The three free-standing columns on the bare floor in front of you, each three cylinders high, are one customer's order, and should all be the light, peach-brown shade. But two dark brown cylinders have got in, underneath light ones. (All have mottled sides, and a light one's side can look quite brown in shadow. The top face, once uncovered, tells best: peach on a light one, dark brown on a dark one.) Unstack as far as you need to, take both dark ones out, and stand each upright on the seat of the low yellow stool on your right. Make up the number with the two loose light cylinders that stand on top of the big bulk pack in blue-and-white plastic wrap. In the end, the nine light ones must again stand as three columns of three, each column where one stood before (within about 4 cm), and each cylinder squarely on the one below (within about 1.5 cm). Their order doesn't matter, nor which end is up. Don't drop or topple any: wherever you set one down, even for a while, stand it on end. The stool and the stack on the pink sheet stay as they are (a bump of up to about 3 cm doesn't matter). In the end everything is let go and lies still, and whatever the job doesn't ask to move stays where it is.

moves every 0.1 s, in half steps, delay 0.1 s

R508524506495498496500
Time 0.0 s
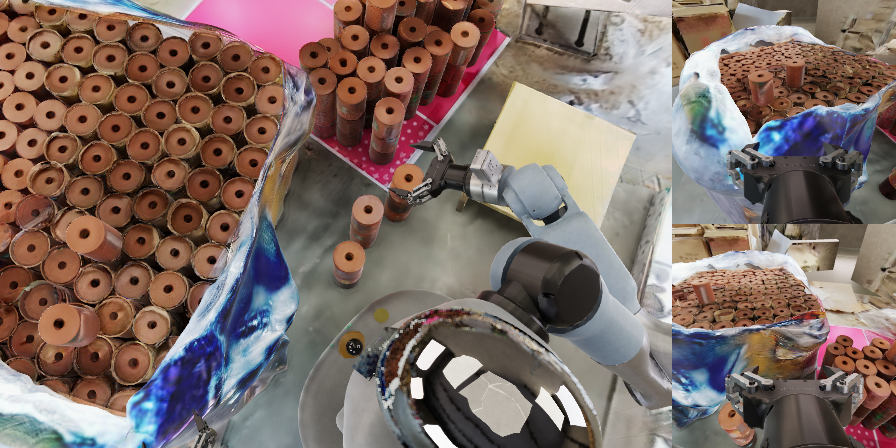C575 R528768351428558538545499589104e630730245 L417771226455559567584502555104e534732140

R516548512493498492500
R522566517491498486500e536482558
R521570516491496483500e542478570
R525574514489494479500
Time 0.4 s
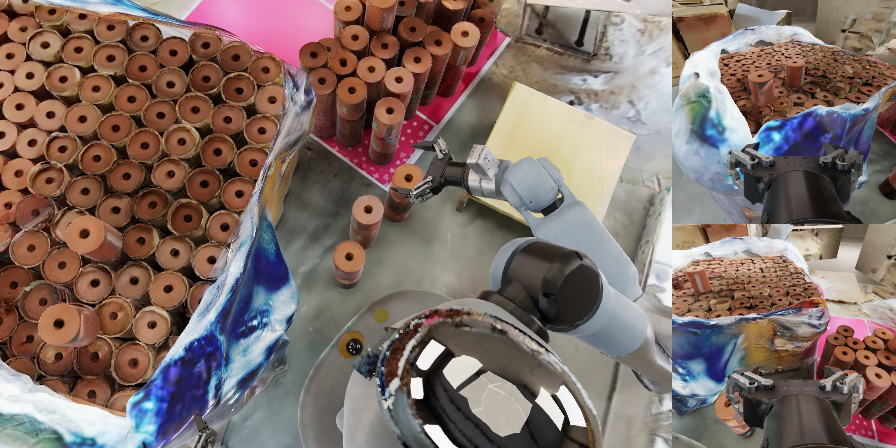C575 R531777354431564534544499590104e633729252 L417771226455559567584502555104e534732140

R525574514487494477500
R524570518488494476500
R522570517488494476500
R522570517488494476500e548428632
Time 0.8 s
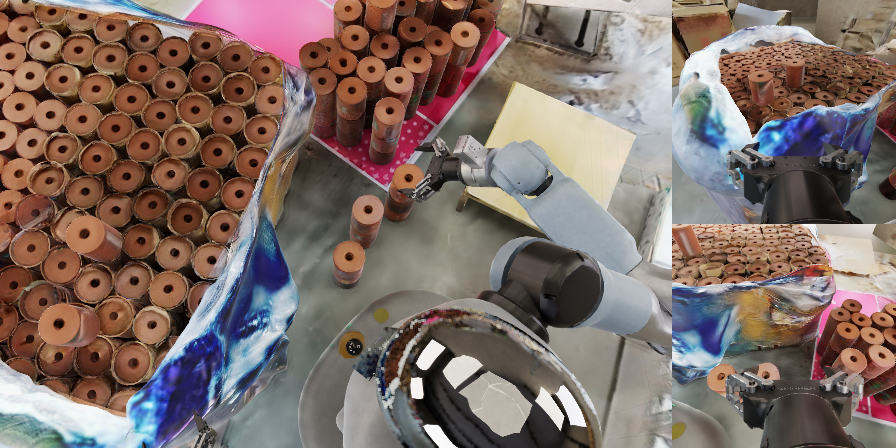C575 R536791357441577526540500592104e639726269 L417771226455559567584502555104e534732140

R525572517489494474500
R533578513490492470500
R531576509489492471500e499418646
R532574514491492473500
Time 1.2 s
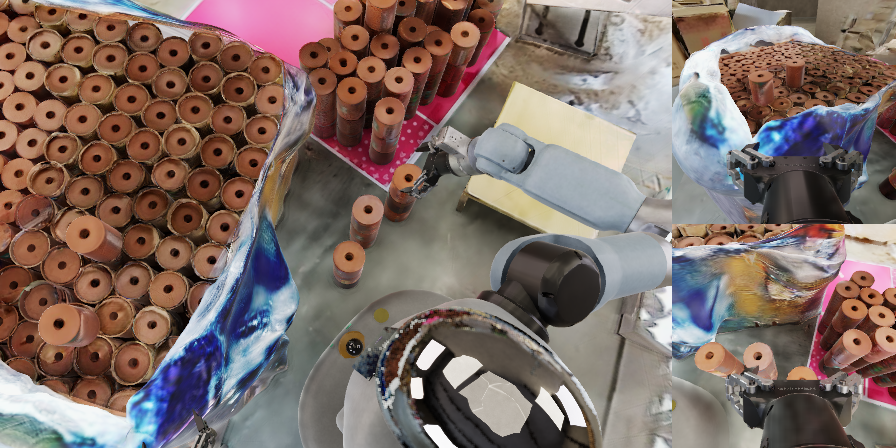C575 R539804360455587517536500593104e644712296 L417771226455559567584502555104e534732140

R531574516491494476500
R528566516493496480500
R525556517497496485500e470474573
R519546512496498489500e472476559
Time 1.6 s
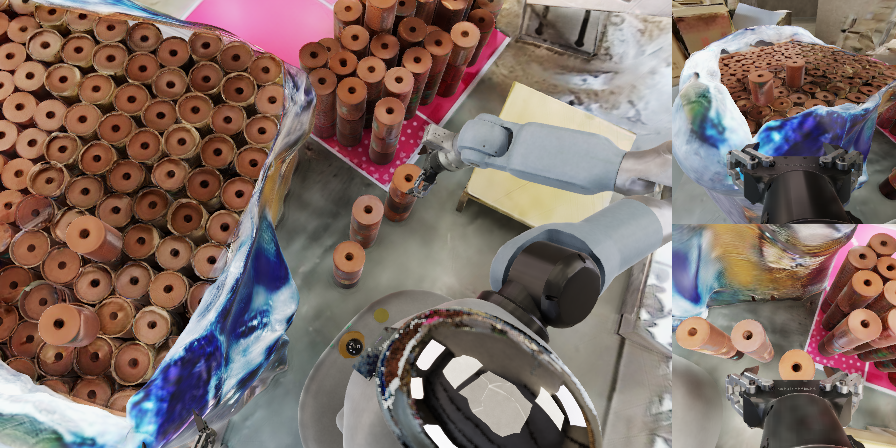C575 R544817363468594511532500595104e640703317 L417771226455559567584502555104e534732140

R514526508498498493500
R510520507
R508522506500500497500e484482531
R510522507e481476538
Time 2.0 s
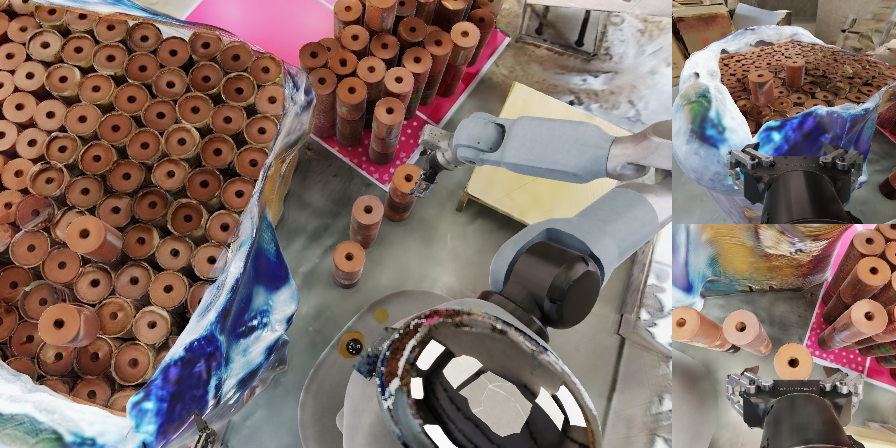C575 R546823364471595509531501595104e636701324 L417771226455559567584502555104e534732140

R510518510
R508516503
R506514502500500497500e486486522
R505512504e484482528
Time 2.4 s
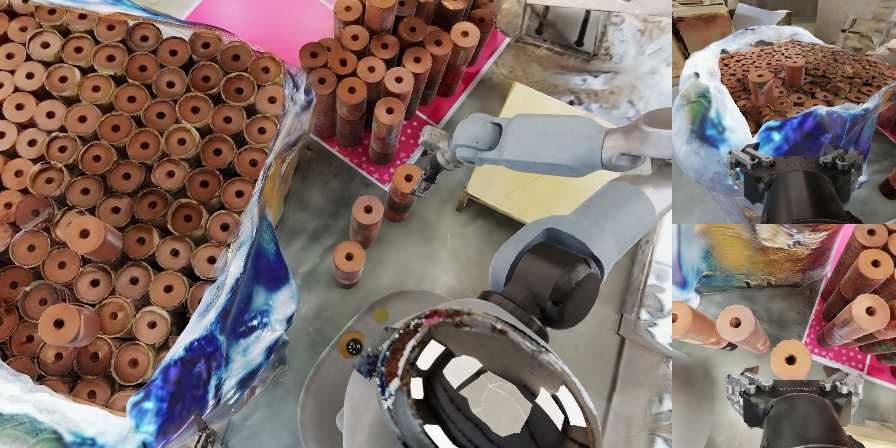C575 R547827365472596509531500595104e634698328 L417771226455559567584502555104e534732140

R507512508
R506514502
R504508501e493494510
Re493490512
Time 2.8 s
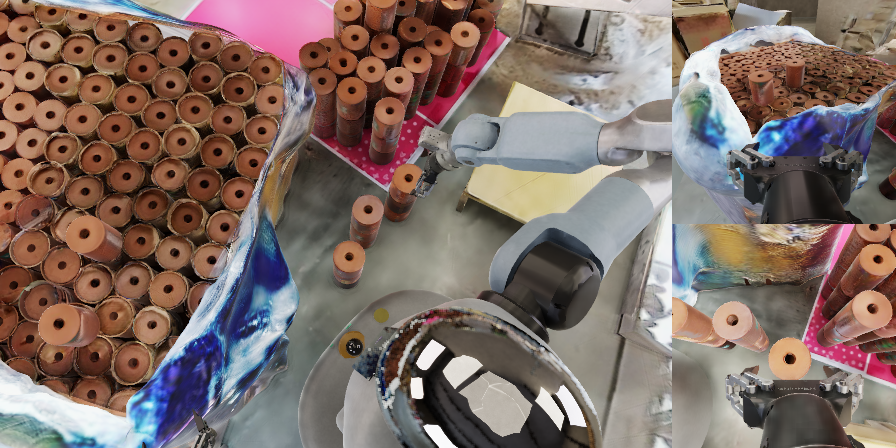C575 R548829366473596509531500595104e632697331 L417771226455559567584502555104e534732140

R502500504
hold
hold
hold
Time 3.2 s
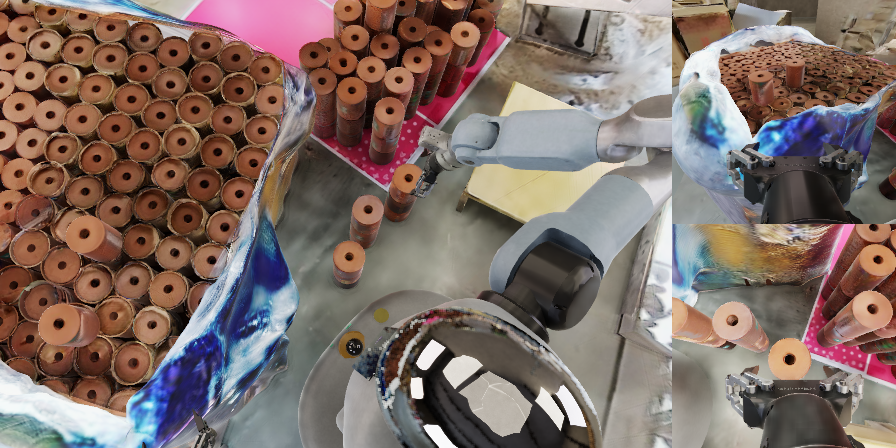C575 R548829366473596509531500595104e631697332 L417771226455559567584502555104e534732140

R498520499
R493536500
R491540498
R492534504e486530505
R492532504e483522509
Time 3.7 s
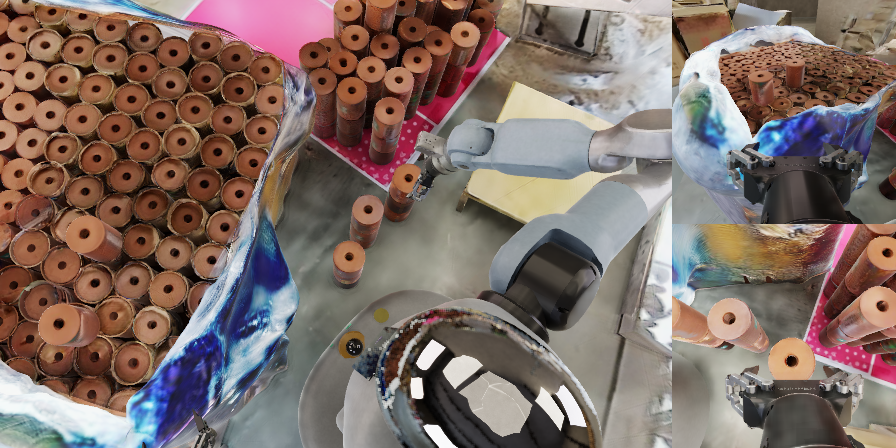C575 R547835366473596509531500595104e631704330 L417771226455559567584502555104e534732140

R494532505
R491532506
R492532504
R492528504e484520508
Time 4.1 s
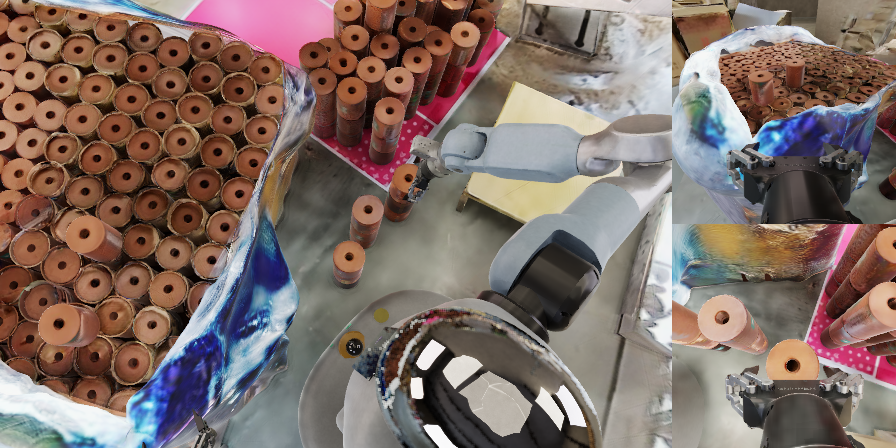C575 R545841366473596509531500595104e628709330 L417771226455559567584502555104e534732140

R495526504e483514512
R496514505500500500460
R500504503500500500460
R499500502500500500469
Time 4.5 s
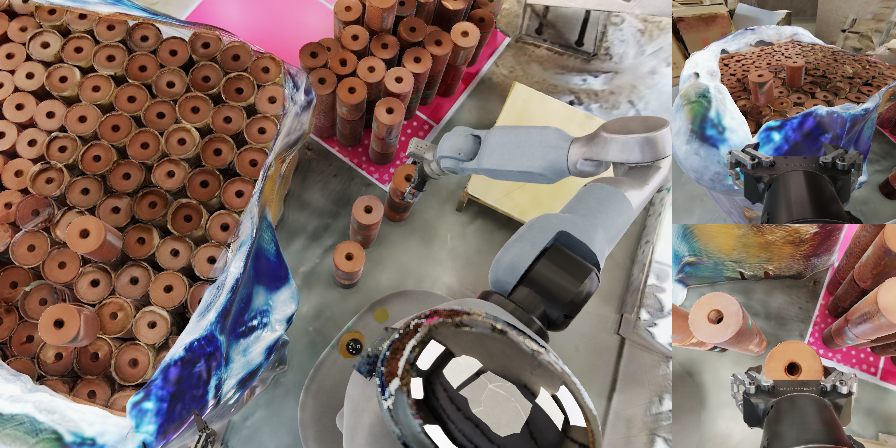C575 R544845367473596509531500595087e626712331 L417771226455559567584502555104e534732140

R498500499500500500486
R500500500500500500486
R500500500500500500486
R500470500
R500440500
R494448505
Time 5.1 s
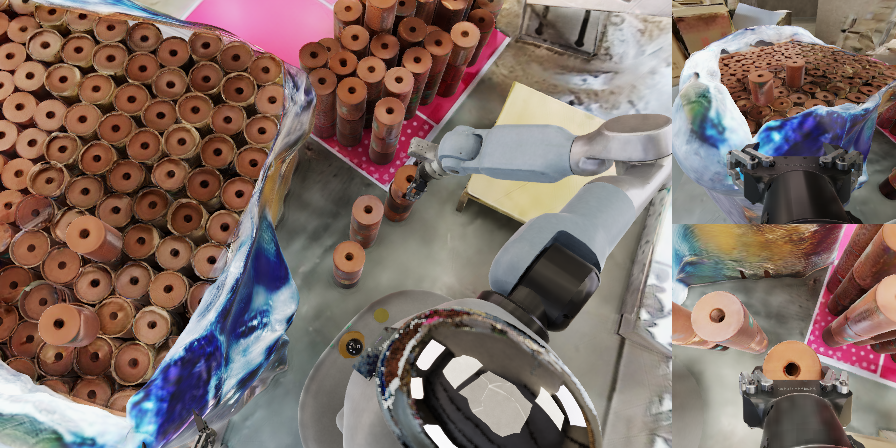C575 R545843366474596508532501595079e626710332 L417771226455559567584502555104e534732140

R489478501
R495498494
R497498498
R496496499
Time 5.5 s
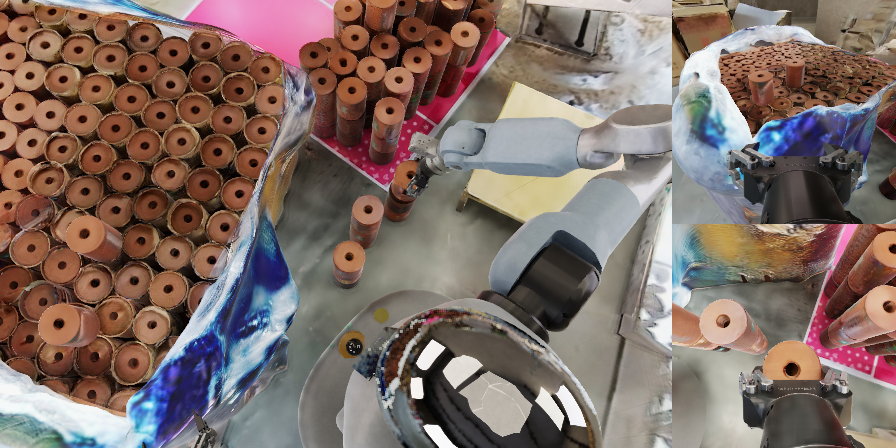C575 R545838367474596509531500595079e627706333 L417771226455559567584502555104e534732140

R494496501
R496496502
R498498503
R496498502
R496496502
R498496503
R496498502
R496498502
R521494506
R547490508
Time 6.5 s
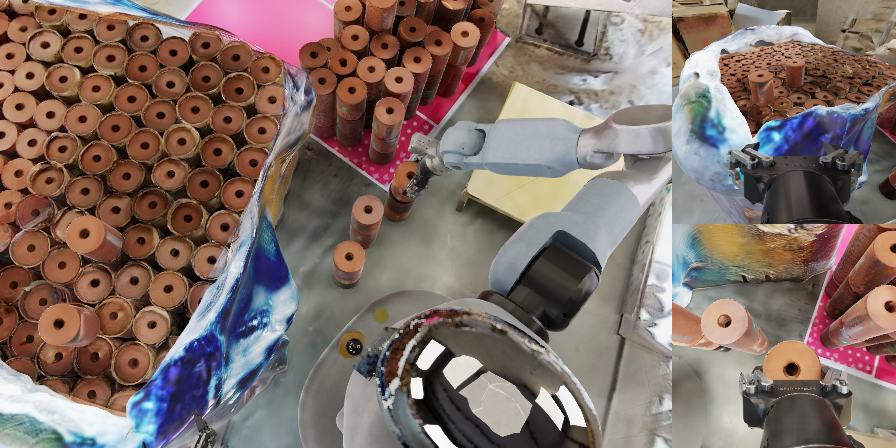C575 R545838366473596508531500595079e627704333 L417771226455559567584502555104e534732140

R568490509
R570490508
R572490507
R573490510
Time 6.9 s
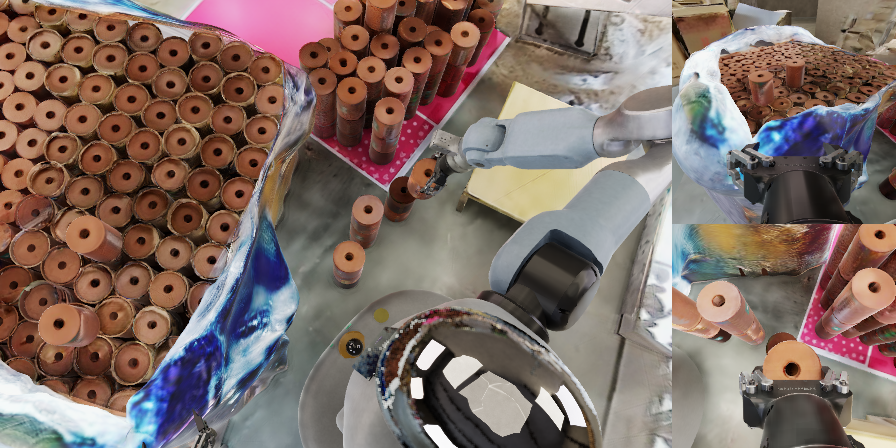C575 R557836367473596508531500595079e628693336 L417771226455559567584502555104e534732140

R574492509500502497490
R575492507
R576492506
R578492507
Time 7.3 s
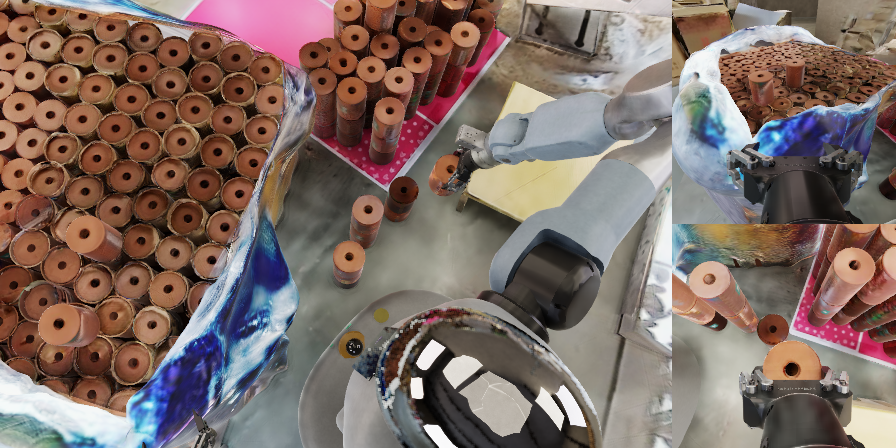C575 R571834369473596509532500595079e625681341 L417771226455559567584502555104e534732140

R580494508501502498490
R580496508
R578496507
R578498510
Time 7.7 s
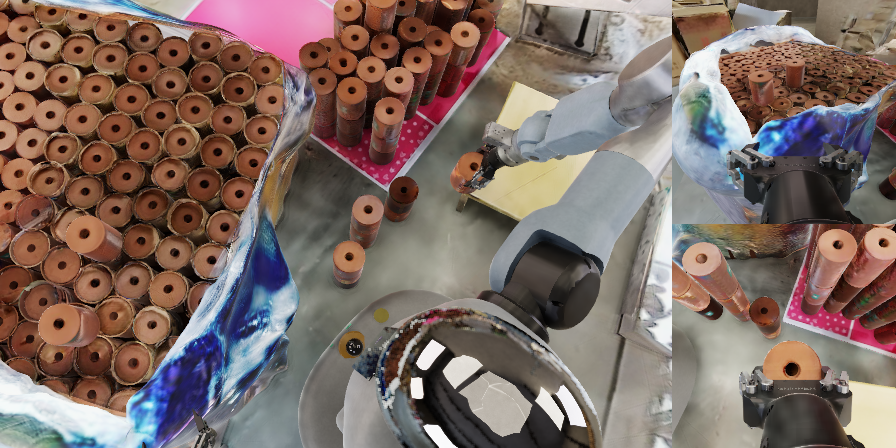C575 R585833370473596509533500594079e621673344 L417771226455559567584502555104e534732140

R578500510
R573502510
R550502508
R537508508500502500490
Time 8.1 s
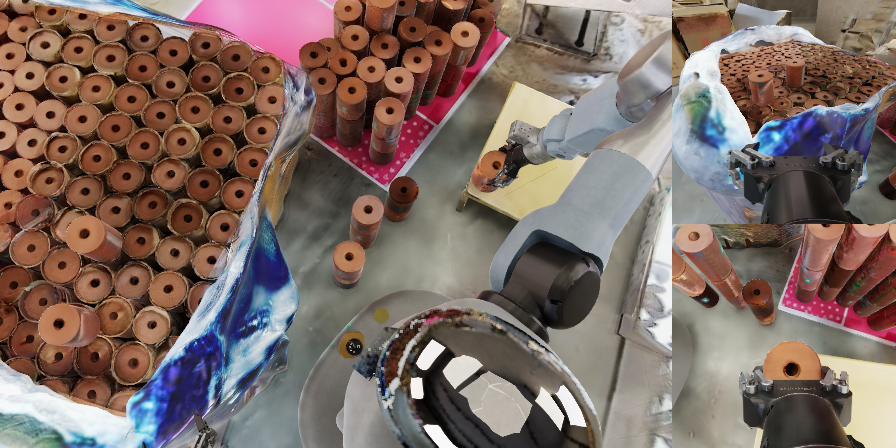C575 R599833371474596509533500594079e620672345 L417771226455559567584502555104e534732140

R531514506
R535514507
R530510507
R518506506
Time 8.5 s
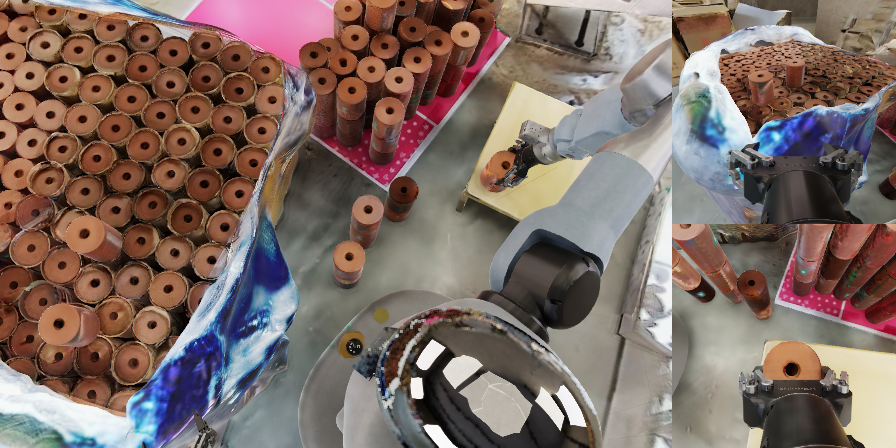C575 R605836372474596509534501594079e622675344 L417771226455559567584502555104e534732140

R510510503
R503512502
R502512504
R498510509
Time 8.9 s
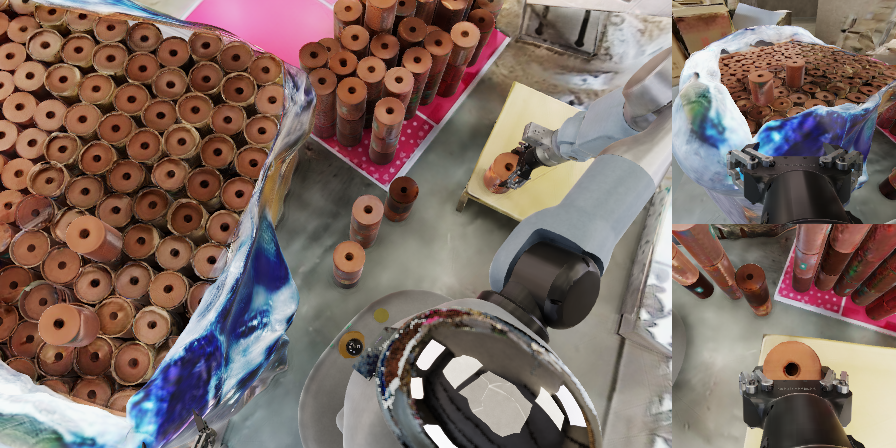C575 R607838371474596509534501594079e624677342 L417771226455559567584502555104e534732140

R500510507
R498510506
R500506507
R500500507
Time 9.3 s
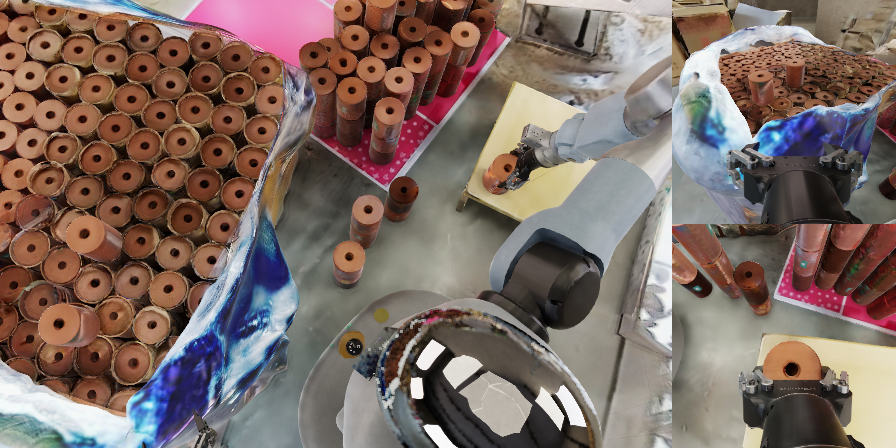C575 R607840371474596509534501594079e625680341 L417771226455559567584502555104e534732140

R500498507
R500498507
R500498507
R500498507
R498498506
hold
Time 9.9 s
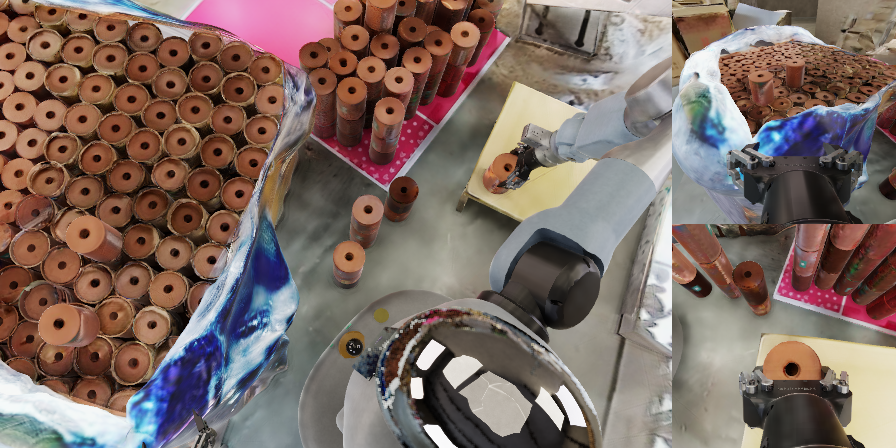C575 R607840372474596509534501594079e625680341 L417771226455559567584502555104e534732140

hold
hold
R497500500500500500525
R498500499500500500525
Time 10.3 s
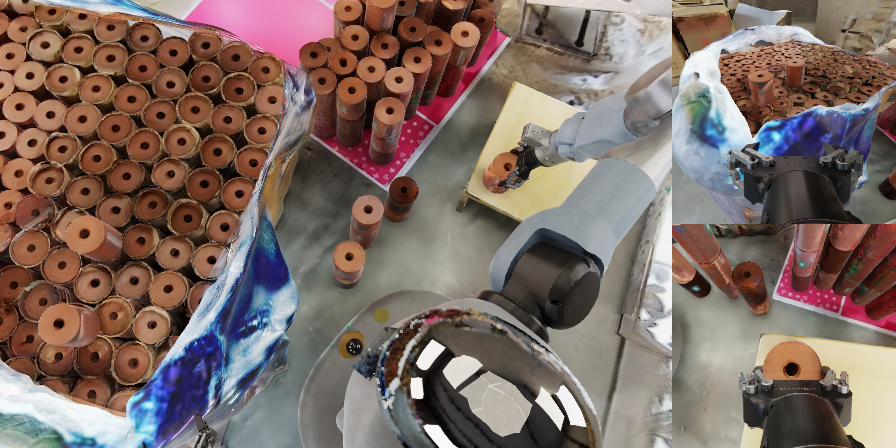C575 R607840372474596509534500594080e625680341 L417771226455559567584502555104e534732140

R500500497500500500521
R502502494498500499506
R480506503
R457512513
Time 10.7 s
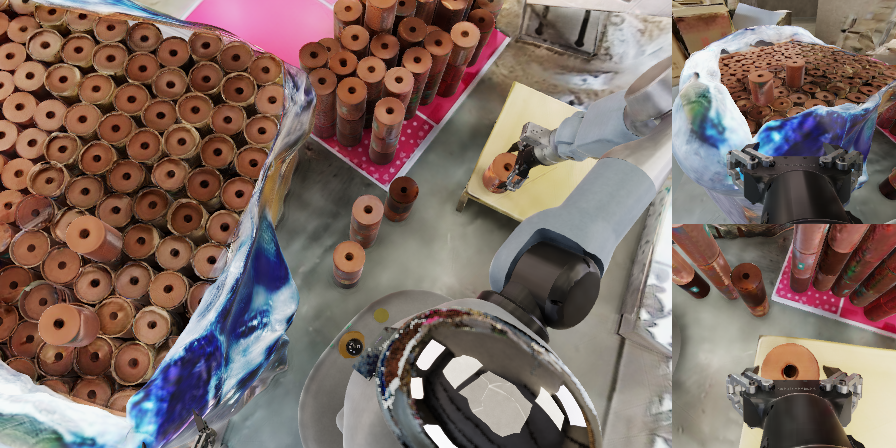C575 R607840373474596510534500594102e626680341 L417771226455559567584502555104e534732140

R434512517
R431514515
R429514511500500503500
R427516507
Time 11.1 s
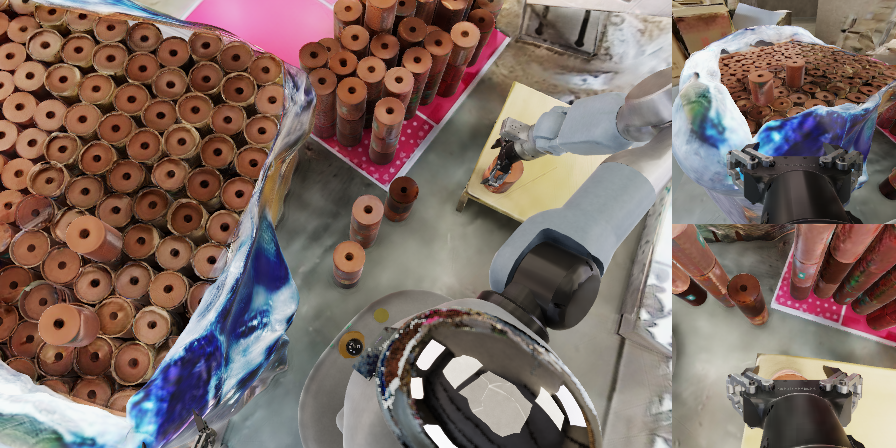C575 R595842377475596510534499594102e628685338 L417771226455559567584502555104e534732140

R428516503499500504500
R424516500501500506500
R428516493
R427516487501500506500
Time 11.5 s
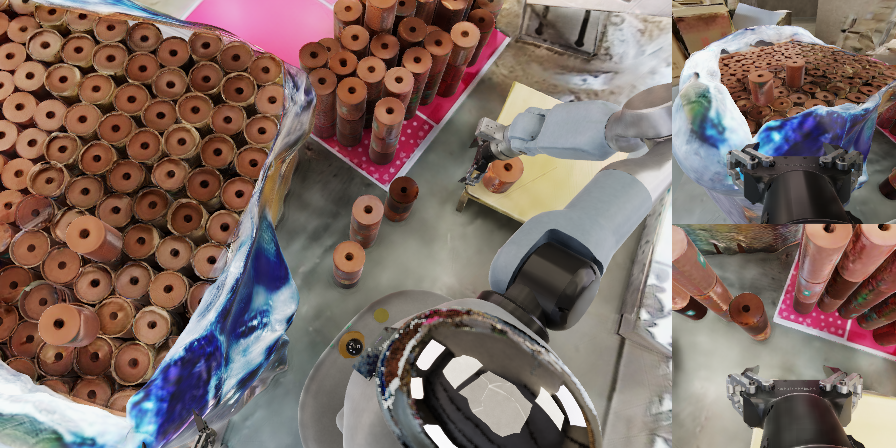C575 R582845379473596510534499594102e629694335 L417771226455559567584502555104e534732140

R426514481501500506500
R431516478
R429516471499500504500
R432516468e501546478
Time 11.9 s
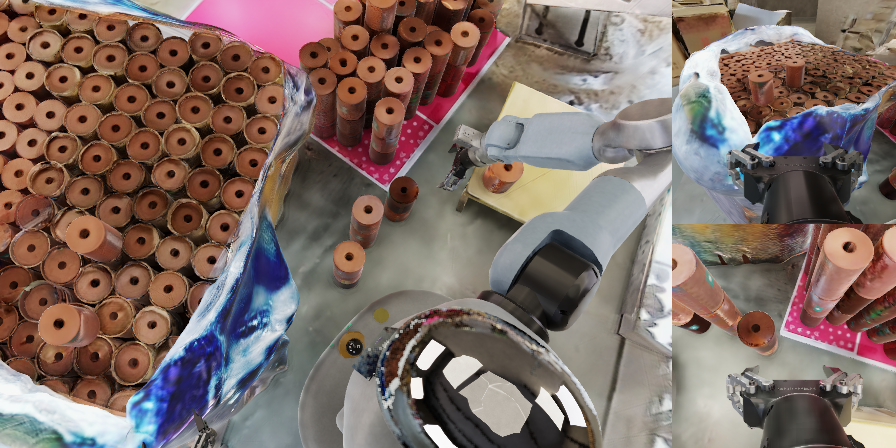C575 R568848376470595512534499594102e629702333 L417771226455559567584502555104e534732140

R442516461499500504500e503542477
R448510466
R464510468
R477506480
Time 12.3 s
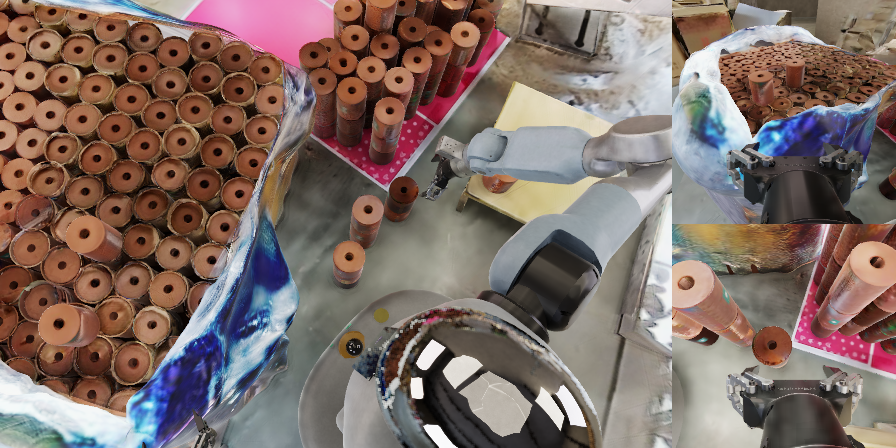C575 R557850371468594512535500594102e629709330 L417771226455559567584502555104e534732140

R483508479
R486508479
R481508475
R485508481
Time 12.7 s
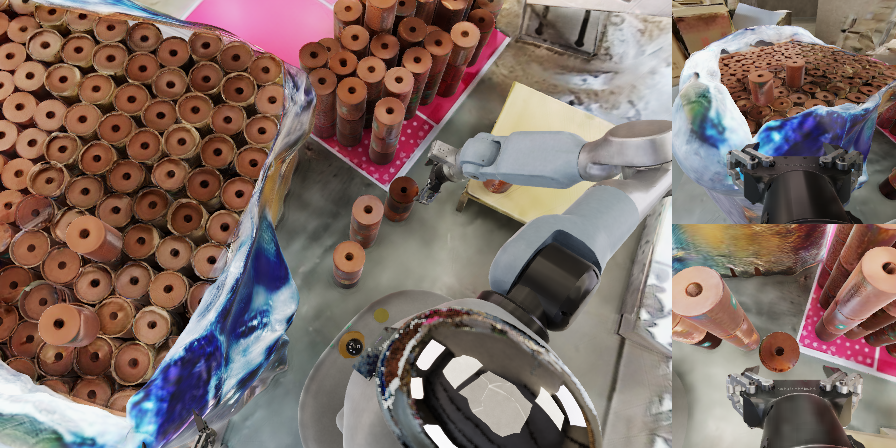C575 R553851369468594512535500594102e628711329 L417771226455559567584502555104e534732140

R488506483
R491506483
R491506483
R489506481
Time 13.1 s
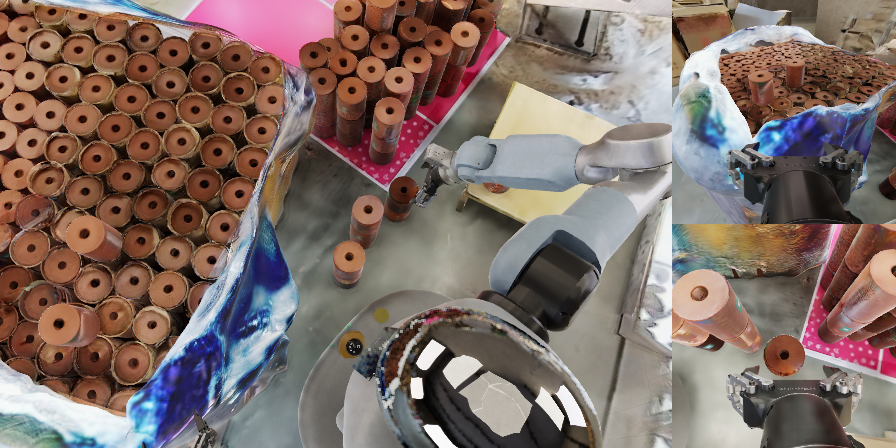C575 R551852367468594512535500594102e628713328 L417771226455559567584502555104e534732140

R492506484
R495504486
R500504490
R499504492
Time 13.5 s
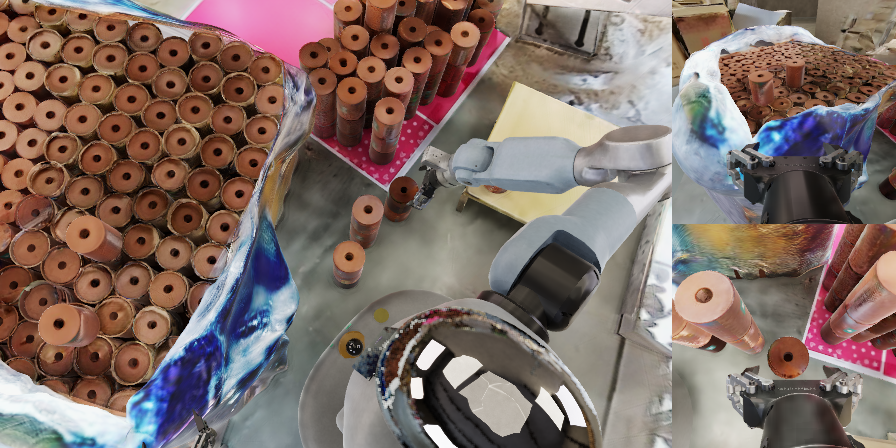C575 R549852366468594512535500594102e628713328 L417771226455559567584502555104e534732140

R502504491
R502504491
R502504491
R502504491
R503504490
R502504491
R502504491
R500504493
R500504493
R502504494
R502502494
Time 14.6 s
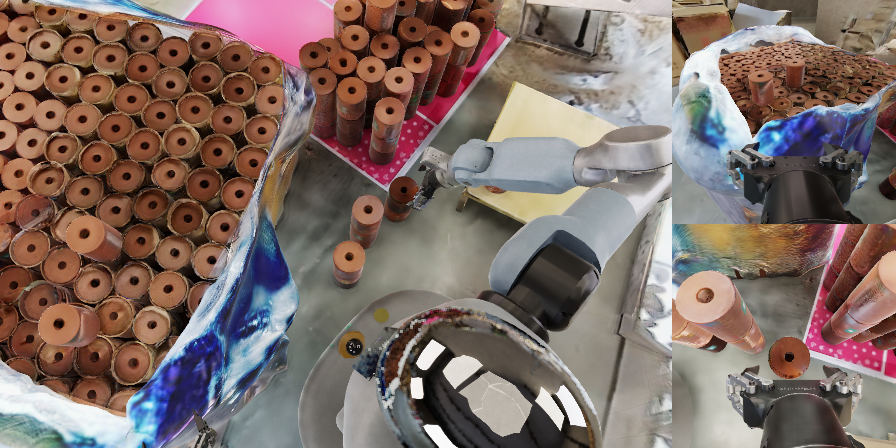C575 R549852365468594512534500594102e628714328 L417771226455559567584502555104e534732140

R502502494
R502502494
R502502494
R502502494
R501502496
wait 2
R493522502
R488542503
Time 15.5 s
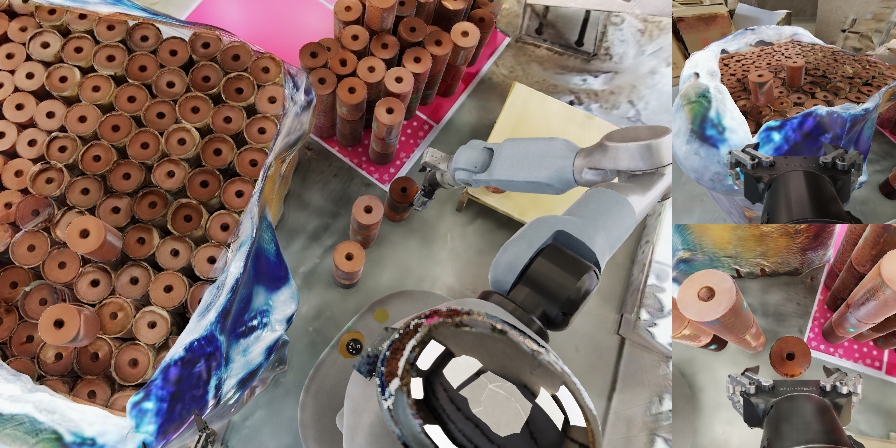C575 R549853365468594512534500594102e627715328 L417771226455559567584502555104e534732140

R486544505
R490536510
R491534511
R491534508
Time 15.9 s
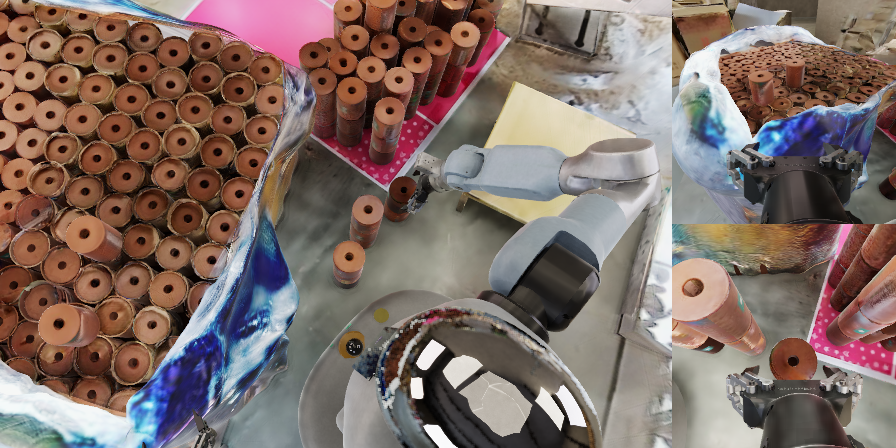C575 R546861365468594511534500594102e624723326 L417771226455559567584502555104e534732140

R491534508
R490532510
R491530508
R492528507
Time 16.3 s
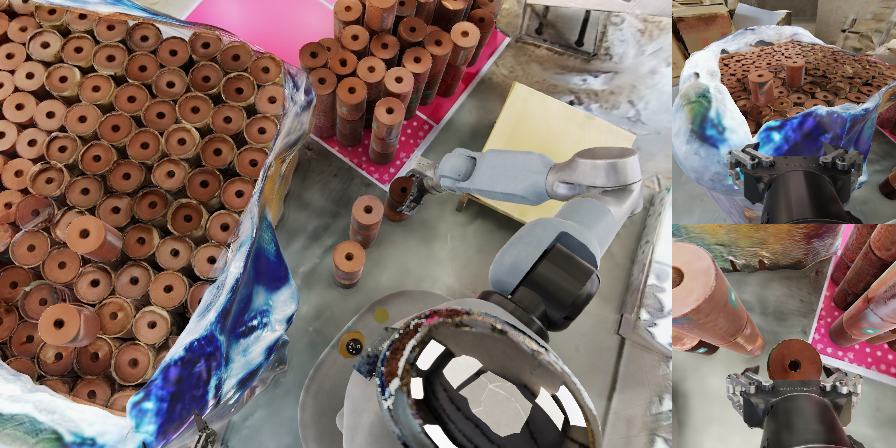C575 R544867366468594511534500594102e620728324 L417771226455559567584502555104e534732140

R495516506502500501461
R501506506502500501461
R502500504500500500470
R500500500500500500486
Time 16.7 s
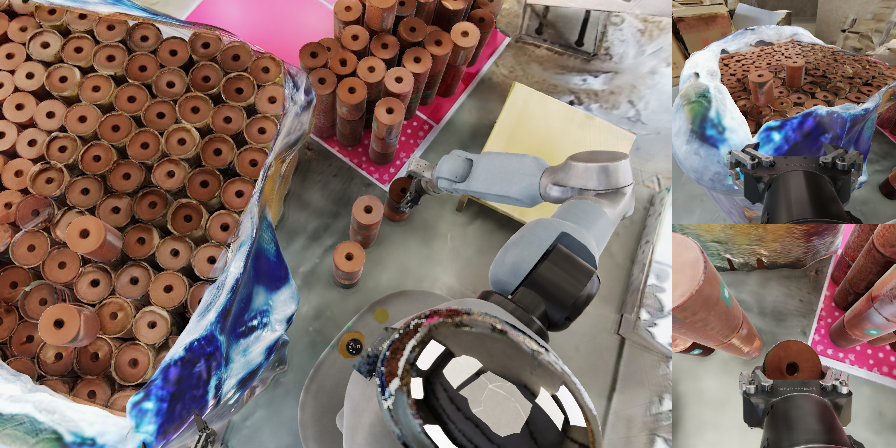C575 R543870367468594512534500594079e618730324 L417771226455559567584502555104e534732140

R500500500500500500485
R500500500500500500485
R500470500
R500440500
R494450508
R487476507
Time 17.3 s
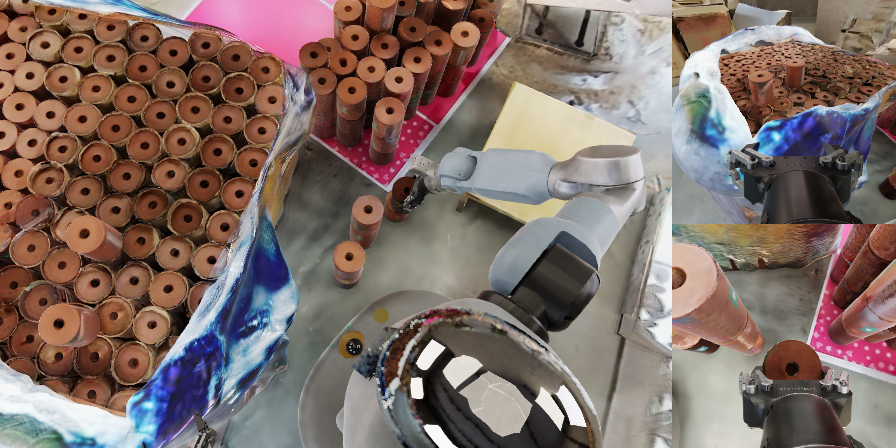C575 R545864366469594512534500594079e621727325 L417771226455559567584502555104e534732140

R493496500
R496496502
R495496504
R495496504
R495496504
R495496504
R496496505
R496498505
R496498505
R496498505
R496498505
R500468507499502502490
R504440511500504500490
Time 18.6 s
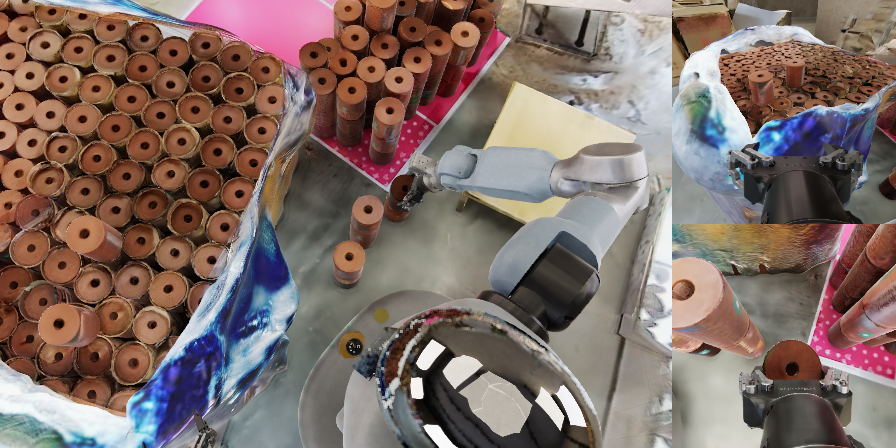C575 R544862366468594511534501594079e622724326 L417771226455559567584502555104e534732140

R518418529503506500490
R523412533502506501490
R537432541500506500490
R539450545500506500490
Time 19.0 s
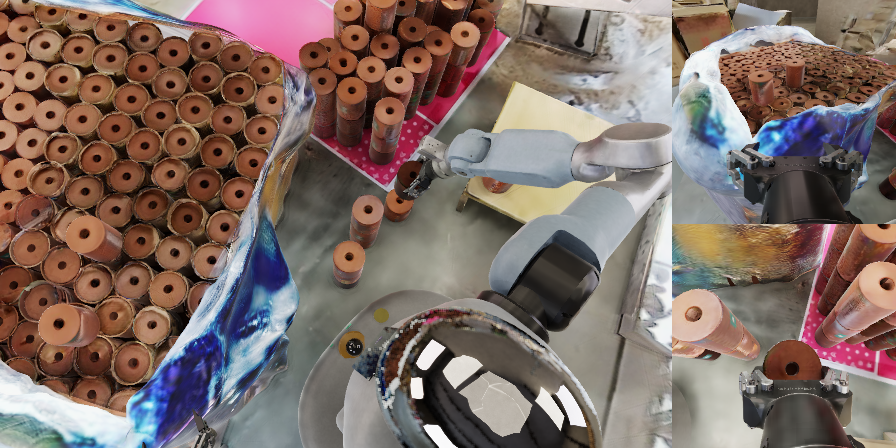C575 R548847372468594513539500592079e627712329 L417771226455559567584502555104e534732140

R543468546500506500490
R545474550500508500490
R549482555501510498490
R552488557501508498490
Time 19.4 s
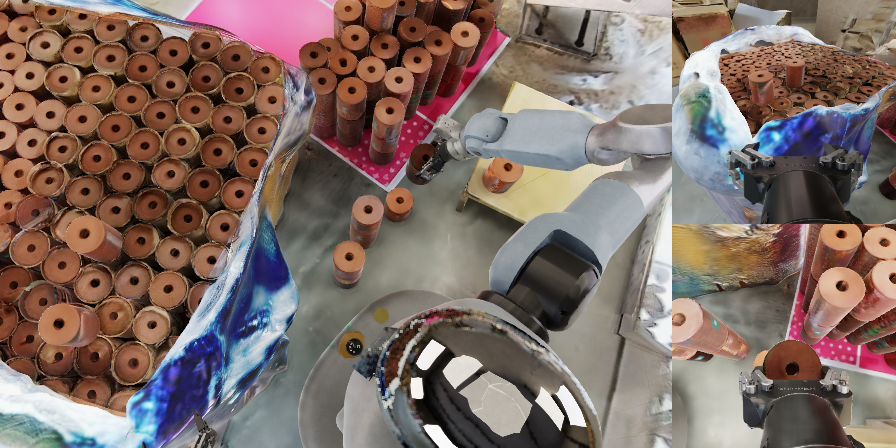C575 R556841381469594514544501590079e629703332 L417771226455559567584502555104e534732140

R552490557500508500490
R558490559501510498490
R560488556503510500490
R561490552503510500490
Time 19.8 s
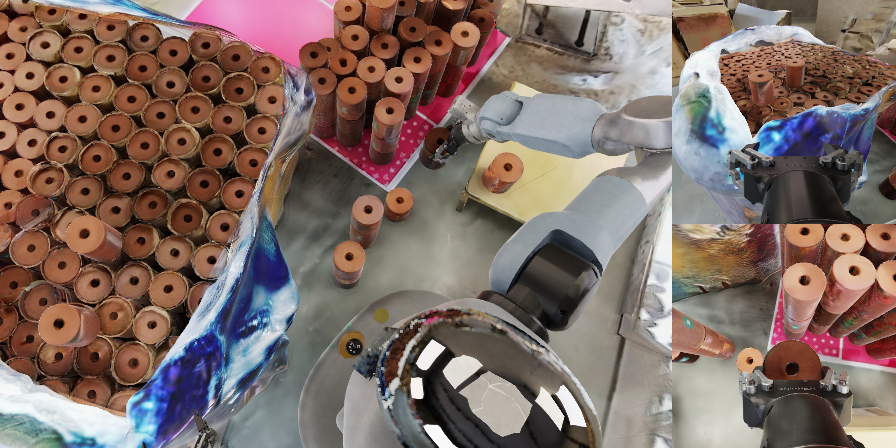C575 R566838391470594516549501587079e629700334 L417771226455559567584502555104e534732140

R565490547501510498490
R566490545501510498490
R570488543501510498490
R571488539501510498490
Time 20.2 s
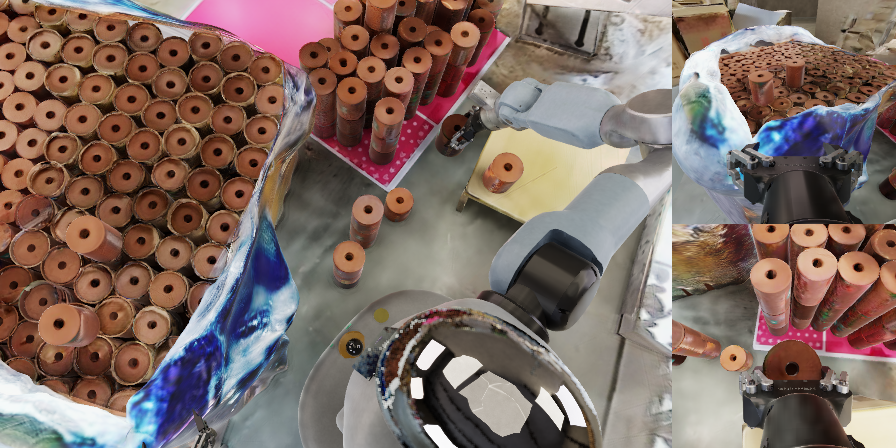C575 R577837399470594518555501584079e629697334 L417771226455559567584502555104e534732140

R574488534501510498490
R574490531501510498490e506492495
R576490526501508498490e508492493
R576490523501508498490
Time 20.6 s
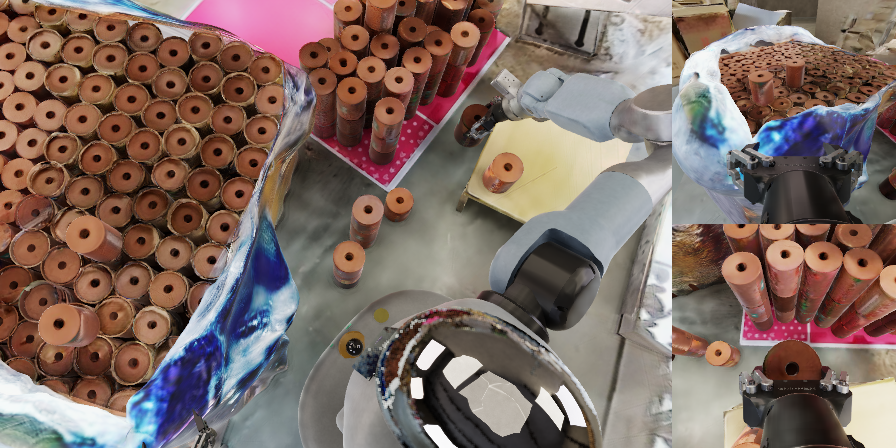C575 R590835405472594520560501580079e630694334 L417771226455559567584502555104e534732140

R579490518500508497490
R579488518501510498490
R579490518501508498490
R580494514501506498490
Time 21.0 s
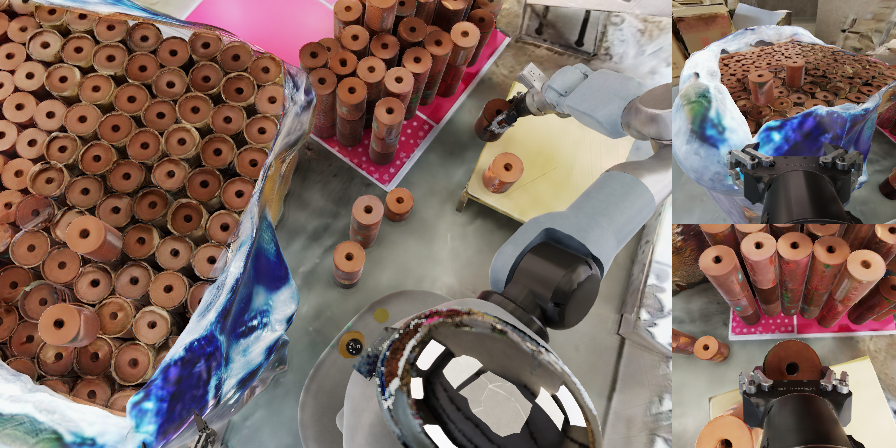C575 R604833408473594522565501576079e631692334 L417771226455559567584502555104e534732140

R581498516501508498490
R576502513500508497490
R551500512
R539506512
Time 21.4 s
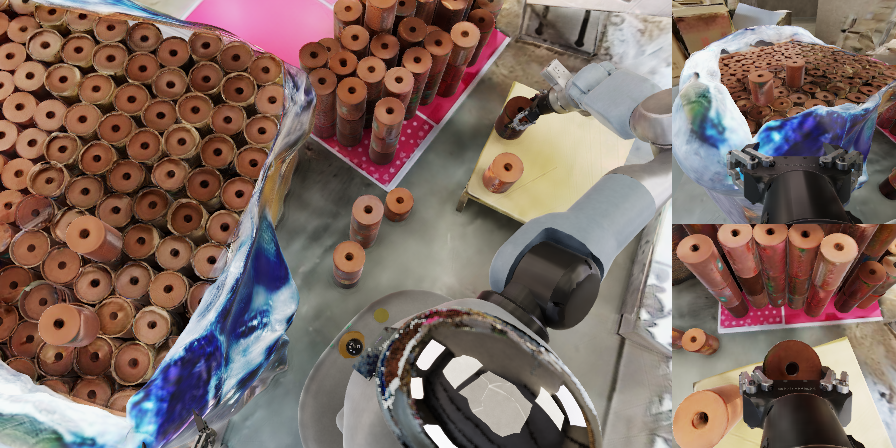C575 R618833409474594522568501573079e632694332 L417771226455559567584502555104e534732140

R532514507
R535516507501504498490
R528510509
R520504510
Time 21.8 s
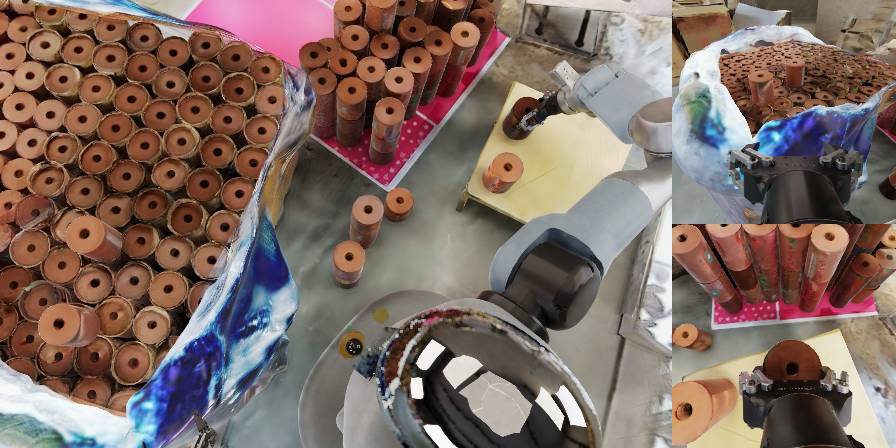C575 R623836410475594523569501573079e632699331 L417771226455559567584502555104e534732140

R514508505
R508510503
R506512502
R505510504
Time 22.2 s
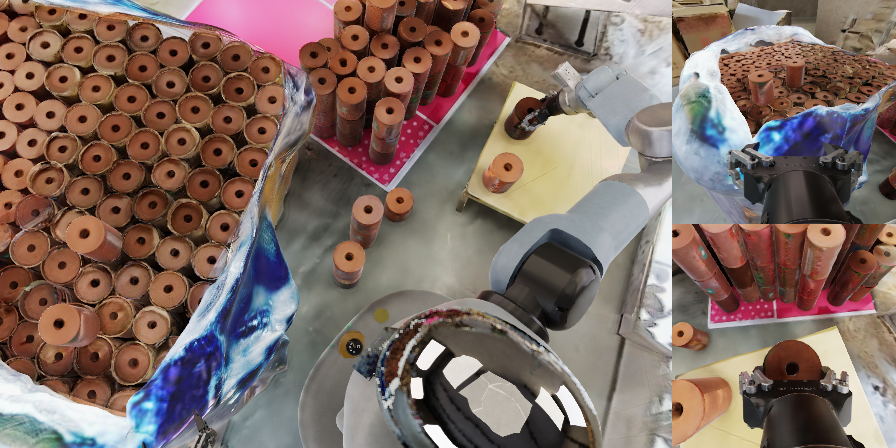C575 R625838411475594523569500572079e631703330 L417771226455559567584502555104e534732140

R506510505
R505508504
R506504502
R506500502
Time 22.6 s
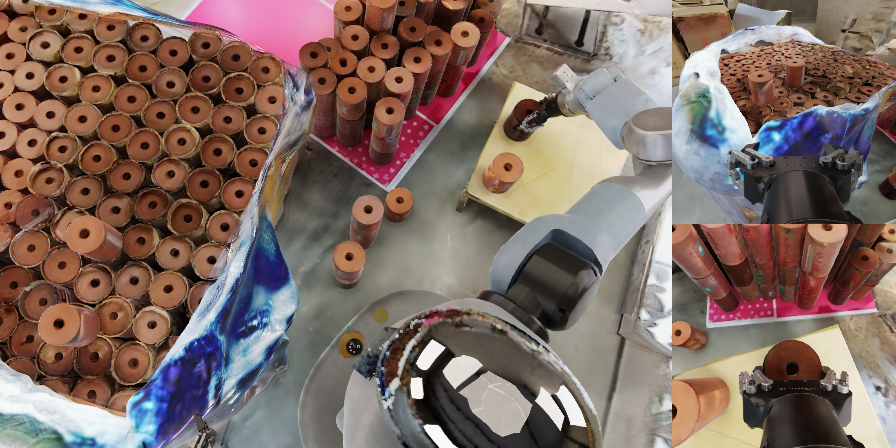C575 R625840411475594523569500572079e630705329 L417771226455559567584502555104e534732140

R506498502
R504500501
R504500501
R504498501
R504498501
R504498501
R504498501
R504498501
R503498502
hold
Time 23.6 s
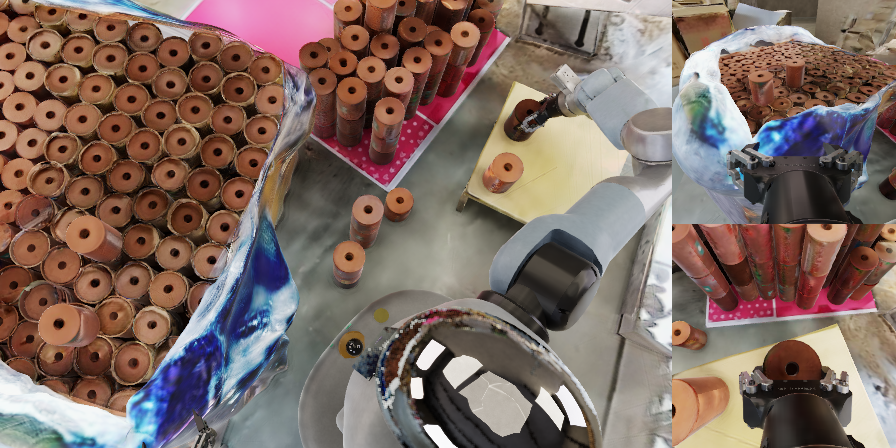C575 R625840411475594523569500572079e630706329 L417771226455559567584502555104e534732140

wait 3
R502500501500500500525
R502500501500500500525
R501502498500500500520
R499504494500500500506
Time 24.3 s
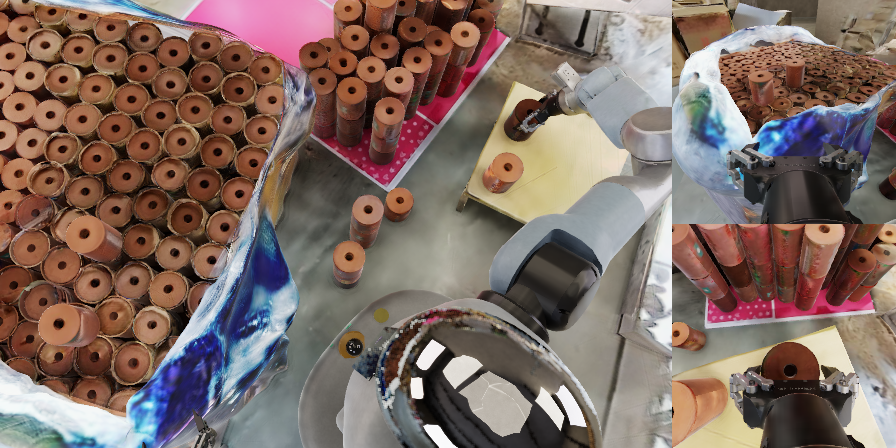C575 R625840412475594524569500572099e630705330 L417771226455559567584502555104e534732140

R494474491
R490444487
R471432473498494499500
R462444454497490500500
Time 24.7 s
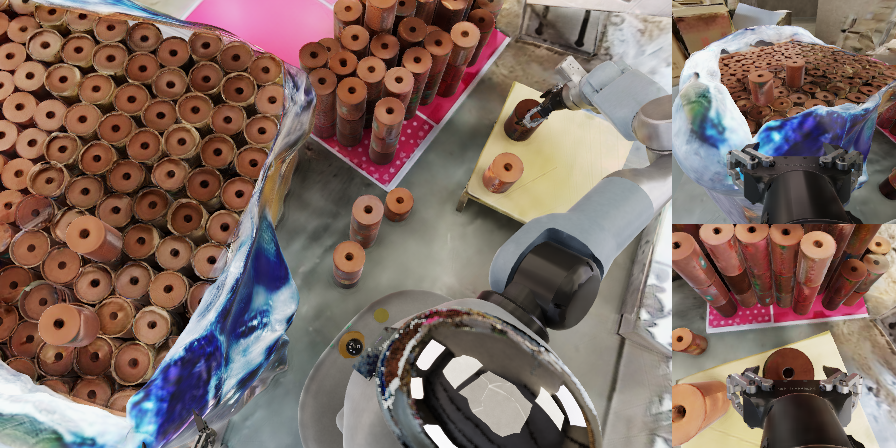C575 R624831413475593526570498571102e630694333 L417771226455559567584502555104e534732140

R467478447493490500500
R472496438491488496500
R462490438496488499500
R457492432495480494500e404450560
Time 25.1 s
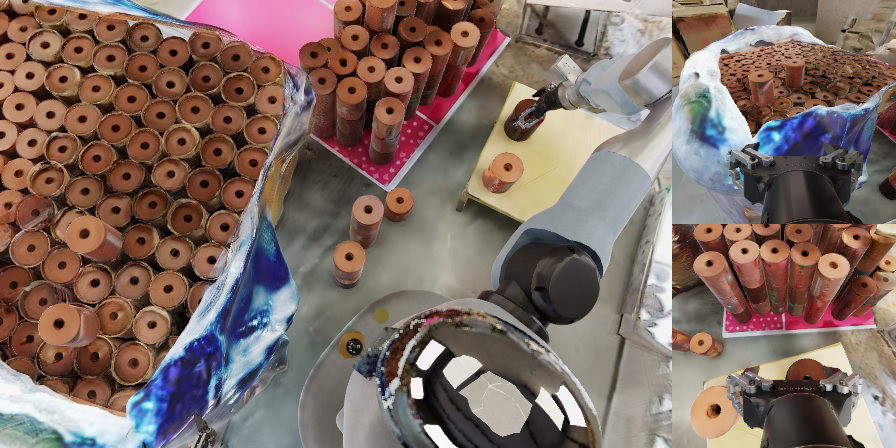C575 R615823408472593525565500576102e619675346 L417771226455559567584502555104e534732140

R462500425494484495500e441466531
R449500436496482499500
R443502439497480500500
R446506439497480500500
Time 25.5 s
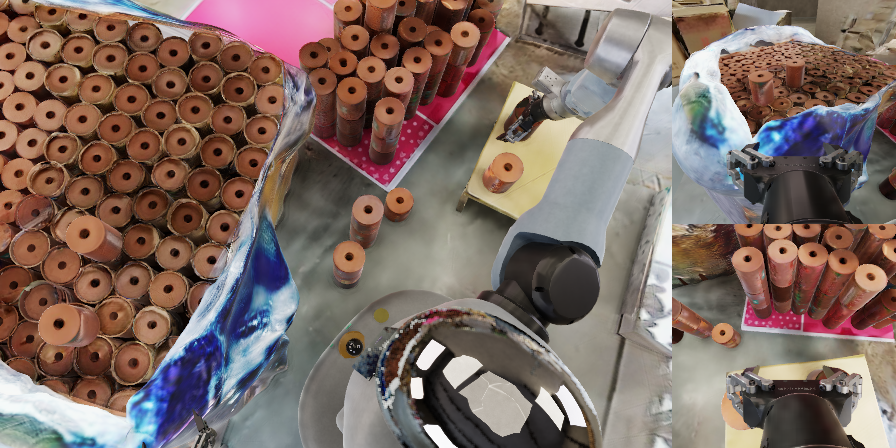C575 R605821397471594520553499585102e604667354 L417771226455559567584502555104e534732140

R445506440497480500500
R447508441497480500500
R445508440496478499500
R444508442497476500500e490492503
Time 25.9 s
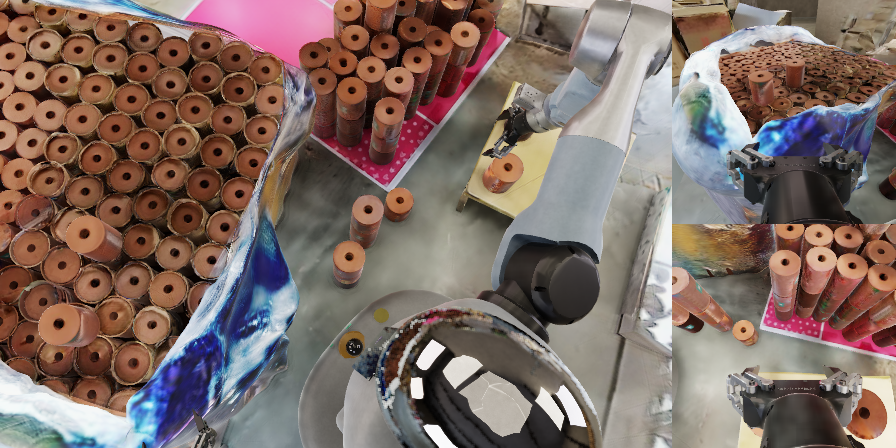C575 R593822387468594514540499592102e598664357 L417771226455559567584502555104e534732140

R443506443497476500500e496492499
R443506443497478500500
R439506445500474500500
R441506445500474500500
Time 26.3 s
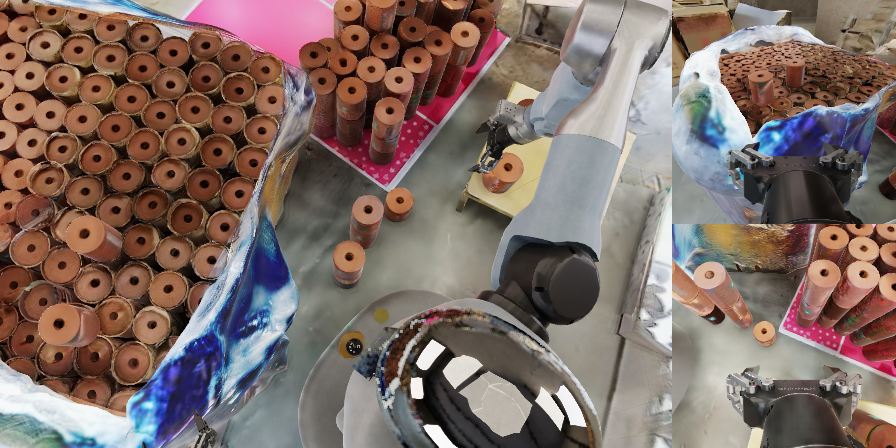C575 R582823378467594508522499598102e595663358 L417771226455559567584502555104e534732140

R444508442497474500500e489498504
R443506443497474500500e492500501
R442504448499476502500
R441506445497474500500
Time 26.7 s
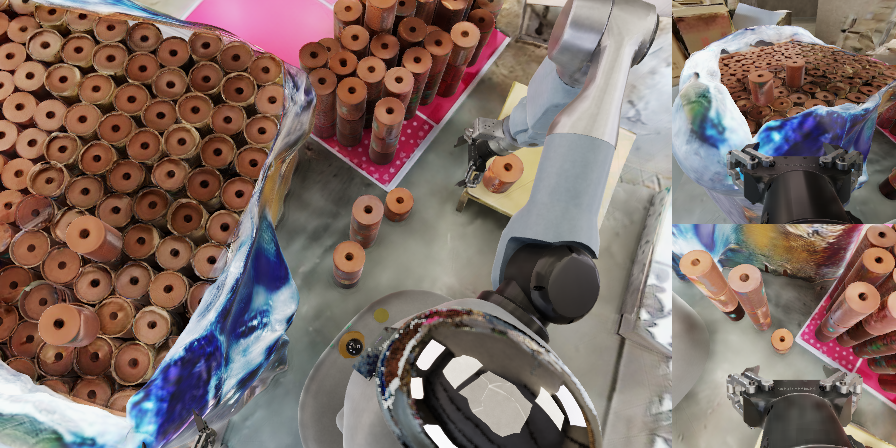C575 R570823368466594502502499600102e590662359 L417771226455559567584502555104e534732140

R445508443498474499500
R444506445498474499500
R445506443497474500500e481504505
R446506446497474500500e485506503
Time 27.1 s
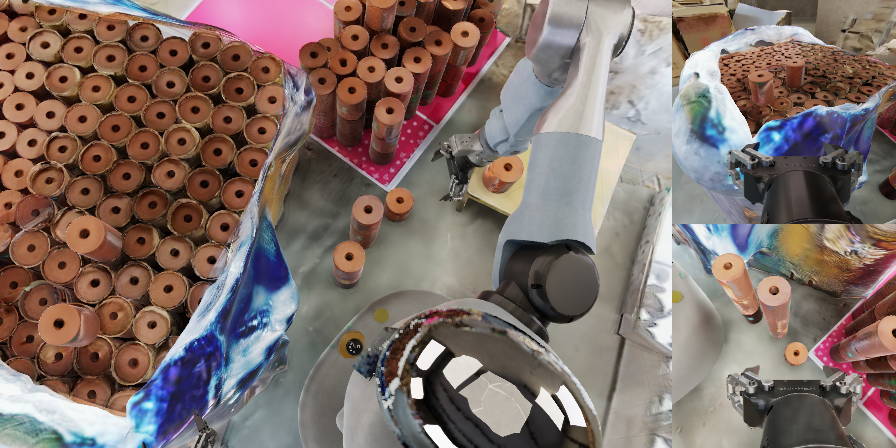C575 R558824359466594495483499598102e583662361 L417771226455559567584502555104e534732140

R444504447497476500500
R443504446500476500500
R444506445500474500500
R447506441498476499500
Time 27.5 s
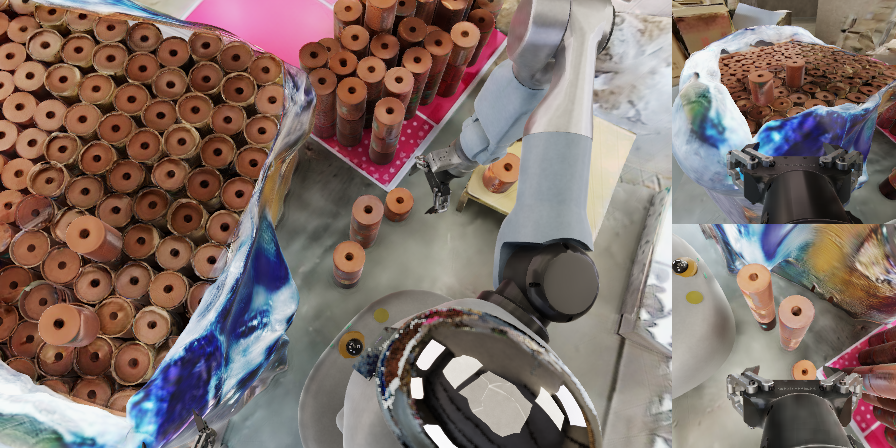C575 R546825350468594489465499594102e576663362 L417771226455559567584502555104e534732140

R446504446498476499500e472510504
R444504445497478500500e475512503
R444504447497480500500
R446506446498478499500
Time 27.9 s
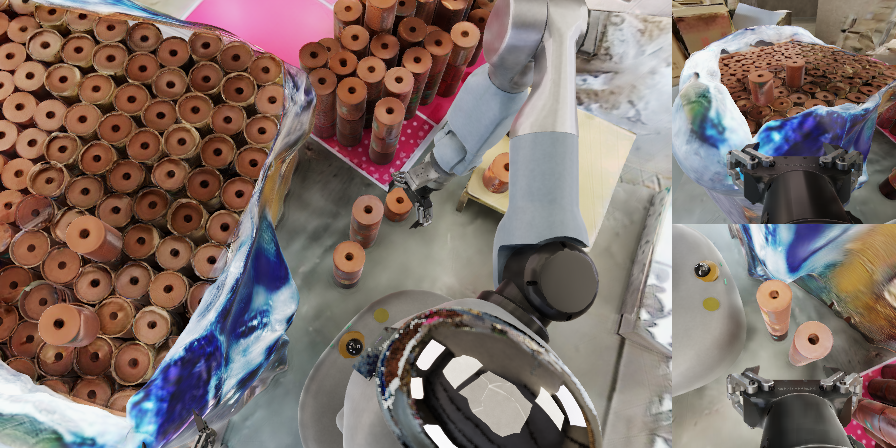C575 R535826340470594483450500586102e568665363 L417771226455559567584502555104e534732140

R444504447500480500500
R446504446500482500500e466516502
R447504447498482499500e470518500
R450504450497486500500
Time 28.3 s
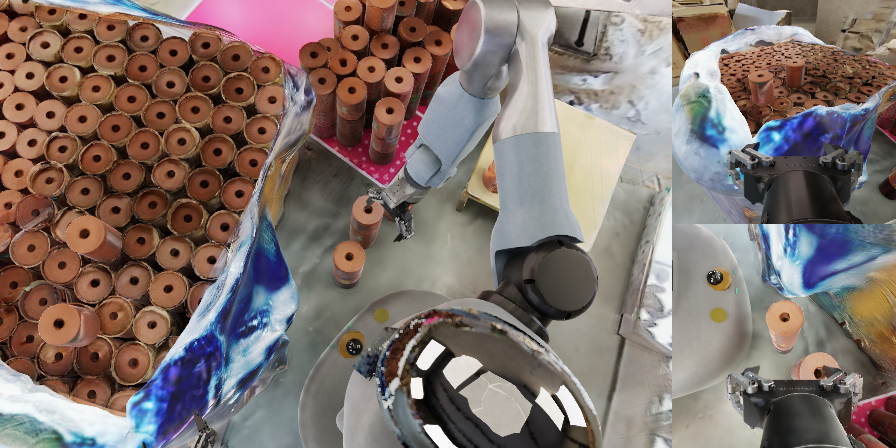C575 R523827331473594479438499578102e559667363 L417771226455559567584502555104e534732140

R456504459499488502500
R471504465498492499500
R486502479
R488502483
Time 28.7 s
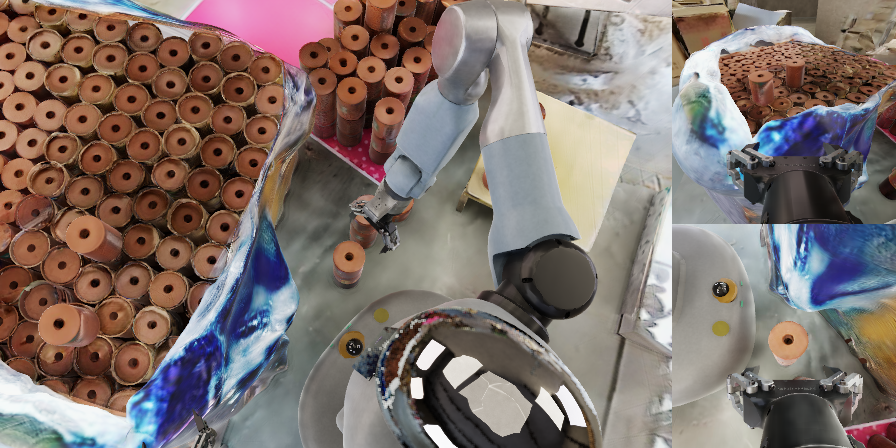C575 R514827324474594477432500573102e552670363 L417771226455559567584502555104e534732140

R489504481500498500500
R485502481
R492502484
R493502487
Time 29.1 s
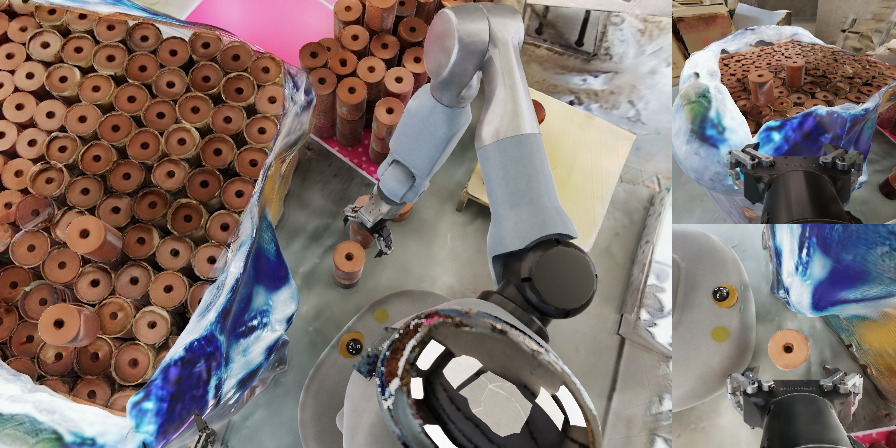C575 R511827321474594476431499572102e549670362 L417771226455559567584502555104e534732140

R494502488
R494502488498498499500
R494502488
R494502491e504506501
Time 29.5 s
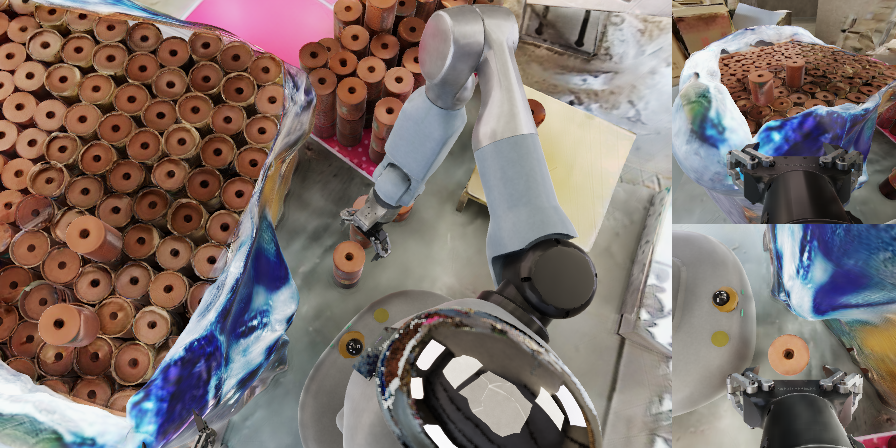C575 R509827319475594476430500572102e548671362 L417771226455559567584502555104e534732140

R498502496e509506502
hold
R504502501
R504502501
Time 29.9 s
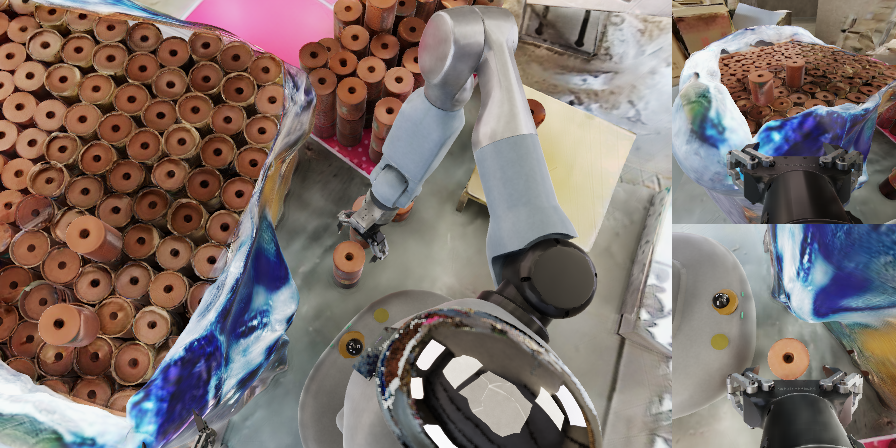C575 R508827318475594476430500572102e548672362 L417771226455559567584502555104e534732140

R506502499
R506502499
R506502499
R506502499
R506502499
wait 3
R496520495
R494540491
R492544491
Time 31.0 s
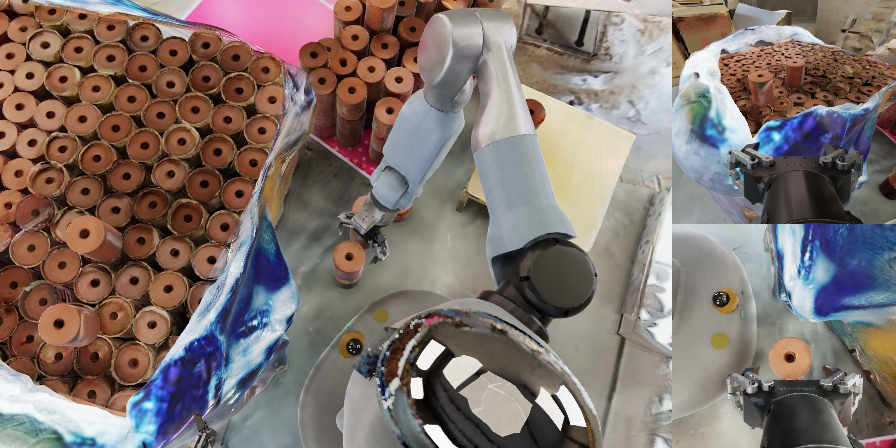C575 R509830317475594476430500572102e547674362 L417771226455559567584502555104e534732140

R489538494
R486534495
R486532495
R488532493
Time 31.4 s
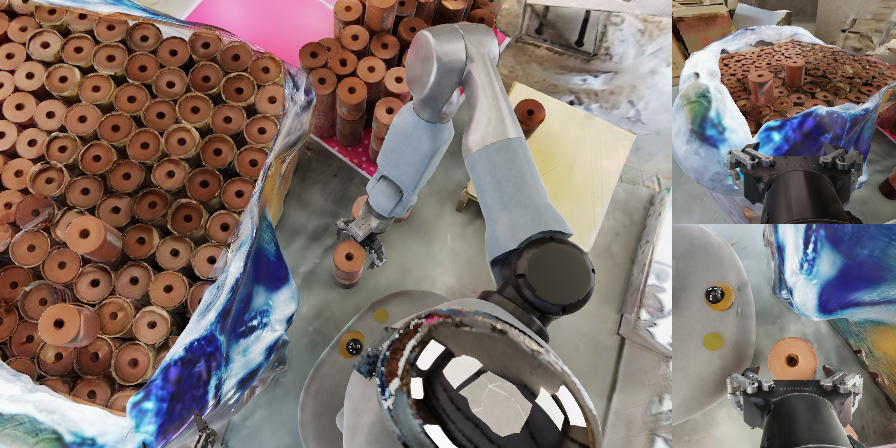C575 R507838316476594476430501572102e544682361 L417771226455559567584502555104e534732140

R486534495
R489532494
R490526497
R493514500500500500461
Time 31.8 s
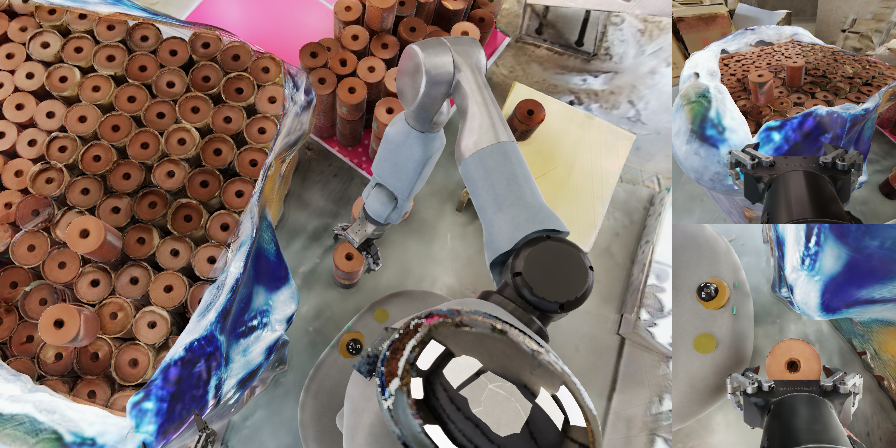C575 R506844314476594476430501572102e541687360 L417771226455559567584502555104e534732140

R494506501502500501461
R494500501502500501471
R498500499500500500487
R498500499500500500487
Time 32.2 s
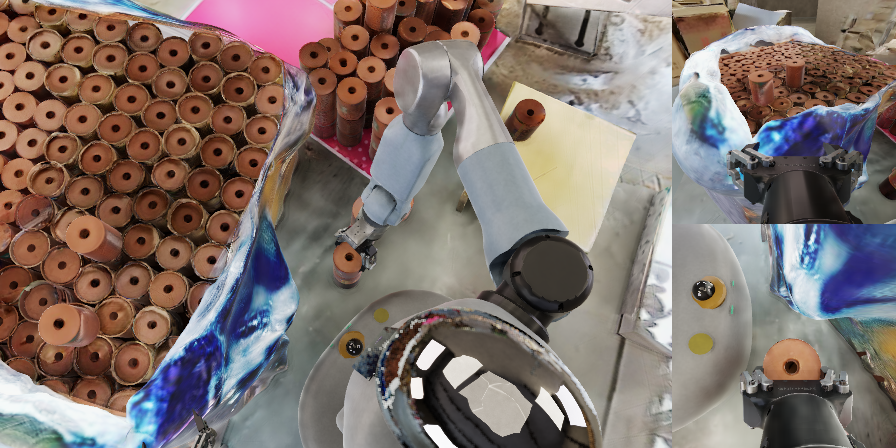C575 R505845314475594476430500572078e540688360 L417771226455559567584502555104e534732140

R498500499500500500487
R498470499
R498440499
R494452498
R494480495
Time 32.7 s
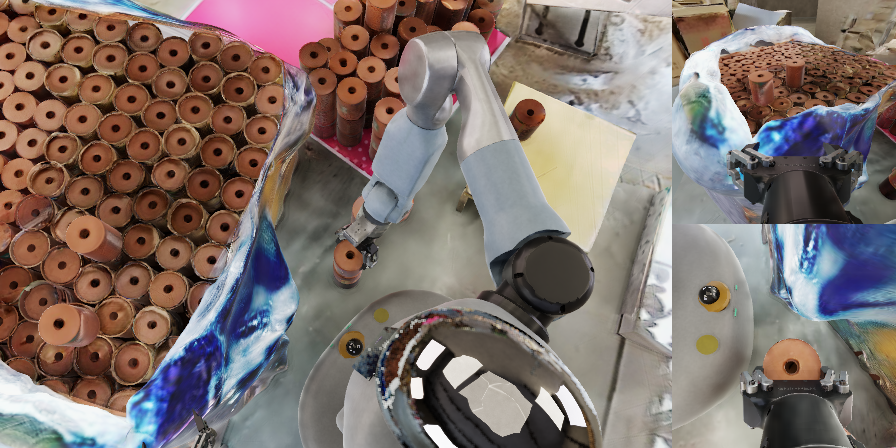C575 R505839315475594477430500572078e541684361 L417771226455559567584502555104e534732140

R500498497
hold
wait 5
R506472502500506500490
R513446503500512500490
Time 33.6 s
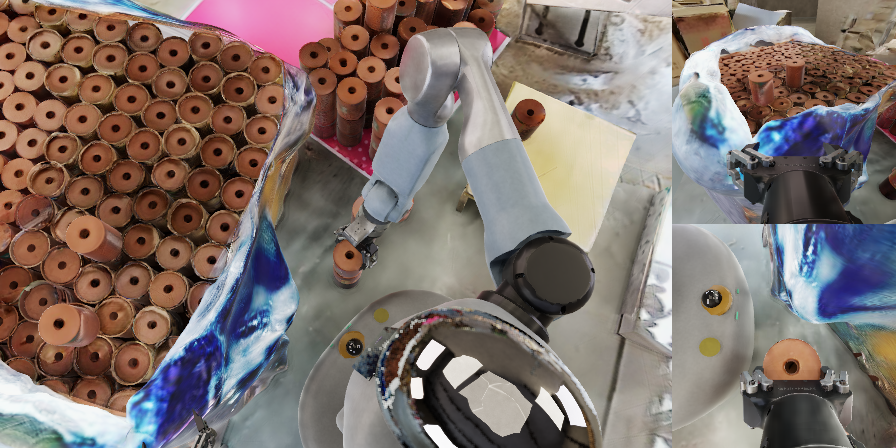C575 R505837314475594476431500572078e543682361 L417771226455559567584502555104e534732140

R537448501500518500490
R557464501498520499490
R574488501498522499490
R572502505500522500490e581510509
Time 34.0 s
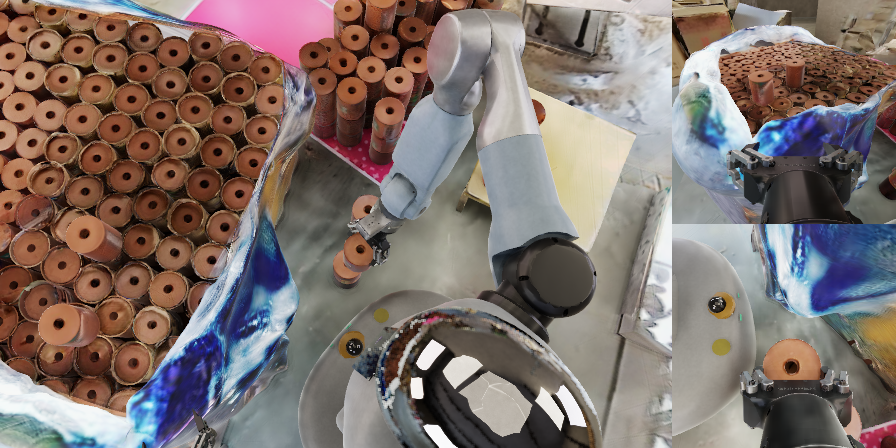C575 R513829316472594480441500581078e554675363 L417771226455559567584502555104e534732140

R572514502498524499490e581520506
R572520502498526499490
R568524504497526500490
R566526505498528499490
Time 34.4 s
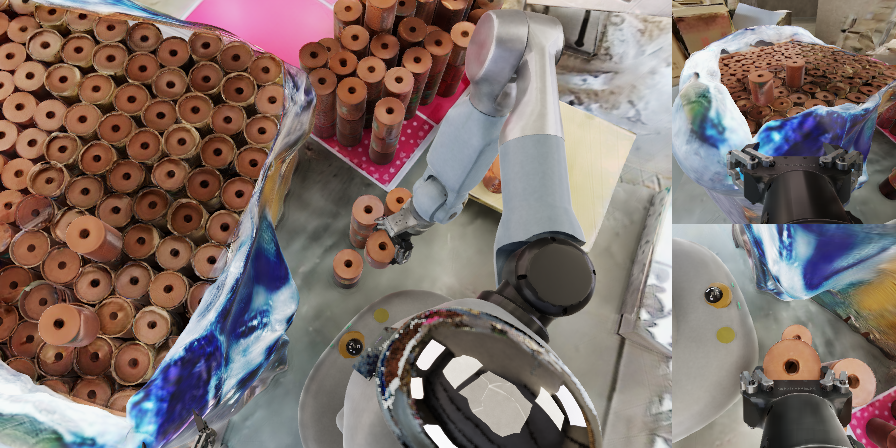C575 R526832318469594485456500590078e568679364 L417771226455559567584502555104e534732140

R565530517501530498490
R561532522500530500490
R558534529498530499490
R552536537500530497490
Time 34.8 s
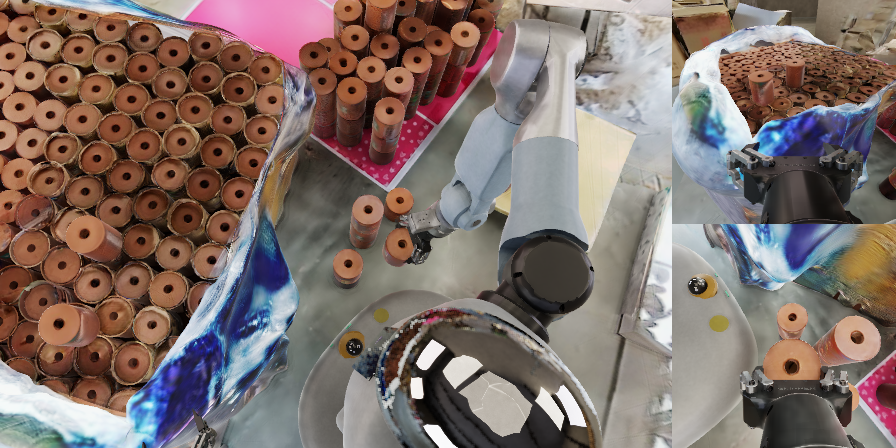C575 R539837322466594491476500597078e578684363 L417771226455559567584502555104e534732140

R538534549500530500490
R531534554502530501490
R523534563503530500490
R515534562501530498490
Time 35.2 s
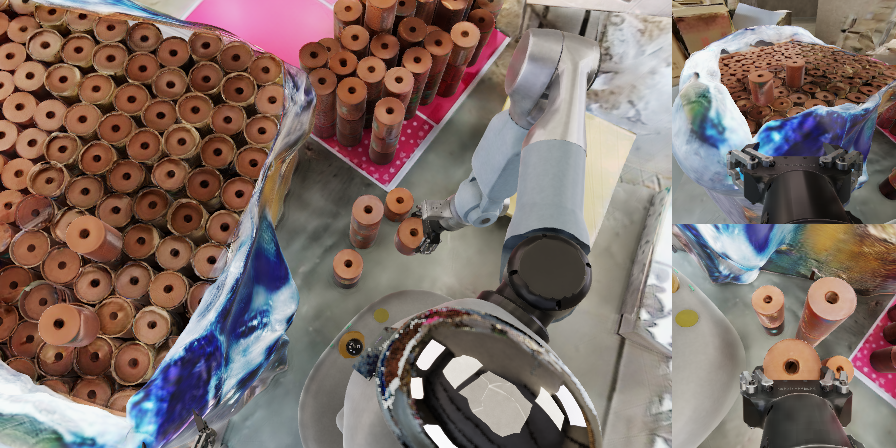C575 R546844331466594499498501600078e584688362 L417771226455559567584502555104e534732140

R503532565500528500490e482518501
R499530567502528501490e472518504
R495528566503524500490
R496530565501524498490
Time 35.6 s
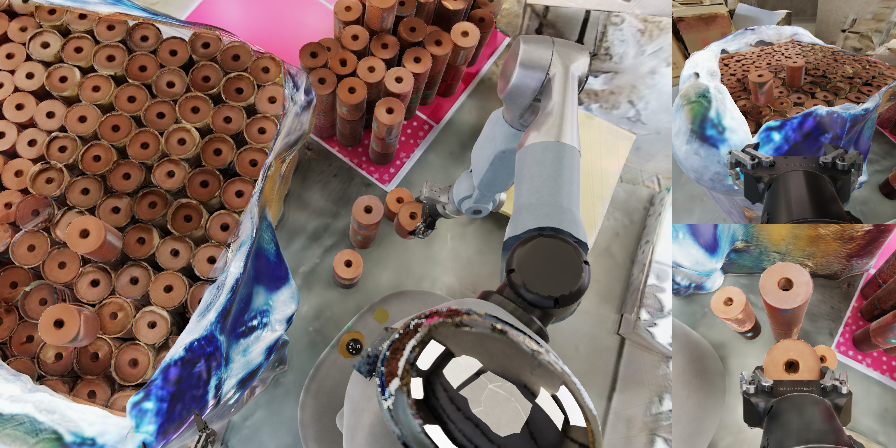C575 R547850344466594506519500598078e582692362 L417771226455559567584502555104e534732140

R490530566500524500490
R489532567502522501490e463522502
R493536565503520500490e453526502
R495536556501516498490
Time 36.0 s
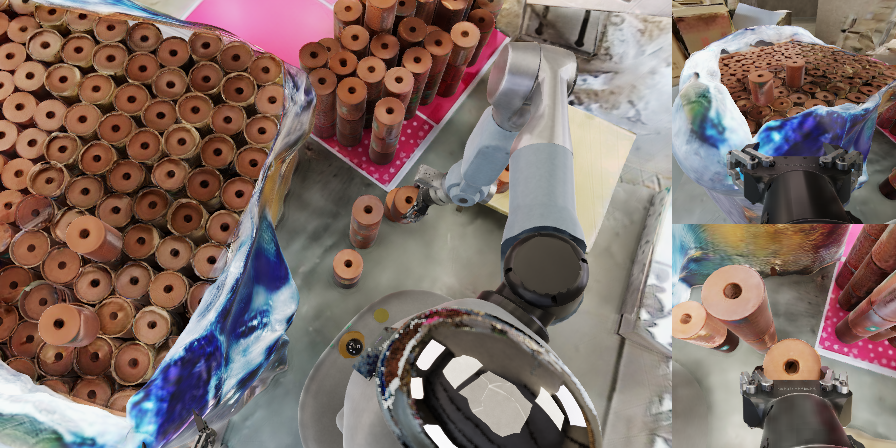C575 R545856357468594512537501593078e579696362 L417771226455559567584502555104e534732140

R499524537501510498490
R499524527500506500490
R497528520500506500490e457524497
R500528523501506498490e444524497
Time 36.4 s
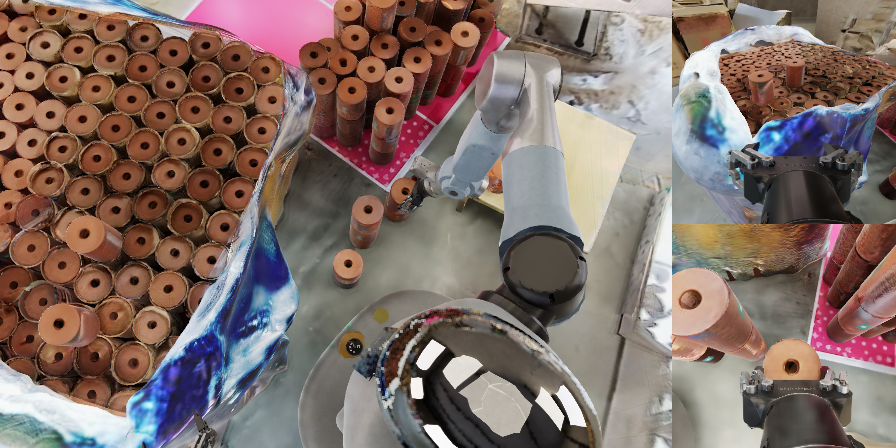C575 R544862364469594515544501590078e574700361 L417771226455559567584502555104e534732140

R499522517501504498490
R503514515
R505514506
R503514502e446516494
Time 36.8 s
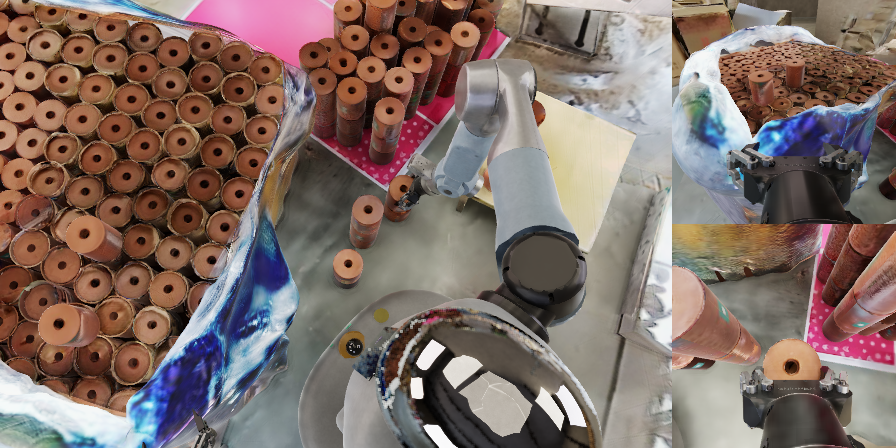C575 R544866367470594516547500588078e565704360 L417771226455559567584502555104e534732140

R503514500
R504514501
R505514504
R503508500
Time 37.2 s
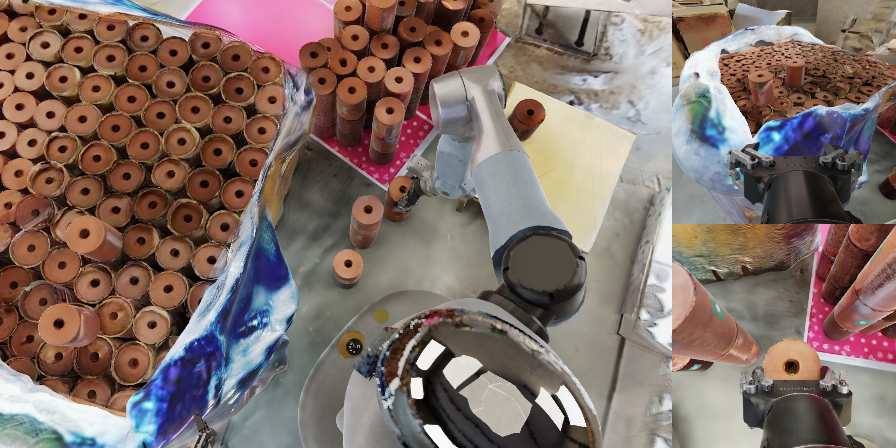C575 R543868367469594516548501588078e554707359 L417771226455559567584502555104e534732140

R506502502
R509500504
R503500502
R503500502
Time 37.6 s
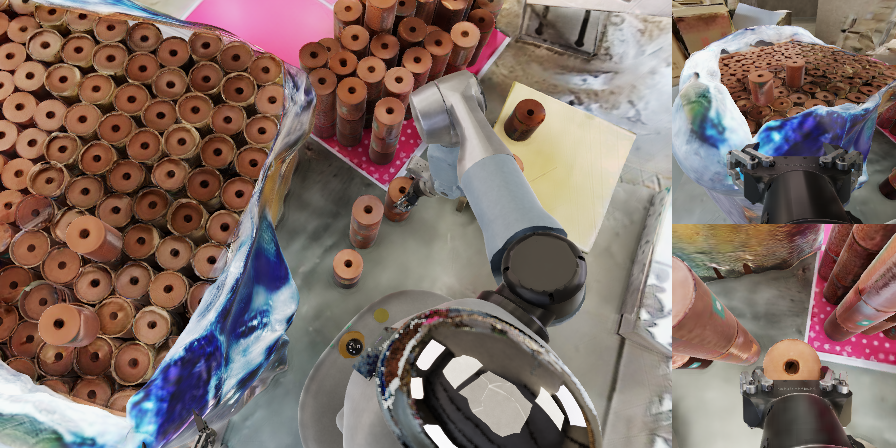C575 R544869367470594516547500588078e547709357 L417771226455559567584502555104e534732140

hold
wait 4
R504504498498500499490
R505506496498500496490
R504506495500500497526
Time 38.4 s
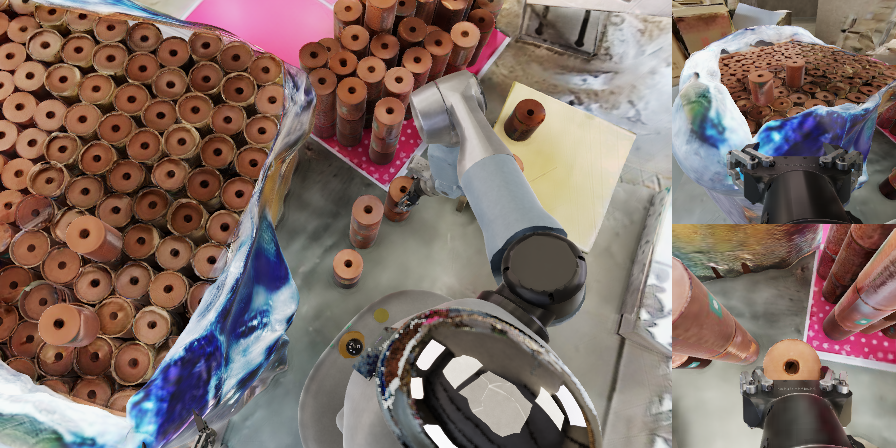C575 R544869367471594516547500588078e547709357 L417771226455559567584502555104e534732140

R498502496500500500526
R500502497500500500521e506498502
R499502494498500499507
R502470494
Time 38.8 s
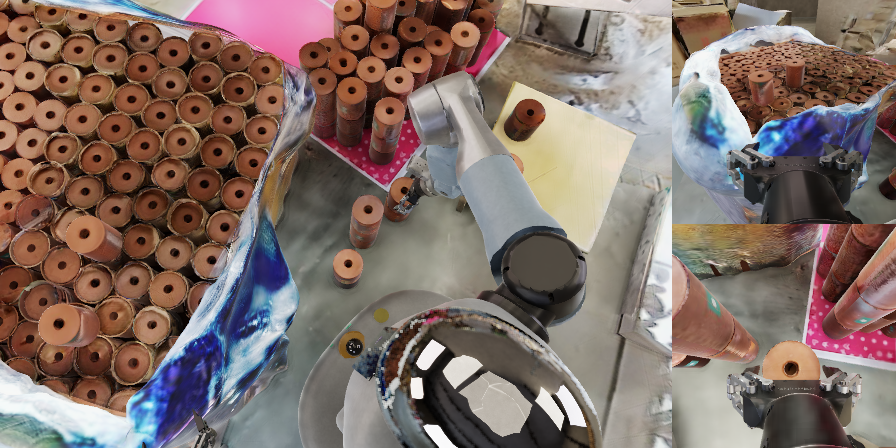C575 R545869367471595516547500588102e546708357 L417771226455559567584502555104e534732140

R502440494
R510410487500500503500e531412531
R517396475501502506500e551400532
R527392468501508508500
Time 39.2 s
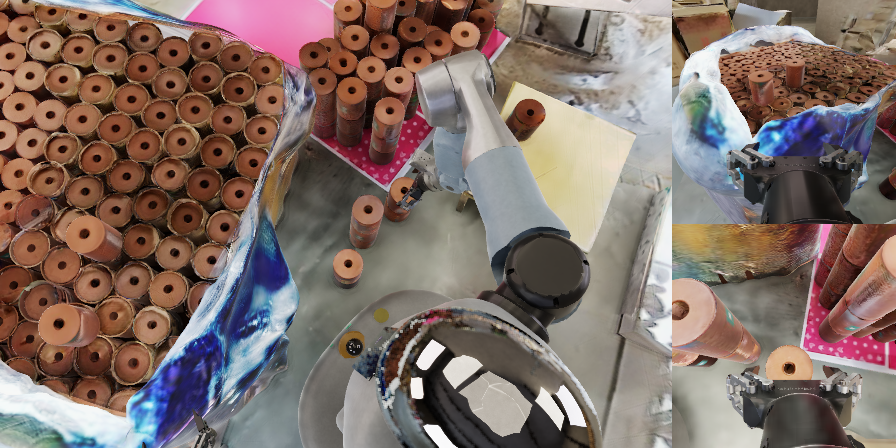C575 R546856367470594517546499589102e550697360 L417771226455559567584502555104e534732140

R526394459503506510500
R537400455504508511500e586422513
R540402450505508514500e611426507
R543406450506512515500
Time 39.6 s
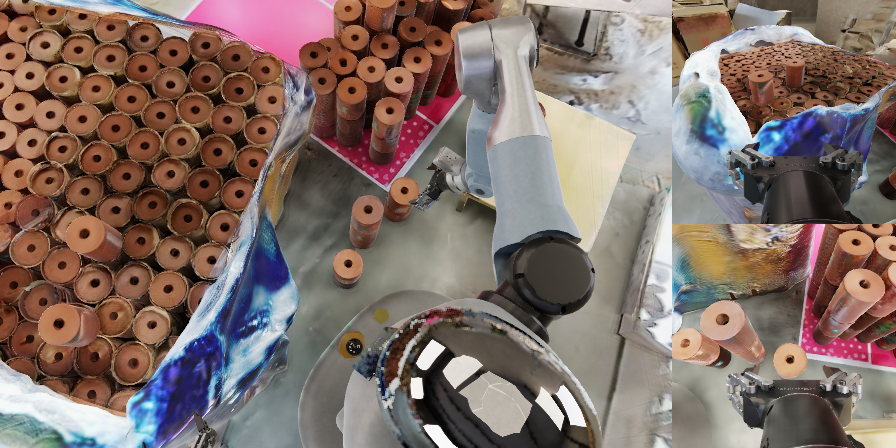C575 R552835362463590522550499587102e563680364 L417771226455559567584502555104e534732140

R540408448506510515500
R544416443506508515500e649442473
R543418444507510513500e660446459
R522428439506510512500
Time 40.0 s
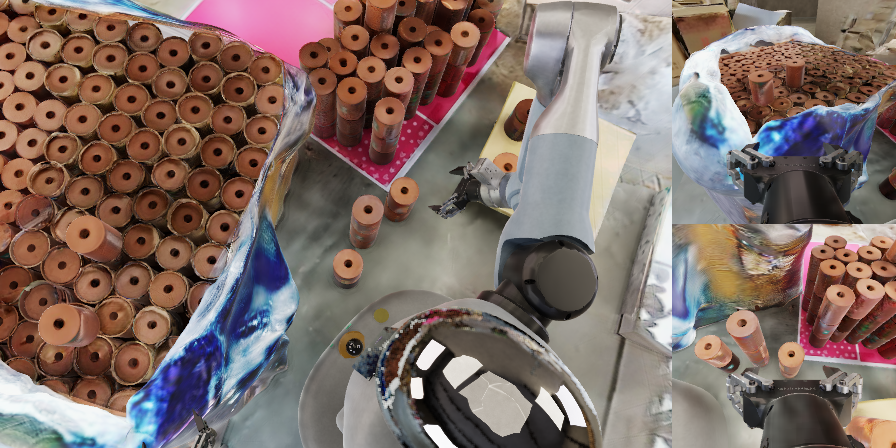C575 R561817352455584530554499584102e586669361 L417771226455559567584502555104e534732140

R503438434506508512500
R480464434504506511500e590508461
R466488436503508510500e597532456
R446506449506506509500
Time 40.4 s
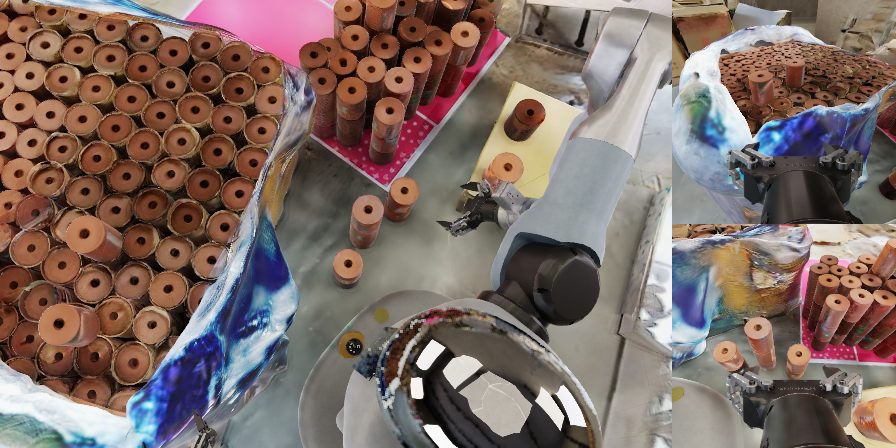C575 R561807340451579536558499581102e607668352 L417771226455559567584502555104e534732140

R441518455504504508500
R438524465504504508500
R441530472505504506500
R442534481502506501500
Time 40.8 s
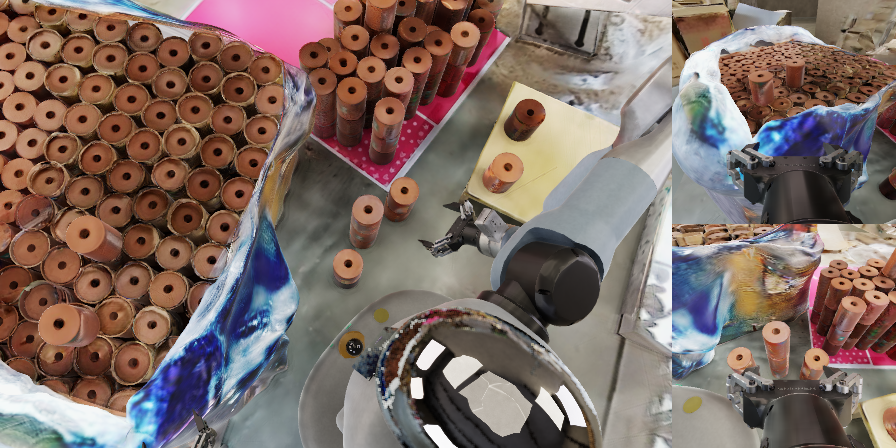C575 R550812330448576539560500580102e627682338 L417771226455559567584502555104e534732140

R441534482497506498500
R435532483496504495500
R439534478495506494500
R440534479492508491500
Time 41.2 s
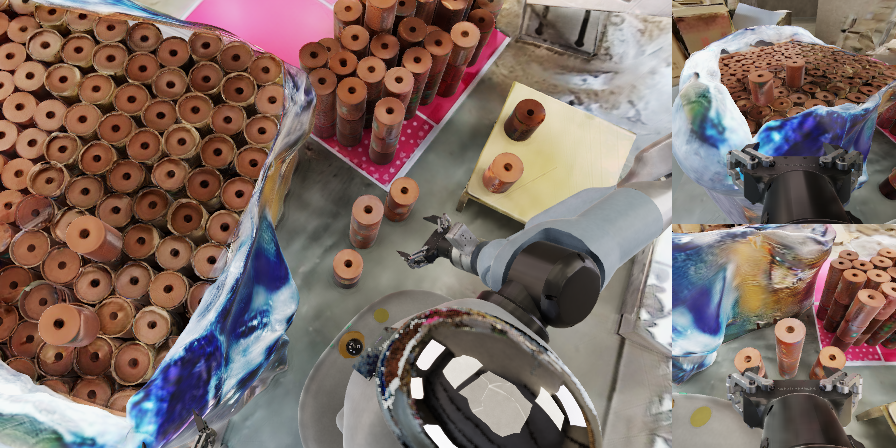C575 R539820325452578539563500577102e638700321 L417771226455559567584502555104e534732140

R441536478490508490500
R437534480490506490500
R441538478489506489500
R442540481490508487500e461602440
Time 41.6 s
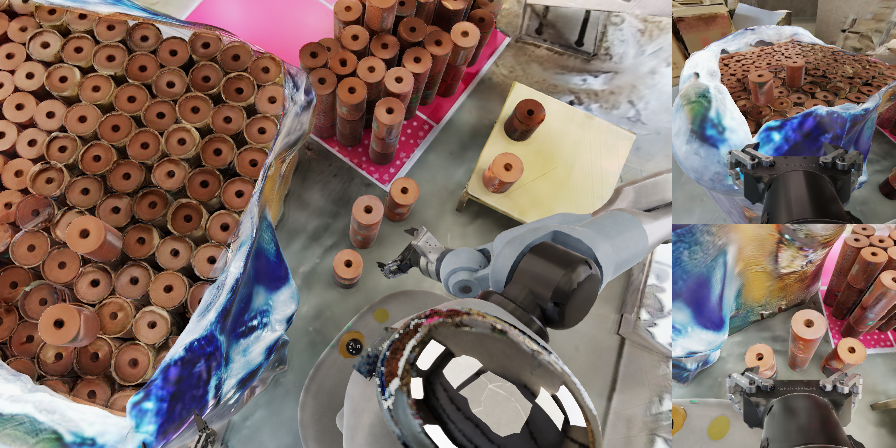C575 R528828320461585535568500574102e635720310 L417771226455559567584502555104e534732140

R445542480490508487500e451598442
R448544483490508490500
R451548488490508490500
R472532491493504492500
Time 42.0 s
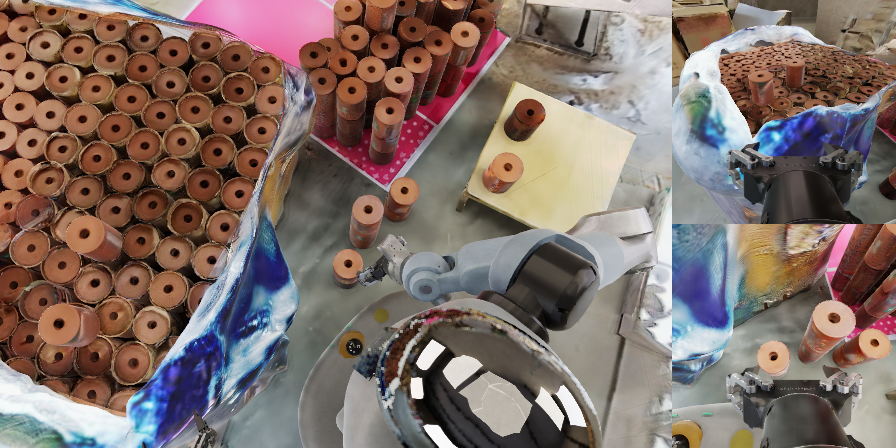C575 R518837315470591530572500570102e626738300 L417771226455559567584502555104e534732140

R478528496496502495500
R482536491496502495500e463526515
R479538489494504495500e460526520
R489522501
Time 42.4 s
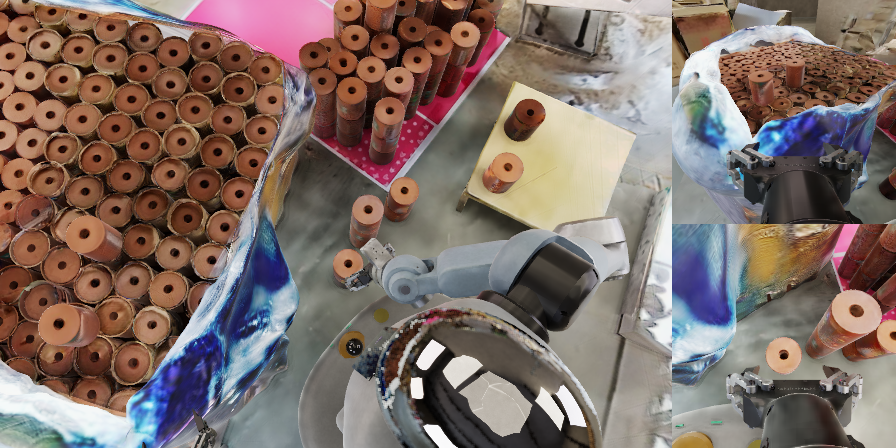C575 R513843312475593526574501568102e618746299 L417771226455559567584502555104e534732140

R493518502
R497522498
R494522498e484506518
R496516502e485504523
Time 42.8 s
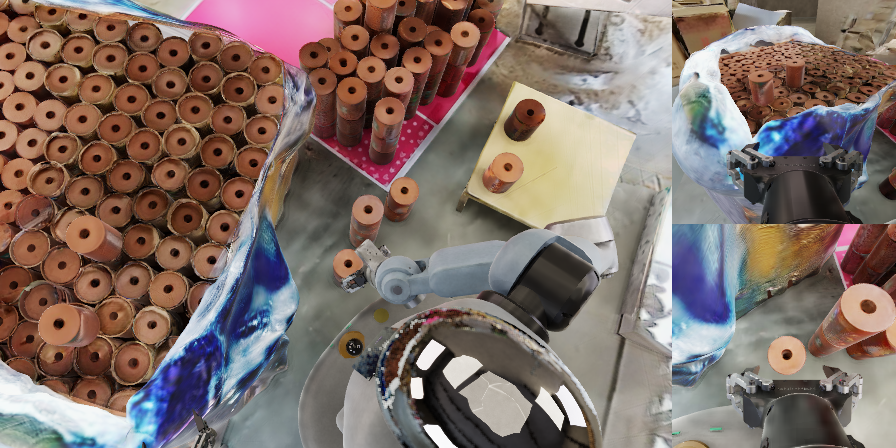C575 R511848312476594526574501567102e615748300 L417771226455559567584502555104e534732140

R499512504500500497500
R499514502
R497512500
R499512502
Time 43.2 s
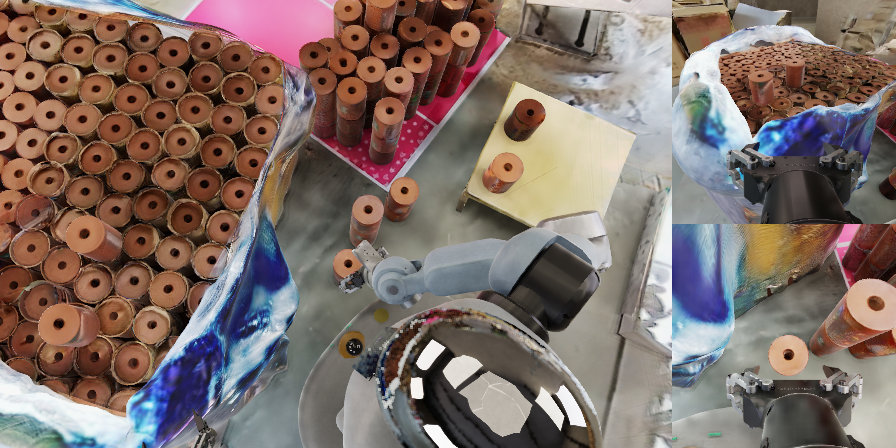C575 R510851312477594525575501567102e612749302 L417771226455559567584502555104e534732140

R499510502e491500516
R499506502e492500517
R502502504
hold
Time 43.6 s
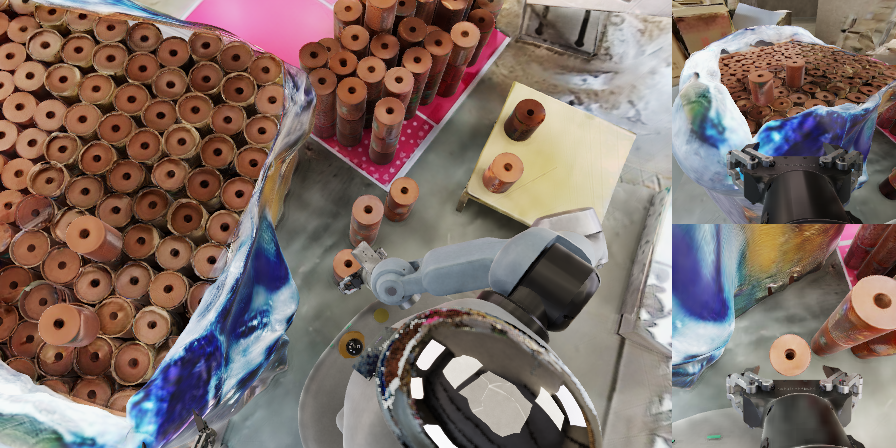C575 R509852311476594525575501567102e611749304 L417771226455559567584502555104e534732140

hold
hold
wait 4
R491520506
R484538511
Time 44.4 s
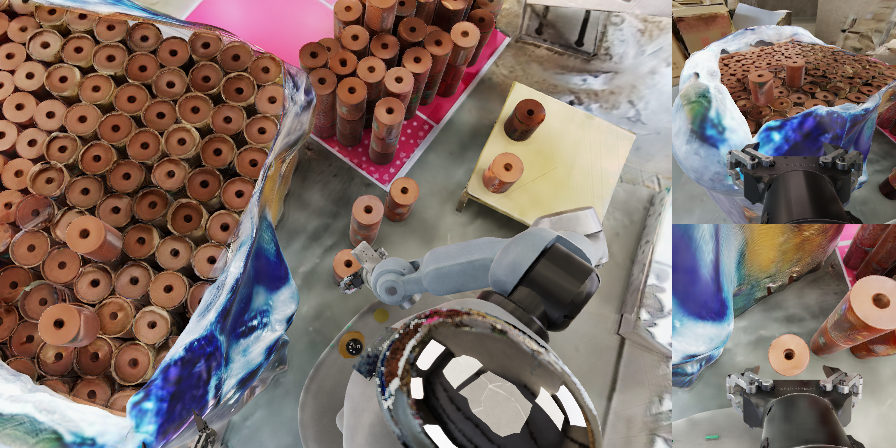C575 R510853312477594525574501567102e611749304 L417771226455559567584502555104e534732140

R484542511
R490538510
R490536510
R491536511
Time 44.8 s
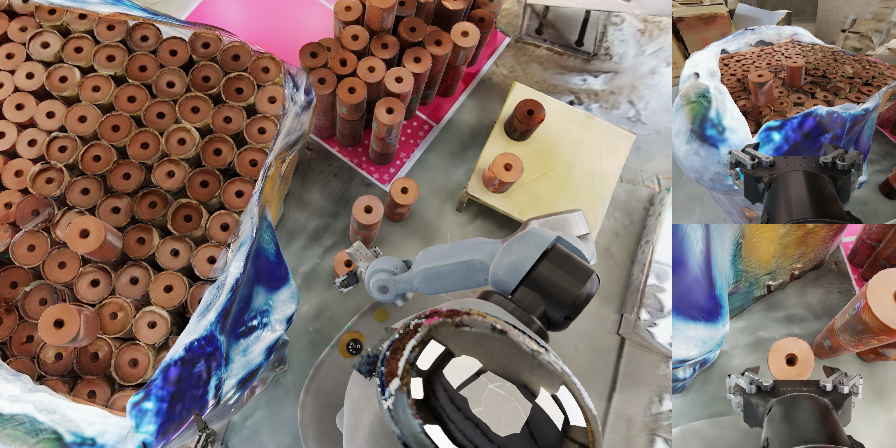C575 R507860314477594525574501567102e607752304 L417771226455559567584502555104e534732140

R493534510
R492534507
R492532507
R492528507
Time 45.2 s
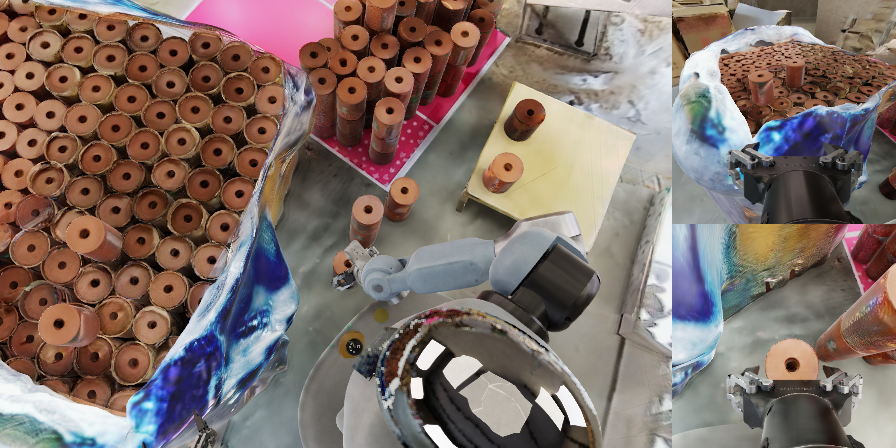C575 R505867316477594525574501567102e603754303 L417771226455559567584502555104e534732140

R496516505501500498461
R497506500500500500461
R498500499500500500470
R498500499500500500487
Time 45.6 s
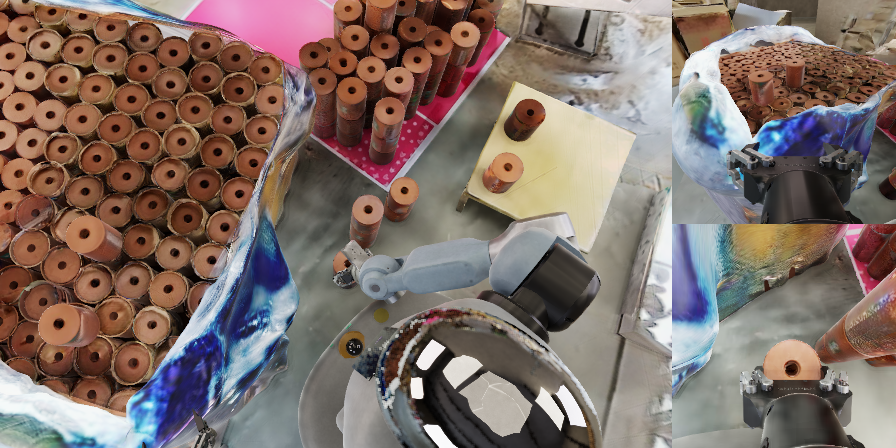C575 R505870317477594526574500567078e601755303 L417771226455559567584502555104e534732140

R498500499500500500487
R498500499500500500486
R498470499
R498440499
R490450500
R486476499
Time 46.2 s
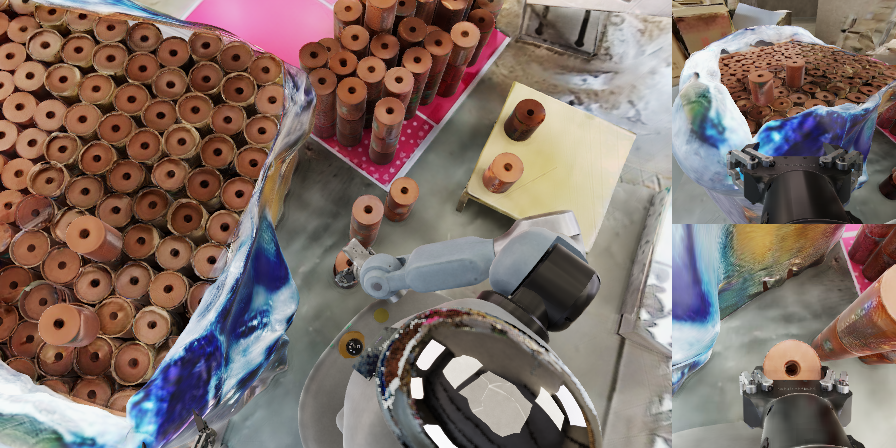C575 R506864317478594526574499567078e603753304 L417771226455559567584502555104e534732140

R494494498
R496496499
R496494499
R496496499
hold
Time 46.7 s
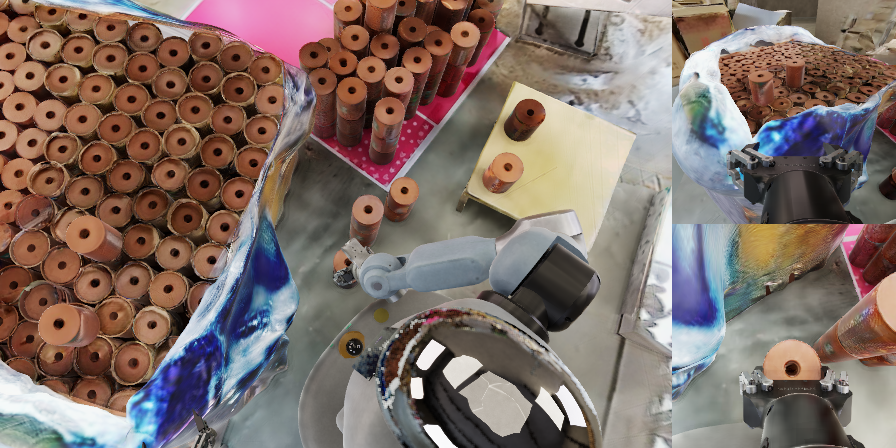C575 R505863316477594526574500567078e604753304 L417771226455559567584502555104e534732140

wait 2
R509474502500498500490
R519450505
R537444508500496503490
R549450505500494503490
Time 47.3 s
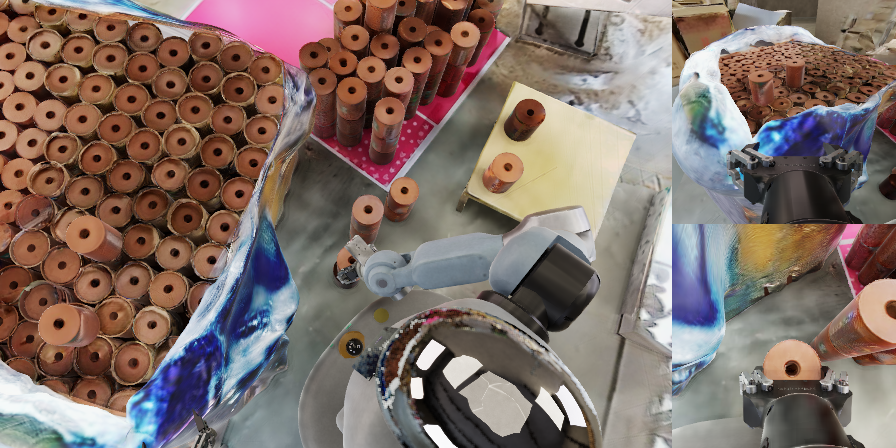C575 R508857317477594525574499568078e608750306 L417771226455559567584502555104e534732140

R562464505500494500490
R559470505499494502490
R561476506499494502490
R565480507500494500490
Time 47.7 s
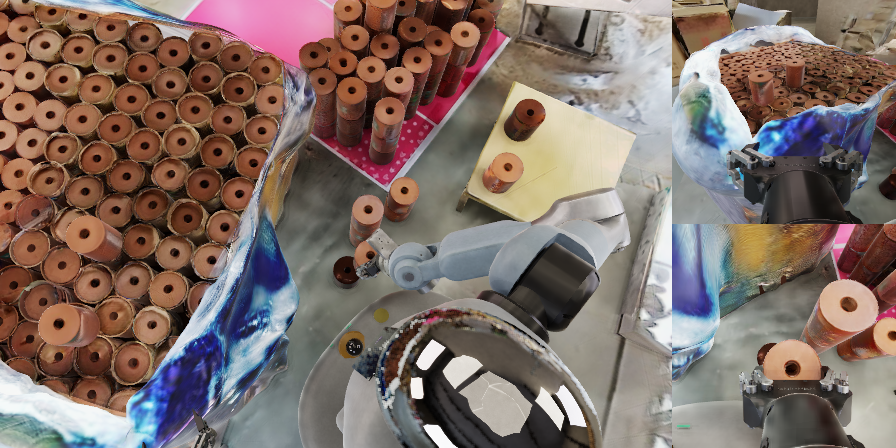C575 R520850319476594524571500571078e619739311 L417771226455559567584502555104e534732140

R565482507500494500490
R566484510500492500490
R564484519500492500490
R562482525500492500490
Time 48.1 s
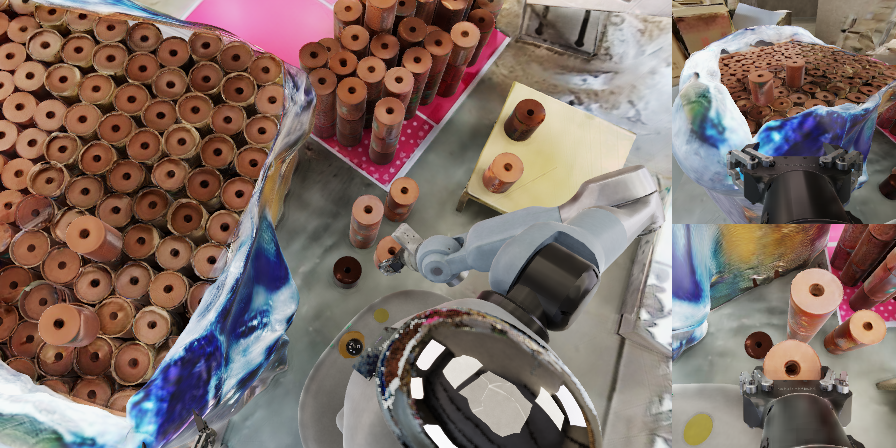C575 R534847321475594523567500574078e627726317 L417771226455559567584502555104e534732140

R555480537500494500490
R550480543500494500490
R536480555502492501490
R529482560502492501490
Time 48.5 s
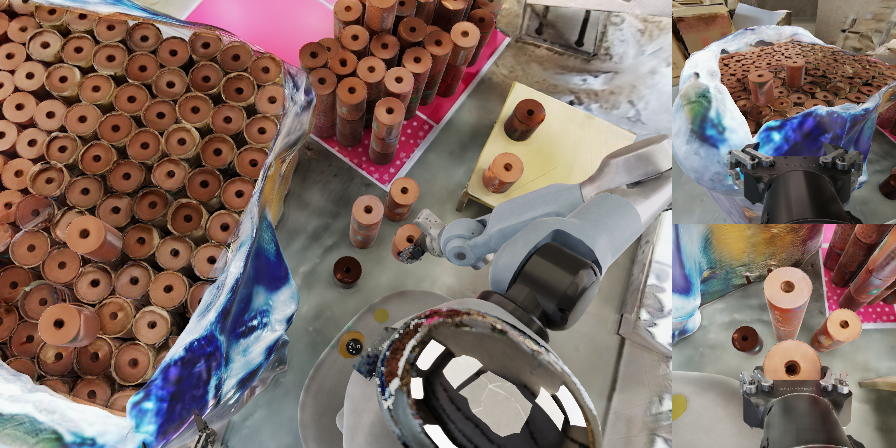C575 R544843328473594521563501578078e631712324 L417771226455559567584502555104e534732140

R518484569503494500490
R513484573501494498490e498464519
R501484574500494500490
R499486577503494500490
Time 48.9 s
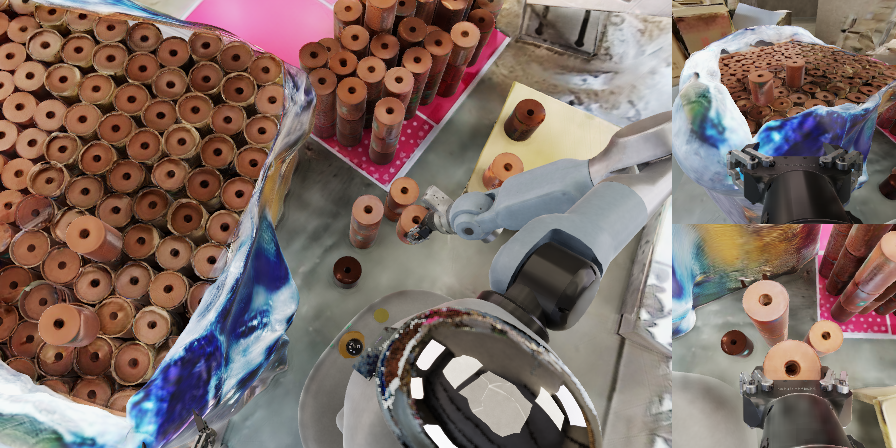C575 R547840340472594519559501581078e631703330 L417771226455559567584502555104e534732140

R497490576503494500490
R492490577503494500490
R494494581
R493496575503496500490
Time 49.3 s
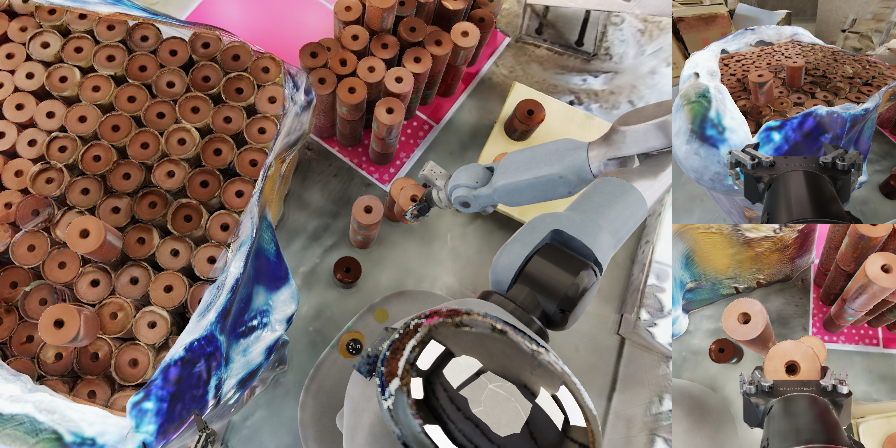C575 R546838353471594518555501583078e629701333 L417771226455559567584502555104e534732140

R496498555
R496506542
R497514533
R499516534500500500490
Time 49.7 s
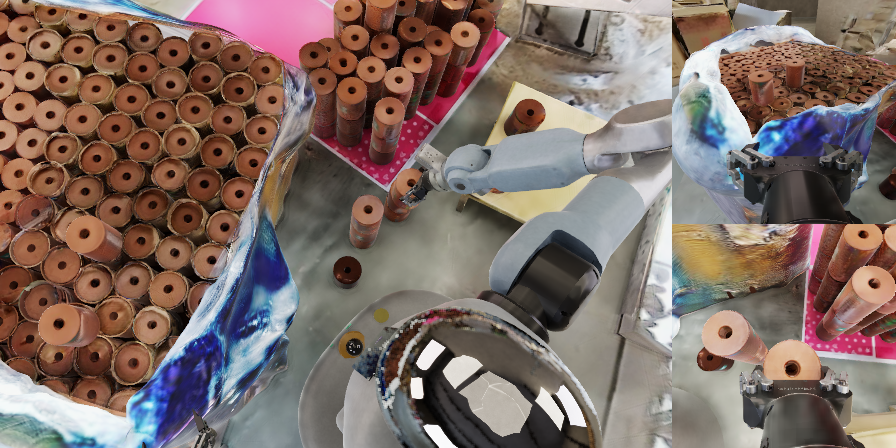C575 R544838362471594518554500584078e628702333 L417771226455559567584502555104e534732140

R501514528
R501510521
R501510511
R502512507
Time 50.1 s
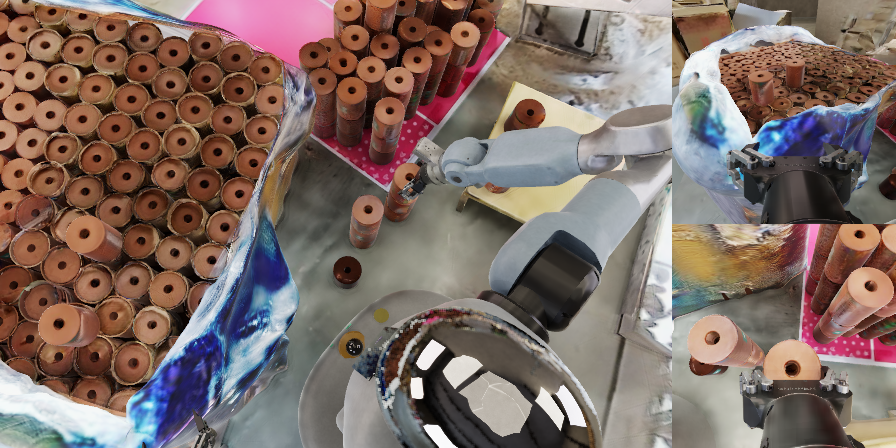C575 R544841367471594518554500584078e627706333 L417771226455559567584502555104e534732140

R502514504
R502514504
R502514504
R502512504e492502507
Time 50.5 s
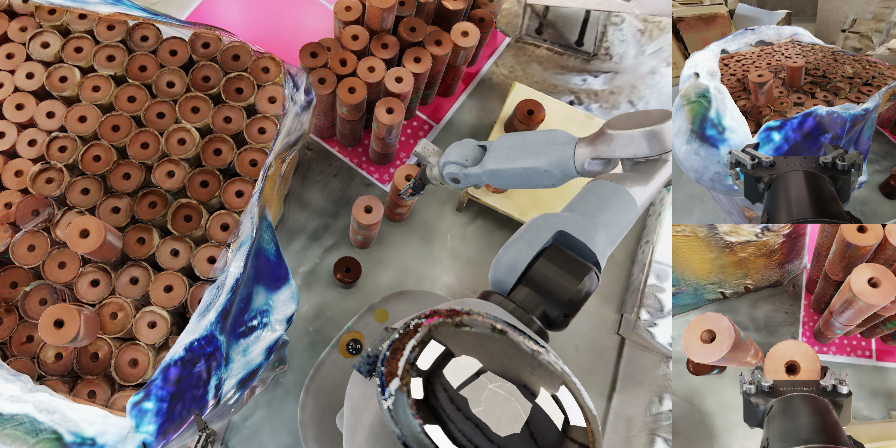C575 R544843367471594518553500584078e627708332 L417771226455559567584502555104e534732140

R501506506e494496508
R502500507
R501498508
R502498507
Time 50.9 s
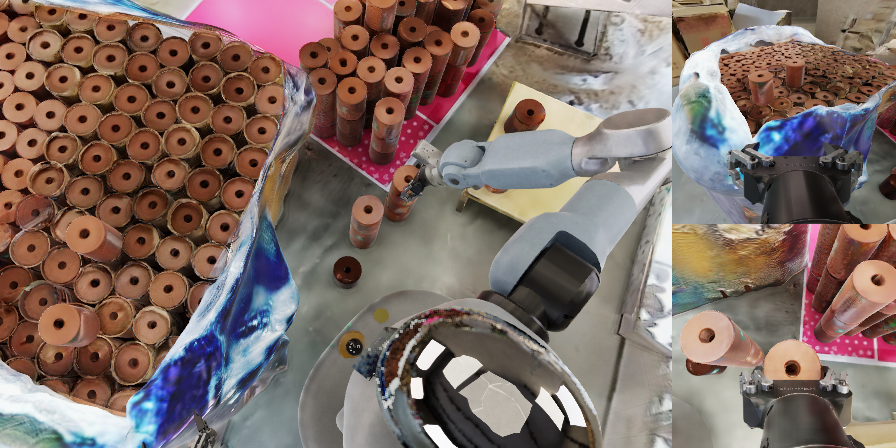C575 R544845367471594518553500585078e626708333 L417771226455559567584502555104e534732140

R502500504
R502500504
R501500506
R501500506
R501500506
R502500504
R502500504
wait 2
R500500503502498501526
R502500501500498500526
R504500501498500499521
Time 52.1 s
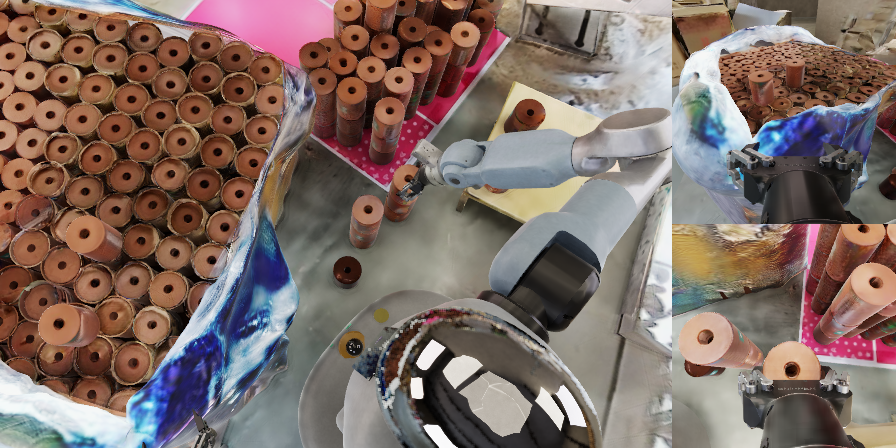C575 R543844367470594518553500585089e626708333 L417771226455559567584502555104e534732140

R506502499498500499506
R505474496
R504446495
R497420480501502498500
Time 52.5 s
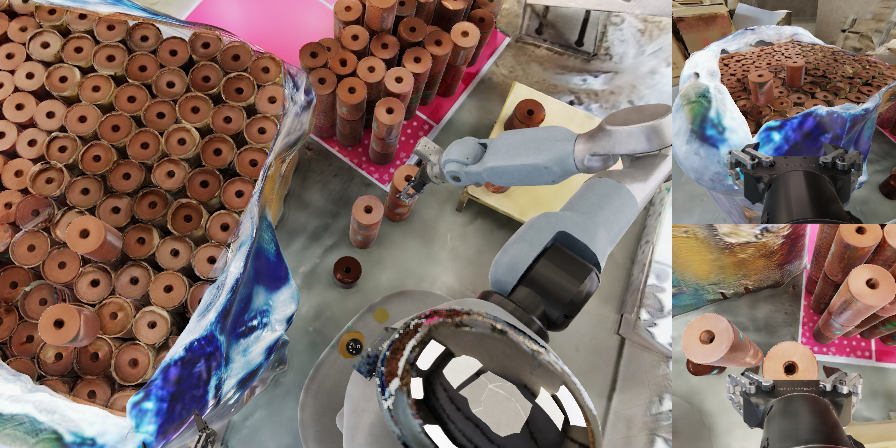C575 R544841368471594518553500585102e626704334 L417771226455559567584502555104e534732140

R495410461
R492432438497502500500
R492458428497504500500
R495488418496504499500
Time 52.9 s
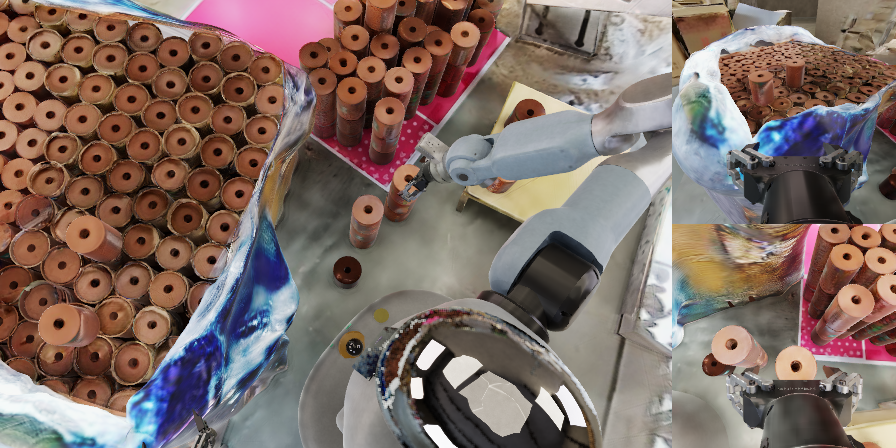C575 R543826362472594520556499583102e627690338 L417771226455559567584502555104e534732140

R495502418497504498500
R494516420497508498500
R491522420496508499500
R487526425496508499500
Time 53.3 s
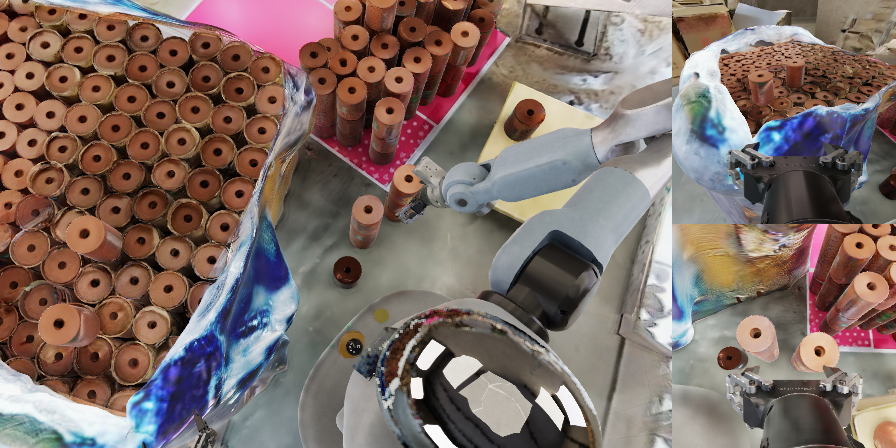C575 R542826348474594521560499580102e628693337 L417771226455559567584502555104e534732140

R483526429497508498500
R475526431497508498500
R469524436496508499500
R463524439496510499500
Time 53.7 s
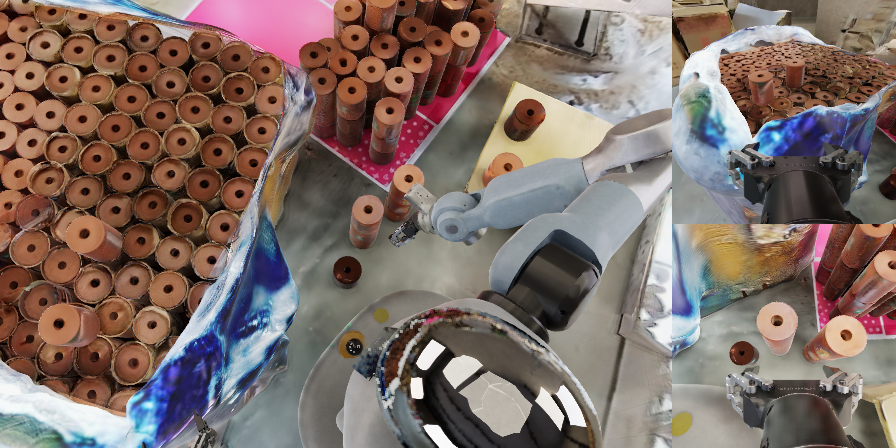C575 R538831335476595521565499576102e629707330 L417771226455559567584502555104e534732140

R459524446498510499500e488588450
R452524448498510499500
R452526454497510498500
R448526463497508498500
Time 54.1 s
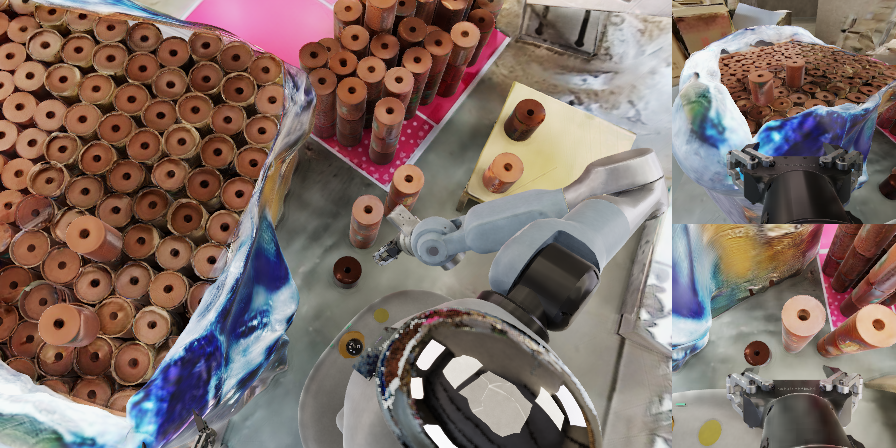C575 R529835325479595522571500571102e626725321 L417771226455559567584502555104e534732140

R448528466497508498500
R449536468498510499500
R453544469497510498500
R462552474497508498500e449550481
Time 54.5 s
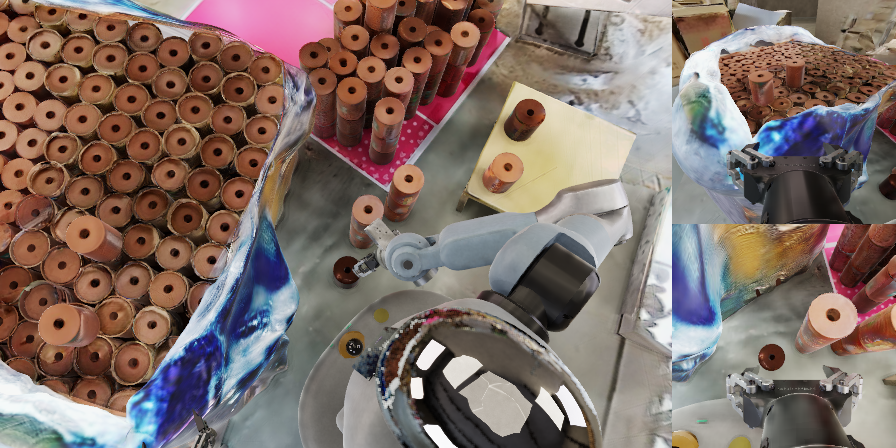C575 R518841318481596522575500566102e618739313 L417771226455559567584502555104e534732140

R469558479498508499500e453542486
R478564483500508497500
R481568483498508496500
R487570487498508496500
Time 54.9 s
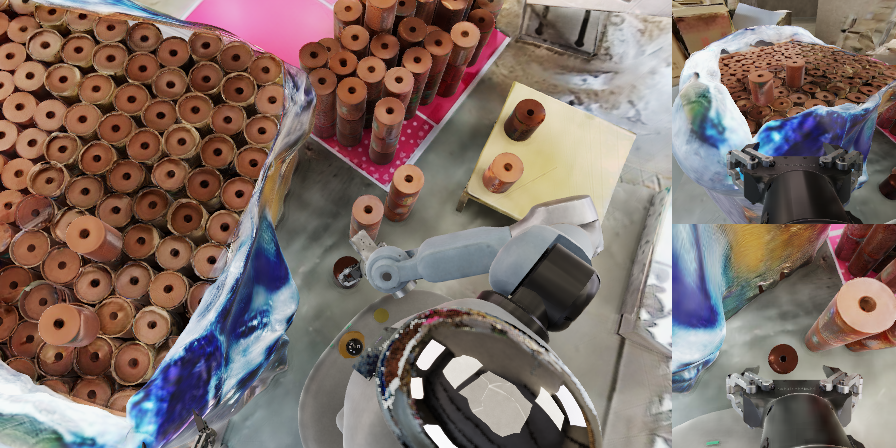C575 R511852314482596522579501561102e608748309 L417771226455559567584502555104e534732140

R490572490498506496500
R498568493500504497500
R501558496500504497500
R504550495
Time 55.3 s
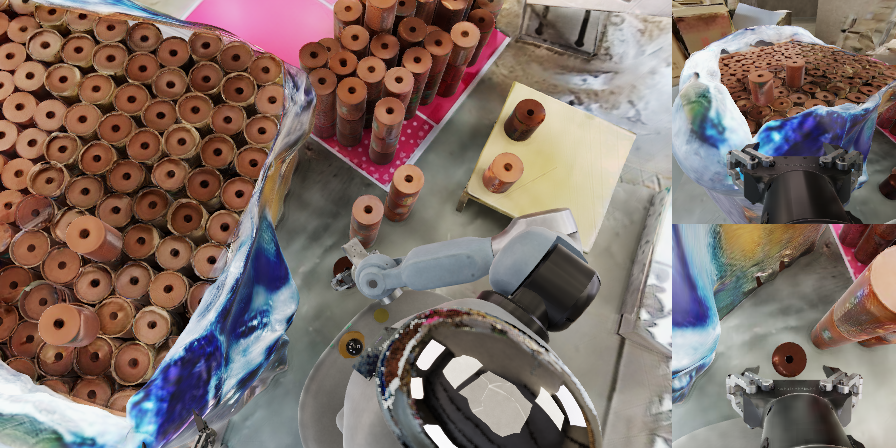C575 R508865313484596522582500558102e602754305 L417771226455559567584502555104e534732140

R502530497
R504524498498502499500
R502524497
R502524497
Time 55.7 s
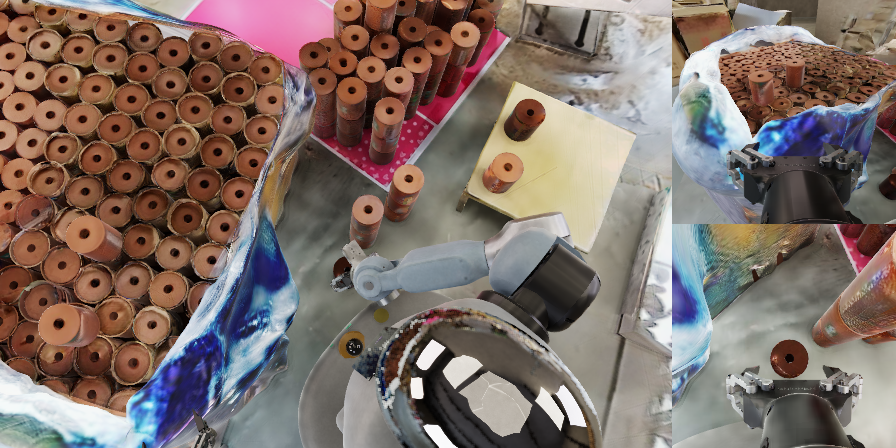C575 R508871313485596521583500556102e599756303 L417771226455559567584502555104e534732140

R502520497e494508485
R502516494e495508484
R505516494
R506518495
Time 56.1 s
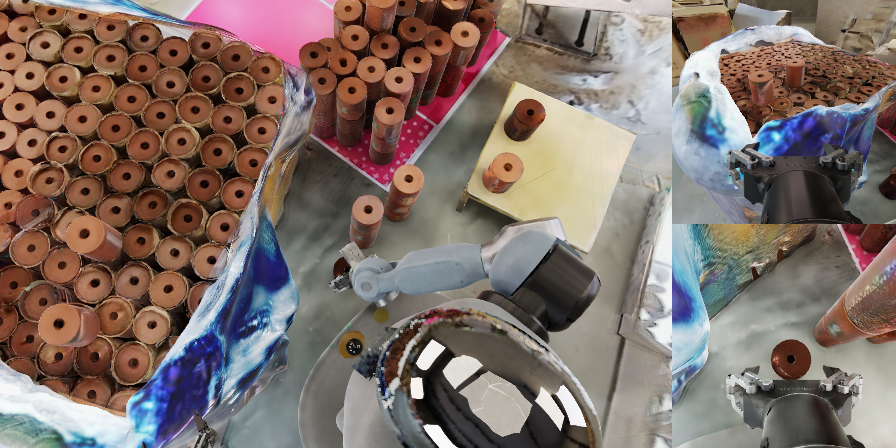C575 R507874313485596522583501556102e598757301 L417771226455559567584502555104e534732140

R505516496
R502512497
R502508497
R501504496
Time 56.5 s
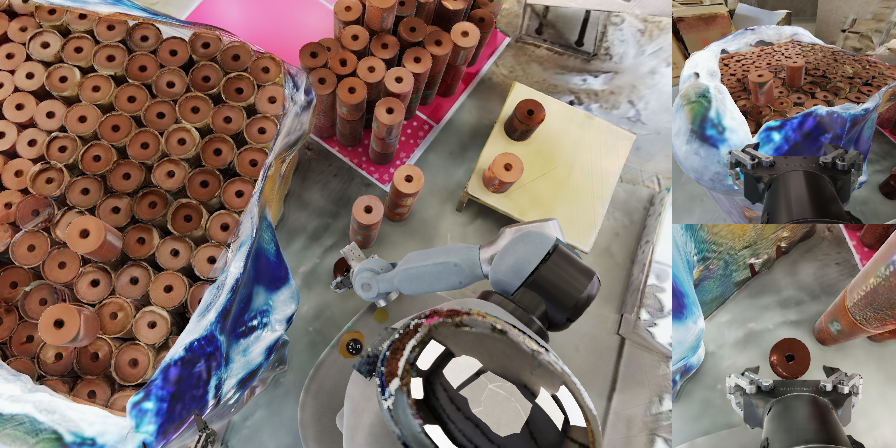C575 R508876313485597521583500556102e597757301 L417771226455559567584502555104e534732140

R501502496
R501502496
R502502494
R501502496
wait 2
R499522502
R495544506
R498546509
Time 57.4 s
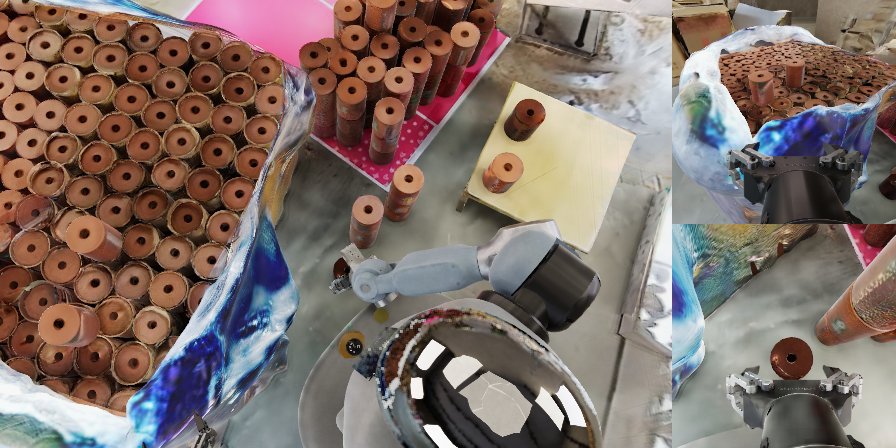C575 R507879313485597521583501556102e595758301 L417771226455559567584502555104e534732140

R501540511
R500536510
R498536509
R498536509
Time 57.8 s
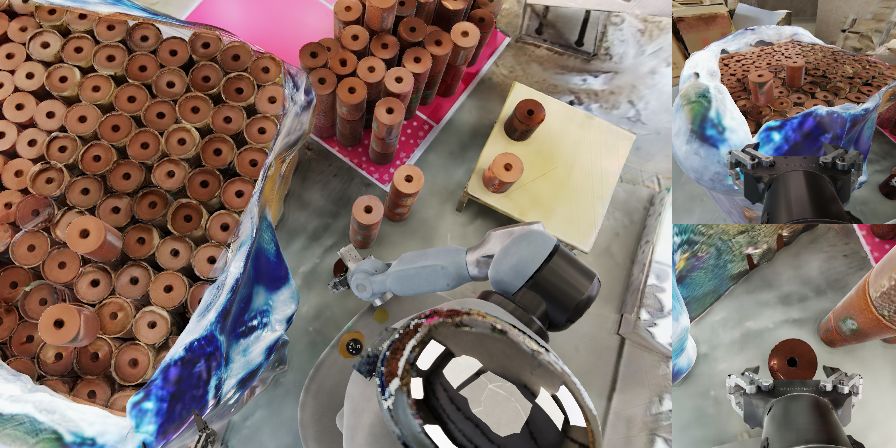C575 R506887314485597521583501556102e590760300 L417771226455559567584502555104e534732140

R500536510
R500532510
R501530508e479508489
R502518504501502498461e489506489
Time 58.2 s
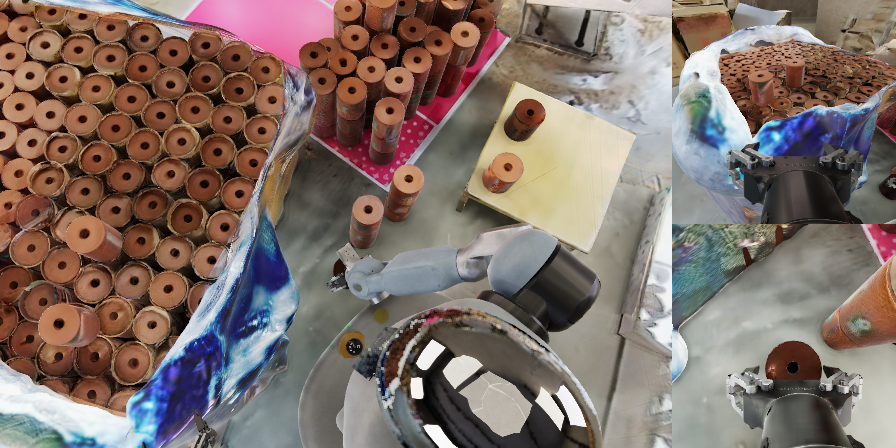C575 R505893316485597521583501556102e586761299 L417771226455559567584502555104e534732140

R504506501501502498461
R503500502500500500470
R500500500499500502486
R500500500500500500486
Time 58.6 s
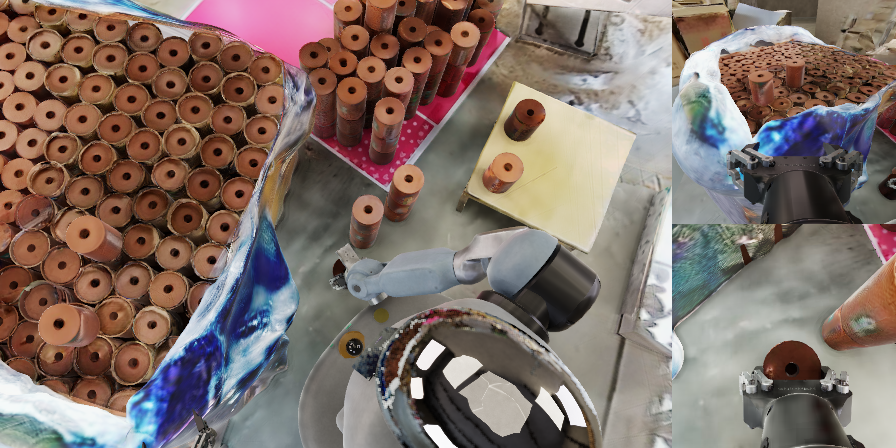C575 R505895316485597522583500556079e585762298 L417771226455559567584502555104e534732140

R500500500500500500486
R500470500
R502440501
R494452501
R487478497
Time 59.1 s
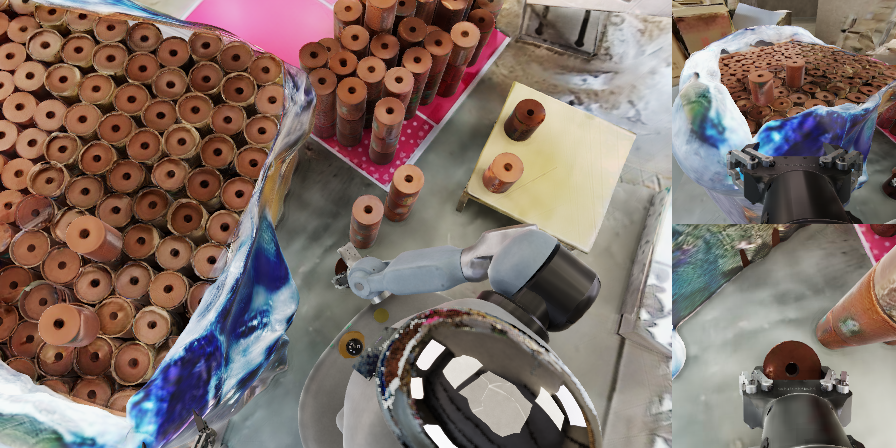C575 R506889317486597522583499556079e588761299 L417771226455559567584502555104e534732140

R494494495
R497498498
R496498502
R496498502
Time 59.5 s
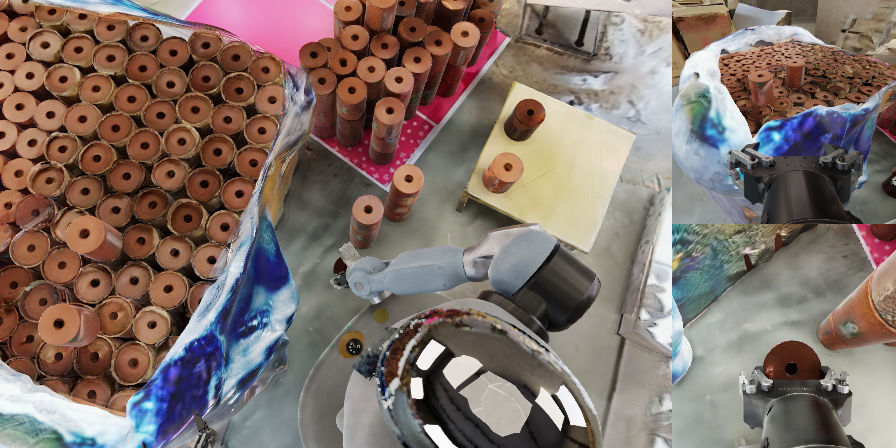C575 R506888316485597522583500556079e590760300 L417771226455559567584502555104e534732140

R498498503
R498498503
R496498502
R496498502
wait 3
R502468501
R506440502500498500490
R519412502499494502490
R533400500499492502490
R548408499500492503490
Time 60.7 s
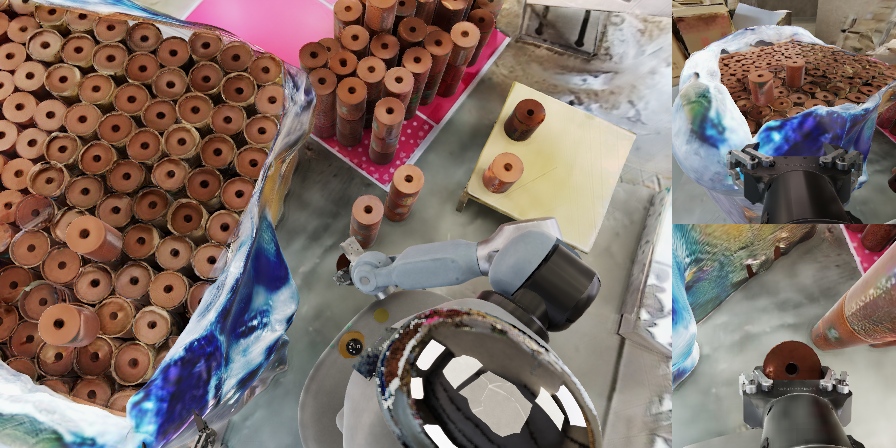C575 R509875317486597521582499558079e598756302 L417771226455559567584502555104e534732140

R552422497500492503490e577452514
R560442498500492500490e569452515
R558454499500494500490
R562462502499494502490
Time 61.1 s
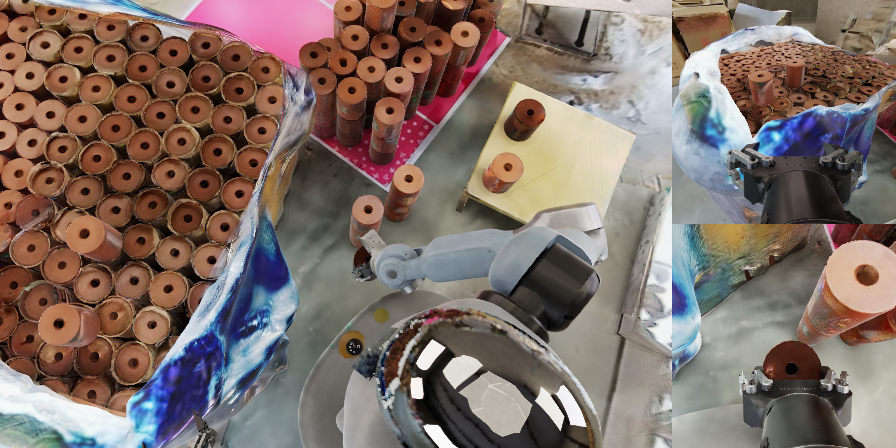C575 R520861318484597521578499562079e613747307 L417771226455559567584502555104e534732140

R564466499499494502490
R569472502500494500490
R568476499500492500490
R570478503500492500490
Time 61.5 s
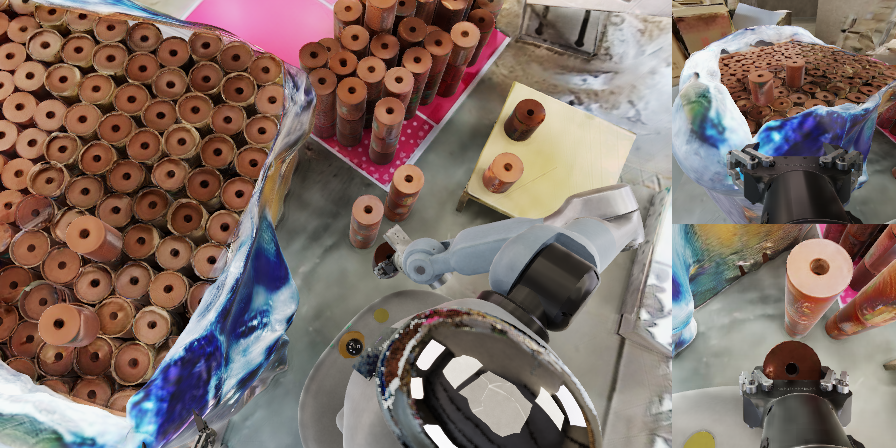C575 R534855318483597519576500565079e623735311 L417771226455559567584502555104e534732140

R570480503500492500490
R570480503500492500490
R572480502500492500490
R572480505500492500490
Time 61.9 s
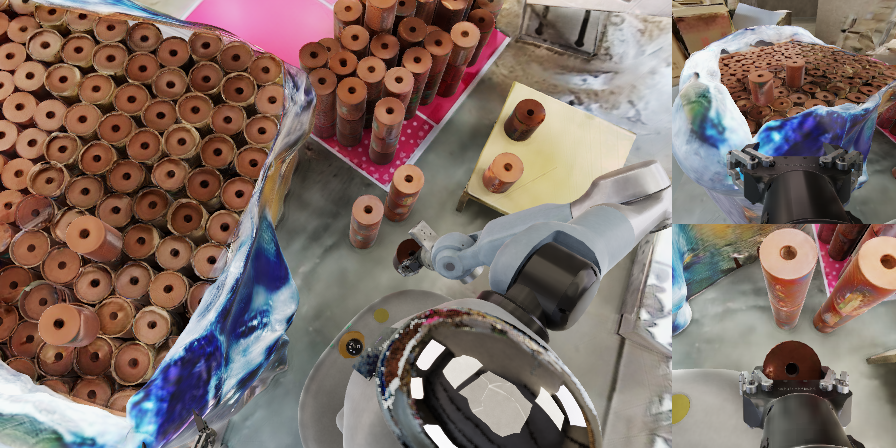C575 R547851319482597518572500569079e631722317 L417771226455559567584502555104e534732140

R572480505501492498490
R571482509501492498490e517430523
R571482509500492500490e513430525
R573480513500492500490
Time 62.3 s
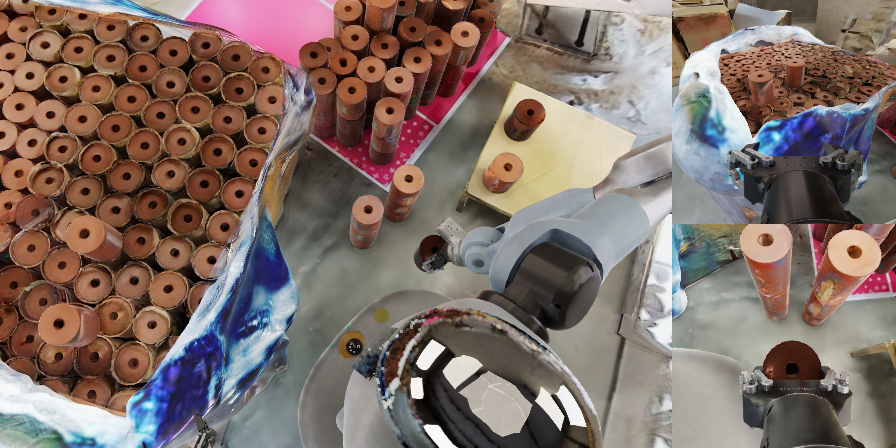C575 R561848321481597518568500573079e634707323 L417771226455559567584502555104e534732140

R575480514500490497490
R571482516500490497490
R571482519500492500490
R574482521500492500490
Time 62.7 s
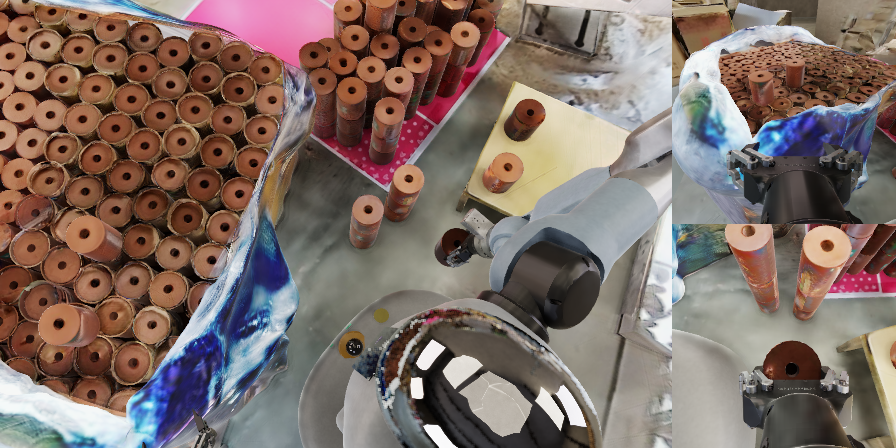C575 R574844324479596516564501577079e633693331 L417771226455559567584502555104e534732140

R579484522500492497490
R576484523500492497490
R576484526500492497490
R577484528501492496490
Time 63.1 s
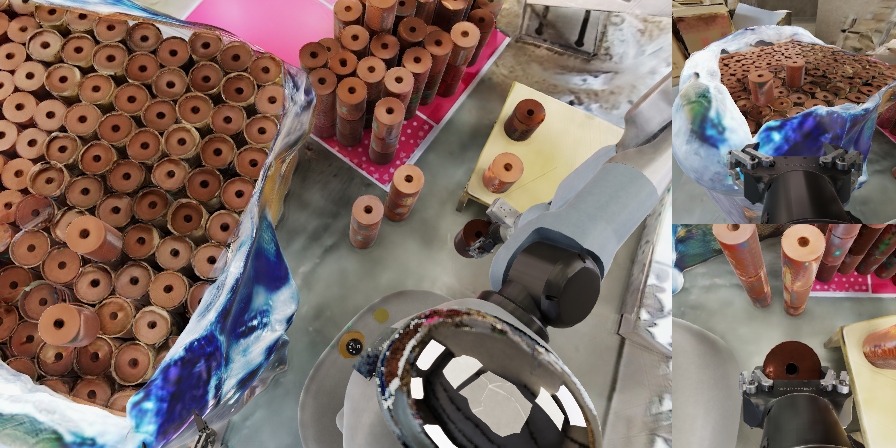C575 R587840329478596515559501580079e627682339 L417771226455559567584502555104e534732140

R577484531501492496490
R573484533500492497490
R575482537500492497490
R574482539501492498490
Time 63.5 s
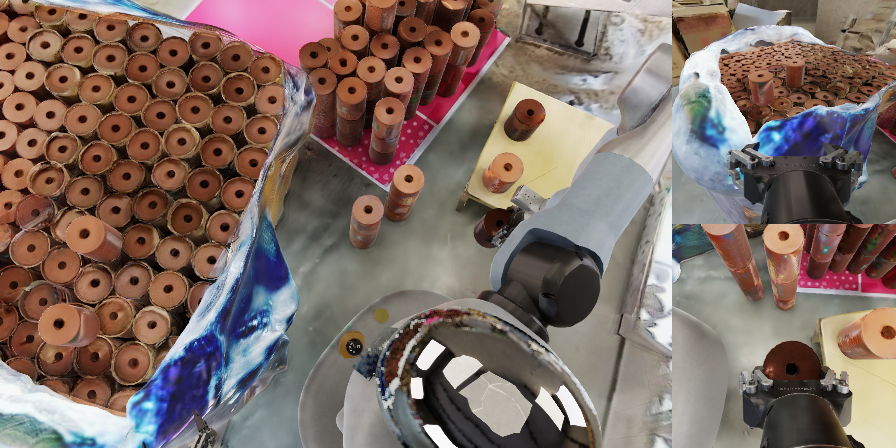C575 R599836335477596514555501583079e621675344 L417771226455559567584502555104e534732140

R574482539502492497490
R575484537501492496490
R572484540500492497490
R573484543501494498490
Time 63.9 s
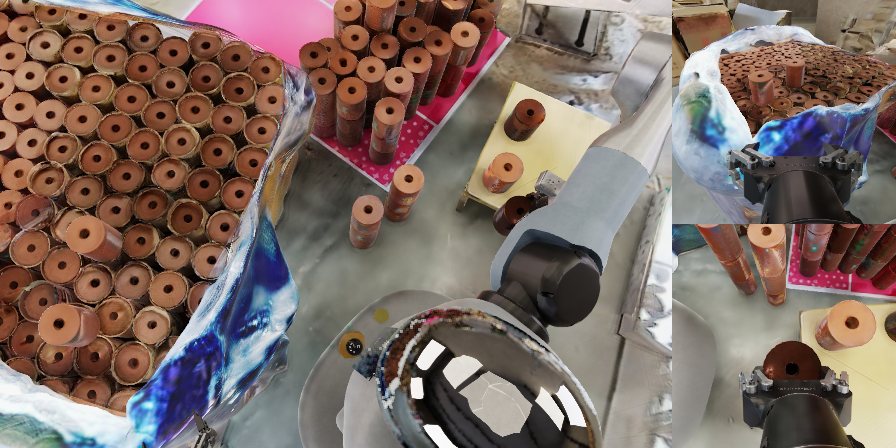C575 R612833342476596513551501586079e617672348 L417771226455559567584502555104e534732140

R574484544502494497490
R577488541501494496490
R576492543500492497490
R574498544501494498490
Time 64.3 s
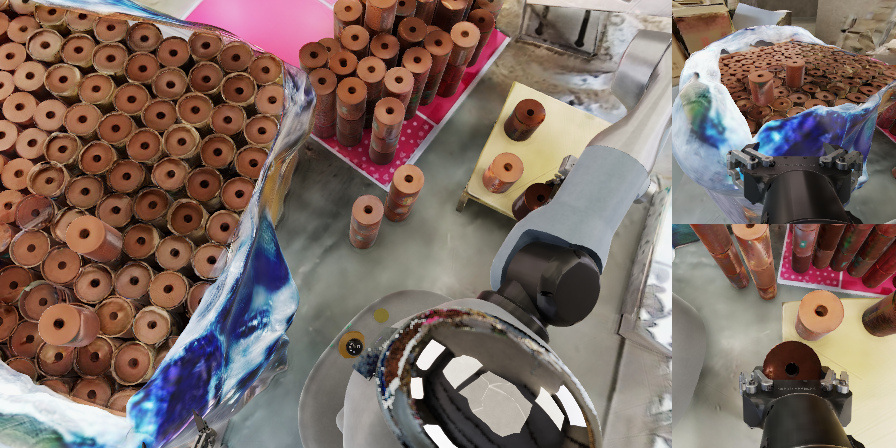C575 R624830349476596511548501588079e616671348 L417771226455559567584502555104e534732140

R571504542502496497490
R550504530
R535512524
R527522518501496498490
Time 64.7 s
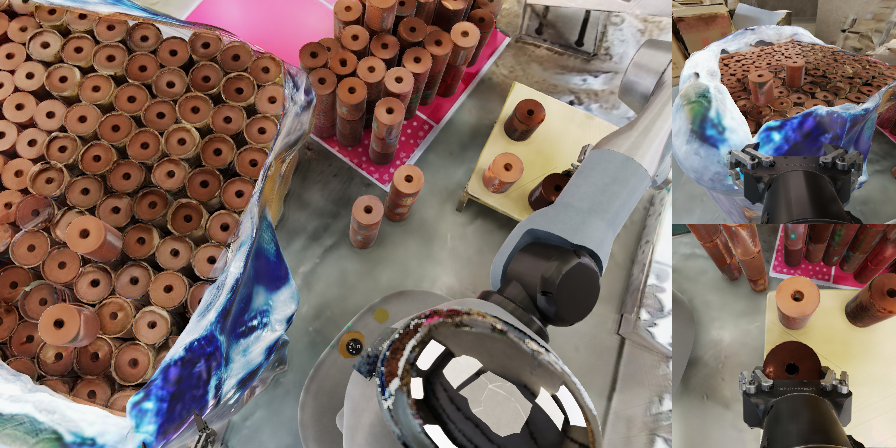C575 R634831355477597511546501589079e619674346 L417771226455559567584502555104e534732140

R527522518
R523516520
R515510517
R510510510
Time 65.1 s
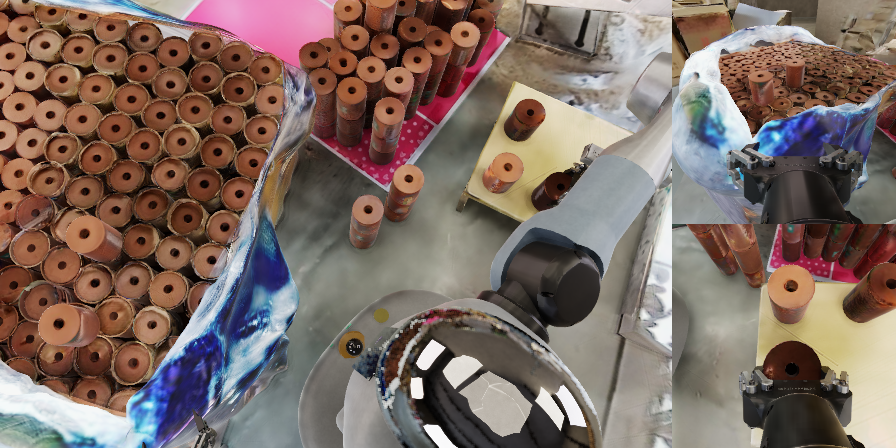C575 R638836357477597511544500590079e624678342 L417771226455559567584502555104e534732140

R505512506
R505512506
R505510506
R505510506
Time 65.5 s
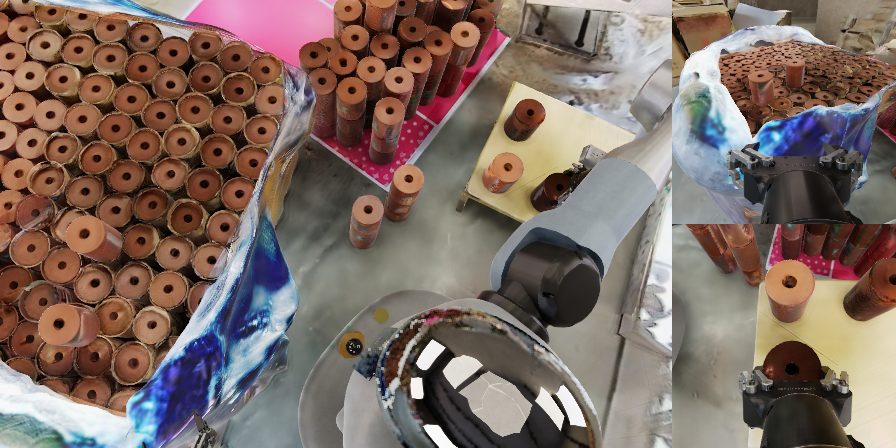C575 R638838357477597511544500590079e626680340 L417771226455559567584502555104e534732140

R506510505
R506506505
R506500505
R505498506
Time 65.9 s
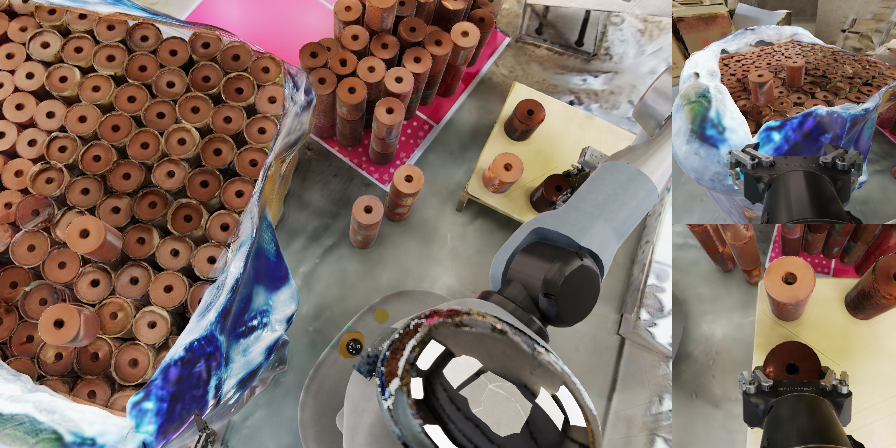C575 R638840357477597511544500590079e627682339 L417771226455559567584502555104e534732140

R505498506
R505498506
R505498506
R505498506
R505498504
R503498502
hold
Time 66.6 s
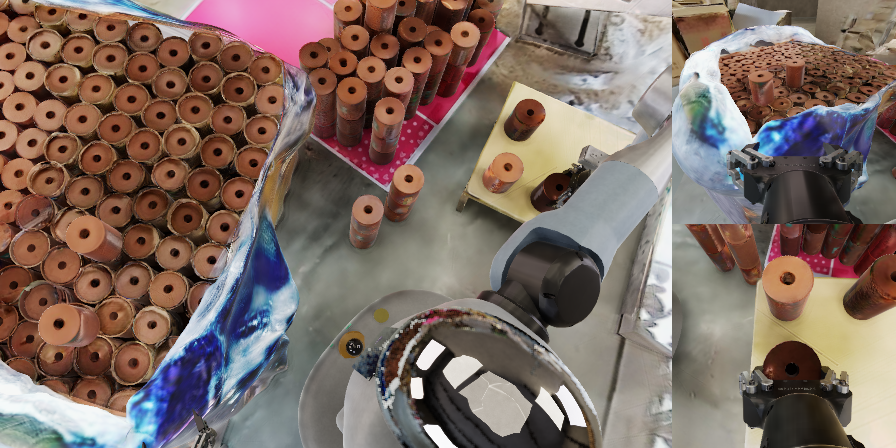C575 R639840358477597511544500590079e627682339 L417771226455559567584502555104e534732140

hold
hold
R501500498500500500525 L481500515501498498500
R500502500500500500525 L460502530504494498500
R501502498500500500521 L447500543506492499500e435534496
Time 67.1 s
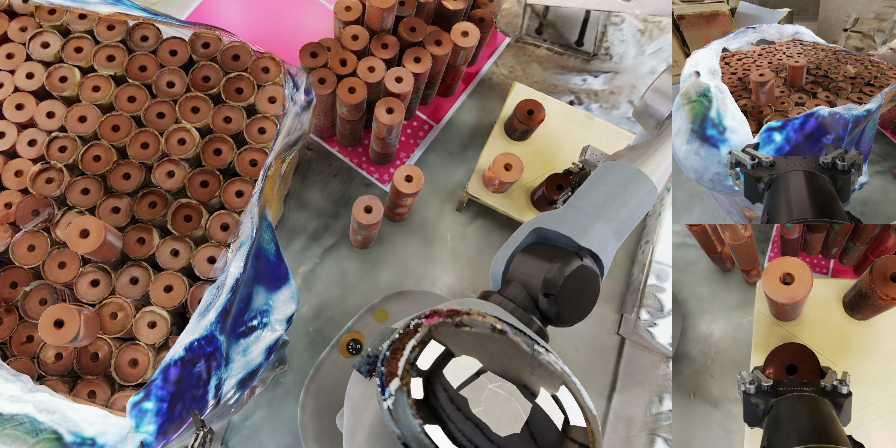C575 R639840358477597512544500590089e627681339 L414772227455560566583501556104e531734141

R501500498500500500506 L445502546504490501500e434530495
R480486503 L446504547503490502500
R461470511 L446502547503488502500
R445460516499502502500 L445502546503488502500e420508479
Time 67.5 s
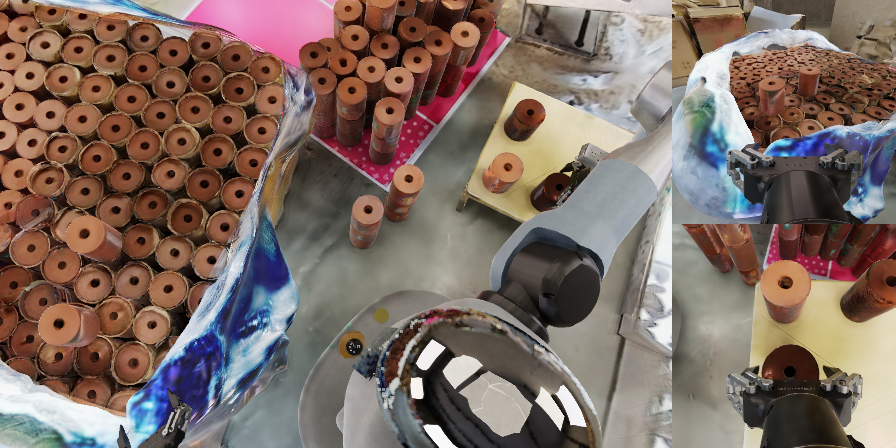C575 R637838360477597513544499590102e625679341 L403772235448557564578500563104e519741141

R444460510497506500500 L449506547503490502500
R464476498 L470506530502494501500
R464476498497508500500 L468504529502494501500e445502493
R458470503497516500500 L453504535502490501500e432508501
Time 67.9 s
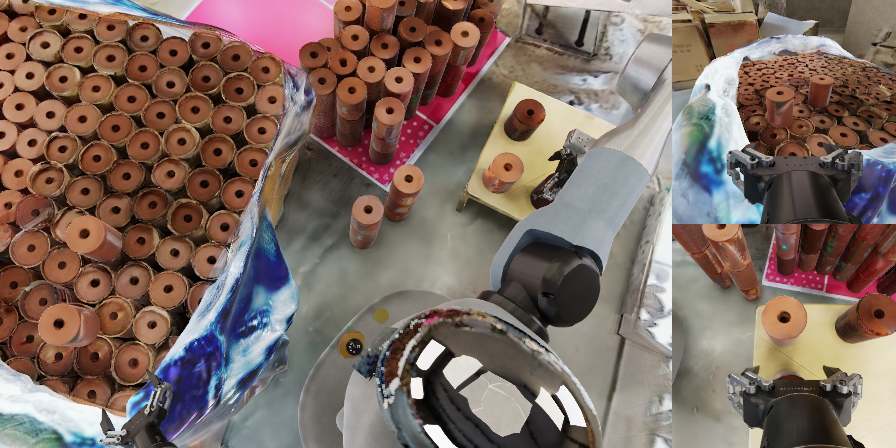C575 R628830364477596513547499588102e617671347 L394772242443555561573500568104e506743140

R465476506497510500500 L468504529502494501500
R467482500497508500500 L474502528502496501500
R470482500497510500500 L468504526502494501500e451504505
R461478508499510502500 L465502529e442500501
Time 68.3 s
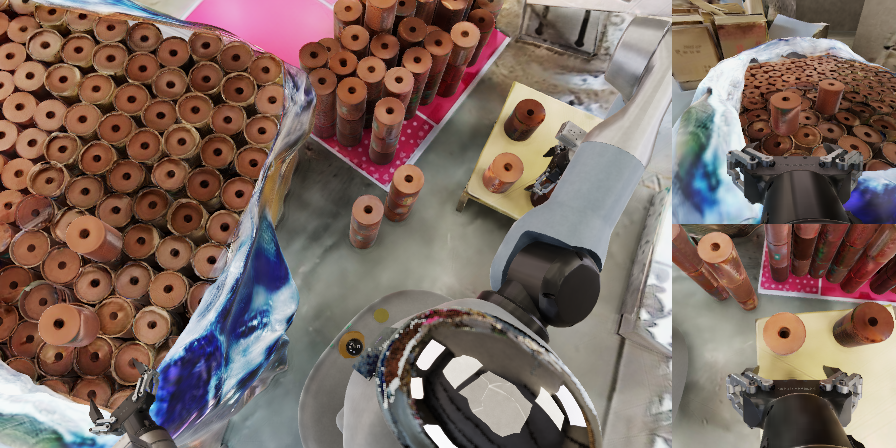C575 R621825367478597515554499584102e611666351 L387773248439554558569500572104e497745141

R480488500497506500500 L479504517500498500500
R484496495 L482502514
R484498498 L483502515e459484488
R480498503500502500500 L482502514e450474480
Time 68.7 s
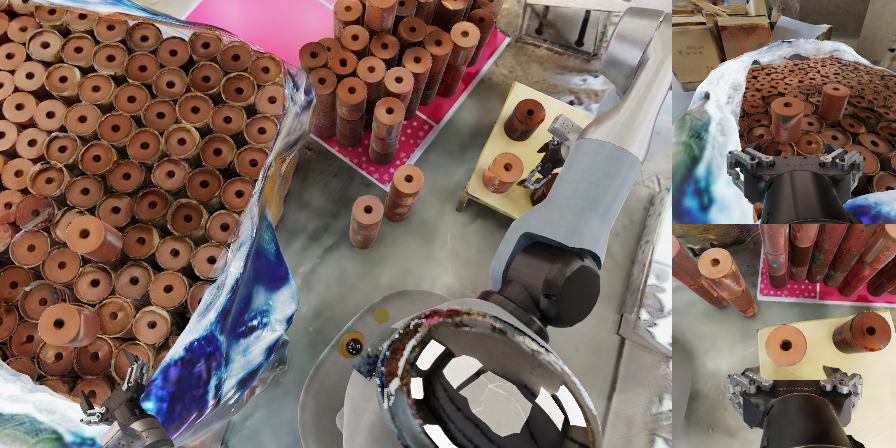C575 R617823368479597515557500582102e607663352 L382773251438553557568499574104e489745141

R482500504 L487502510
R484500501 L490504510499498502500
R486500499 L488502509e465478486
R487500500 L490502510e456468479
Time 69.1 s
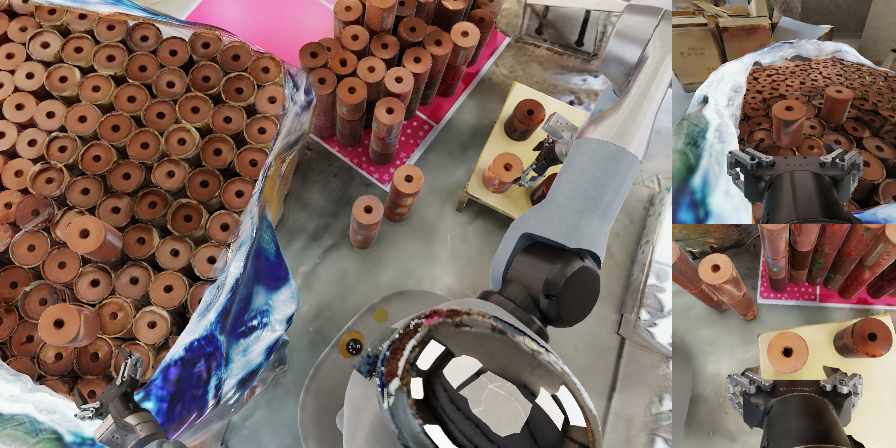C575 R614822369479597515558500582102e607662352 L379773253437553557567500574104e482743140

R487500500500502500500 L490502507
R489498501 L494504508
R492500497 L495502504e479480489
R495502496 Le481480485
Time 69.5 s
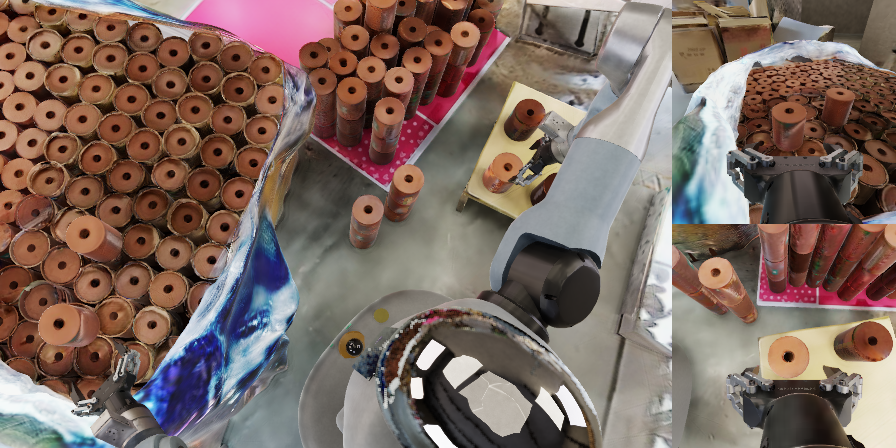C575 R612822370479597516558499581102e606661352 L377773255437553557567500574104e476739138

R498502496
R498502496 L503506500
R499502494
R499502494
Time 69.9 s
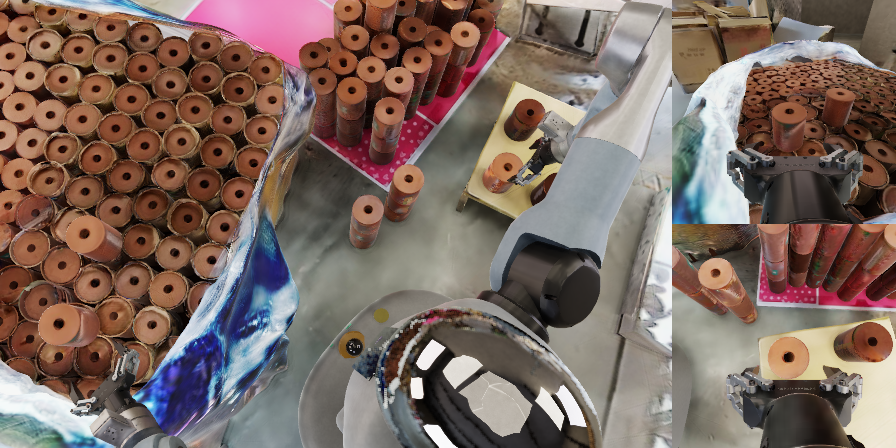C575 R612822370479597516558499581102e606661352 L377773255437553557567500574104e474737136

R499502494
R498502496
R498502496
R498500496
R498500496
R498502496
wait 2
L483512512
L467526527
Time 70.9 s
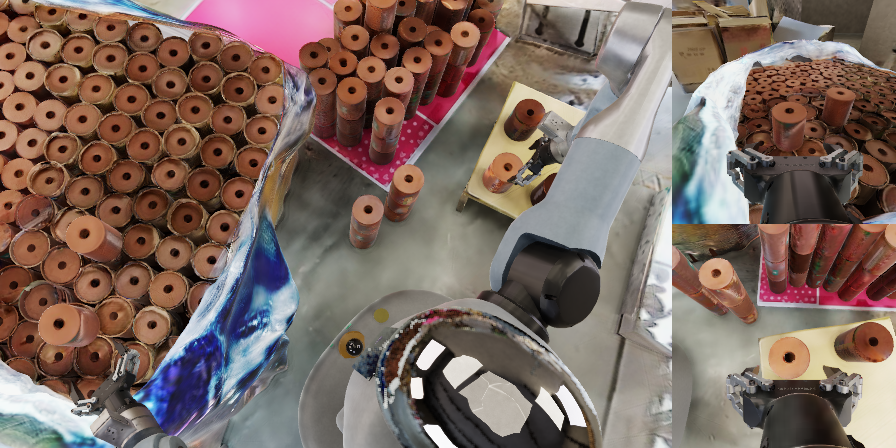C575 R612822370479597516558499581102e606661352 L377774255437553557567500574104e473737137

L456530534e440496522
L455530536e436490521
R494520501 L456532532
R491540506 L459532534
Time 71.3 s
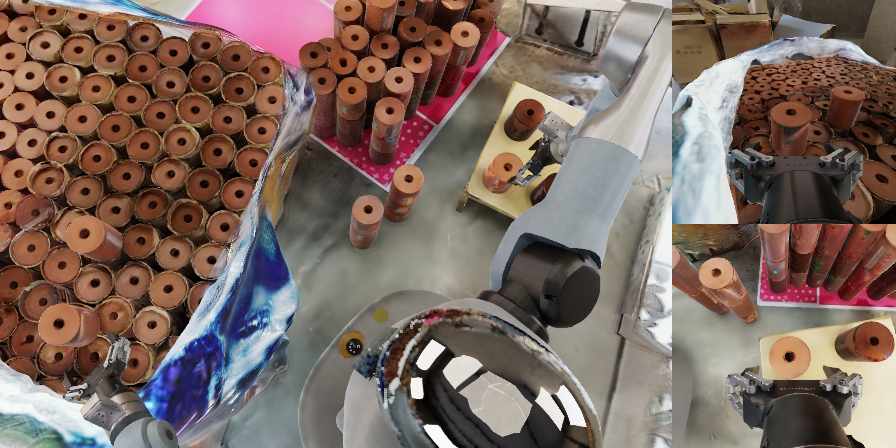C575 R611823369479597515558500581102e607662352 L369780262437553557567500574104e464737141

R493544510 L466526532
R495536514 L472520527e464498520
R495532514 L475516523e463490515
R494532511 L473516519
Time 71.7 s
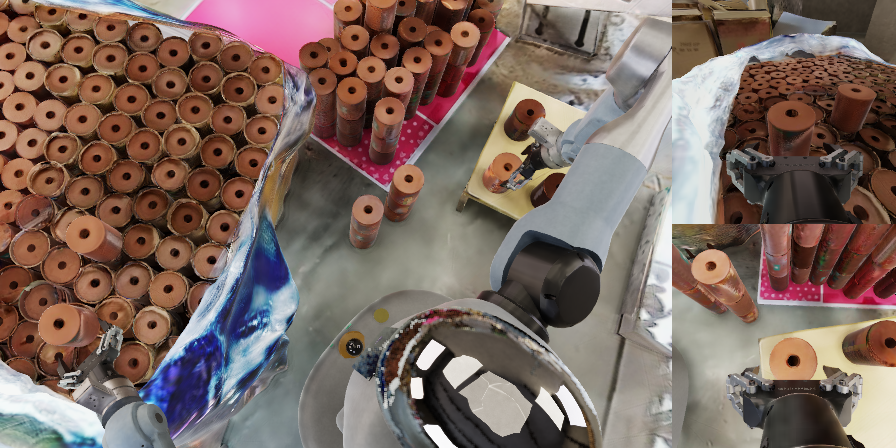C575 R609831370479597515558500581102e614668349 L363785267437553557567500574104e458740147

R496532512 L475518523
R496532512 L475518523
R495528514 L477514523e479500521
R495526514 L478512519e477496517
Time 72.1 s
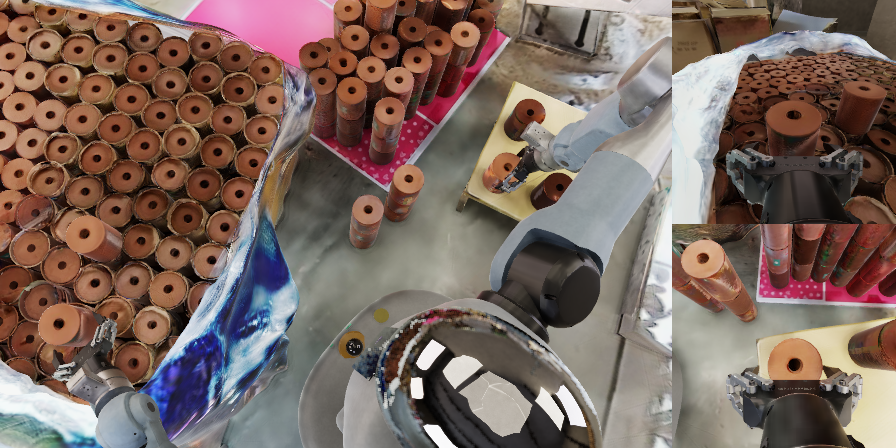C575 R608838371479597515558500581102e621675344 L358789271437553557567500574104e454740152

R497514510502502501461 L487506510502500501461
R498502509502502501461 L494500505502500501461
R501498506500500500470 L500498503500500500470
R499498502500500500486 L499498502500500500487
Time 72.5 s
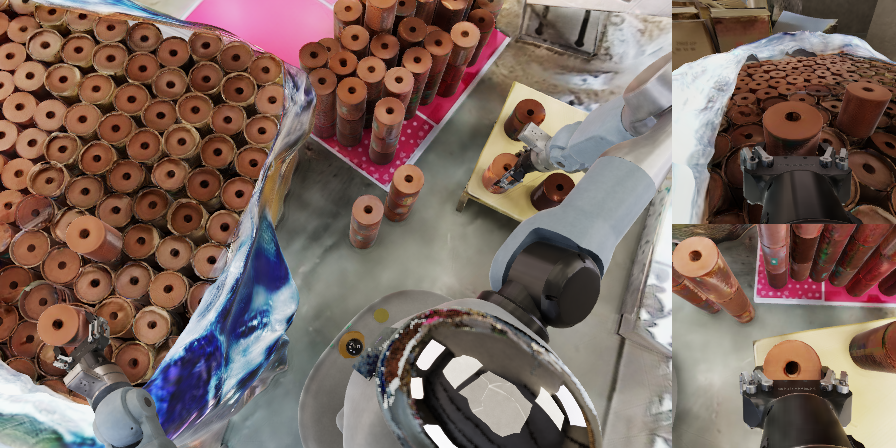C575 R608840372479597515559500581078e624678342 L357790273437553557567500574078e451740153

R500498503500500500486 L497498500500500500487
R500498503500500500486 L497498500500500500487
R500470503 L497468500
R500440503 L497438500
R500454500 L496442505
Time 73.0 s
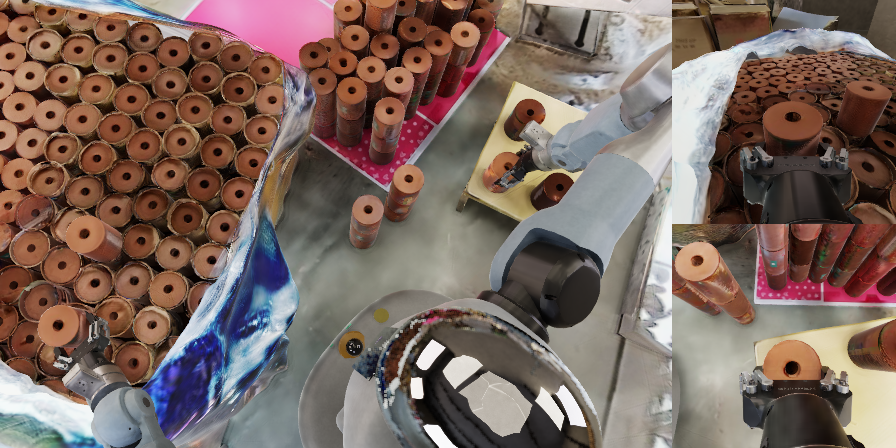C575 R607837373479596516560500580078e622675344 L357789272438555556567500574079e451739153

R502486491 L494460508
R506502489 L498484506
L496486505
L496486505
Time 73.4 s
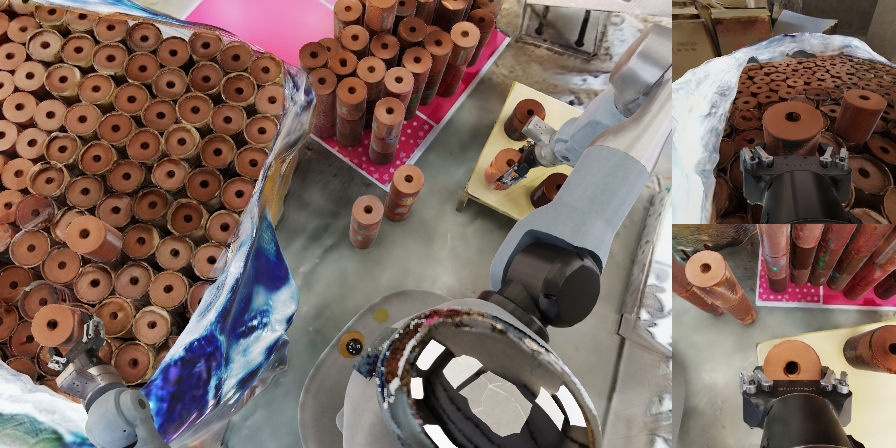C575 R607833372479597515559500581078e616670348 L357785272438554556567500574079e450738152

L496486505
L496486505
L496486505
L496486505
L498488503
L498492503
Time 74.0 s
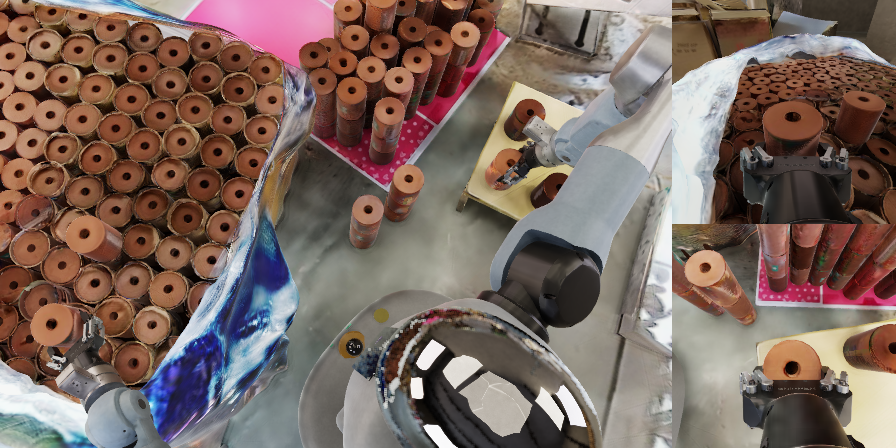C575 R608833372479597515559500581078e616670348 L357784273437553557567500574079e450738152

L499496502
hold
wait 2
R491482488
R484464475
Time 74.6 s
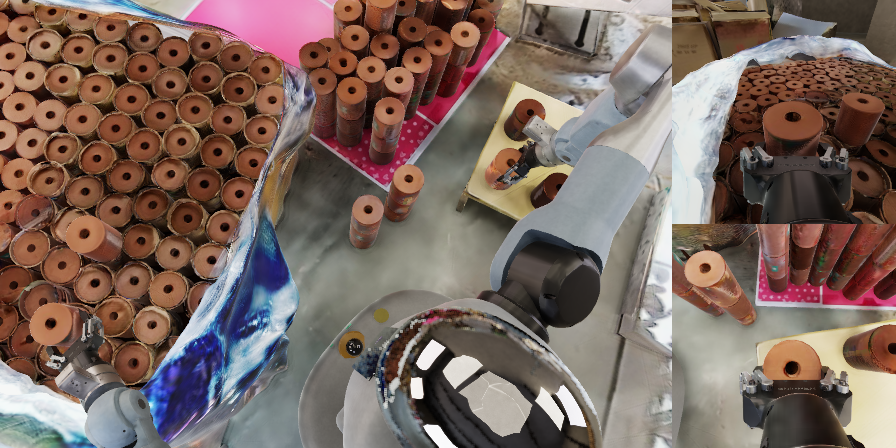C575 R607832372479597516559500581078e615669348 L357783273437553557567500574079e450738152

R470472450497502500490
R464488432 Le483480492
R459502426497504500490 Le479474491
R457508432499504502490
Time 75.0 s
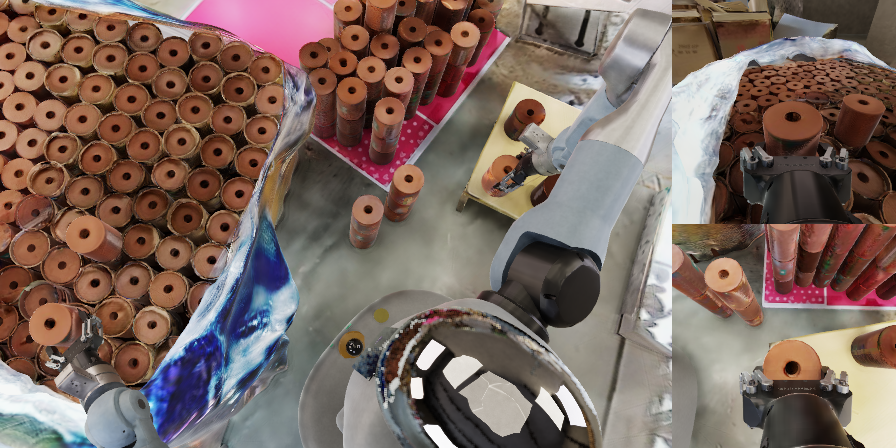C575 R603828364480597516560499580078e610665351 L356783273437553557567500575079e449737151

R454512432499504502490 L508474503498504499490
R455514430499506502490 L510444503498506499490
R470510454 L502448504
R475510461 L512450507502504501490e479462481
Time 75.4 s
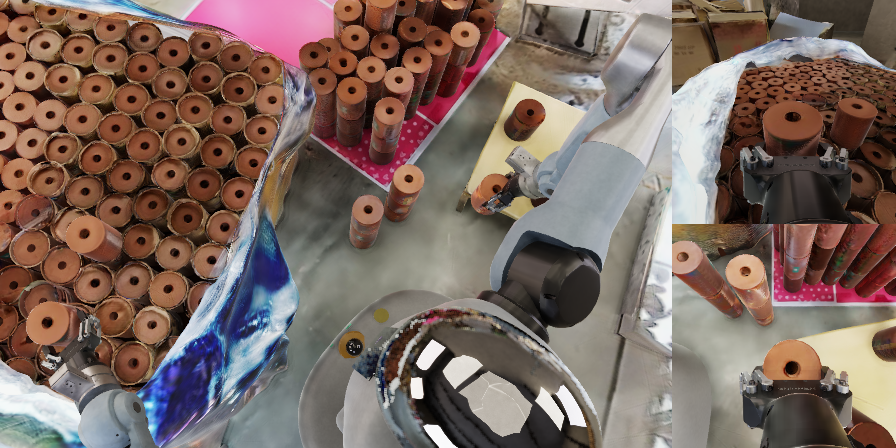C575 R595830353480597517563499578078e612667350 L357777273438553558569500573079e446732149

R477512465499502502490 L532452507500506500490e477452475
R470512454 L536438512500510503490
R466514446497504500490 L551452519500510500490
R459518441500506500490 L559462518498510499490
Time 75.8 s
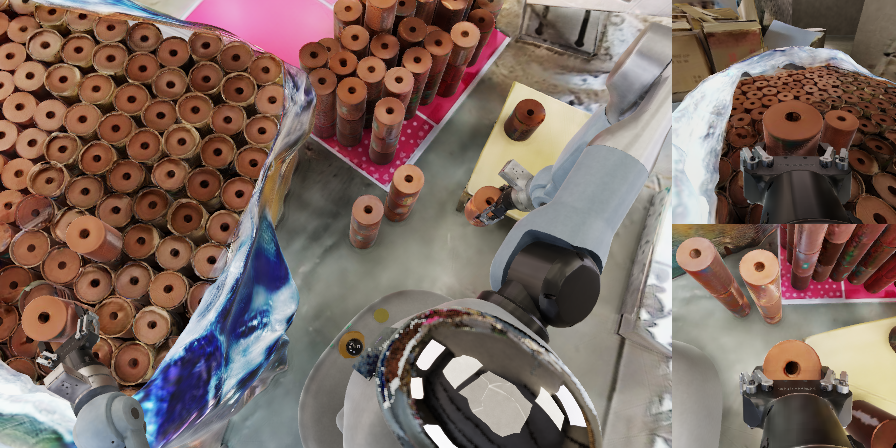C575 R592832346481597517564499577078e616671347 L363766275440553561571500570079e443725146

R450520434499506502490 L570474521500510500490e488464483
R449520438498506503490 L571482519500510500490e486460482
R444518447499506504490 L575496520498512499490
R444518447 L577498524498512499490
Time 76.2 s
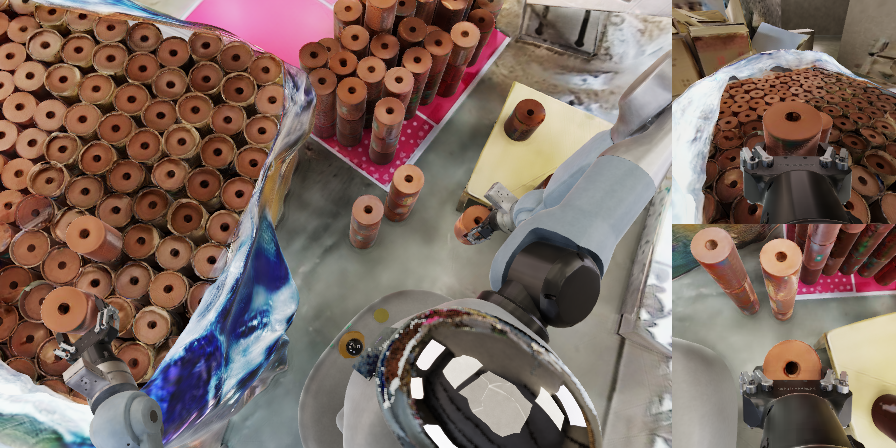C575 R584837335482597518567499574078e625680341 L375761279444553564576500565079e441720143

R438518450499506502490 L577508521498512499490
R436518456499508502490 L577512521498512499490e496488495
R429518461500506503490 L577514521500512497490e495488496
R430518464500506503490e531578433 L577512521500512500490
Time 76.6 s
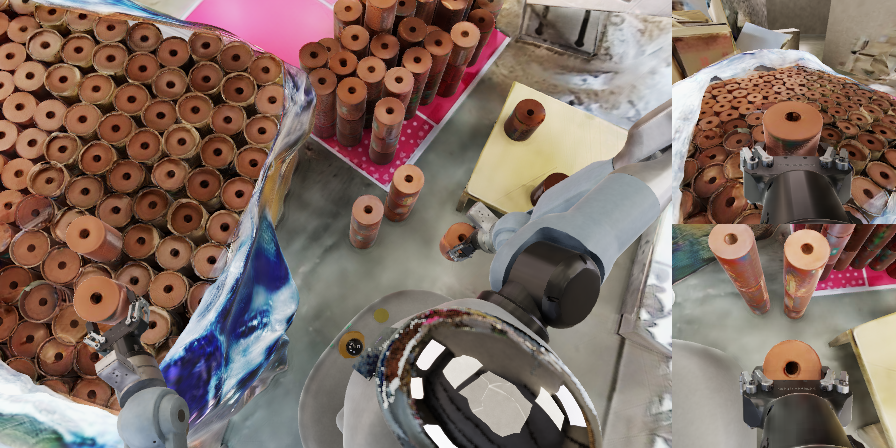C575 R574841325483597518570499571078e633692330 L390761283450553568581500559079e442719142

R427518467499506504490e523580434 L574510521500512500490
R428518473500506503490 L580516521500514497490
R427518484502506501490 L578514520498514499490
R427520484500506503490 L578516520498514499490e496504505
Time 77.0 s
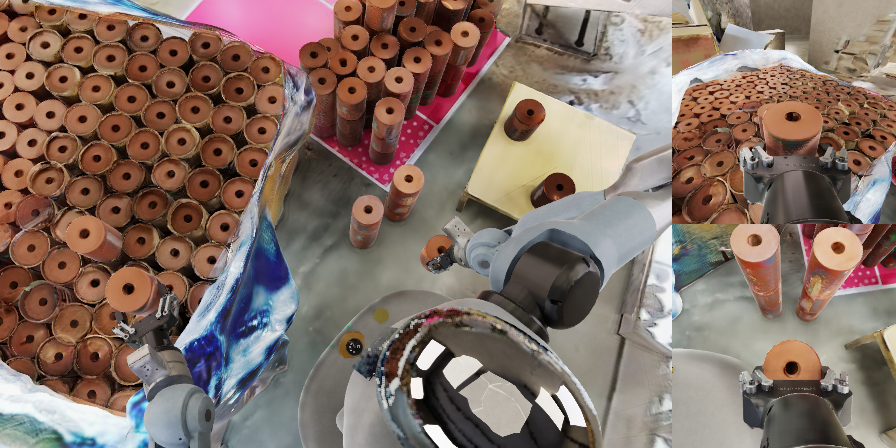C575 R562846319483597519573499568078e637708318 L403762287455552573585501552079e442719142

R424518487500506503490 L580516521500514497490e494504508
R427518490502506501490 L574512521498514499490
R424518494500506503490 L574510521498514499490
R424518497500506503490 L579510522500514497490
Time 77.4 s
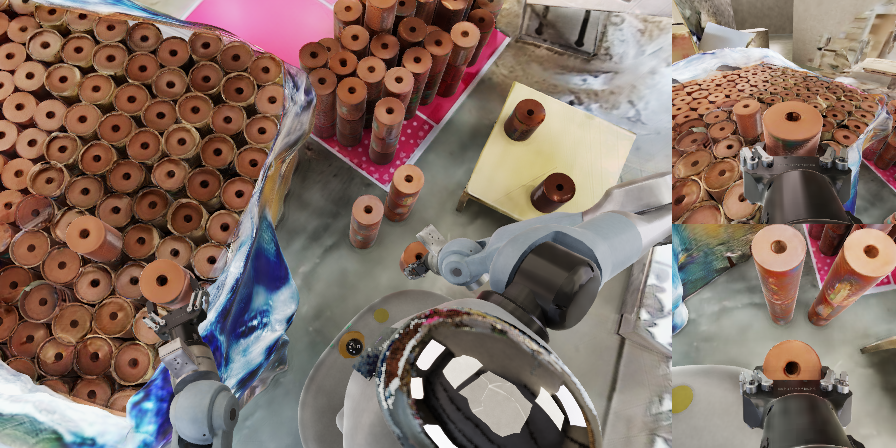C575 R548850316484597520576500565078e633724310 L418764291462553576590501544079e442721144

R426518501e461570465 L577510521500514497490
R426518501500504500490 L577510521500516500490e496512515
R428520503500506500490 L577510521500516500490e492512517
R425522506502506501490 L579512522498516499490
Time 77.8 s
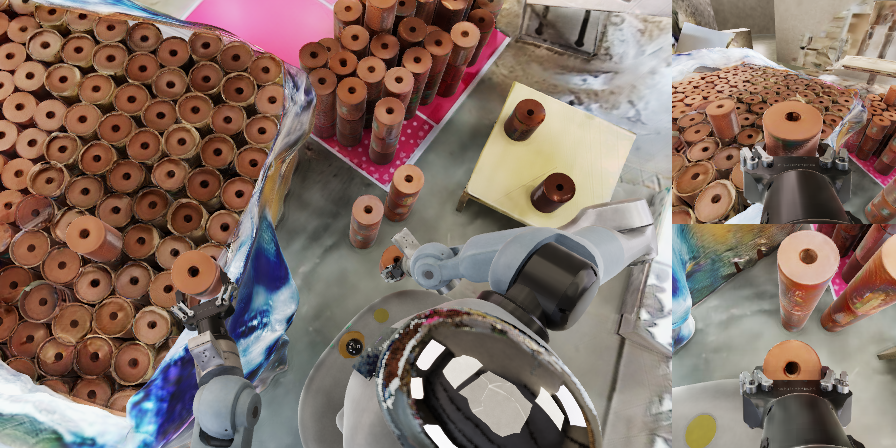C575 R535854316485597520579500562078e626737303 L432765296470553580594501535079e442725146

R429528501502506501490 L579512522498516499490
R432532503 L577510521500516497490
R436538504500504500490e440544499 L578510520500516497490
R441542505500504500490e438540503 L578510520500516500490
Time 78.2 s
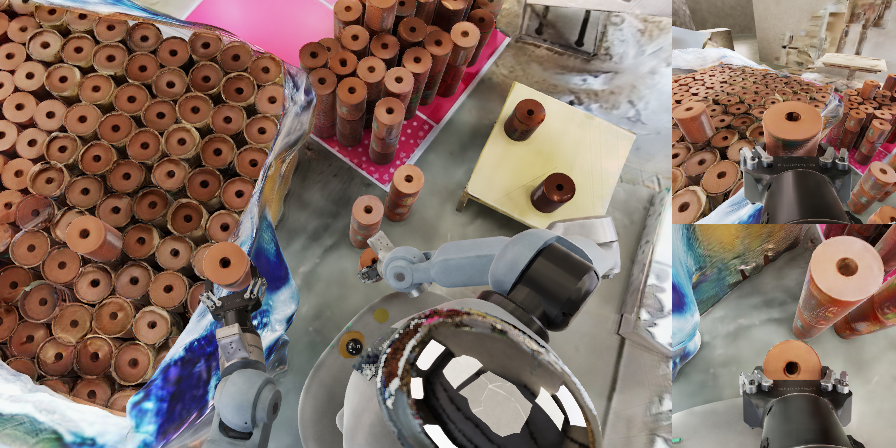C575 R522860316485597521581500559078e615748300 L446767300478553582597501525079e442729150

R446546504502504501490 L580510521498516499490e489516531
R449552501502504501490 L580512521500516497490e484514533
R457558500500504500490 L577508521500516500490
R463560502 L580510521498516499490
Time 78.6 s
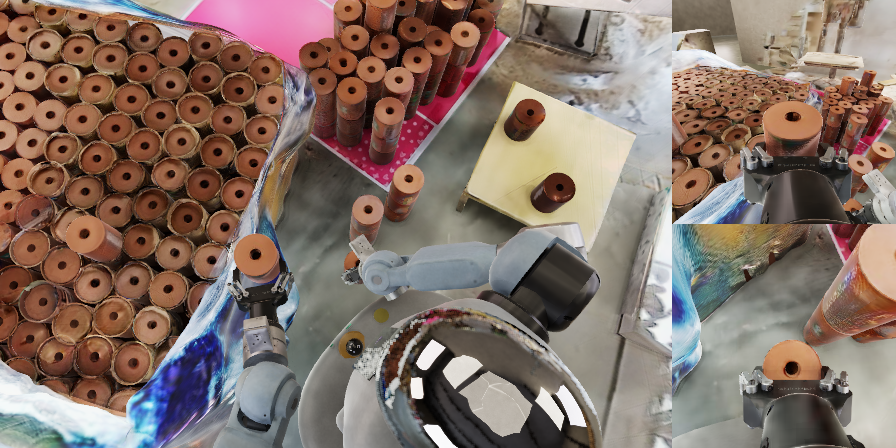C575 R512871316485597521583500556078e603755298 L461768304487553584599501515079e441733156

R472564504500504500490 L580512521500516497490
R478564503 L574510521500514497490e490516540
R486540502 L547512511498510499490e479500531
R492534504501502498490 L540508510500510500490
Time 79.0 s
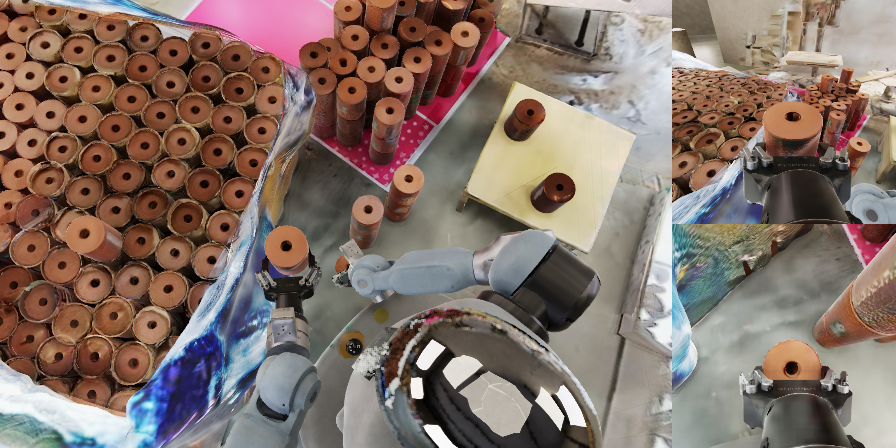C575 R507883316486597521584500554078e593760296 L474769308495553585600500506079e441737162

R490536503 L541512509499508502490
R488536499 L548514509498510499490
R493524500 L535510507498508499490e482496527
R493516502 L524512505e475490526
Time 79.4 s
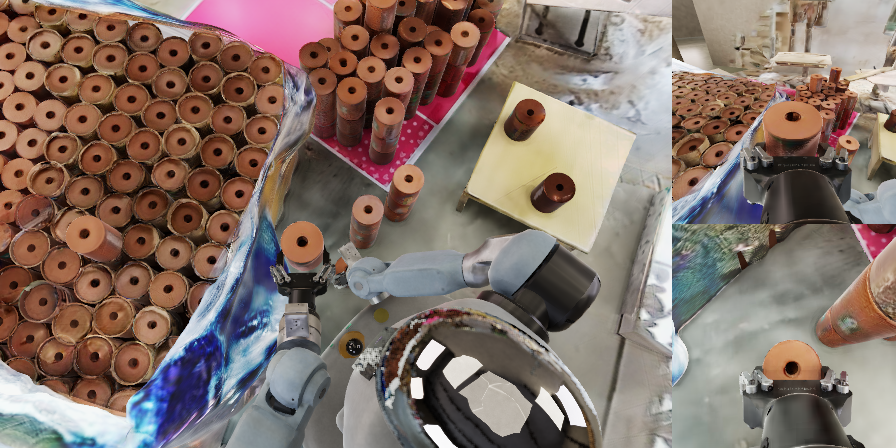C575 R507890316487597522585500553078e589762295 L482771310500552585600500500079e440739166

R490510500 L521510506499504502490
R490508500 L523512503498506499490
R490506500 L520510503
R488504499 L516508502e483492519
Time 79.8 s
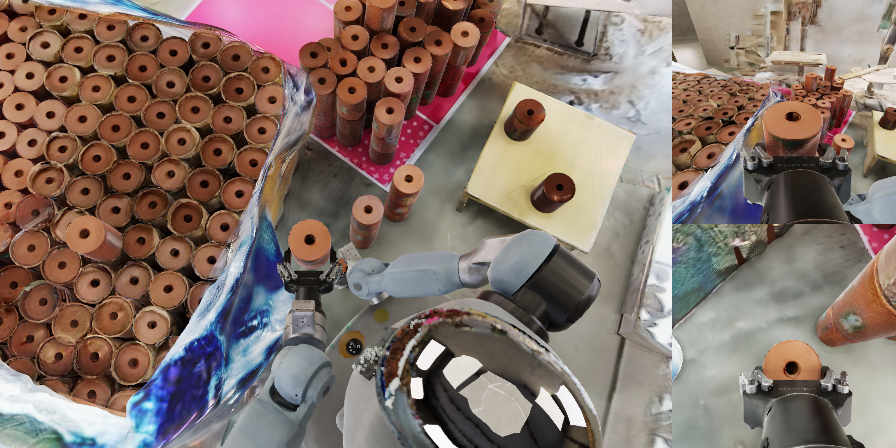C575 R507893316487597522585499553078e587762295 L485772311502553585600500497079e437738170

R488504499 L516508502498504499490e477488523
R488504499 L516508502
R490504500 L514510501
R490502500 L513508500
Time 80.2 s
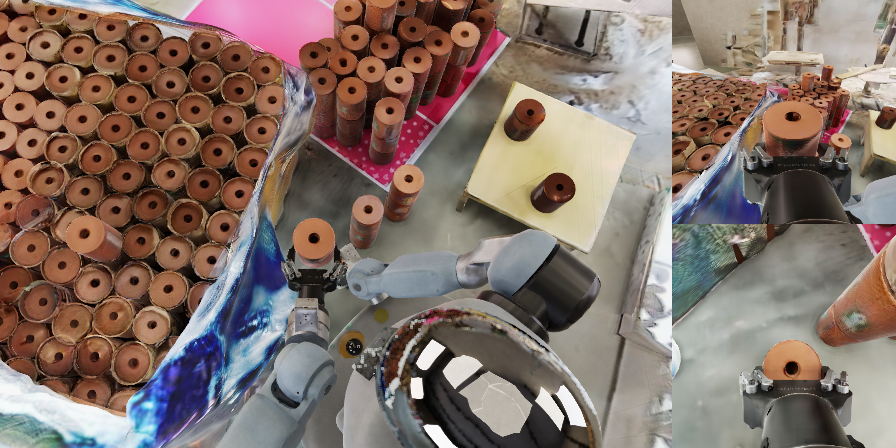C575 R507894316487597522585499553078e586762295 L487772312503553585600500496079e434736173

R488498499 L510508497e491494508
R488496499 L507508498e491492506
R488496499 L504506498
R488496499 L502506497
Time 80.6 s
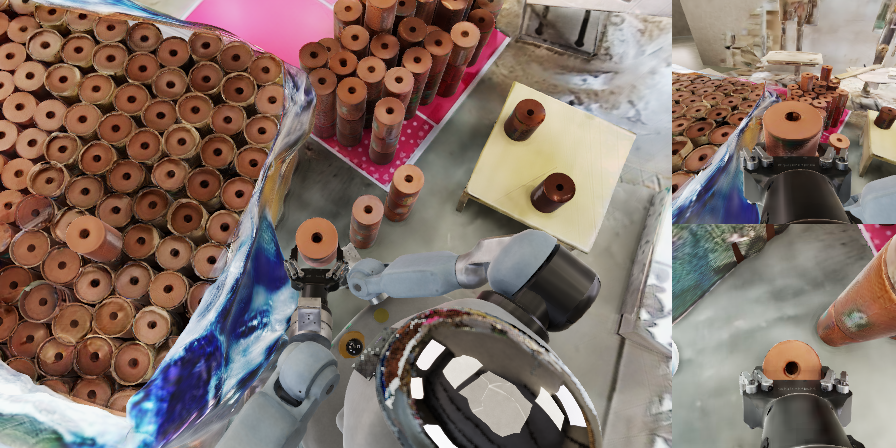C575 R507895316487597522585499553078e585763295 L488772313504553585600500496079e433736175

R488496499 L504506498
R491496498 L504506498
R496498499 L504506498
R496498499 L504506498
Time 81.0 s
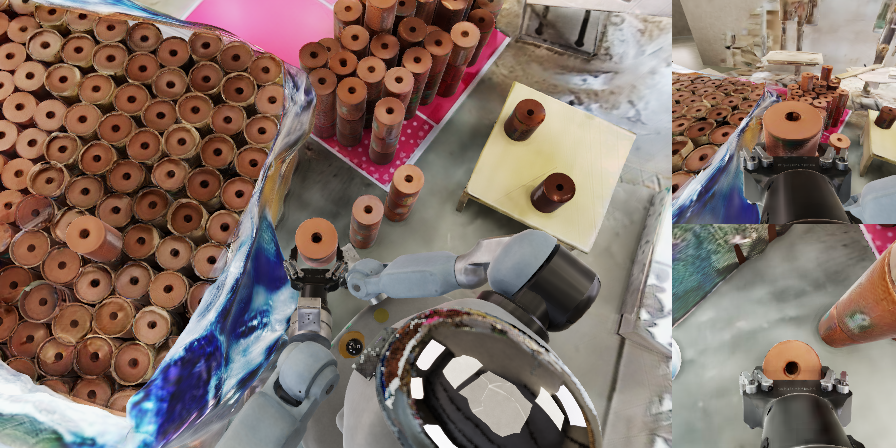C575 R506895316487597522585500553078e585763295 L488773312504553585600500496079e433736175

R496498499 L504506498
L504506498
L504502498
hold
hold
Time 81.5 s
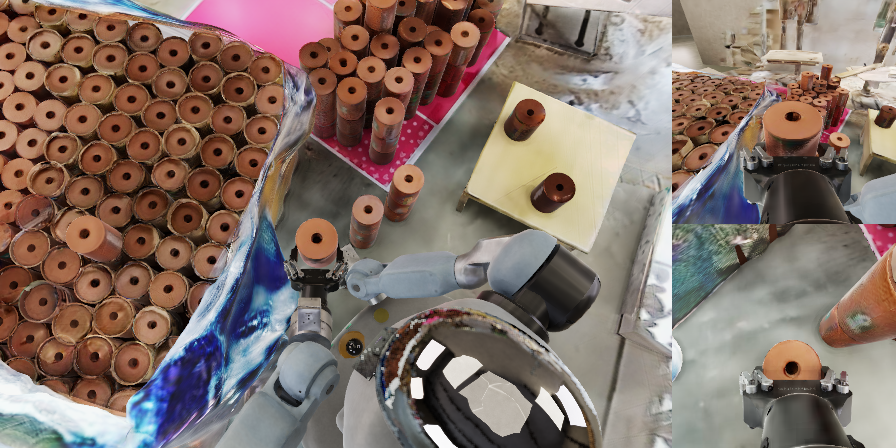C575 R506895316487597522585500553078e585763295 L488773312504553585600500496079e433736175

hold
R500500500500500500526
R500502500500500500526
R503502500500502500521
R506502499500502500506 Le481484511
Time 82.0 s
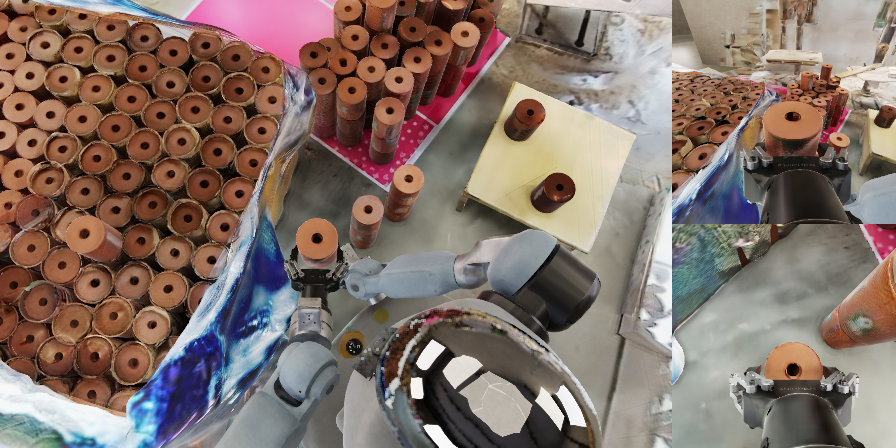C575 R505894316486597522585500553099e585763295 L488773312504553585600500496079e433736175

R508474499 Le477480513
R511446499 L496498502
R513430503500498500500 L494500501
R516428502 L496500502
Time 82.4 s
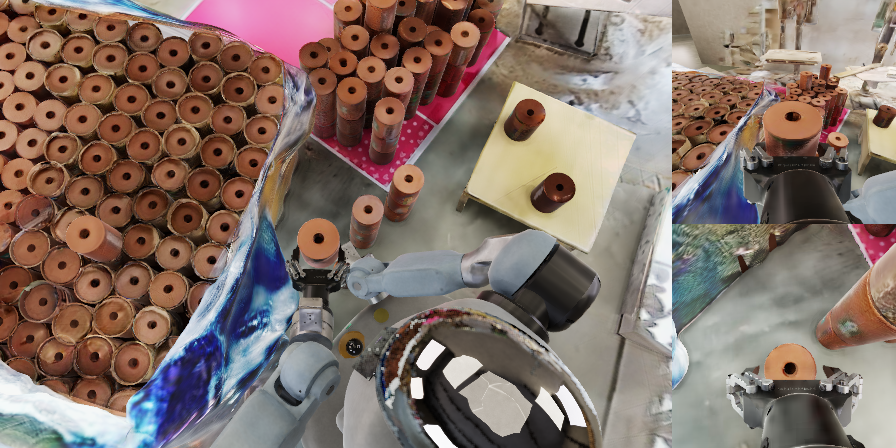C575 R506887317487596523585499553102e590761296 L489773312504553585600499495079e431734177

R519430502499496502500 L496500502e487486507
R522432504499494502500 L496500502e483482509
R530432507502492501500 L494500501
R533434510502492501500 L494500501
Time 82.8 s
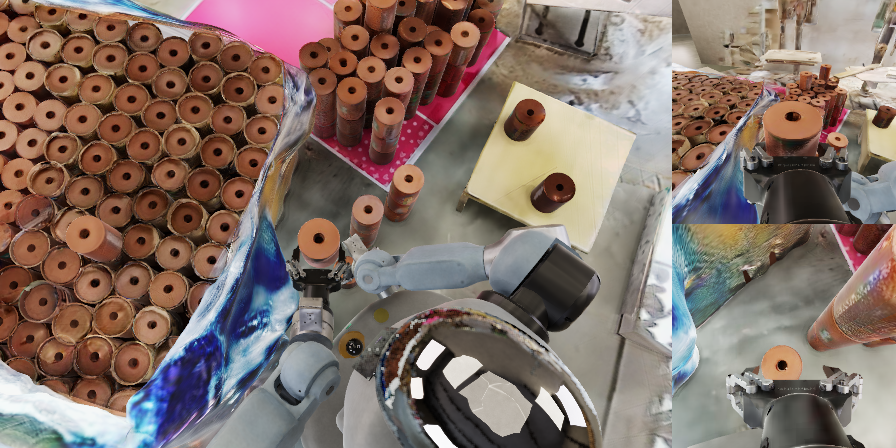C575 R510873319485596523583500556102e600756299 L489773312505553585600499495079e429733178

R537438508500492503500 L494500501
R539438512500492503500 L494500501
R540444510500492500500 L494500501e487486507
R541446512502490501500 L503518502502504501490e488488509
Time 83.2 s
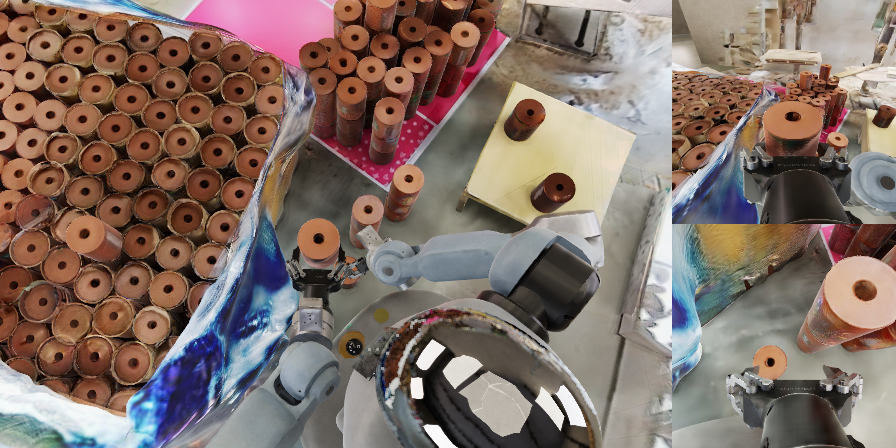C575 R517860321482596523580500560102e612748304 L489773312505553584600499495079e429732178

R546448515502490501500 L509536504500508503490
R543458513502492501500e541444542 L508544503499508502490
R541456512502492501500e539438545 L511544506500510500490
R549454512500488500500 L514552508499512502490
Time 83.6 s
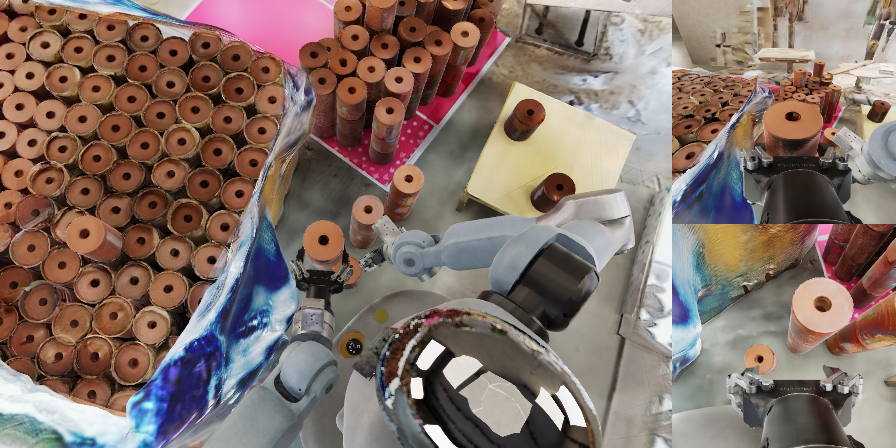C575 R524850325480595524576500565102e621738311 L492779313509553584599499489079e427731180

R541464509500492500500 L511546506499510502490
R540464513502494501500 L510546507502512501490
R547458511500492503500 L514552508502516501490
R543466516500492500500 L506548505499512502490
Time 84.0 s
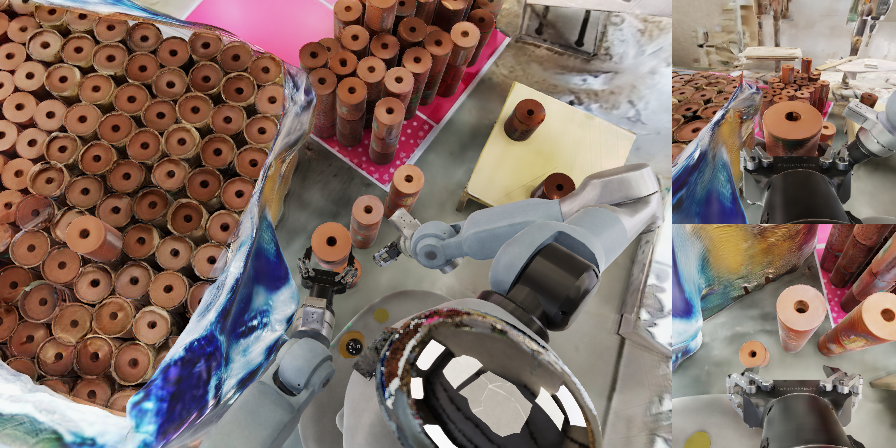C575 R532842327477595523572500570102e627725318 L496788314518552583598499480079e427732182

R541466512500492500500 L505546506499514502490e505508506
R547458514502492501500 L511550509500518503490e506510509
R543466513501494498500 L505544506499512502490
R541466512500494500500 L506548505500512500490
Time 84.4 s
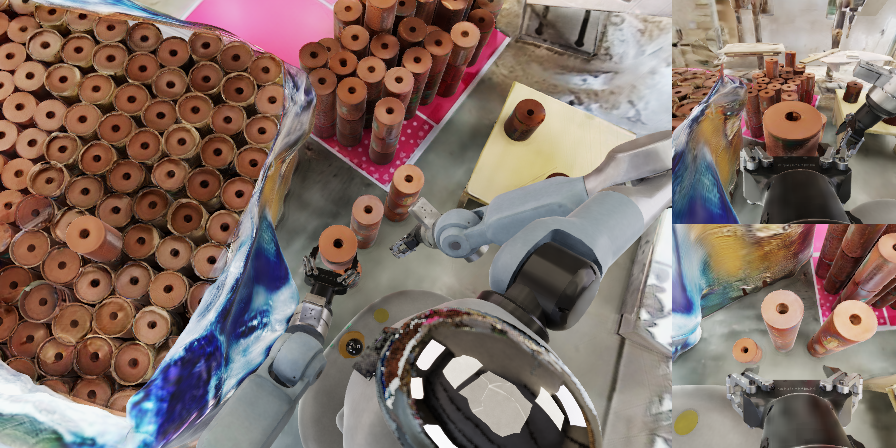C575 R541834331475594523568500574102e632709326 L500797315527553580595500469079e428733184

R547458514500494500500 L510554507500518500490
R545466514 L504548505499514502490
R540466510500496500500 L500548507500512503490
R547458514 L508554506502518501490
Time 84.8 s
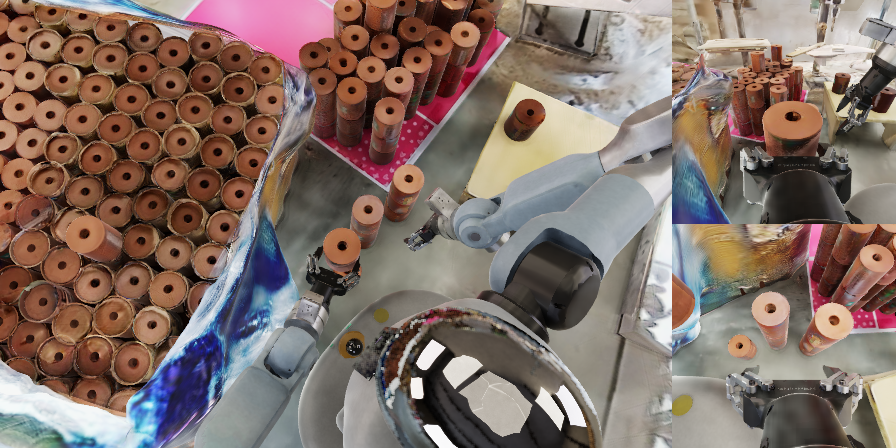C575 R548826334474594523565500576102e630693334 L502806315535553577591500458079e428734187

R543468513 L503548502499514502490e510514513
R520488500 L496554505499510502490e513518513
R508502496 L506562509500514500490
R505504496 L506576505499514502490
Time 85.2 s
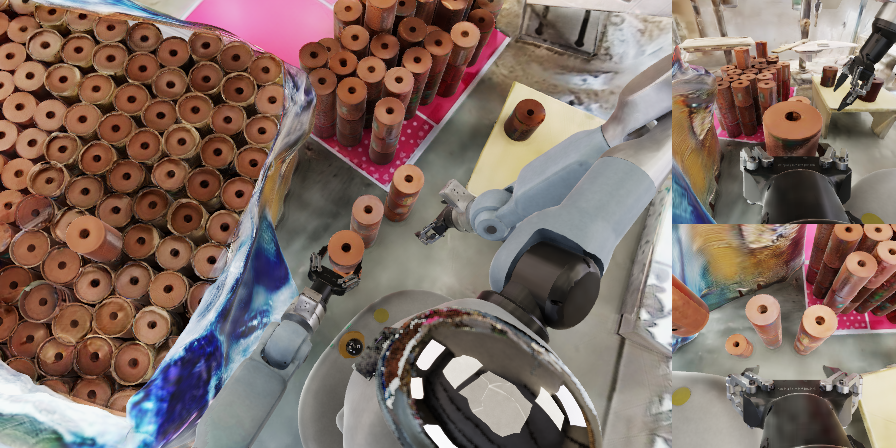C575 R553821336473594523565500576102e625679341 L505816316544552573586500448079e430736191

R507502498 L500578503499512502490
R506502499 L500578503
R506502499 L502580501e537538511
R506504499 L501580498e542540507
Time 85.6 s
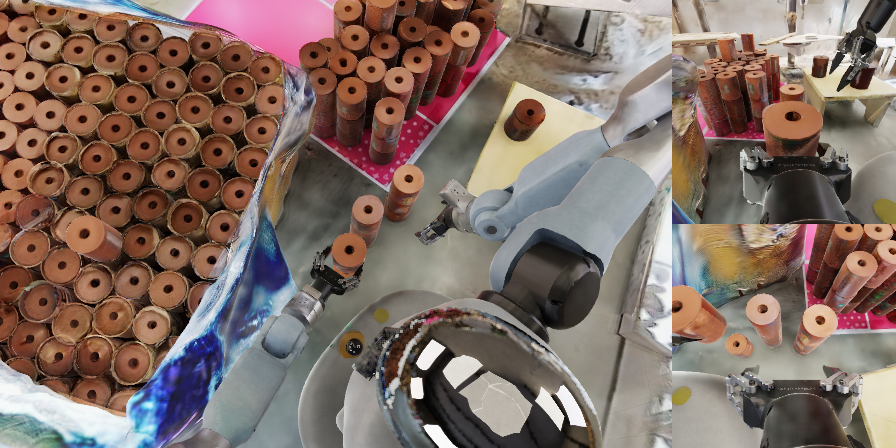C575 R553821336473594523565500576102e625679341 L507830317549552569581501442079e433741198

R506502499 L499578502
R506502499 L495576504
R506502499 L494578501
R506504499 L494580495
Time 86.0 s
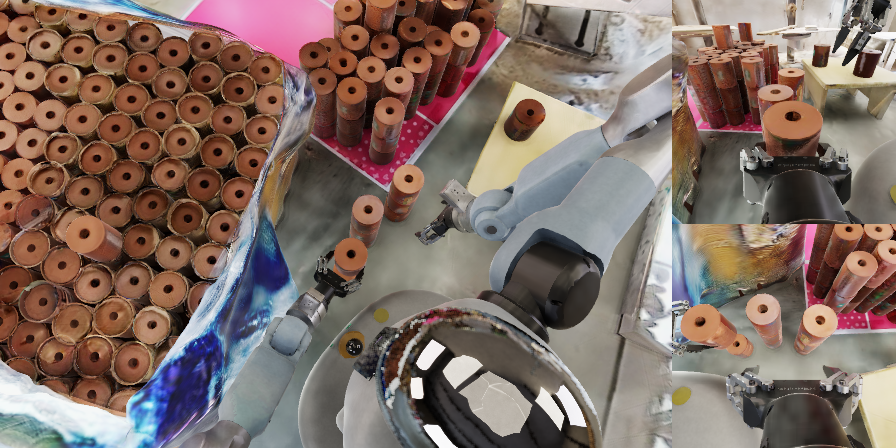C575 R553821336473594523565500576102e625679341 L508844318549552570581500442079e441748201

R506504499 L495582494
R506502499 L494580495e552532517
R506502499 L494572495e551530516
R506502499 L490550497
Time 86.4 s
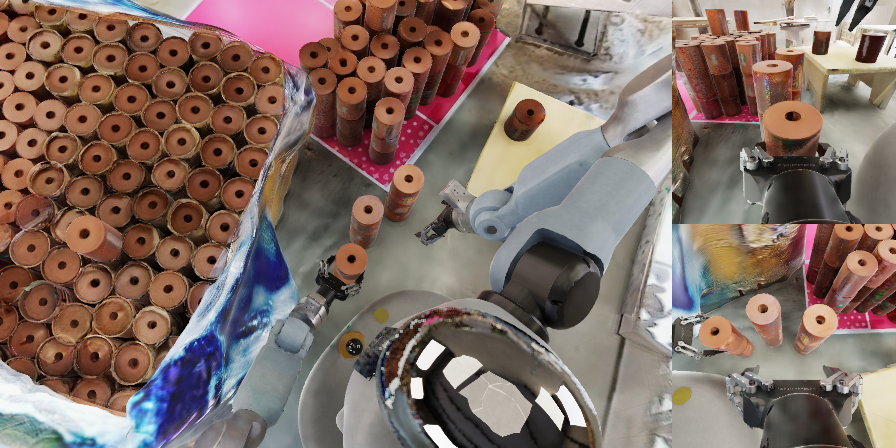C575 R553821336473594523565500576102e625679341 L509859317550552569581500441079e449754206

R504502501 L488540499
R504502501 L492536501
R504502501 L494534501
R504502501 L494530498
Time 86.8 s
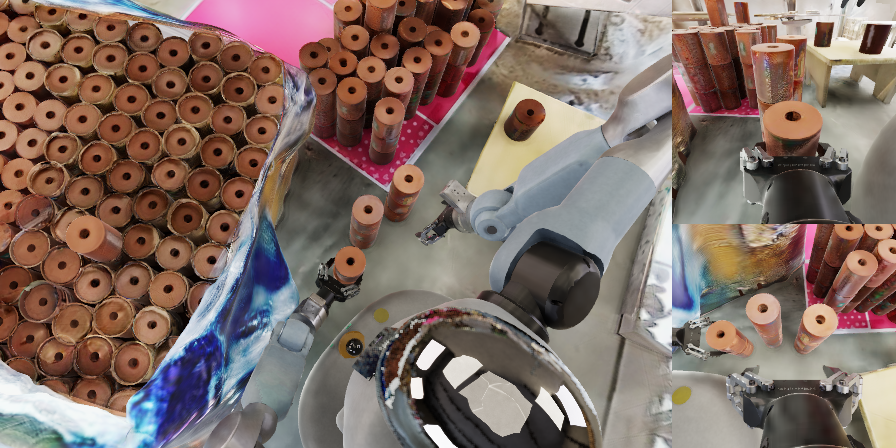C575 R553821336473594522565500576102e625679341 L509866317549553569581500442079e456757209

R504502501 L491524498
R504502501 L493518500
L494516501
L497514500
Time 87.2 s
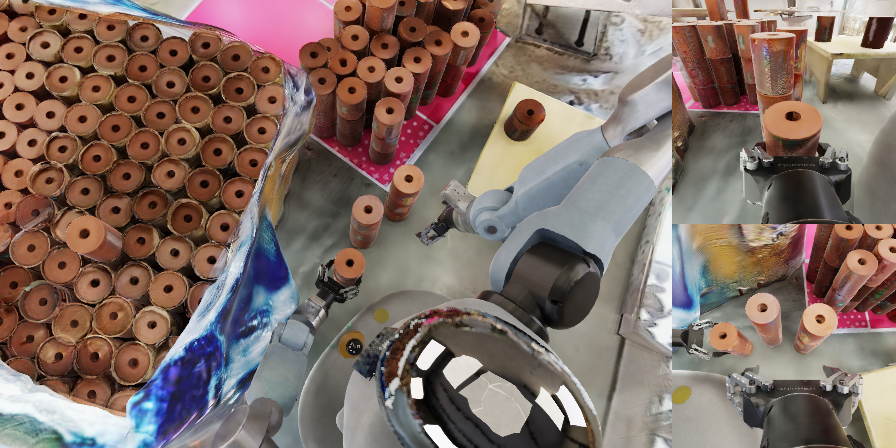C575 R554821336474594522565500576102e625679341 L508870317549553569581500442079e459758212

L496514499
L496514499
L494510501
L496504499
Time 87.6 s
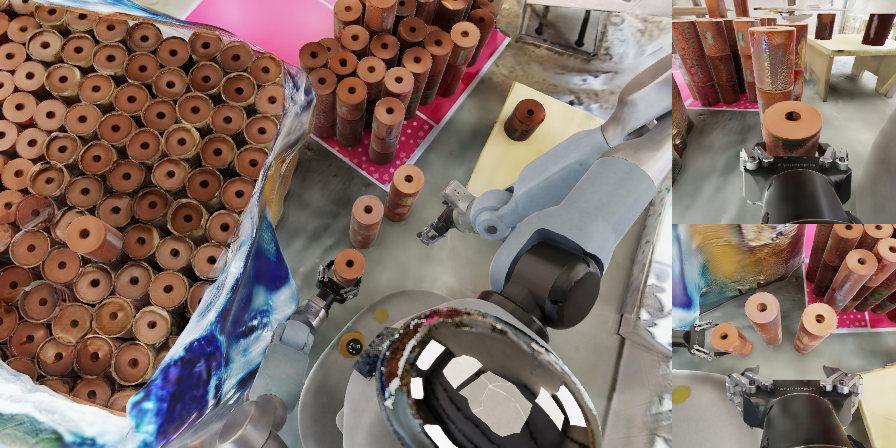C575 R554821336474594522565500576102e625679341 L508873317549553569581500442079e461759214

L496502499
hold
L496500499
hold
hold
L496500499
L496500499
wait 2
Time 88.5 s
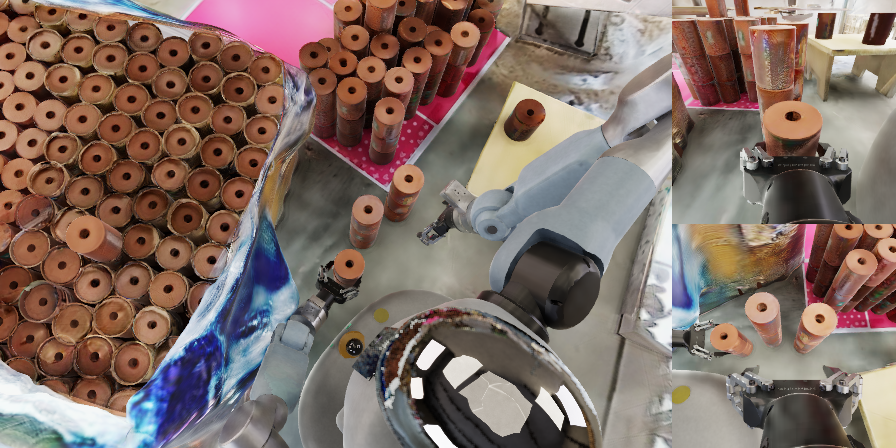C575 R554821336474594522565500576102e625679341 L508873317549553569581500442079e462759214

hold
L497504500500500500526
L499504502500500500526
L498506499499500502522
L496506495499500502507
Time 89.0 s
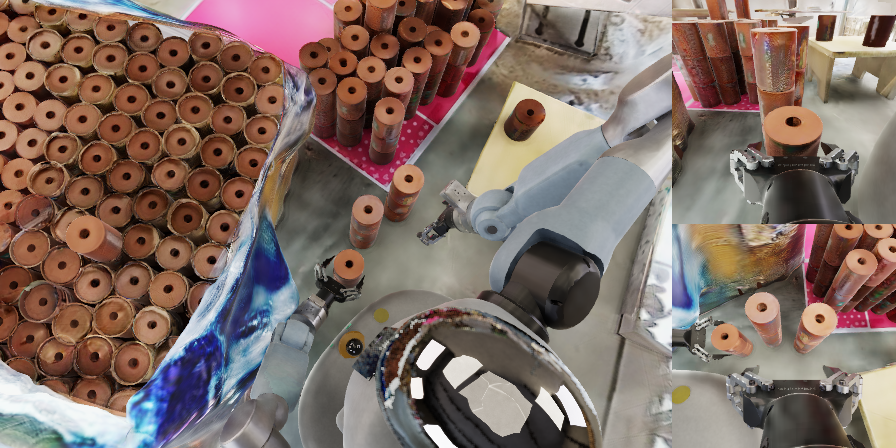C575 R554821336474594522565500576102e625679341 L508872318549552570582500442100e461759214

L498476493
L498444493
L498408499500498500500
L508388503501496498500
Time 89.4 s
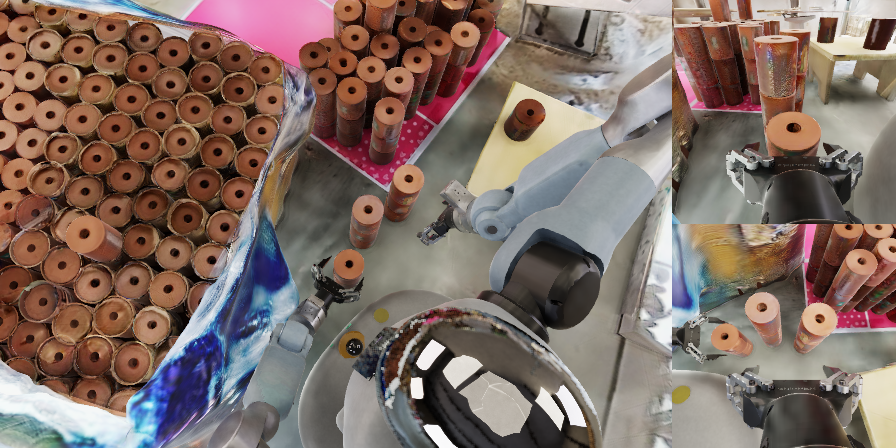C575 R554821336474594522565500576102e625679341 L507866317548554570582500443103e455756208

L510378503501494498500e454476425
L508378503501492498500e469480426
L508378503502488497500
L510382500501488498500
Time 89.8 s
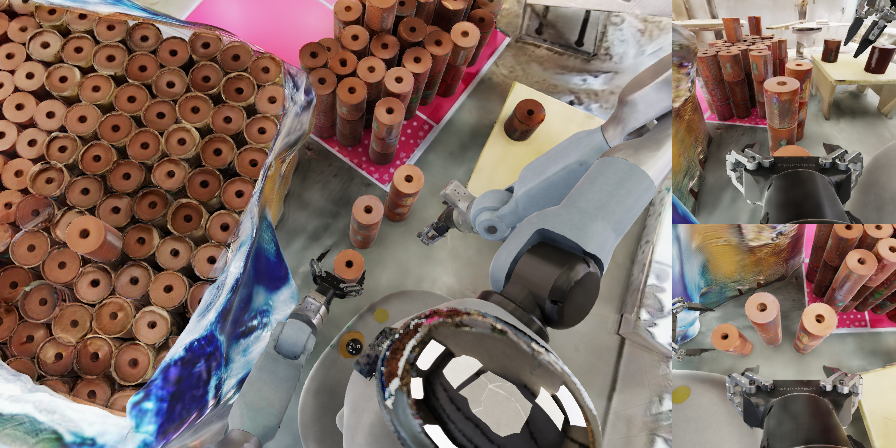C575 R554821336474594522565500576102e625679341 L506843318543554572586500449103e446751194

L510382497501488498500
L508382499503488500500e497488445
L505386496501486498500e507494448
L504384498501482498500
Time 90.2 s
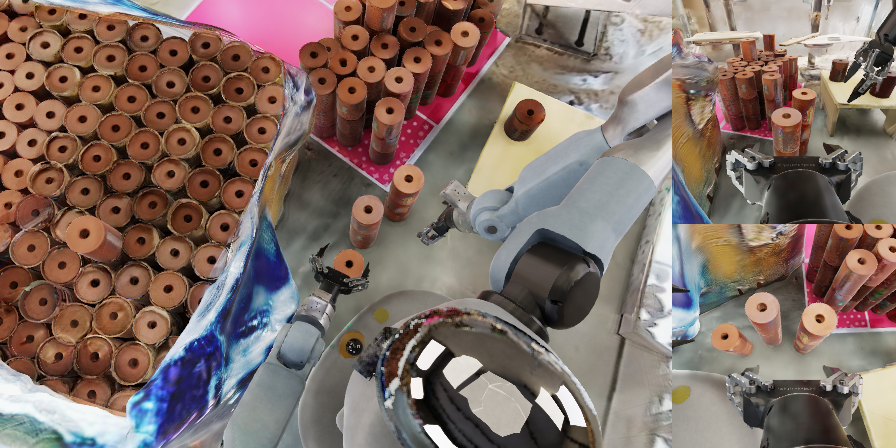C575 R554821336474594522565500576102e625679341 L507821318536553577590500457103e442747184

L492386497500482500500
L485386493501484498500
L463398492501484498500
L451410488500482500500e499486462
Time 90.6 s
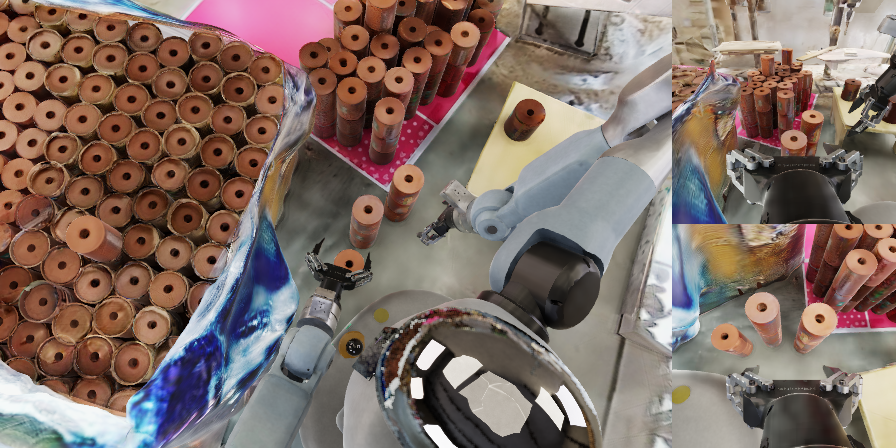C575 R554821336474594522565500576102e625679341 L503798317526553581595500469103e442745177

L441434488500484500500e498484463
L443450486500486500500
L431470485499486502500
L434476487499488502500
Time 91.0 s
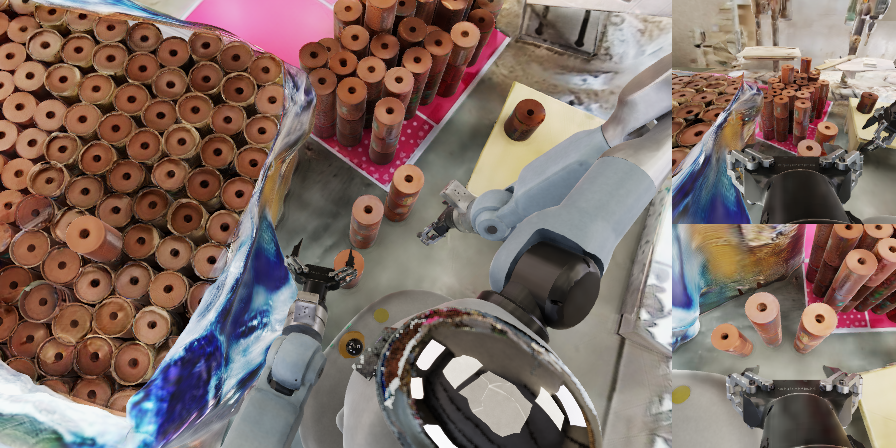C575 R554821336474594522565500576102e625679341 L492785315517553583598500480103e441742170

L428486485499486502500
L428490485499486502500
L427498484499486502500e480466477
L425500486499486502500e479466479
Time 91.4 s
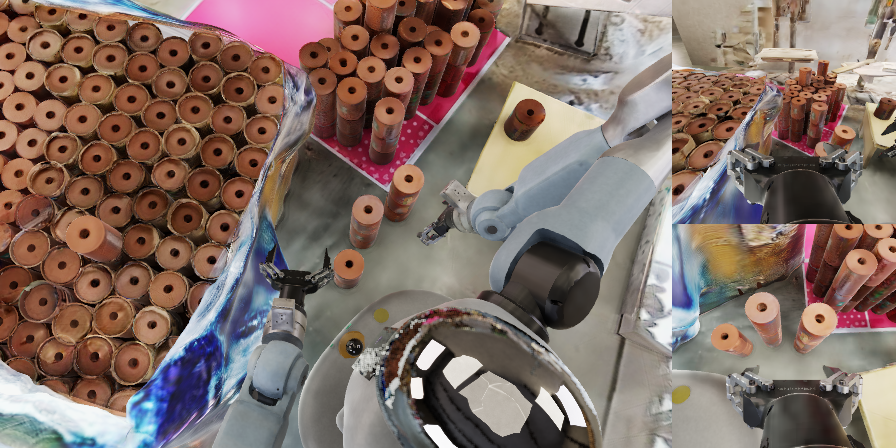C575 R554821336474594522565500576102e625679341 L478781313509552585599500490103e439737164

L425502486499488502500
L424502487499488502500
L420504486499486502500
L420502486499486502500
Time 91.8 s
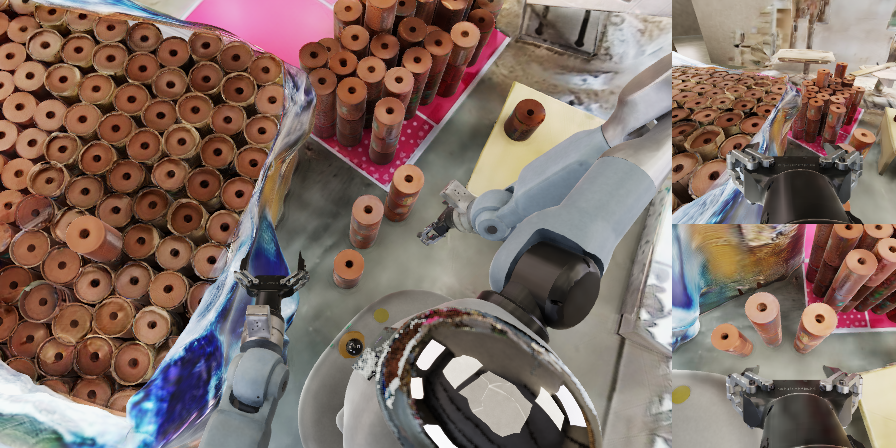C575 R554821336474594522565500576102e625679341 L464780311501552585600499499103e436731160

L421504485497486500500
L422506483497486500500
L422504483499486502500
L422506483498486503500
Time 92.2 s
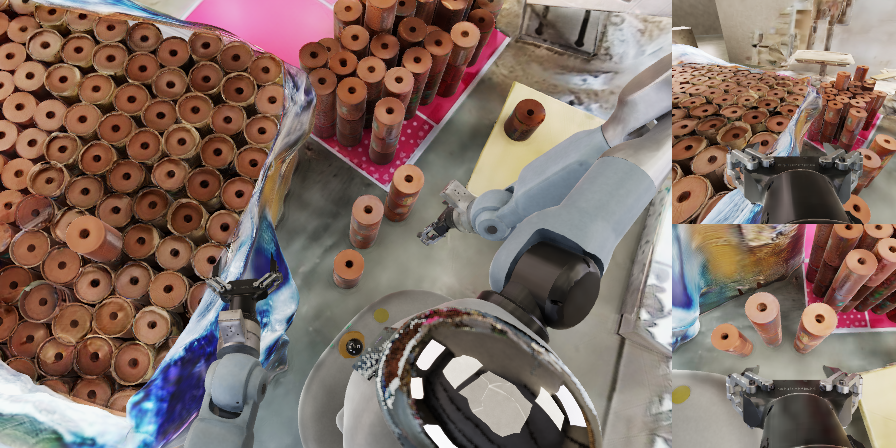C575 R554821336474594522565500576102e625679341 L449778308493552585600499508103e435727156

L422506483496486502500
L421506485497488500500
L418502485499488502500
L418502485499486502500
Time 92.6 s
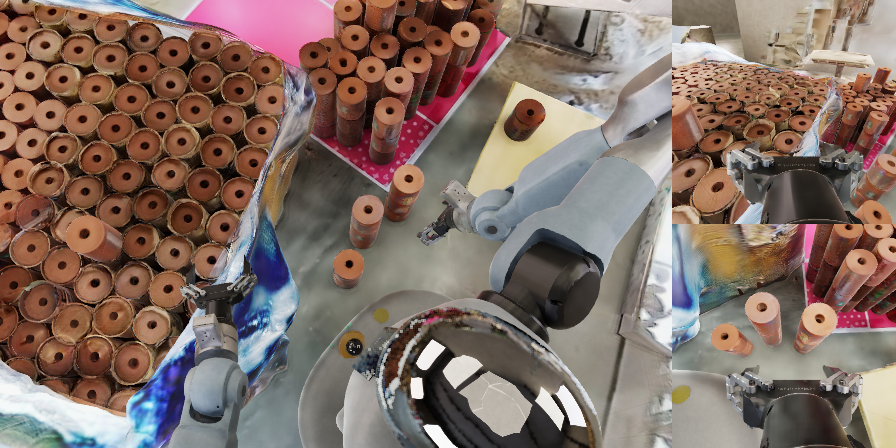C575 R554821336474594522565500576102e625679341 L435778306486552584599499517103e434723154

L421502485499488502500
L419502484499488502500
L418502482499488502500e503496492
L419502484497488500500e505500494
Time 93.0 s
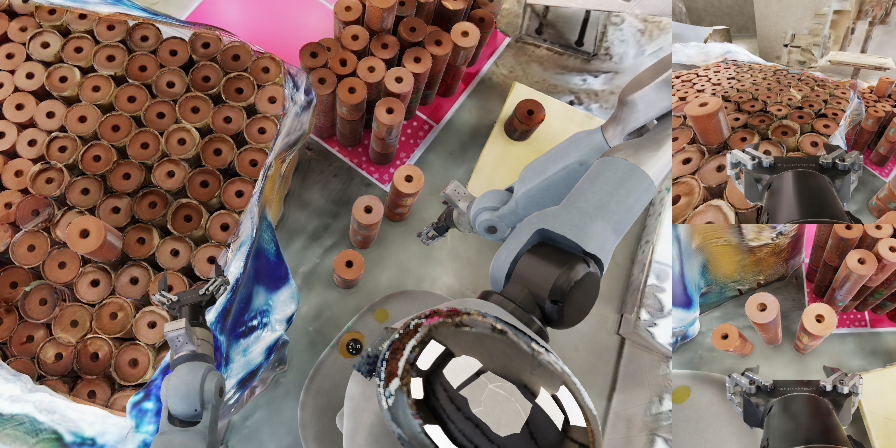C575 R554821336474594522565500576102e625679341 L420777303479552583597499525103e434720152

L421506482497488500500
L422506483497490500500
L421504482497490500500
L415500483499490502500
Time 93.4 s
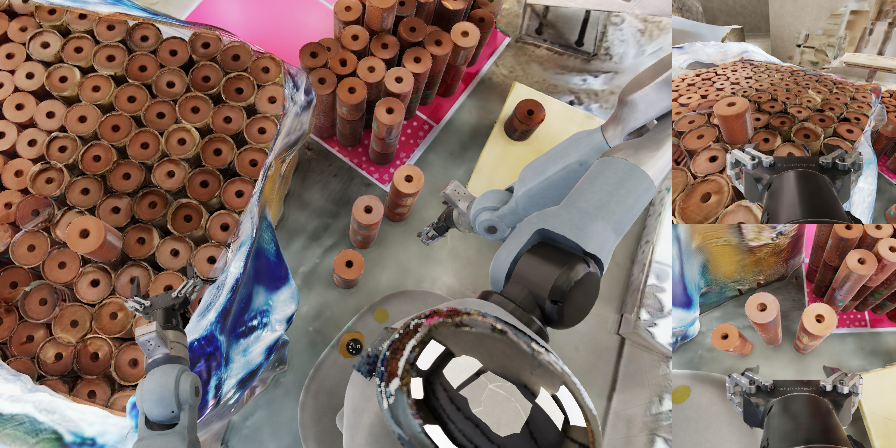C575 R554821336474594522565500576102e625679341 L406777301474552581595499531103e434719151

L418502482499490502500
L416502481497490500500
L425502483497492500500
L434502485499494502500
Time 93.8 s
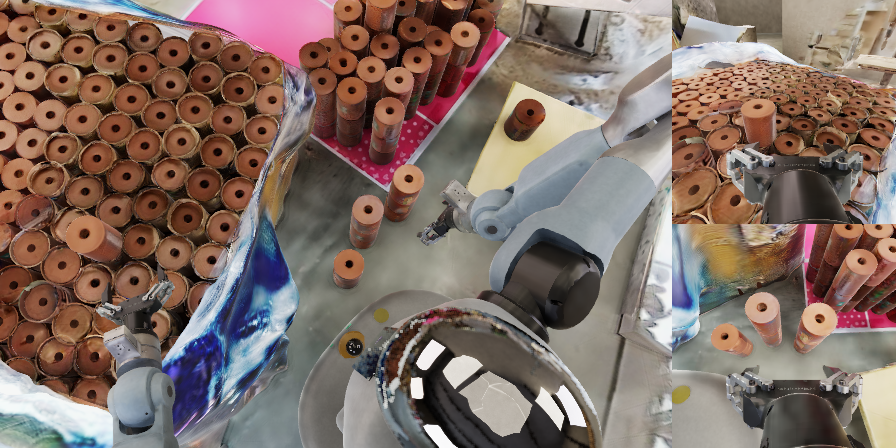C575 R554821336474594522565500576102e625679341 L392776299469552579593499537103e433718152

L447504487499494502500
L466504489
L472502491
L473504492
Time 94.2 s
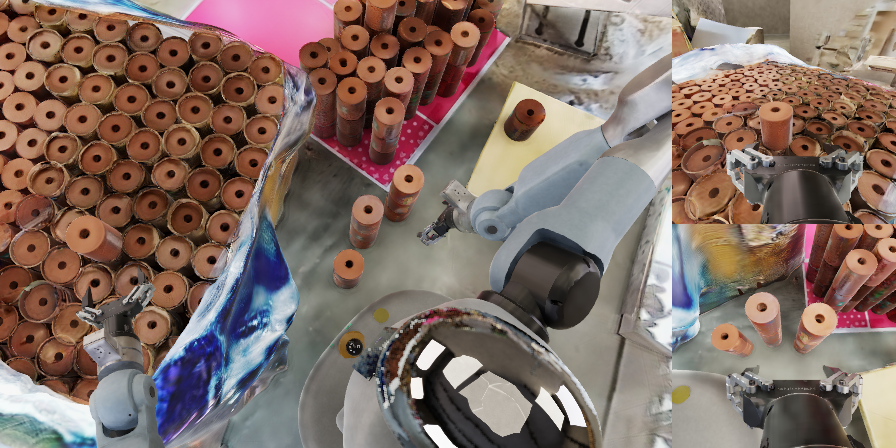C575 R554821336474594522565500576102e625679341 L384776297467552579592500539103e432718152

L467504490
L473504492
L477504490
L480504493
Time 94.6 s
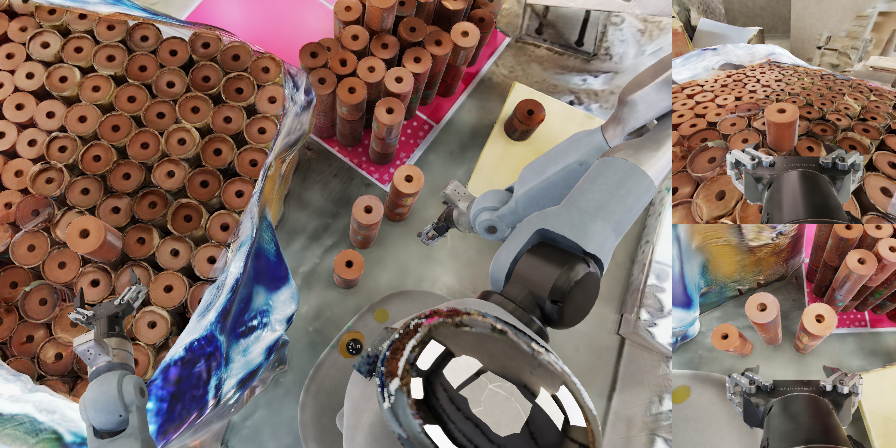C575 R554821336474594522565500576102e625679341 L380775297467552579592499539103e431717153

L480506493
L480504493
L482504494497498500500
L486504495
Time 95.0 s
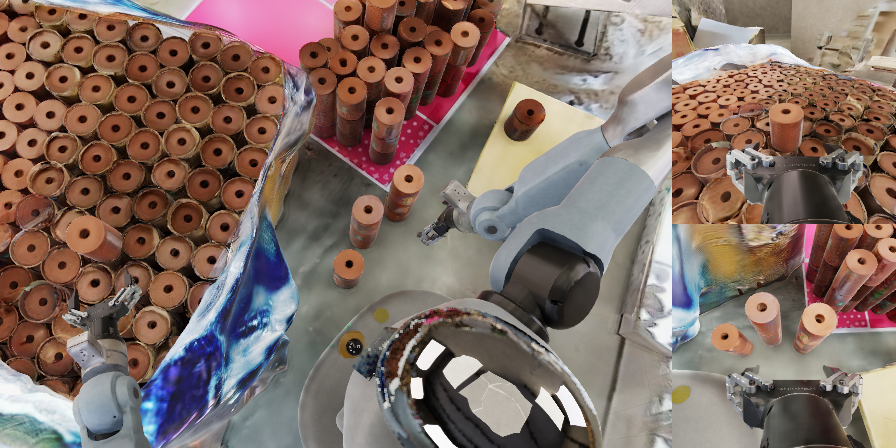C575 R554821336474594522565500576102e625679341 L377775296467552578592500539103e431717153

L492504497
L495506496
L495506496
L495506496
L496506495
L498504496
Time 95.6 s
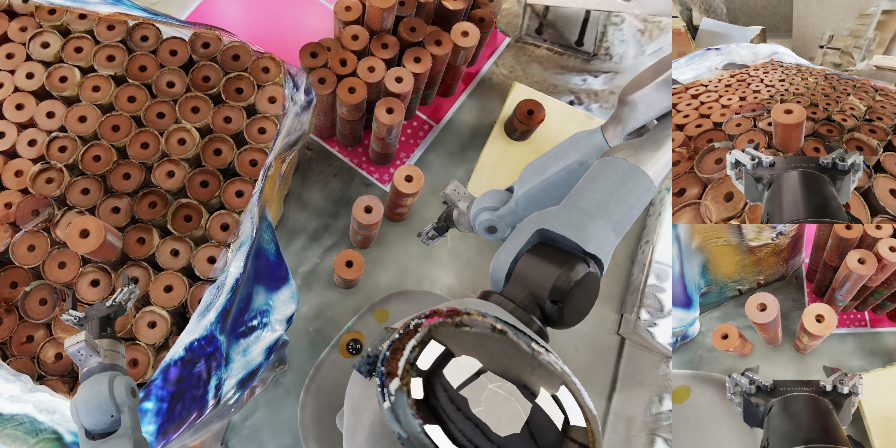C575 R554821336474594522565500576102e625679341 L376775296466553578592500540103e431717154

L498504496
L500504497
L500504497
L500504497
L500504497
L498504496
L498502499
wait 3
L491516518
L481528538
L478536549
L474536548
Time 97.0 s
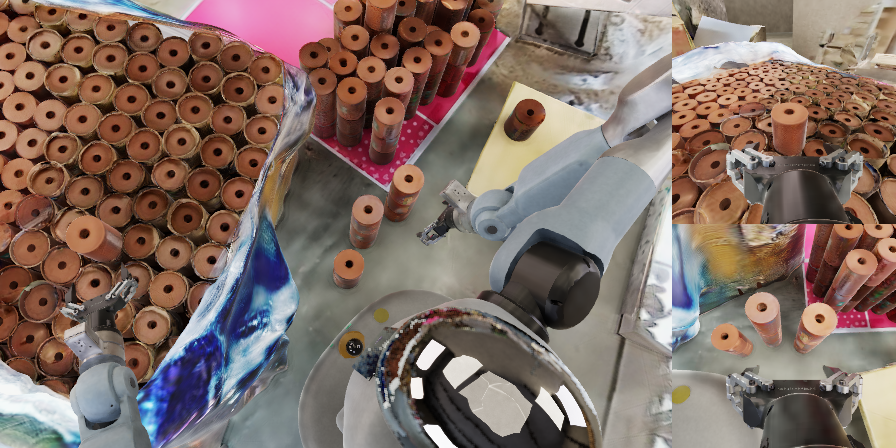C575 R554821336474594522565500576102e625679341 L374779301466553578592500540103e430721159

L475536546
L478536546
L481528538
L483524532
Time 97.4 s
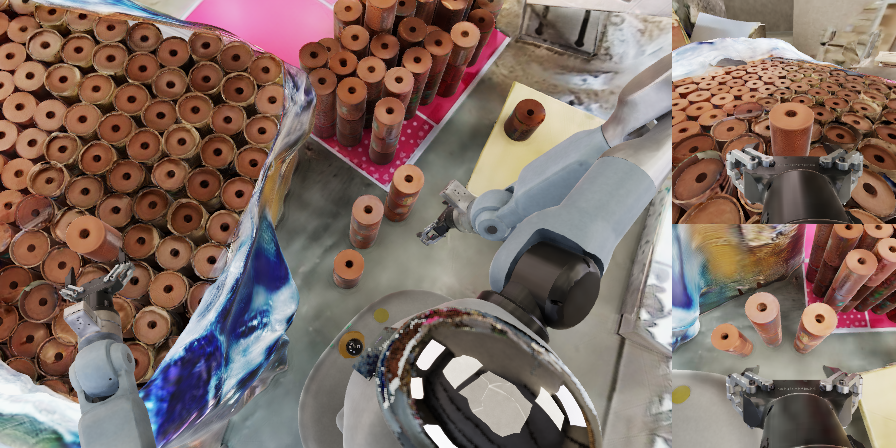C575 R554821336474594522565500576102e625679341 L369786310466553578592500540103e429727169

L484520528
L487522527
L487520527
L487522527
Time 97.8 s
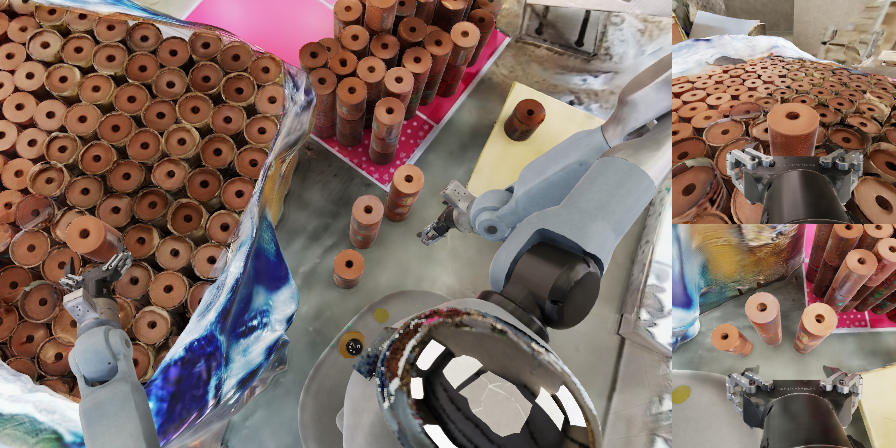C575 R554821336474594522565500576102e625679341 L366790316466553578592500540103e428730176

L488518526
L489518524
L493510515500500500461
L498504503500500500461
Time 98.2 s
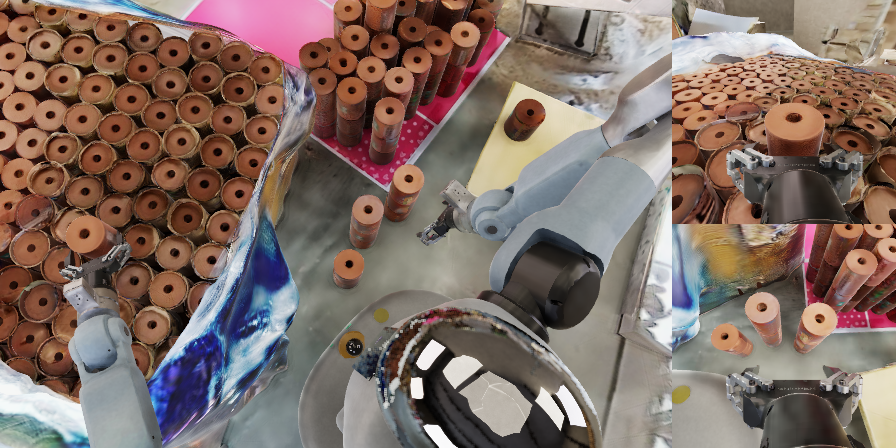C575 R554821336474594522565500576102e625679341 L364793321466553578592500540099e428732182

L500500500500500500470
L498500499500498500487
L498500499500498500487
L498500499500500500487
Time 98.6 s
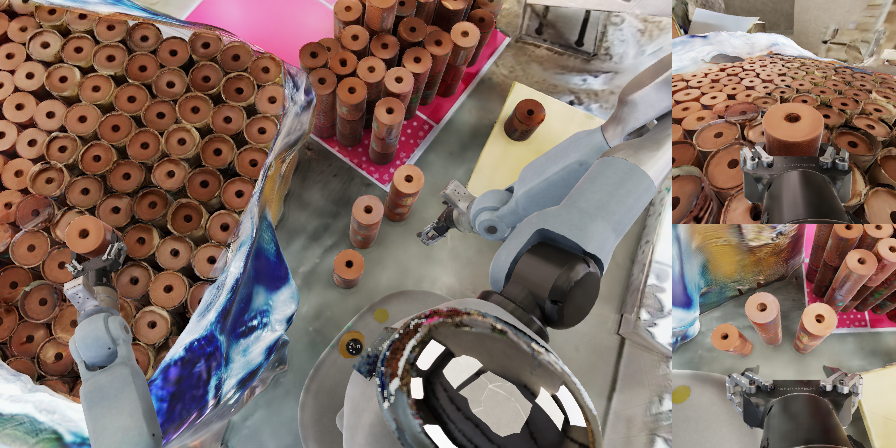C575 R554821336474594522565500576102e625679341 L364793321466553578592500540079e428732183

L498470499
L498440499
L498444503
L496458512506500502490
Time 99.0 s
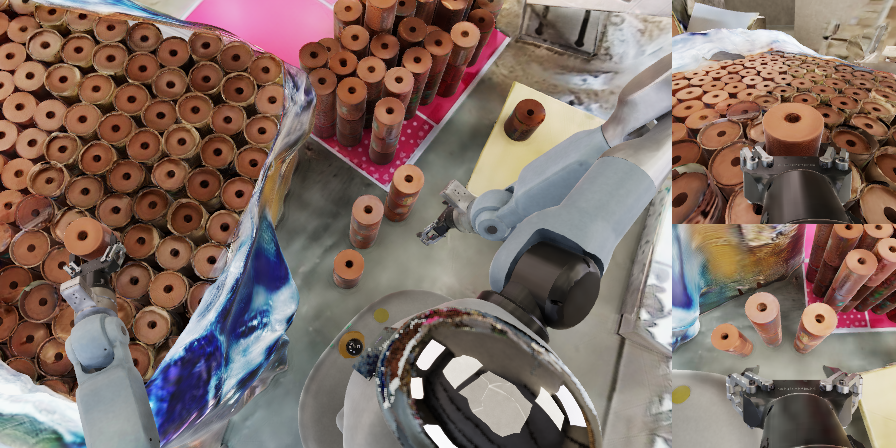C575 R554821336474594522565500576102e625679341 L364790320466555576591500541079e427731181

L500484507
L499488504
L499488504
L499488504
L498488506
L498488506
L499490504
L499490504
L499490504
L499490504
L499490504
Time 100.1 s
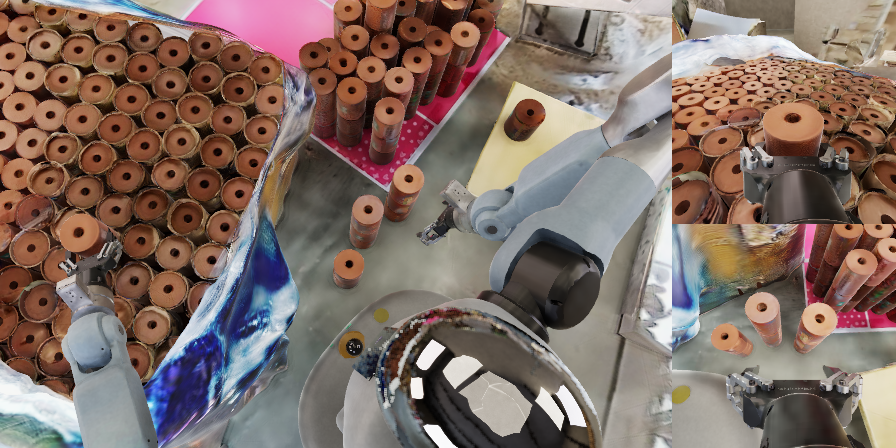C575 R554821336474594522565500576102e625679341 L364787321466554577591500541079e427730181

L498492503
L499496502
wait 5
L503468500500502500490
L507438500500504500490
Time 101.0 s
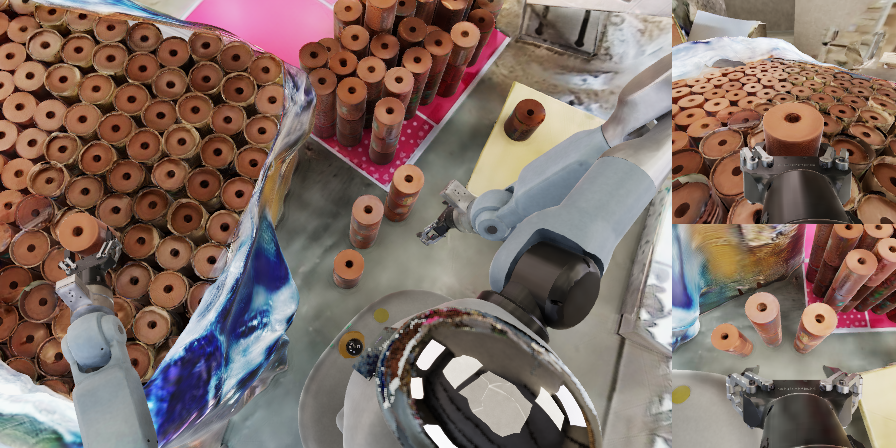C575 R554821336474594522565500576102e625679341 L365786321466554577591499540079e426730180

L523408503500508503490
L545402504503510502490
L562426505502510501490
L569450502500508500490
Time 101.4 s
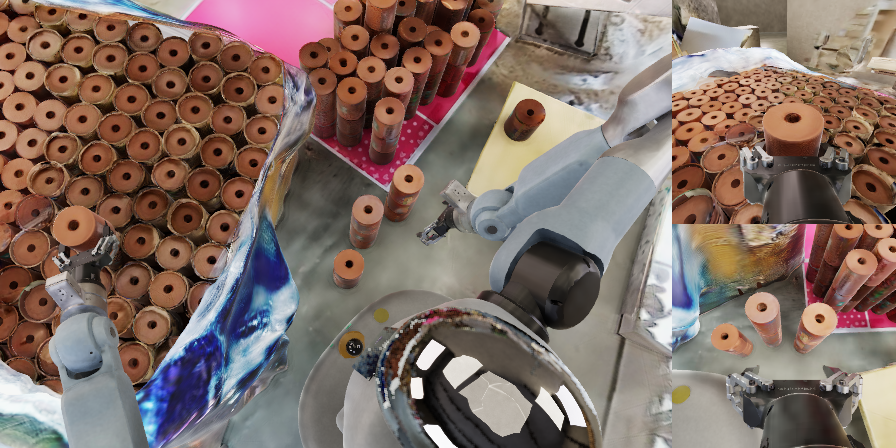C575 R554821336474594522565500576102e625679341 L370770321470553579593500536079e425726176

L574474499500508500490
L577484498500510500490e497478475
L578496497500510500490e494476478
L577498498499510502490
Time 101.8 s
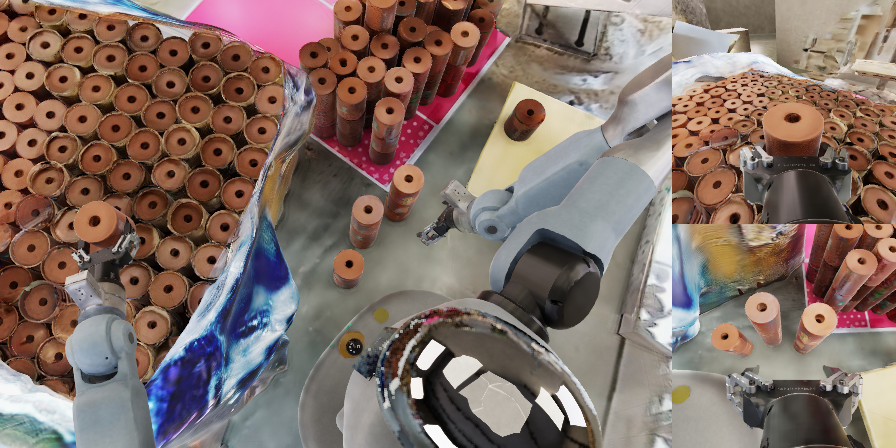C575 R554821336474594522565500576102e625679341 L384765321474553581595499531079e425723172

L580506501499510502490
L582514498498510499490
L581518496498512499490e500490487
L578514497498512499490e497486488
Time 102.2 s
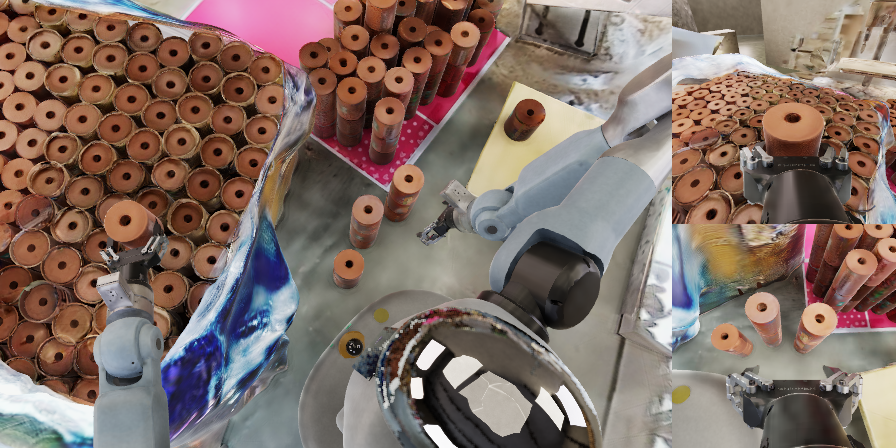C575 R554821336474594522565500576102e625679341 L399765321479553582597500525079e425722169

L578512497499510502490
L578510500500510500490
L582516498498512499490
L579516495498512499490
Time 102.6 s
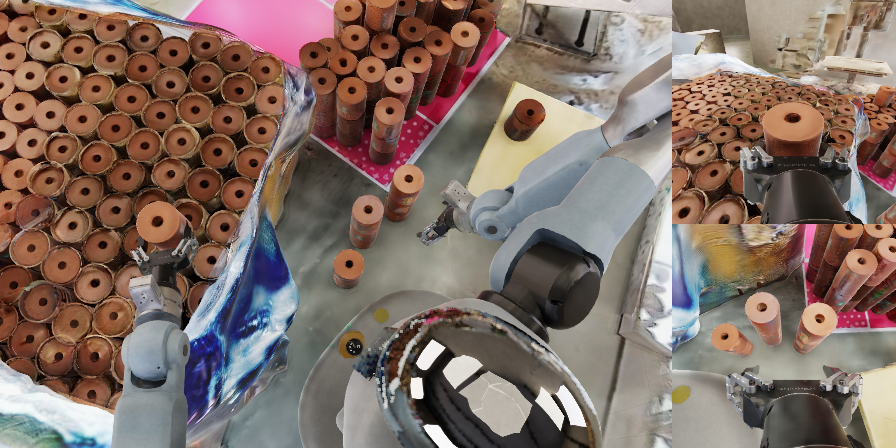C575 R554821336474594522565500576102e625679341 L414766321485553584598500518079e425721167

L581514496500512500490
L581516496500512500490e497496500
L581516496498512499490e495494504
L578514497497514500490
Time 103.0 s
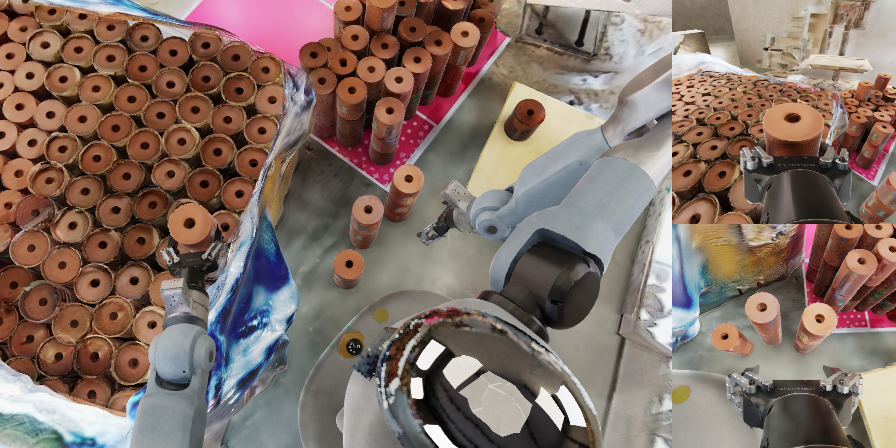C575 R554821336474594522565500576102e625679341 L429769320492553585599500510079e426722166

L577510498499512502490
L581512499500512500490
L585516497498514499490
L582516495498514499490
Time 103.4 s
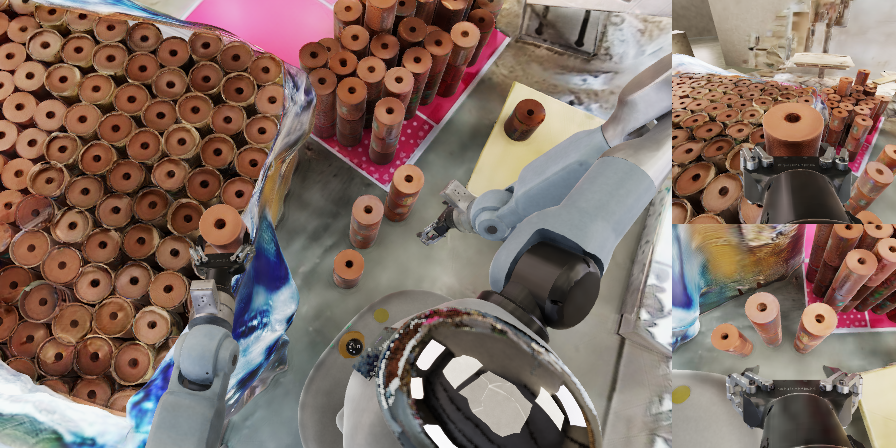C575 R554821336474594522565500576102e625679341 L443770320498553585600501502079e426723168

L581514496498512499490
L584516496498512499490
L584514496498514499490e498508516
L582516495498514499490e497506518
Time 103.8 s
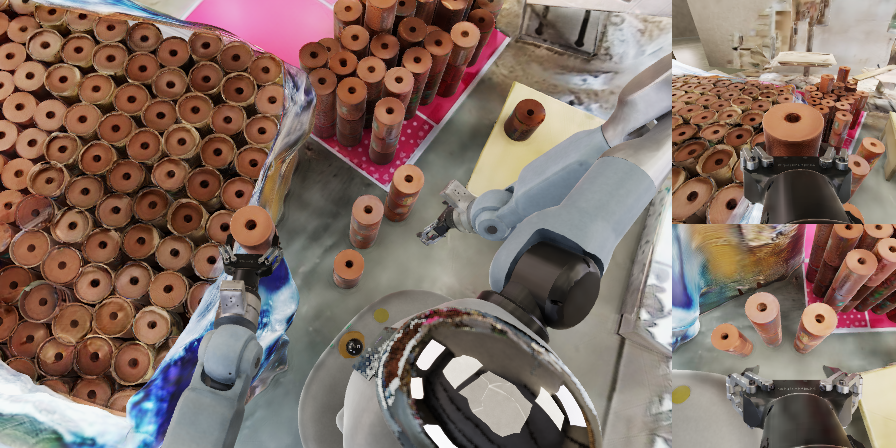C575 R554821336474594522565500576102e625679341 L459772320505553585600500494079e427726170

L580512498500512500490
L581510499500512500490
L584514496498514499490
L582518495498514499490
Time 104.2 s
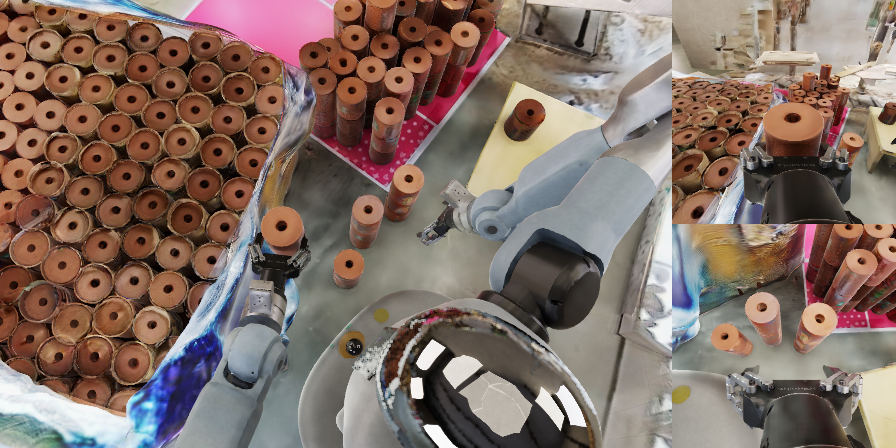C575 R554821336474594522565500576102e625679341 L473774320512553584599500486079e427728174

L580524494500512500490
L580528494498512499490
L578536494498512499490e503514530
L569542495498512499490e501512531
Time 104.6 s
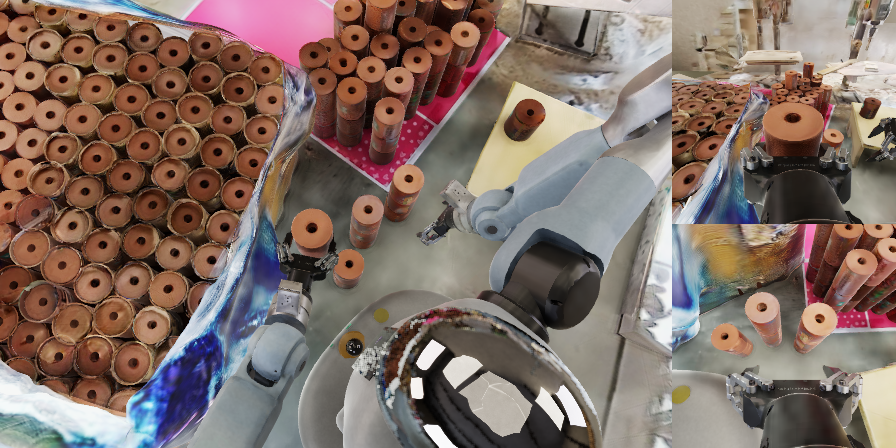C575 R554821336474594522565500576102e625679341 L488778319519552583597500478079e429733178

L562552495497512500490
L556556495499512502490
L552566494498512499490
L546574492498510499490
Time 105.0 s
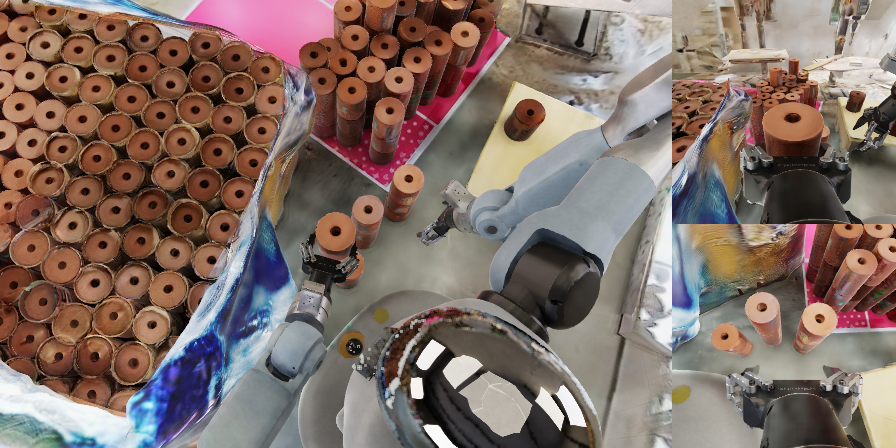C575 R554821336474594522565500576102e625679341 L500786319525552581595501470079e430736183

L533580493497510500490
L529582492497510500490
L516584495497510500490
L515584494497510500490
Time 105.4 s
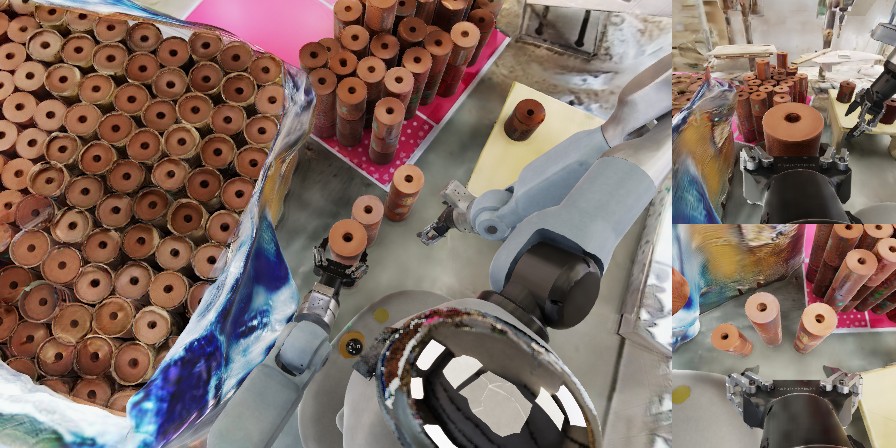C575 R554821336474594522565500576102e625679341 L506800319531552580593500463079e433739186

L508586493497508500490e524524505
L508586493497508500490e526526505
L504586495497508500490
L500582497499508502490
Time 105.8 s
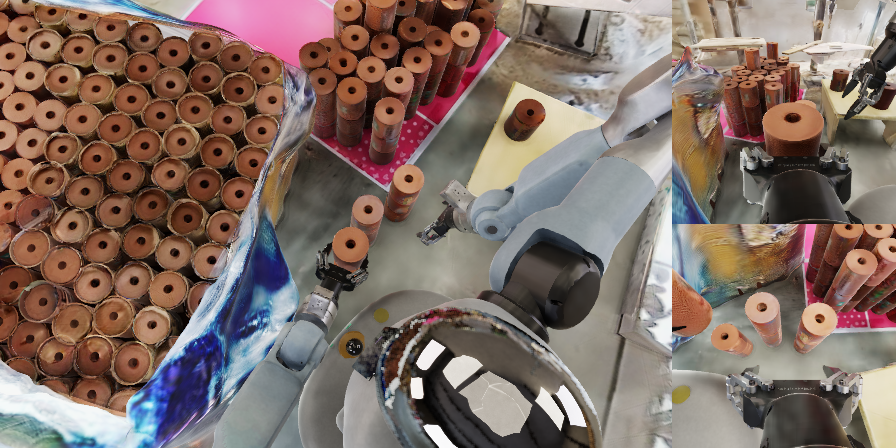C575 R554821336474594522565500576102e625679341 L507815319536552577591500457079e436743188

L502586494497508500490
L504586491497506500490
L503584492497506500490e531528511
L504578491497506500490e533528510
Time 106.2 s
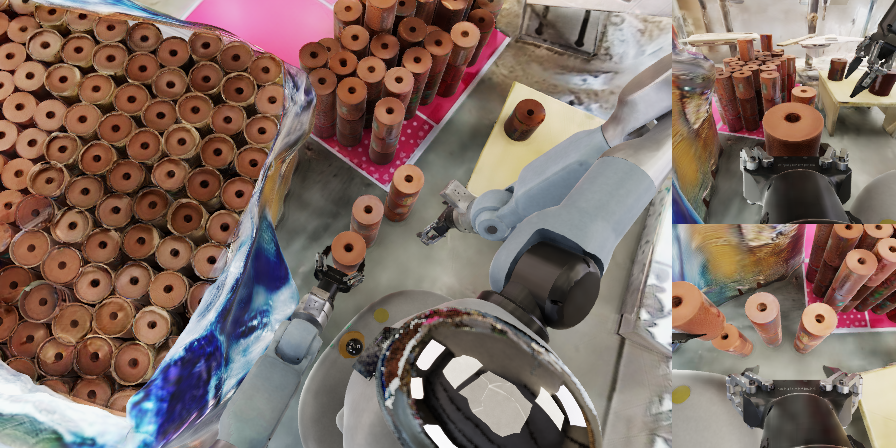C575 R554821336474594522565500576102e625679341 L507830319540552576588501453079e439746192

L502556494
L501544496497502500490
L505538496
L505538496
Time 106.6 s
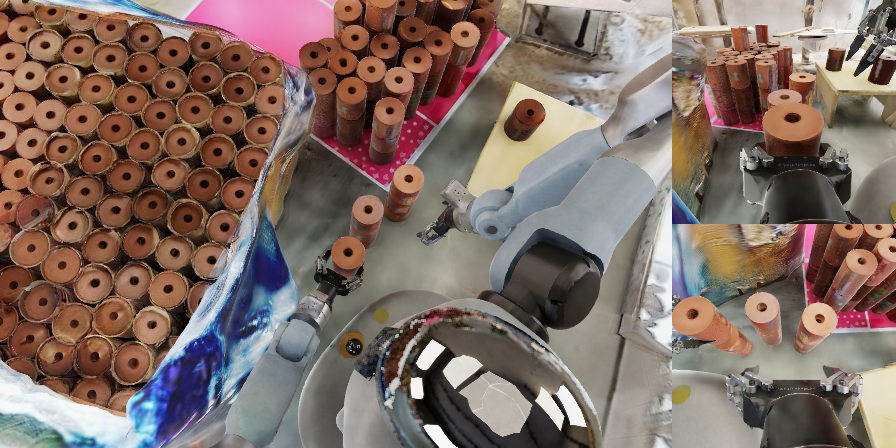C575 R554821336474594522565500576102e625679341 L506839319541553574587500451079e443750194

L508534493497504500490
L509528492
L506516495
L506514495
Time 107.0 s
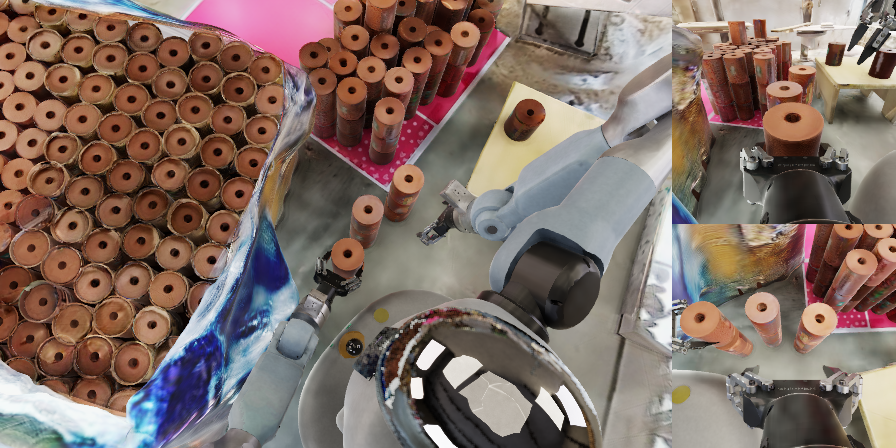C575 R554821336474594522565500576102e625679341 L506844319542553573587500450079e445751196

L509516494
L510518493
L510520493
L510518493
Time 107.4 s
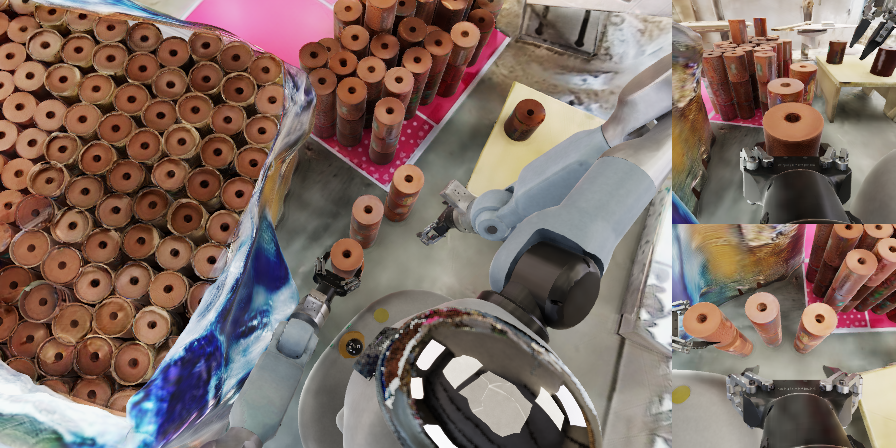C575 R554821336474594522565500576102e625679341 L506846319542553574587500450079e446752197

L510514493e512508497
L509510492e512508494
L508506496
L505504496
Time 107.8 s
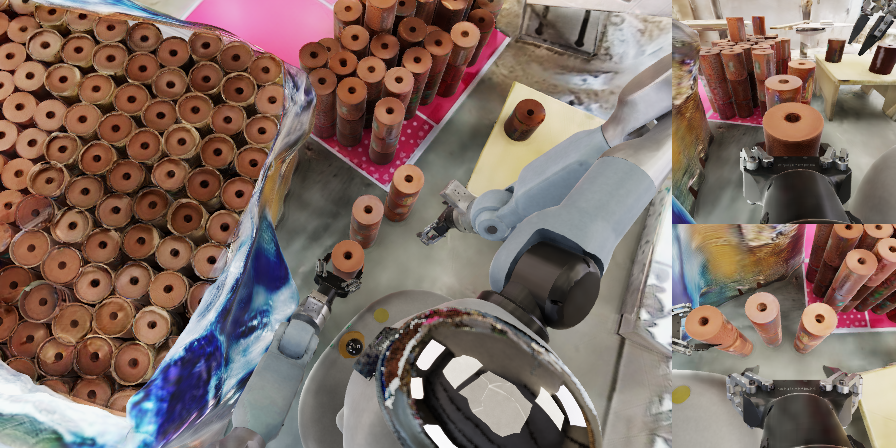C575 R554821336474594522565500576102e625679341 L507848319542553573587500450079e447753197

L507504498
L508504496
L508504496
L506504495
L506504495
L506504495
L506504495
L506504495
L505504496
L504502498
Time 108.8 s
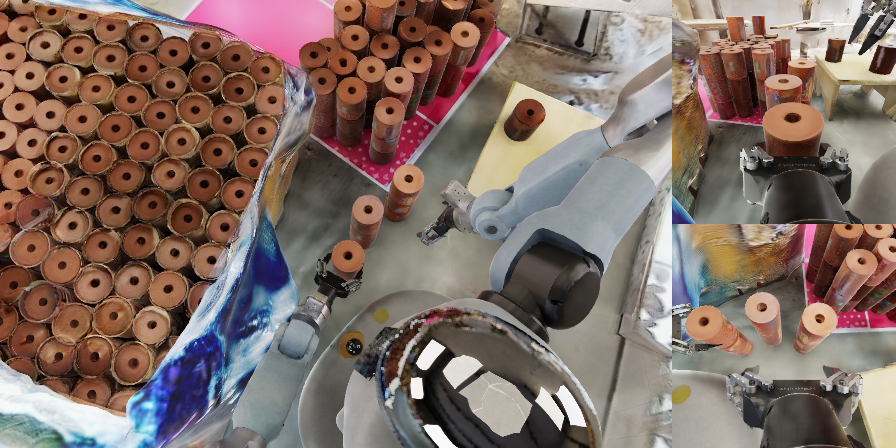C575 R554821336474594522565500576102e625679341 L507848318542553573587500450079e448753197

hold
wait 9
L500502500500500500526
L500504500500500500526
L498504499500500500521
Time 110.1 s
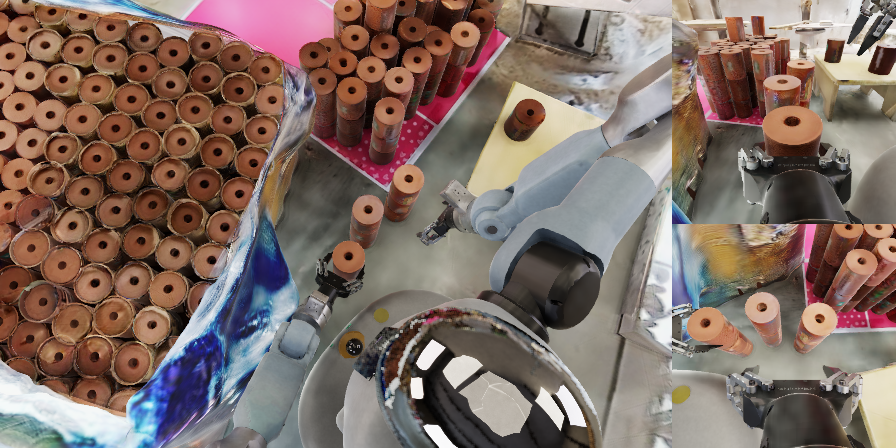C575 R554821336474594522565500576102e625679341 L508848319543553573586500450089e448753197

L494508495499500502507
L490488487
L485466481
L479440474
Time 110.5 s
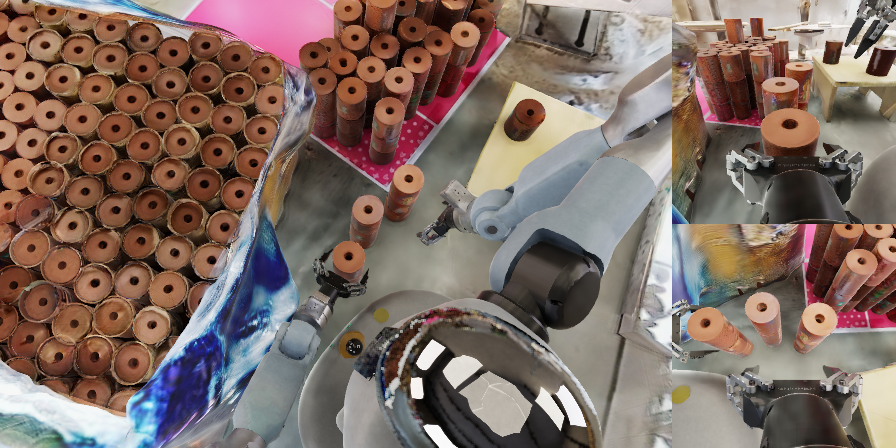C575 R554821336474594522565500576102e625679341 L508846317543553573586500449103e447752195

L478422476
L479414474
L480410477e476470439
L483416479e484472442
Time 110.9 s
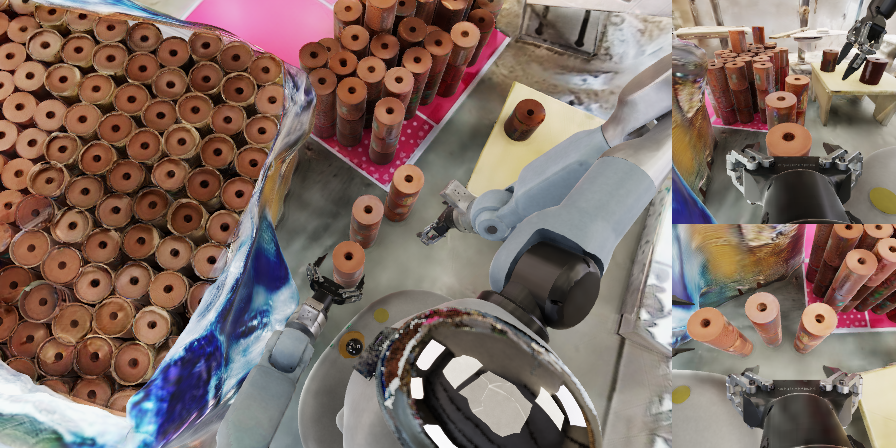C575 R554821336474594522565500576102e625679341 L504831312543554573586500449103e440746186

L486420482
L493456487
L492484497
L491502498
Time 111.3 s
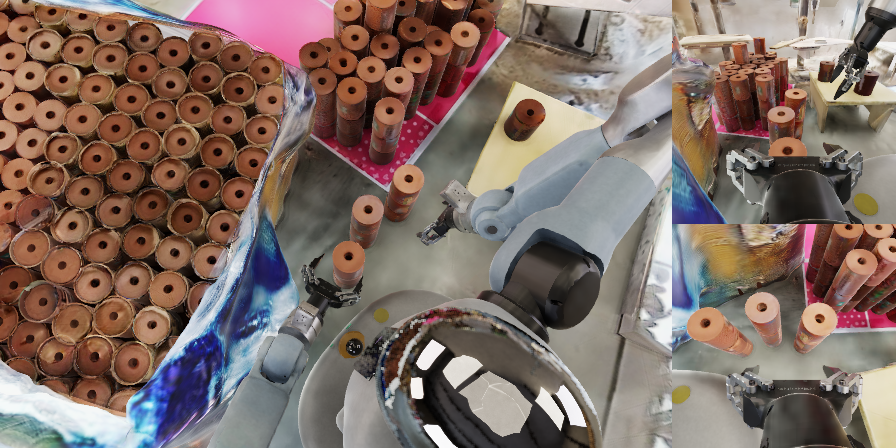C575 R554821336474594522565500576102e625679341 L503819309543553573586500449103e437741179

L491504498
L491506498
L491506498
L491506498
L491506498
L491506498
L491504498
L494504498
L496502499
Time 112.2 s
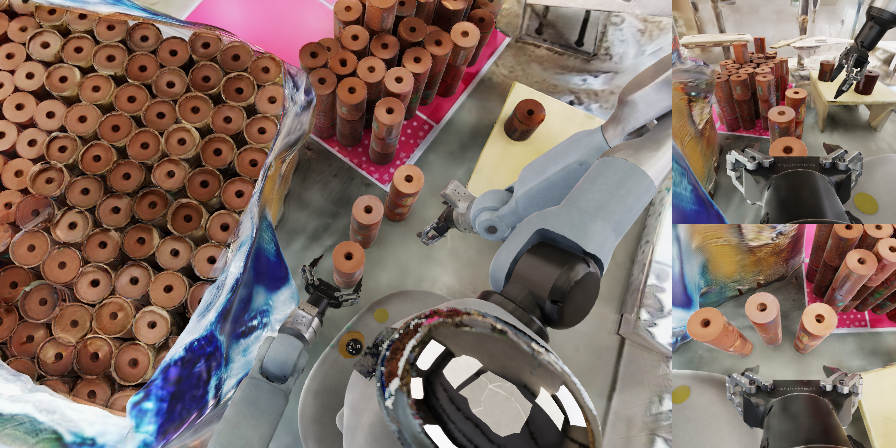C575 R554821336474594522565500576102e625679341 L503819309543553573586500449103e437741179

hold
hold
hold
hold
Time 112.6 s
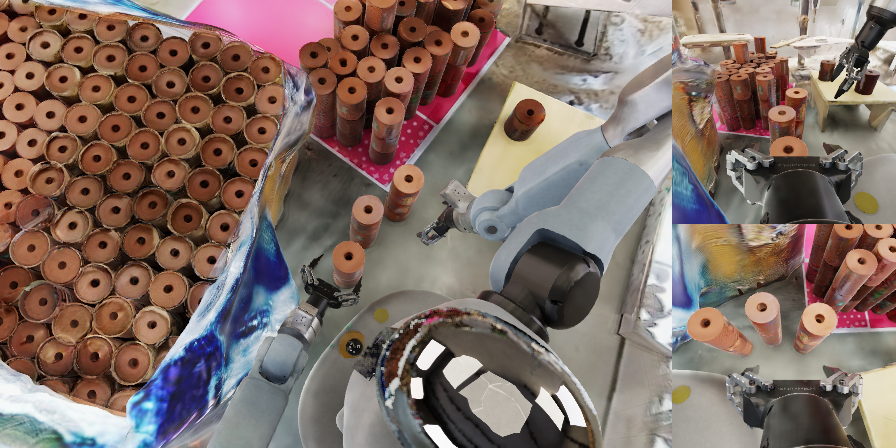C575 R554821336474594522565500576102e625679341 L503819309543553573586500449103e437741179

hold
hold
hold
hold
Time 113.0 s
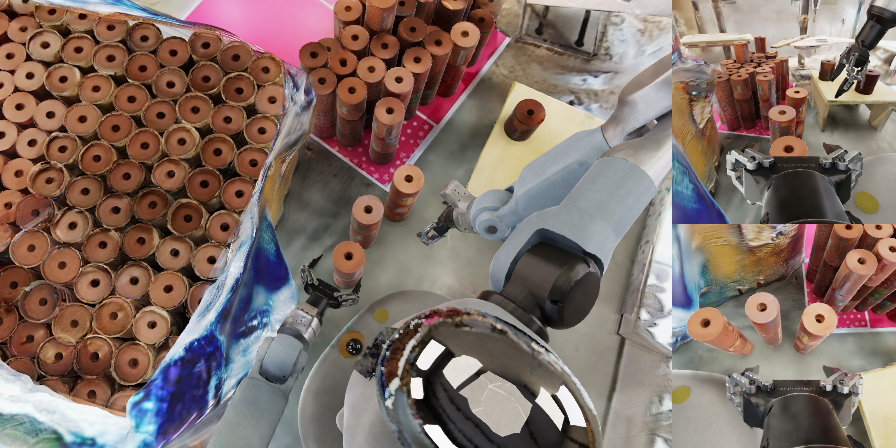C575 R554821336474594522565500576102e625679341 L502819309543553573586500449103e437741179

hold
hold
hold
hold
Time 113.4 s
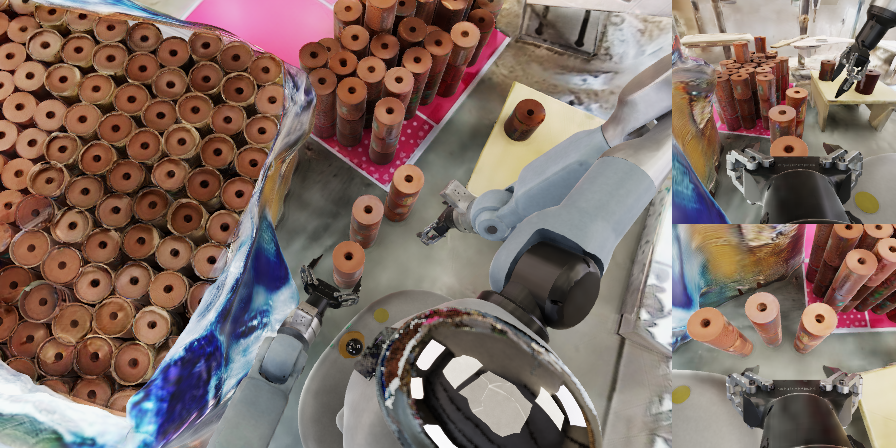C575 R554821336474594522565500576102e625679341 L502819309543553573586500449103e437741179

done
